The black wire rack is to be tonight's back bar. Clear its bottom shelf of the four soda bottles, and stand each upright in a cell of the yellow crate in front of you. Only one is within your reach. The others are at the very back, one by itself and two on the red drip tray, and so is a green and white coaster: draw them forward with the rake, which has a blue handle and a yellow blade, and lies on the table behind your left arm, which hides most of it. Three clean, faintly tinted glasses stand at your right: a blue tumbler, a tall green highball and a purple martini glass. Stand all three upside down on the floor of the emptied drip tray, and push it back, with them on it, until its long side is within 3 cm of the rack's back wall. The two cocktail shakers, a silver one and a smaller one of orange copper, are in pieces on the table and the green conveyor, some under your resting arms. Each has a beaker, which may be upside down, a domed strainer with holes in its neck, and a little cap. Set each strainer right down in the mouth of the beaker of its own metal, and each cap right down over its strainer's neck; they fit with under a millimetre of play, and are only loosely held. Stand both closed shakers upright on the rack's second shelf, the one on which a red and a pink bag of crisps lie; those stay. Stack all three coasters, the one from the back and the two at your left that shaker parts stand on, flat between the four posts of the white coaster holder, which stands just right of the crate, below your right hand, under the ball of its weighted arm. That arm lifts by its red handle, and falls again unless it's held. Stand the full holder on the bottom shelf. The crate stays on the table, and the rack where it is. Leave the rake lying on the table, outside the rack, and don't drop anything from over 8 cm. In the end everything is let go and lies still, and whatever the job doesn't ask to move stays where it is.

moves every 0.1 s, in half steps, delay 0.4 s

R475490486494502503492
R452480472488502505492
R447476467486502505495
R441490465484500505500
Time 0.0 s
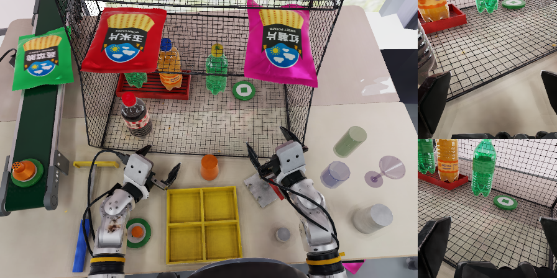C563 R533651327460514591590488541082e558652239 L475667322550524583585504448082e455650237

R433504462481498506500
R435508464483498507500
R437518459484492503500
R444524455486490501500
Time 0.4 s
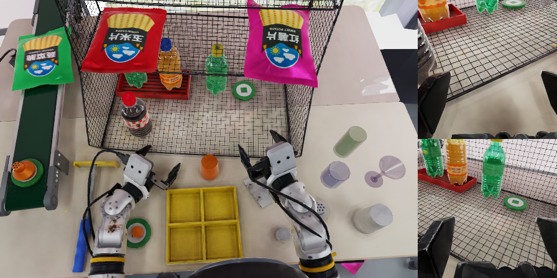C563 R526648324461518590591494541074e555653238 L475667322550524583585504448082e455650237

R447524456488488501500
R460514469492492501500
R472514472494490498500
R480514470496490496500
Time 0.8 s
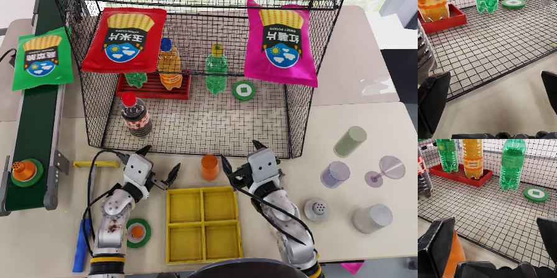C563 R516650317459525587590501543074e550654236 L475667322550524583585504448082e455650237

R483516468496490496500
R484512475498490496500
R486506479498490498500
R488506481498492496500
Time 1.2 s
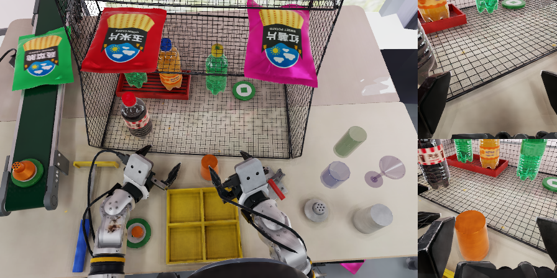C563 R510653312454530584588503547074e549654233 L475667322550524583585504448082e455650237

R490508481498494498500
R488510481498492498500
R489510483498494498500
R491504489
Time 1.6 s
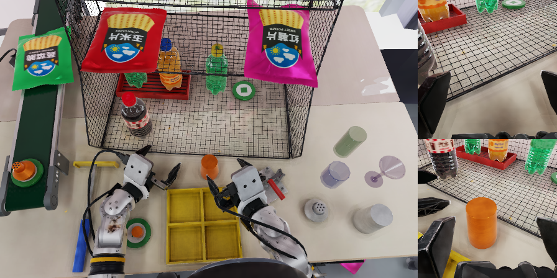C563 R509655309452532582586501550074e550654231 L475667322550524583585504448082e455650237

R495502492
R496500496
R496502496
R496504496
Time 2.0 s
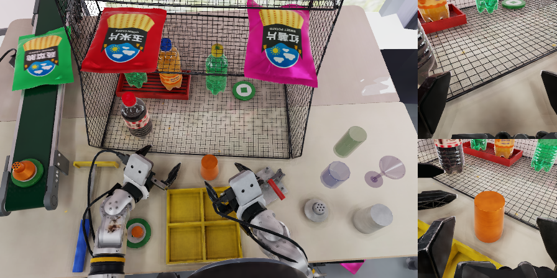C563 R508656306450533580585500553074e551654230 L475667322550524583585504448082e455650237

R496504496
R498502496
hold
hold
hold
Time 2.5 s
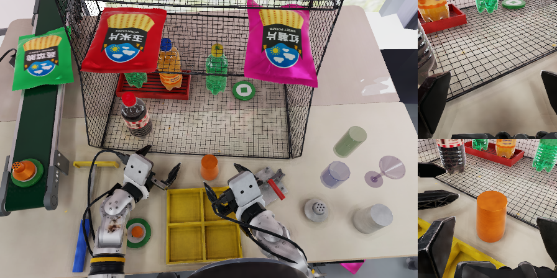C563 R507656306449533579584500554074e551654230 L475667322550524583585504448082e455650237

hold
R489510517
R479518532
R475522536
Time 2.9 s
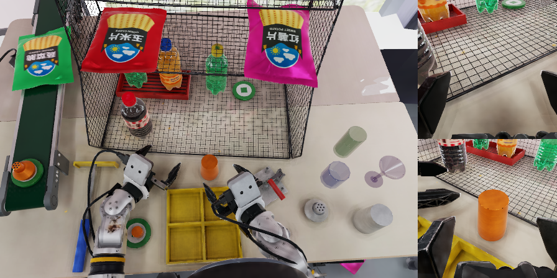C563 R507656305449534579584500554074e551654230 L475667322550524583585504448082e455650237

R479520532
R484518527
R486512525
R488510519
R489506517
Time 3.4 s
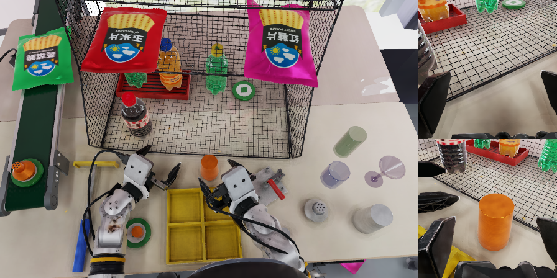C563 R504658309448534579584500555074e550654233 L475667322550524583585504448082e455650237

R491506517
R491504517
R493504517
R493502515
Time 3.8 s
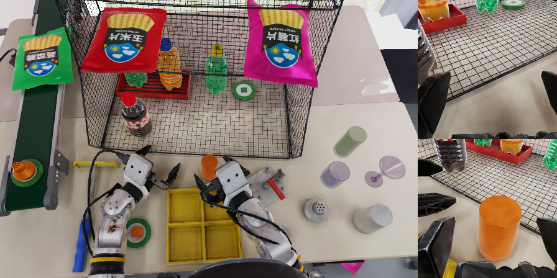C563 R501662313448534578583500555074e548654236 L475667322550524583585504448082e455650237

R497500512502500502460
R497496508502500502460
R500494506502500502460
R500496504500500500460
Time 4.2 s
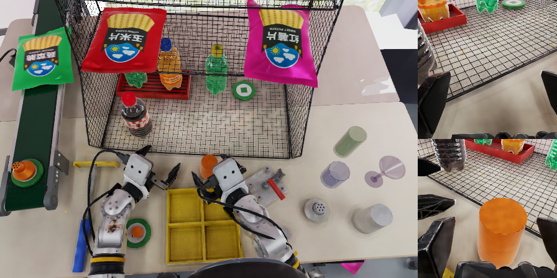C563 R500663315448535578583500555074e547654238 L475667322550524583585504448082e455650237

R500496504500500500461
R500496504502500500461
R500496504502502502461
R500496502
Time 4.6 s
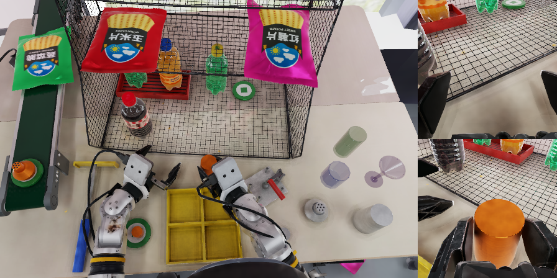C563 R500663316448534579584500555041e546654239 L475667322550524583585504448082e455650237

R498496502
R498496500
hold
hold
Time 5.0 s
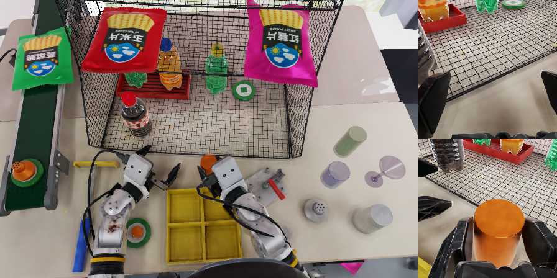C563 R500663316449534579584500555041e546654239 L475667322550524583585504448082e455650238

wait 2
R500468500502498498490 L498460502491508493491
R502436500 L496422502481516488491
R510432503511490493490 L498400498473522484495
R518452503517484487490 L507406491469524483500
R516480503515484487490 L507442487475518488500
R516478505521482488490 L513446483475518490500
R518474505527478486490 L519440484473520492500
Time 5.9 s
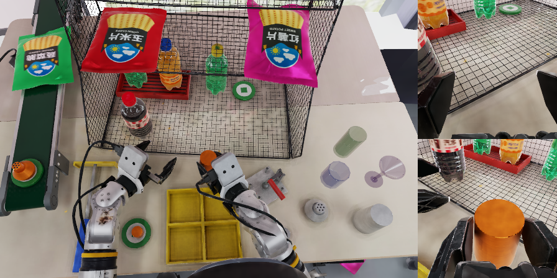C563 R500656316448532579583498555041e546654241 L474659323555528579582499443073e451647240

R525472508534476481490 L525426484466524493500
R521472508536478481490 L530430480462524495500
R521472508538480479490 L536440481460524499500
R522472506540480479490 L537444485458524501500
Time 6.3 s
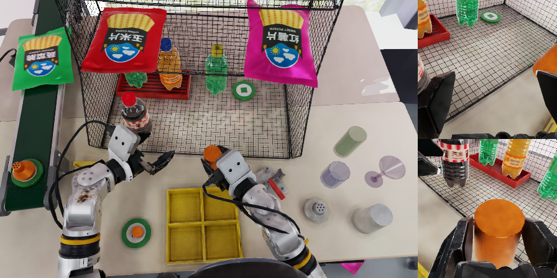C563 R502652316443529577577489562041e551653244 L476649321565535568575486436073e446642247

R522474504540482479490 L539446493459522505500
R520472504540484481490 L538446499459520507500
R516480505527492488490 L524470500469512505500
R518484505525494488490 L519472510471508508500
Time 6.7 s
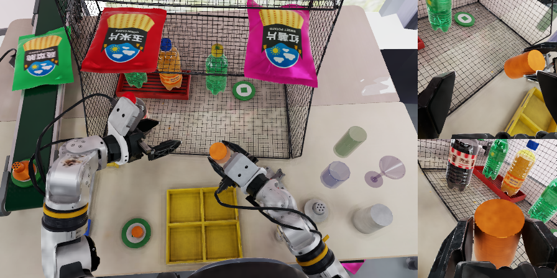C563 R505648317434521572565468569041e560650245 L482634320574544551565474428073e443629259

R518482503527494486490 L525460518471510510500
R520484506527494484490 L524454522475508510500
R516482503531496485490 L505486514483500507500
R516480503536496481490 L489506509490496503500
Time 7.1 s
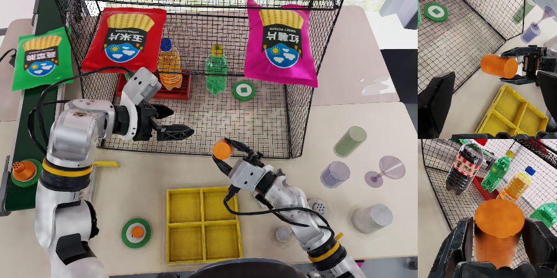C563 R507644316428513568553446566041e566648245 L490623319578556528555461426073e448610270

R516478501542496479490 L494500503e498486496
R514480501544496478490 L496494504e496484496
R510480501544496480490 L502490500
R508482501544498478490 L502490502
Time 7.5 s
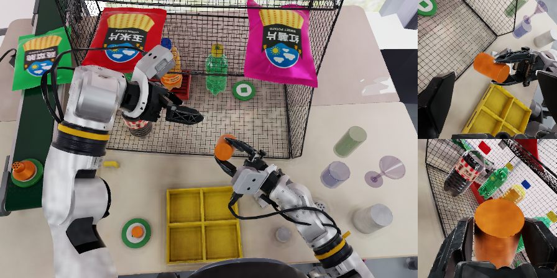C563 R507642315425509565545435561041e568646246 L494617322576562518553456428073e456598275

R508484501544500478490 L500490502
R506484502544502478490 L500492502
R504484504544502478490 L500494500
R503484506544504478490
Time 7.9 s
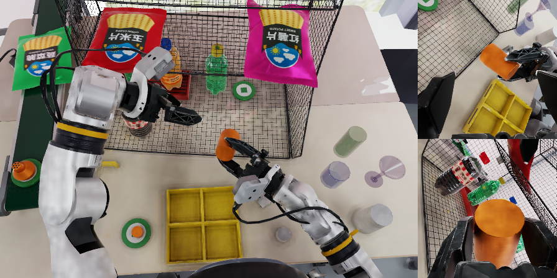C563 R508639313422501563532415542041e571644247 L493618322575564517554455429073e456596275

R503488508544506478490
R503488508544508478490
R501486510544508478490
R501484512546508476490
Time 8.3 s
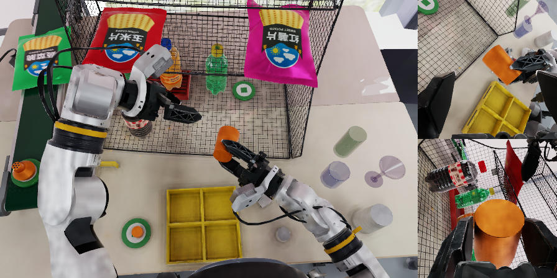C563 R507637312420495560520404519041e572643248 L493617322576563518554455429073e456596275

R499484514546508478490
R499486516546510478490 Le494490496
R496486520544510478490 Le494490496
R496486522546510478490
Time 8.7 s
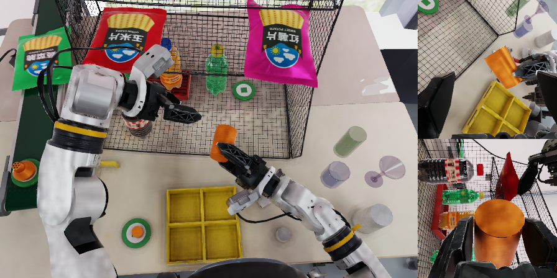C563 R505636311419491558508400495041e572643249 L493617322576563518554455429073e456595274

R496486526546512480490 L502504500
R496488528544512480490
R496488530542512479490
R500488530540512481490
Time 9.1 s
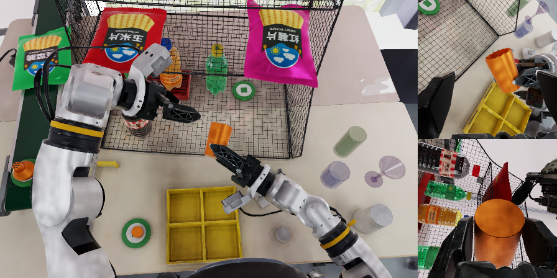C563 R502635312418487556494405469041e571642251 L493617322576563518554455429073e456594274

R502490528533510487490
R504488528529510488490
R504488528527510490490
R504486528527510490490
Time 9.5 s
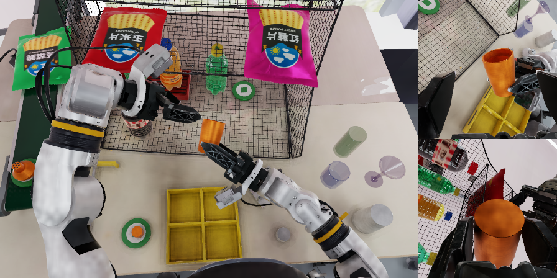C563 R499634314418484555483415450041e569642254 L493617323576563518554455429073e456594274

R506486527525510492490
R510486523516508495490
R513486517510506499490
R515486515506506502490
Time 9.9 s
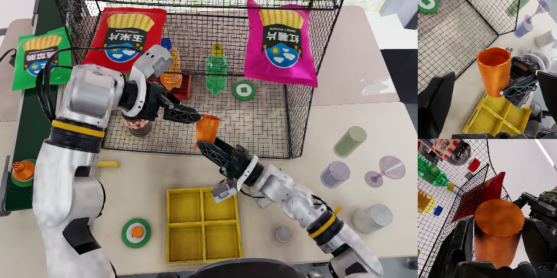C563 R497634316417482554475426437041e567642257 L493617322576563518554455429073e456594274

R515486515506506502490
R515486517506506502490
R515486515504506502490
R513486513504506502490
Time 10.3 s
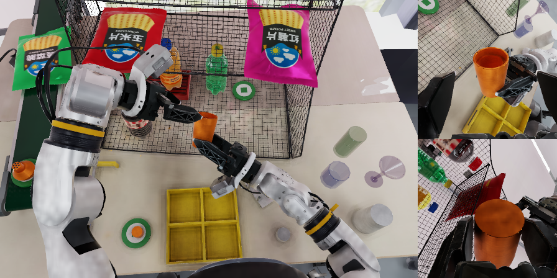C563 R496634318417481553472433432041e566642258 L493617322576563518554455429073e456594274

R509488509
R505492506
R502496502
hold
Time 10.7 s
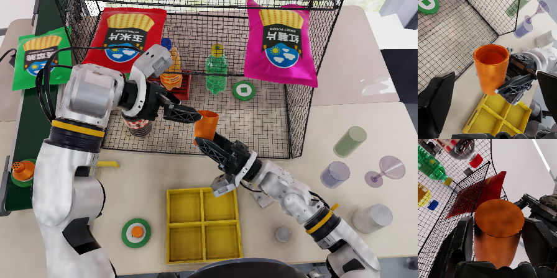C563 R497634319418481553471433431041e566642258 L493617322576563518554455429073e456594274

hold
hold
hold
L520516504
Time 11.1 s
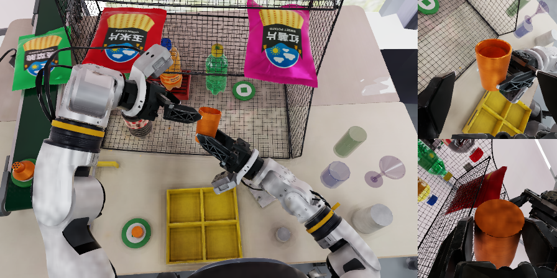C563 R498633319419479554471434431041e566641258 L493617322576563518554455429073e456594274

L534528507500498498500
L544534506
L532518503
L528514502
L524514502
L526516502
L522514502
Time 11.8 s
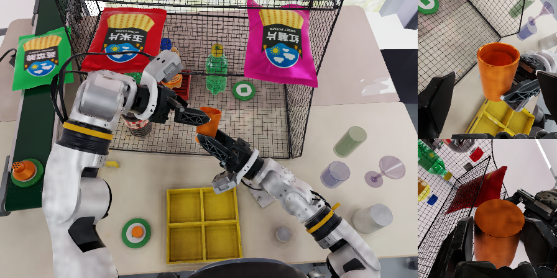C563 R498632320419479555471434431041e566641258 L497622324575563519555455430073e457597275

L520512502
L516512501
L516510501
L516512501
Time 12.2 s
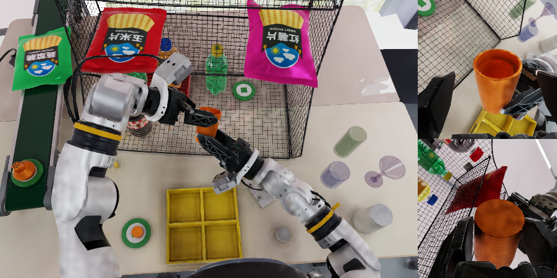C563 R498632320419479555471434431041e566641258 L501624324575563519555455430073e459599276

L514510501
L510506499498500498460
L506502499500500498460
L504502498498500498460
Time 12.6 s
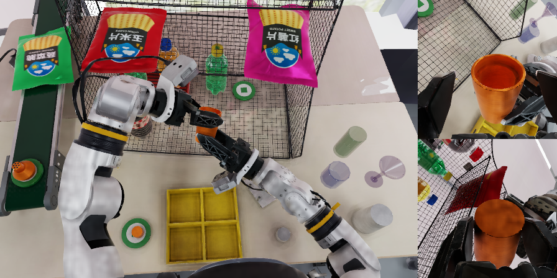C563 R498632320419479555471434431041e566641258 L503626325575563519555455430073e460600277

L504502498500502498460
L502504498500500500460
L502502498500500500460
L504502498
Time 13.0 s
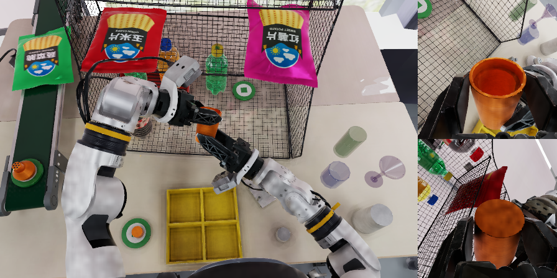C563 R498632320419479555470434431041e566641258 L504626325576562519555455430045e461601277

L504502498
hold
L502502498
hold
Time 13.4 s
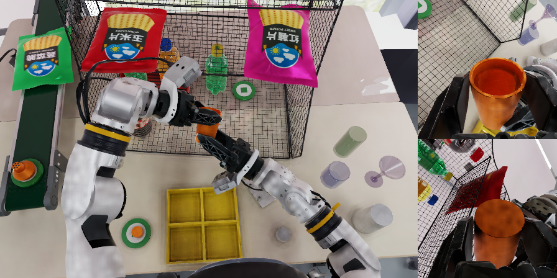C563 R498633320419480555470434431041e567641258 L504627325576562520555455430046e460601277

hold
R498500500500500500528
R498500500500500500528
R498500500500500500524
R500504500498500498505 L498494500
R500506500 L498494502
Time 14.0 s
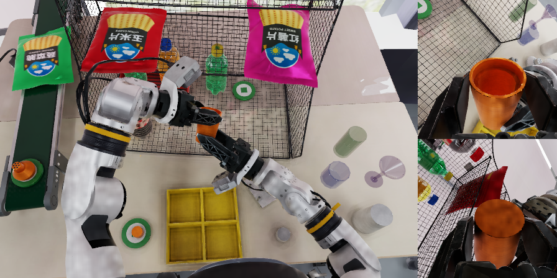C563 R498633320419479555470434431042e567641258 L504627325576562520555455430046e460601277

R500506500 L500494500
L498496502
R521508486 L500496502
R542514473
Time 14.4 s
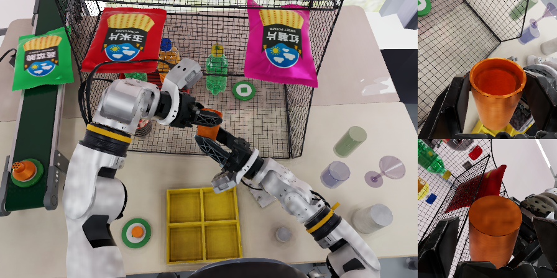C563 R498632320419479555471434431067e566641258 L505628325576562519555454430046e461602277

R553512464
R553504466500500504500
R538500479489506507515 L481512482511494493490
R527498494477510510515 L463526463519488486490
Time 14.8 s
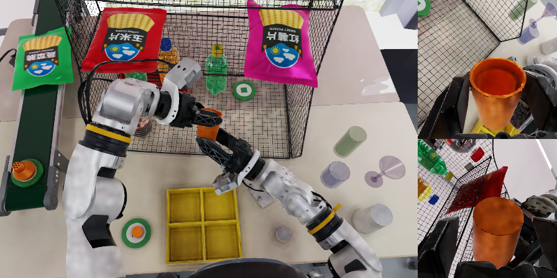C563 R499634318419481555469434432067e568641257 L505627325576562519555454430046e460602277

R512496501479510510508e511494491 L469514457521492484490
R514502505475510510500 L481494458530496482490
R516506505469512511500 L469500461534492483490
R512506503473510512500 L467506465529490486490
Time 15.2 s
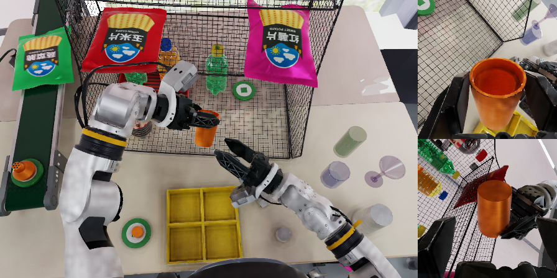C563 R507636314419482556469432434073e574640250 L503629325576562521556455431046e459604276

R518504503473510514500 L467500467533492489490
R522504506471512514500 L458504468535490489490
R520502504473510514500 L454512472531490491490
R520502502475510514500 L454508478535492493490
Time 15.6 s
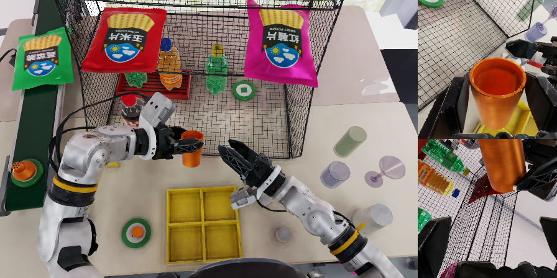C563 R509635314425486565470420448081e575640249 L494636316579551535558458430046e444621264

R524504502473510516500 L445514483538492497490
R524504502475510516500 L443520483534492501490
R526502502475510516500 L443522489536492503490
R530504500475512516500 L438526493536492505490
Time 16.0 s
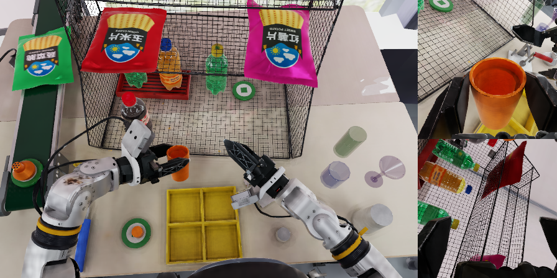C563 R512635315430490571473412461081e576640247 L488640310579542545560464429046e437629251

R530504500475510516500 L432536492534492507490
R532504499474510518500 L432542496531492509490
R534504499474510520500 L432548498529494510490
R534504499476510520500 L436550499525494512490
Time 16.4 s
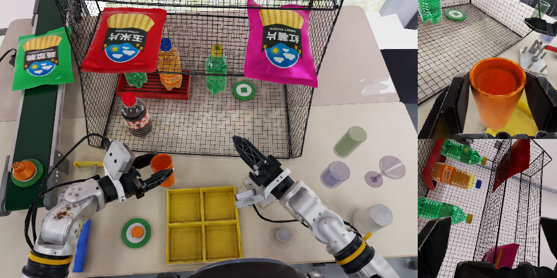C563 R516636315435496576481404478081e577640244 L478645307577530556563477426046e435633237

R540502497474512522500 L454550496517494509490
R547504494470512526500 L472548494509496507490
R553504490465514529500 L487548493
R557504491465514531500 L495548492
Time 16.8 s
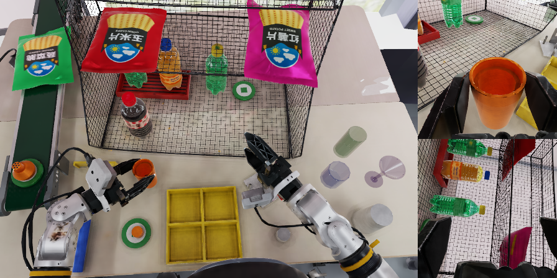C563 R521636315440500580491401493081e578640241 L467652307574522564567493426046e437637231

R559504489467514531500 L501534490
R561504487469512532500 L501522490
R564504483469512532500 L501510490
R564504479469512534500 L503510490
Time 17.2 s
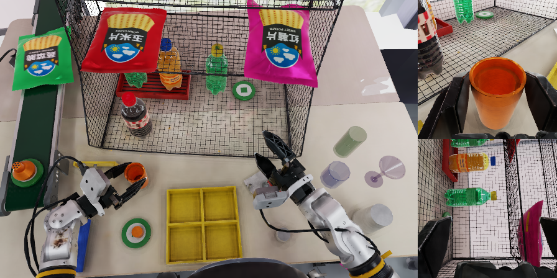C563 R529636314446506584506401511081e579639236 L462658308571519568569500427046e440640232

R566504477469512534500 L503508490
R568504476469512534500 L503508490
R570506474471512534500 L503506492
R577510470471514534500 L502504496
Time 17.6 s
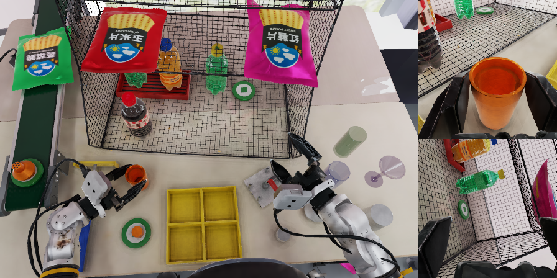C563 R539637312451513586526408528081e581637229 L462661307571519568569501427046e441641232

R577512466471512536500 L502504498
R579514464469514536500 L502504498
R579514462471514536500
R580516458471514534500
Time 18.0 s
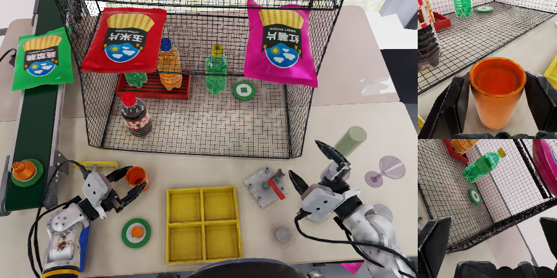C563 R550638307454519587546421541081e582634221 L462661307571520567568501427046e441641232

R559510469480510524500
R559514467480510522500
R564520459478512524500
R559520461478512520500
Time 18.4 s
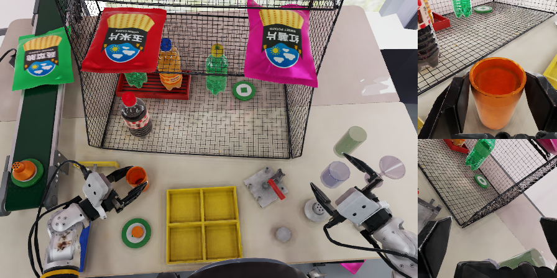C563 R562641301456525586563441550081e582630214 L462661307572520567568501427046e441641232

R560518459478512520500
R564520453478512522500
R562522455478512522500
R562522451478512522500
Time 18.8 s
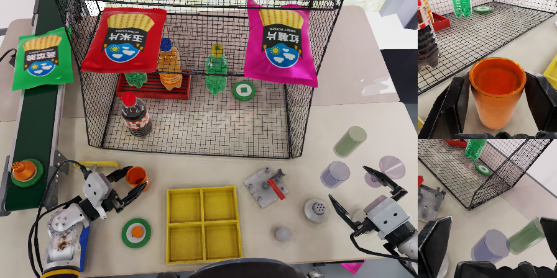C563 R572643295456529585573457553081e581628210 L462661307572520567568501427046e441641232

R563524447476512520500
R565526445476514520500
R545518462485510513500
R537514467487508509500
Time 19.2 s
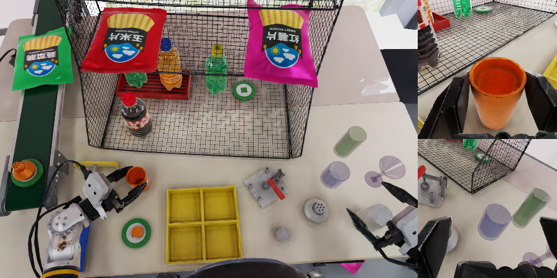C563 R580646289456533583580473553081e581626207 L462661307572520567568501427046e441641232

R535516467487508507500
R537516465485508509500
R533514467487508507500
R529512470488506505500
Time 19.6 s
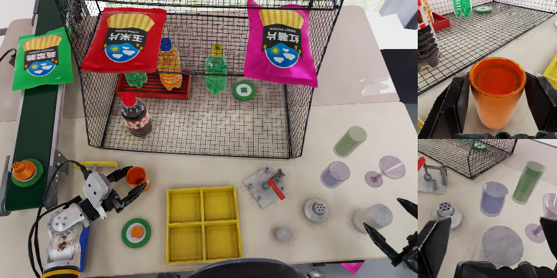C563 R588649282456537582585487551081e581624206 L462661307572520567568501427046e441641232

R526510474490506503500
R524510476490506503500
R524508478492506503500
R524508478492506503500
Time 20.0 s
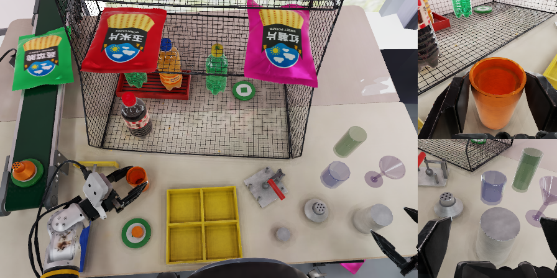C563 R591651278456539581586494550081e581624206 L462661307572520567568501427046e441641232

R524508478492506503500
R517506483494504501500
R513502487494504500500
R511502491496504498500
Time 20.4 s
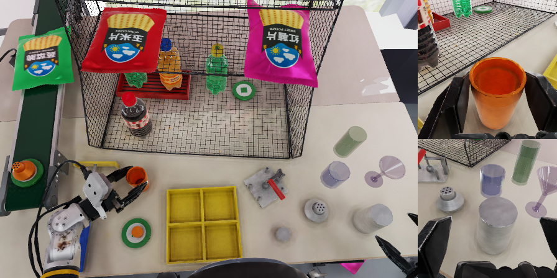C563 R594652276456540580587498549081e581624206 L462661307572520567568501427046e441641232

R511502491
R511502491
R509500491
R509502491
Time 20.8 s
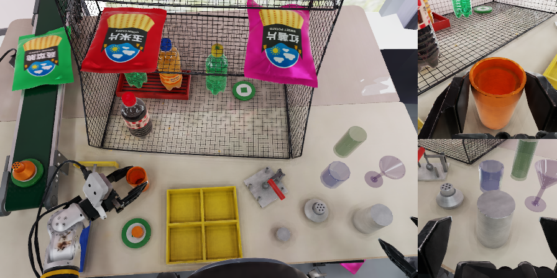C563 R595653275456540580588500548081e581624206 L462661307572520567568501427046e441641232

R506500495
hold
hold
hold
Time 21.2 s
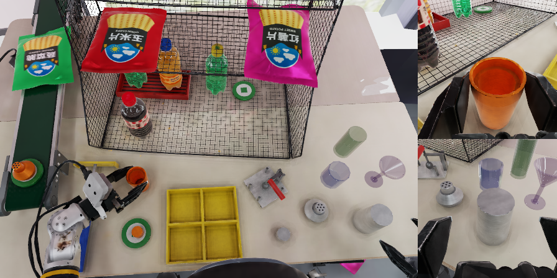C563 R595653274457542580588500548081e581623206 L462661307572520567568501427046e441641232

hold
R488512521 L498500498498500500520
R479524540 L498500498498500500520
R477524538 L498500500500500500518
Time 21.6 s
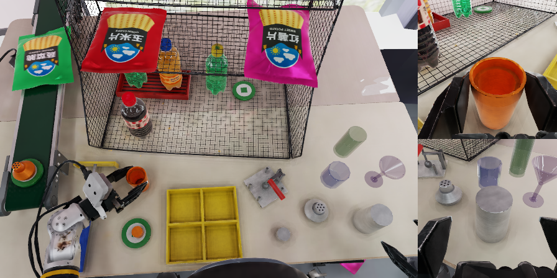C563 R596653273457542580588500547081e581623206 L462661307572520567568501427046e441641232

R477526532 L494472501506500500500
R479524530 L488460497506500500500
R477524532 L487456493
R482520521 L488464497
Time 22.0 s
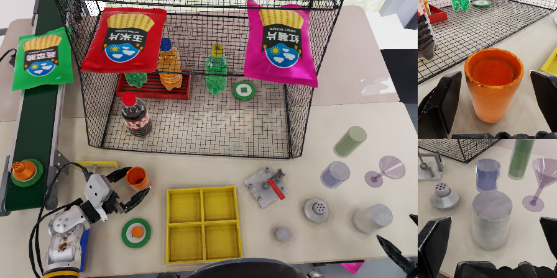C563 R595654277458541581589499546081e581624207 L463663306572522566568498427063e441641231

R487514513 L490470499
R491508509 L490472499
R491506509 L490474497
R491506507 L490474497
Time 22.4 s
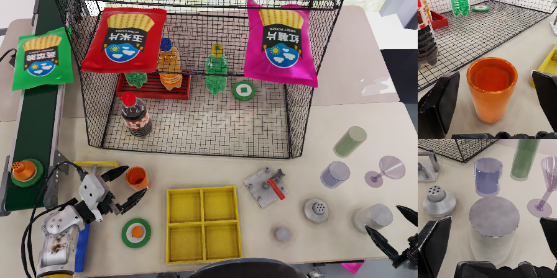C563 R592658282458542581589500546081e582627210 L461659304572522566568499426065e439640230

R491506507 L490474497
R491506507 L488474499
R491506507 L490476499
R494504505500498500460 L492482501
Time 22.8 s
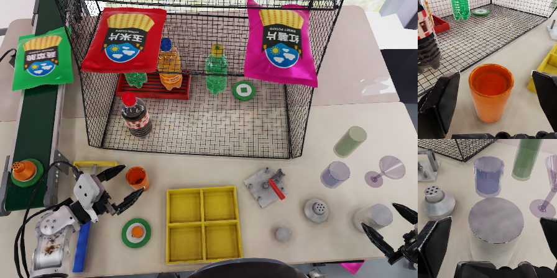C563 R591659284458542580589500546081e582627211 L461656303572521566568499426065e438638228

R494504503498498502460 L494486501
R494504503498498502460 L494490503
R496504504500498500460 L494490503
R496502502500498500460 L494492501
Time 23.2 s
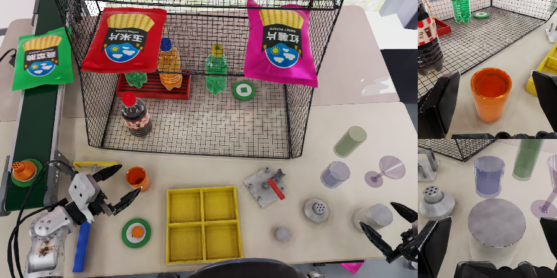C563 R591659284458542580589500547081e582628211 L460654303572521566568499426065e437637227

R498502500500500500460 L494492501
R498502498498500500460 L496494502
L498496502
hold
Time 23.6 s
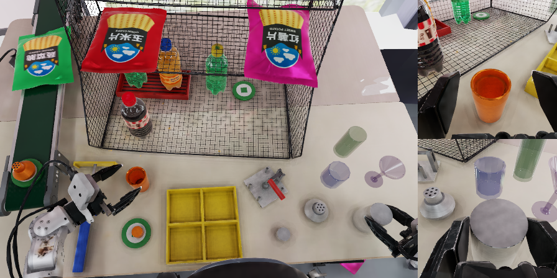C563 R590659285457542580588500547048e582628211 L459653303572521566568499426065e436637227

hold
hold
R498478500 L518488522494506500516
R496456502502498500490 L537478543486512497516
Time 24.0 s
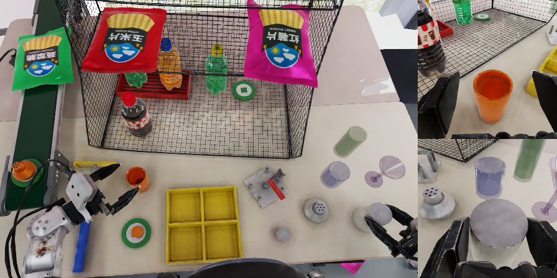C563 R590659285457542580588500547048e582628211 L459652303572520567568499427065e436636227

R494438503 L546480552478516496509
R480430518519494492490 L548484546470514496500
R468438525523492486490 L547482540468512497500
R462446527527490484490 L547478536468512499500
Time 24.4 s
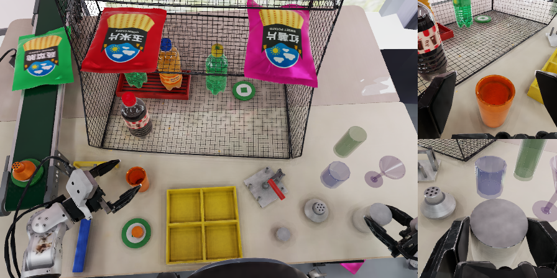C563 R590659284457544579588501547048e582627211 L460650305573520565567500426075e436636230

R458454527528490482490 L548472530468512501500
R456458526530488480490 L548466526466510503500
R454460526528488480490 L546464522468510503500
R452462526528488480490 L543460516467508505500
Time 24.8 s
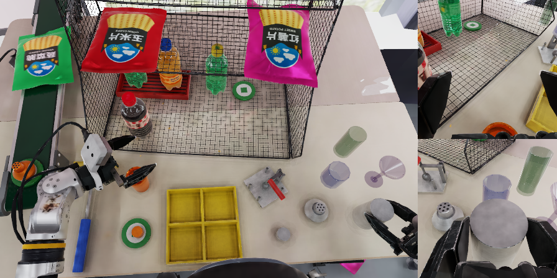C563 R587652285456542579587497550048e582623208 L468644314578525557560491421080e436632242

R450464526528488480490 L543456510467508505500
R450466524528488480490 L546456506469508505500
R448468524530488480490 L544454504469506507500
R446468526530488480490 L544450500469506509500
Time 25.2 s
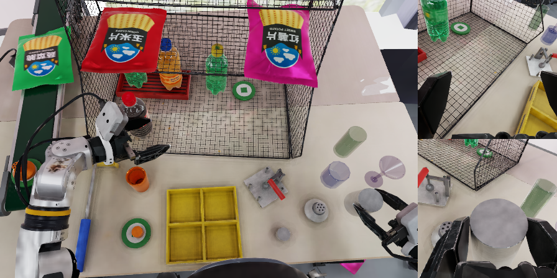C563 R579646289455536582582479554048e581625208 L477634320582535546555479419080e438624255

R448468526530488482490 L540450499469504511500
R446470524528488480490 L538452499469504513500
R446472524528488480490 L536452501467502515500
R446474522528488480490 L534454501469500515500
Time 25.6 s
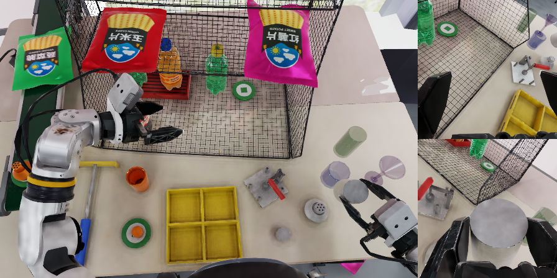C563 R572643292454532583576465555048e581626208 L484625322582543537552470420080e441615264

R440472525532488479490 L514482503479498512500
R431472528534486475490 L498504504487496509500
R423472530538484473490 L494510503496496506500
R421476530537484471490
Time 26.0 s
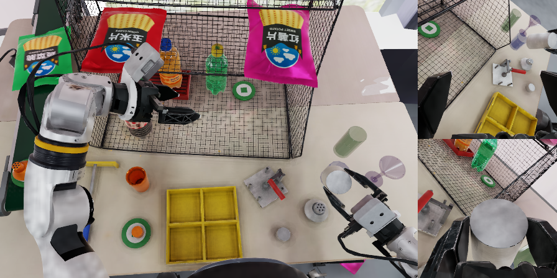C563 R562639297452525584566447554048e581629212 L494611322581554524549460423080e450599272

R423478528537484471490
R424480526537484471490 L504498500
R426482526539486471490
R424482524539486471490
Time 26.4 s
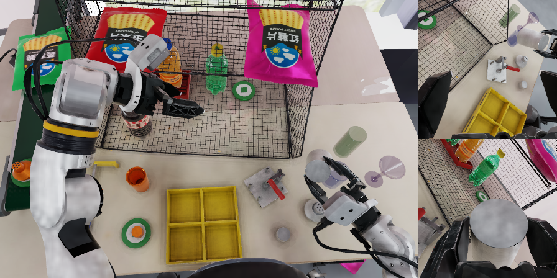C563 R552636302449518584552429547048e581633217 L494610322579558521552456427080e455593274

R426484524538486473490 Le498488496
R426484522538486473490 Le498488496
R430488522538486473490
R432488520538486473490
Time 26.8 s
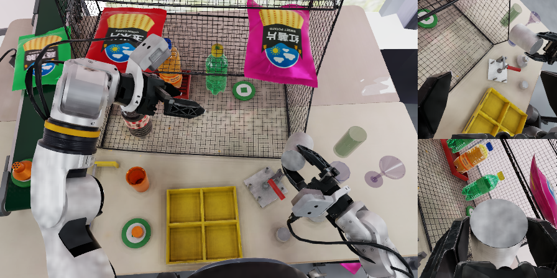C563 R540634308445511583535413535048e581637225 L494610322578559521553457427080e455593274

R436490519538486475490
R434488519540486475490
R436488517540488477490
R439488515542488477490
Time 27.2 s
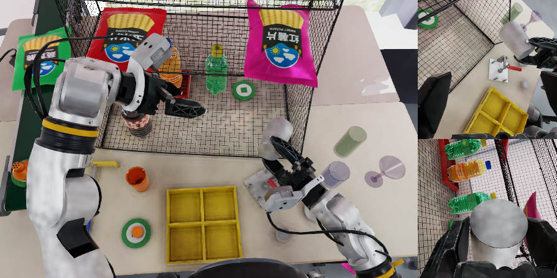C563 R529633312440504580516403517048e579640234 L495610322577560522553458426080e455592273

R441486513542488477490
R443486511542486477490
R445484509544486478490
R447484508544488480490
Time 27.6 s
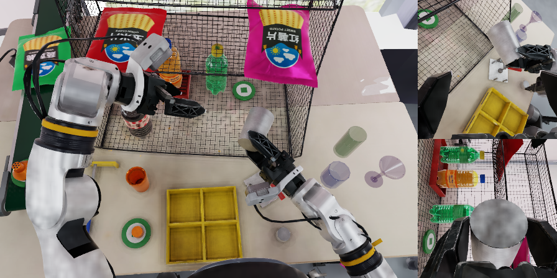C563 R519633316435497576500400496048e576641242 L494610322577559522553457427080e455592273

R449482506546488480490
R454480502546488482490
R468480501533492489490
R470480500533492491490
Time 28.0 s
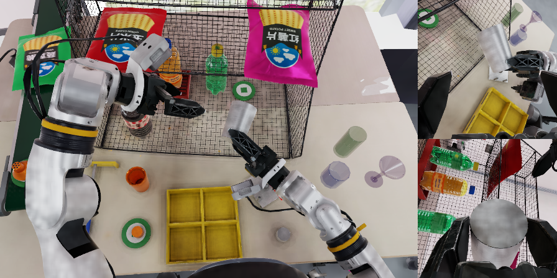C563 R511633319430490571487404474047e573642249 L494610322577559522553457427080e455592273

R472474500535490491490
R474474500533490493490 Le498490496
R476474496533492493490 Le498490496
R476474494537492493490
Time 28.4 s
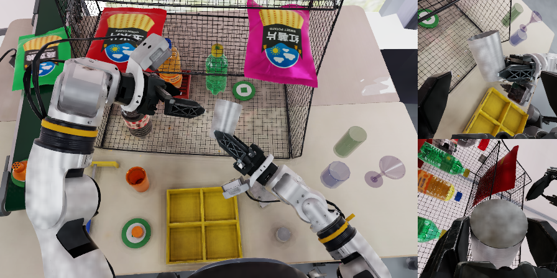C563 R506633319425485565478413456047e570642253 L494610322577559522553457427080e455592273

R476470494535492495490
R478470494537492495490
R479468490543490494490
R483470491535492495490
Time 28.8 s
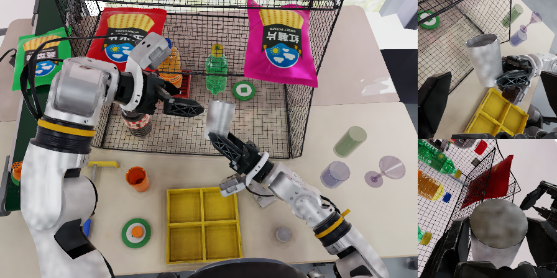C563 R503633319422480559474424441047e569642255 L494610322577559522553458427080e455591273

R486474495522494500490
R490474497510496503490e503488516
R490474499508496503490e503488516
R492474497506496504490
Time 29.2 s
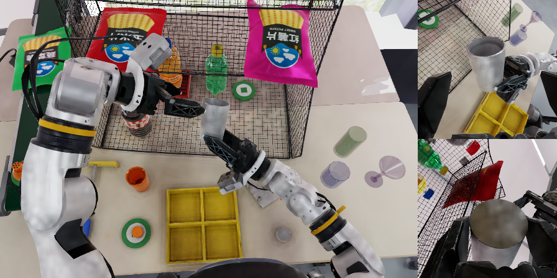C563 R501631319419474552473438427047e568641257 L494610322577559522553458427080e455591273

R490474497505496506490
R494478498506498504490
R498482500
R500490500
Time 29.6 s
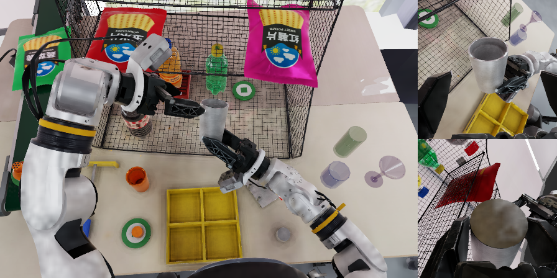C563 R500631318418474550473441424047e568640258 L494610322577559522553457427080e455591273

hold
hold
hold
hold
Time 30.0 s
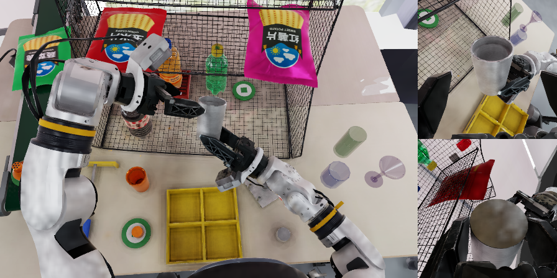C563 R499629318418471549475442422047e568640259 L494610322577559522553457427080e455591273

L517512507
L533524513500500498500
L541528513
L527516508
L524512506
L522514506
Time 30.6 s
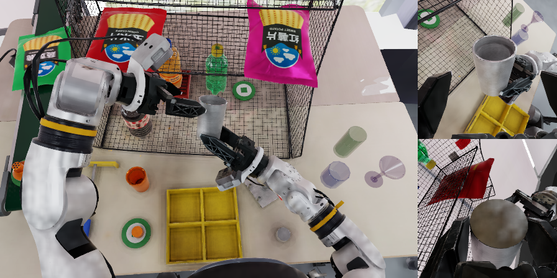C563 R499628318418470548475443422047e568640259 L496611323577560522554458427080e455591273

L526516504
L520512504
L518512503
L516510501
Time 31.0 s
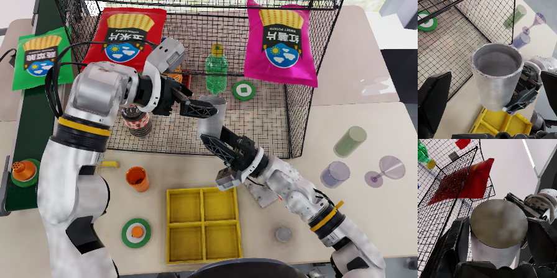C563 R499628318418470548475443422047e568640259 L500614324577559523554458427080e457593275

L516512501
L516510501
L516508501
L510506501498500498460
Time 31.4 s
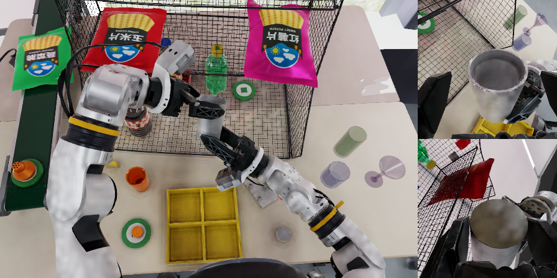C563 R499628318418470548475443422047e568640259 L503616325577559522554458427080e459595276

L506504500498500498460
L504502498498500498460
L504502498498500500460
L504502498500500500460
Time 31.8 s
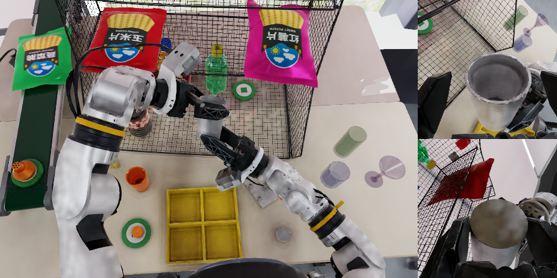C563 R499628318418470548475443422047e568640259 L505618326577559522553458427074e460596276

L504502498500502500460
L504502496
L502502498
hold
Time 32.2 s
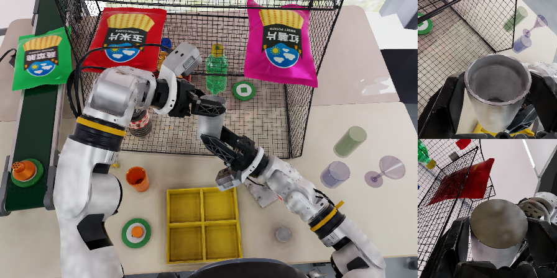C563 R499628318418470549475443422047e568640259 L505618326578559522553457427054e461596276

hold
hold
R498500500500500500528
R498500500500500500528
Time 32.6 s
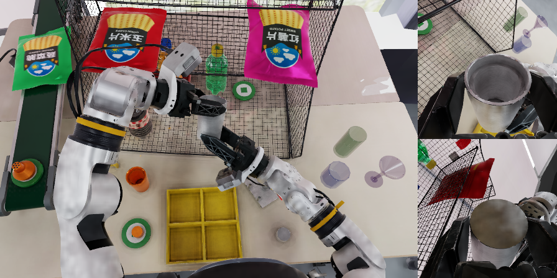C563 R500628318418470549475443422047e568640259 L505618326578558523553457427054e460596276

R498500500500500500524
R500504500498500498506 L496496502
L496498502
R500504500 L498498502
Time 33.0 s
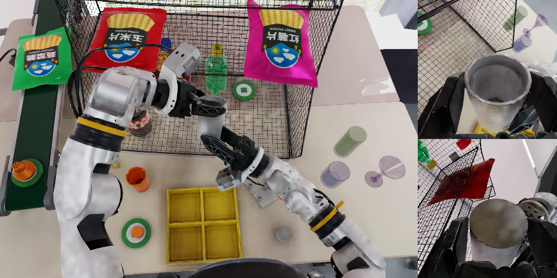C563 R499628318418470548475443422059e568640259 L506619326578559522553457427054e461596276

R502504502
R523510490 L498496502
R542518477
R557516469
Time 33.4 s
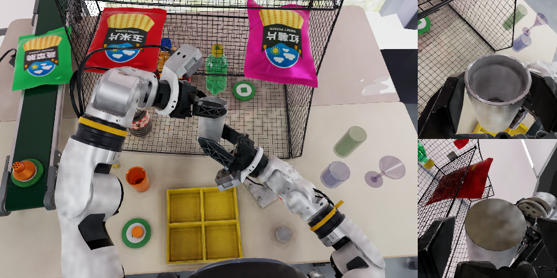C563 R499628318418470548475443422074e568640259 L506619326578559521553457427054e461596276

R555508470500500506500
R543498486487504511474
R532490501474508518474e523486484
R525484512464510521485e517486491
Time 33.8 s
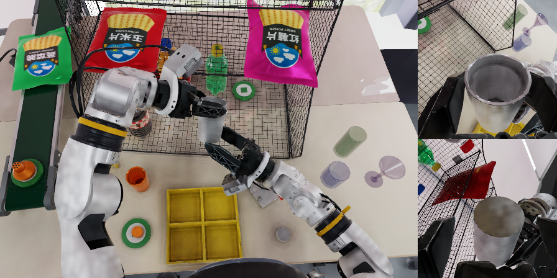C563 R503631316417473549473442423074e571640256 L506619326578559522553457427054e461596276

R523490516460512523500
R519492516458510525500
R522492520458510523500
R520494520458510523500
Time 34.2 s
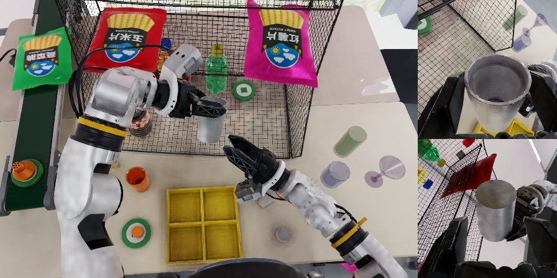C563 R511631314420472554475435429050e576638251 L506619326578559522553457427054e461596276

R523496518458508525500
R521498516462508523500 L504510472507498493490
R519498514464506523500 L509522445515496483490
R515500511470506518500 L520512431518502479490
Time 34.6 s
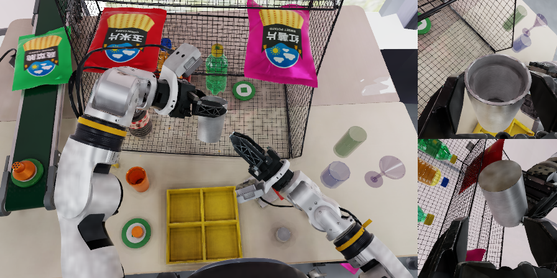C563 R513629316428476565481417448049e577638250 L506619326578559522553457427054e460597276

R515502509470504520500 L528492426526506476490
R517504509468504519500 L518498431530502476490
R515504509472504518500 L509504443526502480490
R515504507470504520500 L504506450532504481490e461556441
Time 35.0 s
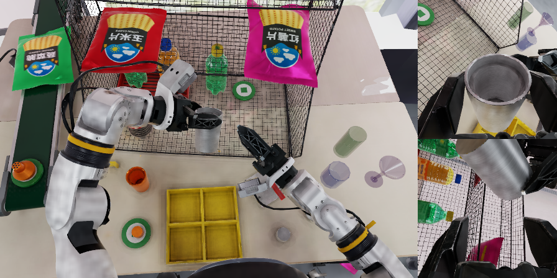C563 R516628319433482572490406468049e578638249 L504625321579556526554456428054e453606273

R519506508466504521500 L496520455536506481490e460554428
R523508508460504525500 L489548467539510487490
R526510506460504527500 L493554485543514492490
R526512504462504525500 L497558516544510500490
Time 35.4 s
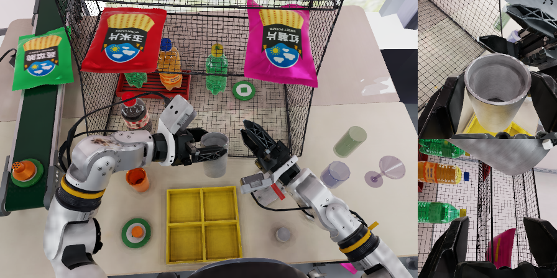C563 R518628320436488576499401484049e578638248 L507628310585543531549460422054e445622265

R526512502464504525500 L506566529540508505490
R520510500472502518500 L510554527530506506490
R520512498472502518500 L518558528523504508490
R522514496470502520500 L526562528523502510490
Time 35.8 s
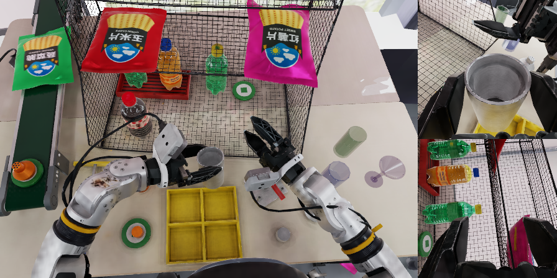C563 R522630322439497579513401505049e578638247 L504637306589530534542474413054e441631254

R522512496472502518500 L528556524519502508490
R527514492470502518500 L517548515514502505490
R533518489466502519500 L511542507508502503490
R540524483462502525500 L510540503
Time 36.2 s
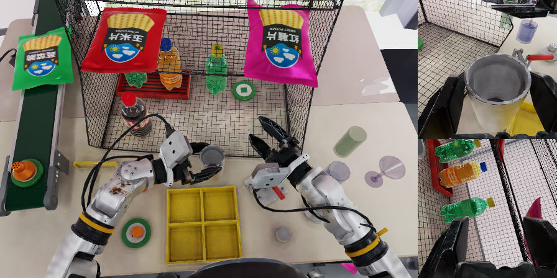C563 R525631321440504580524406522049e579638245 L506646311589527536540491409054e444635254

R542524481460500527500 L506538497
R544526476460500527500 L504524494
R546528472460500525500 L505512492
R553532466460502527500 L506502495
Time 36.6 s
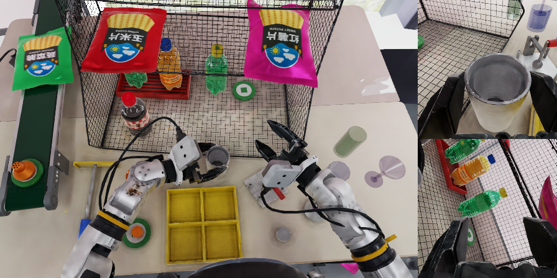C563 R529634320440512579535415539049e580637242 L509655315588528538539500408054e449638255

R555532462462500527500 L507502493
R560532457462500527500 L507502493
R562532453464500525500 L507502493
R545522466474500518500 L506502495
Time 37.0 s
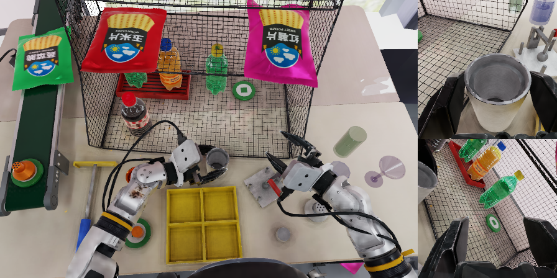C563 R535638316438520576545430556049e582636237 L509658315588528538539501408054e450639255

R545520466477500516500 L504502496
R550526458475500516500 L502502496
R552528458475502516500
R554526456477502516500
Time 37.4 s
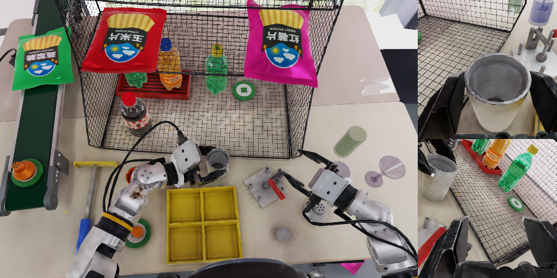C563 R545645307434528569555455571049e583634228 L509659315588527538539501408054e450640255

R556528452477502516500
R558532449474502518500
R541520467483502513500
R535516471487502511500
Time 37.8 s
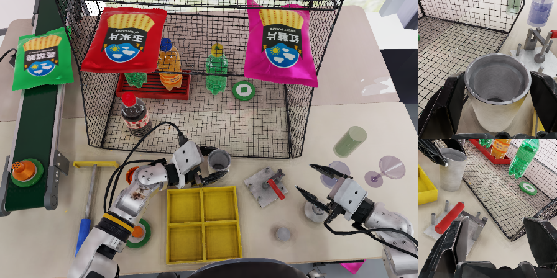C563 R552649300430532564557471577049e584632223 L510659314589527537539501408054e450640255

R533518469487502509500
R535518467485502507500
R532518473487504507500
R528514476490504505500
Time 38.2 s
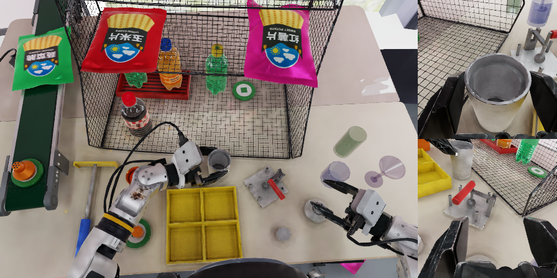C563 R559653294427533560559485579049e584631220 L510659314589527537539501408054e450640255

R524512480492504505500
R522512482492502503500
R521510484492502503500
R522512482492504503500
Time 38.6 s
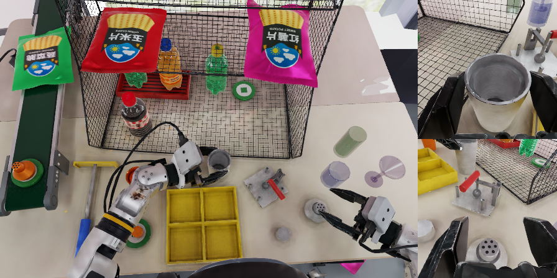C563 R563655290426533558559492580049e584630219 L510659314589527537539501408054e450640255

R520510482492504503500
R517508487494504501500
R513506489
R511506493
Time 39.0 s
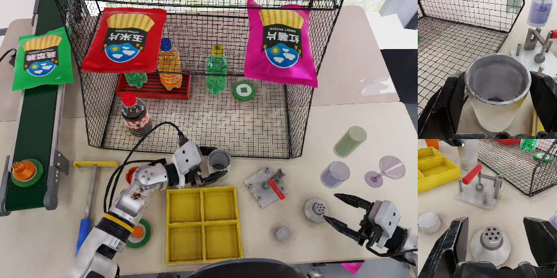C563 R565657287425533556559497581049e584630218 L510659314589527537539501408054e450640255

R509504493
R508504495
R508504495
R508502497
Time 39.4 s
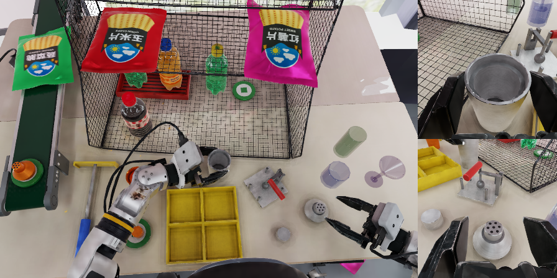C563 R566657286424534556559499580049e584630218 L510659314589527537539501408054e450640255

R506502497
hold
hold
hold
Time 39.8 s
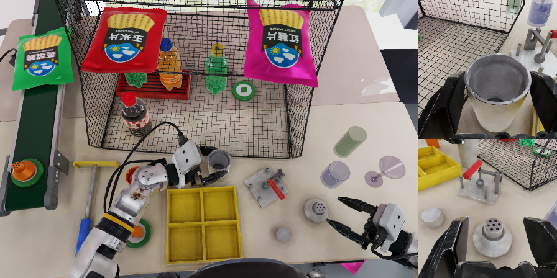C563 R567658286425534557560500580049e584630218 L510659314589527537539501408054e450640255

hold
R489516507 L500502500500500500520
R479532516 L500500500500500500520
R470542518 L492484497500500500517
R475542514 L488466499
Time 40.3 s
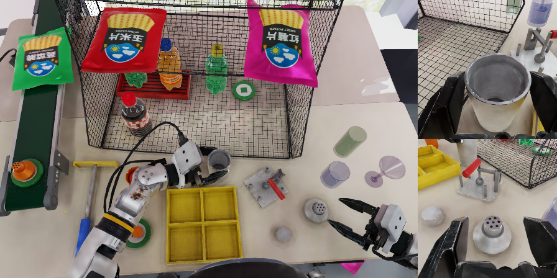C563 R568658285425534557561500580049e583630218 L510659314589527537539501408054e450640255

R479534510 L486456497
R485524507 L492466499
R490516501 L492470501
R492510501 L492474503
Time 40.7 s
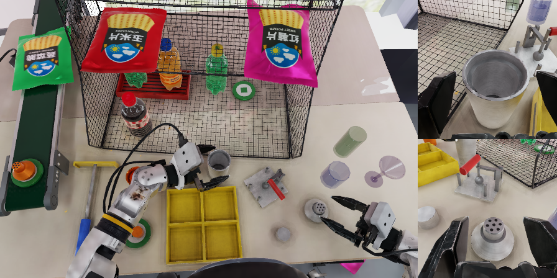C563 R565661287425534557560500580049e583632219 L510659314589528537539500408072e450640254

R492508503 L490472503
R492508503 L492472501
R492508501 L492472503
R492508501 L492474503
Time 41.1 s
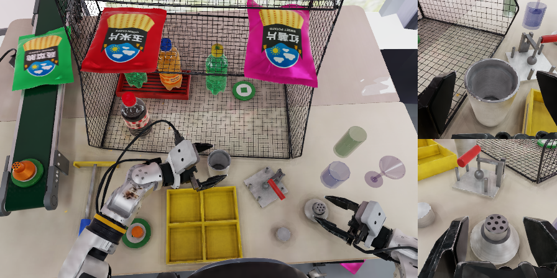C563 R563665289425535556560500580049e581634221 L508654312589528536538499407072e447638254

R492506503 L492476503
R492504503500498502460 L494480505
R492504501500498502460 L496484506
R492504499500498502465 L498488506
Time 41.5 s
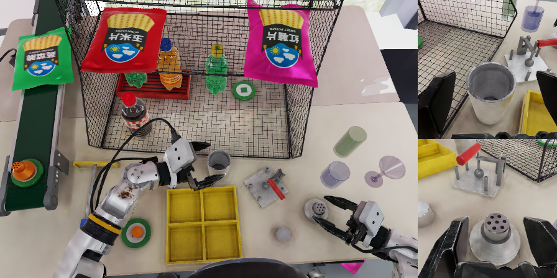C563 R563666289425535556560500580049e581635221 L506652312589528536538499407072e445637253

R494504500500500502479 L498488506
R494504500500500502479 L495488508
R494504500500500500479 L495490508
R496504500 L498492506
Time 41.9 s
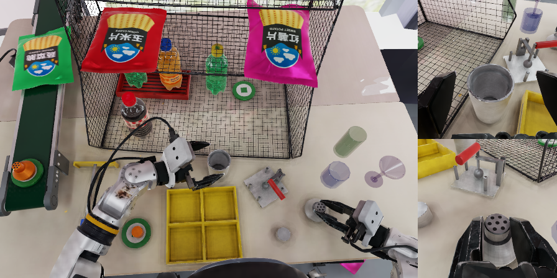C563 R563666289425535557560500580022e581635222 L506650311589528536538499407072e445636253

R496504500 L498494504
L500496504
hold
hold
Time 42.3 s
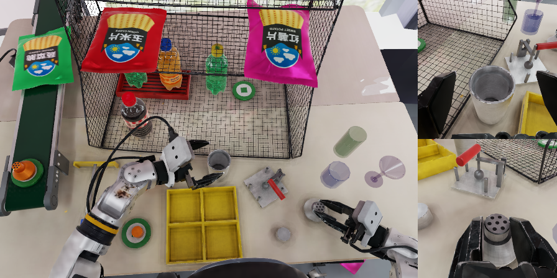C563 R562666289425534557560500580022e581636222 L506649312589528537538499408072e445636253

hold
hold
R496472502 L475478516498484502470
R494444503500498500490 L449456530494468501470
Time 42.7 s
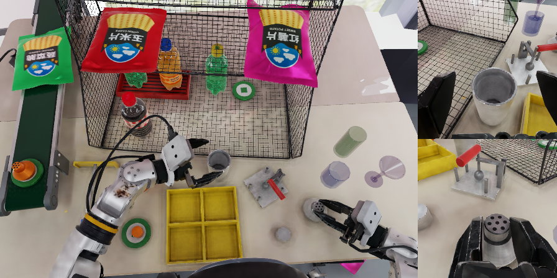C563 R562666290425534557560499580022e581636222 L506649312589527537538500408072e445636253

R478426522506494500490 L433446531494462501481
R468422550514494503490 L436452525494466500500
R461436553512494503490 L440462519496470498500
R456444551510496501490 L435472511498470498500
R448450548510496501490 L429476506498470496500
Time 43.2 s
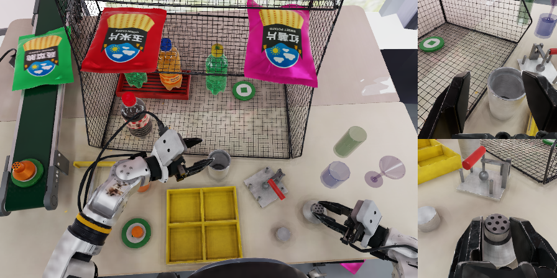C563 R561663289424536555559502581022e582633221 L500645316583529547549500413044e442634253

R444450548510496501490 L425474504500470498500
R439456539506496500490 L422476502502472496500
R435460531 L416482495504472496500
R430464526 L414486493504472496500
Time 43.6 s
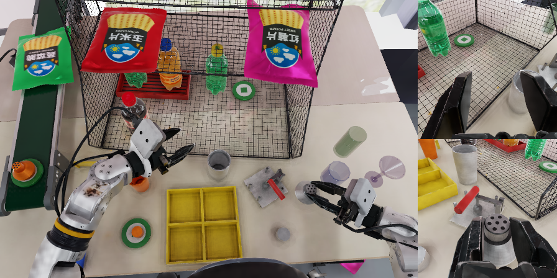C563 R554654297423533554557498582022e584632225 L489639319573529562565497424042e438631249

R452472518502500498490 L442484495506482499500
R449480510498502496490 L442486493506484499500
R439482505495504494490 L433492488506482499500
R421478506494504496490 L415494483506478499500
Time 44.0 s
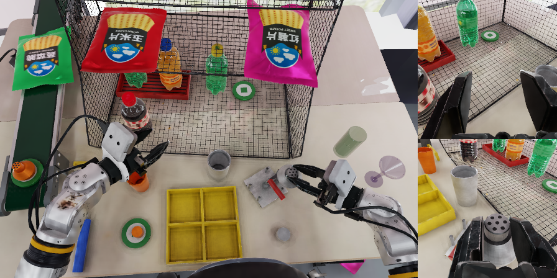C563 R543648304422532554555496583022e585632232 L475637319562528573577496437042e434630242

R444484501496502496490 L441490491506484499500
R444490497492504495490 L437492489506484500500
R438492497489506493490 L429498484504482500500
R420488493487504491490 L413502479504478502500
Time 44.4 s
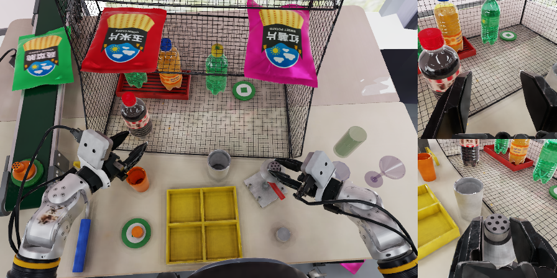C563 R533645306424536554557497582022e584632237 L464636317553526581584496446042e432629236

R445496491491502493490 L437496489504484502500
R473500492494500496490 L437496487504486504500
R496498500 L427502484502484504500
R496488504 L412508477500480504500
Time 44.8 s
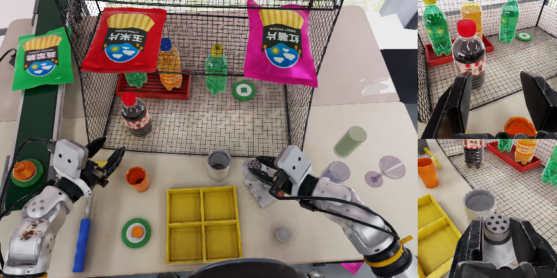C563 R524644307427540555559498581022e583633243 L454636315546523586588496453042e432629230

R496486504 L435502485502484504500
R496484506 L435502485500484504500
R498486504 L427504482500484504500
R498490504 L412510475498480504500
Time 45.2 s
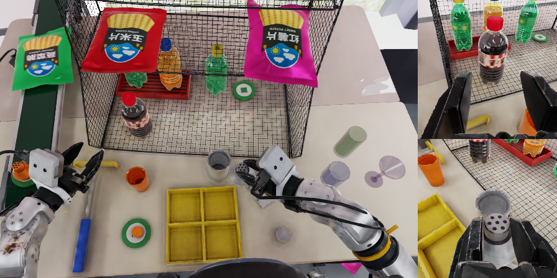C563 R518646305429547552560501580022e580634249 L441636312537521591593496463042e431628225

R500494502 L435506481498484504500
L435504483498484506500
L427506480496484506500
L414508477494482505500
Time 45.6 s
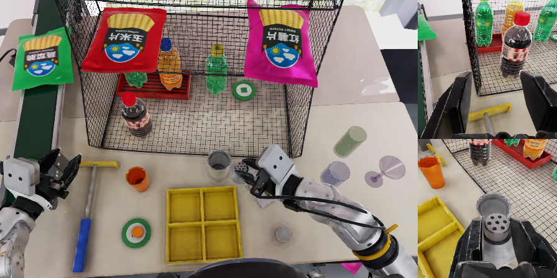C563 R517644305429546553560500580022e580634249 L430636309528521594596497472042e431628222

L433506480494486503500
L443506483494486503500
L451504486496488504500
L453502486496488506500
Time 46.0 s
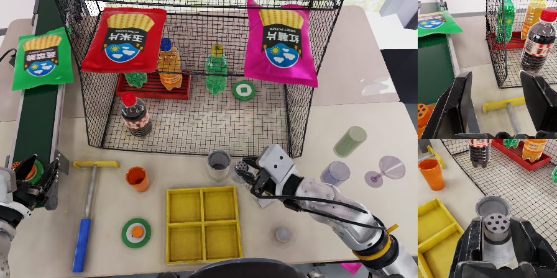C563 R517644305429545553560500580022e580634249 L419637307518522596598498482042e431627221

L459502489494492505500
L467502489494494503500
L471504490496494504500
L475506490496494504500
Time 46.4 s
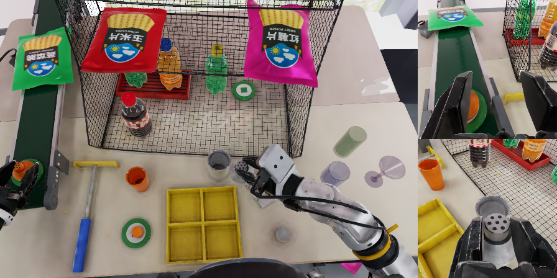C563 R517644306429545553560500580022e580634249 L410638305512523597599498489042e431626222

L477502492496496504500
L477502492494496503500
L479504490494496503500
L485506491496496504500
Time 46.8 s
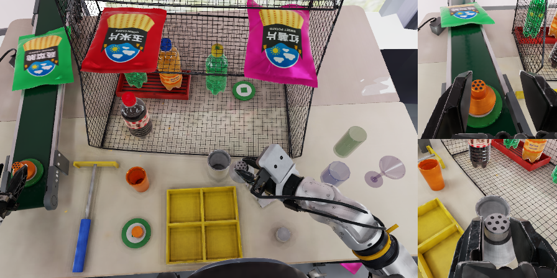C563 R517644306429545553560500580022e580634249 L404638303507525597600498493042e430625223

L491504493
L494502496
L494504496
L496504496
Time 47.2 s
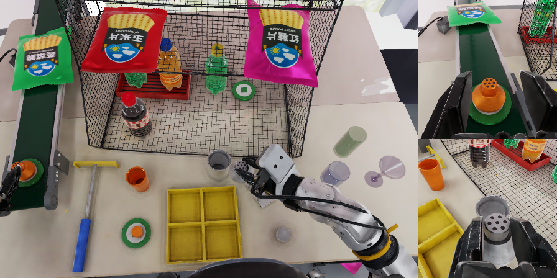C563 R517644306429545553560500580022e580634249 L402637303505525597600499496042e430624223

L497504494
L496504496
hold
hold
hold
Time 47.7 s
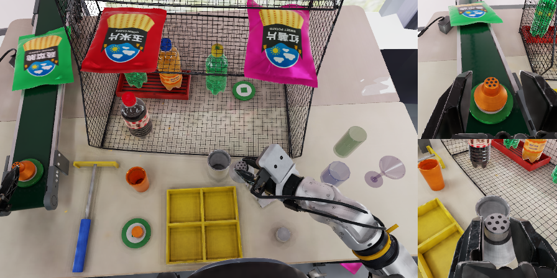C563 R517644306429545553560500580022e580634249 L401637303504525597600499496042e430624223

hold
R478500518500502502490
R457500535
R463506529498500502490
R472520526
R474516528498502498490
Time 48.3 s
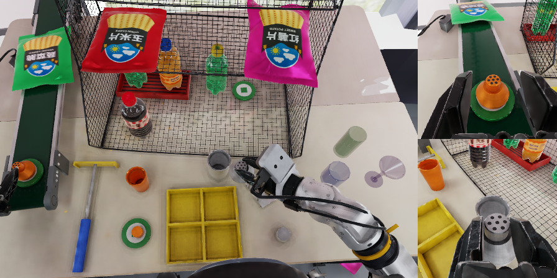C563 R516643306428545554560500580022e580635250 L400638302503526596600500497042e430624223

R467508529
R478514522
R485516515
R493516509
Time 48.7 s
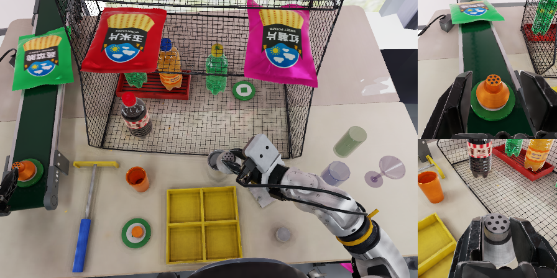C563 R509642311427543553559501580022e575636256 L400638302503526596600500497042e430624223

R498512504
R500510504
R498512502
R498514502
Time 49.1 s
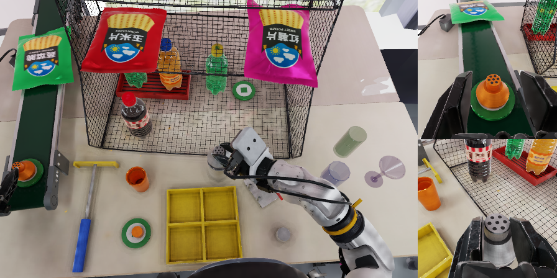C563 R505644314427543554560501580022e571637260 L400638302503527596600500497042e430624223

R498514500
R498514500
R498514500
R500514498505500506490
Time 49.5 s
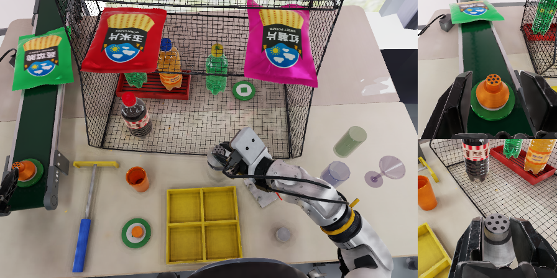C563 R505645315428543555561500580022e570637260 L400638302503527596600500497042e430624223

R502514496509500511490
R504512494511498513490
R502504496515498515490
R500504498509498511490
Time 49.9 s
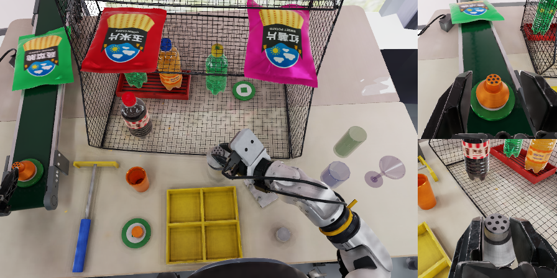C563 R505647315428542555561500580022e570638259 L400638302503527596600500497042e430624223

R498502498506498504490
R498506498
R498506498
R498506498
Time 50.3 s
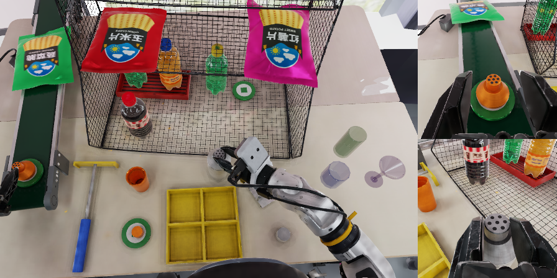C563 R506648315425533557561501579022e571641254 L400638302503527596600500497042e430624223

R498506498
R500506496
R500506498
R500504498
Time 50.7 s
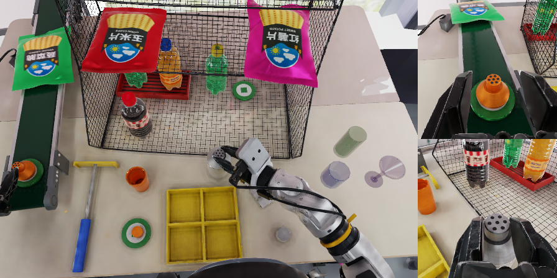C563 R506648315424531557560500580022e571641253 L400638302503527596600500497042e430624223

R500504498
R500504498
R500504498
R500504498
R500504498
R500504498
R500504498
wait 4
R500502498498500500527 L499514510
R500502500498500500527 L498528522
R508484497502502500522 L498538526
R516466497 L498544522
R517454493506502504500 L501538516
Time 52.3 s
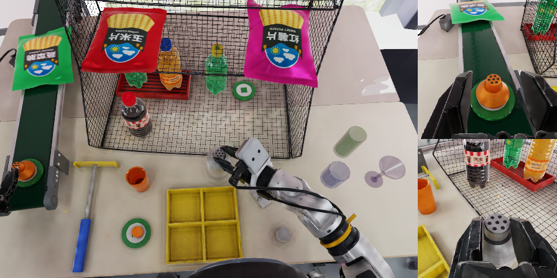C563 R506649314424531557560500580024e572641253 L400638302503527596600500497042e430624224

R510460499506502504500 L501528510
R508464501506502504500 L504518504
R510466503506502504500 L504512504
R512466503506502504500 L504510504
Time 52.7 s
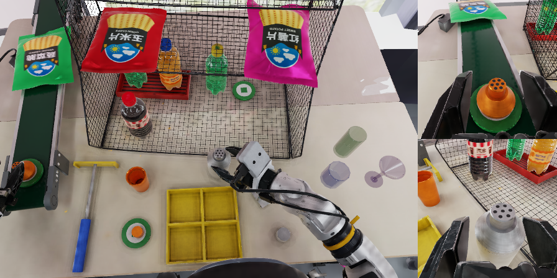C563 R507650312424535555559501581048e572641252 L400642307503526597600501497042e430626228

R512468501506502504500 L504510504
R510468501506502502500 L504508504
R510466501508502503500 L506508504
R508470505508502503500 L506508504
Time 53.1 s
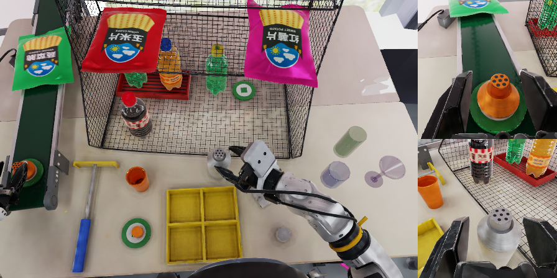C563 R508646311424534555559501581048e574640252 L400645308503527596600501497042e430627230

R505474506508504505500 L506506502500502498460
R503480506506504504500 L506504502500502498460
R503480508506502504500 L506504502498502498471
R501482508506502504500 L504504502498500498483
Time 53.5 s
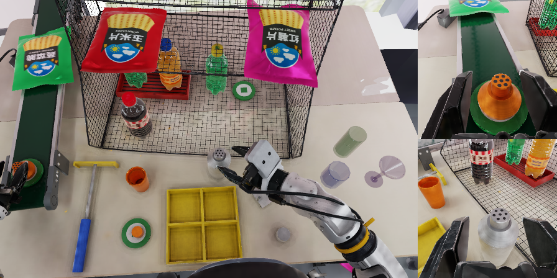C563 R510644310424534555559501581048e576638251 L399646308503527596600501497042e431627231

R501482508506502504500 L504504502500500498483
R501484508506502502500 L504504500500500498483
R501490506 L504504500
R502494504 L504504500
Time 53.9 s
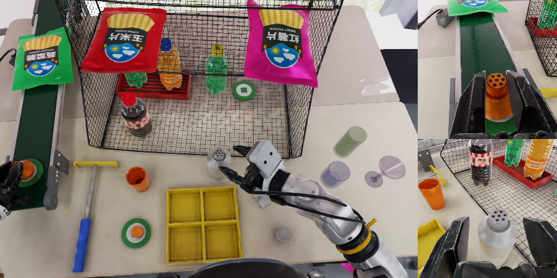C563 R510643310424534555559501581048e576638251 L400646309503527596600501496017e431627231

hold
hold
hold
hold
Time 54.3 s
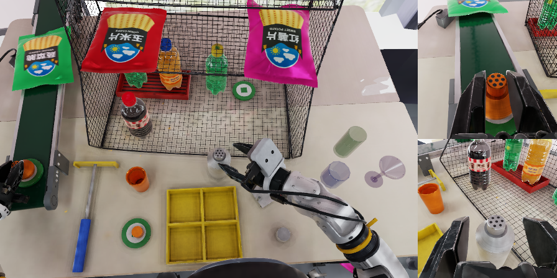C563 R510641311424532557560500580048e576638251 L400646309503527596600501497017e431627231

R524508482498500504505 L504486498
R545514464498500506505 L506470497
R558514449497500508500 L508454499
R537498465503498508500 L504452502
R535496463503498506500 L524460502506504502490
R542504455501498506500 L546474498506506500490
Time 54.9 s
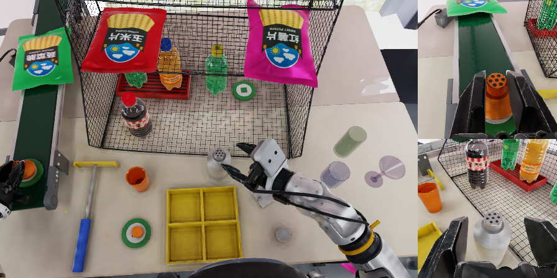C563 R512641311424532557560501580050e577638250 L400646309503527596600500497017e431627231

R553514442 L567478495506510500490
R535502461 L550474502508506501490
R532504458504496500500 L552476500508508503490
R534512451 L559484495506508502490
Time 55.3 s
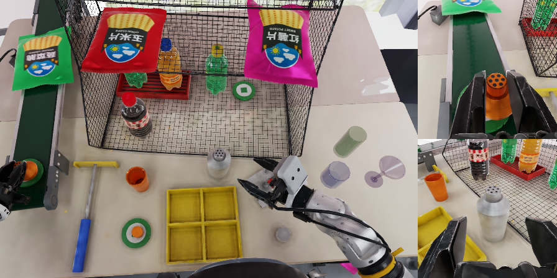C563 R521644303423530557561505579053e581636238 L403643308505530595600498496017e430626228

R545524438500496496500 L575490488504512502490
R534514459 L553484494506508502490
R532520458500498496500 L553482494506510504490
R536530453499498494500 L555486489503510506490
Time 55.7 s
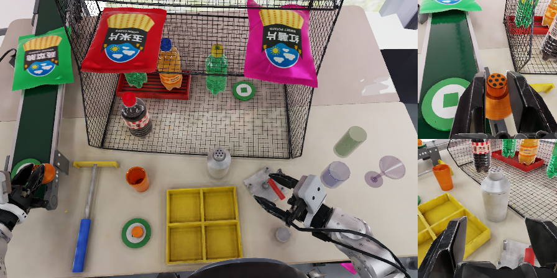C563 R529648294423529556560507579053e584632224 L415644306510531595599496490017e431627221

R545544440497500492500 L572492482503514506490
R532530456499500494500 L553488490506510504490
R530536456499500492500 L553488488504512504490
R532546452497500488500 L559492485501514506490
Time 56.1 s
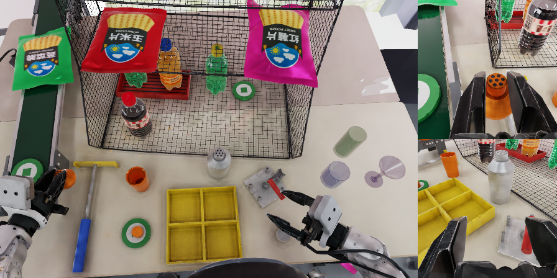C563 R536651286423531555559505580053e583629215 L426645303517532593599495484017e433628217

R539556447495502486500 L568496480500516506490
R530542458495502490500 L553492486501512506490
R514526473497502494500 L545494488501508506490
R505512484 L539494489502508504490
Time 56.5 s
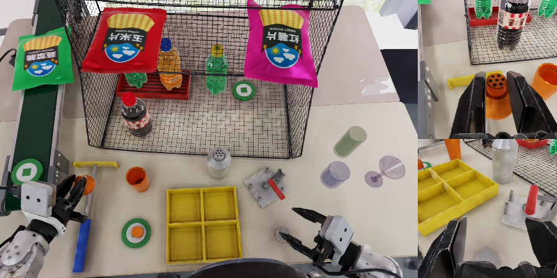C563 R541656279424534555559503581053e581627209 L435646300522533592597496478017e434629213

R501508488 L537494489502508504490
R501506488494502501500 L529494492502506504490
R501508488494502501500 L523496494502504504490
R501506488494502501500 L518496496502504504490
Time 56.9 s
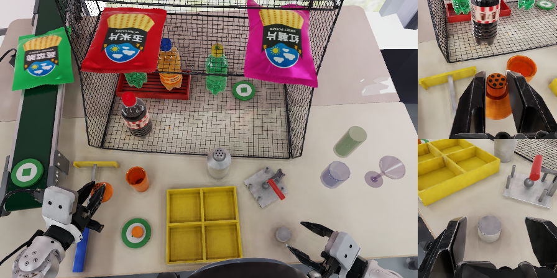C563 R546663273427540555560498580053e578626204 L447647296530536588595498469017e435628210

R499504492 L514496497
R498502496 L514496497502502502490
L512494497502502502490
L512496497502502502490
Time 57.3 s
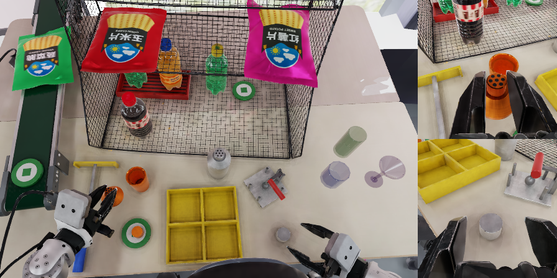C563 R547663273427541555560499580053e578626204 L452647294533538587594499465017e435628209

L508494499
L504494502
L498494502
L498494504
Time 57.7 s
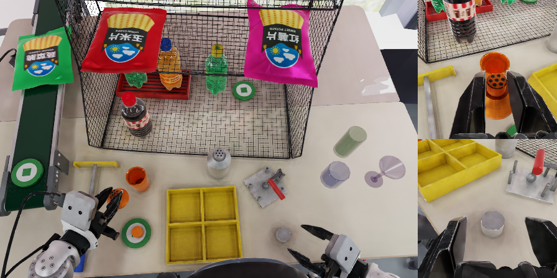C563 R547663272427541555560500580053e578625204 L455647293535539586593499463017e435628209

L498494504
L498492504
L498494504
L498494502
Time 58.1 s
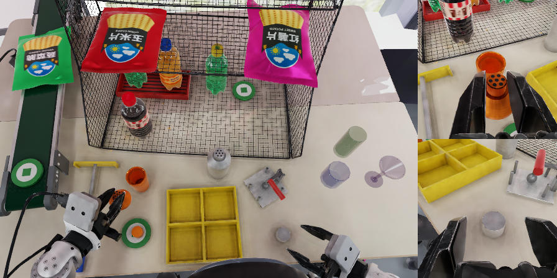C563 R546663272427541555560500580053e578625204 L456647293535539585593499462017e435628208

L498496502
hold
hold
hold
L510498529
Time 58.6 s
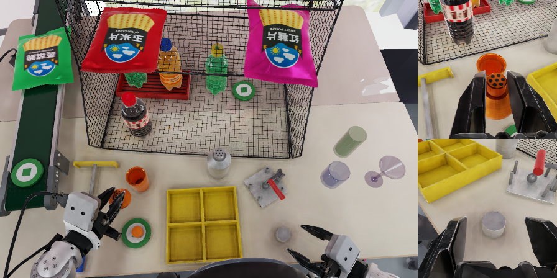C563 R546663272427541555560500580053e578625204 L456647293535538586593500463017e435628209

L520500554
L518508544
L515520533490500499490
L515518535490500499490
L517512540494500500490
L510520527492498499490
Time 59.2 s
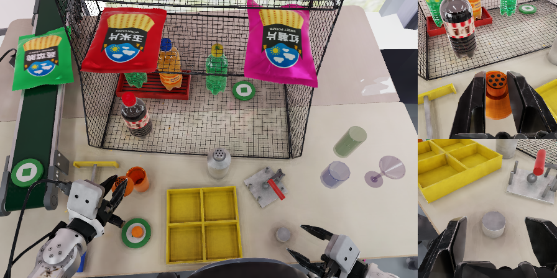C563 R546663272427541555560500580053e578625204 L458644300535535587593502462017e434629215

L507520517494500500490
L503518510
L502516504
L500512502
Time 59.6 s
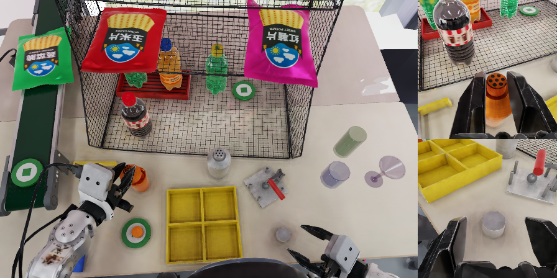C563 R546663272427541555560500580053e578625204 L461645306535536586593501462017e433631223

L502508502
L502510502
L502512502
L502512504
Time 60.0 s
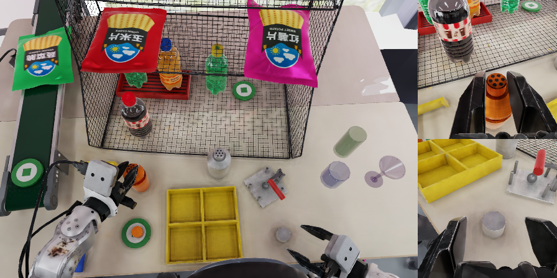C563 R546663272427541555560500580053e578625204 L461647308535538586593499463017e433632225

L502512504
L500510500506500499490
L498508496512500495490
L498506496517500493490
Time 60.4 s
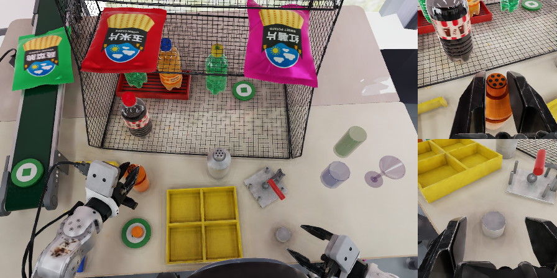C563 R546663272427541555560500580053e578625204 L462649308535538586593500463017e434633225

L498504496519502494490
L500504498512502497490
L500502498506502500490
hold
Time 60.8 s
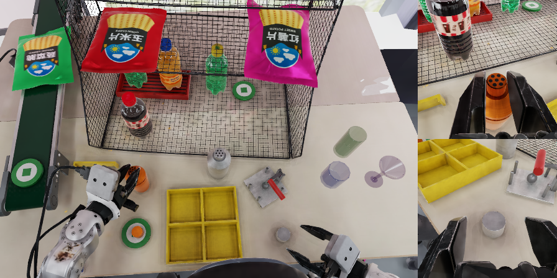C563 R546663272427541555560500580053e578625204 L461651308535535587593499463017e435634223

hold
hold
hold
hold
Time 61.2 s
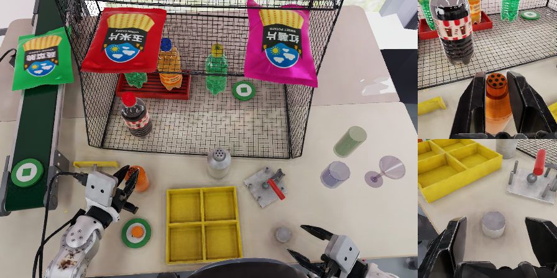C563 R546663272427541555560500580053e578625204 L461651307536527589593499463017e437637220

R489516507 L502502500500500500531
R481532514 L502502500500500500531
R485532513 L502502500500500500525
R487534509 L497488492500500500506
R487532509 L493476485
R485532511 L494468481
R490524505 L497474488
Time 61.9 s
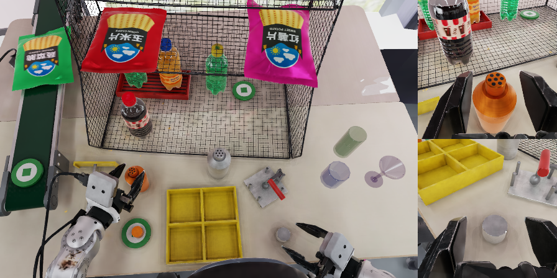C563 R544666274426540555560500580053e578628205 L461652307536527589593500462044e437636220

R494514503 L497478492
R498508504 L497482492
R498506504 L495482490
R498508504 L495482490
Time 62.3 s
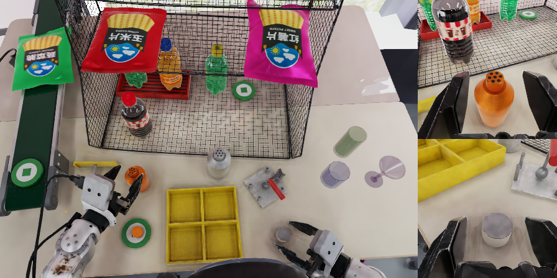C563 R542670275427540555560501580053e577632207 L460649305536528589593500462047e436635218

R498506504 L497482490
R498506504 L497482490
R498506502 L499486492
R498504502502500500460 L498490496
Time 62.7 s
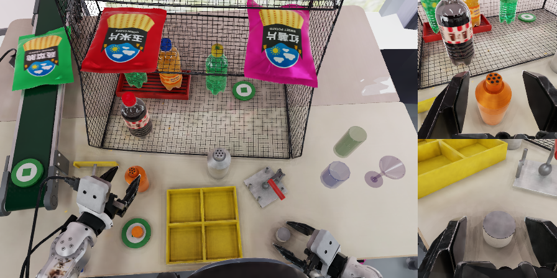C563 R541672275427541554560501580053e576633208 L460646303536528589593500462047e435633217

R498502502502500500460 L500494500
R500500504502500500461
R500500502500500500473
R500500502500500500473
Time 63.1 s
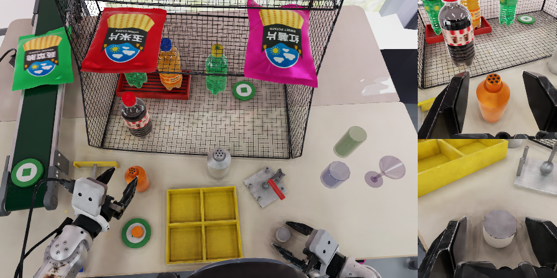C563 R541672276427541554560501580053e576633208 L459644302536527589593500462047e435632215

R500500502500500500473
hold
hold
hold
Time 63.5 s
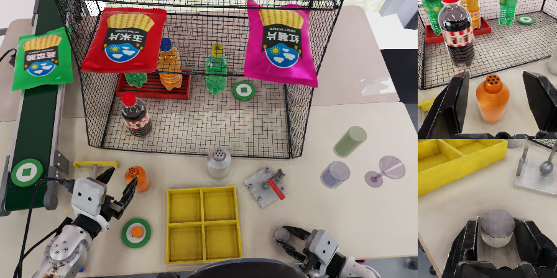C563 R541672276427541555560501580028e576633208 L459644302536527589593500462047e435632215

hold
R496482502 L496514472498504500500
R494464503 L493526445494508500500
R492446505502498500490 L492530427494510500500
R496458506 L496510455500508502500
R476462518506496504490 L501514458502508504500
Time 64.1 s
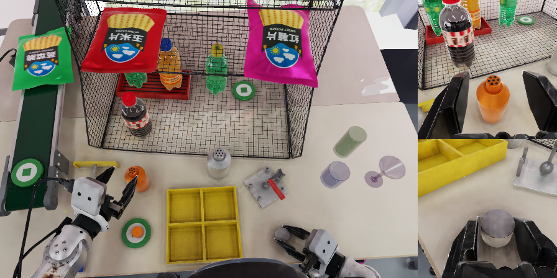C563 R541672276427541555560501580028e576633208 L459644301536528589593500462047e435631214

R459464531507496507490 L504526448500508504500
R445460538509494507490 L506542430496508506500
R458472523505494506490 L504526452498506504500
R458472527503496506490 L508532454496504506500
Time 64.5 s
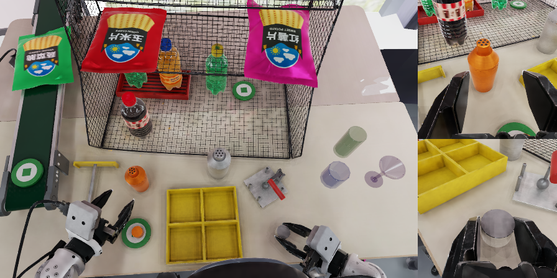C563 R539666276426541554559501580028e578631208 L458649291540532586591497459047e438628205

R455466536505496508490 L510544449492502505500
R444458546507496509490 L513556435489502507500
R461474529503496506490 L512540455492502505500
R463472531503498506490 L510522475
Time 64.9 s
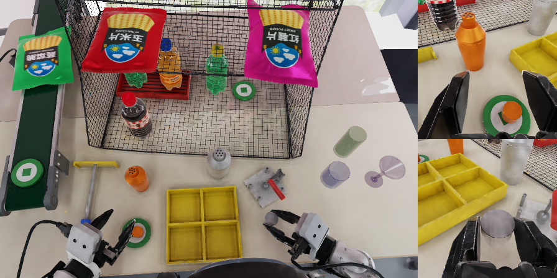C563 R532661282424535554557499582028e578634213 L458654281542534584590499456047e442627197

R460466541505500508490 L507510491
R452454552507500511490 L505506492
R467470533503500508490 L505506492
R469472536501500508490 L505506492
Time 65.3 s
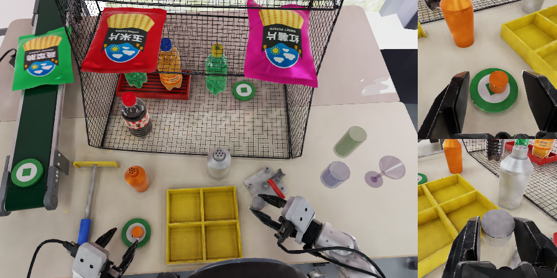C563 R525655289421530554556498583028e578638221 L459661273541540582589500455047e446625192

R466468545503502508490 L504506494
R461462555505502508490 L504504494
R473478538501502506490 L502504496
R477488532500502504490
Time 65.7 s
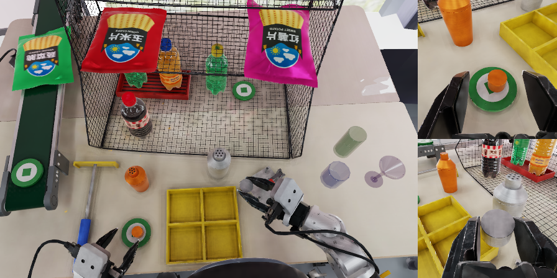C563 R518649297420525555556498583028e576642230 L459661273541540582589500455047e446625192

R477490530500504504490
R475490532
R480492526
R484492523502502502490
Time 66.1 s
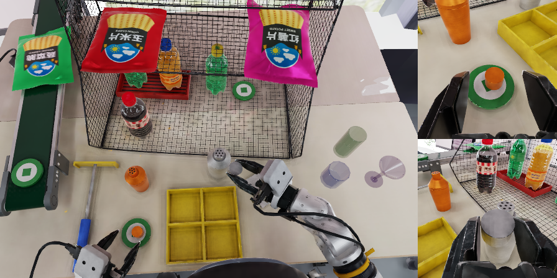C563 R513644305420520556557498582028e573645239 L460661272542540582589500455047e446625192

R486492519
R487490517
R489490517
R489490517504502502490
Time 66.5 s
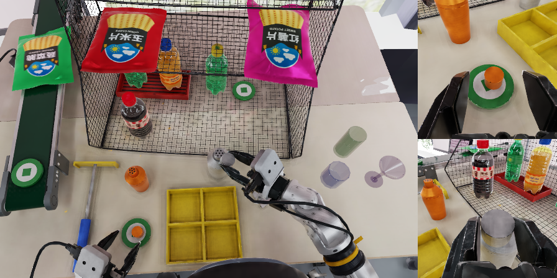C563 R510643309420519557558500581028e570646243 L460662272542540582589499455047e446625192

R489490515
R491488509
R496488506
R496488504
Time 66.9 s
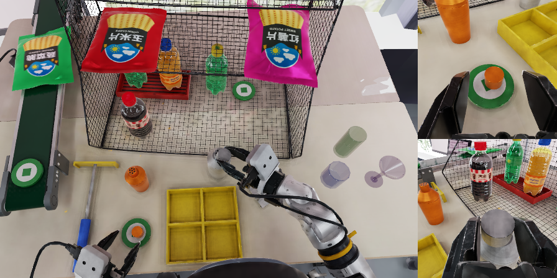C563 R507643312421519558559501581028e568646246 L460662272541540582589499455047e446625192

R496488504
R496488504
R498490504
R500494502
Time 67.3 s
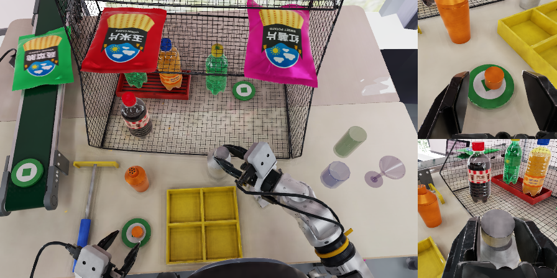C563 R507643313421518559560502580028e567646247 L460662272542540582589499455047e446625192

R500496502
hold
hold
hold
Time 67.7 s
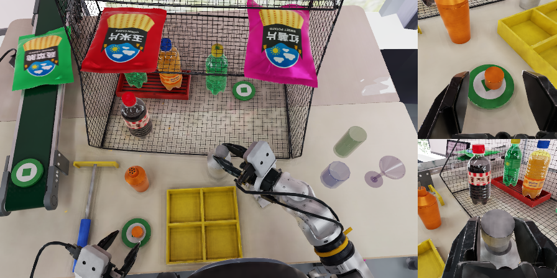C563 R506642313421517559560501580028e567646248 L460662272542540582589499455047e446625192

hold
R502502502498500498490
R504506504
R504510504
R504514504
R500512502
R498514500
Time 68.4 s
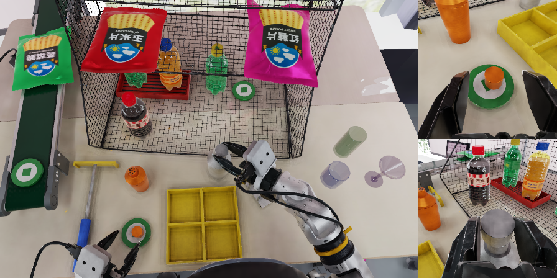C563 R506642314421517559560500580028e567646248 L460662272542540582589499455047e446625192

R496516498
R496518498
R496520498489500487490
R496526498480500476490
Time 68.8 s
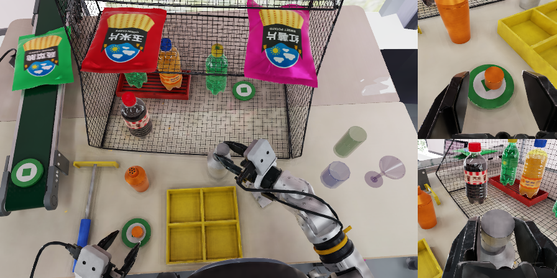C563 R507643315422518560561500580028e567646248 L460662272542540582589499455047e446625192

R496530498473500466490
R496524500473500468490
R498520498480500476490
R502518494487500487490
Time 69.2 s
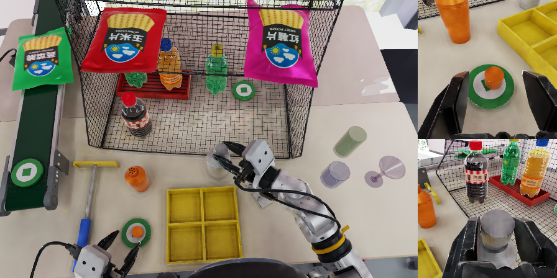C563 R506645315422521559560499580028e566646249 L460662272542540582589499455047e446625192

R504512494494500496490
R502504498
hold
R502504498
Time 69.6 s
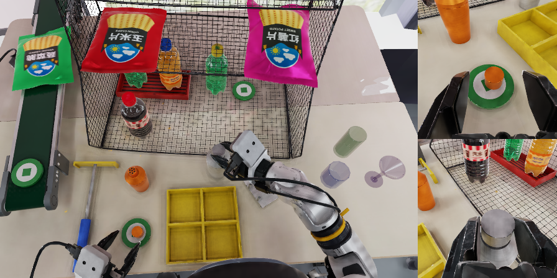C563 R505648316427540555560500580028e566643256 L460662272542540582589499455047e446625192

hold
hold
R502502500500500498521 L505516510
R502502500500500500521 L510532521
R508488495500502500518 L512542525
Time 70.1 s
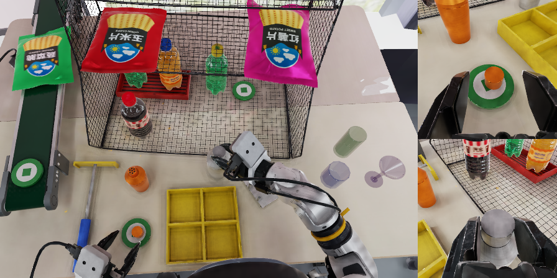C563 R505648315427541554560500580028e566643256 L460662272542540582589499455047e446626192

R511472491 L510542519
R515466487 L509536513
R511476493 L505524506
R508478495 L504516502
R508480497 L502510500
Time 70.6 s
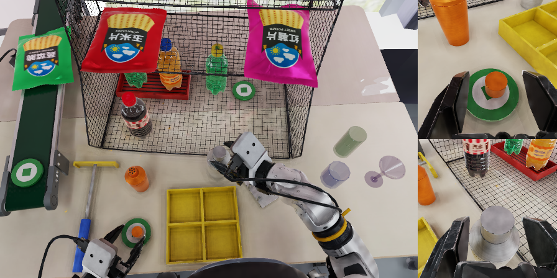C563 R506649315427542554560500580048e566643256 L462665276542539582589500454047e446630195

R508478495 L502506502
R508478497 L502506502
R508478497 L502504504
R508478497 L502506502
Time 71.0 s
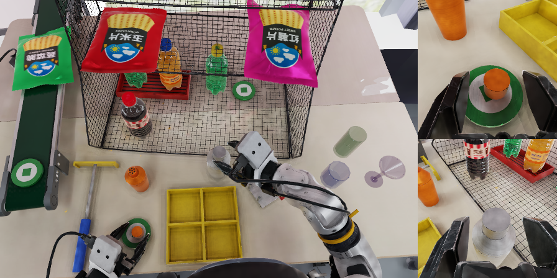C563 R508645313428542555560500580048e568642256 L463669278542540581589499454047e447633197

R506480497 L500504502
R504486500 L500504502500500500460
R502490502 L500500502502500500460
R500494502 L502500500502500500466
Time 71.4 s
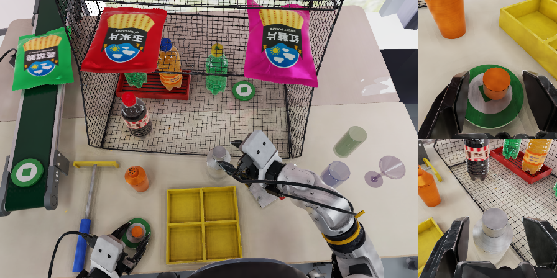C563 R509642312428542554560500580048e568641257 L463670278542540581589499454047e447633198

R500494502 L502498500500500500477
R500494502 L502500500500500500477
R500494502 L500500500500500500477
R500496502
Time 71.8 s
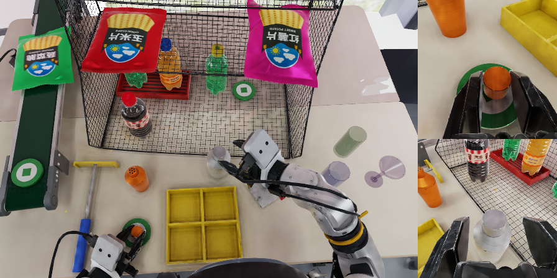C563 R510640312428542555560500580048e569641257 L463671278542540582589499455023e447634198

hold
hold
hold
hold
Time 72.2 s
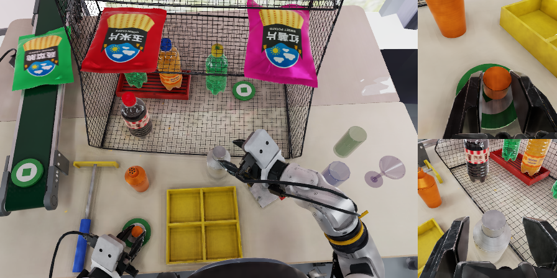C563 R510640312428542555560500580048e569641257 L463671278542540582589499455023e447634198

R506520499503510506534 L500470504
R514540495509522513534 L501442508
R513542491513528513521 L501426532508502497490
R503526490515526511500 L502430554515502493490
R497518490515522511500 L499442566515500491490
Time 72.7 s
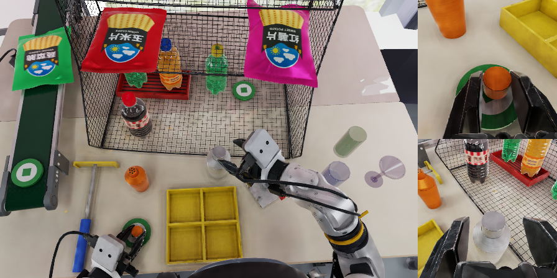C563 R510640312427541555561500579054e568642255 L463670278542540582589500455023e447634198

R495522486513522509500 L497444564515500491490
R496520482511520507500 L495444560515500491490
R494518479509520507500 L491448555515500491490
R494514481508514505500 L489464541510498495490
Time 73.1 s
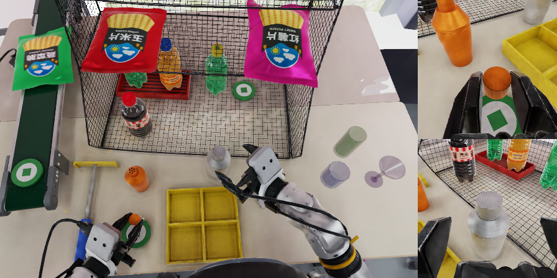C563 R512647310435533568572502569081e567647244 L463660284543535583588501453023e443632201

R491510483506512504500 L487474537508496495490
R493514483504510502500 L487480535506496497490
R494514481502510502500 L487482535506498497490
R495514484502508500500 L490488529
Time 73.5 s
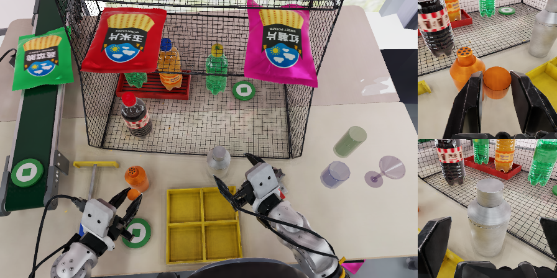C563 R513651308443525578581501559081e564650234 L464650295546525585588501452023e440635209

R493510485502506502500 L490490523502498496490
R493510485500504502500 L492492519
R493510485500504502500 L495492518502498498490
R493510485500504502500 L494490520504500498490
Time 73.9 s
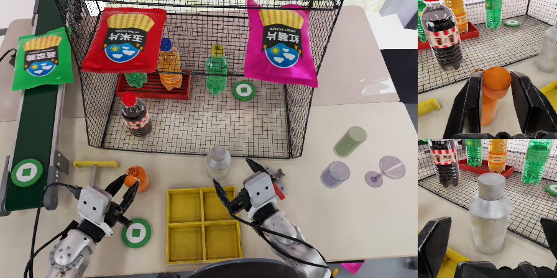C563 R513652307449522583585500553081e562651230 L462647300545520587589501454023e439637214

R493510485500504502500 L494488520
R491510487 L493490515
R491508489 L495492510
R491506489 L498492506
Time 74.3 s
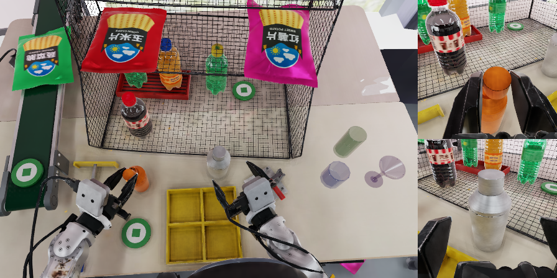C563 R513653306452521585587500550081e562651228 L461646303545519587589500454023e439638217

R493506489 L498492506
R493506489 L498492504
R493504489 L498492504
R493502493 L498494504
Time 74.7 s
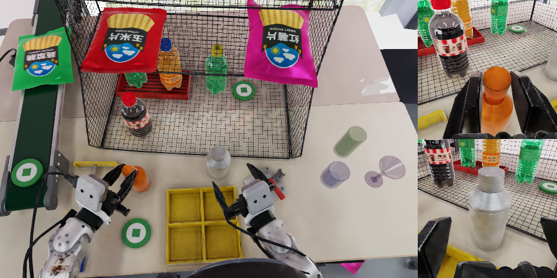C563 R513654305454520586588499547081e561651226 L461646305545518588589500454023e439638219

R494500496 L498494504
L498496502
hold
hold
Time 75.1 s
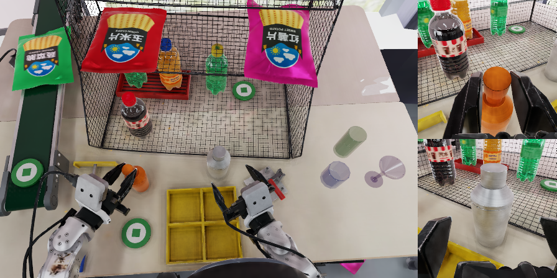C563 R513654304453520586588500548081e561651226 L461645306545518587589500454023e439638219

hold
hold
L502504500
L504510498498500500490
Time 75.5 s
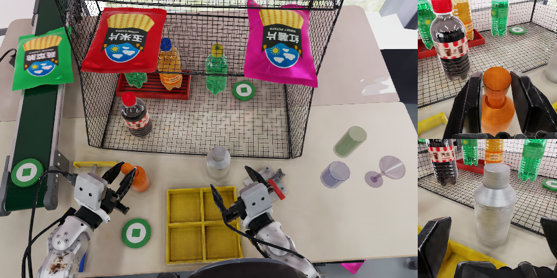C563 R512654304453520586588501548081e561651225 L460645306545517588589500454023e439638219

L504514500
L502516500
L502516502
L502514502
L502514502
L502514502
L504516502487500507490
L504520504475500514490
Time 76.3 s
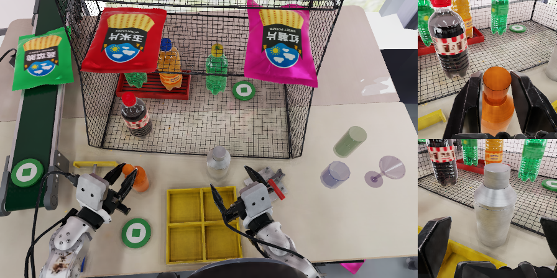C563 R512654304453520586588501548081e561651225 L461647306545518588589500454023e439639219

L506522504464500517490
L506522502462498517490
L504520498473498510490
L502516496486500505490
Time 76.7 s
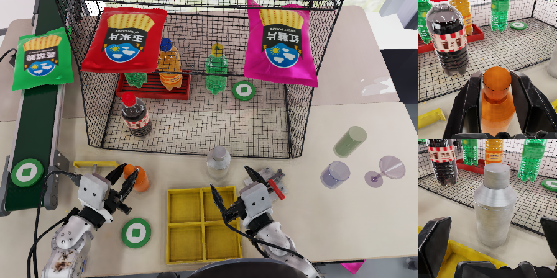C563 R512654304453520586588501548081e561651225 L461649307545522587589501454023e439638220

L500508498
L500504500
hold
L500504500
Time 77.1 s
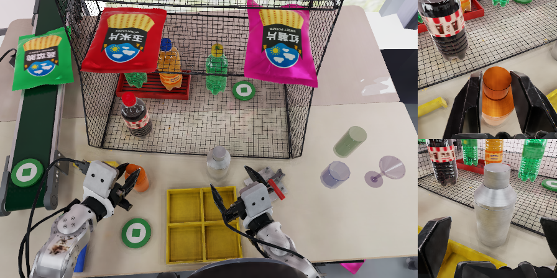C563 R512654304453520586588501548081e561651225 L461651307542540582589501454023e435634225

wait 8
R488506525 L500502498500498500525
R478512546 L500502498500498500525
R481516541 L500500500500500500521
R485524535 L498476496
R485518533 L495468490
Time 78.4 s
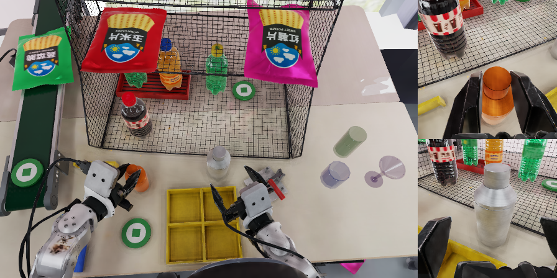C563 R512654304453520586588501548081e560651226 L461651307542541581589500454025e435634226

R483514537 L493464485
R490512527 L497470490
R494508520 L497472492
R497502514 L497476492
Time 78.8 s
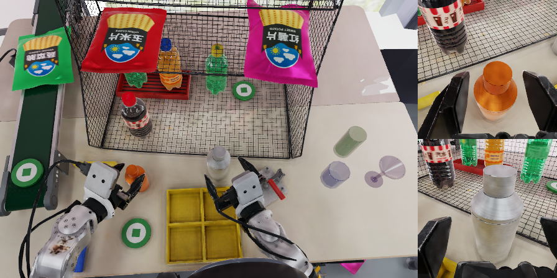C563 R508656311453520586588501548081e557653232 L461652306541543581589500455047e434634225

R497500512 L495476492
R497498510 L495478492
R499498510 L495478492
R499498510 L497480492
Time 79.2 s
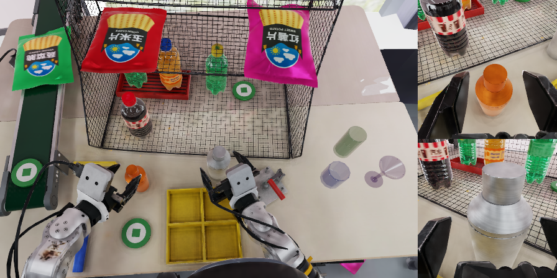C563 R506658315453521586588501548081e555653236 L460648304541542581589500455047e433632223

R499496510 L497482494
R497496508502502500460 L498488496
R500494506502502500460 L498492500
R500496506502500500460 L500494500
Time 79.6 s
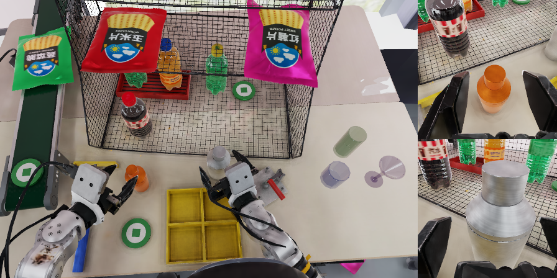C563 R506659316454521586588501547081e554653237 L459645303541542581589500455047e433630222

R500496504502500500460 L500496500
R500496504502500500460 L498496500
R502496504502500500460 L498494500
R500498504 L500496500
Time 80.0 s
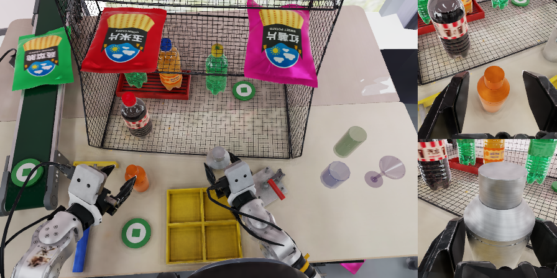C563 R505659316454521586588501547054e554653237 L459644302541542581589500455047e432630221

R500498502
hold
hold
hold
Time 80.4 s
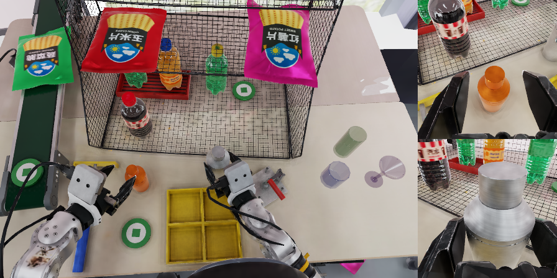C563 R505659317454521586588500547054e554653238 L459643302541542581589500455047e432630221

R502468504 L489518487508490497526
R501438506500504500490 L480534474515478491526
R500430506 L478530476517478493515
R496428522502510504490 L487520483520480500500
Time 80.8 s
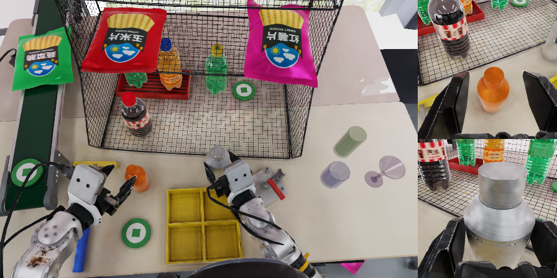C563 R505659317454521586588500547054e554653238 L459643302541541581589500455047e432629221

R495436538500516504490 L495524484518480501500
R494430548502522504490 L500534478516476497500
R497454532500516502490 L503522486512486499500
R498456528500518502490 L515520491512486501500
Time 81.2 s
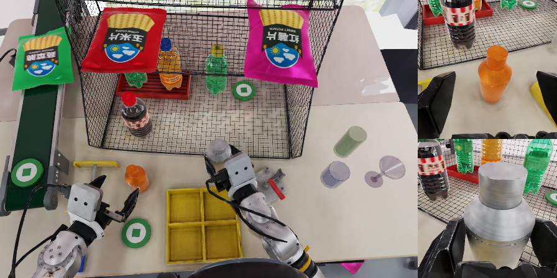C563 R506651318456521587589499545054e552653241 L456648298534535587593497464073e438635212

R497472518498512502490e476490528 L512514495506492500500e525514490
R490452525500516502490 L519524494506486499500
R495472516500512500490e479486530 L516516495504492500500e523512492
R488456523500516502490 L523522494506486499500
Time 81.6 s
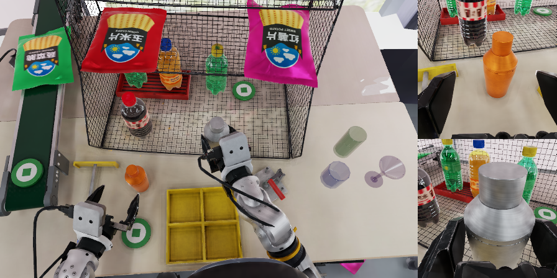C563 R505641325465520591593500536054e545652250 L455653295523526594597499476073e446639206

R493468517500512500490 L519518494504490500500
R489474511500506502490e480486522 L516514495502494498500e521508494
R498496504e503494510 L512508497e506502497
R489468507500510500490 L510506497
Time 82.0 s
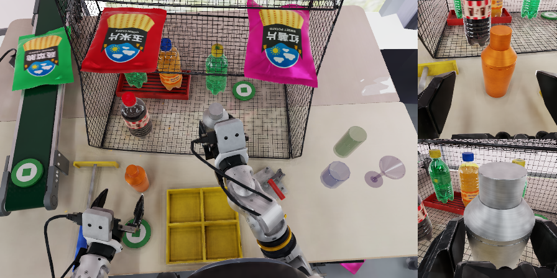C563 R504635329473520594596501528054e540650255 L457655295517522596599499483073e450641204

R487462507502510500490e478480524 L508504497e504500498
R488472503e486486519 L508504497e504500498
R495470508500512500490 L508504499
R487440515500520500490 L508504499
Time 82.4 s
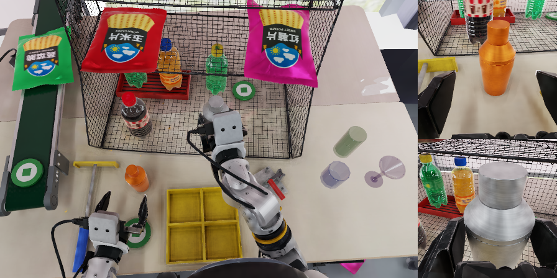C563 R505632332480521596598500520054e537647259 L458657294512520597599500488073e453643203

R487414517500526502490 L506502499
R502420518498530498490 L504500498
R513428517496532496490
R516428521496532496490
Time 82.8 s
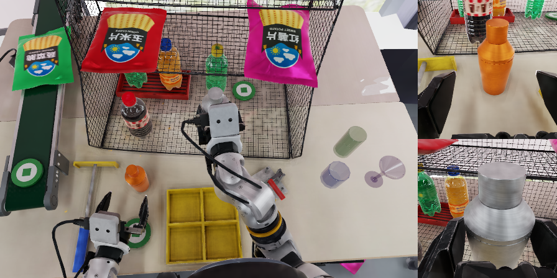C563 R503625333487520597599501513054e533643263 L458657294512520597599500488073e453643203

R520428524496532496490
R524434526498530496490
R519462542498520498490
R511484557498512498490
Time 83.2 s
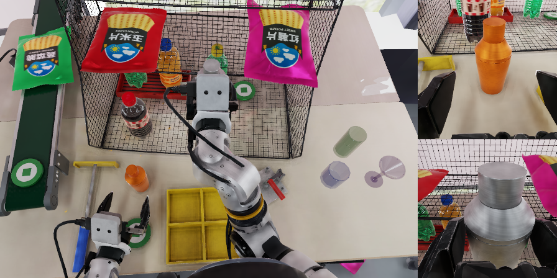C563 R503610337504519598600502496054e522632269 L459657294513520597599499487073e454643203

R508498571
R500500570
R496496548
R495492542506498499490
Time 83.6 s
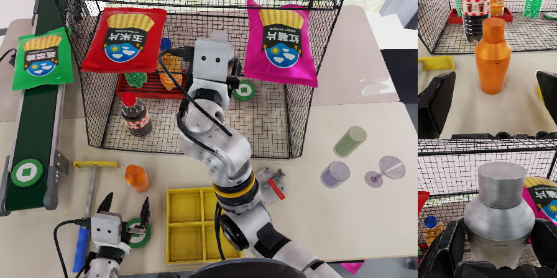C563 R507600343519521596598501480054e518621273 L459657294513520597599499487073e454643203

R497486538508498499490
R501484538508500499490
R498484530508500499490
R498486522506500499490
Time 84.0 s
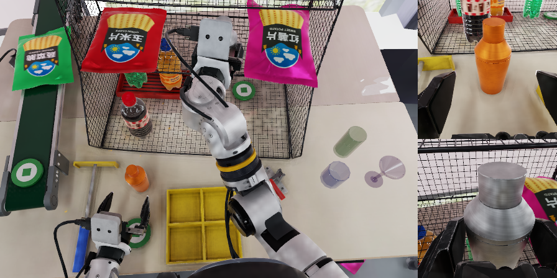C563 R508604353521524595598500478054e521616277 L459657294513520597599499487073e454643203

R499486516508500499490
R499482510508500499490
R500482506508500497490
R498488504506498497490
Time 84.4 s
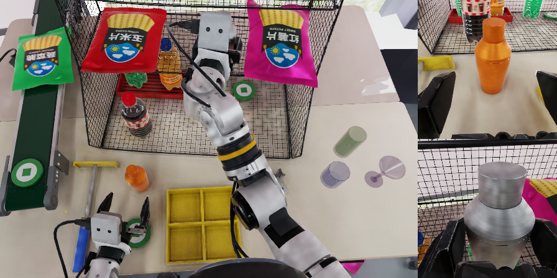C563 R509605359521524595598500478054e522612279 L459657294513520597599499487073e454643203

R498494502504498496490
R498498500
hold
hold
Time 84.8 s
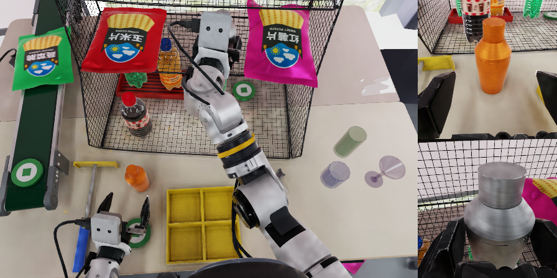C563 R509607361521523595598501478054e522611279 L459657294512520597599499487073e454643203

hold
hold
hold
hold
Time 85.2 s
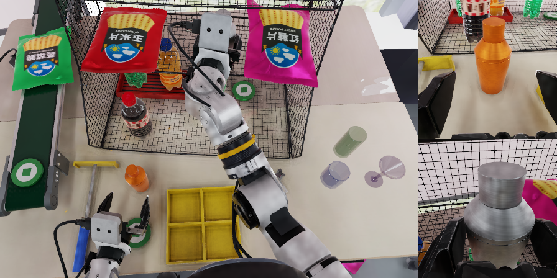C563 R509606361521521596598502479054e523612279 L459657294512520597599499487073e454643203

hold
hold
hold
R502498502502500500516 L502508526
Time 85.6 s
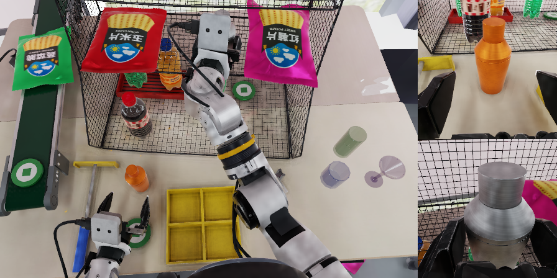C563 R508607361521521596598501479054e522612279 L459657294512520597599499487073e454643203

R500498502502500500516 L504518552
R496492478502500500514 L504528569
R494488457 L505534565
R491484459 L503528538
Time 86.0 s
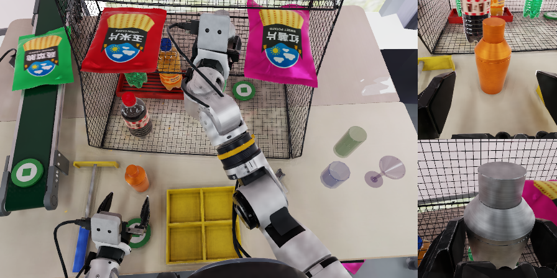C563 R508607361521521596598500479054e522612279 L459657294513520597599499487073e454643204

R489478461 L500522522
R489484461 L499514512
R487488459 L501506516
R492490473 L499504510
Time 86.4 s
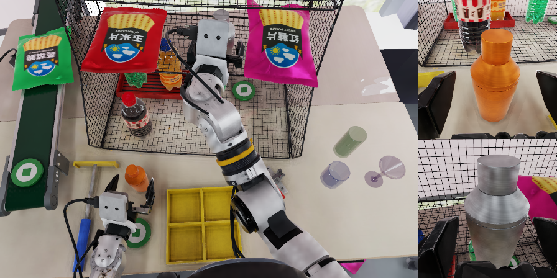C563 R508607358520521596598500479068e522615278 L460659304513518597599499487073e453648213

R492494477 L500502506500500500460
R492498479 L500502504502500500460
R492498479 L500500504502500500460
R494498481 L500498504502500502460
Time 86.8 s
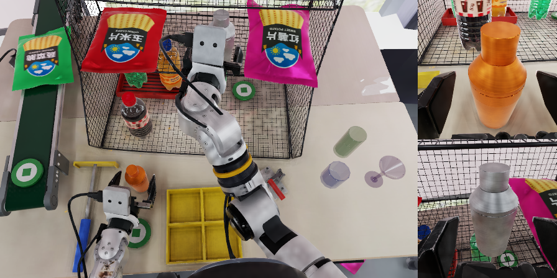C563 R506603351520520596598500479068e520618276 L461661308513520597599499487073e453649216

R492500481 L500500502500500502460
R492500481 L500500502500500500460
R492500481
R493502487
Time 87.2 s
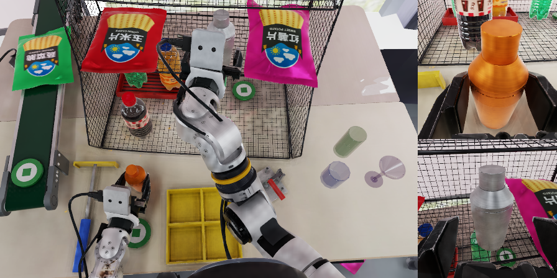C563 R506602348521519596598500479068e519619275 L461662308512520597599499488045e454649217

R495504494
R494504498
R494506498
R494506498
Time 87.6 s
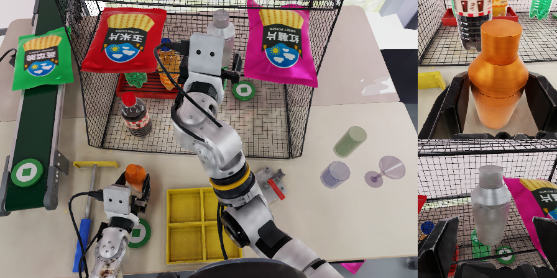C563 R505601345521519596598500479068e518620274 L461662308512520597599500487045e454649217

R494504498
R494504500
R496502500
hold
hold
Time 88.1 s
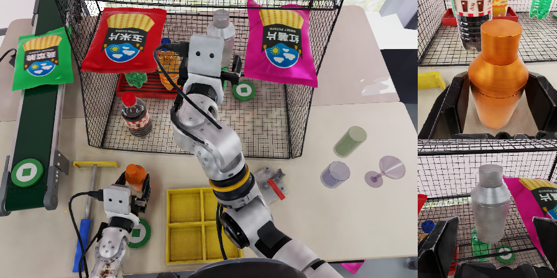C563 R505601344521519596598500479068e518620274 L461662308512520597599500487045e454649217

R521512484504494500514 L502476502
R545522468508490499514 L502452504
R556518454514484499508 L504432504
R554510454518482499500 L514420521504502498490
R552516458518478499500 L525424536
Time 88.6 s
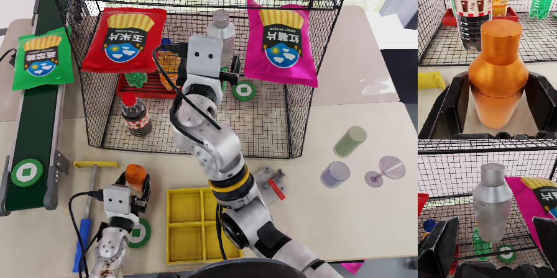C563 R505602344520520596598500479071e519622273 L461662308512520597599500487045e453649217

R551522462516480499500 L531430543500504498490
R547528466516478501500 L537436541
R543532467514478503500 L539440539
R547534470514478503500 L543440540500502498490
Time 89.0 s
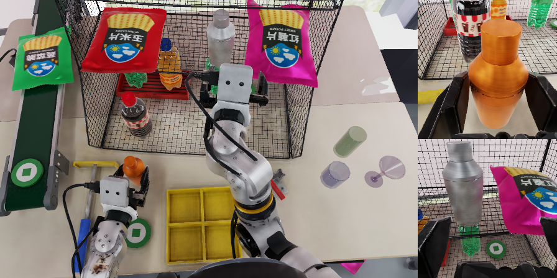C563 R516608338514515598599501486081e527634270 L462652311513521597599500487045e451648221

R528516480512484505500 L532464525
R530518482510484505500 L534464521
R540528481508482505500 L540456525
R558542475508482503500 L553436535504502498490
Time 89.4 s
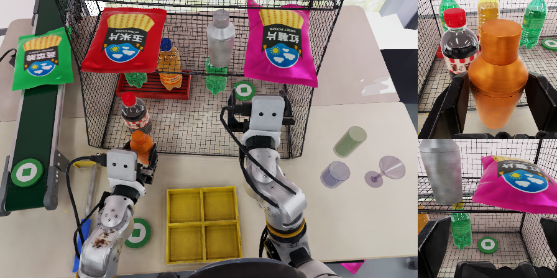C563 R526616332503509600600500497081e540645263 L468640319514521597599500486045e451648235

R540520481510488505500 L536460523
R538512479508488503500 L532464523
R546518474506484500500 L534452527502498500490
R563534465502482498500 L549432534504498498490
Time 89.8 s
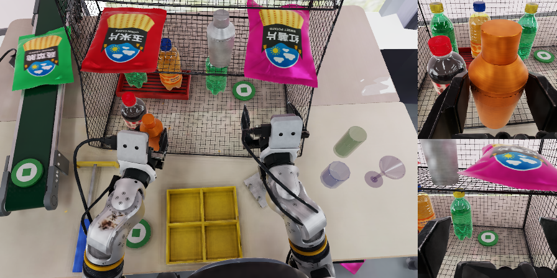C563 R530622329493506600600501507081e550649255 L473634323515521597599499485045e454647245

R546514476506488502500 L530458523
R546508472504490500500 L526458524500496500490
R553510462500486498500 L522446530500492500490
R566520451496484496500 L531424537502492498490
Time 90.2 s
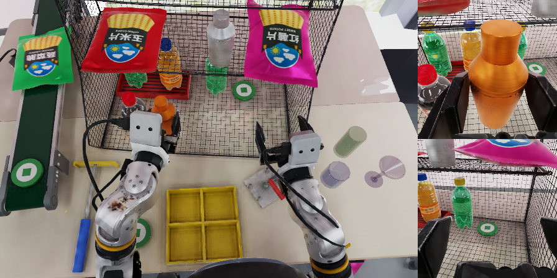C563 R537629325483505598599502517081e560651243 L480626328515519597599499485045e460644256

R549506468500490498500 L518452524500494500490
R549500462500490496500 L508456527498492502490e511452533
R556498452499488494500 L503444534498490502490e509438537
R567502441497486492500 L511426541498492500490
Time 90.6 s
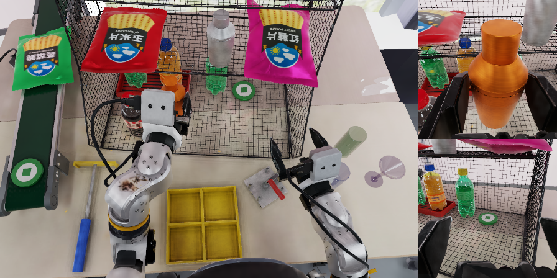C563 R543634319473505596596502527081e566649232 L485617333512518598599499488045e467638265

R547494462500492496500 L512452553
R530490482 L509480565498496500490
R516492495 L508496575
R516496495 L512496575
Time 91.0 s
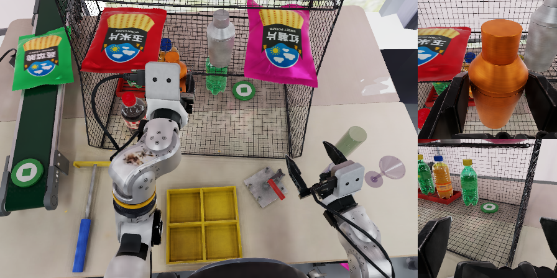C563 R550636311464508593593502536081e570646223 L486608338505519598600500494045e470629272

R514498497 L508490553508498501490
R514498497 L506488545508498501490
R510498497 L507482539508500501490
R508500497 L509480539508502501490
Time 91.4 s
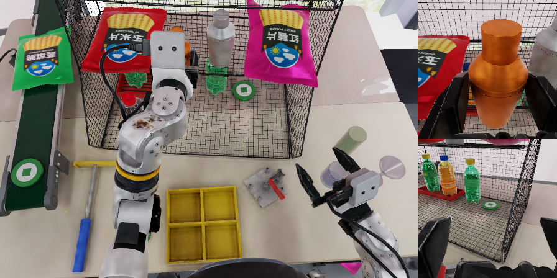C563 R555636307459508591591502541081e572643219 L488605348504523597600500496045e471620276

R504500498 L505480533508500501490
L504482524508500501490
L506482519508500501490
L511480511510502501490
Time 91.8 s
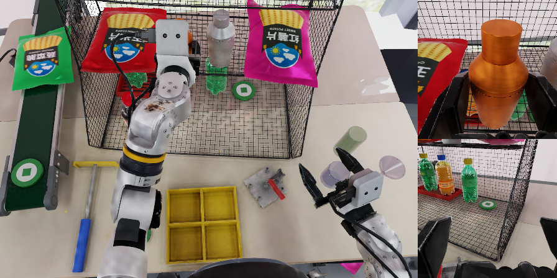C563 R556635307461509592592501539081e572643218 L489608358503524597600499497045e471616278

L511478507510502501490
L512482503508502503490
L510488501508502503490
L510494501506502502490
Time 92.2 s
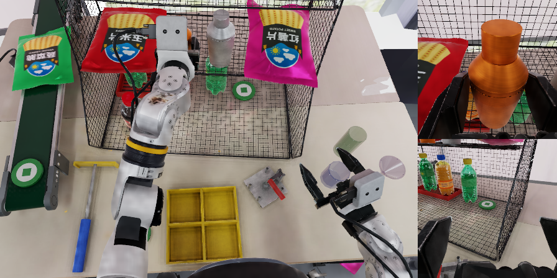C563 R556635307461508592592500539081e572643218 L488610361502524597600499498045e472614278

L510492499
L510492499
L510492499
L510492499
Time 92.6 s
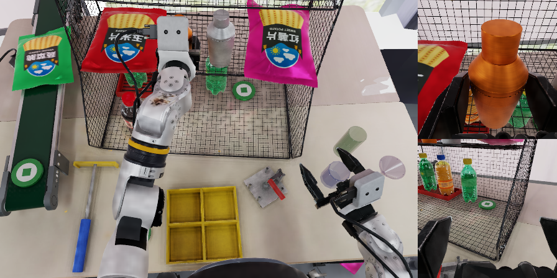C563 R556635307461508592592500539081e572643218 L488610362502522598600499498045e473614278

L510492499
L510492499
L508492499
L508492499
L506494499
L504494500
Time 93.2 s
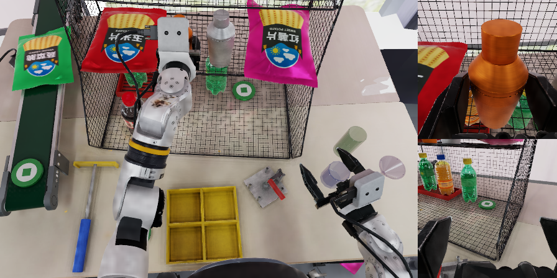C563 R556635307461509592592500539081e572643218 L488610362502520598600500498045e473615278

L502494500
L500494500
L498494500
L498494500
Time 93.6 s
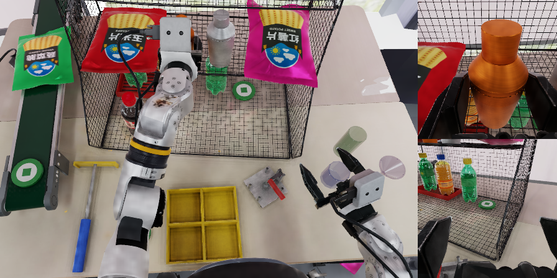C563 R556635307461509592592500539081e572643218 L489610362503521598600500497045e473615278

L498494500
L498496502
L498496502
L498496502
L498496502
L498496500
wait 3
L500500500500500498516
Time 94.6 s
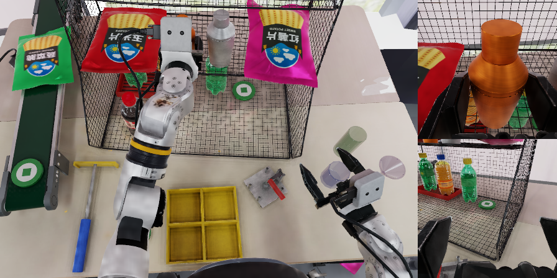C563 R556635307461509592592500539081e572643218 L490609362503521598600500497045e473614278

L498500500500500500516
L498500500500500500514
L500508500
L500510500
L500508500
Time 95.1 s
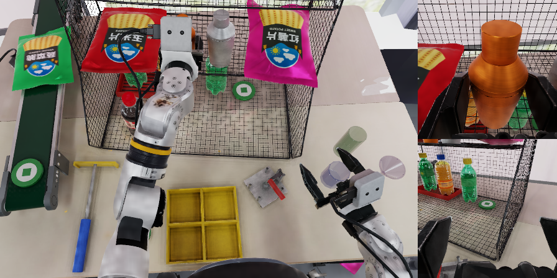C563 R556635307461509592592500539081e572643218 L490609362503520598600500497052e473614278

L500508500
L500502478
L498494454
L499482436
L500472432
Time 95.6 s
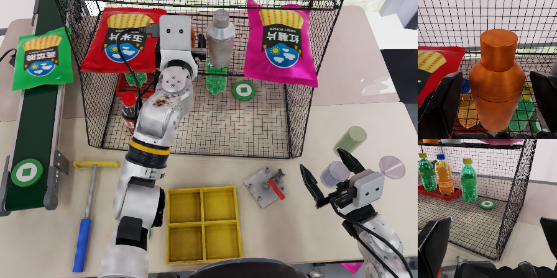C563 R556635307461509592592500539081e572643218 L489608362503519598600500497060e473615278

L498476432
L496482431
L479504436504504496521
L461522441510504497521
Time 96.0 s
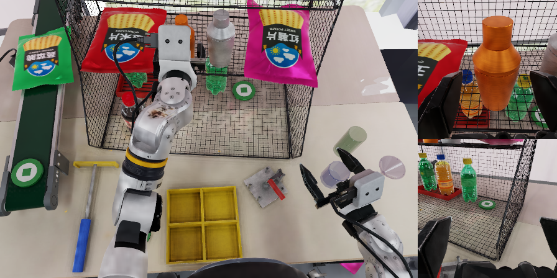C563 R556635307461509592592500539081e572643218 L489608355502520598600501497060e471619277

L456528448512504499512
L458528454514508497500
L459536460510510497500
L455538464510510495500
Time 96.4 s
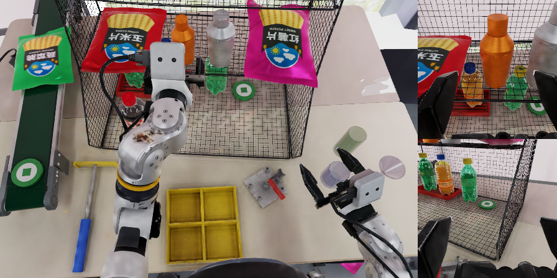C563 R556635307461509592592500539081e572643218 L486607344503519598600500497074e469626274

L460540469509512493500
L456546474507512493500
L458548478507512493500
L455548484506512495500
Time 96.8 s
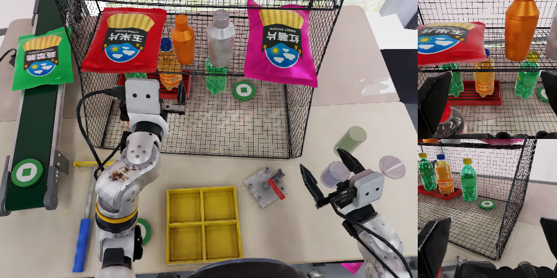C563 R556635307461509592592500539081e572643218 L477614336505514599600501494080e460636265

L453552488506512495500
L451556490504510496500
L451560490504510498500
L451560490504508500500
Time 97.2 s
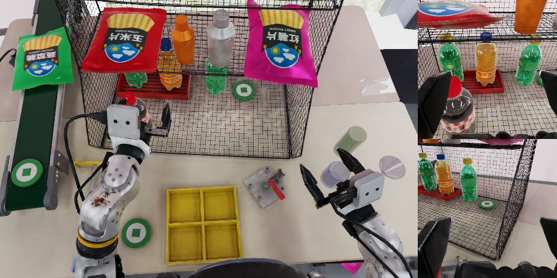C563 R556635307461509592592500539081e572643218 L470624331514512598599497486080e451642252

L451560492504508500500
L462540493
L466534493504502502500
L469532491504502504500
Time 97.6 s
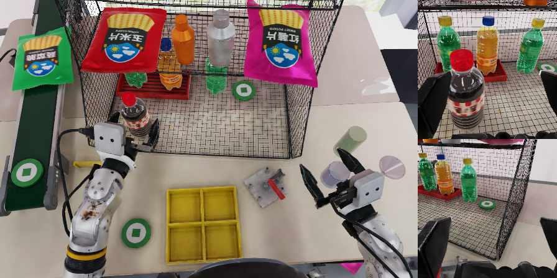C563 R556635307461509592592500539081e572643218 L464635329523510597597495478080e447644243

L469534489504502504500
L473530490
L477524490502500502500
L479522492
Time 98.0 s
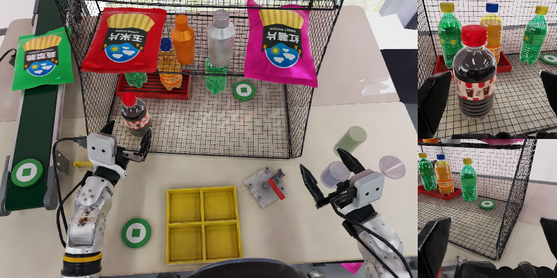C563 R556635307461509592592500539081e572643218 L459642329527508596596496473080e447645239

L481522492502500502500
L481520492
L481522490
L483518491500500502500
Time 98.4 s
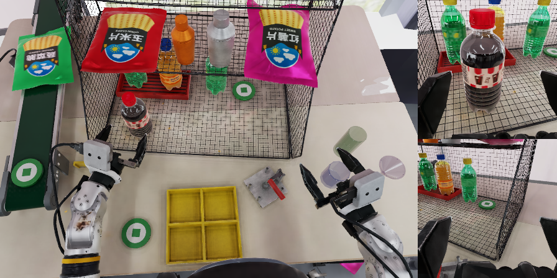C563 R556635307461509592592500539081e572643218 L456646328529507595596498471080e447645237

L485514493
L486510495
L488506495
L488504495
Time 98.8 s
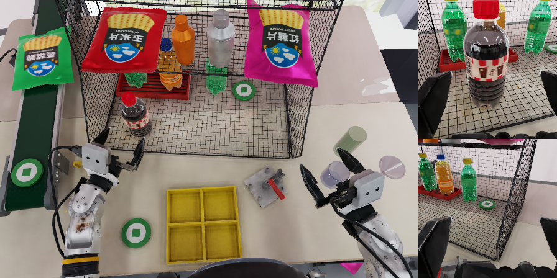C563 R556635307461509592592500539081e572643218 L455649327530506595595500470080e447645237

L490502495
L490502495
L490502495
L494500498
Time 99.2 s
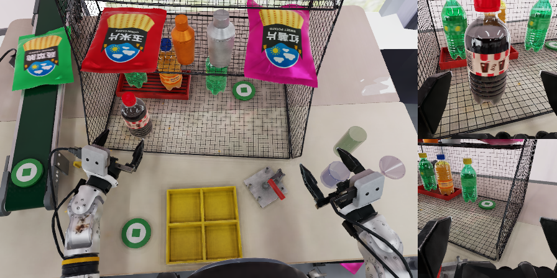C563 R556635307461509592592500539081e572643218 L454650327531506595595500469080e447645237

hold
hold
hold
L506502529
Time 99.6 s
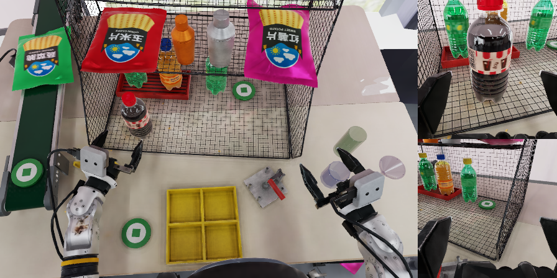C563 R556635307461509592592500539081e572643218 L453651327530507595595500470080e447646237

L511504555
L513510561
L514520551
L514518543
L515514535
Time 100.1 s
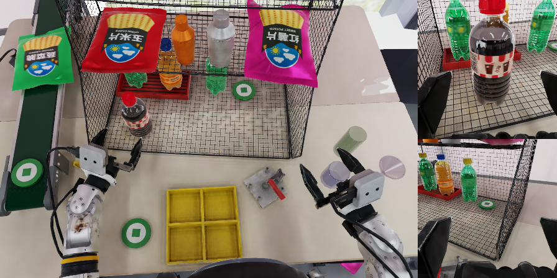C563 R556635307461509592592500539081e572643218 L453649329529505595596501470080e447645239

L516512529
L514508525
L516506523
L514506519
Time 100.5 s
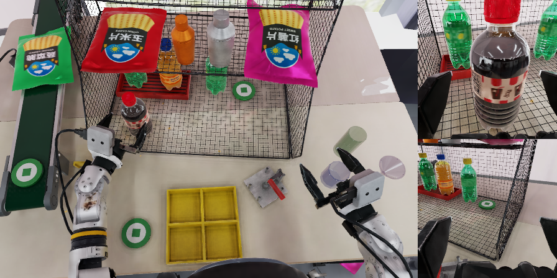C563 R556635307461509592592500539081e572643218 L455650339529506596596500471080e450643249

L515504517500502498500
L515504517
L515502517
L515502517
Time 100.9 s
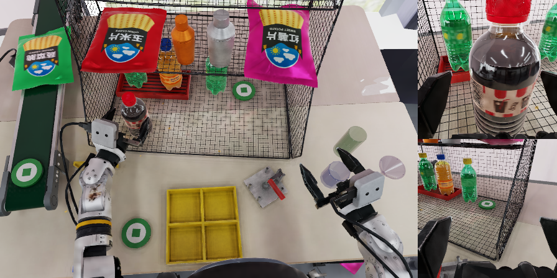C563 R556635307461509592592500539081e572643218 L456651343529506596596500471080e452642253

L513502511500502502460
L514502505500502502460
L510500503500502502460
L508500503498502500460
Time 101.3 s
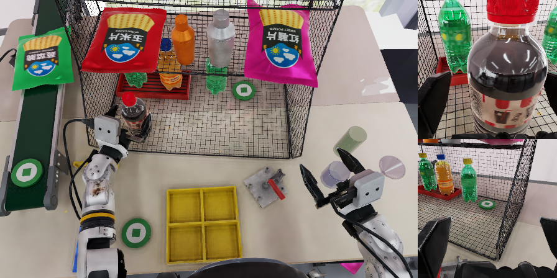C563 R556635307461509592592500539081e572643218 L456652345528506596596499472080e453641256

L508500503498502500460
L508500503500502500460
L508500503
L508500503
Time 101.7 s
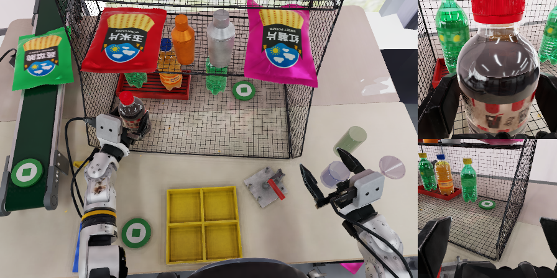C563 R556635307461509592592500539081e572643218 L457652346529506596596500471060e454640257

L506500502
L504500500
hold
hold
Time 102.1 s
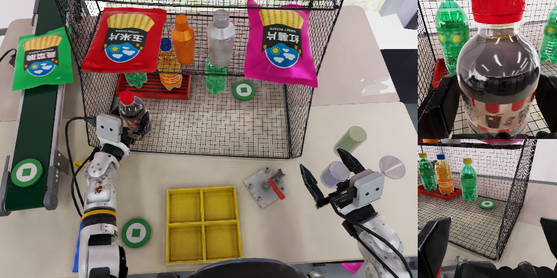C563 R556635307461509592592500539081e572643218 L457652346529506596596500471060e454640257

hold
L502480500
L502460500
L502446498
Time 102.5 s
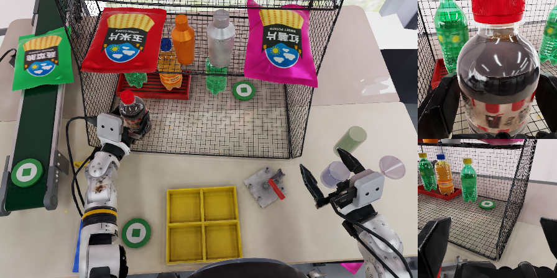C563 R557635307461509592592500539081e572643218 L458652346529506596596500471060e454640257

L496430500506498499490
L512446477508506499490
L528472454508514499490
L535486443508518499490
L543476441512522499490
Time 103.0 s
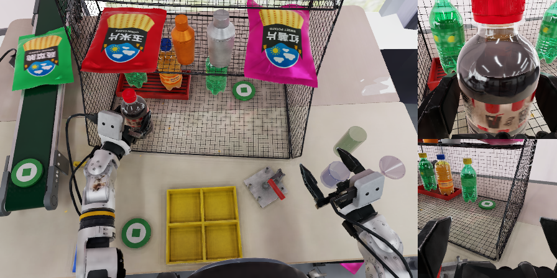C563 R557635307461509592592500539081e572643218 L459649346530510595595499469060e452641255

L545466438512524499490
L546466434512524501490
L546464434512524501490
L548462434512524499490
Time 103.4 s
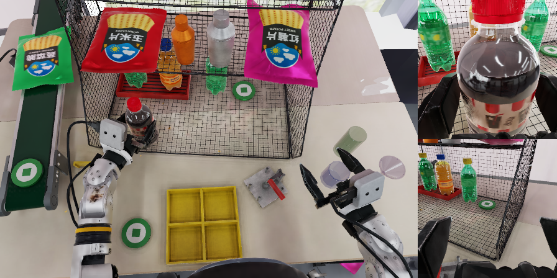C563 R557635307461509592592500539081e572643218 L463649339536511593593498464060e450643250

L548462434512526499490
L532468456512516499490
L530470456510516499490
L534472449508516499490
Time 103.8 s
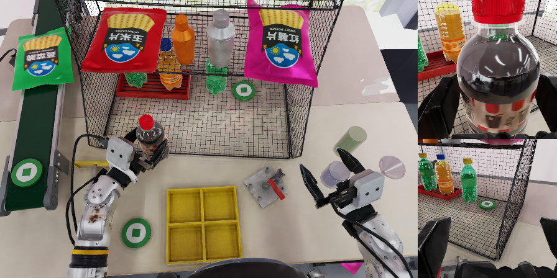C563 R557635307461509592592500539081e572643218 L472648325551509586586499449060e448645240

L544470433508522499490
L532474454508516499490
L530476454508514497490
L534478449508516497490
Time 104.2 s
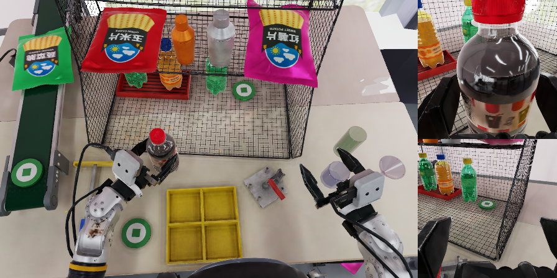C563 R557635307461509592592500539081e572643218 L478646318560507580580501440060e447646235

L544476433508520499490
L532474454508514499490
L532476452506514499490
L537482447504514498490
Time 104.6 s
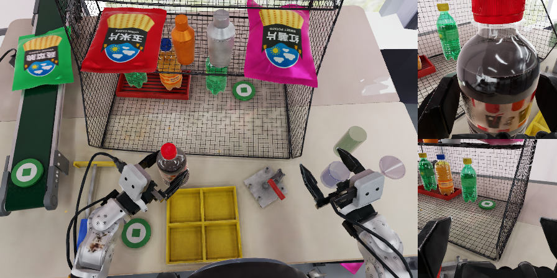C563 R557635307461509592592500539081e572643218 L486644307569505572572501431060e445645229

L546484432502518498490
L532484454504512498490
L532488454504512498490
L539492447502512500490
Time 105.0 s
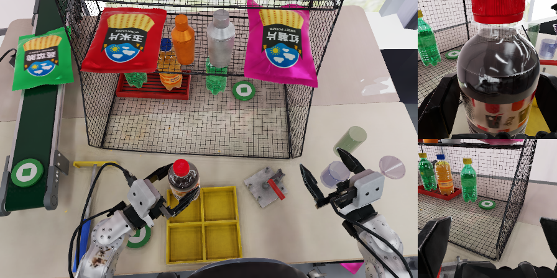C563 R557635307461509592592500539081e572643218 L491642299575504566566502425060e445645224

L545492436500516500490
L534488453502512500490
L527492462500508500490
L525496468500504498490
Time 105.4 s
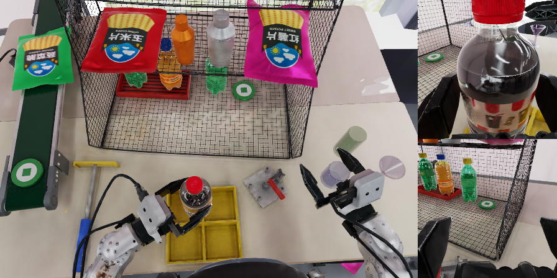C563 R557635307461509592592500539081e572643218 L499641289582504558558501418060e445644219

L525498466500506498490
L520496472
L516492475502504498490
L514492479
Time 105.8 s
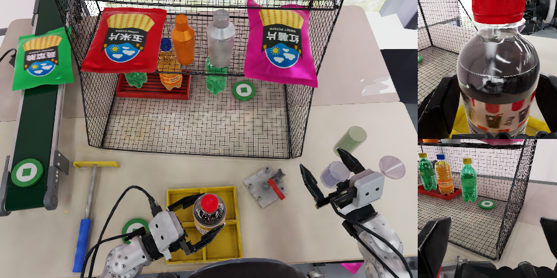C563 R557635307461509592592500539081e572643218 L505640281586505551551501414060e445643216

L511492483500502498490
L511494483e492492495
L511492483500502498490e490490497
L511494483
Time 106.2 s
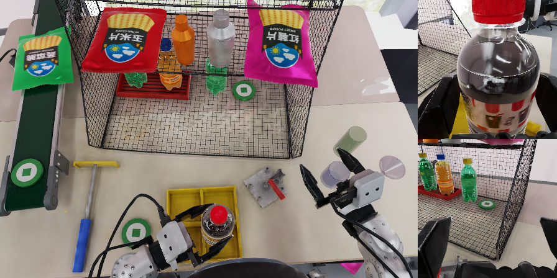C563 R557635307461509592592500539081e572643218 L508641277587506549549501413060e445643214

L509488489
L505490492
L500490496
L500490496
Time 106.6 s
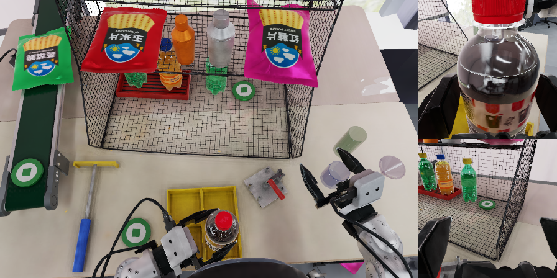C563 R557635307461509592592500539081e572643218 L511642274588508547547500412060e444642214

L500490496
L500492496
L500492498
L500496500
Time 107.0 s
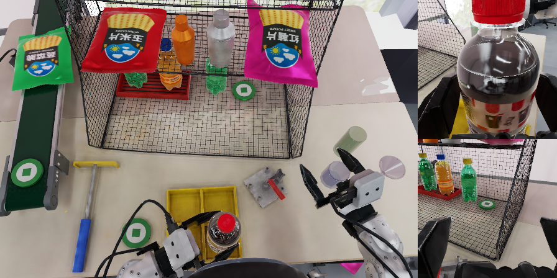C563 R557635307461509592592500539081e572643218 L511641273588508546546501411060e444642214

hold
hold
hold
hold
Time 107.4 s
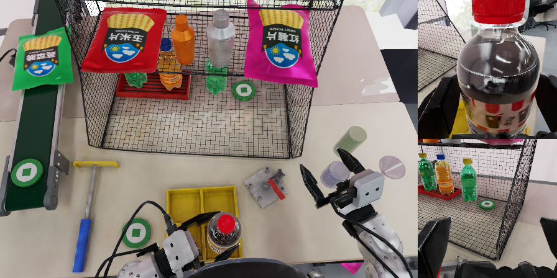C563 R557635307461509592592500539081e572643218 L511640273588506547547501412060e444642213

L500510500
L500522498
L498536500
L498542500
L500536500
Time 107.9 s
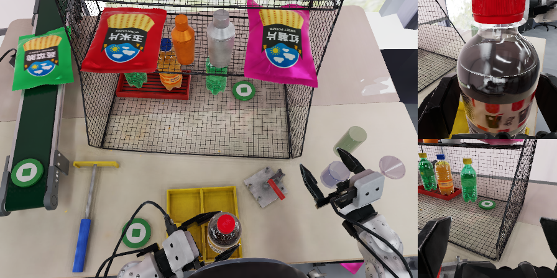C563 R557635307461509592592500539081e572643218 L511640273588506547547501412060e445642213

L500524498
L500520498
L500520498
L500522500
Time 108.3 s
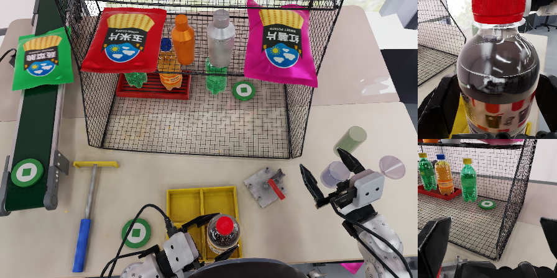C563 R557635307461509592592500539081e572643218 L511645273588505548548500412060e446642211

L500522500
L500522500
L502522498
L502514498
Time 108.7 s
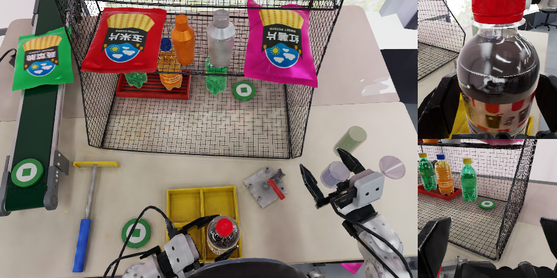C563 R557635307461509592592500539081e572643218 L511648273588505547548501412060e447643211

L502508498
L500508498
L500506498
L500506498
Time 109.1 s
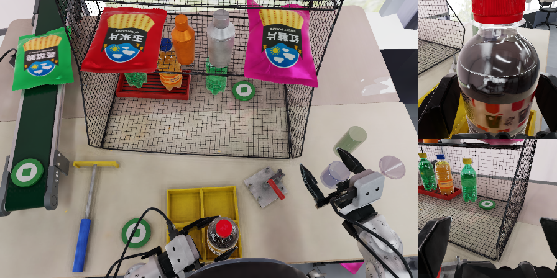C563 R557635307461509592592500539081e572643218 L511651273588505548548501412060e448643211

L500506498
L500506498
L500506498
L500506500
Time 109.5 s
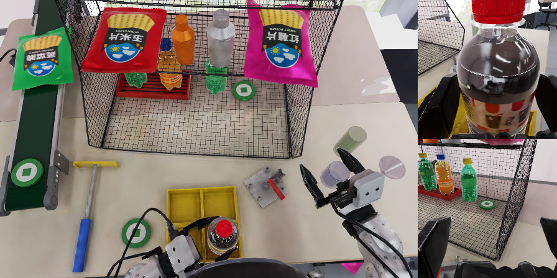C563 R557635307461509592592500539081e572643218 L511651273588505547547501412060e448643211

L500506500
L500506500
L498504500
L498504500
L498504500
L498504500
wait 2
L500502500498500500514
L500502500498500500513
L500502500498500500511
L500490500
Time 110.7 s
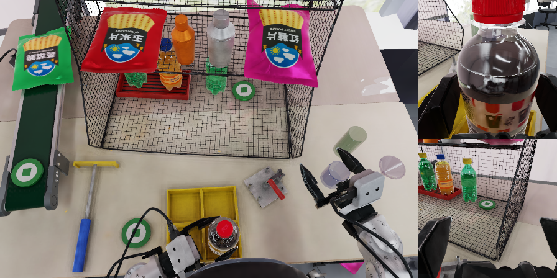C563 R557635307461509592592500539081e572643218 L511651273588504547547501412060e448643211

L500490500
L502492500
L502494502
L483492491
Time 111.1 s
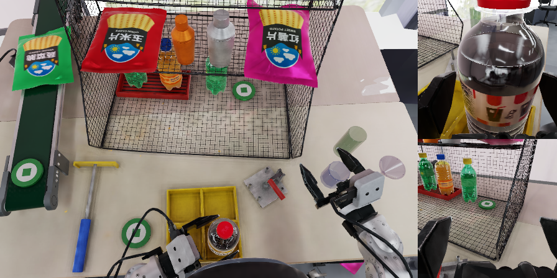C563 R557635307461509592592500539081e572643218 L511653272588507547547499412072e448643211

L465490481
L452488476502500502500
L450482478
L450480480
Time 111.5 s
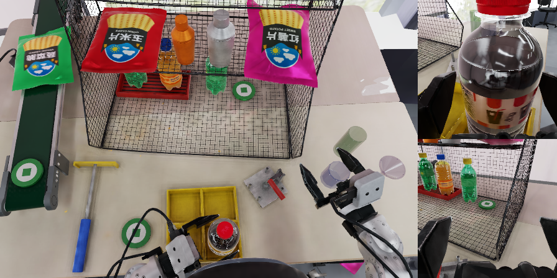C563 R557635307461509592592500539081e572643218 L511652272588506547547500412072e447642210

L447480484502496500500
L439484511502484504477
L431488536503474510477
L447492538503476508487
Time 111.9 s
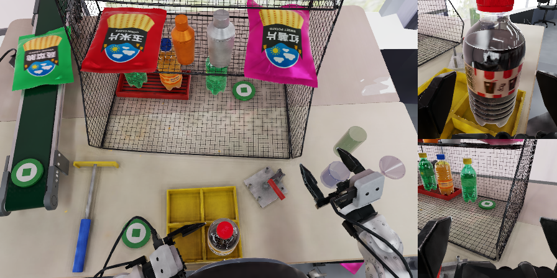C563 R557635307461509592592500539081e572643218 L504651268588507546547499411072e444637206

L443496539501474510500
L434498541497470510500
L435498539497470510500
L429496534497470508500
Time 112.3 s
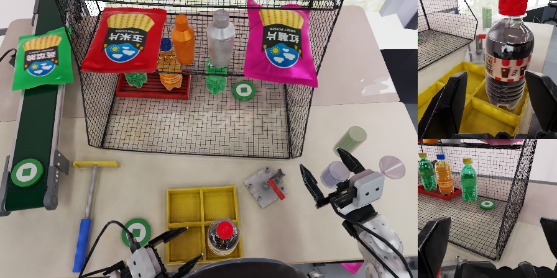C563 R557635307461509592592500539081e572643218 L494649269584509554554501416050e441631202

L421496532497468508500
L421498528498470506500
L416502521496468506500
L409504512496464504500
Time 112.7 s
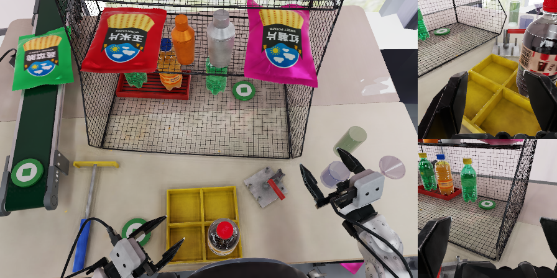C563 R557635307461509592592500539081e572643218 L485648274575513565565503424050e440629201

L415504509498466504500
L414506501500466502500
L410510491498466502500
L417512487498468502500
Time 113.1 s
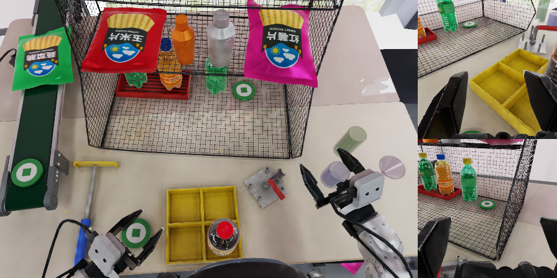C563 R557635307461509592592500539081e572643218 L474648278564516576576503435050e440626199

L421516481498468502500
L420524473498466502500
L426526472498468502500
L428528468498468502500
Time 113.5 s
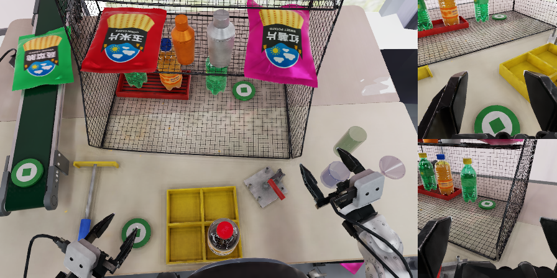C563 R557635307461509592592500539081e572643218 L459649278546518587589502453050e443624195

L431532464496468502500
L433534462494468501500
L454522474496480504500
L462518477496484504500
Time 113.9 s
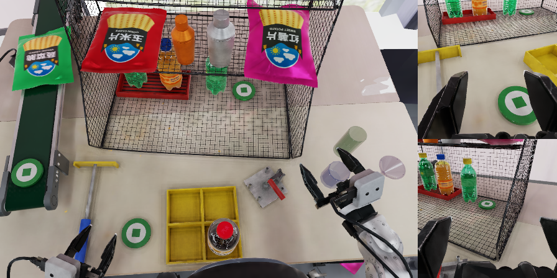C563 R557635307461509592592500539081e572643218 L448653274529518594595500470050e447624191

L464520477496484504500
L464522475496482504500
L468520477496484504500
L471516482496488504500
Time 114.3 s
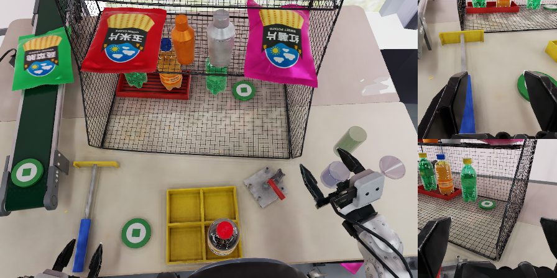C563 R557635307461509592592500539081e572643218 L441657270517519597599499483050e450625189

L475514484496490504500
L477514484496490504500
L477512484498490504500
L475512484496490504500
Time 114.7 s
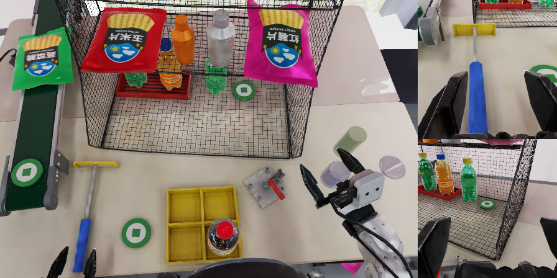C563 R557635307461509592592500539081e572643218 L437660267509520598600498491050e453626188

L479510486496492504500
L485508489496494504500
L487506489498496504500
L487504491
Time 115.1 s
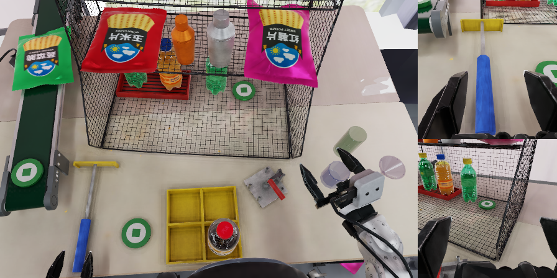C563 R557635307461509592592500539081e572643218 L434662265504520598600498496050e454627188

L489504491
L489504493
L493504493
L494502496
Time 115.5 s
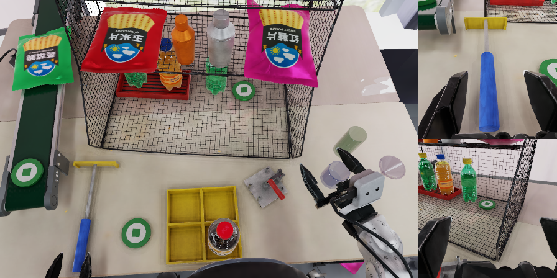C563 R557635307461509592592500539081e572643218 L433662265502520598600498498050e454628188

hold
hold
hold
hold
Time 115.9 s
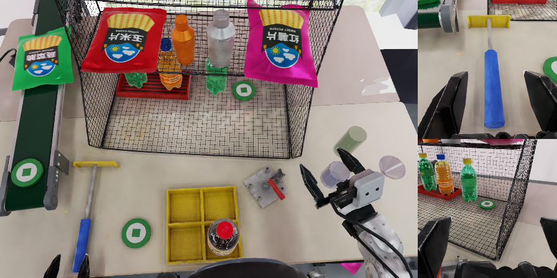C563 R557635307461509592592500539081e572643218 L432663264501521598600499499050e454628188

L499514510
L499526516
L501534518
L501526510
L503522506
L504520502
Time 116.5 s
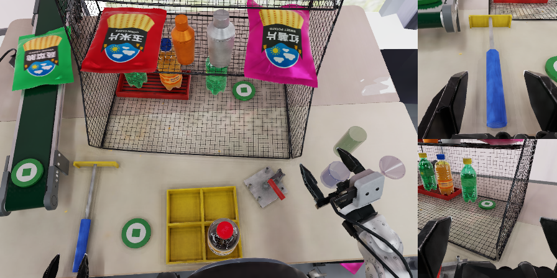C563 R557635307461509592592500539081e572643218 L431663265501521598600500499050e454628189

L504520502
L504520502
L504518502
L504516502
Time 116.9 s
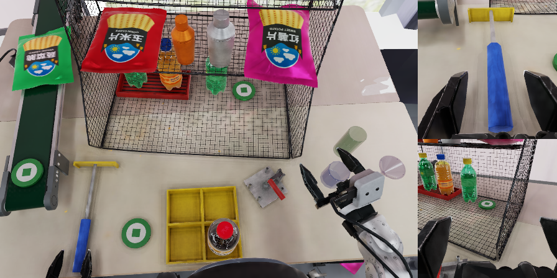C563 R557635307461509592592500539081e572643218 L431667266501522598600500499050e454632191

L504516502
L504510502
L504506502
L504502502500500500460
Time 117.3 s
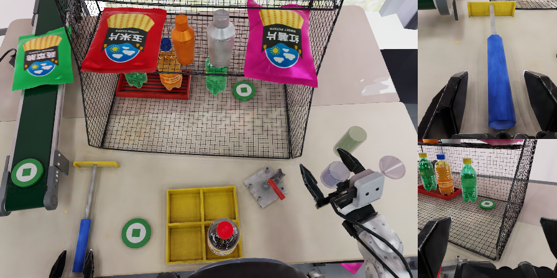C563 R557635307461509592592500539081e572643218 L431671267500522598600500500050e454634193

L504502502500500500460
L504502502502500498463
L504500502502500498481
L504500502500500498481
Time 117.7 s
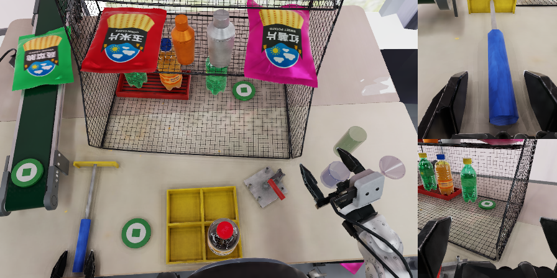C563 R557635307461509592592500539081e572643218 L431672267500522598600500500043e454635193

L504502500500500500481
L504502500
hold
hold
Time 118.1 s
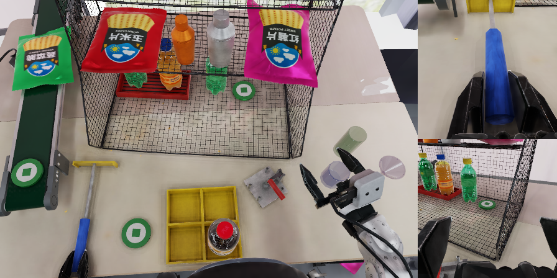C563 R557635307461509592592500539081e572643218 L431672267500521598600501500020e455635194

hold
L506466499
L510432497500502500490
L539432495502508500490
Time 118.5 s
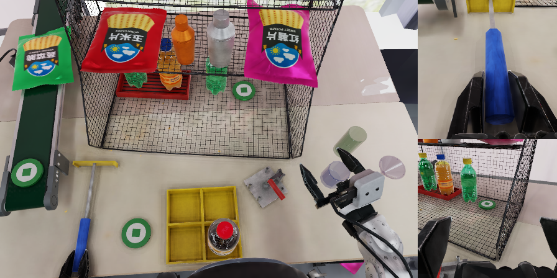C563 R557635307461509592592500539081e572643218 L431672267500521598600500500020e455635193

L560452499506510500490
L558478497506510500490
L561488517504510502490
L561490537506506502490
L565492541504506502490
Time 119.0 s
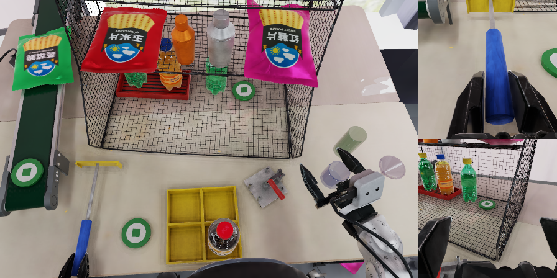C563 R557635307461509592592500539081e572643218 L434666265502524597600500498020e454629189

L556492553
L547490564
L542490572
L534492573
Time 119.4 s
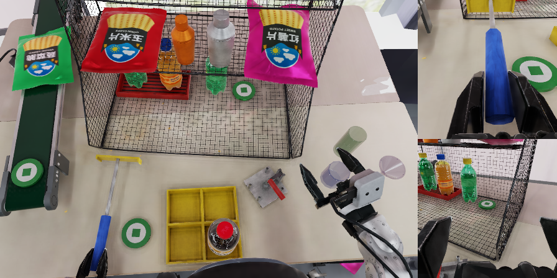C563 R557635307461509592592500539081e572643218 L445664267507522597600500493020e458629187

L528492577
L524490578498500500490
L520492578
L516494578496498500490
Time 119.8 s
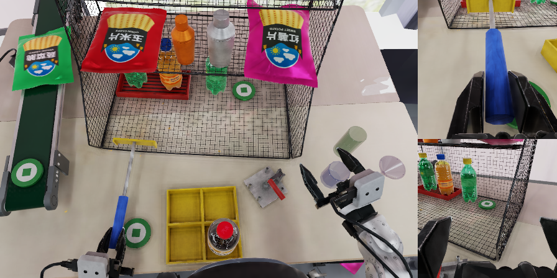C563 R557635307461509592592500539081e572643218 L454663279508521597600501492020e457635192

L514494573
L508498549
L505500539
L503496538498498500490
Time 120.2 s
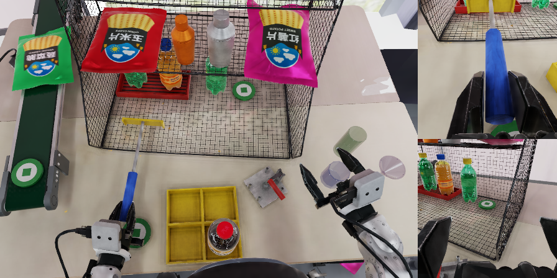C563 R557635307461509592592500539081e572643218 L457662293508522597600501492020e454642202

L503492540
L503492534
L504492528
L504490524
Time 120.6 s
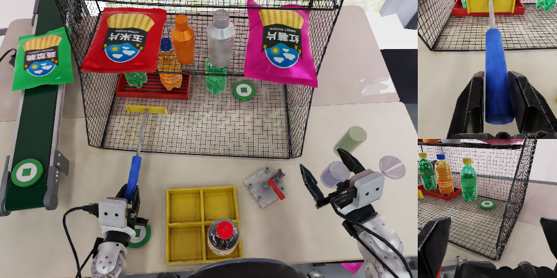C563 R557635307461509592592500539081e572643218 L458662302507524597600501493020e452646211

L504490522
L504488522
L504488522502500498490
L504488522
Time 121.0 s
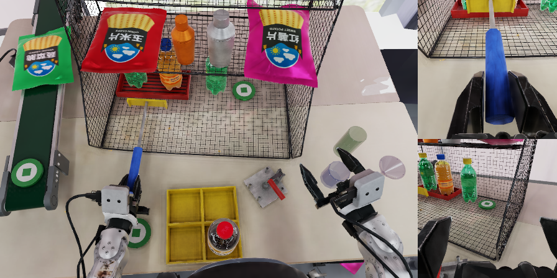C563 R557635307461509592592500539081e572643218 L458662307506526596600501493020e452648217

L505486516
L503486510
L503486506
L503484508506500499490
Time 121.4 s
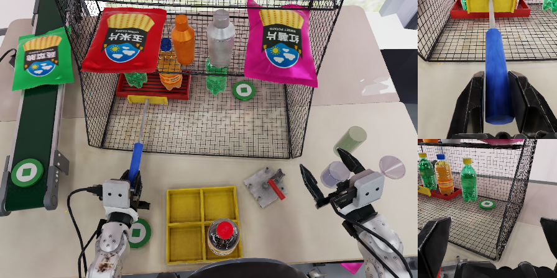C563 R557635307461509592592500539081e572643218 L458663310506526596600501493020e452648219

L503484508506500499490
L503484506506500499490
L503486506
L504488504
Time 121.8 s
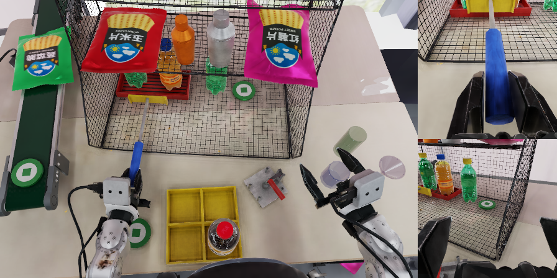C563 R557635307461509592592500539081e572643218 L458663311506527596600501494020e452649221

L502492504
L502496500
hold
hold
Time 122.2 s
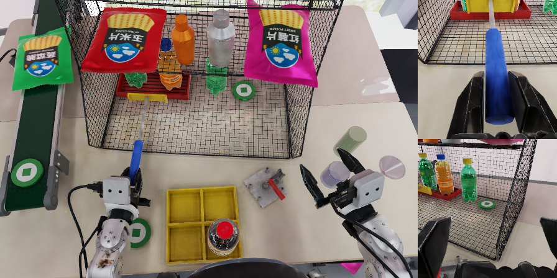C563 R557635307461509592592500539081e572643218 L458662311506526596600501494020e452649221

hold
L502502520
L505504543
L503510556
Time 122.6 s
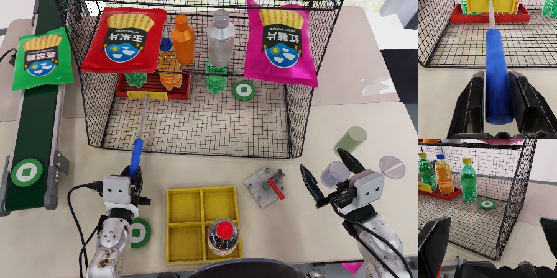C563 R557635307461509592592500539081e572643218 L458661312506525597600500494020e452649222

L500520554492498501490
L497532534492498503490
L497542514494498503490
L496546502
L498540502
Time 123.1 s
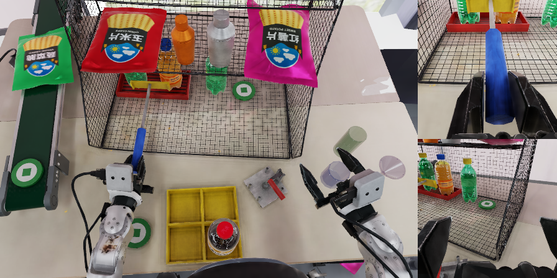C563 R557635307461509592592500539081e572643218 L460659318507522597600499493020e452650227

L499528494
L499514488
L500504472
L503498460
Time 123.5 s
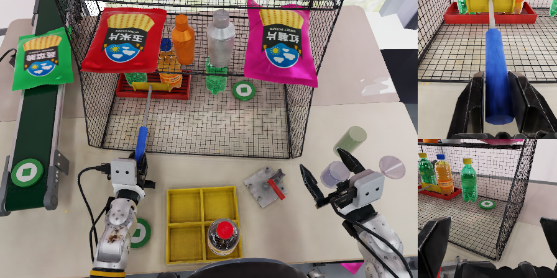C563 R557635307461509592592500539081e572643218 L460666322505526597600500495020e454650232

L504498452
L504498452
L504500452
L504500450498502502490
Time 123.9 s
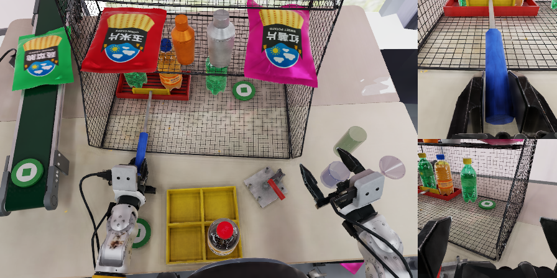C563 R557635307461509592592500539081e572643218 L459669320505526597600500495020e454651230

L504500450
L504500448
L504502448
L502502448
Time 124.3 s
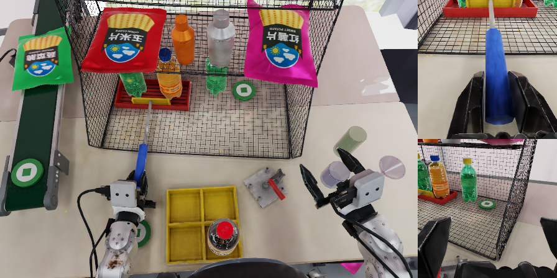C563 R557635307461509592592500539081e572643218 L460668312505525597600499495020e454650221

L502502448
L504502448496504504490
L504504448
L506504446
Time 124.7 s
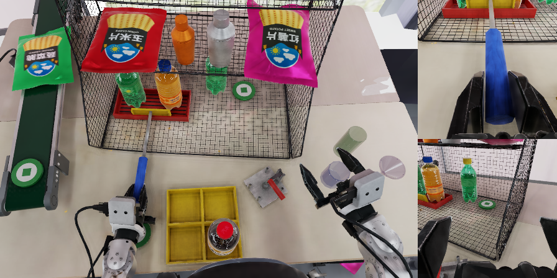C563 R557635307461509592592500539081e572643218 L461668302505525597600499495020e455648212

L507506444
L505506444
L506508448
L506508454
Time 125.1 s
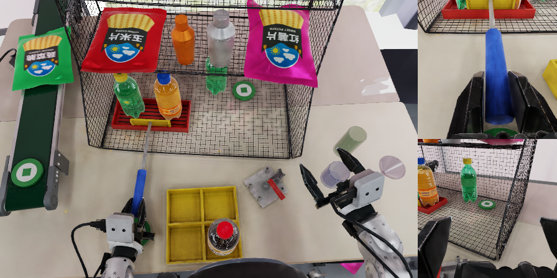C563 R557635307461509592592500539081e572643218 L461667293506526597600500494020e455644204

L507508460
L506508474
L505508484494502500490
L504508494494502500490
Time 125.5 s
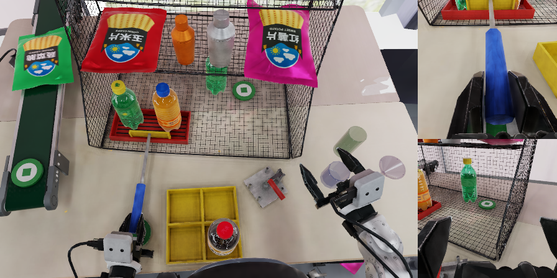C563 R557635307461509592592500539081e572643218 L461667285506525597600501494020e457640197

L504506498494502500490
L504492498502500500490
L502474496512500499490
L500478494510500499490
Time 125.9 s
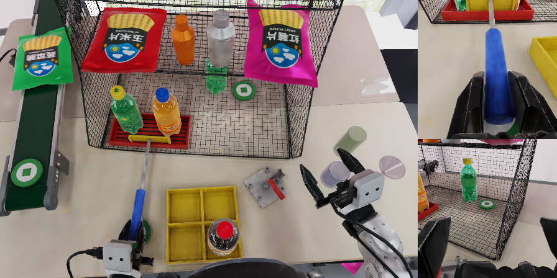C563 R557635307461509592592500539081e572643218 L462666282506525597600501494020e457638194

L500490496
L500502496
L500504494
L500504494
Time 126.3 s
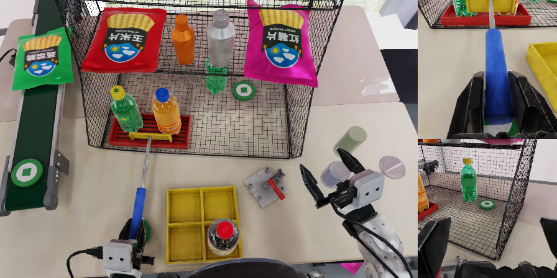C563 R557635307461509592592500539081e572643218 L462664282506522597600500493020e458638194

L500504494
L500504496
L500502496
hold
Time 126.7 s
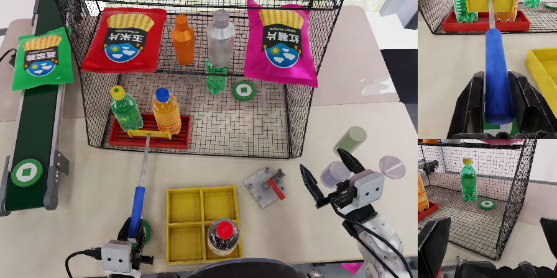C563 R557635307461509592592500539081e572643218 L462663282506520598600500493020e458637194

hold
hold
hold
L494494479500502500490
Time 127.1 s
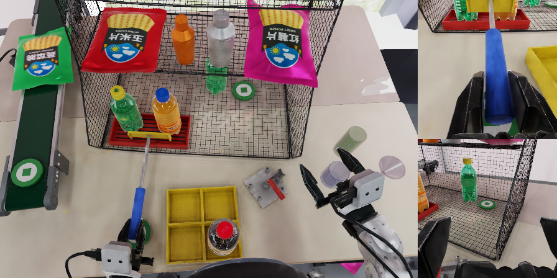C563 R557635307461509592592500539081e572643218 L462663282506521598600500493020e458637193

L487488461500504500490
L511482459502516500490
L540476473506528500490
L568476498506538499490
L579480513504542498490
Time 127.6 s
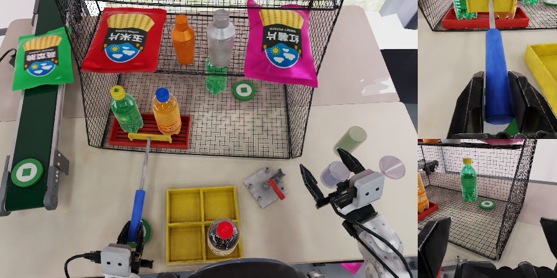C563 R557635307461509592592500539081e572643218 L462663279507522597600501492020e458635192

L557490513500530500490
L550494524498524500490
L553494539496524500490
L560492547498526500490
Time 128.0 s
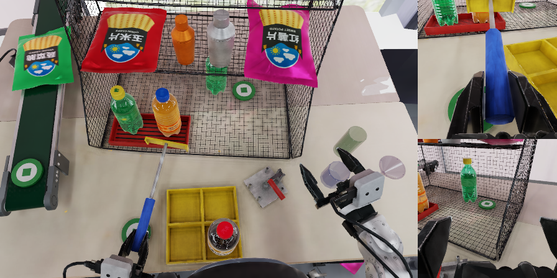C563 R557635307461509592592500539081e572643218 L467660275520520596598501479020e456631189

L556498547494522500490
L554502553494518498490
L553500559492518497490
L535506539492512499490
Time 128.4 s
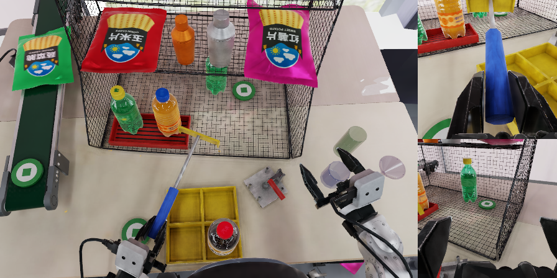C563 R557635307461509592592500539081e572643218 L478656282539517590591503460020e451636196

L531514541490508499490
L534512551492506499490
L543506568496506500490
L528512545494504500490
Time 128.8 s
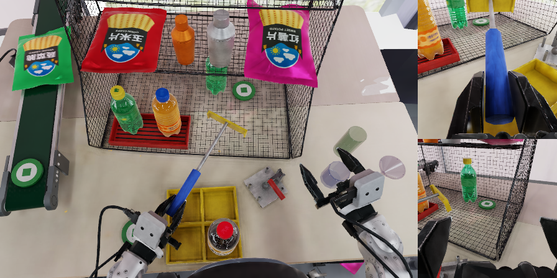C563 R557635307461509592592500539081e572643218 L488654292551517584585503448020e449643209

L528516545492500499490
L534514555494498500490
L544510572
L528514548
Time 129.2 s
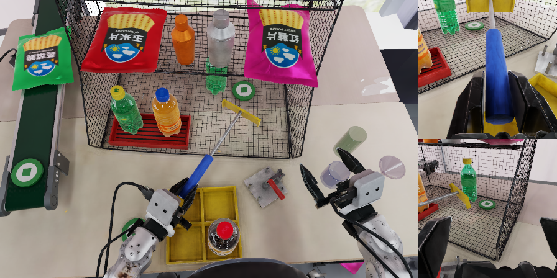C563 R557635307461509592592500539081e572643218 L494654301555518582583502444020e450648221

L528520546496492504490
L532518551496488504490
L541514558498488502490
L532516547498490504490
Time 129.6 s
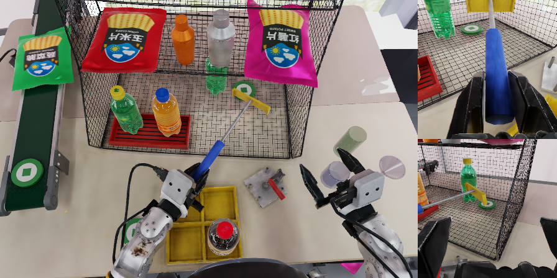C563 R557635307461509592592500539081e572643218 L499654309555519581583500444020e454650230

L525516536500488502490
L524510530502486502490
L522508526502488502490
L520504522502490502490
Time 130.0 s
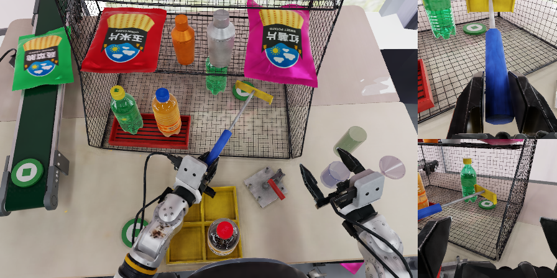C563 R557635307461509592592500539081e572643218 L505658318550522584586499449020e461652239

L518500520504492502490
L519498518504494500490
L519496518504494500490
L521496518504494500490
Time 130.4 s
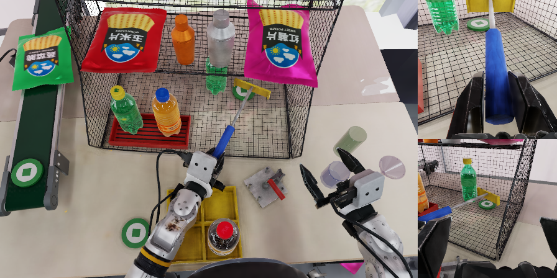C563 R557635307461509592592500539081e572643218 L508661322543523587590499456020e466652242

L521494516504496502490
L515492511
L511490507
L512486505
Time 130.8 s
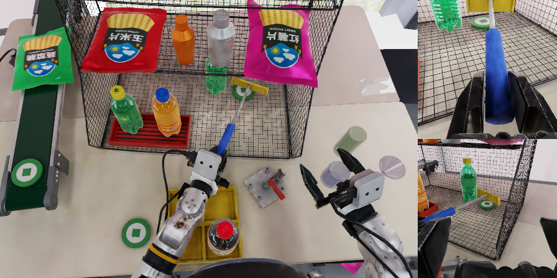C563 R557635307461509592592500539081e572643218 L510663324538523589592499461020e470652243

L512486505
L512486505
L510490505
L506496502
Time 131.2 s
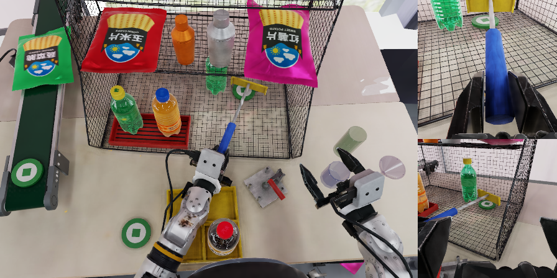C563 R557635307461509592592500539081e572643218 L511664325536524590593500463020e471652244

hold
hold
hold
hold
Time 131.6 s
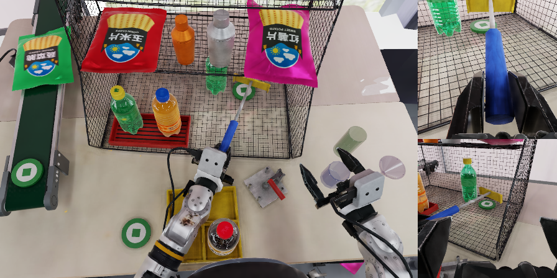C563 R557635307461509592592500539081e572643218 L512663326537522590592501462020e472652245

L508496519494500501490
L515492539486498505490
L518496550479498506490
L514506547475498506490
L506522529482498504490
L499532514488498501490
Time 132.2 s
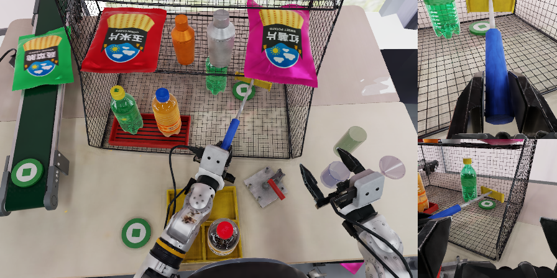C563 R557635307461509592592500539081e572643218 L513661328537523590592502462020e473651247

L496536502494498500490
L498528502
L498518496
L497510492
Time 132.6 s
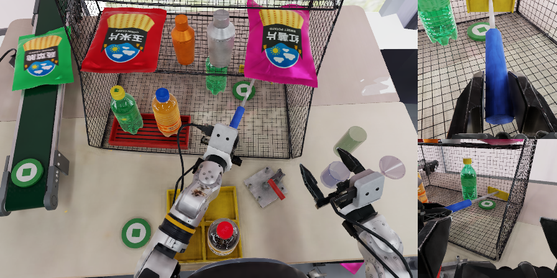C563 R557635307461509592592500539081e572643218 L516661335535533588593502462020e477646256

L486502471498506500490
L476498454498510502490
L473494444496514502490
L475494440496514502490
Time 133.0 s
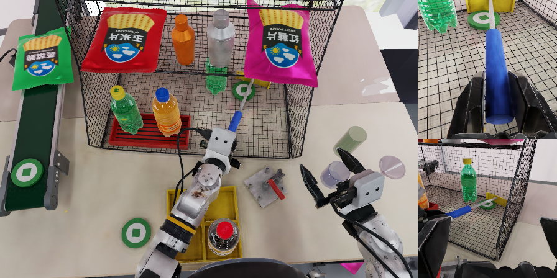C563 R557635307461509592592500539081e572643218 L516665335535534587593500463020e476647255

L477494438496514502490
L475496438496514502490
L475496438496516502490
L473494440496516500490
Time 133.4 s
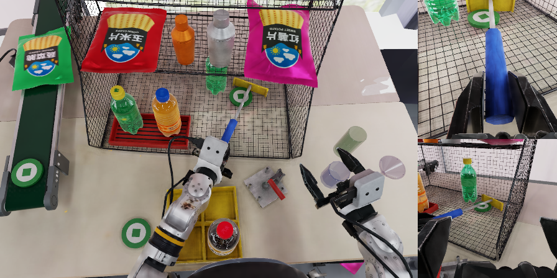C563 R557635307461509592592500539081e572643218 L511665328538535586591502459020e471650249

L473494440494514500490
L471494439494514500490
L471494439496514502490
L471494439496512502490
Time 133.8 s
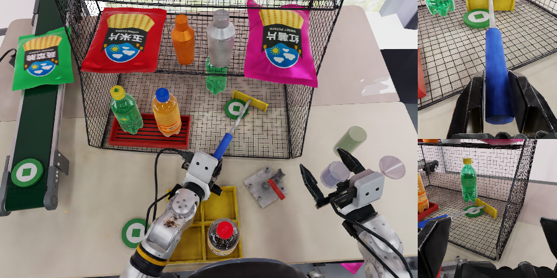C563 R557635307461509592592500539081e572643218 L507664319543537582588502453020e465652243

L481496460496508500490
L483496464496508500490
L481498466496506500490
L477498464498506500490
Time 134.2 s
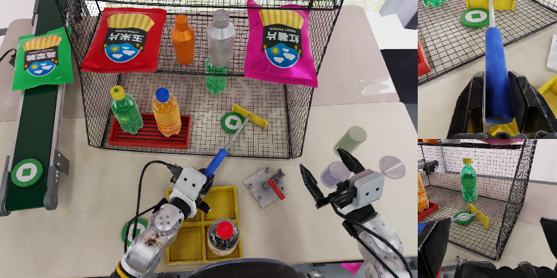C563 R557635307461509592592500539081e572643218 L502663308550539577583502445020e456651235

L484498475
L489498487
L494498496
L494496500
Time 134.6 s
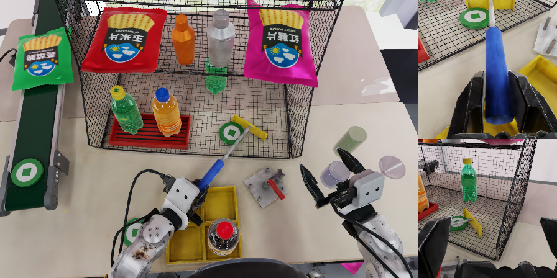C563 R557635307461509592592500539081e572643218 L499663301554540574580501441020e452649230

L496496500
L496478500504500494490
L496464500511500491490
L496468500509500491490
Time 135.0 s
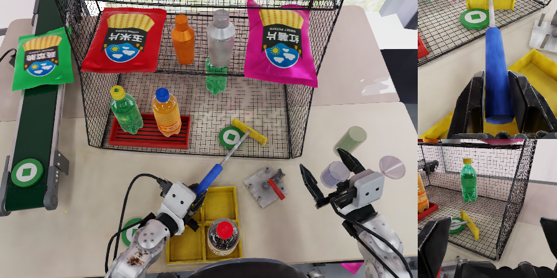C563 R557635307461509592592500539081e572643218 L498662299555540573579501439020e451649227

L496482500504500494490
L494498498
L494500498
L494500498
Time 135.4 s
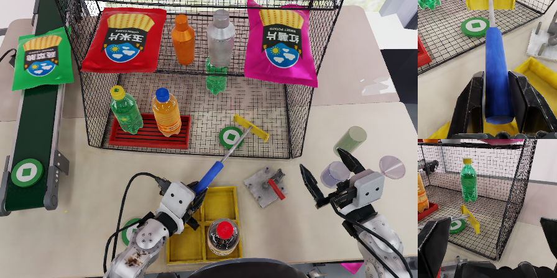C563 R557635307461509592592500539081e572643218 L498659300557536574579501439020e450649227

L494502498
L496502498
hold
hold
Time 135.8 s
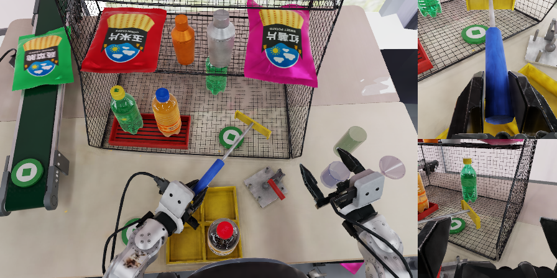C563 R557635307461509592592500539081e572643218 L499657300557534575579501439020e450649227

hold
hold
L505500531502496498490
L511502559504492496490
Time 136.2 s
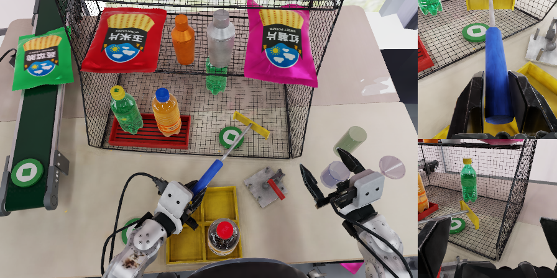C563 R557635307461509592592500539081e572643218 L498657299557534575579500439020e451649227

L514510573504490496490
L520518572502488498490
L528516569502488500490
L533512563504490498490
L522512544502492500490
L515516535502492500490
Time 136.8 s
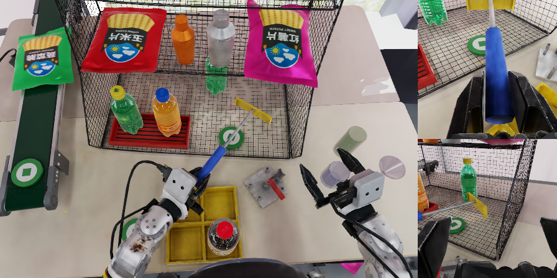C563 R557635307461509592592500539081e572643218 L500657308556530577581499442020e454650234

L515516531504492500490
L515514531504494500490
L514510527504496500490
L512508523504496500490
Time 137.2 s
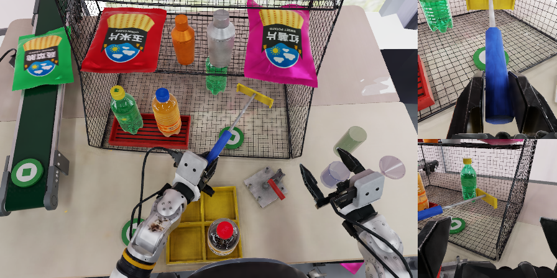C563 R557635307461509592592500539081e572643218 L505658318552528581584499446020e460651241

L512506519
L512504519504496500490
L513502517
L515502517
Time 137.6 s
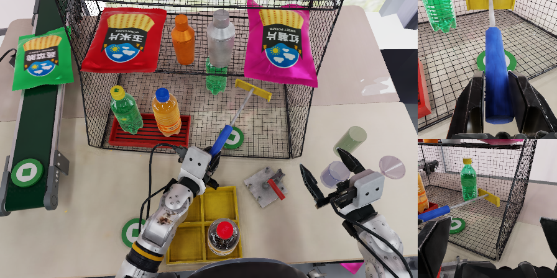C563 R557635307461509592592500539081e572643218 L506661323549526583587499450020e464651244

L511502513502498500490
L511500509
L510496505
L508494503
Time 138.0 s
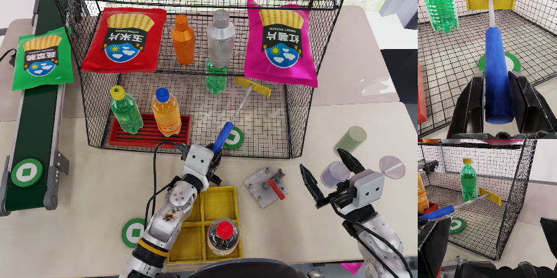C563 R557635307461509592592500539081e572643218 L507662325547525585588498452020e466651245

L508494503
L508494503
L506496502
L504498500
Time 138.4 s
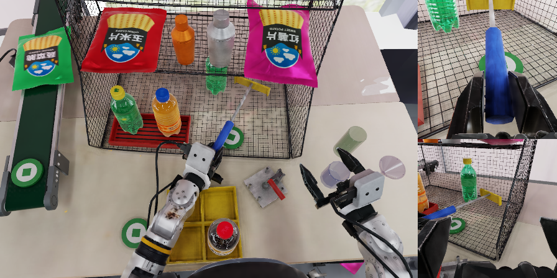C563 R557635307461509592592500539081e572643218 L508663327546525585588498453020e467651246

hold
hold
hold
hold
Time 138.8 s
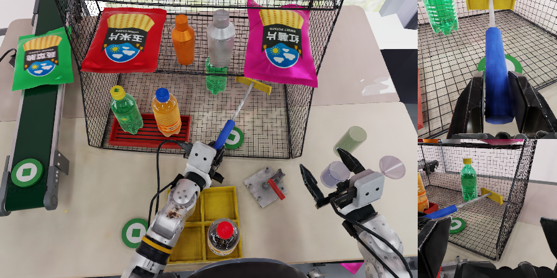C563 R557635307461509592592500539081e572643218 L508663327546525585588499453020e467651247

L502504518498498502490
L505510537496496504490
L504518548492492505490
L498524550490488505490
L487522531492482503490
L479520514496476502490
L474512504498472502490
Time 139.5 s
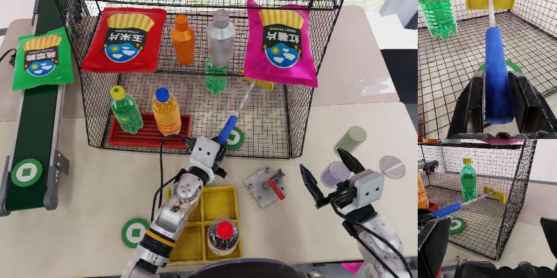C563 R557635307461509592592500539081e572643218 L510662331545526585588500453020e469650250

L474508502498472502490
L479500492496480502490
L483494485496490502490
L485490469496498502490
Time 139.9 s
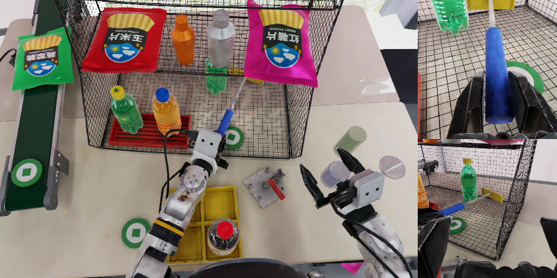C563 R557635307461509592592500539081e572643218 L509665336537530588592500461020e473648254

L480490456
L479492444496504502490
L483490442496506502490
L485490443496506500490
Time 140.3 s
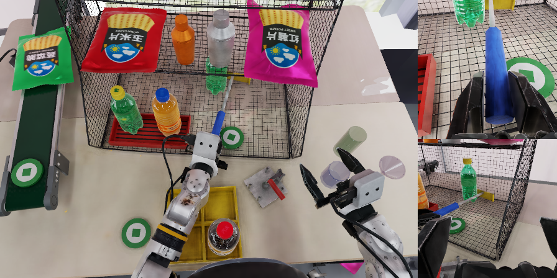C563 R557635307461509592592500539081e572643218 L506666335526531591596500473020e474649251

L485492443496506500490
L483494440496506500490
L481494440496506500490
L481494440496506500490
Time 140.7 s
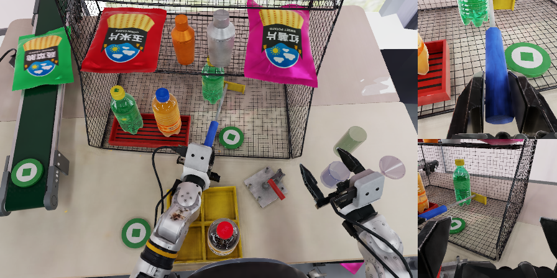C563 R557635307461509592592500539081e572643218 L501664326525534591596501473020e469652243

L481494440496506502490
L481494440496506502490
L479494442496506500490
L487496461
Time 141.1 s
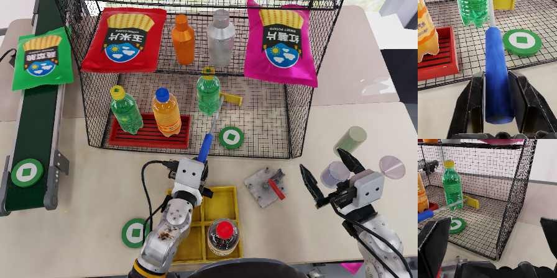C563 R557635307461509592592500539081e572643218 L497663316527536589596501471020e465653235

L494498479
L512496505
L523494518
L521500516
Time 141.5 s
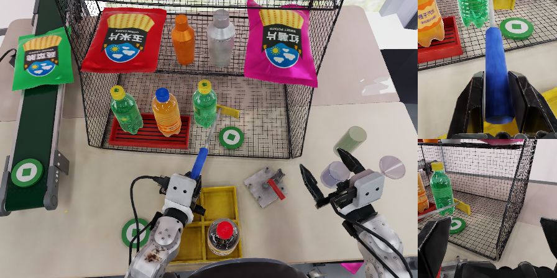C563 R557635307461509592592500539081e572643218 L494662307529537588595501468020e461653228

L507508493494512501490
L496508476496524502490
L493498469500530498490
L494490473502528496490
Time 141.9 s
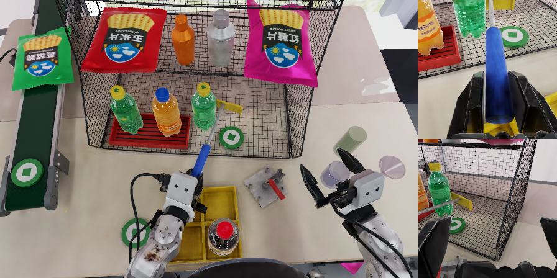C563 R557635307461509592592500539081e572643218 L495659308531535589594501467020e461653229

L496490478502522494490
L497494486502514496490
L495496486500512496490
L493496485500514498490
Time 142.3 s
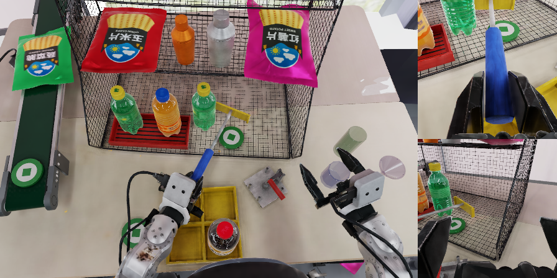C563 R557635307461509592592500539081e572643218 L495659306541537584590502455020e457652229

L489498483500516498490
L491496483500516498490
L493498489500510498490
L493504493
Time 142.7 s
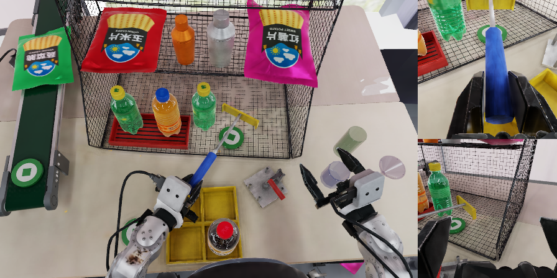C563 R557635307461509592592500539081e572643218 L495658303550534580584501446020e452650228

L492506495
L492508497
L492508497
L492508497
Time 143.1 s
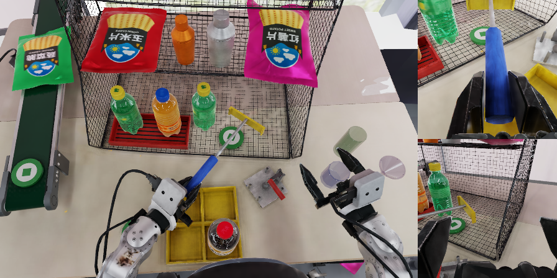C563 R557635307461509592592500539081e572643218 L495656301557532576579501439020e449648227

L494506498
L496504500
hold
hold
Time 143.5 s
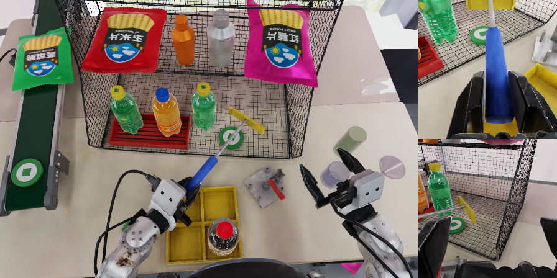C563 R557635307461509592592500539081e572643218 L495656301557532575579501439020e449648226

hold
hold
R485520491498498498460 L480496476502504498490
R469540481494496496460 L460494455504508498490
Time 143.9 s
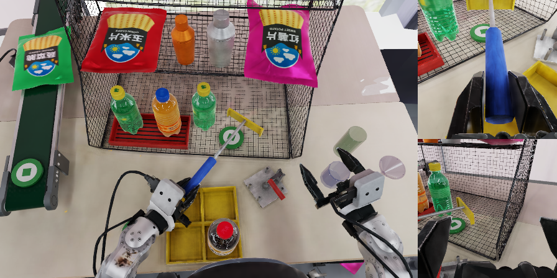C563 R557635307461509592592500539081e572643218 L494657301557533575580500440020e449647225

R456554474493494493472 L446486443506510497490
R453552466495490494492 L448476448510504495490
R455552460496488496500 L446478447510496495490
R457552456496488496500 L444482447510492495490
R464552453496488498500 L442486449510486497490
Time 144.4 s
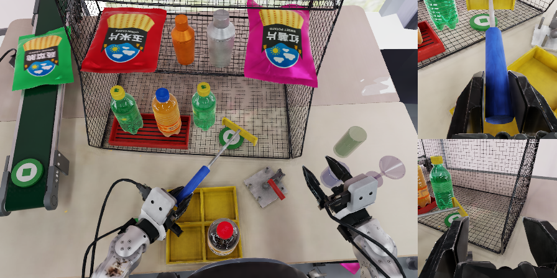C563 R554640305460511591592501540045e570643216 L489659295559535573578499438020e446645219

R466552449496486500500 L440492451508482499490
R470550445496484500500 L436498451506478499490
R479532464498488500500 L432502452506474500490
R487516483500494500500 L430506454504468500490
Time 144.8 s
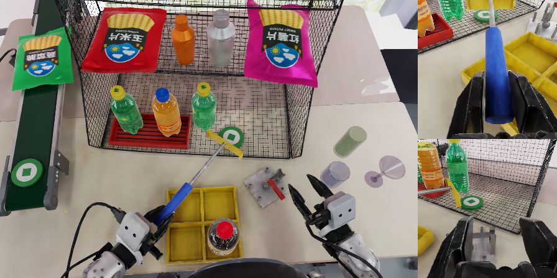C563 R547649298456515588589500545041e566642209 L479658284558531576580498440020e445637205

R492504495 L439508463504472502490
R492502495 L437512467502470502490
R494502498 L429516466502466502490
R494502498 L442516471500470500490
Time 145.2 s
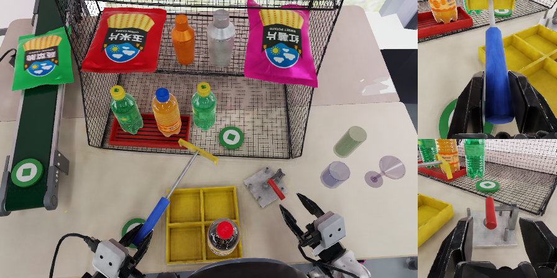C563 R544656291450518585586499551041e563641204 L469658275547528584587498452020e450631193

R496500498 L438516477500468500490
L431520480500466500490
L441518481498470500490
L443522487500472500490
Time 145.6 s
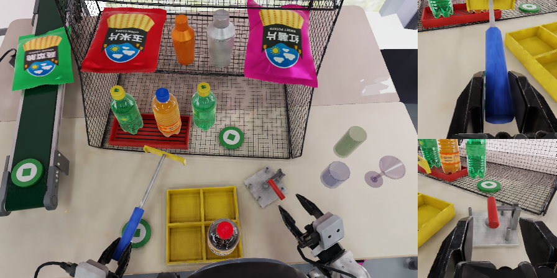C563 R543656290450517585586499551041e563641204 L458660270530527591595500469020e456629188

L446520496500474500490
L442524495500472500490
L456528492498480500490
L469530491498488500490
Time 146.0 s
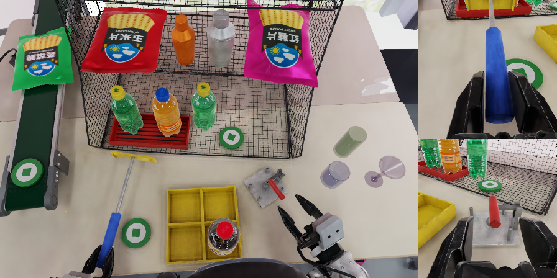C563 R543657290449517585586500551041e563641204 L449662268516526595599500483020e460629187

L479530492498492500490
L487524491
L491522489
L495522490
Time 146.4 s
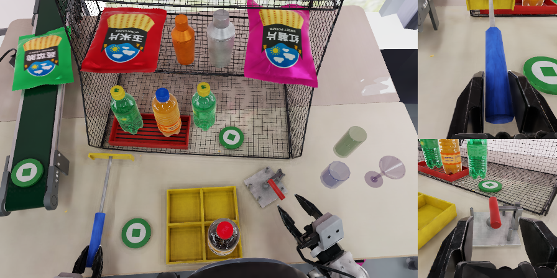C563 R543656290449517584586500551041e563641204 L441665268504524597600500496020e461633188

L495522492
L495524492
L495524492
L497520490
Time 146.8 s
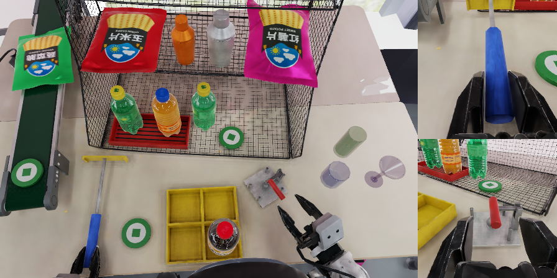C563 R543656290449517584586500551041e563641204 L439668268501523597600500499020e461635190

L499514490
L501508492
L503506492
L503506492
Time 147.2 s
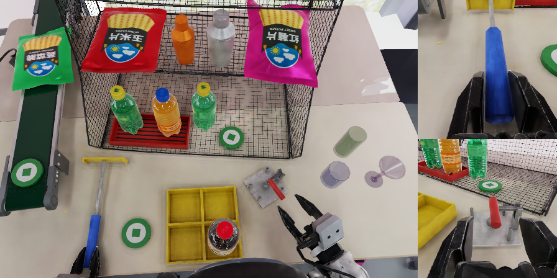C563 R543656290449517584586500551041e563641204 L437671268501523597600500499020e461637192

L500506494
L500506496
L500504496
L500504496
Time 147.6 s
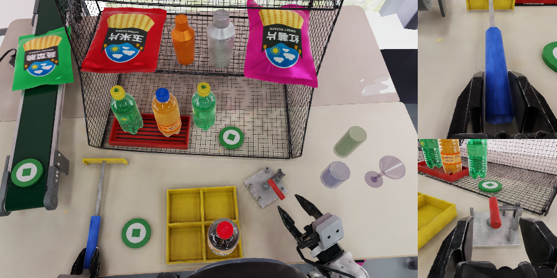C563 R543656290449517584586500551041e563641204 L437672268500523597600500500020e461637192

L500504496
L500504498
hold
hold
hold
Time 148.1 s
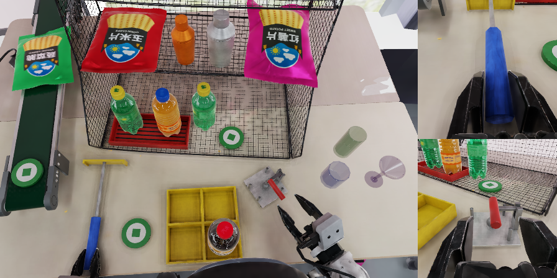C563 R543656290449517584586500551041e563641205 L437672268500524597600500500020e461637192

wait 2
R488512521 L500502498498500500527
R479522538 L500502498498500500526
R481524537 L500500500500500500521
R488520521 L500478504
R493512511 L500464504
R495506512 L500458504
R497506510 L497460508
R497504508 L498466506
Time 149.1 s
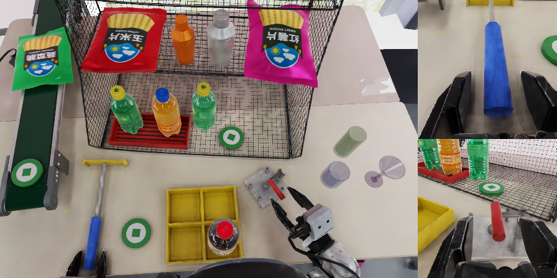C563 R540658295448517584585500552041e562644209 L438673267501526597600499500044e461636191

R497504508 L498470506
R497502508 L498472504
R497502508 L498474506
R497502508 L498474504
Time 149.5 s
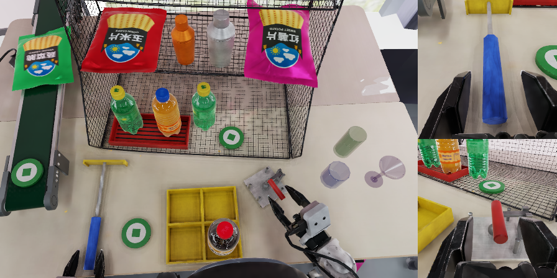C563 R539659296449517584585500552041e562645210 L438669267501526597600499499044e461634189

R498502506 L498478504
R498502504500500500460 L498484504
R500502504502500500460 L498488504
R500502504502500500474 L496492504
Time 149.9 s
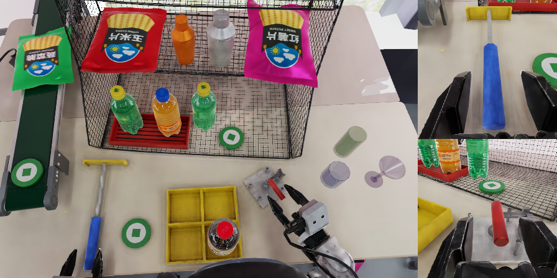C563 R539660297449517584585500552041e562645211 L438665267501526597600499499044e460632188

R500500504500500500490 L496492504
R498500502500500500490 L496492504
R498500500500498500490 L498494502
L500494502
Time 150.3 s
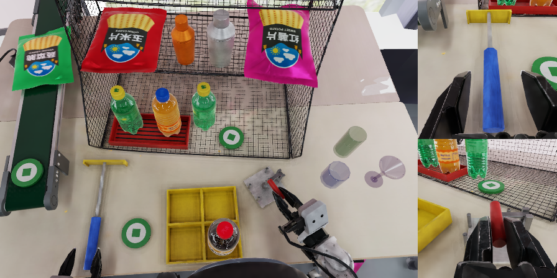C563 R539660297449517584586500552011e562646211 L438664267501525597600499499044e460631187

hold
hold
hold
hold
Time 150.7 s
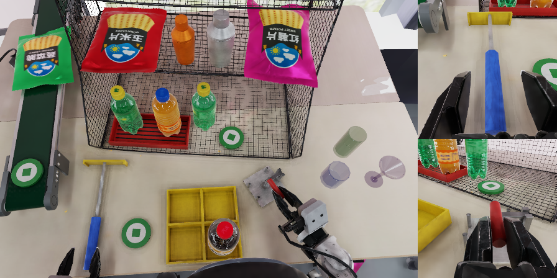C563 R539660298449517584586500552012e562646211 L438663267501525597600500499044e460631187

R502488502 L523498518492512503537
R504476502 L547496536483526507537
R509468507 L567496544477534508524
R515462509 L569502540475534506505
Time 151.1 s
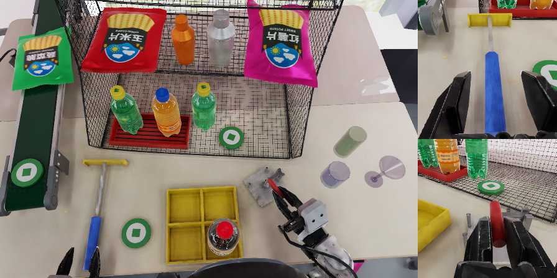C563 R539660298449517584585500552012e562646212 L438663267501524597600500499044e459631188

R513472507 L546502526484522505500
R517474509 L543506518482522504500
R521476512 L541508513480522504500
R519480512 L537508511482520502500
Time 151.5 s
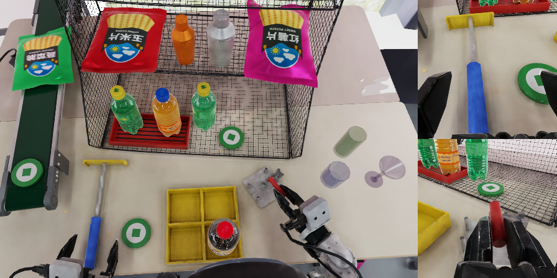C563 R539658298448518584585500553012e564645212 L445661273513533593599503485080e453629189

R521484512 L532512503482516501500
R521488512 L526514498480514502500
R523488514 L526512496480516504500
R517490509 L518508498488510503500
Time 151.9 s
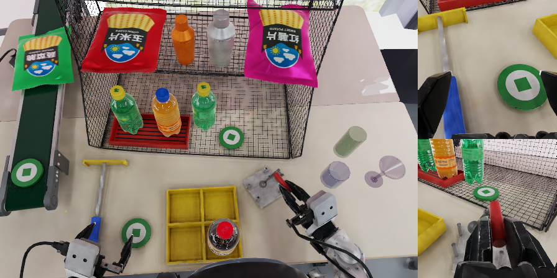C563 R542655300448518584585500553012e566645213 L452662276525544586595504470080e446627193

R517494509 L512508495490508501500
R517498509 L510508495490506503500
R519500510 L513512493486508503500
R519502510 L513510493486510505500
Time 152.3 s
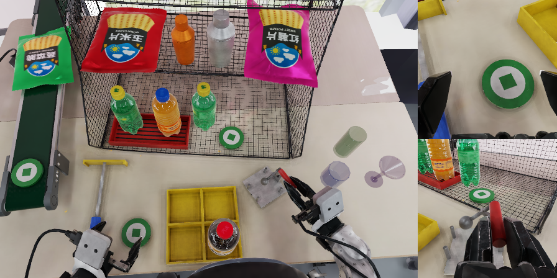C563 R544654301448518583585500553012e567645215 L456664276531554578592502461080e442625196

R519504510 L511512493486508503500
R515504507 L506508495492506503500
R514504503 L504504498
R510504501
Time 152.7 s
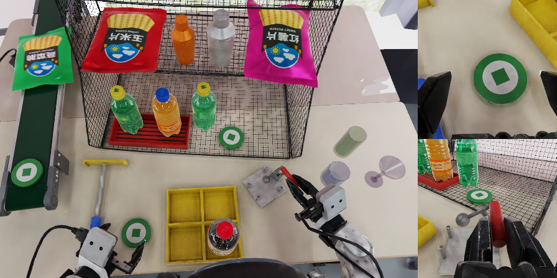C563 R546654302447517583584500554012e568645216 L458665275534560572590501457080e440624198

R510504501
R510504501
R510504501
R508504501
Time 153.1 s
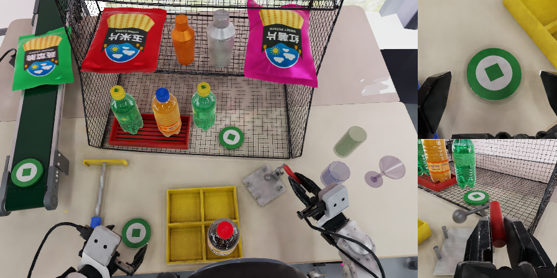C563 R547653303447516583584499554012e568645217 L459666274535564568589500454080e438623199

R504504500
R502504500
R502504500
hold
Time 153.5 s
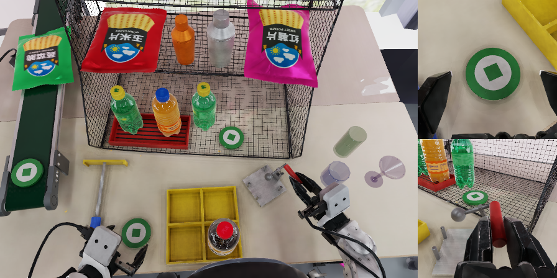C563 R547653304448516584585500553012e568645217 L460667274535564568589500454080e438623199

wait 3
L499514508
L503524512
L503528512
L503526508
L503522506
L503520506
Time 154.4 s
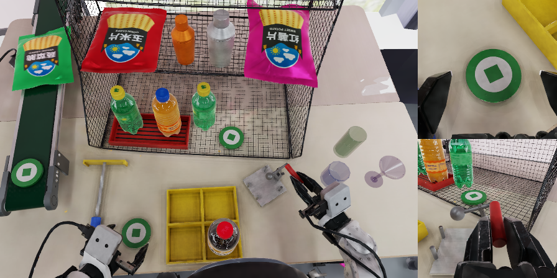C563 R548653304448516584585500553012e568645217 L460667274535564568589500454080e438623200

L506518504
L503514506
L504512504
L503512506
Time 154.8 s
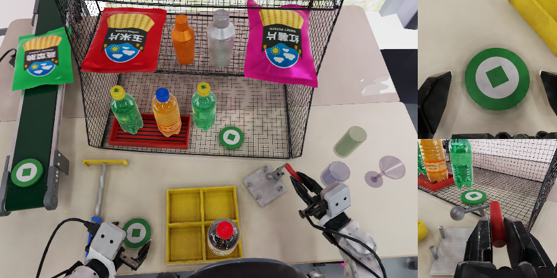C563 R548653304448516584585500553012e568645217 L460672277535564568589500454080e438627203

L504508504
L502504502
hold
hold
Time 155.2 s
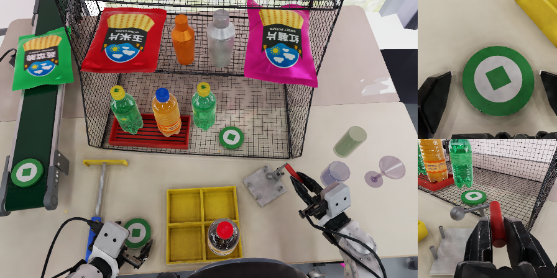C563 R548653304448516584585500553012e568645217 L461674277535565568589500454080e438629204

L500502500500498498460
L500502498500498498460
L500502498500498500460
L500500500500500500460
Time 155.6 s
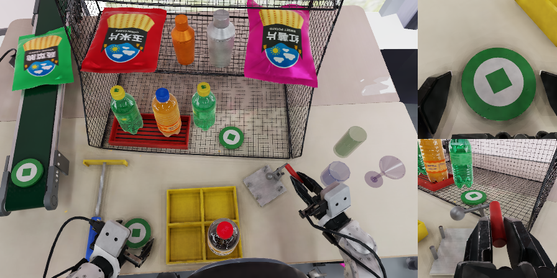C563 R548653304448516584585500553012e568645217 L461675278535564568589500454080e438629204

L500500500500500500460
L500502500500500500460
hold
hold
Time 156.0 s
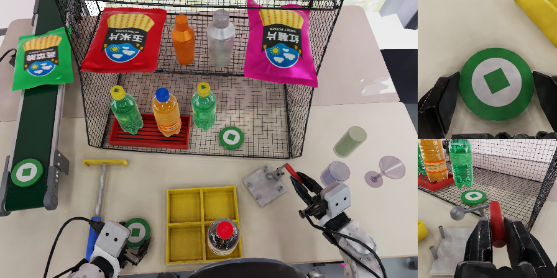C563 R548653304448516584585500553012e568645217 L461675278535563569589500454065e439630204

hold
hold
L500478498
L500456498
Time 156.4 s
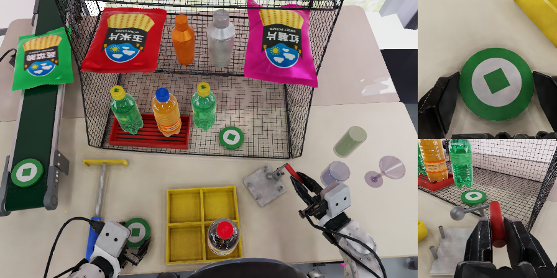C563 R548653304448516584585500553012e568645217 L461675278535563569589500454065e439629204

L504438504
L511428515506506497490
L525446532512516495490
L540462549517528493490
L555476559517536491490
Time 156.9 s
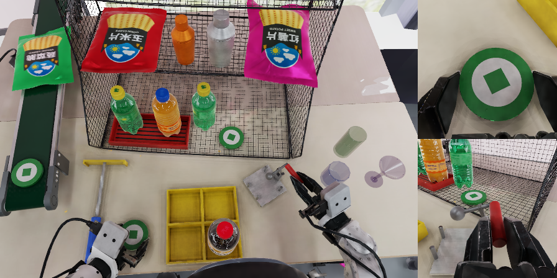C563 R548653304448516584585500553012e568645217 L460672277534565568589500455065e438628204

L560488555511538493490
L547496538506528497490
L552498532504528498490
L559496533504530498490
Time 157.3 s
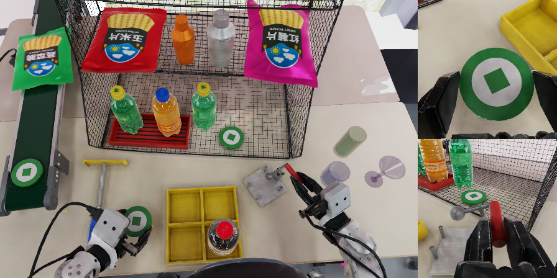C563 R548653304448516584585500553012e568645217 L465663284543560568584501446065e435628209

L557494535504528498490
L562498527500528500490
L568498528498530502490
L570494528500530502490
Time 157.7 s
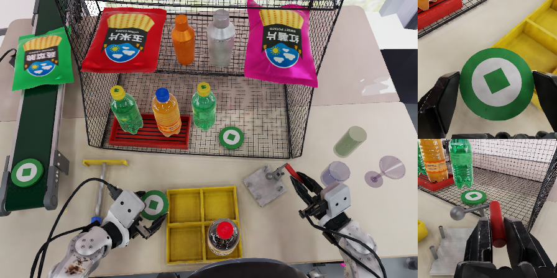C563 R548653304448516584585500553012e568645217 L473663291554556563575502434065e433631219

L570500522498528504490
L575500518498528504490
L579496519498528506490
L579500513496528506490
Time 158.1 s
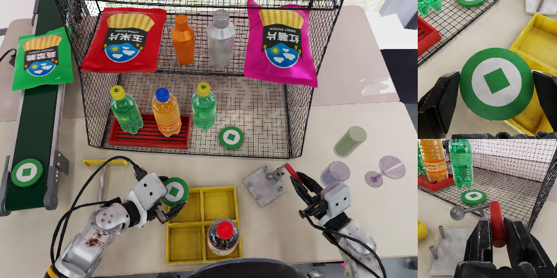C563 R548653304448516584585500553012e568645217 L484661297565554553562503421065e435634232

L580502507495526508490
L582502505495526508490
L581504497495522508490
L579508491495518508490
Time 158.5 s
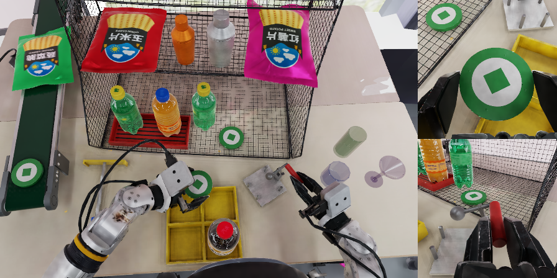C563 R548653304448516584585500553012e568645217 L499661301572557539546503411065e440636247

L573508488496516506490
L564504499500510504490
L553500510502506502490
L547496514
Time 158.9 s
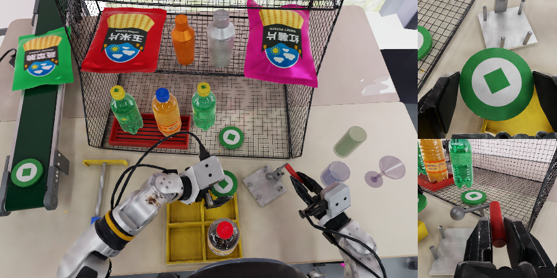C563 R548653304448516584585500553012e568645217 L512662301575561527533501406065e448636257

L531490515
L525488514
L525486514506502499490
L527484514506502497490
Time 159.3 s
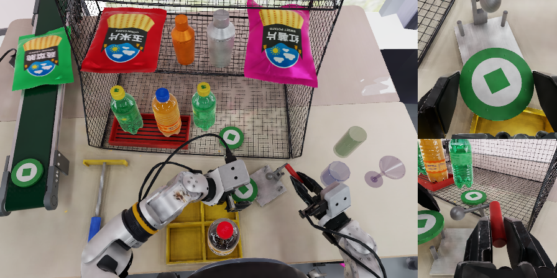C563 R548653304448516584585500553012e568645217 L524666299574564519527498404065e457637262

L525484514506502497490
L525482514506502497490
L525482512506502497490
L525482512506502497490
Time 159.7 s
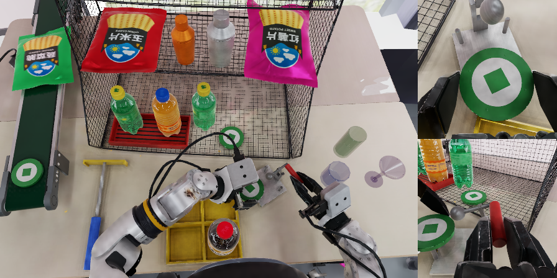C563 R548653304448516584585500553012e568645217 L528667300573565519527498404065e461637264

L519482512506502497490
L515482509506502497490
L509482509506502497490
L509482507506502499490
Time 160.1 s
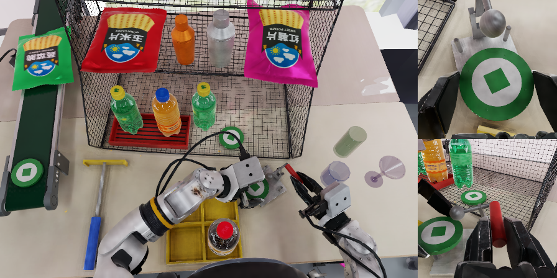C563 R548653304448516584585499553012e568645217 L531667301574565519527498404065e463637265

L509482507506502499490
L507482507506502499490
L508484505504502496490
L506488502
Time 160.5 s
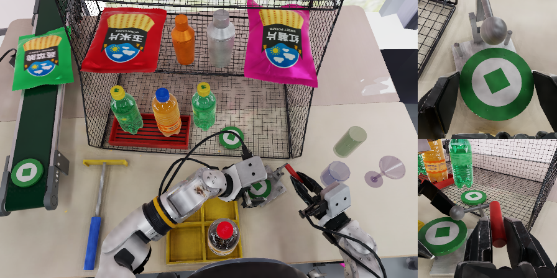C563 R548653304448516584585499553012e568645217 L532667301574565520527498404065e464637265

L504490502
L504492502
L502496502
hold
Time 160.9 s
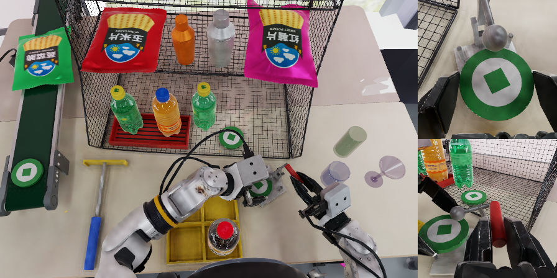C563 R548653304448516584585499553012e568645217 L532666302573565520527499404065e465637266

hold
hold
hold
L520502506
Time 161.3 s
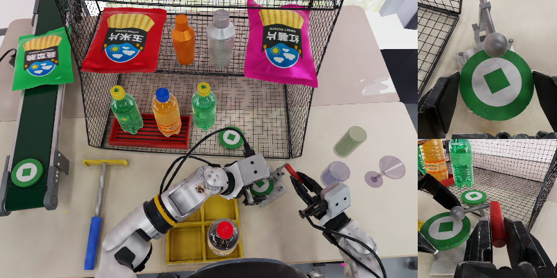C563 R548653304448516584585499553012e568645217 L533665302574564521527501404065e465637266

L535504509
L535504509
L513508507
L500508504
L498508502
L500510500
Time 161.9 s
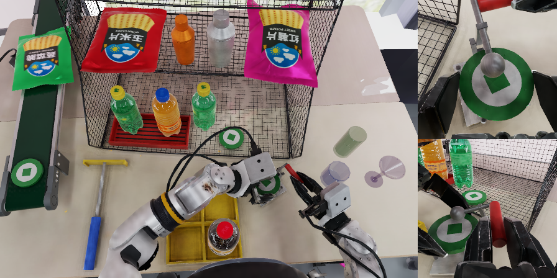C563 R548653304448516584585499553012e568645217 L537664303575563520526500403065e468636267

L498518500
L500524498
L500528498
L498526498
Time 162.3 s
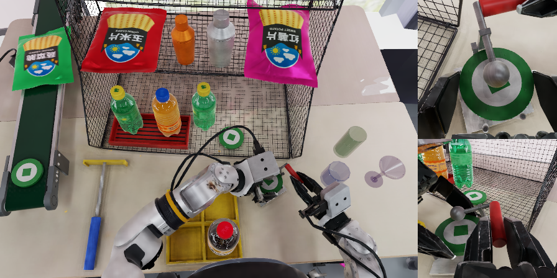C563 R548653304448516584585499553012e568645217 L538665304575563521527500404065e470636267

L498524498
L498526496
L498522498
L498522498
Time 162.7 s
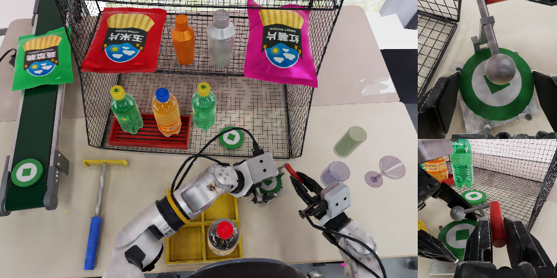C563 R548653304448516584585499553012e568645217 L538668304575563521527500404065e470637267

L498518496
L500514496
L500508494
L500506496
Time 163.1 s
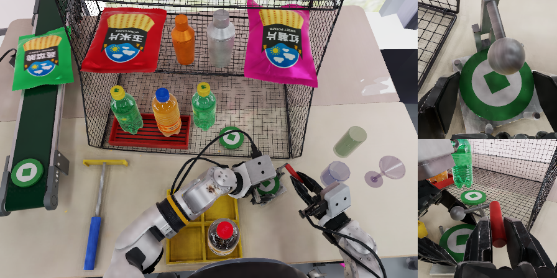C563 R548653304448516584585499552012e568645217 L538671305575563521527500404065e470638266

L500506496
L500506496
L500504496
hold
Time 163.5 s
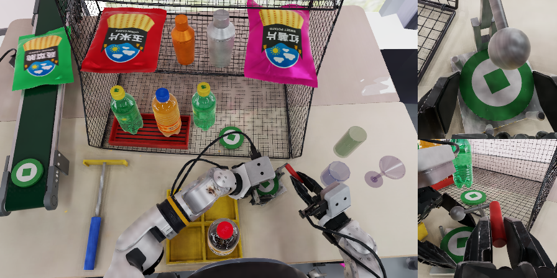C563 R548653304448516584585499552012e568645217 L538672305575563521527501404065e470638265

hold
hold
hold
L500500500500502498517
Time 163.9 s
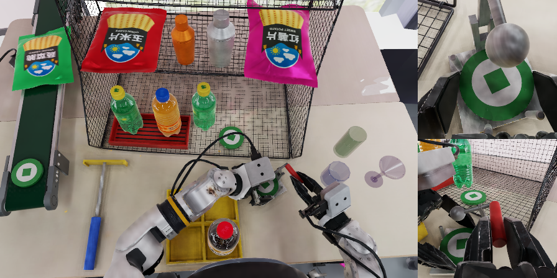C563 R548653304448516584585499552012e568645217 L537673304574563521527500404065e470638265

L500500500500502498517
L500500500500500498515
L496502502
L496502502
hold
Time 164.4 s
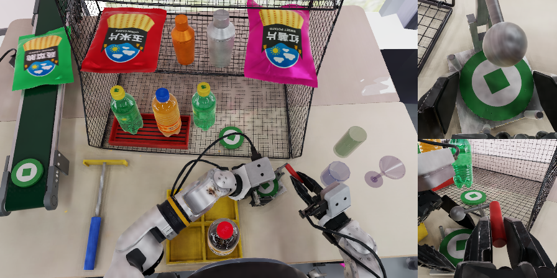C563 R548653304448516584585499552012e568645217 L538673304575563520526500403072e470638265

hold
L492480499
L486460497
L478448496
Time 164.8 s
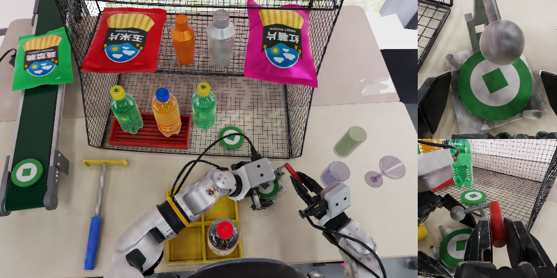C563 R548653304448516584585499552012e568645217 L538673304575563520526500403081e470639265

L478442496
L459450507498492498500
L442458519498484496500
L431464528499480494500
L456476518500486496500
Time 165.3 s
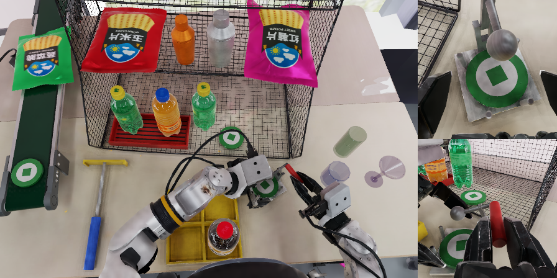C563 R548653304448516584585499552012e568645217 L534668304574563521527501404081e466637266

L454476518500486496500
L446476522500482494500
L427472530500478494500
L450478520500484494500
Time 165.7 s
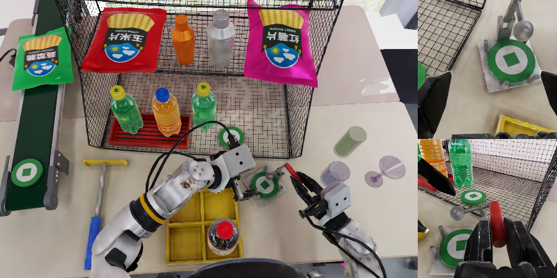C563 R548653304448516584585499552012e568645217 L526662307573563527534500406081e461636265

L448478518500484494500
L440478517500482494500
L422476526500476494500
L448480518500484496500
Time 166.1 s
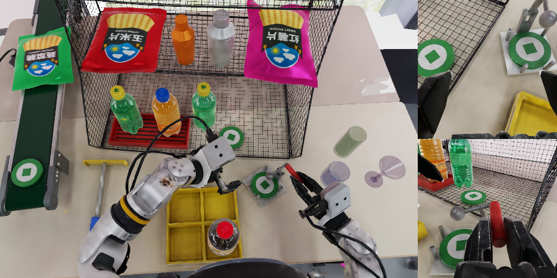C563 R548653304448516584585499552012e568645217 L515658311571561535545500411081e454635263

L447482516500484494500
L437482515500482496500
L418480519502476494500
L445480513502484496500
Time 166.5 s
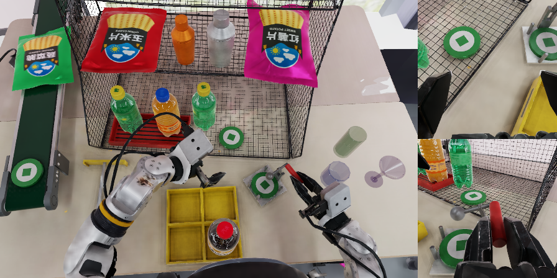C563 R548653304448516584585499552012e568645217 L504655314568559544554500416081e449635260

L443484511502484496500
L435484511502482496500
L415484511502476496500
L441484509504482494500
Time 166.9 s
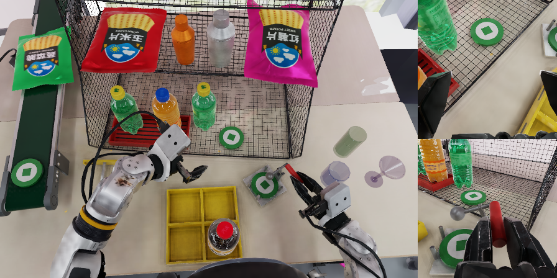C563 R548653304448516584585499552012e568645217 L494653316564558550562499422081e445634257

L439486507504482496500
L431486506502480496500
L413486505502478498500
L439488505502484496500
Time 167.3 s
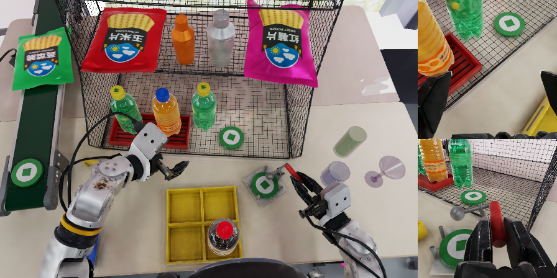C563 R548653304448516584585499552012e568645217 L483652318559557557570498429081e441633253

L436490503502482498500
L428490500502480498500
L410492497502476498500
L436490501502484498500
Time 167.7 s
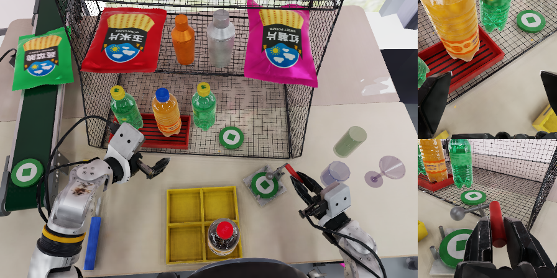C563 R548653304448516584585499552012e568645217 L472650319553556564578498437081e438632248

L436490499504484498500
L426492494502482500500
L408492490502478500500
L434490495502484500500
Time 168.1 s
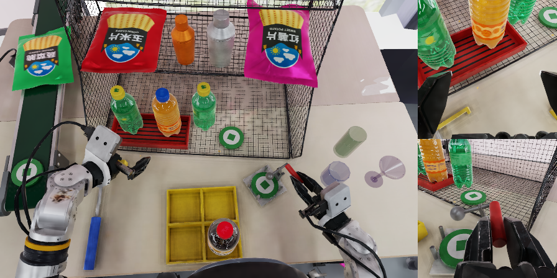C563 R548653304448516584585499552012e568645217 L459650318545555570585498447081e435631243

L434490493502484500500
L425492488502484500500
L405494484500480502500
L431492490502484502500
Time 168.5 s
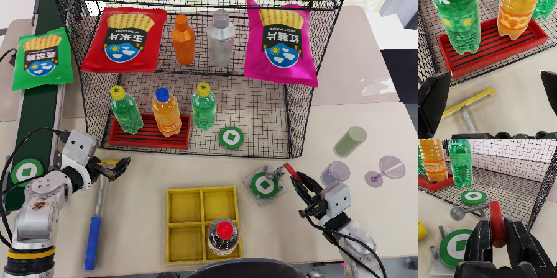C563 R548653304448516584585499552012e568645217 L448649317538555574589498455081e433630240

L431492488500484502500
L425494482500484502500
L408496476498480504500
L431494484500486502500
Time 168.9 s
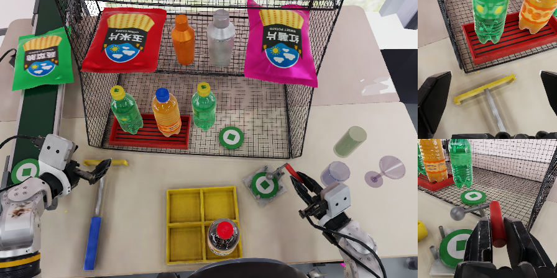C563 R548653304448516584585499552012e568645217 L437649315532555577593498463081e432628236

L431492482500486502500
L424494478498484504500
L412494475498482506500
L431494480500486504500
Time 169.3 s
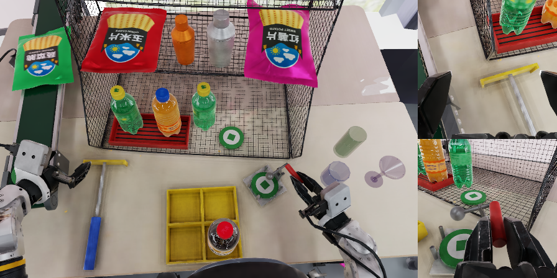C563 R548653304448516584585499552012e568645217 L426649312525556579596498471081e430626234

L441496481500488502500
L449492482500490502500
L447494482498490504500
L455492484498492504500
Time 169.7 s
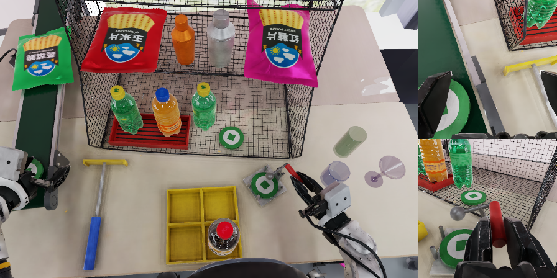C563 R548653304448516584585499552012e568645217 L415649309519557580598499478081e429624234

L461494487498494504500
L469496487498494502500
L473498488498494502500
L473496488498494502500
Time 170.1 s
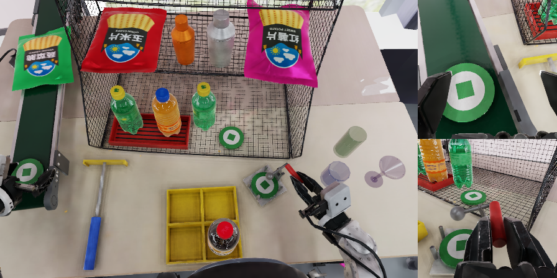C563 R548653304448516584585499552012e568645217 L408649307515557581599499483081e429622234

L473494490498496504500
L473494490498496504500
L479496490
L485498491
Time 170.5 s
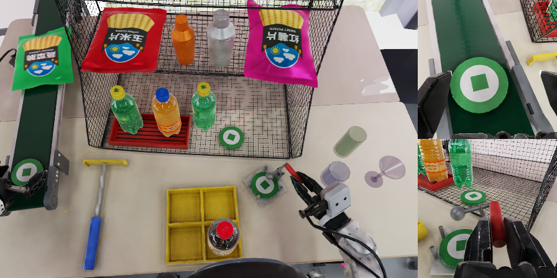C563 R548653304448516584585499552012e568645217 L404649306513557581599499486081e429621235

L489496493
L491494493
L491496493
L491496493
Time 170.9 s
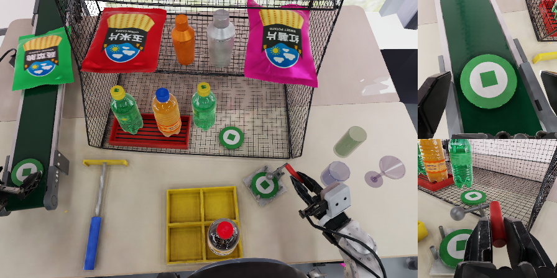C563 R548653304448516584585499552012e568645217 L402649305511558581599499487081e429620235

L492496497
L494498498
L496500498
hold
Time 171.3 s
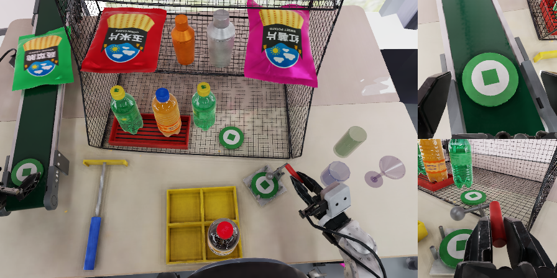C563 R548653304448516584585499552012e568645217 L401649305511558581599500487081e428620235

hold
L500514506
L497524510
L499530510
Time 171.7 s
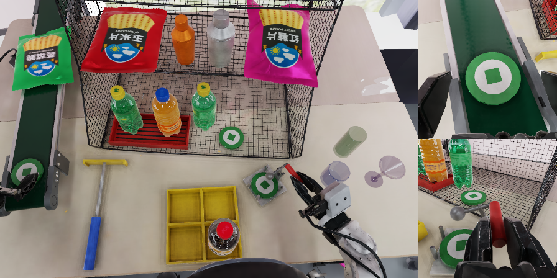C563 R548653304448516584585499552012e568645217 L400648304510558581599500488081e428620235

L501530508
L503526508
L503522508
L503522506
L503520506
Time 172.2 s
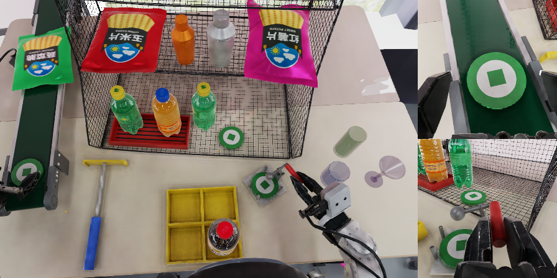C563 R548653304448516584585499552012e568645217 L400651306510558581599501488081e429621237

L503518508
L505518508
L505516506
L506510502
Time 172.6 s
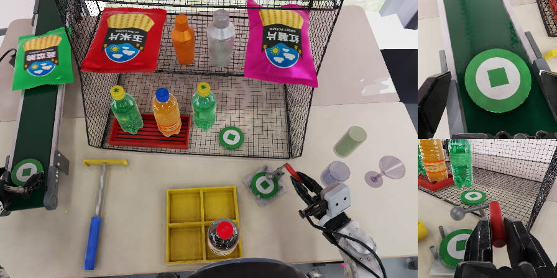C563 R548653304448516584585499552012e568645217 L400654307509558581599501488081e430622239

L504506502
L506504502
L506504502500500498460
L506504502500500498460
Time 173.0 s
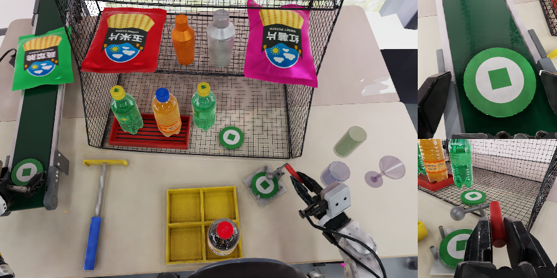C563 R548653304448516584585499552012e568645217 L400656308509558581599501488081e430622241

L506504502500500498460
L504504500500500498460
L504504500500500498460
L504504500498500500460
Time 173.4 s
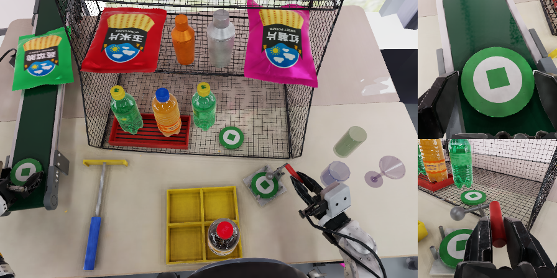C563 R548653304448516584585499552012e568645217 L400656308509558581599501488068e430622241

L502504500
L502504500
L500504498
hold
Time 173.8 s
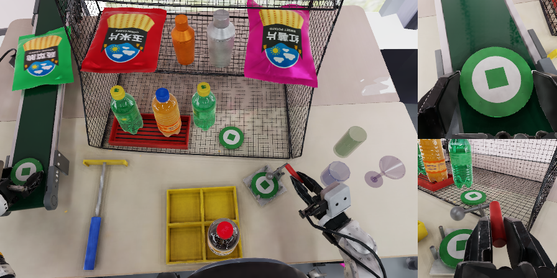C563 R548653304448516584585499552012e568645217 L400656308509558581599501488065e430623241

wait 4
L500480498
L500458498
L506440500500502500490
L507426509506504500490
L535448517508510501490
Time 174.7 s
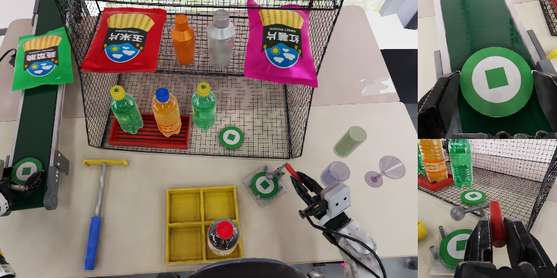C563 R548653304448516584585499552012e568645217 L400656308509558581599501488065e430623241

L560476523508516501490
L568486528510520501490
L570488528510520501490
L572492526510520501490
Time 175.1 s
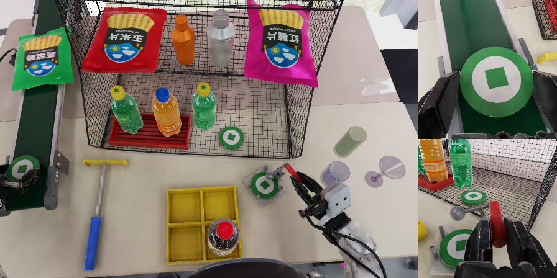C563 R548653304448516584585499552012e568645217 L401651307510561579599500487065e429620239

L580498525508522501490
L553492518508516503490
L551492514508516503490
L561496513508518503490
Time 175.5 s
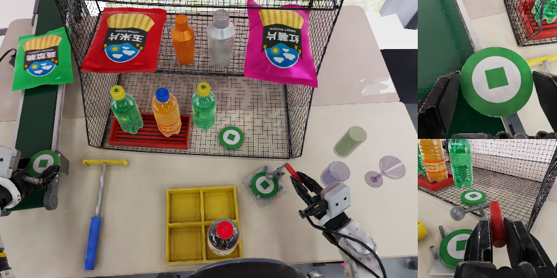C563 R548653304448516584585499552012e568645217 L414651311520559578597498476065e430623237

L579498517508522501490
L553492512506514500490
L553492510506516500490
L563492511508518503490
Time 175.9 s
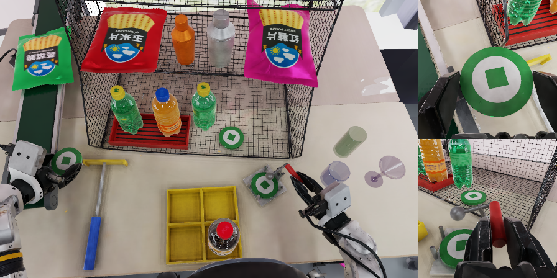C563 R548653304448516584585499552012e568645217 L425653313529558576594498466065e431626237

L581496513508524503490
L553490510508516503490
L553492508506516502490
L562494507506518502490
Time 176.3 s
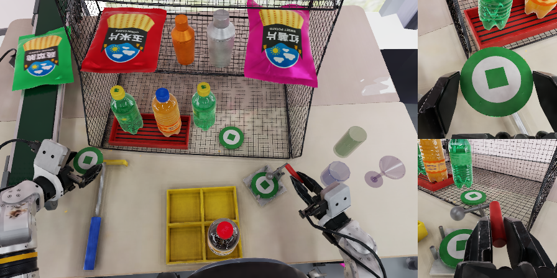C563 R548653304448516584585499552012e568645217 L436655314537557573590498456065e432628237

L580496507508524501490
L552492506508516503490
L554492504508516503490
L562492503508518503490
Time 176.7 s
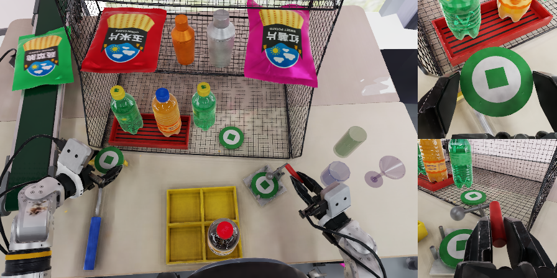C563 R548653304448516584585499552012e568645217 L447656315545556569584498446065e433630238

L580494503508524503490
L552492504506516502490
L554494502506516502490
L562496499506518502490
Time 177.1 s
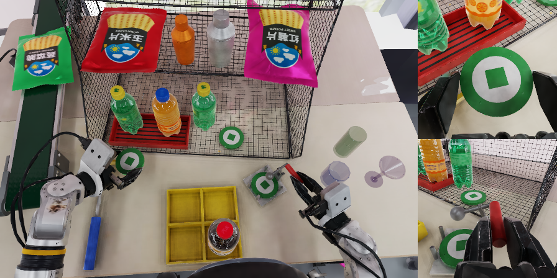C563 R548653304448516584585499552012e568645217 L459658314554555564578497437065e435632240

L581496497506522502490
L552492500506516502490
L552494496506516502490
L561494495506518502490
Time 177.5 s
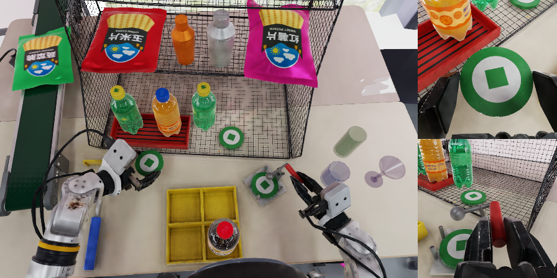C563 R548653304448516584585499552012e568645217 L470659313560555558570497429065e437634242

L581494493508524503490
L554492498508516503490
L553496494506516502490
L561496491506518502490
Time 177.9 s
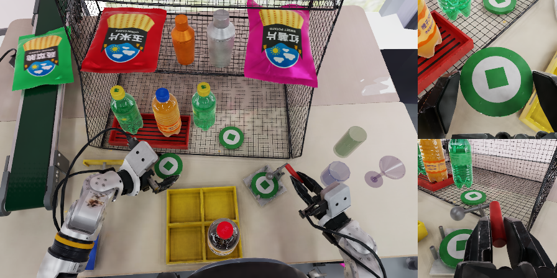C563 R548653304448516584585499552012e568645217 L481660312566555551562497422065e439636245

L581496487506524502490
L553494492506516502490
L553494488504514502490
L559494485506516502490
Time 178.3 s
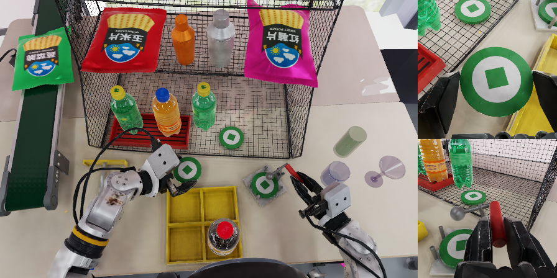C563 R548653304448516584585499552012e568645217 L490662310570556544554498416065e442637248

L580494481506522502490
L551494488506516502490
L551496486504516502490
L558498483504516502490
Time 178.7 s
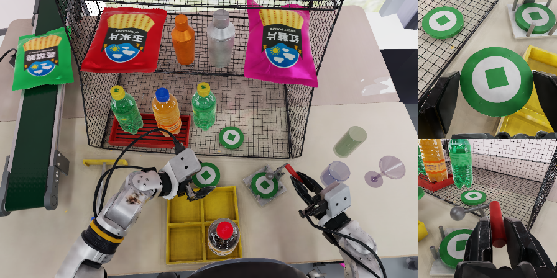C563 R548653304448516584585499552012e568645217 L503663306575557535544498410065e446638252

L570496480504518502490
L565498491504512502490
L554498504504506502490
L545498512
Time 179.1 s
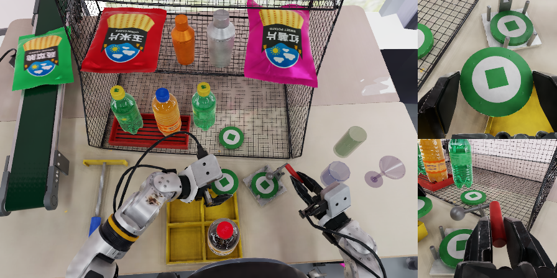C563 R548653304448516584585499552012e568645217 L514664302577558526533498406065e451639255

L527496512
L523494514
L523490514506500499490
L525488514506500499490
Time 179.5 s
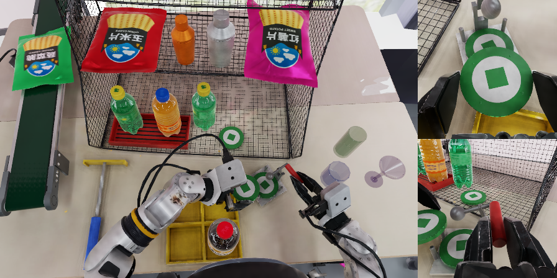C563 R548653304448516584585499552012e568645217 L525665299578559520526498404065e457640259

L521490516506500499490
L521488514506500497490
L521488514506500497490
L521486514506502497490
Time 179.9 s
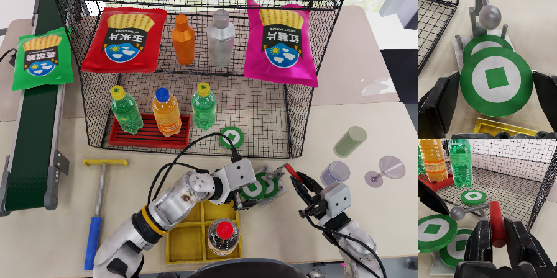C563 R548653304448516584585499552012e568645217 L528666300578560520526498404065e461641261

L517486511506502499490
L511486511506502499490
L509486509506500499490
L507484509506500497490
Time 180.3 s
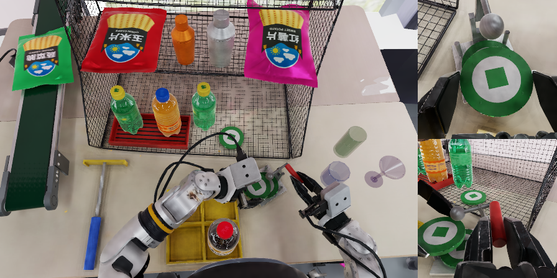C563 R548653304448516584585499552012e568645217 L531666301578560520527497404065e463641262

L507484507506500497490
L505484506506500497490
L505484506506500497490
L505486506506502497490
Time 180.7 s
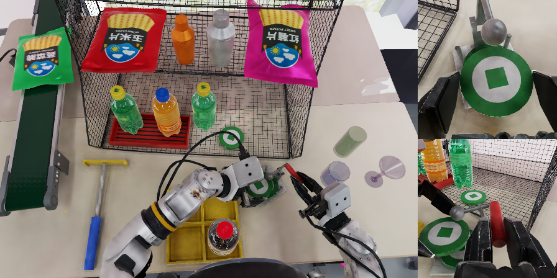C563 R548653304448516584585499552012e568645217 L532667302578560520526498404065e464640262

L503488506
L502492504
hold
hold
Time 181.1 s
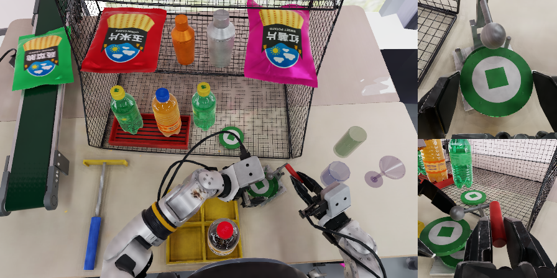C563 R548653304448516584585499552012e568645217 L532666302578559521526499404065e465640262

hold
L518500503
L529502508
L530504506
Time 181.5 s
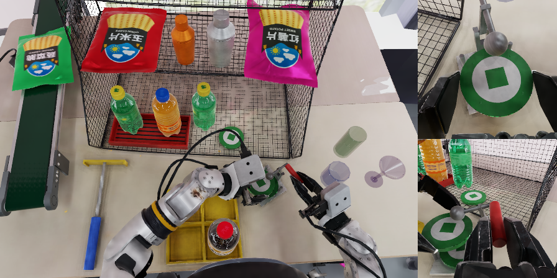C563 R548653304448516584585499552012e568645217 L533665303579558521526500403065e465640263

L514508503
L504508500
L502508500
L502510498
L502516498
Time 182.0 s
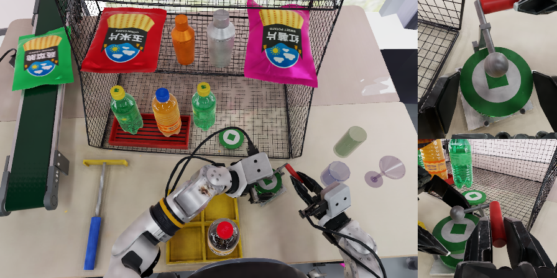C563 R548653304448516584585499552012e568645217 L537664304579558521526500403065e468639264

L502520496
L502518496
L502518496
L500518496
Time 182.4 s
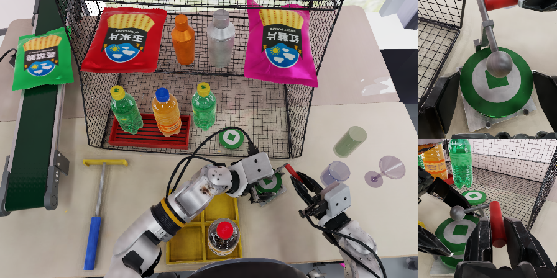C563 R548653304448516584585499552012e568645217 L537665304579558521526500403065e469639264

L500522496
L500522496
L498520496
L500512494
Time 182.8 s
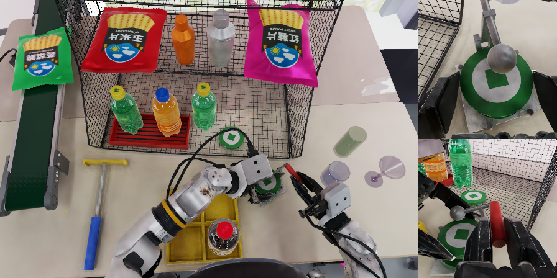C563 R548653304448516584585499552012e568645217 L537668304579558522526501404065e469640264

L502508494
L500506494
L500506494
L502504494
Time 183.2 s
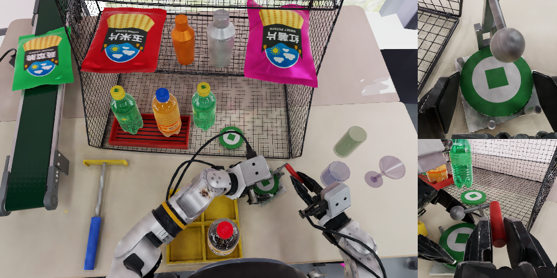C563 R548653304448516584585499552012e568645217 L537670305579558522526501404065e469641263

L502504494
L502504496
L502502496
hold
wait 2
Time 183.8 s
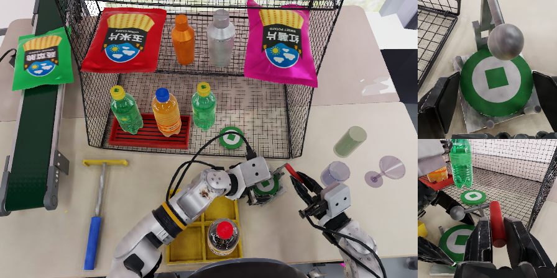C563 R548653304448516584585499552012e568645217 L537671304579558522526501404065e469641263

hold
L500500500500500500517
L500500500500500500517
L500500500500500500515
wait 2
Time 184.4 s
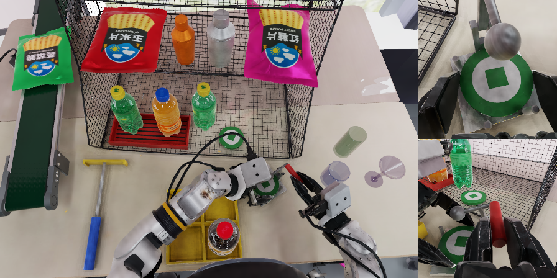C563 R548653304448516584585499552012e568645217 L537671304579558521526500403065e469641263

hold
hold
L492482497
L482464495
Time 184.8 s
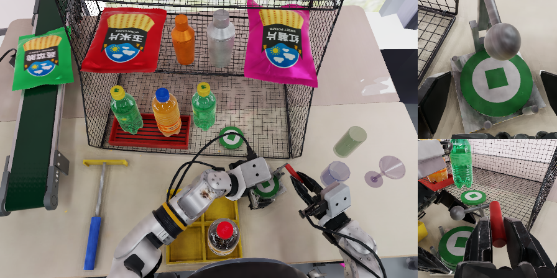C563 R548653304448516584585499552012e568645217 L537671304579558521526500403080e469641263

L476448496500498500500
L474444500
L460456521500486498500
L444470542502474496500
L444482548502472496500
L447490554502466496500
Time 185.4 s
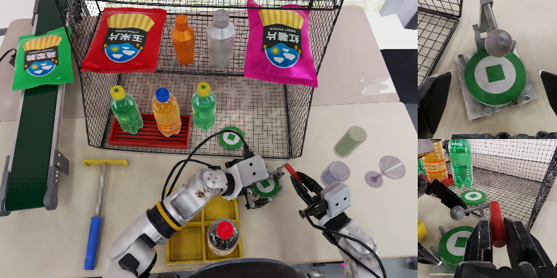C563 R548653304448516584585499552012e568645217 L534666303578559522526501404081e466640263

L447492560502460496500
L454500566504454496500
L464504565504452496500
L479512562504452496500
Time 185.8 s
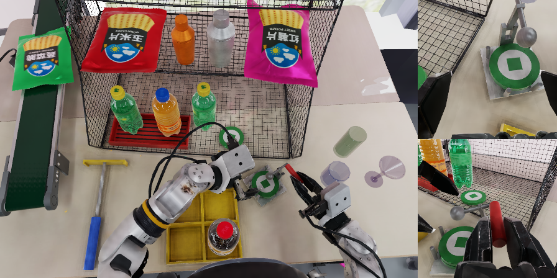C563 R548653304448516584585499552012e568645217 L527662308576558530536501407081e463640262

L483516561504450498500
L487516557502452498500
L486514553502458500500
L485514541502468500500
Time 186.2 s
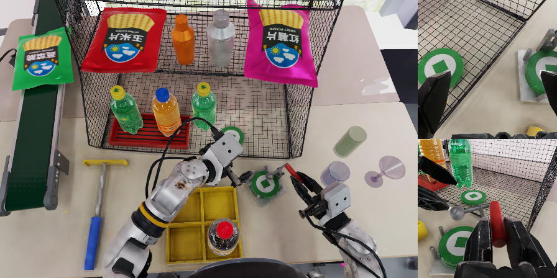C563 R548653304448516584585499552012e568645217 L521662318567555550560501420081e465642261

L483508533502474502500
L486502529504480500500
L486500523502484500500
L488498521502488500500
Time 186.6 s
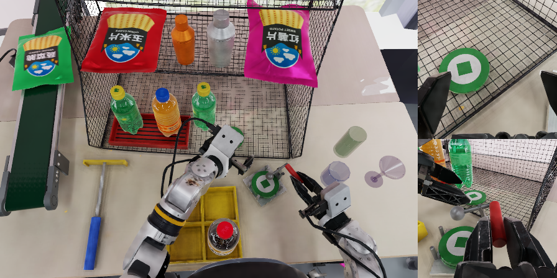C563 R548653304448516584585499552012e568645217 L520664327553553566578500438081e472644260

L490496519502488500500
L490498519502488500500
L493498517504488500500
L495496514504494502500
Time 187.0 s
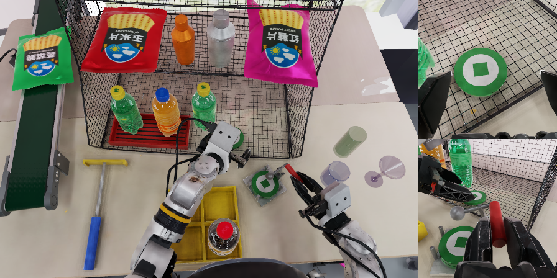C563 R548653304448516584585499552012e568645217 L518666331545553572585499448081e475644260

L497496508
L500496504
L500496504
L500496504
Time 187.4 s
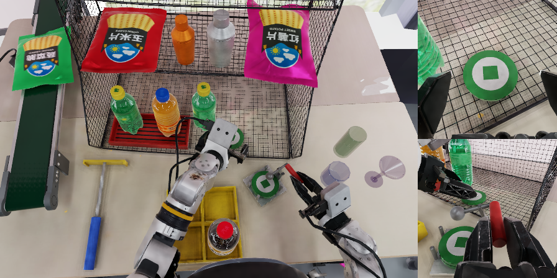C563 R548653304448516584585499552012e568645217 L516666333540553575589498454081e477643260

L500496504
L502496502
hold
hold
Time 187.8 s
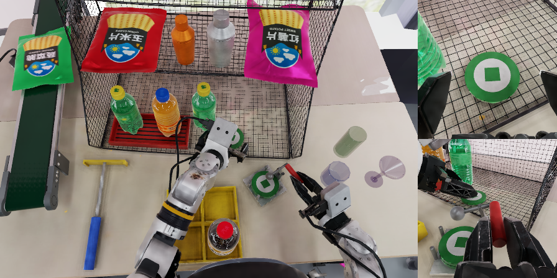C563 R548653304448516584585499552012e568645217 L516666334539553575589499454081e477643261

hold
hold
hold
L501514506
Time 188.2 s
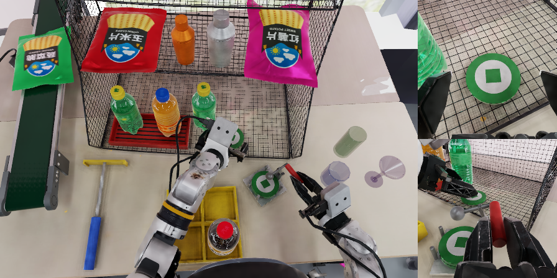C563 R548653304448516584585499552012e568645217 L516666334539552576589500454081e477643261

L503524512
L505528512
L509526509
L507522507
L507518507
L507516507
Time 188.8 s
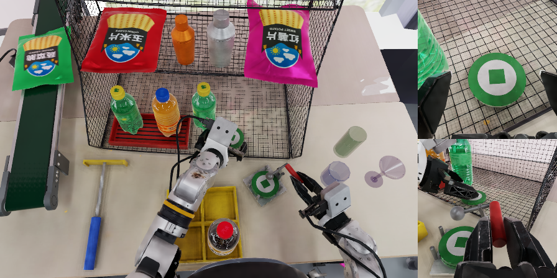C563 R548653304448516584585499552012e568645217 L516668336538552576589501455081e477642261

L508514505
L508514505
L508512505
L506508502
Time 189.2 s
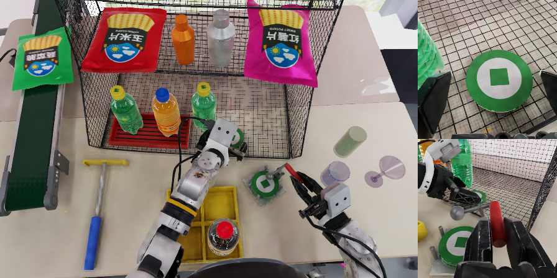C563 R548653304448516584585499552012e568645217 L516672337538552576589501455081e478641262

L504504500
hold
hold
L502502498498500498460
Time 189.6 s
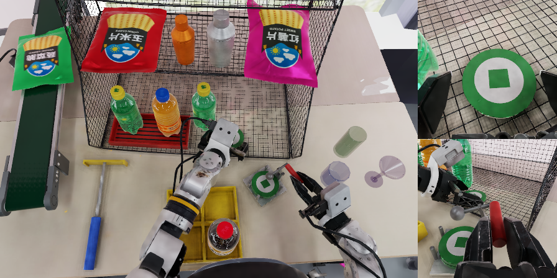C563 R548653304448516584585499552012e568645217 L517674338538552576589501455081e480640263

L502502498498500498460
L502502498498500498460
L500502498498500500460
L500500500500500500460
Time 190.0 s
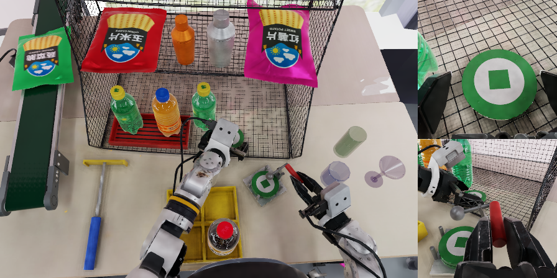C563 R548653304448516584585499552012e568645217 L517674339538552576589501454081e480640263

L500502498500500500460
hold
hold
hold
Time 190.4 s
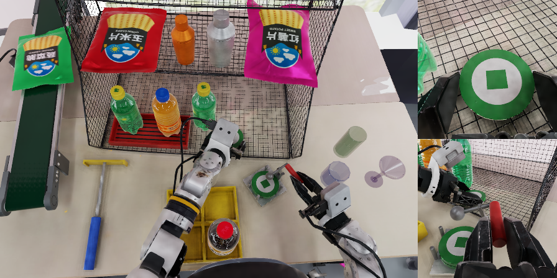C563 R548653304448516584585499552012e568645217 L517674339539552576589500455065e480640263

hold
L500478500
L500456500
L500440498
L498438498500502498490
L501458482502516498490
L505478466504530496490
L506490450506540497490
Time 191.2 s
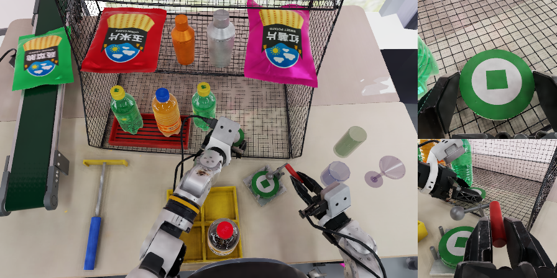C563 R548653304448516584585499552012e568645217 L518672338539553576589501454065e480640263

L511492443504546494490
L509488439504548496490
L505484436504548496490
L506480432502548496490
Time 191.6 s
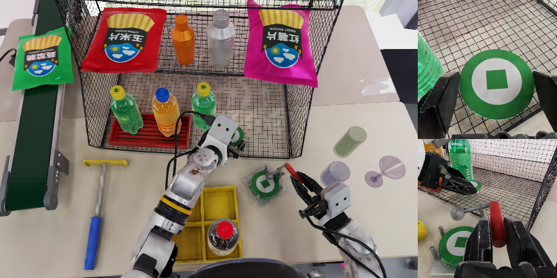C563 R548653304448516584585499552012e568645217 L517666334546552572584500445065e474641262

L506480428502546498490
L508482424500546498490
L509484420500546498490
L517488419500544500490
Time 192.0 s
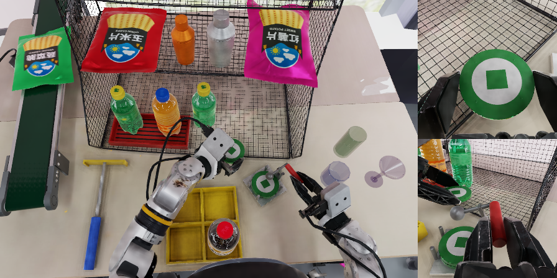C563 R548653304448516584585499552012e568645217 L517665323565552556566500425065e465643259

L522492424502538500490
L520494448502526500490
L528498478502514498490
L534498499
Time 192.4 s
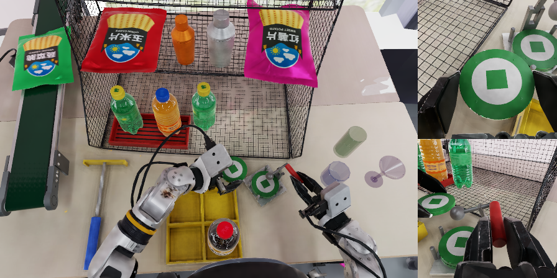C563 R548653304448516584585499552012e568645217 L518664309577553536542500409065e457642257

L533500509502502500490
L523502514
L517504517
L515502517
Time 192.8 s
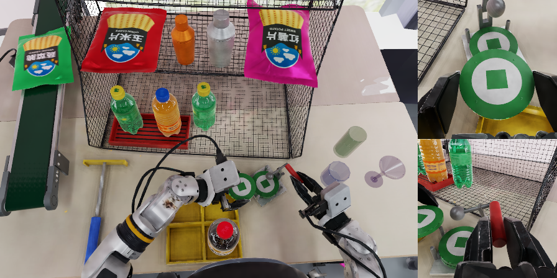C563 R548653304448516584585499552012e568645217 L522664300582553523527500404065e456642256

L511500517
L511498515
L511498515
L511498515
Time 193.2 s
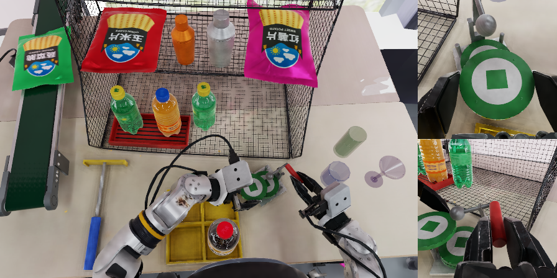C563 R548653304448516584585499552012e568645217 L529664300582553520524500403065e460642258

L505500514
L501498514
L497494512
L497494512
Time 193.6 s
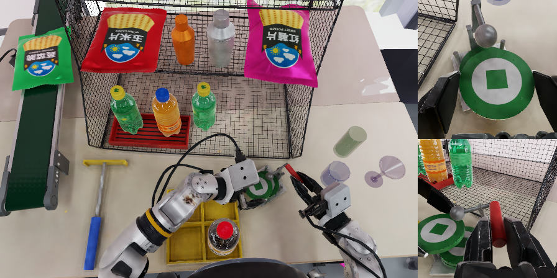C563 R548653304448516584585499552012e568645217 L532665300582553520524500403065e463642259

L497494512
L497494512
L497494510
L498494506
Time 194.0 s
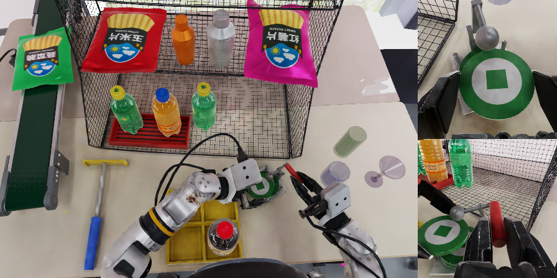C563 R548653304448516584585499552012e568645217 L533665301582553521525499403065e464642260

L498496504
hold
hold
hold
L516502505
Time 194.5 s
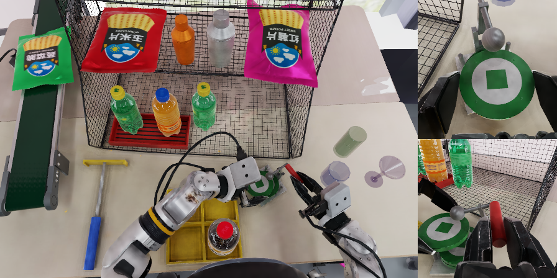C563 R548653304448516584585499552012e568645217 L532665302582553522526500403065e464642260

L529502508
L535506511
L526510506
L512510503
L504508498
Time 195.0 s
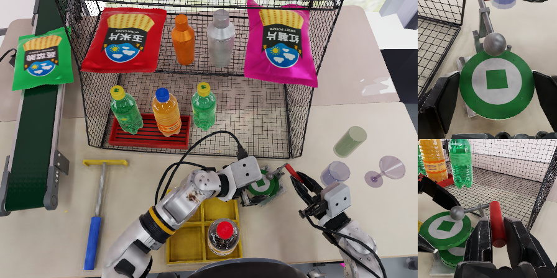C563 R548653304448516584585499552012e568645217 L534664303582552522526500403065e465642261

L500510498
L500512498
L502516496
L502520496
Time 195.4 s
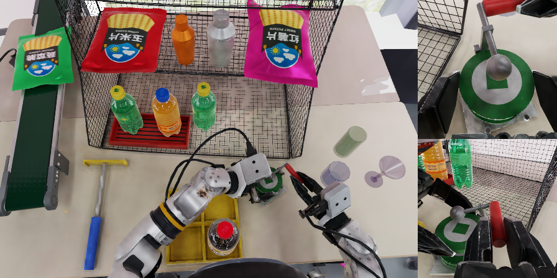C563 R548653304448516584585499552012e568645217 L538664304582552523526500404065e469641262

L502520496
L500522496
L498522496
L498518496
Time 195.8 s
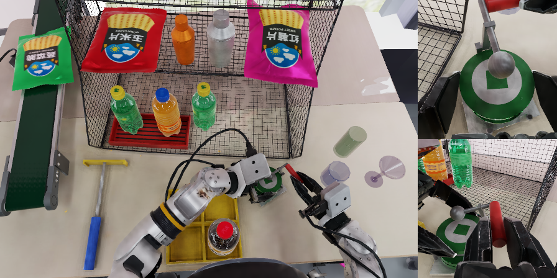C563 R548653304448516584585500552012e568645217 L538666305582552523526501404065e469642262

L498514496
L500508494
L500508494
L500508494
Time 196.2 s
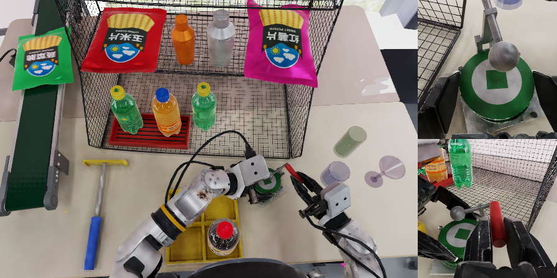C563 R548653304449516584585500552012e568645217 L538668305582552523527501404065e469642261

L500506496
L500506496
L500504498
hold
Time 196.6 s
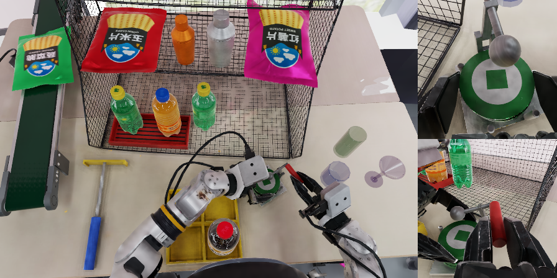C563 R548653304449516584585500552012e568645217 L537669305582552523526501404065e469642261

hold
hold
hold
L500500500500500498517
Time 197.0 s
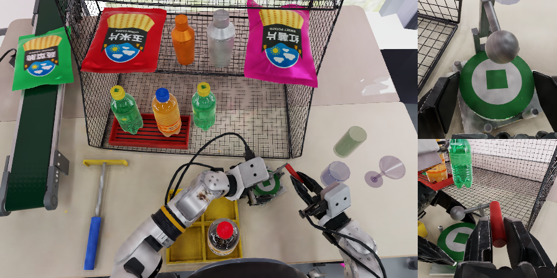C563 R548653304449516584585500552012e568645217 L537670304582553522526500403065e469642261

L500500500500500498517
L500500500500500498515
hold
hold
hold
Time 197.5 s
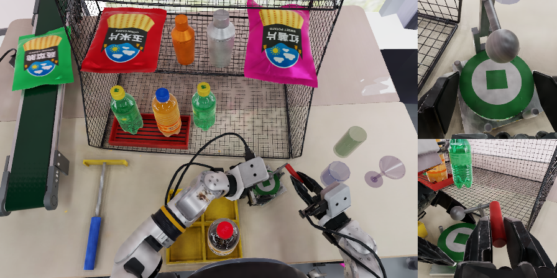C563 R548653304449516584585500552012e568645217 L537670304582552522526500403072e469642261

hold
L492482497
L482464497
L478448494
L478444494498498498500
L471444510499488494500
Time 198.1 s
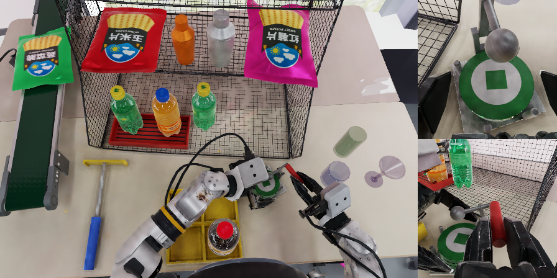C563 R548653304449516584585500552012e568645217 L537670304582552523526500404081e468642261

L462448525499478490500
L447464536501470484500
L437478535505466482500
R492496497 L429488534510464481500
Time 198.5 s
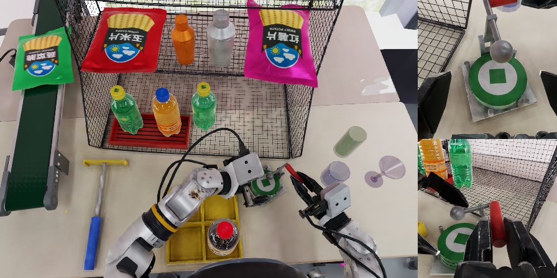C563 R548653304449516584585500552012e568645217 L533662304582552524528501404081e465642261

R484492497 L431484534516464479500
R479492492 L429486532518462481500
R479494492 L429486532519462484500
R481496492 L427486532519462486500
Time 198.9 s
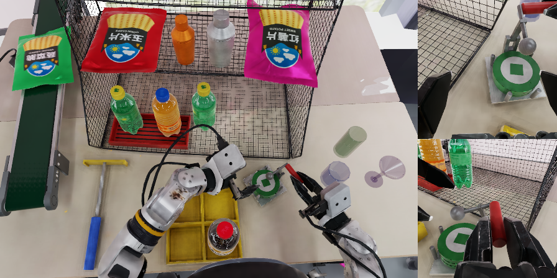C563 R548653304448516584585500552012e568645217 L524658309580546538544498410081e461644257

R483496493 L427486532519462488500
R485500493 L425486530519462488500
R484500495 L425484530519462490500
R486502497 L427484528519460492500
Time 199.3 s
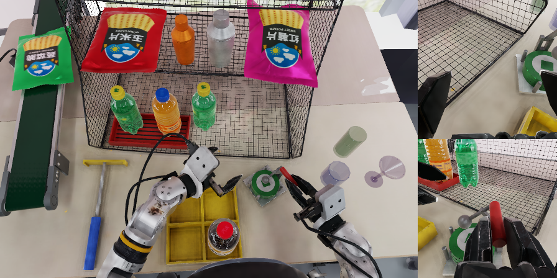C563 R545654302448517583585502553012e567645216 L514658313575535556561497421081e458648248

R488504497 L427488528517460493500
R494500500506500499540 L430486526515460493500
R494498501504500500540 L430484526514460495500
R496492504504498500531 L455488514508474497500
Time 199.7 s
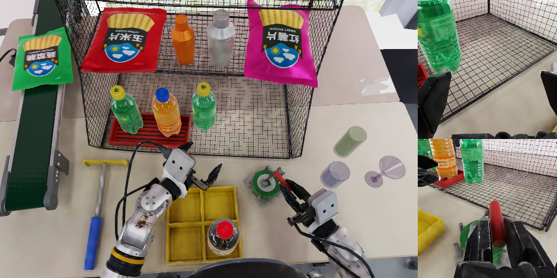C563 R542656300447519583585502553012e565645214 L499657319559522577579499439081e457650240

R490496501498508496540 L459490513508476499500
R486502497493514493533 L461490511506476499500
R480502496491516491519 L461488513506476499500
R484494501497510494500 L475494508504484500500
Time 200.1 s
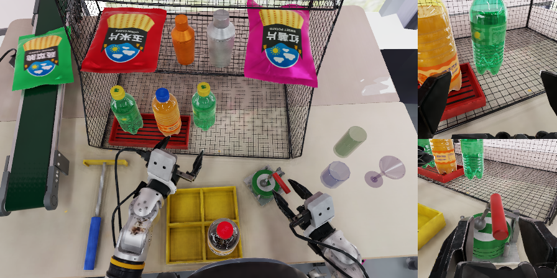C563 R541658299449520583585502552044e564645213 L488654324540513591591500460081e459652237

R486492501498508496500 L481494506502488500500
R488492501498508496500 L484492505502488500500
R486492501498508496500 L484492505502488500500
R488492501500506496500 L488490505502490500500
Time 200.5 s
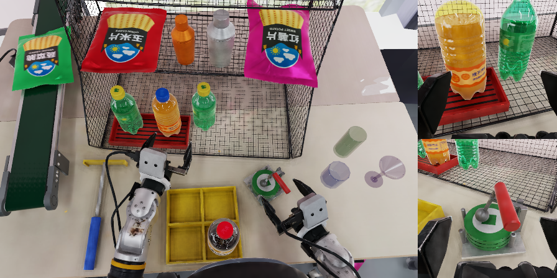C563 R540661298456529585589502545081e563645211 L481652326527509596596500473081e461652236

R488490501500506498500 L488490505502490500500
R488490503500506498500 L490490505502492500500
R488490503500506498500 L490490503504492500500
R488488503 L494492503504494502500
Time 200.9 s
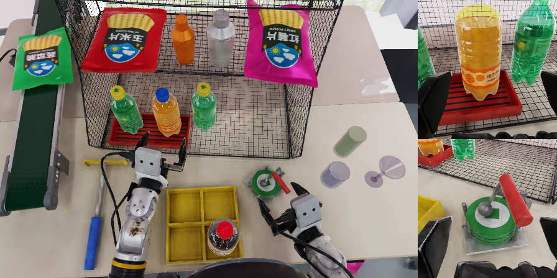C563 R539663298462535586592502540081e562646211 L477652327519508598598499481081e462653236

R490484505506502499500 L500494502
R491480507508500501500 L502496500
R491480507508500501500 L504498498
R493478507510498501500 L506498499
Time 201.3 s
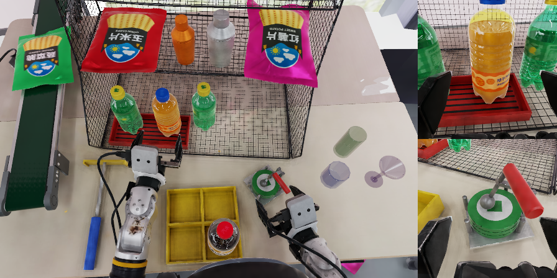C563 R538665297466540585593502536081e560646211 L474650328513507599599499487081e462653237

R491478507510498503500 L506498499
R493482507508498503500 L506498499
R496490504 L506498499
R498494502 L506500499
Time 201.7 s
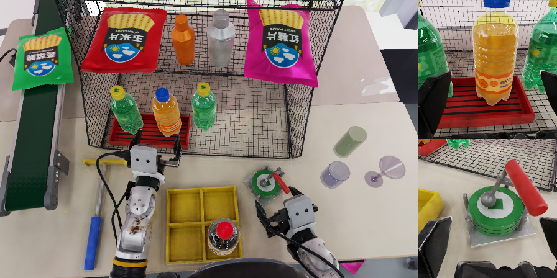C563 R538665297468541585594501535081e560646211 L474650328512506599599500488081e463653237

hold
hold
hold
hold
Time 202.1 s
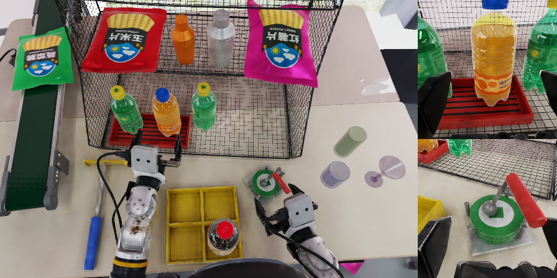C563 R537663298467538587594500535081e560646211 L474650328512506599599500488081e463653237

hold
R500514506
R499524510
R499532512
R500524506
R500522504
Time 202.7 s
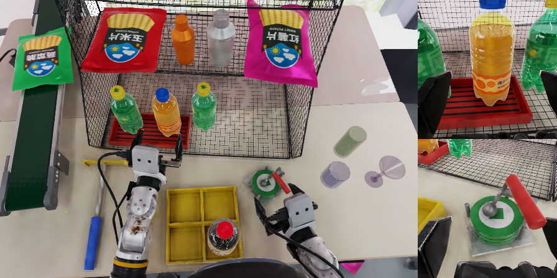C563 R537663298467537587594500535081e560646211 L474650328512506599599500488081e463653237

R498520504
R496522504
R496522504
R498520502
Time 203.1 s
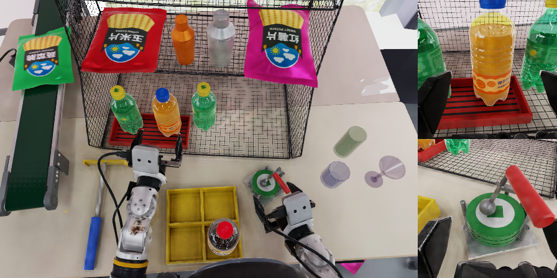C563 R537666300467537587594501535081e560647212 L474650328512506599599500488081e463653237

R498518502
R498516502
R496512502
R496508500
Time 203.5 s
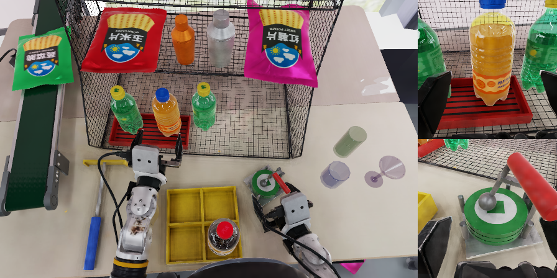C563 R537669300467537587594501535081e559648213 L474650328512506599599500488081e463653237

R498506500500500498460
R498504500500500498460
R498504500500500500460
R498504498498500500460
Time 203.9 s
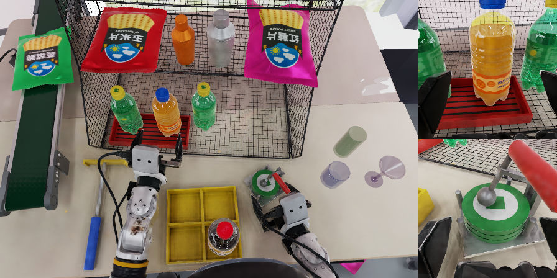C563 R537671301467537587594501535081e559648214 L474650328512506599599500488081e463653237

R498504498498500500460
R498504498498500500460
R500504498
R500504498
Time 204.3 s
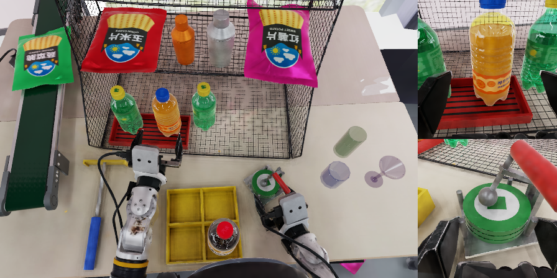C563 R537671301467536587594500535066e559648214 L474650328512506599599500488081e463653237

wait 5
R500476504498502500490
R499450508
R495448536502514500490
R494452568510524503490
R492458592514532503490
R490470592512530501490
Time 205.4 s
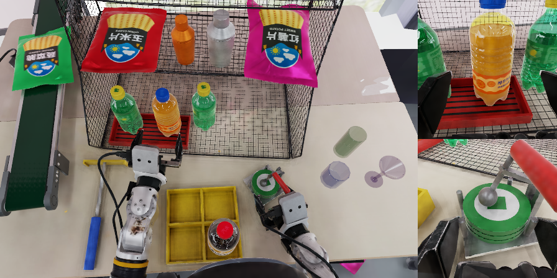C563 R537671301468537587594500535066e559648214 L474650328512506599599500488081e463653237

R497484566508524499490
R497482566508524499490
R496478572510526501490
R496472568512522501490
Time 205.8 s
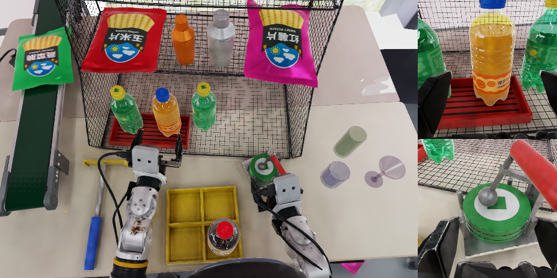C563 R535666311479540589598502522066e554652224 L474650328512506599599500488081e463653237

R505478561512520501490
R509476541512514499490e489498531 Le500500500
R504472545514514501490
R501468532514508501490e498496524 Le500500500
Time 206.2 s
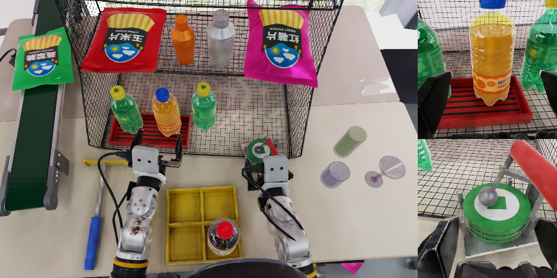C563 R534667320491541591600501509066e547654233 L474650328512506599599500488081e463653237

R501470536514510503490
R501470534512508503490
R499478532512508503490
R500484526512506501490
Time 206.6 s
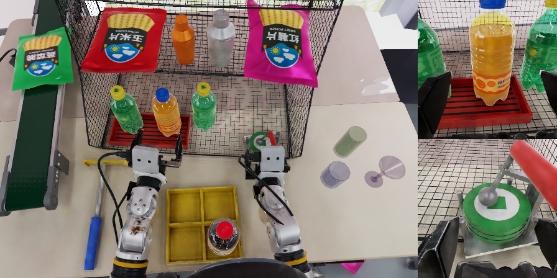C563 R535669326501542591600499499066e544654239 L474650328512506599599500488081e463653237

R498488522512504501490
R499492518510502501490
R499496512508502501490
R499500510
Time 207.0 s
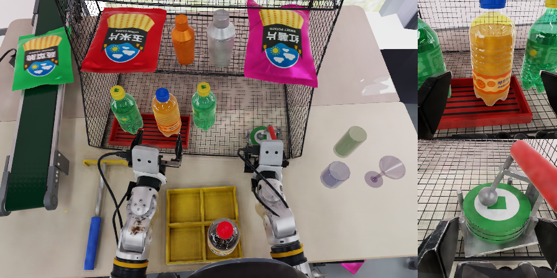C563 R536669331506541591600500494066e543654243 L474650328512506599599500488081e463653237

R499502508
R500502506
hold
hold
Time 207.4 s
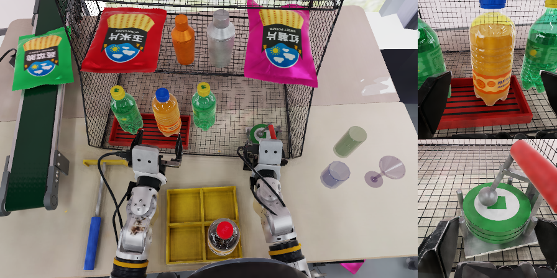C563 R536670332507537593600500492066e543653243 L474650328512506599599500488081e463653237

hold
R498500502498500500517 L502502530
R498500502498500500517 L505504561
R500500502500500500515 L503508556
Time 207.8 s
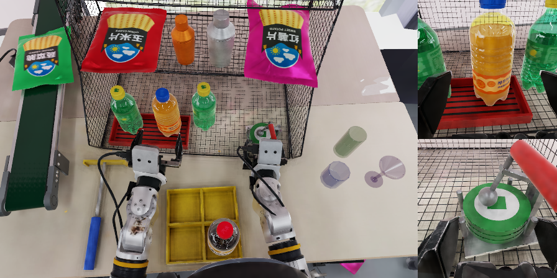C563 R536670333507535593600501492066e543653244 L474650328512506599599500488081e463653238

R497470490506500500500 L502514546
R495472490506500500500e505502488 L500508526e506492523
R494466477 L503504532
R490470481 L502502526
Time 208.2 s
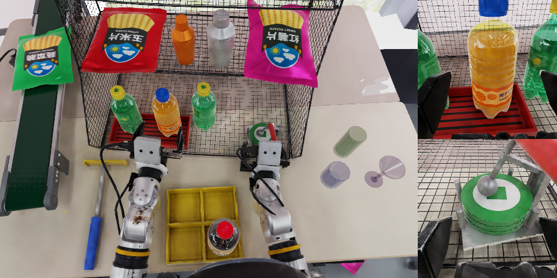C563 R536672332507539592600500492080e543654243 L475649334512505599599501487081e463652242

R494468475 L504502528
R492468479 L504500524
R493476485e505502490 L505498516e505494516
R493480489 L503498514
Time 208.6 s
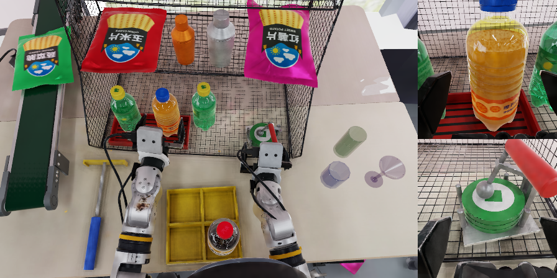C563 R536669330509538592600499491081e543654241 L475651340512506599599501488081e464650248

R493482489 L503498514
R495482486 L505496516
R495482488 L505496514
R495486494 L505496514
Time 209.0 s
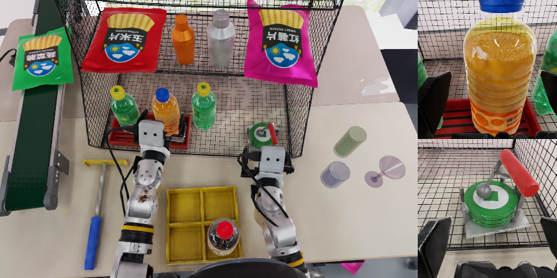C563 R536666326509537592600499491081e543654238 L475651343512507599599501488081e465648251

R496490498 L504496518
R496494500 L504496518
R496494500 L505496512500502498460
R496492502 L505494506500502498460
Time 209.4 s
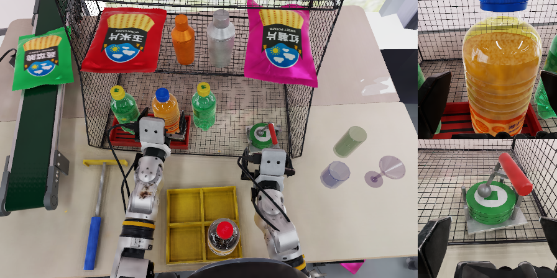C563 R536664324508537592600499491081e544654237 L476652345512507599599501488081e465648253

R496492500 L506492504502500498460
R498494500 L502492504502500498460
R498496502 L504492504502500498460
L504492504502500498460
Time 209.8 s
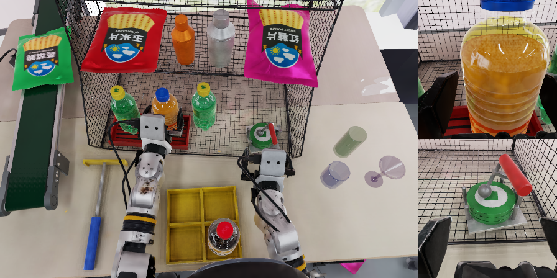C563 R536664324508537592600499491081e544654237 L476652347512507599599501488064e466646255

L502492504
L502494502
L504494502
L502494502
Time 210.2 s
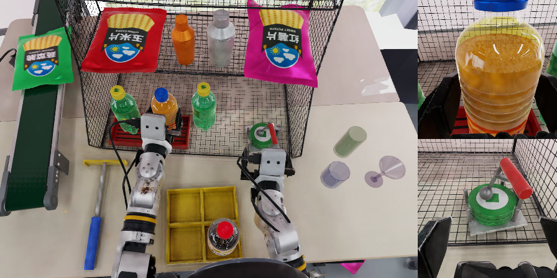C563 R535663324508537593600500492081e544654237 L476652347512507599599500488059e466646255

L502494500
L502494500
L502494500
L502496500
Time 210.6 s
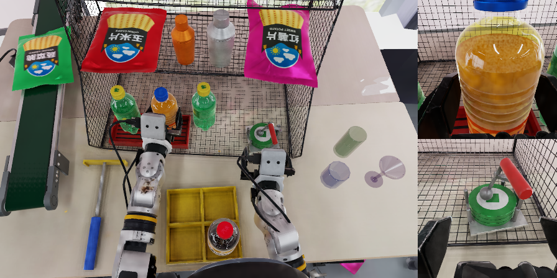C563 R535663324508536593600500492081e544654237 L476652348512507599599500488059e466646256

L502494500
L500496500
L500496500
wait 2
R475500486504486504500 L500478500
R450498474505474508500 L500458500
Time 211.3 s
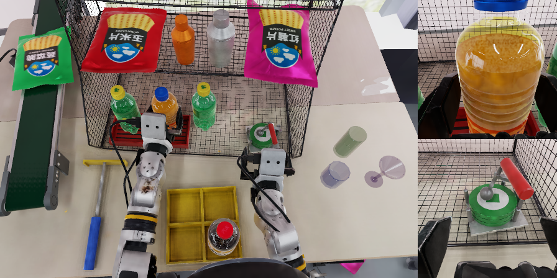C563 R535663324508536593600500492081e544654237 L476652348512507599599500488059e466646256

R429488480509464509500 L498448498
R422472496513462507500 L496450498
R431468510514464503500 L504470470502504500490
R438470519514468503500 L513492443506506502490
R450476522510474501500 L518504431506508502490
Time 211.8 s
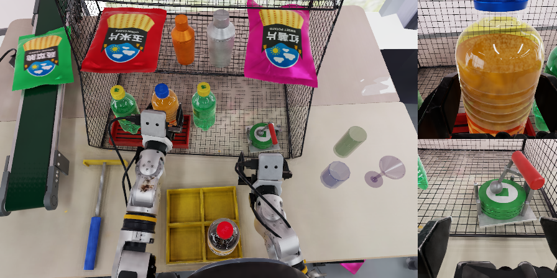C563 R531663322499535594600502500081e545654235 L477647348512506599599500487059e466646255

R456478524510476501500 L524496430506510502490
R457476529510476499500 L522486426508510501490
R457474533510476501500 L523488420506510500490
R472484520506484500500 L516490447504506500490
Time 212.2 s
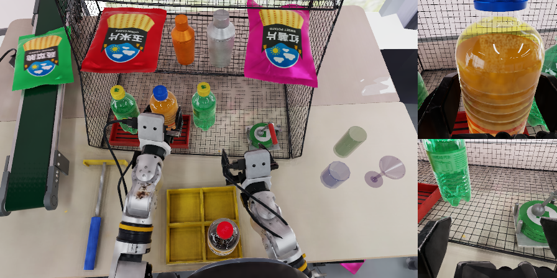C563 R520658324479527594598503521081e547654238 L478644341514505599599501486059e464648251

R476486520504484500500 L516488447504506500490
R472482526506482500500 L517492437502506500490
R465474535508478501500 L519498419500510500490
R480484524504486500500 L515494445500506500490
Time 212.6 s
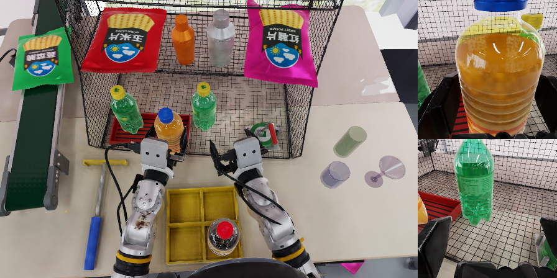C563 R513653328467521592594501533081e548653244 L481644330519502598598501481059e463652240

R495496514500494500500 L515492445498506500490
R504500504 L515498435496506500490
R506498504 L514502423494506500490
R506496504 L513500445
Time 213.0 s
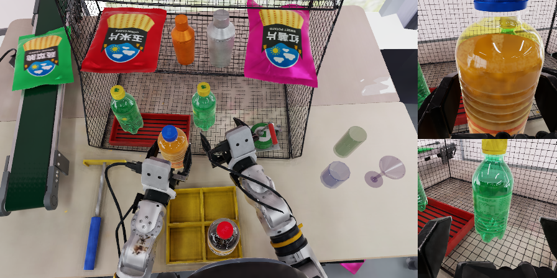C563 R506649333455517588589500545081e548651251 L484642318524500597597502476059e462653230

R506496502 L510498453496502500490
R504496502 L505504458
R502496502 L504508456492500501490
L505508464494500501490
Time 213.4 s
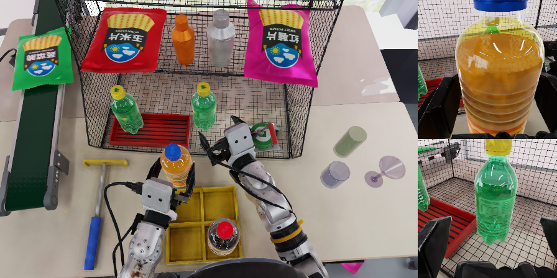C563 R505649334454518587588500547081e548651252 L487641307528501596596501472059e461652221

L504506470
L502508476
L500506478494500500490
L500508478
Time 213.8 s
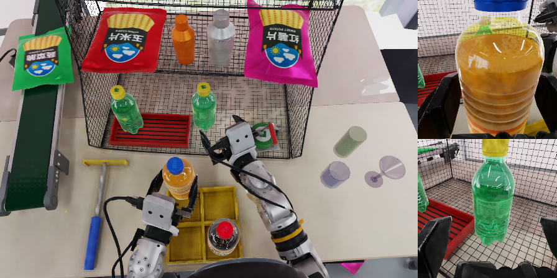C563 R506649334454518587588500547081e548651252 L488640300529502596596500471059e460651214

L502510478494500500490
L502512478494500500490
L499508486
L499508492
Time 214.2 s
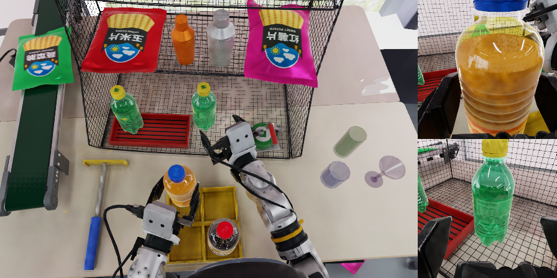C563 R506649334454518587588500547081e548651253 L489639296530503595596501470059e460649211

L499510494
L499510494
L496512496
L496512496
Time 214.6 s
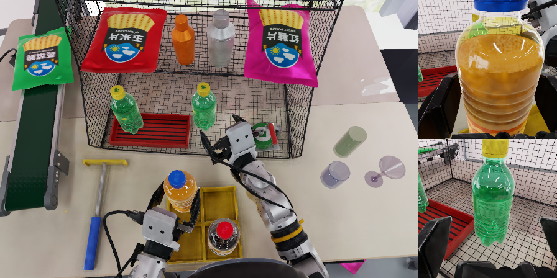C563 R506649334454517587588500547081e548651253 L489639294530504595595500470059e460648208

L498510496
L498508498
L500506500
L500502500
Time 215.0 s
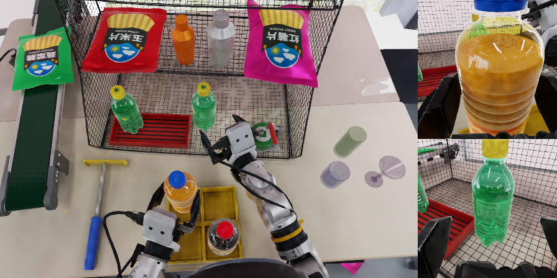C563 R506649334454517587588500547081e548651253 L489639294530504595595499470059e460648208

hold
hold
hold
L500510498
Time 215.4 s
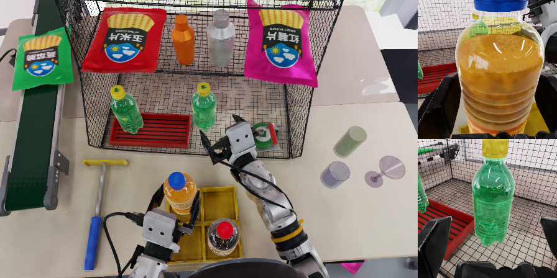C563 R506649334454517587588500547081e548651253 L489640293530505595595499470059e460648207

L502522496
L502534496
L502536498
L502530500
L502518500
L502516500
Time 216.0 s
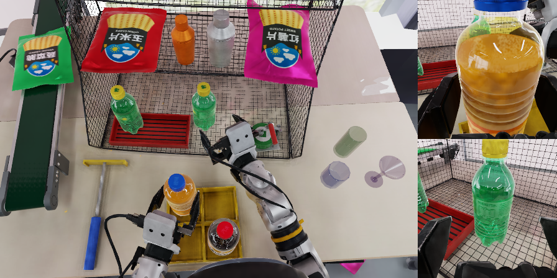C563 R506649334454517587588500547081e548651253 L489643293529506596596499471059e460647206

L500514500
L500518500
L500518500
L500516500
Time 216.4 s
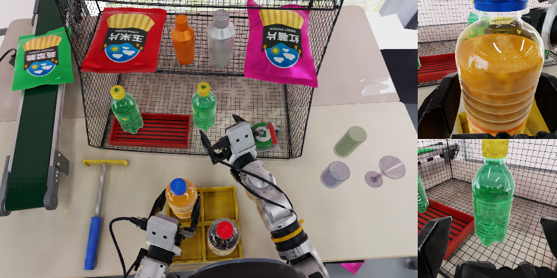C563 R506649334454517587588500547081e548651253 L489648293529506595596500471059e460647205

L502516498
L502510498
L502504500
hold
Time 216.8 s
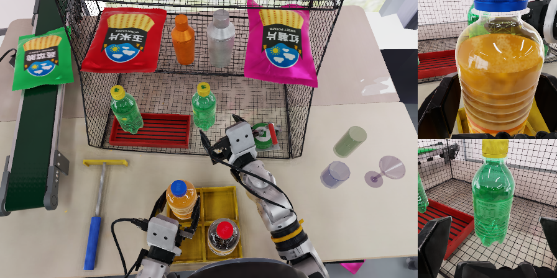C563 R506649334454517587588500547081e548651253 L489651293529506595596500471059e460647205

hold
hold
R486506525 L502502500498500500514
R472510552 L500502500498500500513
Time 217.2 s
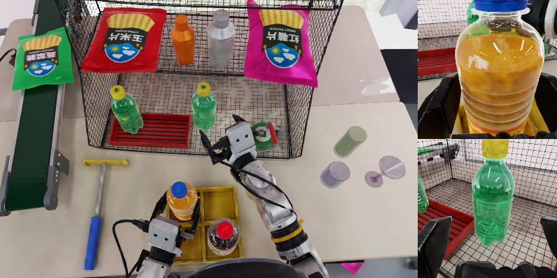C563 R506649334454517587588500547081e548651253 L489652293529506595596500471059e461647205

R474516552 L500502500500500500511
R478524544 L494506477496500502500
R480522543 L487504459
R483514531 L489500465
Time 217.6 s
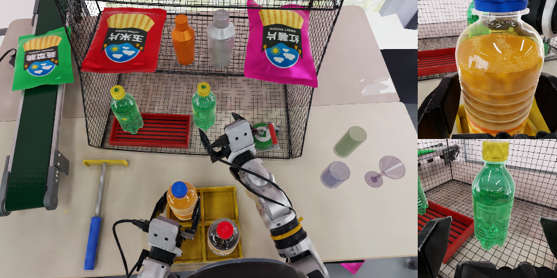C563 R505648337454516587588500547081e547650254 L489652293529505595596500471065e461647204

R488516525 L490488471
R488512523 L490490471
R486508527 L489494465
R491508517 L492494479
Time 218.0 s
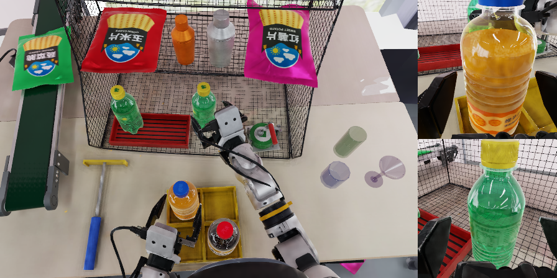C563 R501650344454517587588500547081e543646261 L488652290529507595596499471071e460645201

R493508509 L493494483
R492504505 L493496483
R492500505 L494498479
R492498505 L494498481
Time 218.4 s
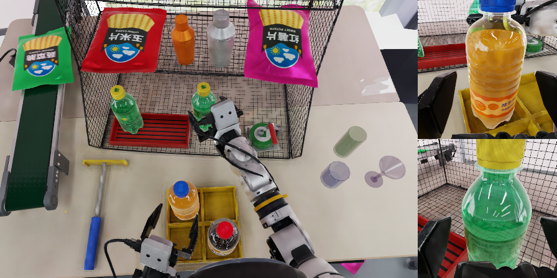C563 R499652350454517587589500547081e540643266 L487651284529506595596499471071e459640196

R492498505 L493498483
R492500505 L493500483
R494500505 L493500485
R494498503502498500460 L497502490
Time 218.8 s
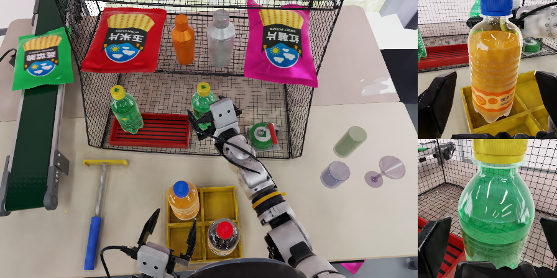C563 R498653351454518587589501546081e539642267 L486650281529505596596499471071e459638194

R494498501502498500460 L496504496
R494498500502498500460 L498504498
R496498500502500500460 L498504498
R496498500502500500460 L498506496
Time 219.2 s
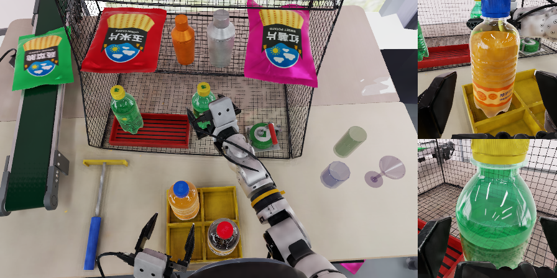C563 R498653352454518587589500546075e538641268 L485649279529505596596499471071e459636192

R496498500500500498460 L498504498
R496498500 L498504498
hold
hold
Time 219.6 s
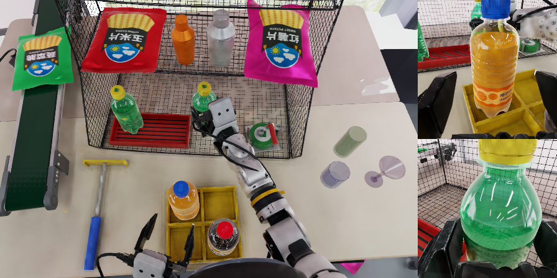C563 R497653352453517587588500547057e538641268 L485648279529504595596500471071e459635191

hold
hold
R498488500 L470508502498492502510
R498478500502500502490 L442516503498484502510
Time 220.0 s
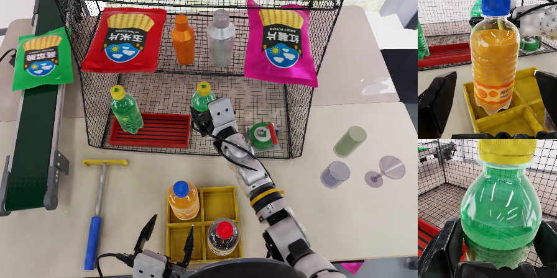C563 R497653352454518587588500547057e538640268 L485649278529506595596500471071e458635191

R498468500 L419520503500480502506
R500470502506500502490 L442514503500486500500
R502468502 L442512517502484502500
R506470502 L439512533504480502500
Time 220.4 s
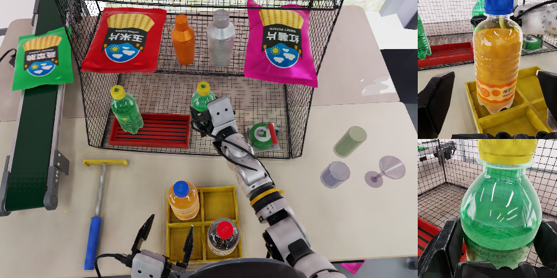C563 R497653352454519587588500547057e538640268 L482650278527506596596501472077e458635191

R506462500 L428516544504476504500
R512476479504490502490 L435514555504474504500
R519492459504480502490 L446510566504476504500
R523498444506472502490 L454508574502478504500
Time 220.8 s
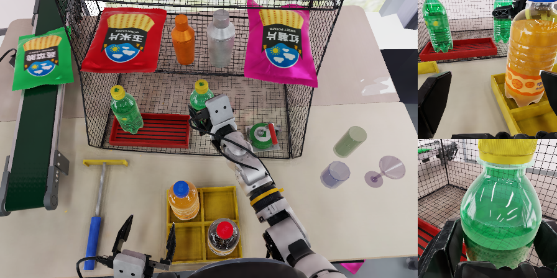C563 R496650351453519586588500548057e538641268 L474652279520506598598501480080e457634191

R507488460508480505490 L466510547500484502500
R503478462508478505490 L472508550498486502500
R505478460506476504490 L475502560500486500500
R512482449504470504490 L475496580500484500500
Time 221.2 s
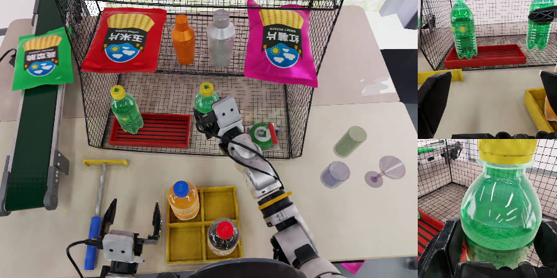C563 R499649348450519585586499551057e542643266 L464652289507502600600504493080e456641198

R509482465504480504490 L479504554498486500500
R507478464504478504490 L481504555496488500500
R507476460504476504490 L481500565496490498500
R514478453504472502490 L481494583496488496500
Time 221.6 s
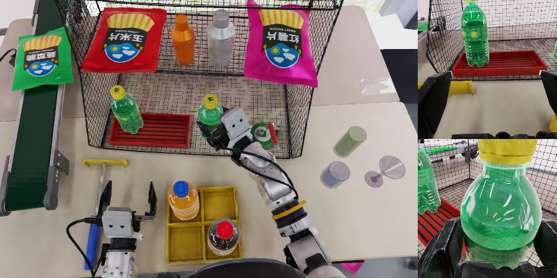C563 R501649339437518576577499564057e549646261 L460652302499500600600506501080e456647209

R509480467504480504490 L481500557496490496500
R509478469504480504490 L481500557494490496500
R511478463502478504490 L481494565495492494500
R516476455502474504490 L479488583495490492500
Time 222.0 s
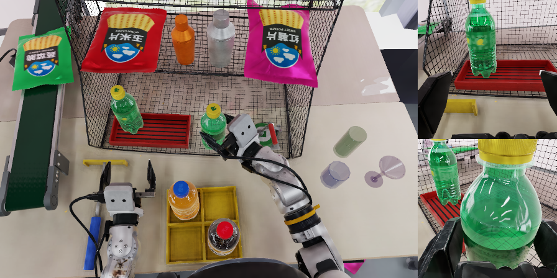C563 R502648332427518565566499575057e554647259 L458651313493501600600505507080e456651220

R513478469502482504490 L481496557495492492500
R511476459502474504490 L488502529496494496500
R515476443502466504490 L491500509
R516476425502458504490 L495490508
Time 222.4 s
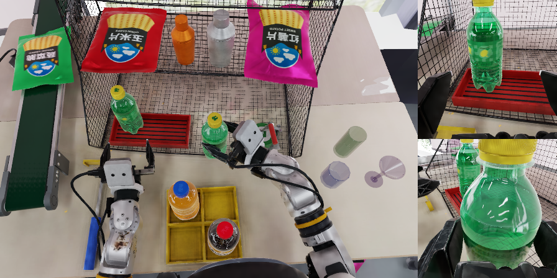C563 R502646325418518554555499584057e559646257 L456650324489503599599503511080e457651231

R513472421502456504490 L497488508
R510474423502458504490 L497486508
R510480431502464504490 L497486508
R509486443502472504490 L498490506
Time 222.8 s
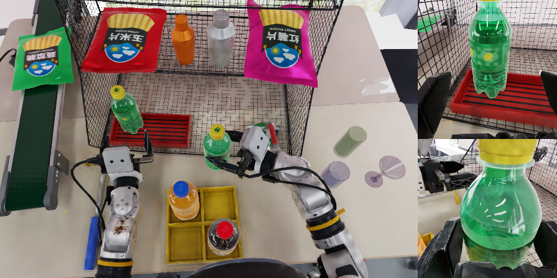C563 R503644316409519537538500593057e564645256 L454651328487507599599501513080e457651237

R506488454502478504490 L498496504
R505492464500482504490
R506494470500486504490
R508496477500490502490
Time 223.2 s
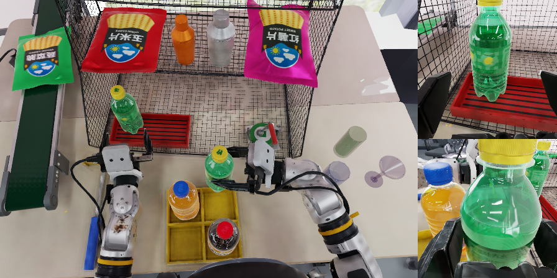C563 R504642303403519515516500599057e568643254 L454650329487506599599501513080e457651237

R508496481500492502490
R507496485500494502490
R507496487500494504490
R507496487500494504490
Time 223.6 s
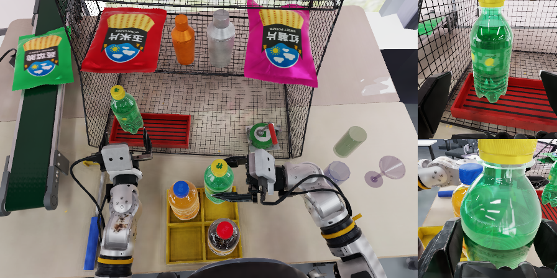C563 R503641296402519503503500600057e569643253 L454650329486506599599501514080e457651238

R509496489
R508496495
R508494499
R508494503
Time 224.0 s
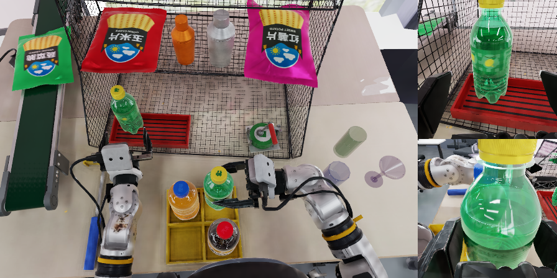C563 R503642292402519496496500600057e570643252 L454650329486506599599500514080e457651238

R510496503
R510496505
R510496505
R508494505
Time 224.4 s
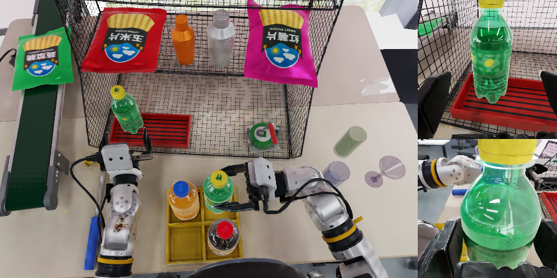C563 R503642290402519494494500600057e570643252 L454650329486506599599500514080e457651238

R506496504
R504498502
hold
hold
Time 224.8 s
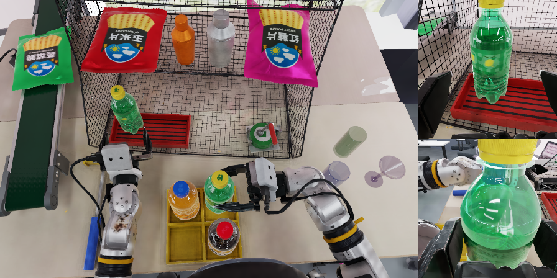C563 R503641290402518494494500600057e570643251 L454650329486506599599500514080e457651238

hold
hold
R502512500
R502524498
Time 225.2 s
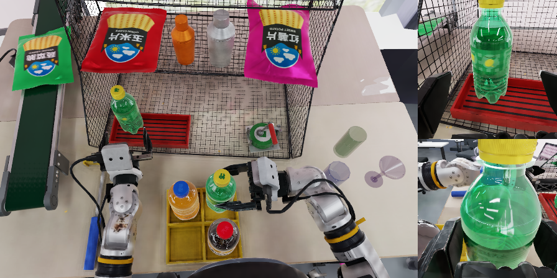C563 R504641291402517495495500600057e571643251 L454650329486506599599500514080e457651238

R502536498
R498538496
R496536498
R496522498
R496520498
R496518498
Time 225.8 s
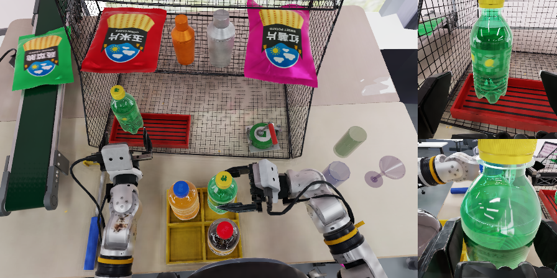C563 R505645291402517496496501600057e570644250 L454650329486506599599500514080e457651238

R496522498
R494520496
R494520496
R494520496
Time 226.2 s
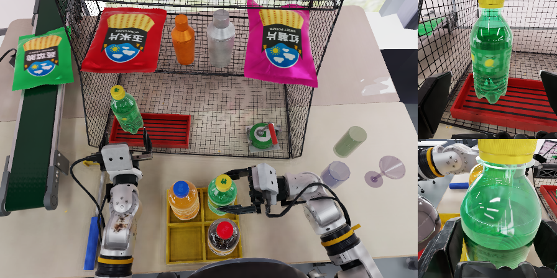C563 R505648291402517496496500600057e569644249 L454650329486506599599500514080e457651238

R496514496
R496508496
R494504496
R494504496
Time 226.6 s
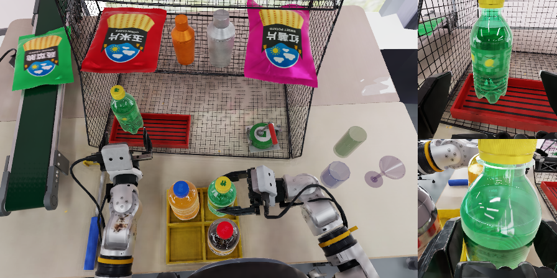C563 R505651291402517496496500600057e569645248 L454650329486506599599500514080e457651238

R494504496
R494504496
R496504496
R498502498
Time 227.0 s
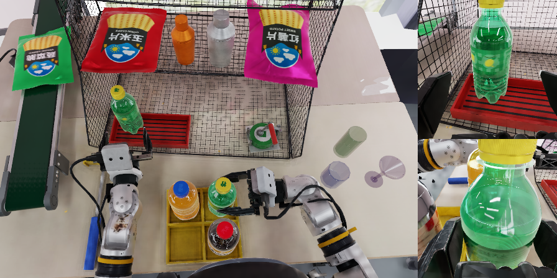C563 R505652291402517496496500600057e568646248 L454650329486506599599500514080e457651238

hold
hold
R498502498500498498514 L494502528
R498502498500498498513 L487502557
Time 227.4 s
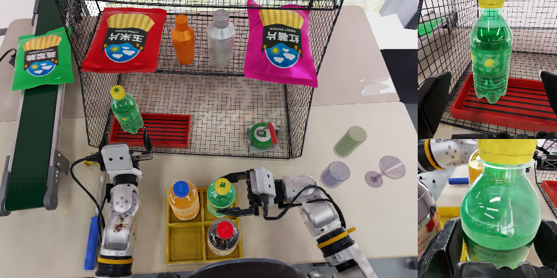C563 R505652291402517496496500600057e568646248 L454650329486506599599500514080e457651238

R500502498500498500511 L486506551
R522494502 L484514545
R542488505500502500500 L486512545
R554482506 L488508547
R550482506 L491512537
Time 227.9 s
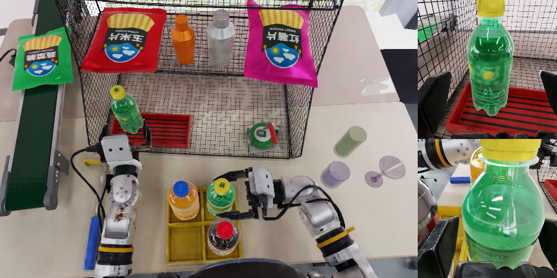C563 R504653290402518495495500600068e568646248 L453649336487505599599500513080e457649243

R540482503 L494510530
R526488504 L495506518
R524492504e520482502 L497502512
R522494504e522482502 L499498508
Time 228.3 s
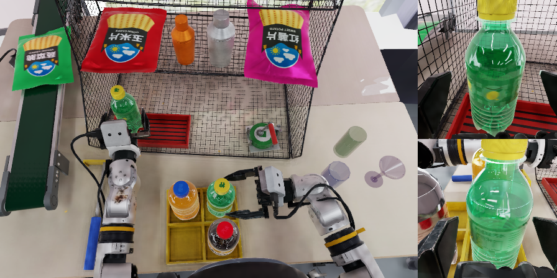C563 R510651291402518495495500600068e571644248 L451650344486505599599500514080e458646251

R524494502 L499496510
R518492503 L499496508
R522492506 L499496508
R524494506 L501496508
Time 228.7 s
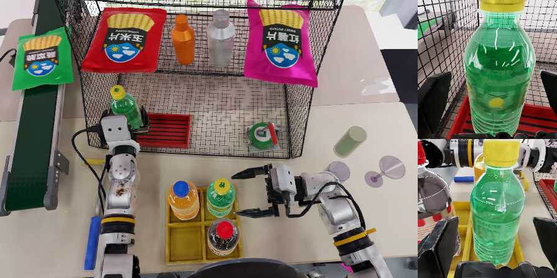C563 R515650291402518494494500600068e573642247 L451652347486506599599500514080e459645254

R522494506 L501494508
R516496505e514486501 L501494506502502500460
R510498505e512488501 L502494504500502500460
R506500502 L502494502502500500460
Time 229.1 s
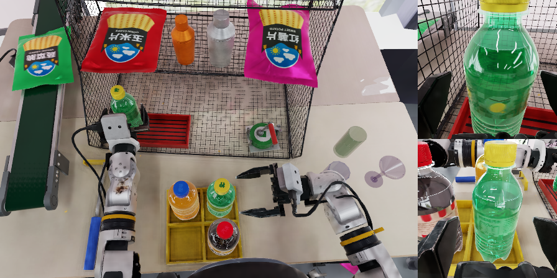C563 R517648291402517494494500600068e575640247 L450652348486507599599500514080e459644256

R504498504 L500494502500500502460
R506498504 L500494502502500502460
R506498504 L502494502500500502460
R504500504 L500494502
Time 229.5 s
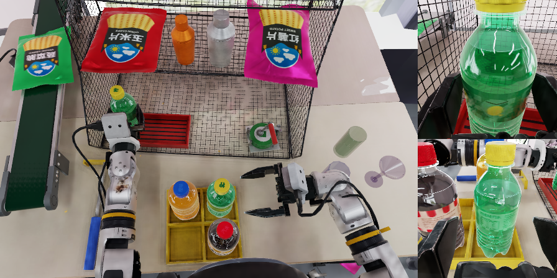C563 R519648291402518494494500600068e577639247 L451652348487506599599499513057e459644256

R502500504 L500496502
L500496502
L500496502
L500496502
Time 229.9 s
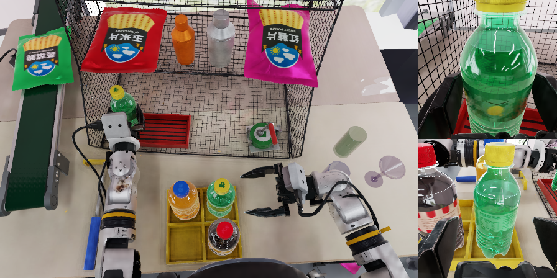C563 R519648291402517494494500600068e577639247 L450652348486507599599500514057e459644256

L500496500
L500496500
L500496500
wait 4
R530496506500514498472 L500478500
R557494515502530498472 L500458500504500500490
R575490516504540500484 L500446498
R575488516506544502500 L500448498
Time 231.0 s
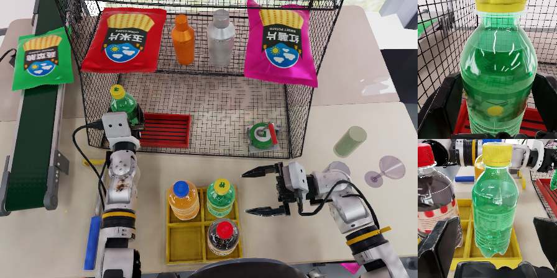C563 R519648291402517495495500600068e578638247 L451652348486507599599500514057e459644256

R569490512506540500500 L503472468500508498490
R564494507504534498500 L507492438500516498490
R556496505504530498500 L512498425504522498490
R556500501502528498500 L518488423506524497490
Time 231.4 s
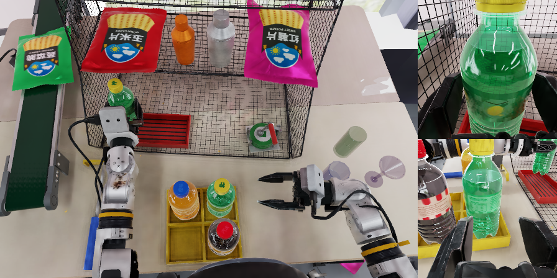C563 R529649293403519512512501599041e581637241 L451645348486505599599502514057e458644255

R554504498502528498500 L516480423508524497490
R556506499502528496500 L515478419506524497490
R538502499502520498500 L510480447506518497490
R540506497500520498500 L511480445504516496490
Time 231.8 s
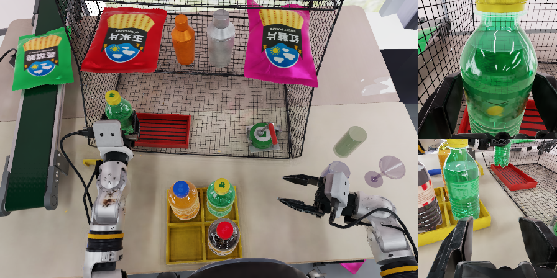C563 R540649294408520532533500594041e583634232 L451645338495506600600502505057e454646246

R547510494498524498500 L509486435502518496490
R557516491496528498500 L511486419502522498490
R543510494498522498500 L509484443504516496490
R543512495498522498500 L511480443506514497490
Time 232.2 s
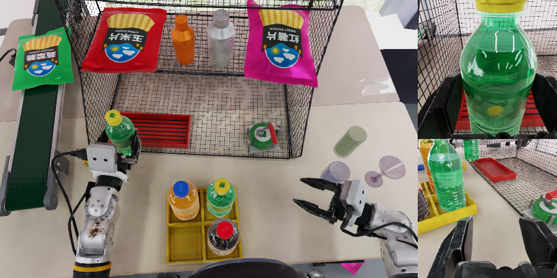C563 R548650294413522545546498589041e584633226 L455643326508504600600502492057e449648234

R549516492498524498500 L511484435504516496490
R559522489496528498500 L515488419502520498490
R545516492498520498500 L509484443504514496490
R547516492496522498500 L513482445504514496490
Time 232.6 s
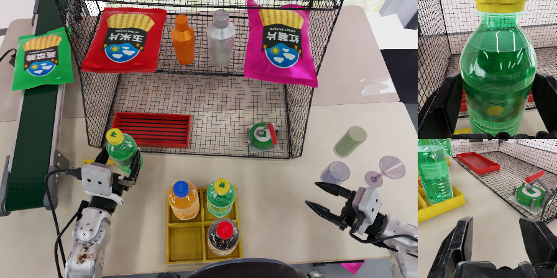C563 R555651293421524556557499582041e583632221 L457642315520504598598501480057e447646223

R553520490494524496500 L517486437502516498490
R563524489492530495500 L523492420500520498490
R545518492496522498500 L515490443502514498490
R547520492496522498500 L519488445502514498490
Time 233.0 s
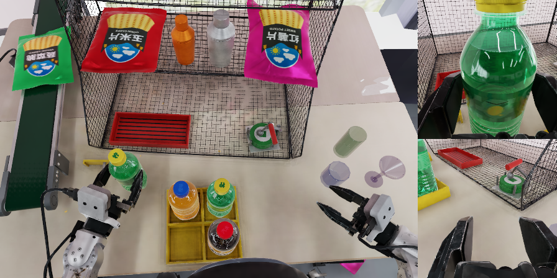C563 R563654292429524566568499574041e582632218 L461640303531503595595501469057e447643213

R553522490494524498500 L527492440500516498490
R565526489492528495500 L536498425498518498490
R547520490492522497500 L522496448500512498490
R549520494494522498500 L530498454498510500490
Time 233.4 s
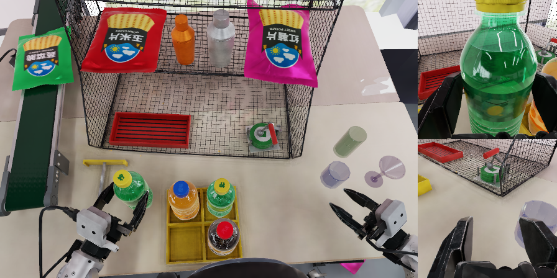C563 R570656292438527574576499565041e582631216 L465639293541503591591501459057e447640205

R555520494494526498500 L542504453496512500490
R568524498492530499500 L559510443494514500490
R548518496494520500500 L542508459496510500490
R548516498494522500500 L546512472494506500490e510484481
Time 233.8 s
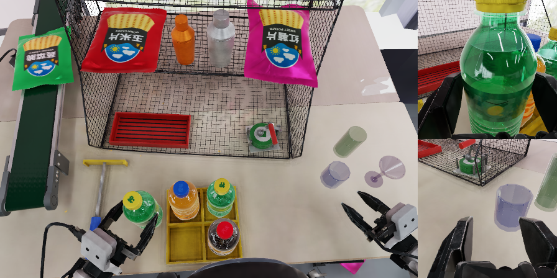C563 R579659292449529581585499553041e581632215 L472638283551502586586501449057e450635196

R554514502494524500500 L556516481494504501490e507490489
R558514505494526500500 L564520479492506501490
R550514502494522500500 L554516482492504499490
R544510504496520498500 L529514488492500497490
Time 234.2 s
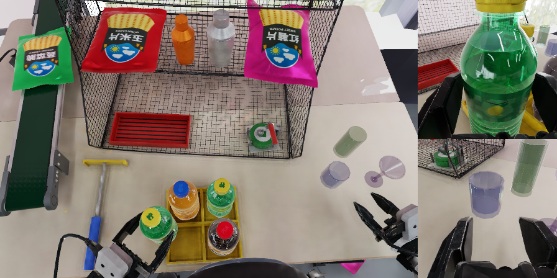C563 R587661293461531587591500541041e581633215 L480638276558503582582502442057e454632192

R542508505496518498500 L511512491492498497490
R538508505496516500500 L500510494492496497490
R532508501494514500500 L499508494492496495490
R528506498496512500500 L497508494494496496490e492488495
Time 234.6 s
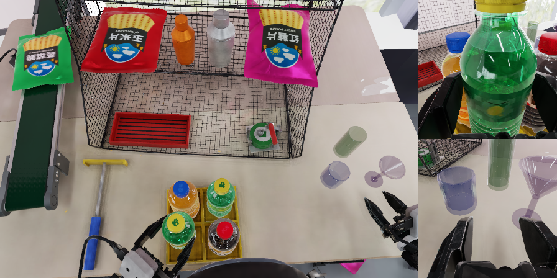C563 R595663295472532591596500529041e581633217 L490639273561505579579503439057e454632191

R524504500496510498500 L497508494494496496490e490486495
R524504500496508498500 L498506496
R522506500496508498500 L498504500
R522506498496508500500
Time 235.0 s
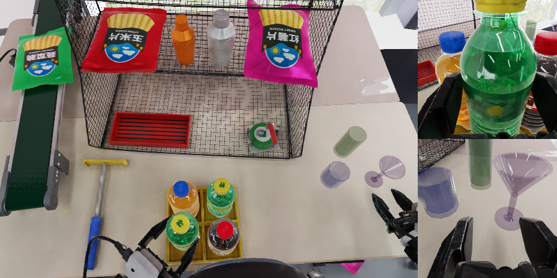C563 R600663297480532592598501521041e581634219 L491640273561506579579503439057e454632191

R516506495496506500500
R511506493
R509502493
R506502495
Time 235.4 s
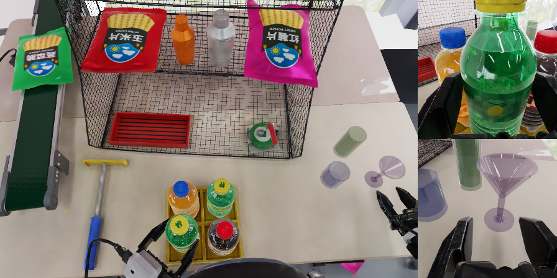C563 R603663298484533593599500517041e582634220 L491641273560506580580500440057e454631191

R506502495
R505502492
R504502494
R502502496
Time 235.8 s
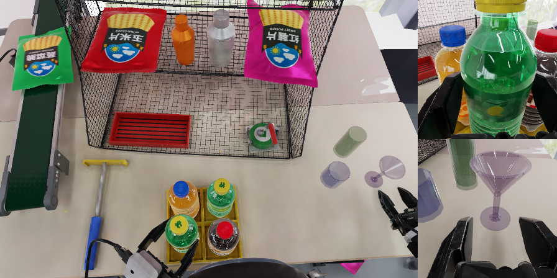C563 R604664298486533593599501515041e582634221 L491641273560507580580500440057e454631191

hold
hold
L498510496
L497522494
L496534496
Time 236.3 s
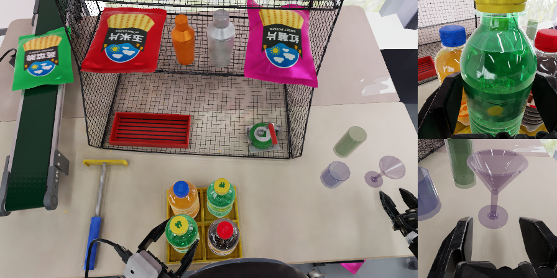C563 R605664298486534593599501514041e582634221 L491641273560507580580500440057e454631191

L498536498
L500534500
L502520498
L502516498
L502514500
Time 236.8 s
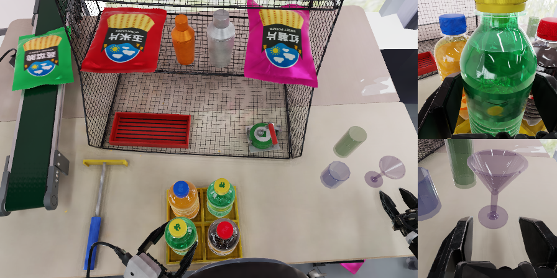C563 R605664298486534593599501514041e582634221 L490645272559507580580499440057e455631190

L500518500
L502518500
L502518500
L502516500
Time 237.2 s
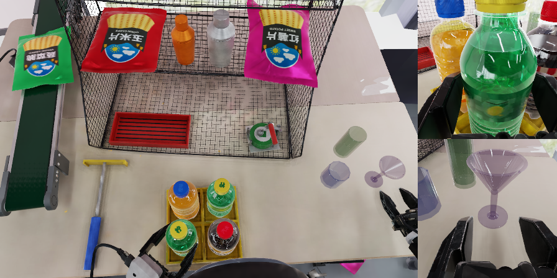C563 R605664298486534593599501514041e582634221 L490648272560507580580499440057e456633191

L502510500
L502506500
L502506500
L502506498
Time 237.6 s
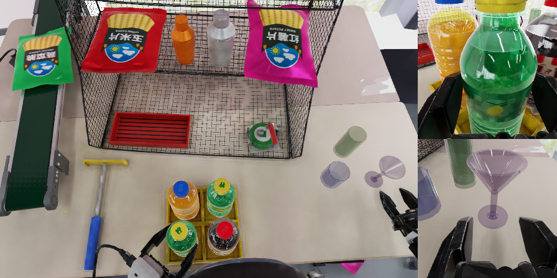C563 R605664298486534593599500514041e582634221 L490652272560507580580499440057e456634191

L502506498
L502506500
L502504500
L500504500
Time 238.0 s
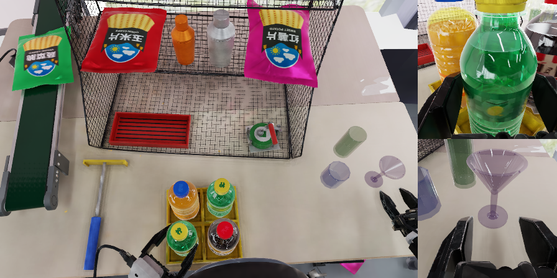C563 R605664298486534593599500514041e582634221 L490652272560506580580500440057e457635192

L500504498
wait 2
R496508524 L500502500498500500514
R494518548 L500502500498500500513
R491524561 L487500483498500502511
R493528556 L476490470
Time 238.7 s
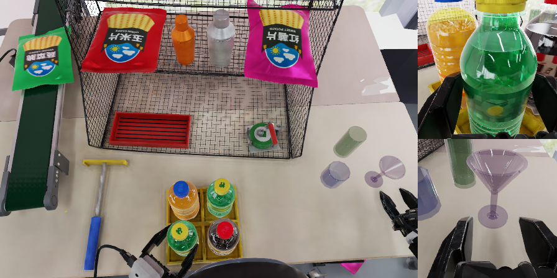C563 R605664298486534593599500514041e582634221 L490652272560505580580500440057e457635192

R497520534 L478488474
R498514520 L478484478
R497510512 L476486478
R497504516 L474490476
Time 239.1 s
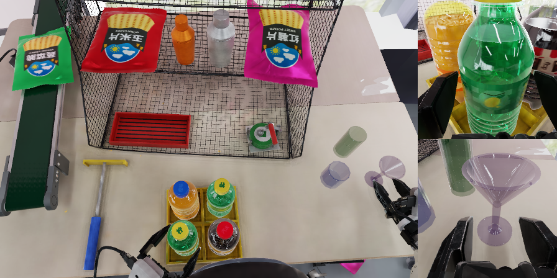C563 R604665305486533593599501515041e581636227 L490653271560508580580499440068e457634191

R497502512 L481490486
R495500508502500498460 L483492489
R496498506502498498460 L485494489
R494498505502498500474 L483494487
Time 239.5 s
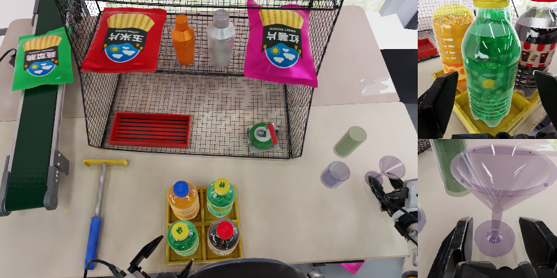C563 R604669309487535593599501514041e581637232 L486651265560508579580500440068e456628187

R494500505500498500493 L483494487
R494500505500498500493 L483494487
R494500503500498502493 L485496489
R496500504 L487496493
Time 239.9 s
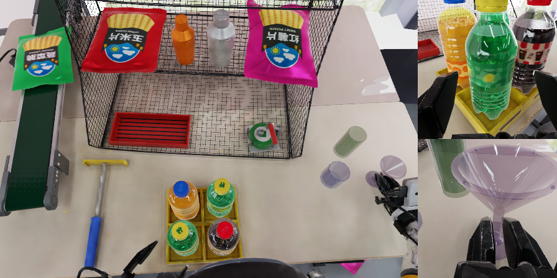C563 R604669310487534593599500513009e581637233 L484650263560507579580500440068e456625186

L490498495
L492500497
L494500500
L494500501
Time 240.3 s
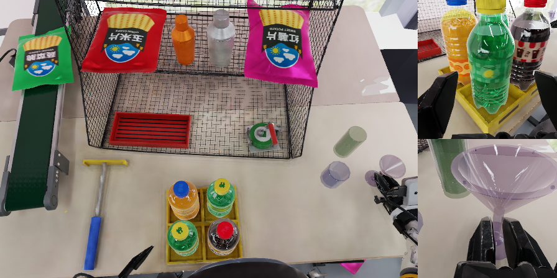C563 R604669311487534593599500514009e581638233 L482649260560507579580500439068e456623185

L494500501
L494500501
L496500500
hold
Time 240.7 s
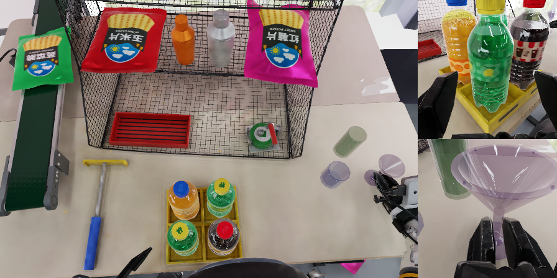C563 R603669311487534593599500514009e581638234 L482649260560507579580500439068e456622185

hold
hold
hold
R498466500502500498493 L493476509504514498500
R494434500502500496493 L487452517510528497500
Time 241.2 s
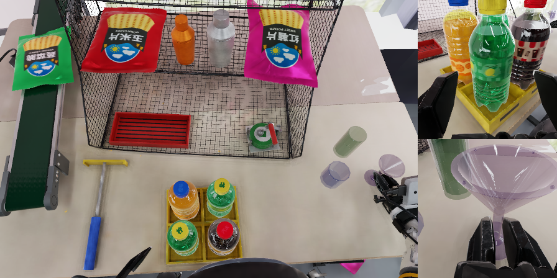C563 R603669311487534593599500514008e581638234 L482649260560507580580500440068e456622185

R476418504511492487493 L482434529515538493500
R457416514522486478493 L479430536515538491500
R447432514529482470493 L478434546511538491500
R443436513529482464493 L475442554507538491500
R441444511529482464493 L477450564501536490500
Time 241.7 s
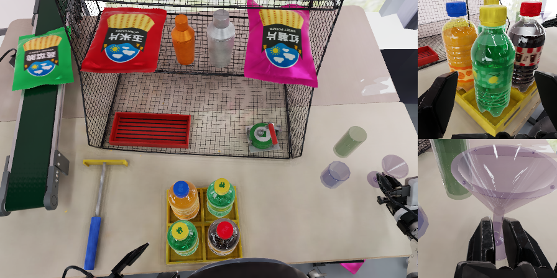C563 R604666309487537592599500514008e582636230 L480646261566506575575501433068e450621187

R439450507527482464493 L478458572495536492500
R455466504520488476493 L484474553495524494500
R456470502520488476493 L487484555488520497500
R452470504520488474493 L493488564484522499500
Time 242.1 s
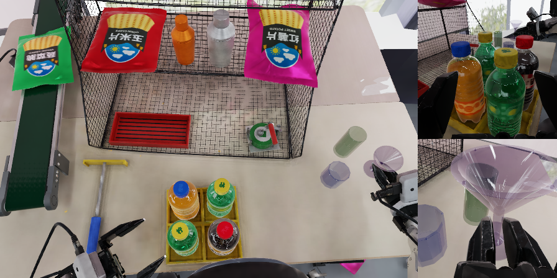C563 R595654311483527595595481523008e583634225 L477634269585496552552504415068e436620202

R456472502518488475493 L495488564486520503500
R452472502518488475493 L497498564478518504500
R450472502520488474493 L502500568475518508500
R452476500518490477493 L505498565479516508500
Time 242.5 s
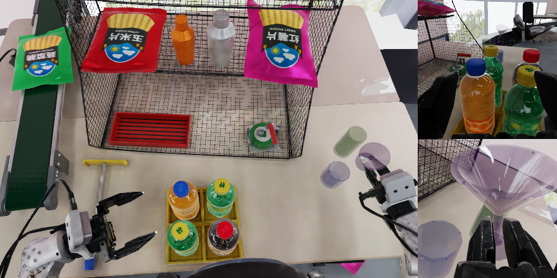C563 R587649312479519596589463527008e582634224 L476629279593495536536500407068e430621217

R450476500520490476493 L511508563473512512500
R446476500520488474493 L518510568472512518500
R452478500518488477493 L515504559479510516500
R448476502520488476493 L521506558474506520500
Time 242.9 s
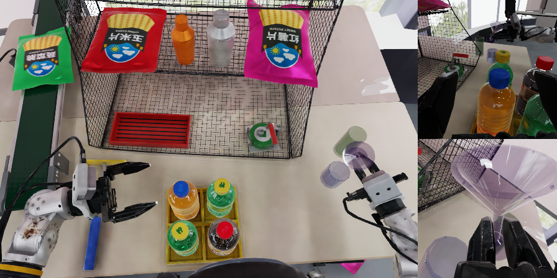C563 R579646313475514596580447529008e582635223 L477627291597500523523492403068e429622234

R444474503522488472493 L531504561472504522500
R452478502520490478493 L528496550480502518500
R450480500520488476493 L532500545478500522500
R442480499522486474493 L542492548478498526500
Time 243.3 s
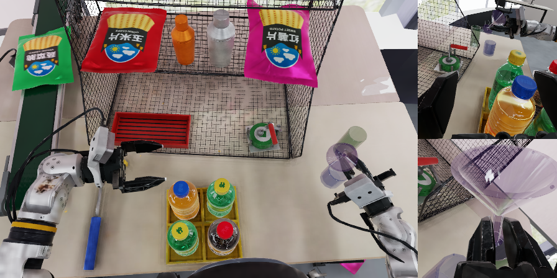C563 R572643313470510595570434529008e581635223 L481628301598510514516479403068e433621249

R452482500520488480493 L537486539484500519500
R450484500520488478493 L537490535482494523500
R446484500522488474493 L551484534482494527500
R452484498520490480493 L548478530488496521500
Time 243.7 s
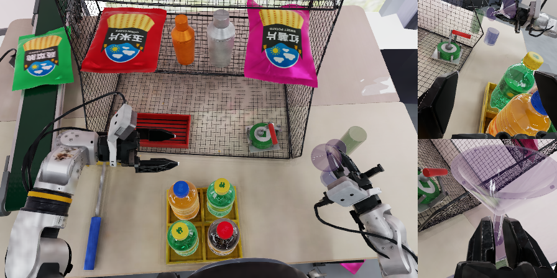C563 R564641314466506594557422525008e581636224 L488629309597524508516467407068e438618259

R454486498520490480493 L546480526486492523500
R450486500522490478493 L554476525486490525500
R454486500520490480493 L555470519490492521500
R454488498520490480493 L553472516490490523500
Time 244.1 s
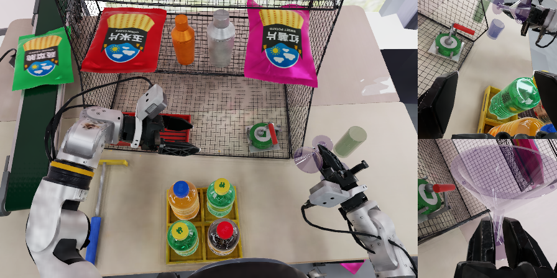C563 R556640314460502591542412520008e581637226 L497629314592538504521459411068e446612269

R454488498522488478493 L559468513490488527500
R456486498522490482493 L559466511490490523500
R452488498524488478493 L527476510495492514500
R444488499528486476493 L503482510501494506500
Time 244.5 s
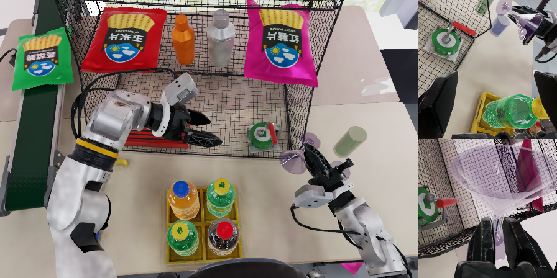C563 R549639314455499589529405513008e580638228 L506628317586550503530454417068e455606275

R440488499533484471493 L499478508506498502500
R440492497535484471493 L506474504506500500500
R444496497535486471493 L506474504508500501500
R446496500534486473493 L506474504508500501500
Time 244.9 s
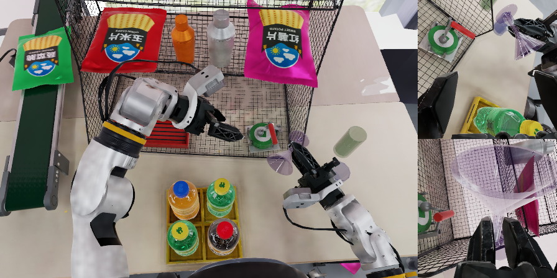C563 R543638315449495586515401503008e579639230 L514626318580560502539451422068e464601278

R448494500534486475493 L504480504
R452494500536486475493 L502488502
R456496500538486477493 L502494502
R460496499538486477493
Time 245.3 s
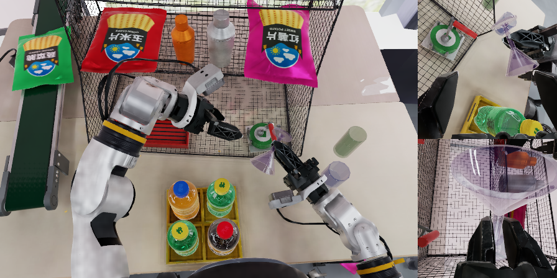C563 R533637315440489579497401485008e578640235 L513626318579561503540452422068e464600278

R472496498525490486493
R474494498525490488493
R476492500527490490493
R476492500529490490493
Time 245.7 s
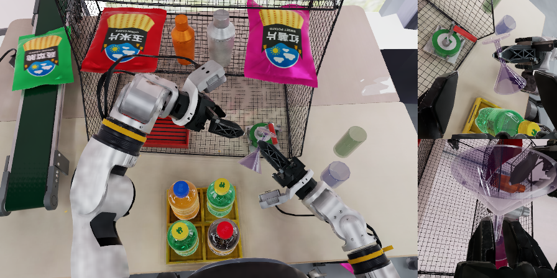C563 R526637316432484571484408464008e577641240 L514624318579561505540454421068e464599278

R478494500531490491493
R478492500535490489493
R480490500529492490493
R482492499531492491493
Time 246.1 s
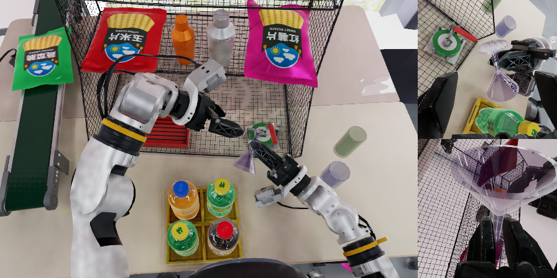C563 R523637316426480565479416450008e576641243 L514624318579561505540454421068e464599278

R482490499537490491493
R486490501529492494493
R490492499516494497493
R492490497508496501493
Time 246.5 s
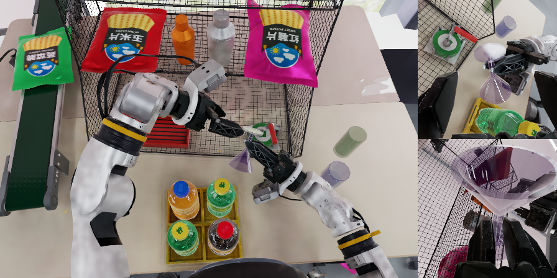C563 R520637316422476558475427436008e574641247 L514624318579561505540454421068e464599278

R490488497506496502493
R492488497504498502493
R492488497504498504493
R492488497
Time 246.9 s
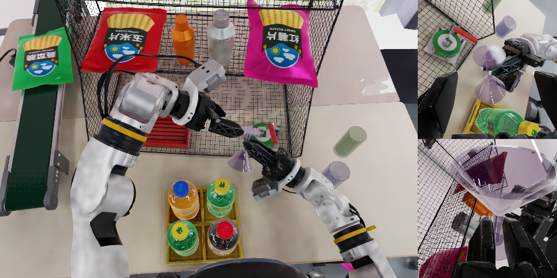C563 R520637317419473552475437427009e573642249 L514624318579561505540454421068e464599278

R494492500
R496494500
Re506494504
hold
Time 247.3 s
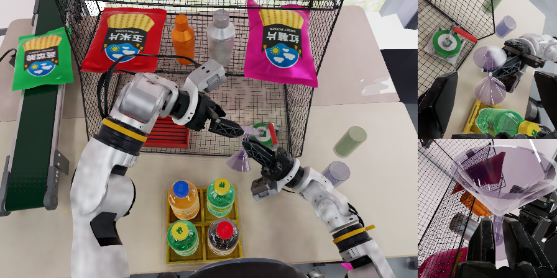C563 R519637317419472551475437426009e573642249 L514624318579561505540454421068e464599278

hold
hold
hold
hold
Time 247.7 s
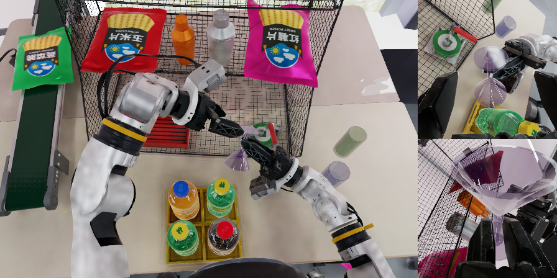C563 R518636317419470550476438425009e573642249 L514624318579561505540454421068e464599278

L514514501498500498500
L526526504
L528528506
L522522506
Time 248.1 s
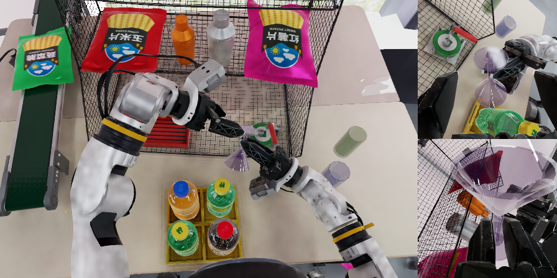C563 R518636316419470550477438425009e573641250 L514624318579561505540454421068e464599278

L520520506
L520518504
L516516503
L512514503
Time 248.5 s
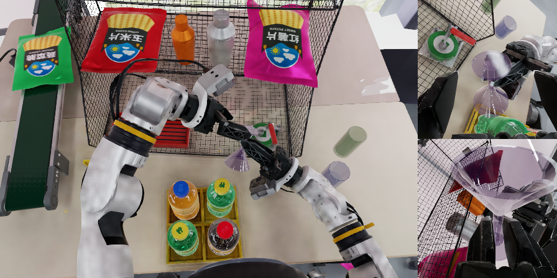C563 R518636316419470550477438425009e573641250 L518627319580560504539453421068e467601278

L510512503
L510510503
L512512503
L510510503
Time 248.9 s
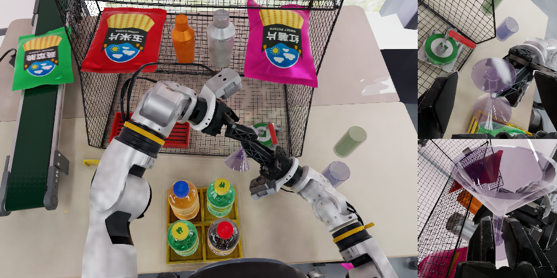C563 R518636316419470550476438425009e573641250 L521630319580560504539453421068e469603279

L504506500500498498460
L500504500500498498460
L500502498500500498460
L500500500500500500460
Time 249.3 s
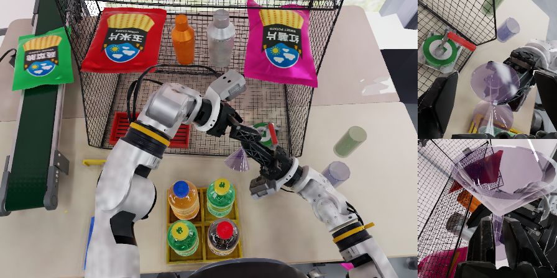C563 R518636317419470551476438425009e573641250 L524631319580560504539453421068e471604279

L500502500500500500460
L500502500498500500460
hold
hold
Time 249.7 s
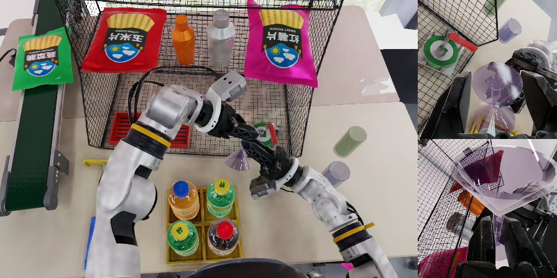C563 R518636317419470551476438426009e574641250 L524632320580560505540454421043e471604279

hold
hold
R500498498502500500528
R500498498502498500528
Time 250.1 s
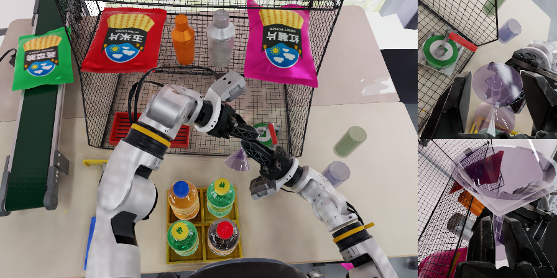C563 R518636317419471551476437426009e574641250 L524632320580560505540453421043e471604279

R500500498500500500521
hold
hold
hold
hold
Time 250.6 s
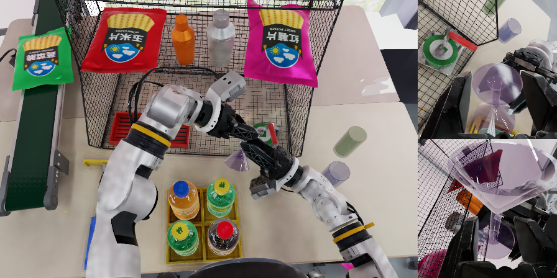C563 R518635316419470550477438425033e574641250 L524633320580560505540453421043e471604279

R521510488
R540516475
R553518468 L478490498511490493490
R553512470500500502500 L458482497519480486490
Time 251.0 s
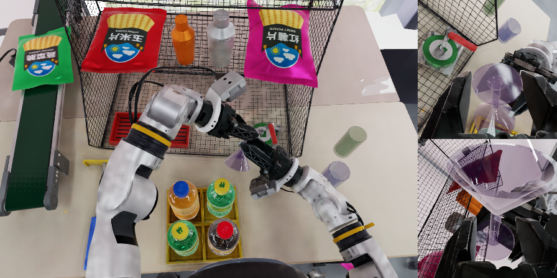C563 R518635316419470550477438425035e574641250 L524632320580560504540453421043e471604279

R538512483487506507540e524482474 L446478498528476480490
R525512494475512512540e518488475 L452476502534478479490
R512512501466516517530 L444488517536474481490
R506514504462518521510 L440498527538474483490
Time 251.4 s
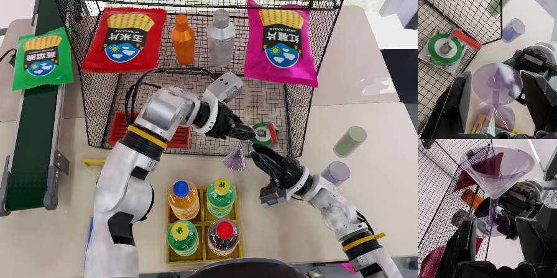C563 R525639312419472551476437426035e577640245 L520634320580560510543455422043e468607278

R507510509462516521500 L439504535537474487490
R509508509464516523500 L436510543539472493490
R507504507475510516500 L455504534528480496490
R507504507477510516500 L453506538528480498490
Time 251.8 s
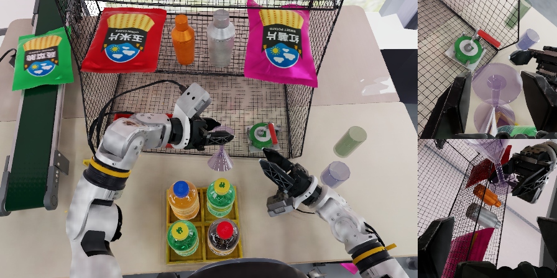C563 R529642311424475561475426438077e579638240 L510635321582549531551462423043e454620271

R509506509472512518500 L444512542528478500490
R507506507477510516500 L447514538524480500490
R508504505476510518500 L444512544524478504490
R511504507474510520500 L440512549526476506490
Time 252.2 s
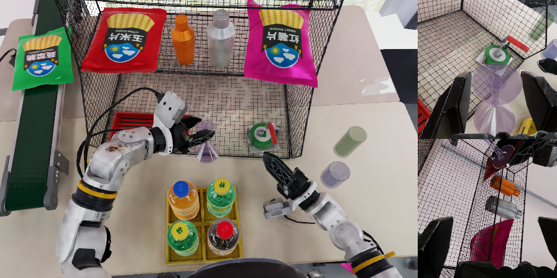C563 R530643312432480571479413455078e579639237 L501638326578539549560473425043e448628265

R512504505476508518500 L444514546521478508490
R511502507476508520500 L446514548521480510490
R511504507472508522500 L442514551521478512490
R511502507476508520500 L448512548519480512490
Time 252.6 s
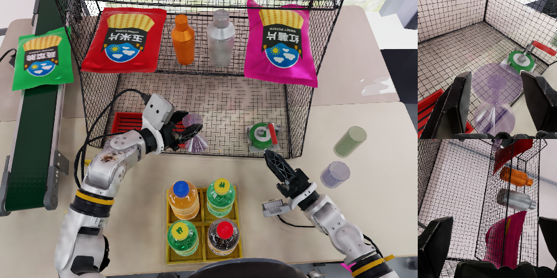C563 R531644313438484577483407467078e579639236 L495641332573533560567482428043e447630262

R513502507474508522500 L468504527513488507490
R517502507470508526500 L485500511506496502490
R523502508465510531500 L496498502
R525502508465510533500
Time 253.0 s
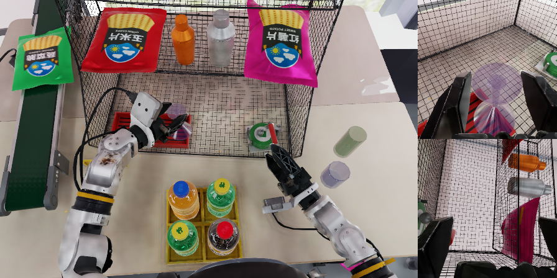C563 R534644315444490582494401484078e579640234 L484645341561529574578496437043e448631262

R527500508465508533500
R529500508465508533500
R532500507465508533500
R536502505467508533500
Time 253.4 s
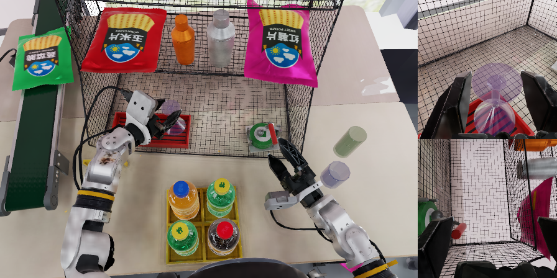C563 R537644316450497587508400501078e579640233 L481645344558528576580499440043e449631263

R538502503467506535500
R540504501467506535500
R544506500467506535500
R548508498467506533500
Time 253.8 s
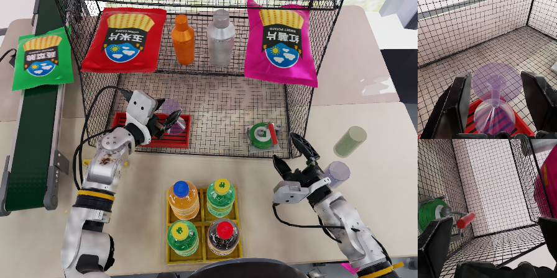C563 R542644318454506589527406520078e579639232 L481645344558527576580499439043e449631263

R553510494467506533500
R555512493467506535500
R557514489469504538500
R559516485469504536500
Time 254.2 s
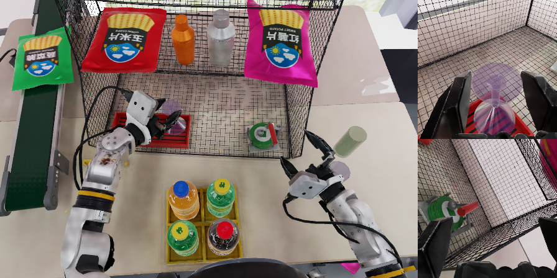C563 R548644318455513588546419536078e581638231 L481645344559527576579499439043e449631262

R562518479469504536500
R564520475471502536500
R569524472471502538500
R573528466471502538500
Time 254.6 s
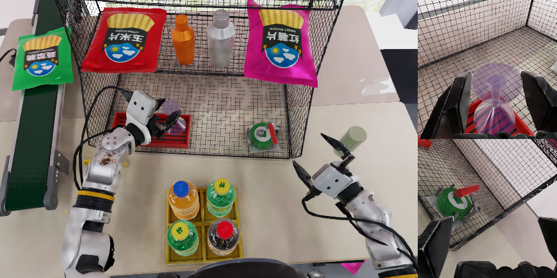C563 R556647316453521586562439549078e582636229 L481645344559527576579499439043e449631262

R571532462473502534500
R565530463475502530500
R557526469480502524500
R546524472484504519500
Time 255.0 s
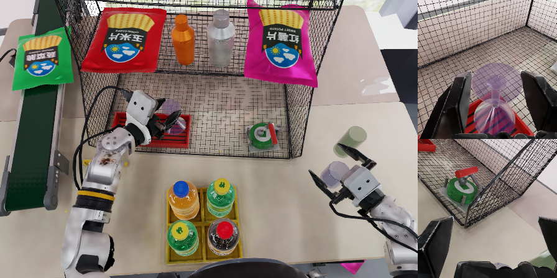C563 R566650312448526581573463558078e583634228 L481645344559527576579499439043e449631262

R538518477489502515500
R532516481491502511500
R528516482491502509500
R523514484493502507500
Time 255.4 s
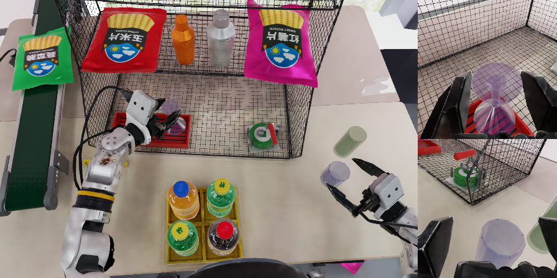C563 R575655306443527578577485562078e583634227 L481645344559527576580499439043e449631262

R521512486493502507500
R521510488493504507500
R519512488493504507500
R519512488493502507500
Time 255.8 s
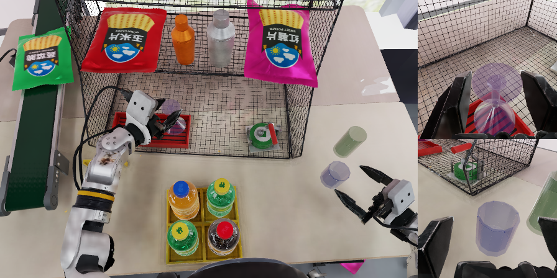C563 R579658303442528576578493562078e583634228 L481645344558527576580499439043e449631262

R515510491496502504500
R511506493
R506504495
R506504497
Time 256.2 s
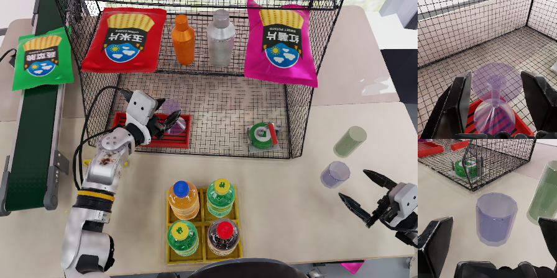C563 R582659301440527576578498562078e583634229 L481645344558527576580499439043e449631262

R506504497
R506504497
R504502496
R504502498
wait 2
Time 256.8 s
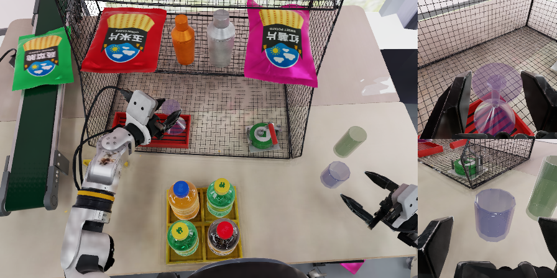C563 R583660301440527575578499562078e583634229 L481645344558527576580499439043e449631262

hold
hold
L498510502
L496520504
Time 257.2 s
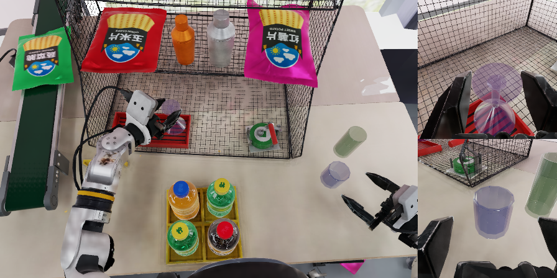C563 R583660300441528576579500561078e583634229 L481645344558527576580499439043e449631262

L498530504
L502530500
L504528498
L502518498
L504516498
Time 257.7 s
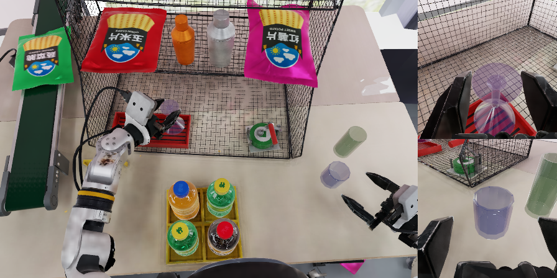C563 R583660300441528576579500561078e583634229 L480646344558527577580500440043e450632262

L504518498
L504522500
L504522498
L504516498
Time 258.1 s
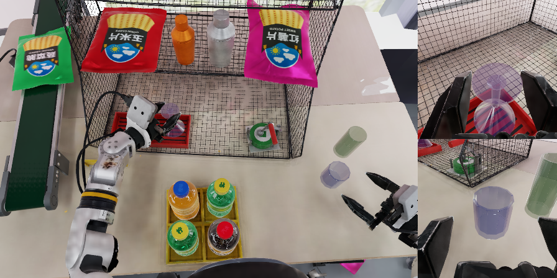C563 R583660300441528576579500561078e583634229 L480650344558527577580500440043e451633262

L506508499
L506508499
L506506499
L506506499
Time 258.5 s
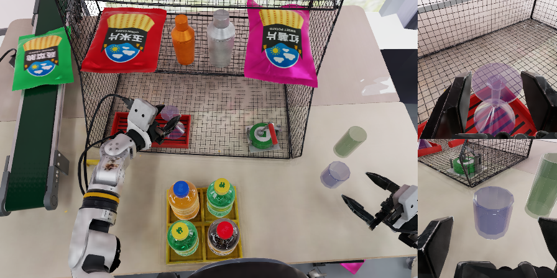C563 R583660300441528576579500561078e583634229 L480652344558527577580500440043e451633263

L506504499
L504504498
hold
hold
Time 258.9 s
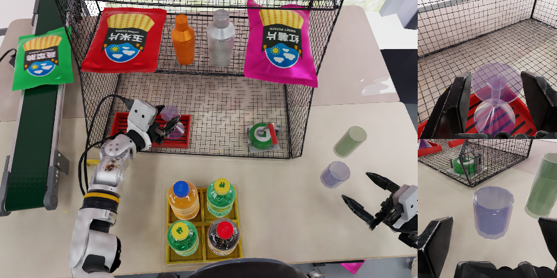C563 R583660300441528576579500561078e583634229 L480652344558527577580500440043e452633263

hold
R484508519 L502500500502500500518
R469518540 L502500500502500500518
R460526547 L487490485500498500516
R463530537 L476484472
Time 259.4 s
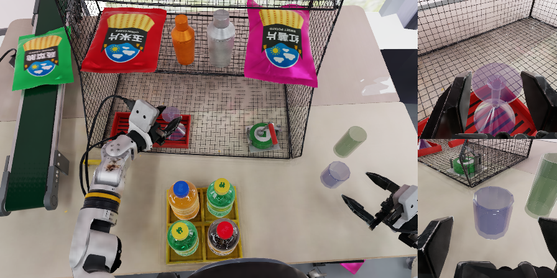C563 R583660300441528576579500561078e583634230 L481653344558527577580500440043e452634262

R474526528 L475476466
R483518515 L488474481
R489514507 L489478485
R492510503 L487484485
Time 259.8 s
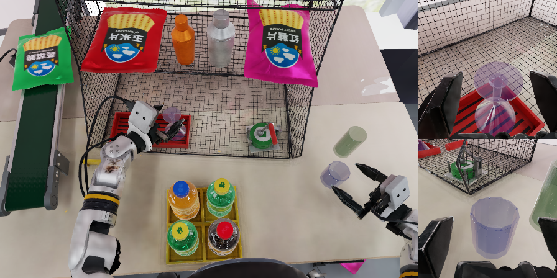C563 R578661307440527576578499562078e582636233 L479653342558528577580501440060e451634261

R492510505 L483486483
R492508505 L487486487
R494508503 L487486489
R494506503 L485488489
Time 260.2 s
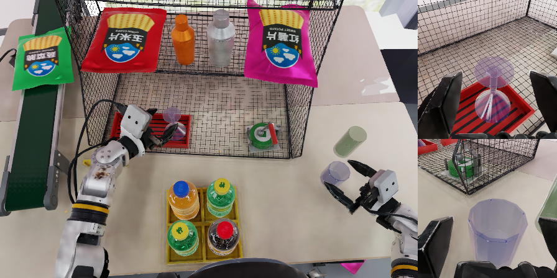C563 R576663309441528576578499562078e581637235 L478650339558528576579501439060e447634258

R492506505 L485488487
R492506503 L485488489
R494506501500500502460 L489490493
R496504502500500502460 L492494499
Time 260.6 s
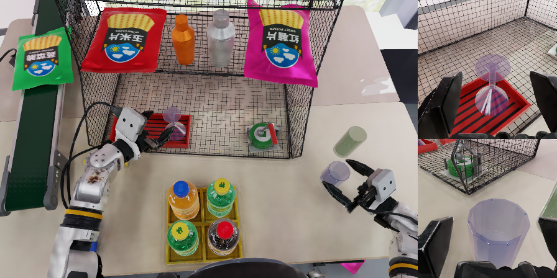C563 R576664310441528575578499562078e581638236 L476649336558527576579500439060e444634255

R494502501500500502460 L494496500
R494502501500500502460 L492498499
R494502501500500502460 L492498501
R496502500500500500460 L492498501
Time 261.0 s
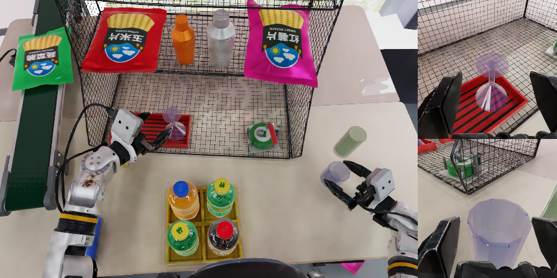C563 R575665310441528575579499562065e580638237 L474647334559527576579500439060e443634253

L494500500
L496500500
hold
hold
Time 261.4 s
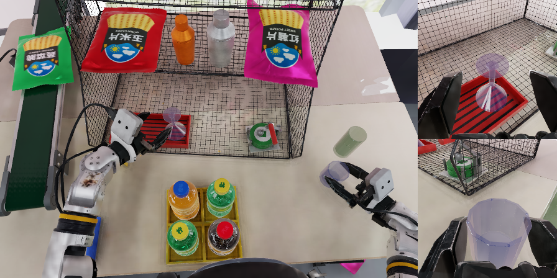C563 R575665311441527576579500562050e580638237 L474647334558527577579500439060e442634253

hold
R496472498 L524476500492514497518
R492442495502498498490 L546452498483526493518
R467442487513496487490 L561444493473534490510
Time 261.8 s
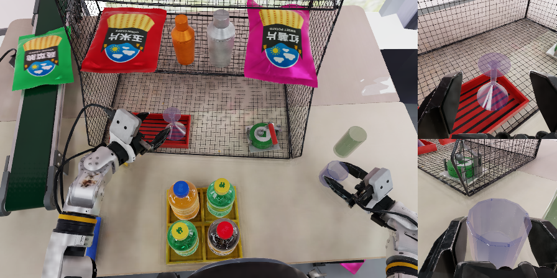C563 R575665311441527576579500562050e580638236 L474647334558527577580500440060e442634253

R445452489526496478490 L559458485467534489500
R425476484533492471490 L554470476464534493500
R421484485535490467490 L552476472462532495500
R423490488535488463490 L549482468460530497500
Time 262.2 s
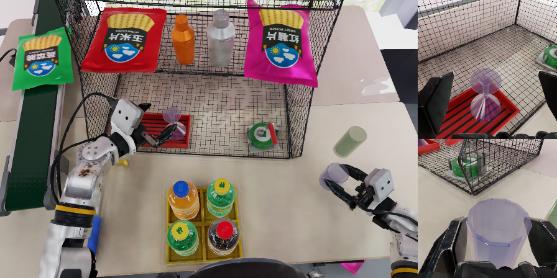C563 R573662309441530575578500562050e581637232 L478640335565528570574496433077e443630257

R425492488535488463490 L549486464460530497500
R428492492535488465490 L551492460458530499500
R430490492535488467490 L552496458458528503500
R436490497535488467490 L554502456457526506500
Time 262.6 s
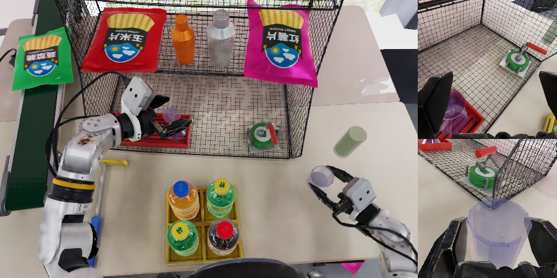C563 R563660306442529577575482563050e581637225 L487632332577535553561482423077e445622265

R438490499535486467490 L556508454457524508500
R442490503535486467490 L564516455457520512500
R445486507535486469490 L566518457459518515500
R461488505524490480490 L545516472471512512500
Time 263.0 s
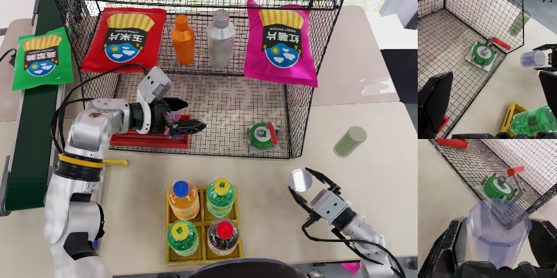C563 R550660304443526578563452561050e578639223 L497628325586544526544462419077e450613272

R463486507526488480490 L517514487485504509500
R461484509528488478490 L498508498496500506500
R457480512534484473490
R459484513534486473490
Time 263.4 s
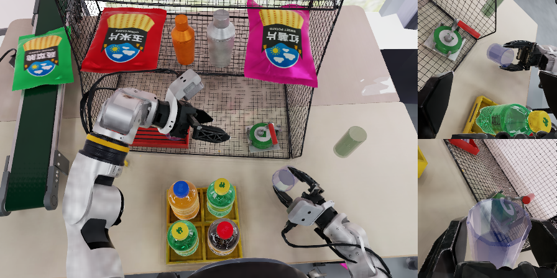C563 R541659305442523578547431555050e576641224 L509628318586552503536446424077e458607276

R459480515538484473490
R462484517536484473490
R466484517536484475490
R469484515536484475490
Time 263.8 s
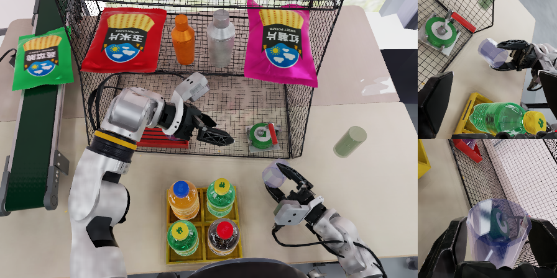C563 R537658306440520578535419547050e575642226 L510630317584553500536443426077e460606277

R473482516536486475490
R475482516538486475490
R477480516538486477490
R477480514538484477490
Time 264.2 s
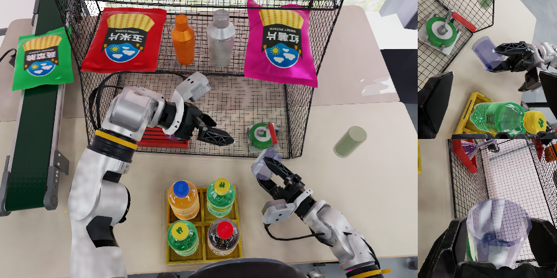C563 R530655309436513576517406531050e575644231 L510630317584554500537444426077e461606277

R479480512538484477490
R479480512540484477490
R481480510540486479490
R481480508542486479490
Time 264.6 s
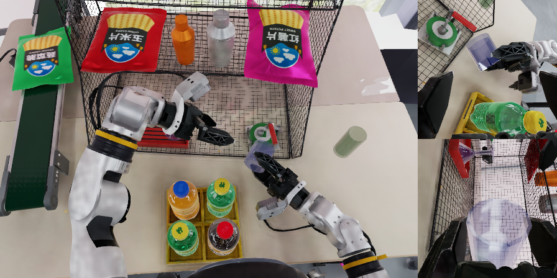C563 R525652313431506572499400508050e575643238 L510630317584554500537444426077e461606277

R483478507542486481490
R485478507544486482490
R486478505544486482490
R486478501544488482490
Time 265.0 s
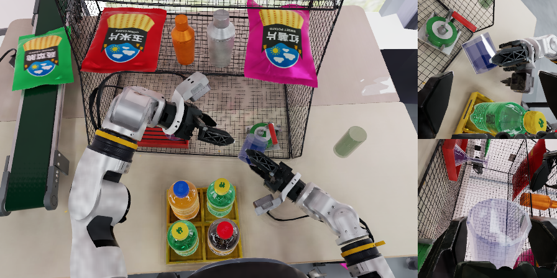C563 R522650314424501566486402485050e575642243 L510630317584554500537444426077e461606277

R486478497541488485490
R486478497539490487490
R488480497533490491490
R490480497531492493490
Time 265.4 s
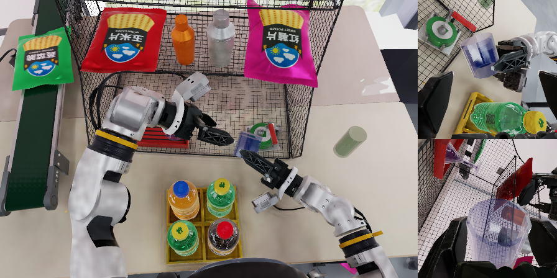C563 R519647315419494558478411460050e575641247 L510630317584554500537444426077e461606277

R490480495531492493490
R491480493533492493490
R492482497524494496490e509486513
R496484502514498499490e509486511
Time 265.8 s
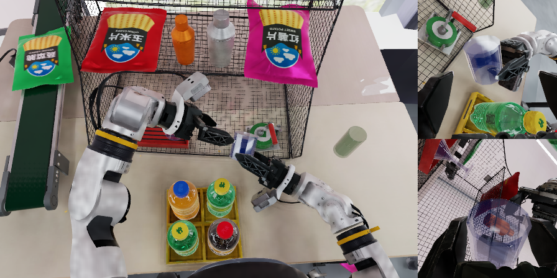C563 R517646314415490552475421444050e574641248 L510630317584554500537444426077e461606277

R500488504
R500486504
R500486504
R502488504
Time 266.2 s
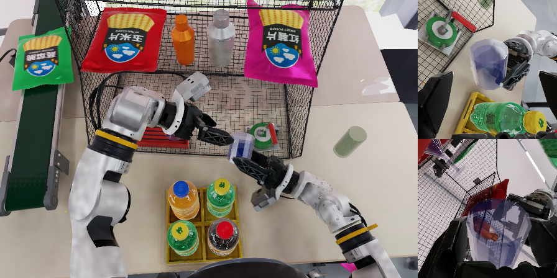C563 R515645312412487546474432431050e575641249 L510630317584554500537444426077e461606277

R500488504
R500490504
R500494502
hold
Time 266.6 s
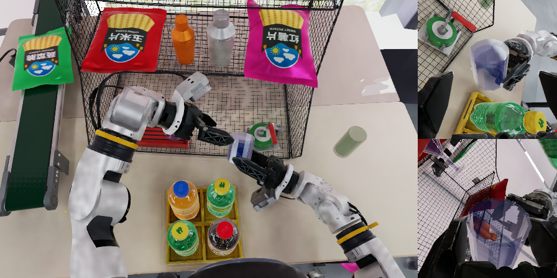C563 R515644312412486546474433431050e575639250 L510630317584554500537444426077e461606277

hold
hold
L520518502
L536530503498498498500
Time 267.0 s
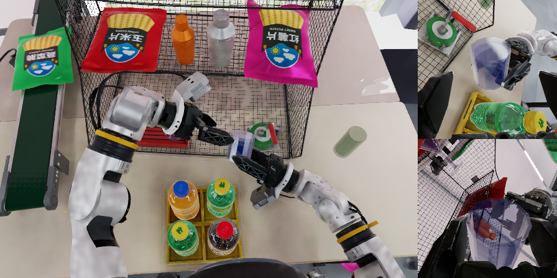C563 R515643313412486546474433430050e575639250 L510630317584554500537444426077e461606277

L542536505
L526520506
L522514504
L520514502
L522516500
L518512501
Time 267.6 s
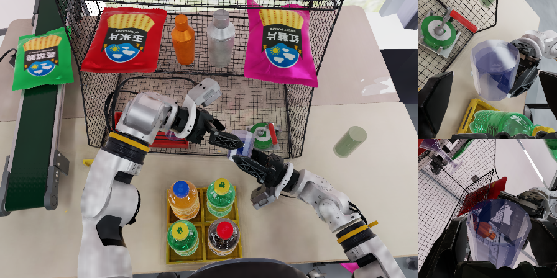C563 R515643313412485546474433430050e575639250 L515634317583555500537443427077e464609278

L516510501
L514510501
L514510501
L514510501
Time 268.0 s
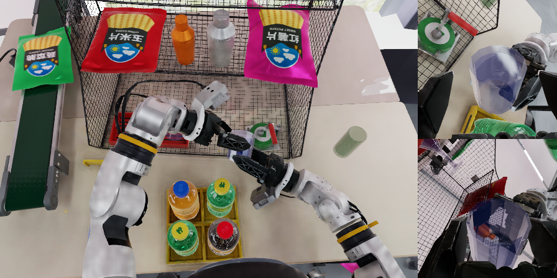C563 R515643313412485546474433430050e575639250 L518637317584555501538444427077e466610278

L510508501
L506506500500498498460
L502504500500498498460
L502502500500500498460
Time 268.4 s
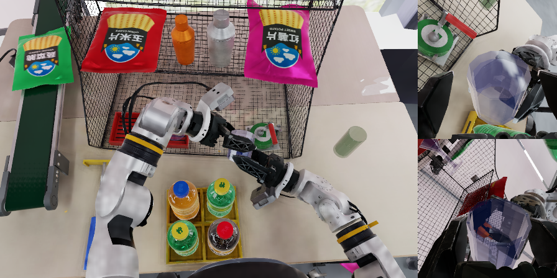C563 R515643313412485546474433430050e575639250 L521638317584555501537443427077e468611278

L500502502500500500460
L500502502500500500460
L500502502502500500460
hold
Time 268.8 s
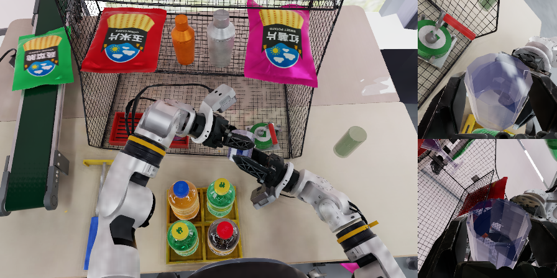C563 R515643313412486546474433430050e575639250 L522639317584554501537443427050e469612278

hold
hold
hold
R500500500500498500528
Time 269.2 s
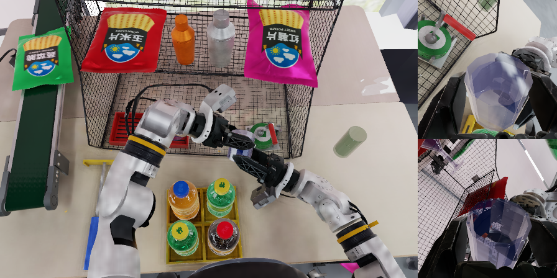C563 R516643313413486546474434430050e575639250 L522639317585553500537442427050e469612278

R500500498500498500528
R500500500500500500524
R502506504496504498505 L500498496
R502506504 L500496496
R502504500 L500496496
R502504500
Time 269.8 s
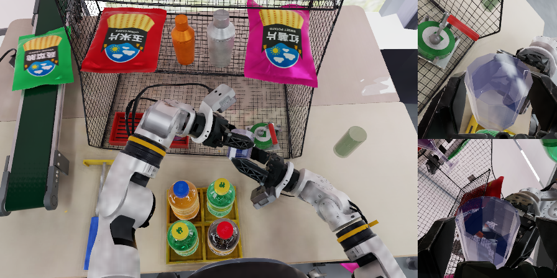C563 R515642313412484544476434429075e575639250 L522640318584554502538444426050e469612278

R523506488
R544508478
R556506473 L473508506506486497490
R554500474502500502500 L445516511515474493490
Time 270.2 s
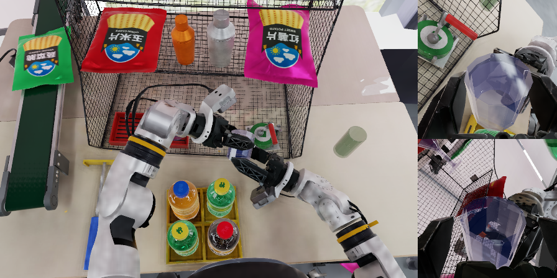C563 R515643313412485546475434430077e575639250 L522640318584554501537443426050e469612278

R535498485e523478486 L453508510515478493490
R525498494491508507494e517482487 L459494513521482494490
R516500499483514513494 L449498516521478494490
R512502501481516512500 L443506515521478494490
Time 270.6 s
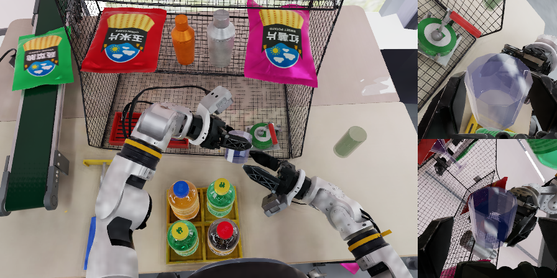C563 R522645309412487546474433431077e579637246 L519642318584554506541444428050e466615277

R512500505481516512500 L442498517523478494490
R513498509481518514500 L438498521524478496490
R513500507479516514500 L434500523522476498490
R511498509479516516500 L432500524524476500490
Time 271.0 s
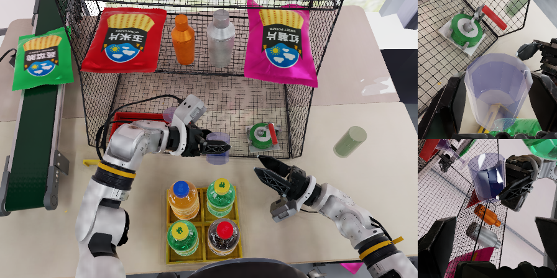C563 R527645308415486551473427437072e582635242 L508645319584550522550449430050e456624271

R513496509477516516500 L428500526526476502490
R513496509479516516500 L426502526526476504490
R513496507478516518500 L425502528526476504490
R513496509478516520500 L423504532526476506490
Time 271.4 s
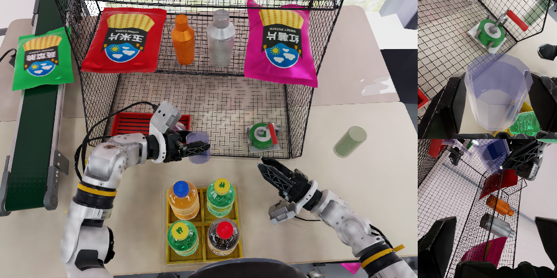C563 R529646309422487561474419448072e582635239 L498647322581546538558455432050e449629264

R513496507478514518500 L427502530524478506490
R515494509478514520500 L425506534525476508490
R517494507476514522500 L421510538525474510490
R515494507480512520500 L431508534521476512490
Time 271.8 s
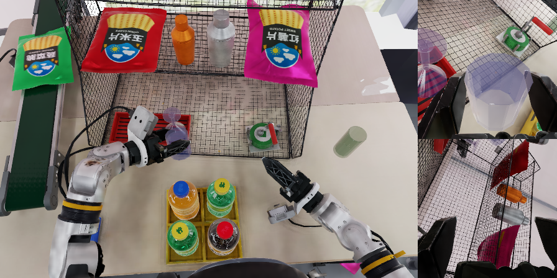C563 R531645310429488570477410462072e582636237 L485649325574541554567464435050e445632258

R517492509476514524500 L434510543523476514490
R521492512474516528500 L436514551527472518490
R515494507480512520500 L451512540521478514490
R519492508480510520500 L474510550521480516490
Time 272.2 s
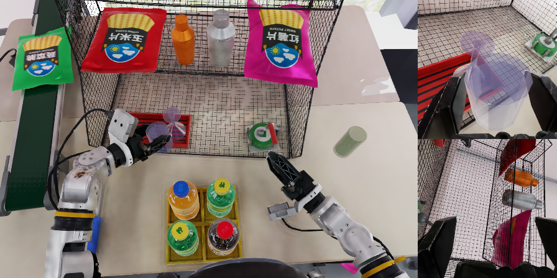C563 R533644311436490576484405474072e582636235 L475650330566537566575474440050e443633254

R521492508478510524500 L490510567524480520490
R519494508482508523500 L497514556519484518490
R521492508480510524500 L492516525509492513490
R525492510476510528500 L492508505503496506490
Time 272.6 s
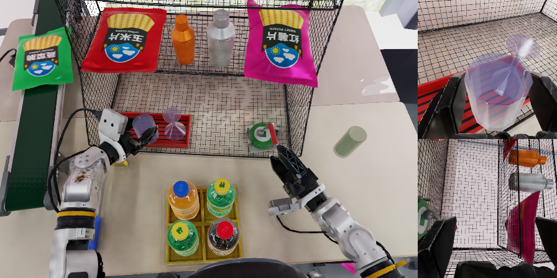C563 R536643313444493583497401489072e581637233 L465653338552531579585488449050e445635256

R533488513471512534500
R535488513471512536500
R539490511471512538500
R543490512471512538500
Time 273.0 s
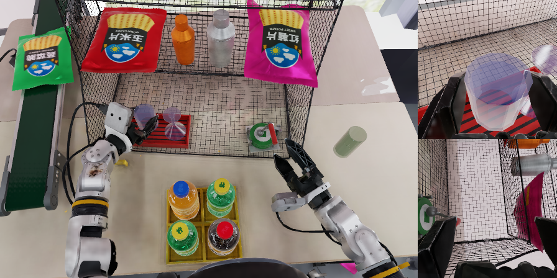C563 R539642315449495586508400499072e582637232 L465654345544527585589498454050e450635260

R545490512473510538500
R547492510473510538500
R551496510473510538500
R557502511471510538500
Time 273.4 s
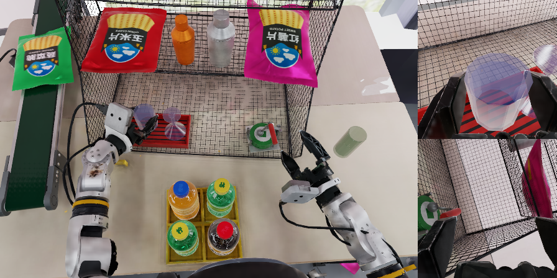C563 R545639317456501590532407516072e582636231 L464654345544527586589499455050e450635260

R559504509473510538500
R562506507473510538500
R564510505475510538500
R568512504475510538500
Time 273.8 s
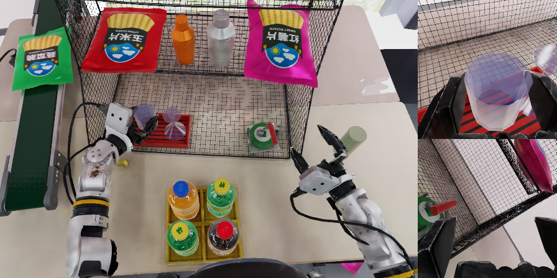C563 R553638319460506592553420528072e582635231 L465654345543527586589500455050e450635260

R572518502475512540500
R574522500475512540500
R576526498477512540500
R577530496477512540500
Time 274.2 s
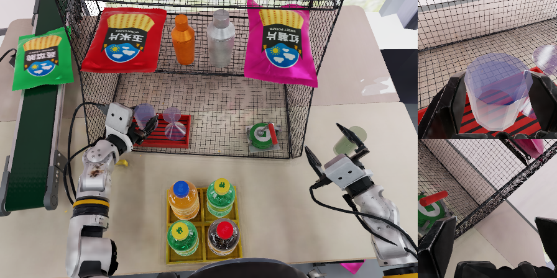C563 R560638320462511592569437536072e583635230 L465654345544527586589500455050e450635260

R575530494481514539500
R569532494483514533500
R557528493486512527500
R547524494488508521500
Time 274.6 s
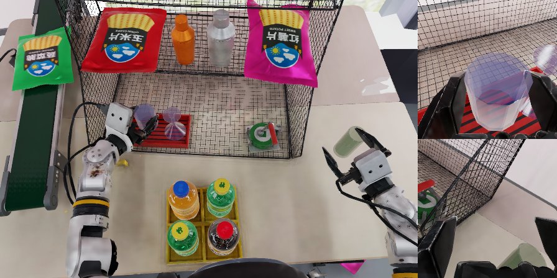C563 R573642320465517592585464539072e583634230 L465654345544527586589500455050e450635260

R539522493491506517500
R533518495493506513500
R527516494495506512500
R522512496495506510500
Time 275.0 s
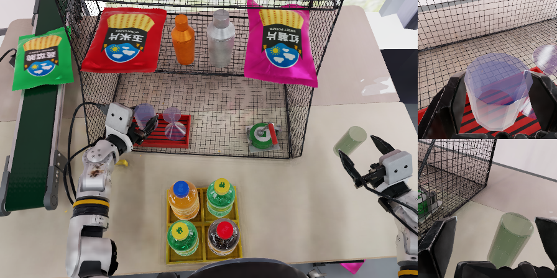C563 R583647319467519593592484536072e583635232 L465654345544527586589500455050e450635260

R522512496495506510500
R520512496495504508500
R520512496495504508500
R516510497496504506500
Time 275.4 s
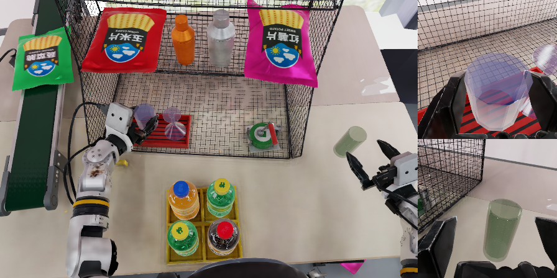C563 R587649319468520593594493534072e583635233 L465654345544527586589500455050e450635260

R512506497
R508504499
R506502499
R506502499
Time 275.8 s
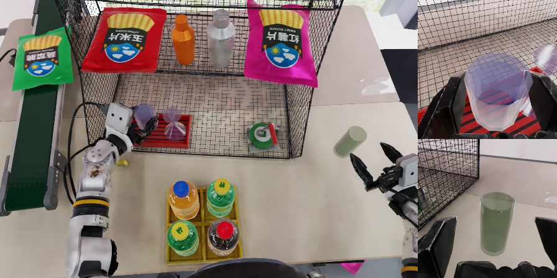C563 R590651318469520593595499532072e583635233 L465654345544527586589500455050e450635260

R504502498
R504502498
hold
hold
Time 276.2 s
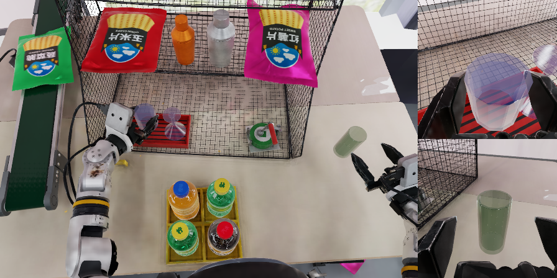C563 R591651318470520593595500531072e583635234 L465654345544527586589500455050e450635260

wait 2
L500514500
L498524502
L498524502
L496526500
L498524498
L498524498
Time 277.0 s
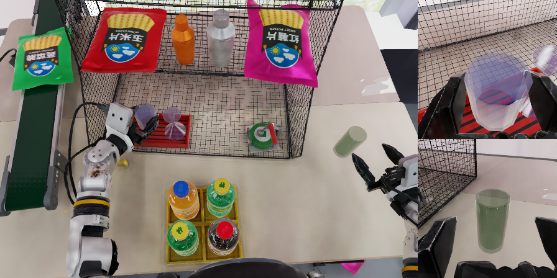C563 R591652318470521593595500530072e583635234 L465655346544526586589500455050e450635260

L498518498
L498516498
L500518498
L500522500
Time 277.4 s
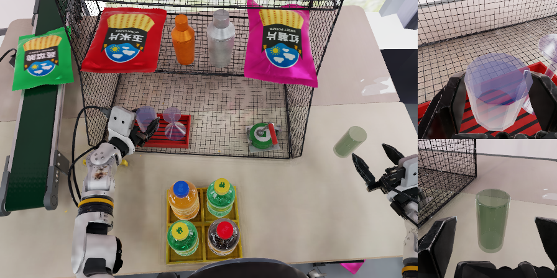C563 R591652318470521593595500530072e583635234 L465658346543526586589500455050e452635261

L500522498
L498516498
L496510496
L498506498
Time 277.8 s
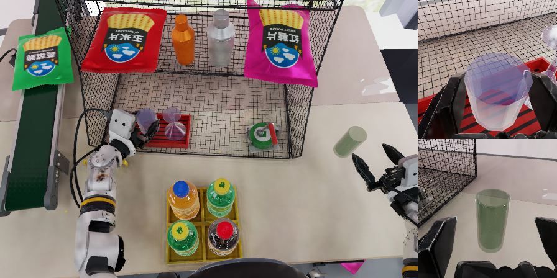C563 R591652318470521593595500530072e583635234 L465660346543526586589500455050e453635262

L500506498
L500506498
L500504498
hold
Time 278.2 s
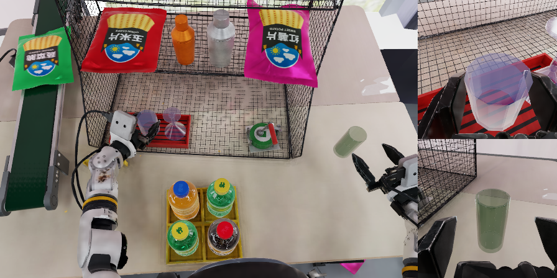C563 R591652318470521593595500530072e583635234 L465662346543526586589500455050e454635263

hold
R492508523 L500502498500500500518
R484514547 L500502500500500500518
R479520556 L491492483500500500516
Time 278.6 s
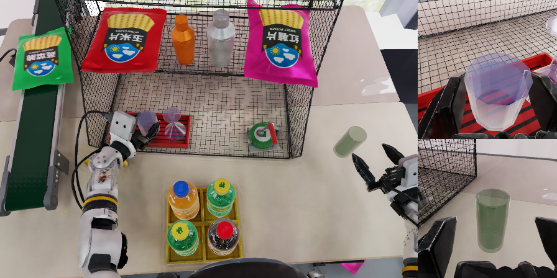C563 R591652318470521593595500530072e583635234 L464663346543526586589500455050e454635263

R480528545 L483488466
R485526535 L483476462
R488518523 L494472481
R489512513 L491476485
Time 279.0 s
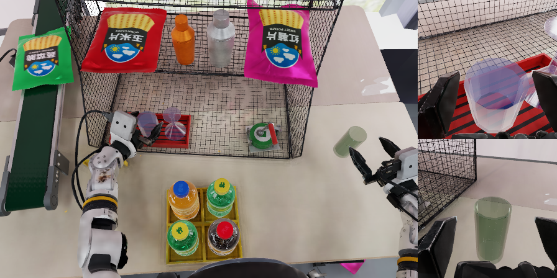C563 R590651322470520593595499531072e582636237 L465662346544526586589501455065e454635263

R489508509 L489484483
R489504511 L483486483
R489504509 L487486485
R489504507 L485488487
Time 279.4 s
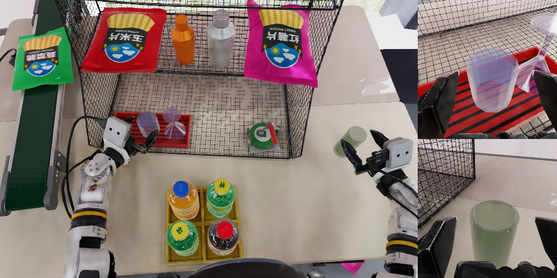C563 R589655329470521593595500530072e580637245 L463660340545527585589501453067e449638255

R487502509 L485490487
R489502509 L485490487
R489502509 L485492489
R489502507502498502460 L487494493
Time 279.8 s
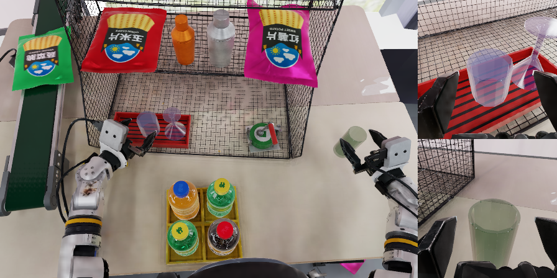C563 R588655330471522593595500530072e579637246 L462658337545527585588501453067e446638252

R488502505502498502460 L488496497
R488500505502498502460 L488498499
R490500505502498500460 L488500499
R490500503500498500460 L488500499
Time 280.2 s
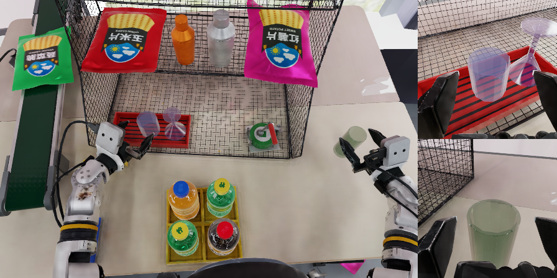C563 R589656330471521593595499530065e579637246 L461657335545527585588501453067e445639250

R494500501500498500460 L488500499
L492500499
L496500500
hold
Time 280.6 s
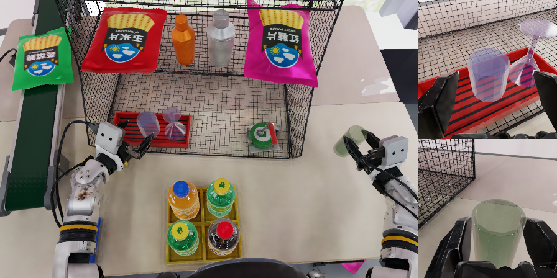C563 R588656331470521593595500531044e579637247 L460657335545526585588501453067e445639250

hold
hold
R498468498 L528470502490512497500
R494436498502500496490 L556440503480524494500
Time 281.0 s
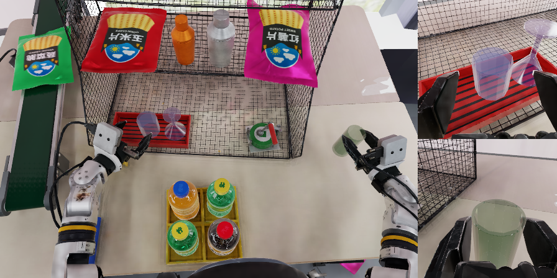C563 R587656331470521593595500531044e579637246 L459657335544526586589500455067e444638250

R483430491509498489490 L572430498474530494500
R473438488518498481490 L577446490474530494500
R471458484520498480490 L567462490476526494500
R469462483520498474490 L567464488478524496500
R467464483522498472490 L568462484478524498500
R467468481522498472490 L566464481478524500500
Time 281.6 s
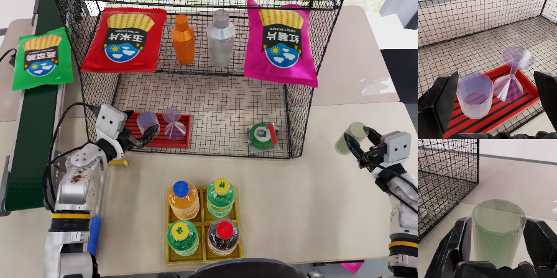C563 R585650329470522593595496532044e581636242 L467646336554532578583494445067e443633255

R467470481522498472490 L566464479478524502500
R468472479522498472490 L566464477478524502500
R468474479520496472490 L568466476478524502500
R467476481520496472490 L566462475478522502500
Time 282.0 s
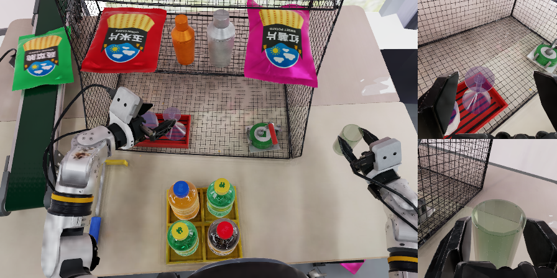C563 R580646326471518594592480532044e582636236 L479638334565539565574485435067e444627261

R467476481520496472490 L564458477478520504500
R468478479520496472490 L562454479475520506500
R468480479518496471490 L556452481475518508500
R470480479518496471490 L547448484475516508500
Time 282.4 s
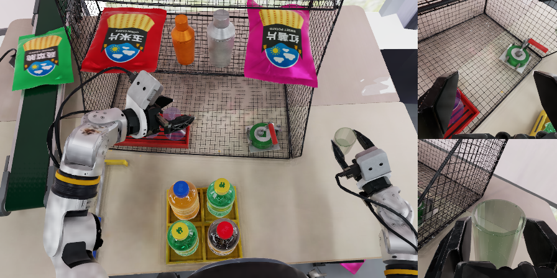C563 R574643322472513595587462531044e581637231 L490630331572547551565479427067e448618268

R467482481518494471490 L541448485477514510500
R464482479523494466490 L523474494483508509500
R460482477525492462490 L506498499490502505500
R456480474527492460490 L496510504
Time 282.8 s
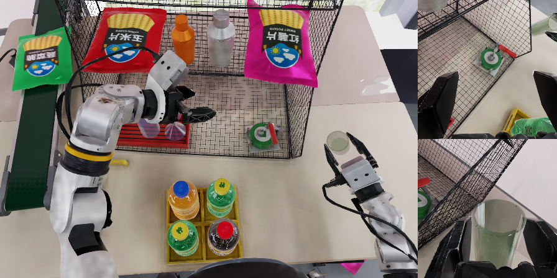C563 R569641319471508595579445529044e581637228 L501618327577553535555473421067e454607274

R456480474527490460490 L502502502
R456482476527490460490
R456486478528490458490
R455486480528490458490
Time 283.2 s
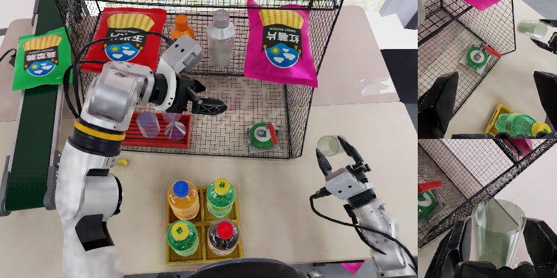C563 R563639316468503595565428524044e581636225 L505613326577558527552468421067e460597276

R455488480527490460490
R457490482527490462490
R457490484527488462490
R457492488529488462490
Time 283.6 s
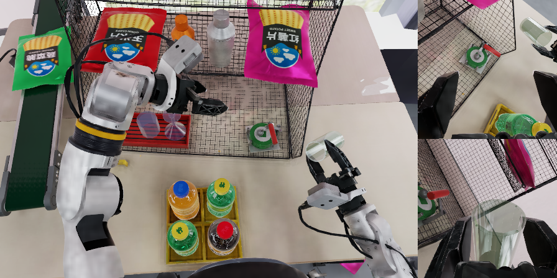C563 R555637313462497593544412515044e581636224 L505614326576559526552468421067e460597276

R457490490531488462490
R456492492531488462490
R456494494531486462490
R456494498531486464490
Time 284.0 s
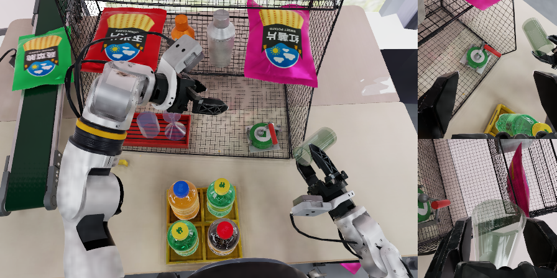C563 R548636310455493589522403503044e581636224 L505614326576559527552468421067e460597276

R456496500531486464490
R457500505531488466490
R459500507533486467490
R459500511533486469490
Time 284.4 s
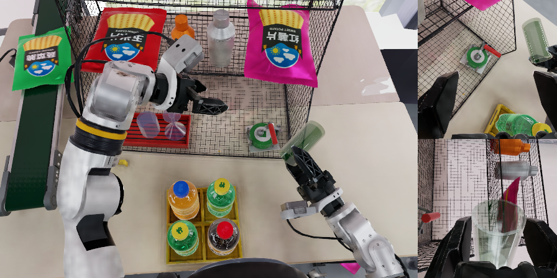C563 R540635309445488583501401486044e581637227 L505614326576559527552468421067e460597276

R457502512533486469490
R455504514533486471490
R454504518535486471490
R452506522536484473490
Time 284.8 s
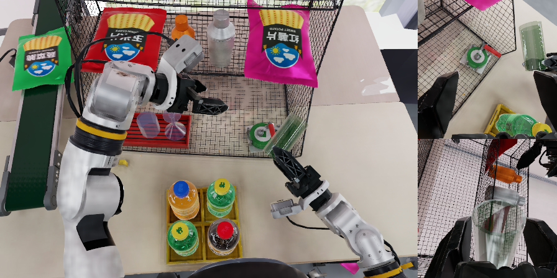C563 R532634311435485575484407467044e580638233 L505614326576559527552468421067e460597276

R452506526536484473490
R454506528534486477490
R460506525530488480490
R466504521525490486490
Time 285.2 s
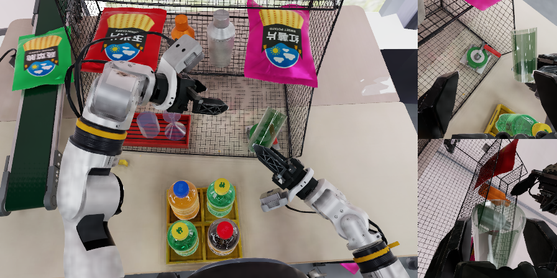C563 R525634313426484566473418450044e579639240 L505614326576559527552468421067e460597276

R474502518521492488490
R479498516519492492490e495484536 Le496490498
R483496515515494493490e499480532 Le496490498
R487496513512496497490
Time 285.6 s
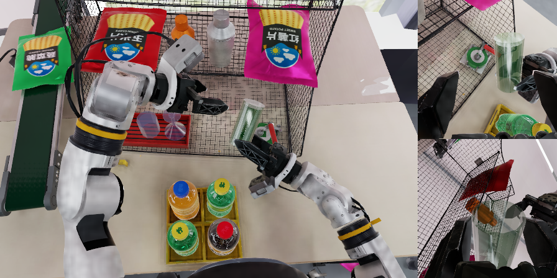C563 R516635318418484554468434432044e575639250 L505614326576559527552468421067e460597276

R487494511510496499490
R489490513512496499490
R485490511514496497490e496482526
R489490509512496499490e500480522
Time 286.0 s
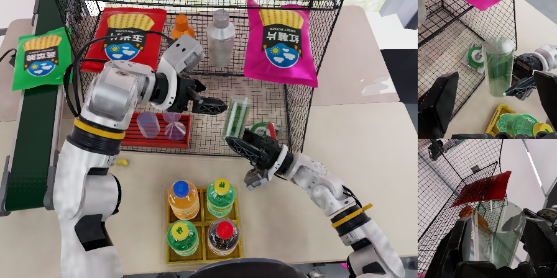C563 R512637321413486548467444424044e573637257 L505614326576559527552469421067e460596276

R496490506508498501490
R500490504
R504486504
R504484504504502504490
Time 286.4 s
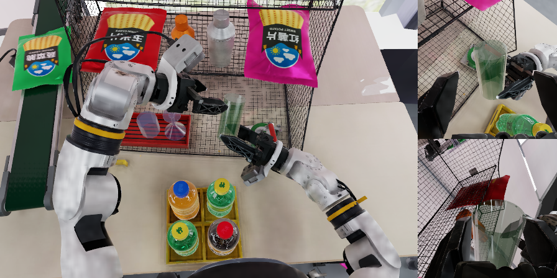C563 R509637322412486545468450420044e572636260 L505613326576559527552468421067e460596276

R502484504504502504490
R502486504
R502488502
R500490502
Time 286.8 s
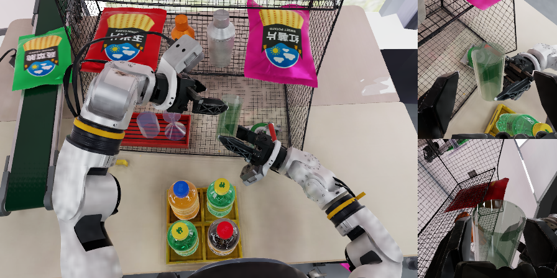C563 R509638323411486544468450419044e572634261 L505614326576559527552468421067e460596276

R500494500
hold
hold
hold
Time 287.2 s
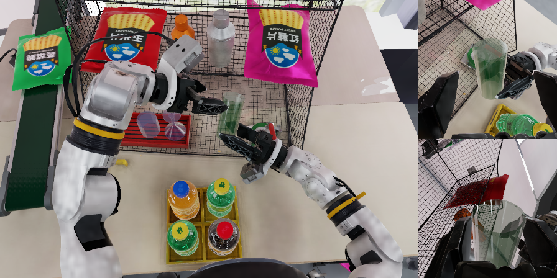C563 R509636323412484544468451419044e573634262 L505614326576559527553468421067e460596276

hold
L517514507
L531524515498498500500
L537528519
L529526516
L523520514
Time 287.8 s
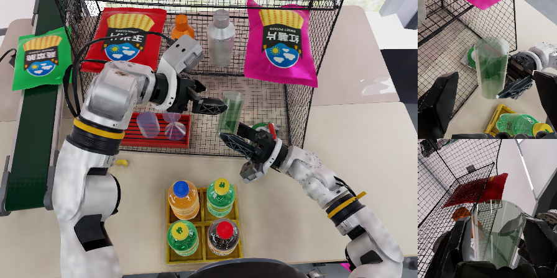C563 R509636323412484544469451419044e573634262 L505614327576559527553468421067e460596276

L519516510
L517516507
L515514507
L514512505498500500500
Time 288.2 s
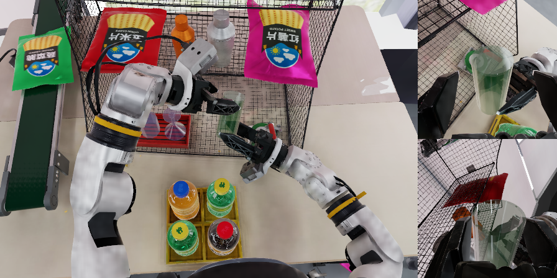C563 R509636323412484544468451419044e573634262 L511618329576559526553467422067e465598278

L512512505
L512512505
L512510503
L508506501502502500460
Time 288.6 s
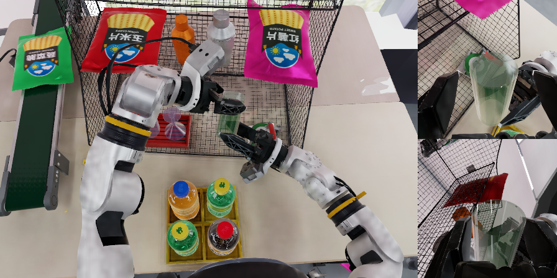C563 R509636323412484544468451419044e573634262 L514620330576559527553467422067e468598278

L504502498502502500460
L504500498502502500460
L502500500502500502460
L502500500502500502460
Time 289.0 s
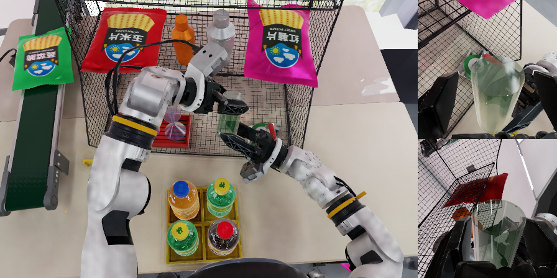C563 R509636323412484544468451419044e573634262 L516622331577559527553466423061e469599279

L502500500500500502460
hold
hold
hold
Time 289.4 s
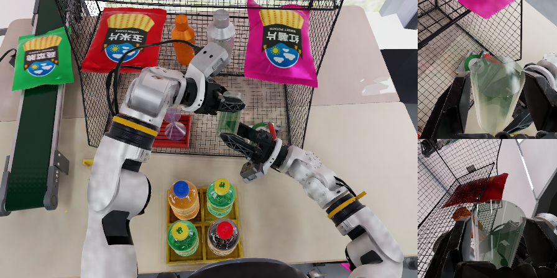C563 R509636323412484544468451419044e573634262 L516622331577559527553466422043e469599279

hold
R498502500500500500528
R498502500500500500528
R498502500500500500524
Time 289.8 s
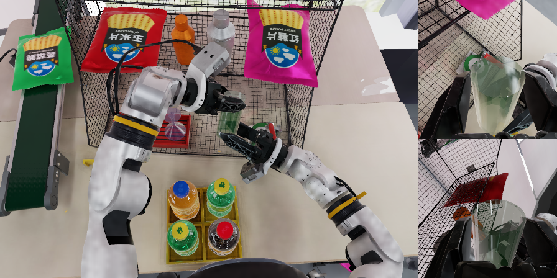C563 R509636323412484544468451419044e573634262 L516622331576559527553466422043e470599279

R498502500500498500505
hold
hold
hold
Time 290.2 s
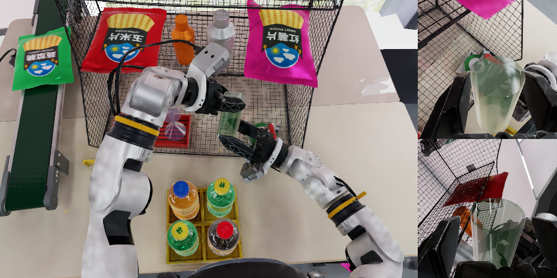C563 R509635323412483544468451419068e573634262 L516622331576559527553466422043e470599279

R521506488
R544510478
R556508473500502500500 L472512504506488499490
R554498476500504502500 L445524507512474497490
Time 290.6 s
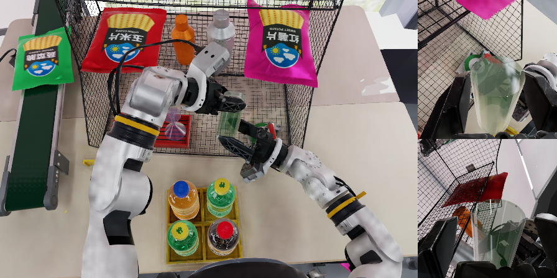C563 R509635323412483544469451419070e573634261 L516622331576559527553466422043e470599279

R536494483e526482482 L453514504514476495490
R520488496493510507512e519484488 L462498499517478493490
R510486505485518513512 L447496506518474496490
R503490506483516513507 L447500506514476495490
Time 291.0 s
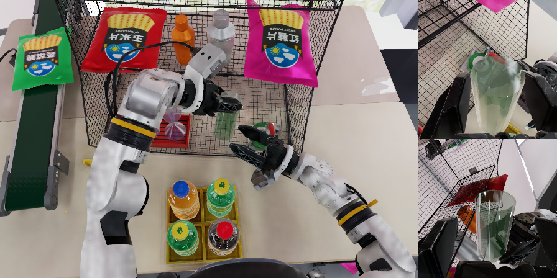C563 R515638320412485544468450419070e576633258 L515623332575560529555467423043e469600279

R507490509481518512500 L445494506514474495490
R511486513479522514500 L437494505514470495490
R511486511481520512500 L439496505512474497490
R513484511479520514500 L437492505514474499490
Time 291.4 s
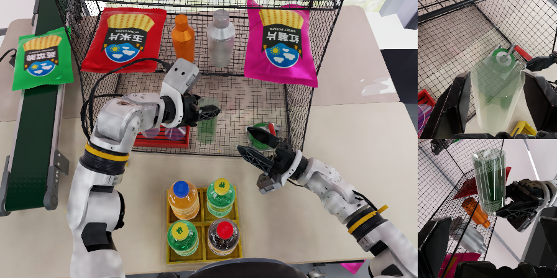C563 R519637319415484550465445424081e580631255 L502629333567557547570473433044e456613275

R519486512477522514500 L431494506516470499490
R519490508479520512500 L437496505514472499490
R525488508479520514500 L435492507514470499490
R531488509476522518500 L427494508516466501490
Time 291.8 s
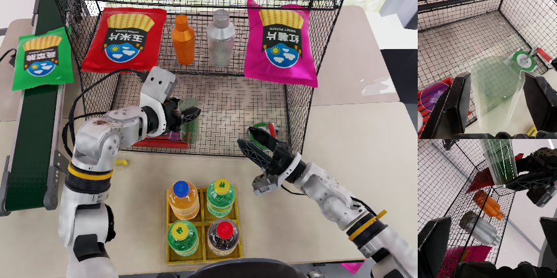C563 R520635320422484561462434435081e580632252 L492630334559553561579477444044e451620270

R528490506481518514500 L435496505512472501490
R534490503481518516500 L433494507514470503490e480516474
R542490501476520518500 L425494510516466503490
R536492501481516514500 L441498507512472501490
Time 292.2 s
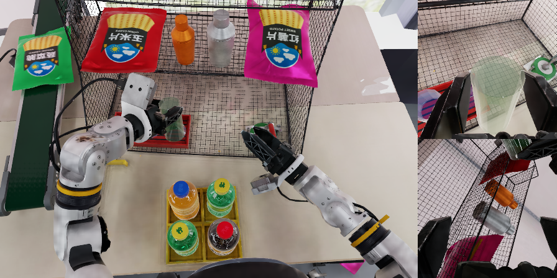C563 R523634322431487572461424449081e582632250 L481631334547549574588481457044e448625266

R542490497480516518500 L443496509512470501490
R553496492476518520500 L431500510514464505490
R570498484470520526500 L419508513513456507490
R572496478470520528500 L418508515515454509490
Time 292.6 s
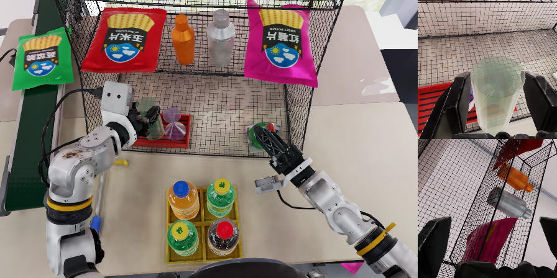C563 R528633322441491580464414464081e583631246 L469632336531545584595486472044e445628261

R575498468471518530500 L428512518515456509490
R573500462474516528500 L436516517513458509490
R555496470482510521500 L455514512509468507490
R545496466486506519500 L467520511507472509490
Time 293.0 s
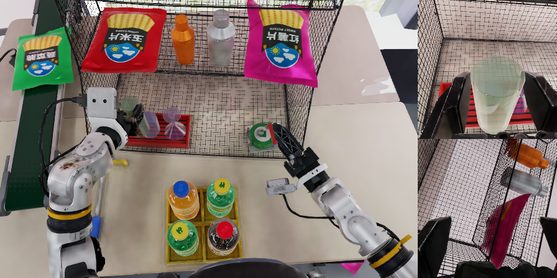C563 R537633320450498587472406481081e586628240 L459634338513540591599489491044e445632259

R541500463488504519500 L473522512505474508490
R542506459487504517500 L477524512505474508490
R533500467491504513500 L479522510503478506490
R524500478493502509500 L485512507503484506490
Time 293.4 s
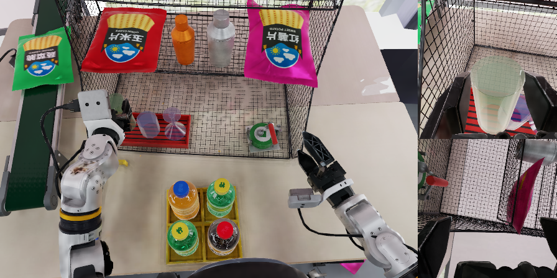C563 R549635314459506591485401499081e589622230 L450636341492534594599493512044e448635258

R513498489 L489514507503486506490
R506500497 L493514509505486506490
R506504499 L497516510505486506490
R506506499 L495514510503486506490
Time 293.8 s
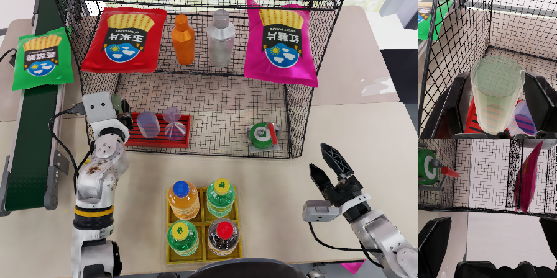C563 R555636307461509592494400507081e590618223 L447640343479532592597496524044e452638259

R506506497 L497512508503488506490
R506506497 L497512508503488506490
R504506498 L497512508503488506490
L498508506504490504490
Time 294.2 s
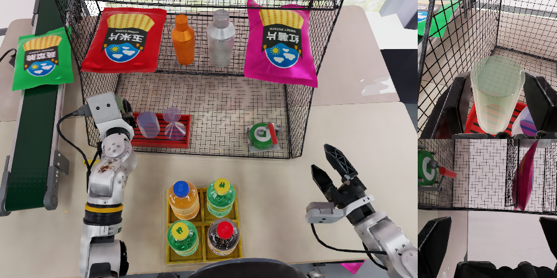C563 R556635307460508591496400507081e590617222 L447643345471530591595497531044e454639260

L498502502504494504490
hold
L500496500
hold
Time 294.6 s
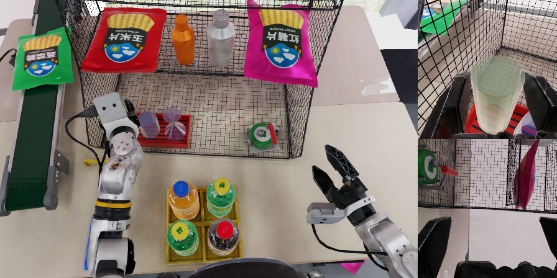C563 R557636307461509592496400508081e590617222 L447645346465529589593499537044e457639261

hold
hold
hold
hold
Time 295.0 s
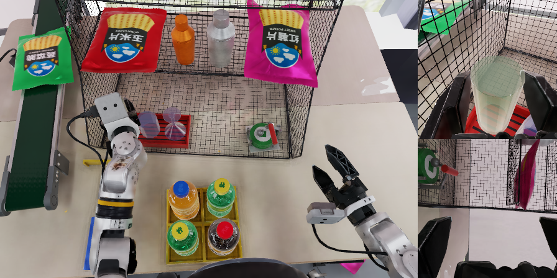C563 R557636307461509592496400508081e590617222 L446646347463528589592499539044e458639261

L504508498
L504520498
L504526498
L500528500
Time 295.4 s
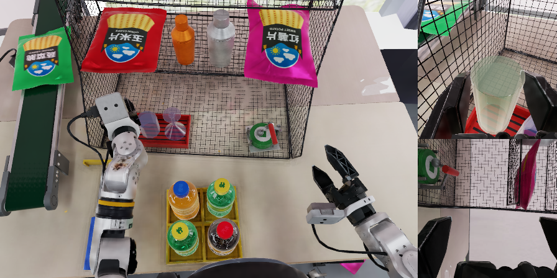C563 R557636307461509591496400508081e590617222 L446645347462527589592500539044e458639261

L500524500
L498516500
L498516500
L500518500
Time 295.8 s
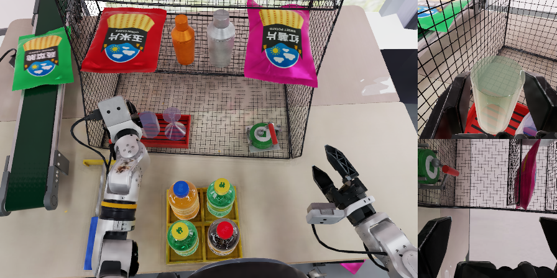C563 R557636307461509591496400508081e590617222 L447647346462526589592500539044e459640260

L500522500
L500520500
L500514500
L500508500
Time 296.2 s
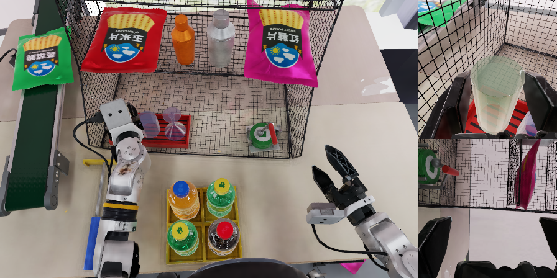C563 R557636307461509591496400508081e590617222 L447650346462526589592500539044e459641260

L500506500
L500506500
L500504500
L500504500
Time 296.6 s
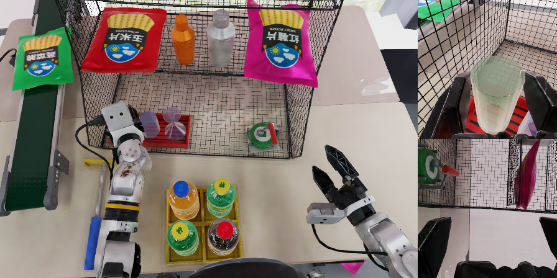C563 R557636307461509591496400508081e590617222 L447653346462526589592500540044e460641260

hold
hold
hold
hold
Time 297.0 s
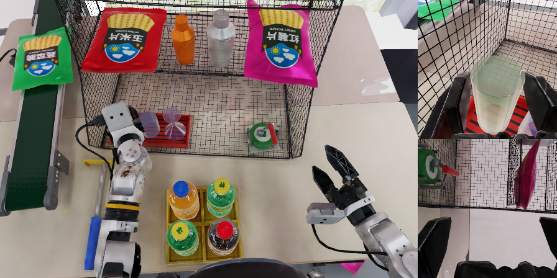C563 R557636307461509591496400508081e590617222 L447653346462526589592500540044e460641260

hold
L500500500500500500518
L500500500500500500518
L500500500500500500516
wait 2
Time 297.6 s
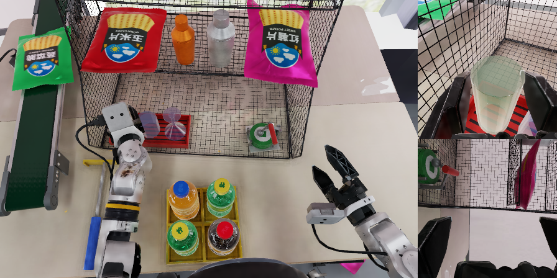C563 R557636307461509591496400508081e590617222 L447653346462526589592500539044e460641260

hold
hold
L510488477
L518476453
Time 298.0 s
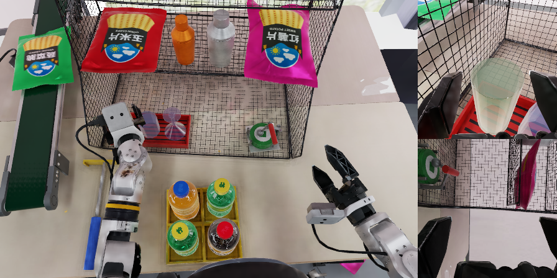C563 R557636307461509591496400508081e590617222 L447653346462526589592500539060e459642259

L525464438
L525458436
L506474430500506496489
L484490424500510494489
L474500430500512494493
L478500432503516492500
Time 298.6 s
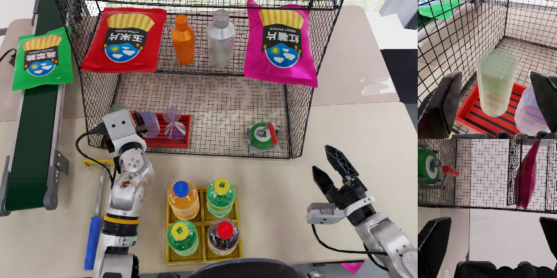C563 R557636307461509591496400508081e590617222 L449651340462526589592501539060e459644255

L476500428503516492500
L474500426502514494500
L476498426502516494500
L474498426504516494500
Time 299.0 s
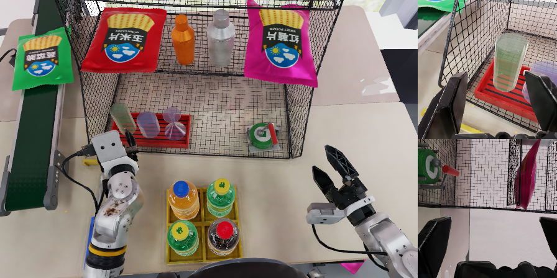C563 R557636307461509591496400508081e590617222 L447649327466528590593500536050e454648244

L474498426504516494500
L478496426506514495500
L478498424506514497500
L478500424506514499500
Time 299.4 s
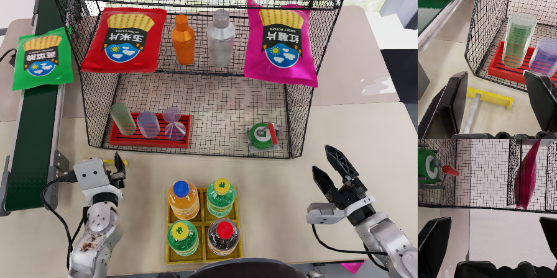C563 R557636307461509591496400508081e590617222 L443652313477530593597497525050e448647227

L480502424506512500500
L480504422506512502500
L483510420506510504500
L483514420505510506500
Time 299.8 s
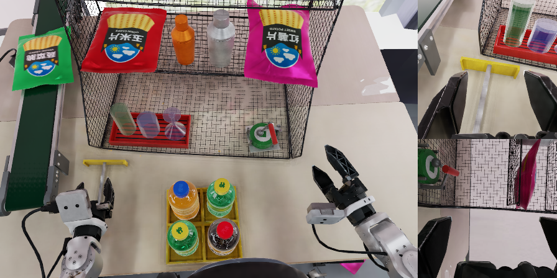C563 R557636307461509591496400508081e590617222 L440654299487530595599493515050e447642210

L485520418505508508500
L487520421503506508500
L487514443501504506500
L490514451501502506500
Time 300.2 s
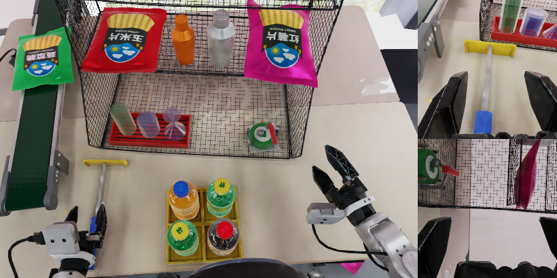C563 R557636307461509591496400508081e590617222 L439656286496527596599492506050e451636197

L490516453500500506500
L490520449498498506500
L492518455
L491516461498498504500
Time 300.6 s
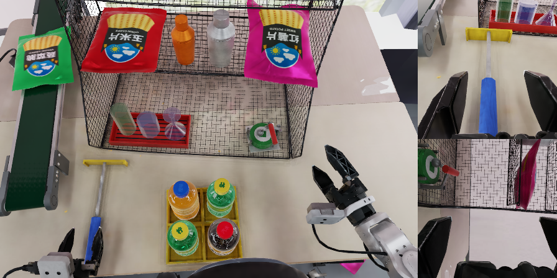C563 R557636307461509591496400508081e590617222 L438658276500524597600494501050e456633191

L493516465
L493516467
L493516467496498502500
L491514467
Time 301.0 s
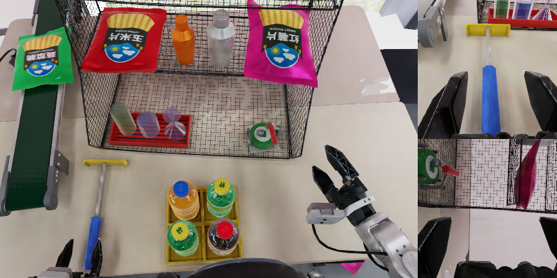C563 R557636307461509591496400508081e590617222 L438660271501521598600497499050e460632189

L491514467496496504500
L490510473494496501500
L490510477494496501500
L492508481494496500500
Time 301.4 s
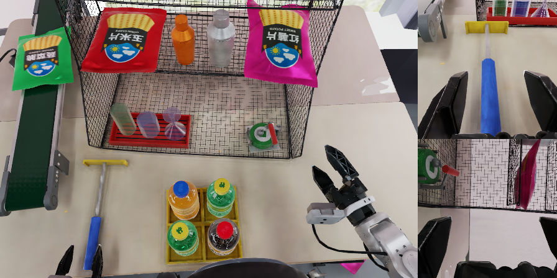C563 R557636307461509591496400508081e590617222 L439661268502520598600499498050e461633188

L490508481494496501500
L492506481494496501500
L490506481494496500500
L491504487
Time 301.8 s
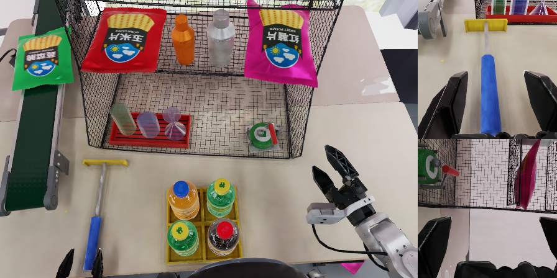C563 R557636307461509591496400508081e590617222 L439662266503519598600500498050e462633188

L495502494
L496502496
L498500498
L498500498
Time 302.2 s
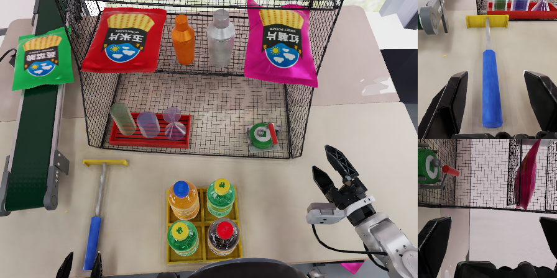C563 R557636307461509591496400508081e590617222 L438663265502522598600500498050e462632187

hold
hold
hold
L499514510
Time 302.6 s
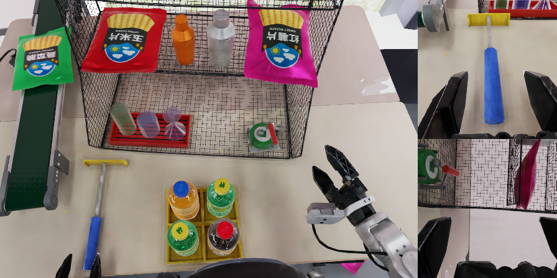C563 R557636307461509591496400508081e590617222 L438663264501522598600500499050e463631187

L498524520
L498532522500500502500
L501526514
L501524506
L504522504
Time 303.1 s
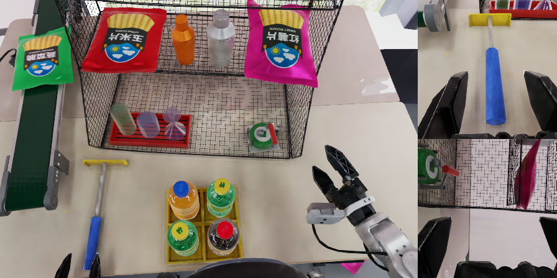C563 R557636307461509591496400508081e590617222 L437663265501521598600499499050e462632187

L504522504
L504520502
L506518502
L506516502
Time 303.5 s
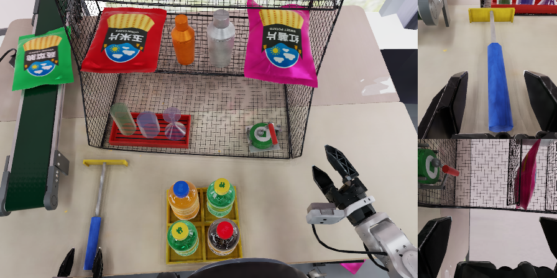C563 R557636307461509591496400508081e590617222 L437667267500522598600500500050e462636190

L506516502
L506510502
L506506502
L508502503500502500460
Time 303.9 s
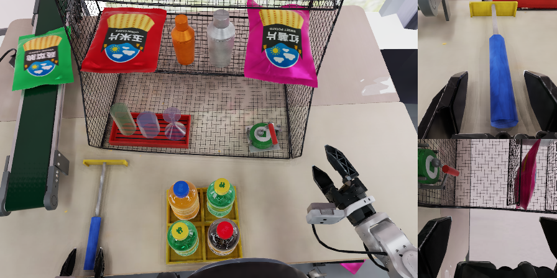C563 R557636307461509591496400508081e590617222 L436671268500522598600500500050e462637192

L506502502502502500460
L506502502502502500463
L506502502500500500480
L506502502500500500481
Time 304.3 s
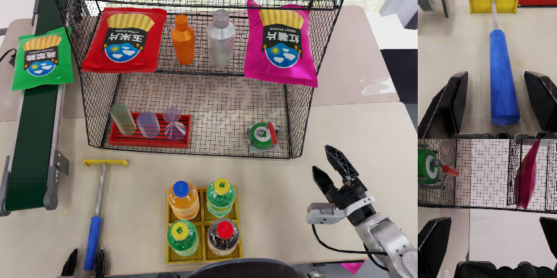C563 R557636307461509591496400508081e590617222 L436672268499522598600500501043e462638193

L506502502500502498481
L504502500
hold
hold
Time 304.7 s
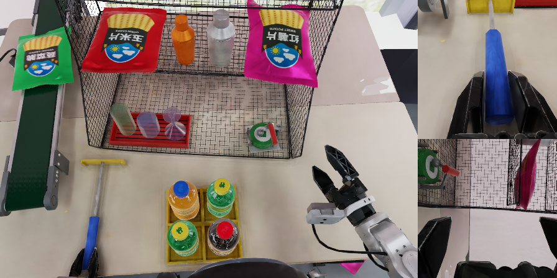C563 R557636307461509591496400508081e590617222 L437672268500521598600500500020e462639193

hold
hold
L504468498
L508434499496500500490
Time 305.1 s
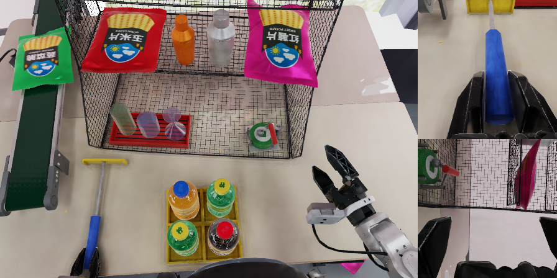C563 R557636307461509591496400508081e590617222 L437672268500521598600500500020e462638192

L532432497496502500490
L552448502498504502490
L565470513498506502490
L564480521498508504490
L556482527500506502490
L535486517
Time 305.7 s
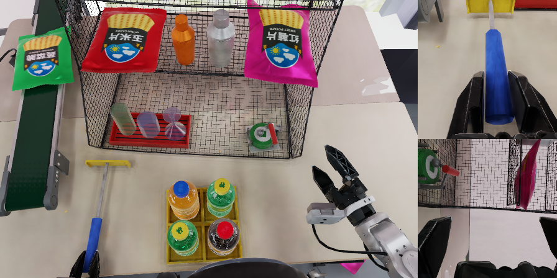C563 R557636307461509591496400508081e590617222 L441666266502526596600499498020e462633188

L527486516500502502490
L523486516
L527484518500502504490
L523484516
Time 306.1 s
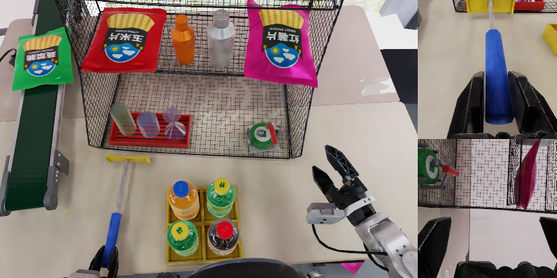C563 R557636307461509591496400508081e590617222 L451664268506530595600498495020e465631186

L521484516502500502490
L517484515502500502490
L517484515
L517484515502500502490
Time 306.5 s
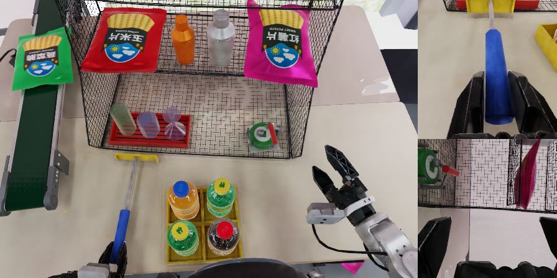C563 R557636307461509591496400508081e590617222 L455664270506532594600499494020e465631186

L513484513
L509484511
L503486508
L503486506506502500490
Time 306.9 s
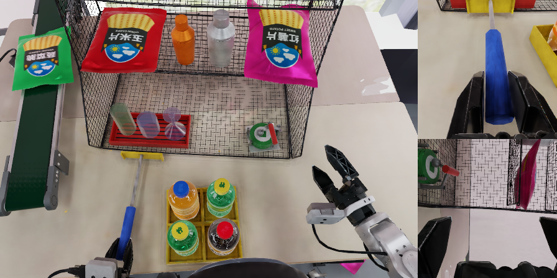C563 R557636307461509591496400508081e590617222 L458663272506534594600499494020e465631186

L501486506506502500490
L501486506
L500488506
L500490504
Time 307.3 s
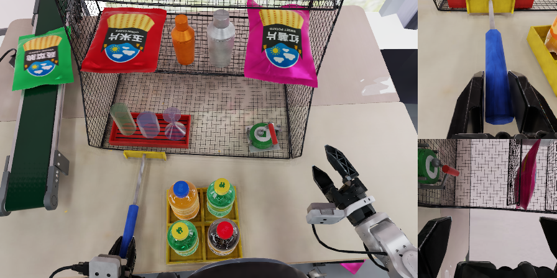C563 R557636307461509591496400508081e590617222 L459663273506535593600499494020e465632186

L500494502
hold
hold
hold
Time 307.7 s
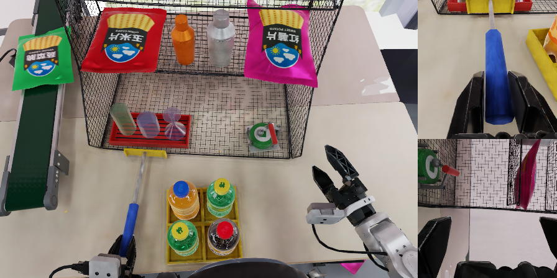C563 R557636307461509591496400508081e590617222 L459662273507534594600499493020e465632187

hold
L501504508
L501508516
L502514520
L502522518494498500490
L502524522
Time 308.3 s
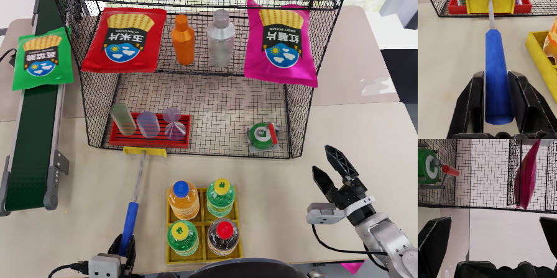C563 R557636307461509591496400508081e590617222 L459661273507533594600500493020e465632187

L504522528
L503520538498500500490
L504520547
L504518552500500500490
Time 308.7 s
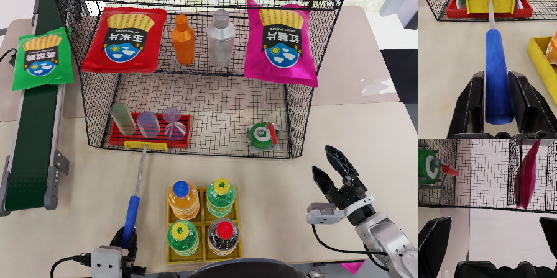C563 R557636307461509591496400508081e590617222 L459662278507532595600499493020e464636190

L506518555500500500490
L504518554
L504518554500500500490
L504518554
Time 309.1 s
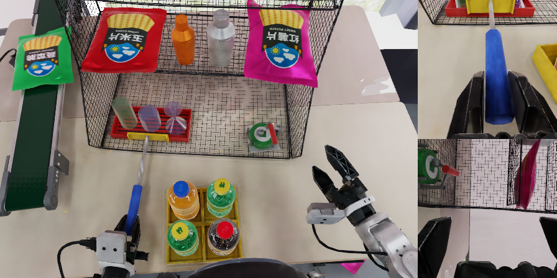C563 R557636307461509591496400508081e590617222 L460663284507531595600499493020e462640195

L505518557500500500490
L505516557500500498490
L505518557502500498490
L505516557
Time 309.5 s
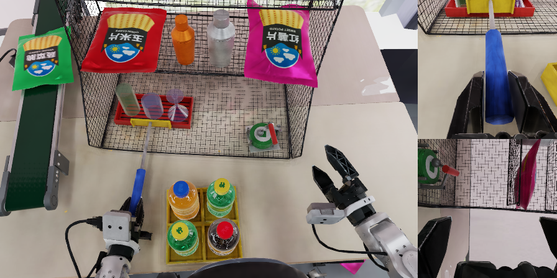C563 R557636307461509591496400508081e590617222 L461665295507529596600500493020e460647205

L505514559502500500490
L507512559
L507512561502500500490
L506508551
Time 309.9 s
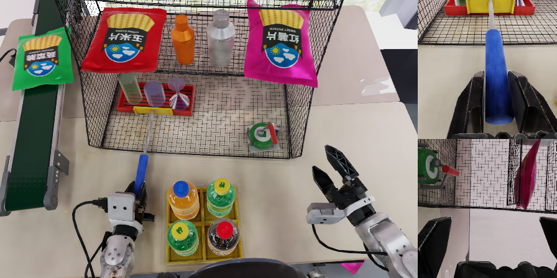C563 R557636307461509591496400508081e590617222 L461667305507527596600499493020e459651215

L507502541
L506500523
L507498515
L504478480
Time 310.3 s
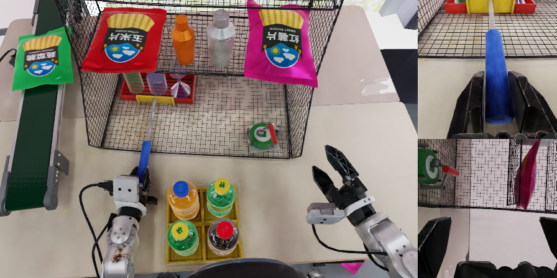C563 R557636307461509591496400508081e590617222 L462669315507526596600499493020e460652224

L502458454
L503458462
L505466490
L505482506
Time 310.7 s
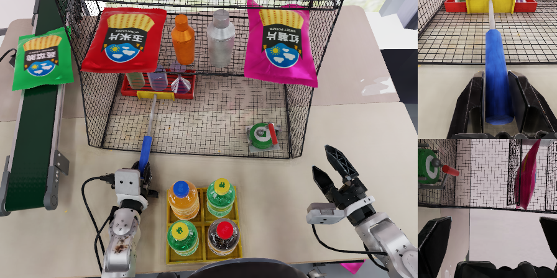C563 R557636307461509591496400508081e590617222 L462669318507526596600499493020e460653228

L503490506
L501492506
L501492506
L502494504
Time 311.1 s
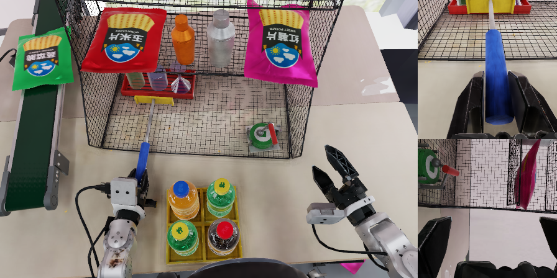C563 R557636307461509591496400508081e590617222 L461665311507527596600500493020e459652221

L502496504
hold
hold
hold
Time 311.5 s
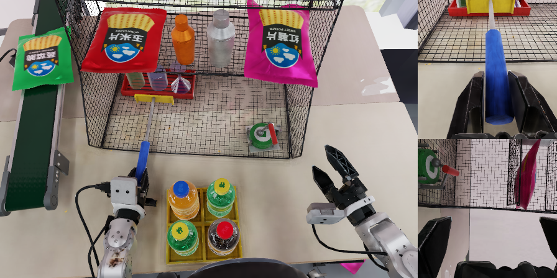C563 R557636307461509591496400508081e590617222 L462664312507526596600500493020e459652222

hold
L490494471502502500490
L481488444504504500490
L474480432506506499490
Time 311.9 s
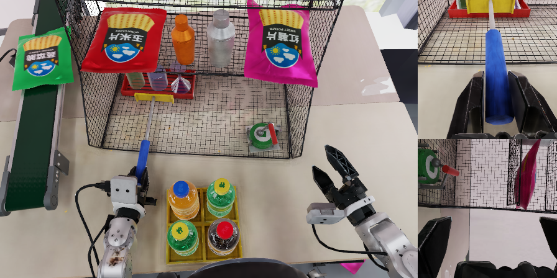C563 R557636307461509591496400508081e590617222 L462664312507526596600500493020e459652222

L478476432508506499490
L478484428506504499490
L478488424506504499490
L478492424506502500490
L476494424
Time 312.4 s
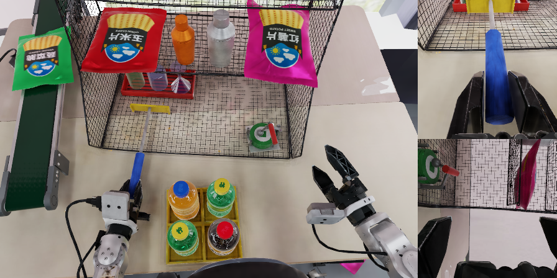C563 R557636307461509591496400508081e590617222 L459664304508527596600500491020e457650214

L476498422
L482498448
L476504448502496500490
L469508439
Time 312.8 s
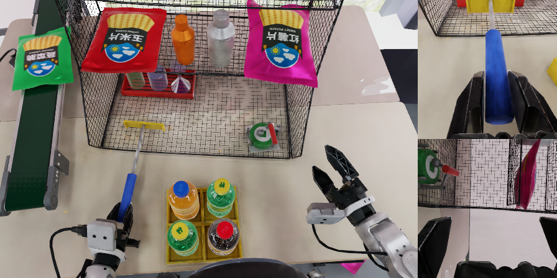C563 R557636307461509591496400508081e590617222 L455663289511525596599499489020e458643200

L460512424498492500490
L447510439500488500490
L440508455502484500490
L439508465500484500490
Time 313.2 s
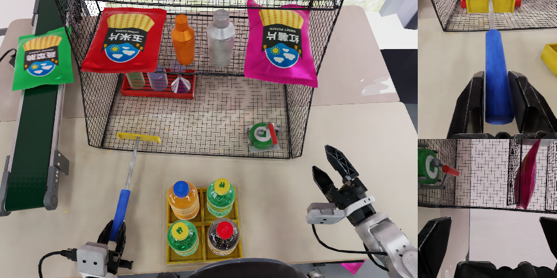C563 R557636307461509591496400508081e590617222 L452663279512523597599499488020e461638193

L456508472498488502490
L468516479498492502490
L473526484498494502490
L475530484496494500490
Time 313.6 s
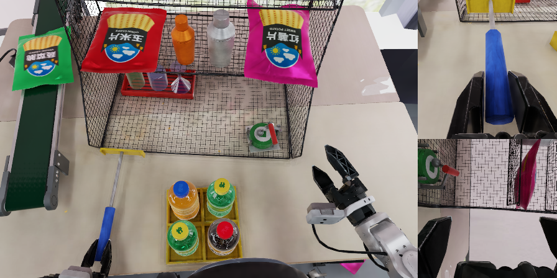C563 R557636307461509591496400508081e590617222 L446664271508522597600499492020e463635189

L481522484496494500490
L485520485496494500490
L487520487
L487524485
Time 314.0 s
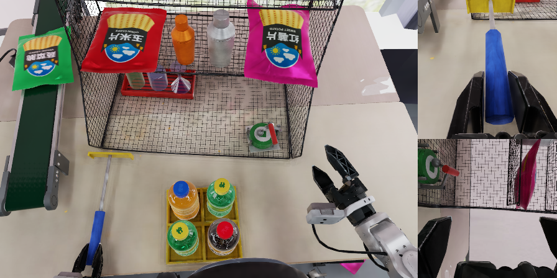C563 R557636307461509591496400508081e590617222 L441666269503520598600500497020e462636190

L487524485494498501490
L489526485494498501490
L491520487
L491514487
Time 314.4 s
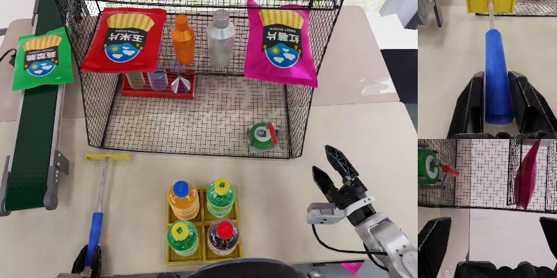C563 R557636307461509591496400508081e590617222 L439668269502520598600499498020e462637191

L493510485
L493508487
L495508488
L493508487
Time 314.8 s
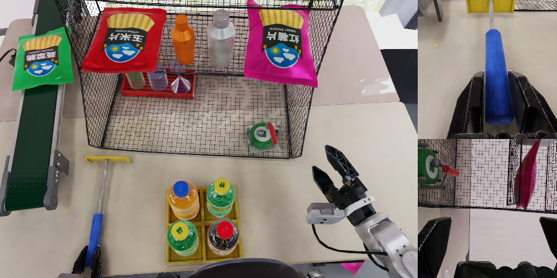C563 R557636307461509591496400508081e590617222 L438671269502521598600499498020e462638193

L495506490
L497504492
L498502496
hold
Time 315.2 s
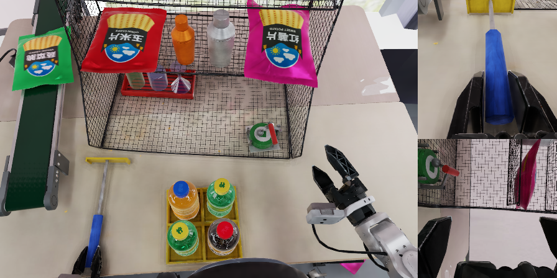C563 R557636307461509591496400508081e590617222 L438671269502521598600499498020e462638193

hold
L500502498500500500526
L500502498500500500526
L500500500500500500522
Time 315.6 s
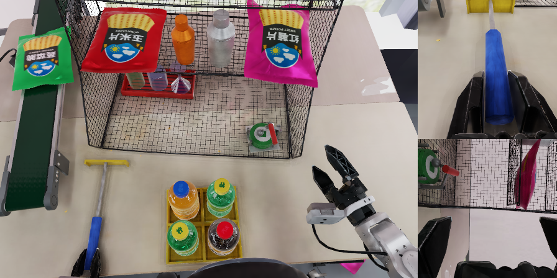C563 R557636307461509591496400508081e590617222 L438672268501522598600500499020e462638192

L500500500500500500505
hold
hold
hold
L500460502
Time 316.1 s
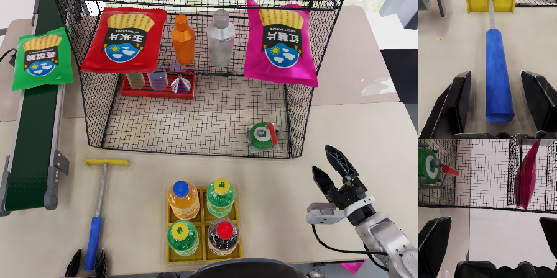C563 R557636307461509591496400508081e590617222 L438672267501522598600500499045e462638192

L502420502
L502386504502500498536
L503378510504500498536
L503416510504500498523
L503456510504500498505
L500488506
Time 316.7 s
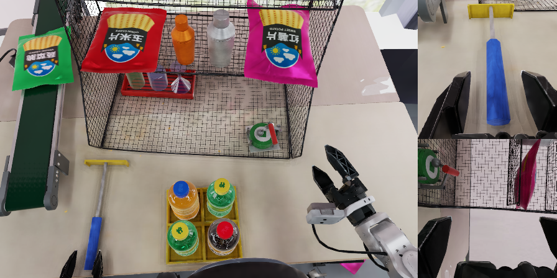C563 R557636307461509591496400508081e590617222 L438665266501524597600500499051e462633189

L498496502
L498496502
L498496502
hold
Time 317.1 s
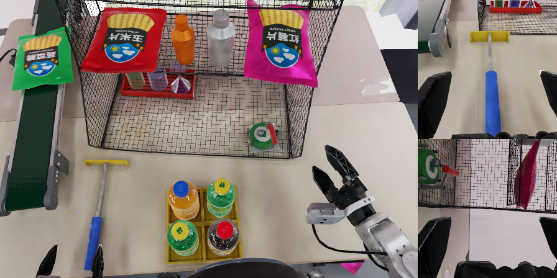C563 R557636307461509591496400508081e590617222 L438653267501523597600500499080e460626185

hold
hold
hold
hold
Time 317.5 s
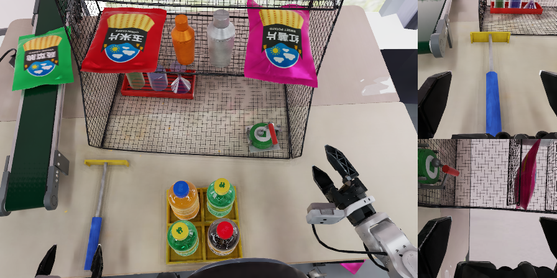C563 R557636307461509591496400508081e590617222 L438652267501523597600500499080e460626185

hold
hold
hold
hold
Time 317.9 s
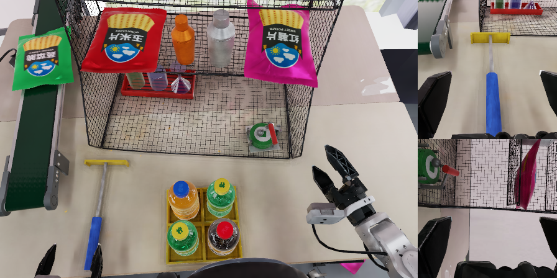C563 R557636307461509591496400508081e590617222 L438652267501522597600500499080e460626185

hold
hold
hold
hold
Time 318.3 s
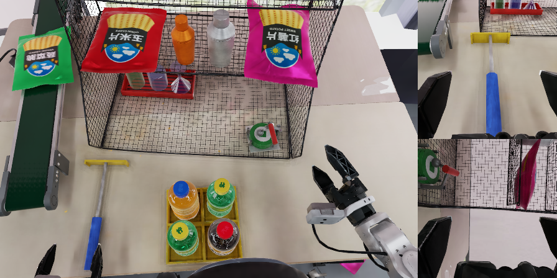C563 R557636307461509591496400508081e590617222 L438652267501522597600500499080e460626185

hold
hold
hold
hold
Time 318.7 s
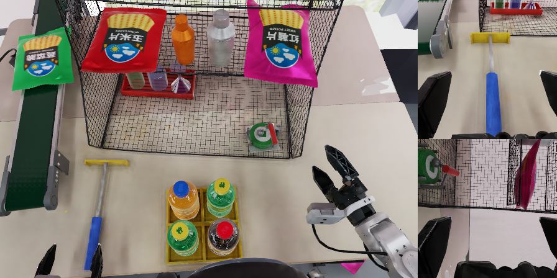C563 R557636307461509591496400508081e590617222 L438652267501522597600500499080e460626185

done
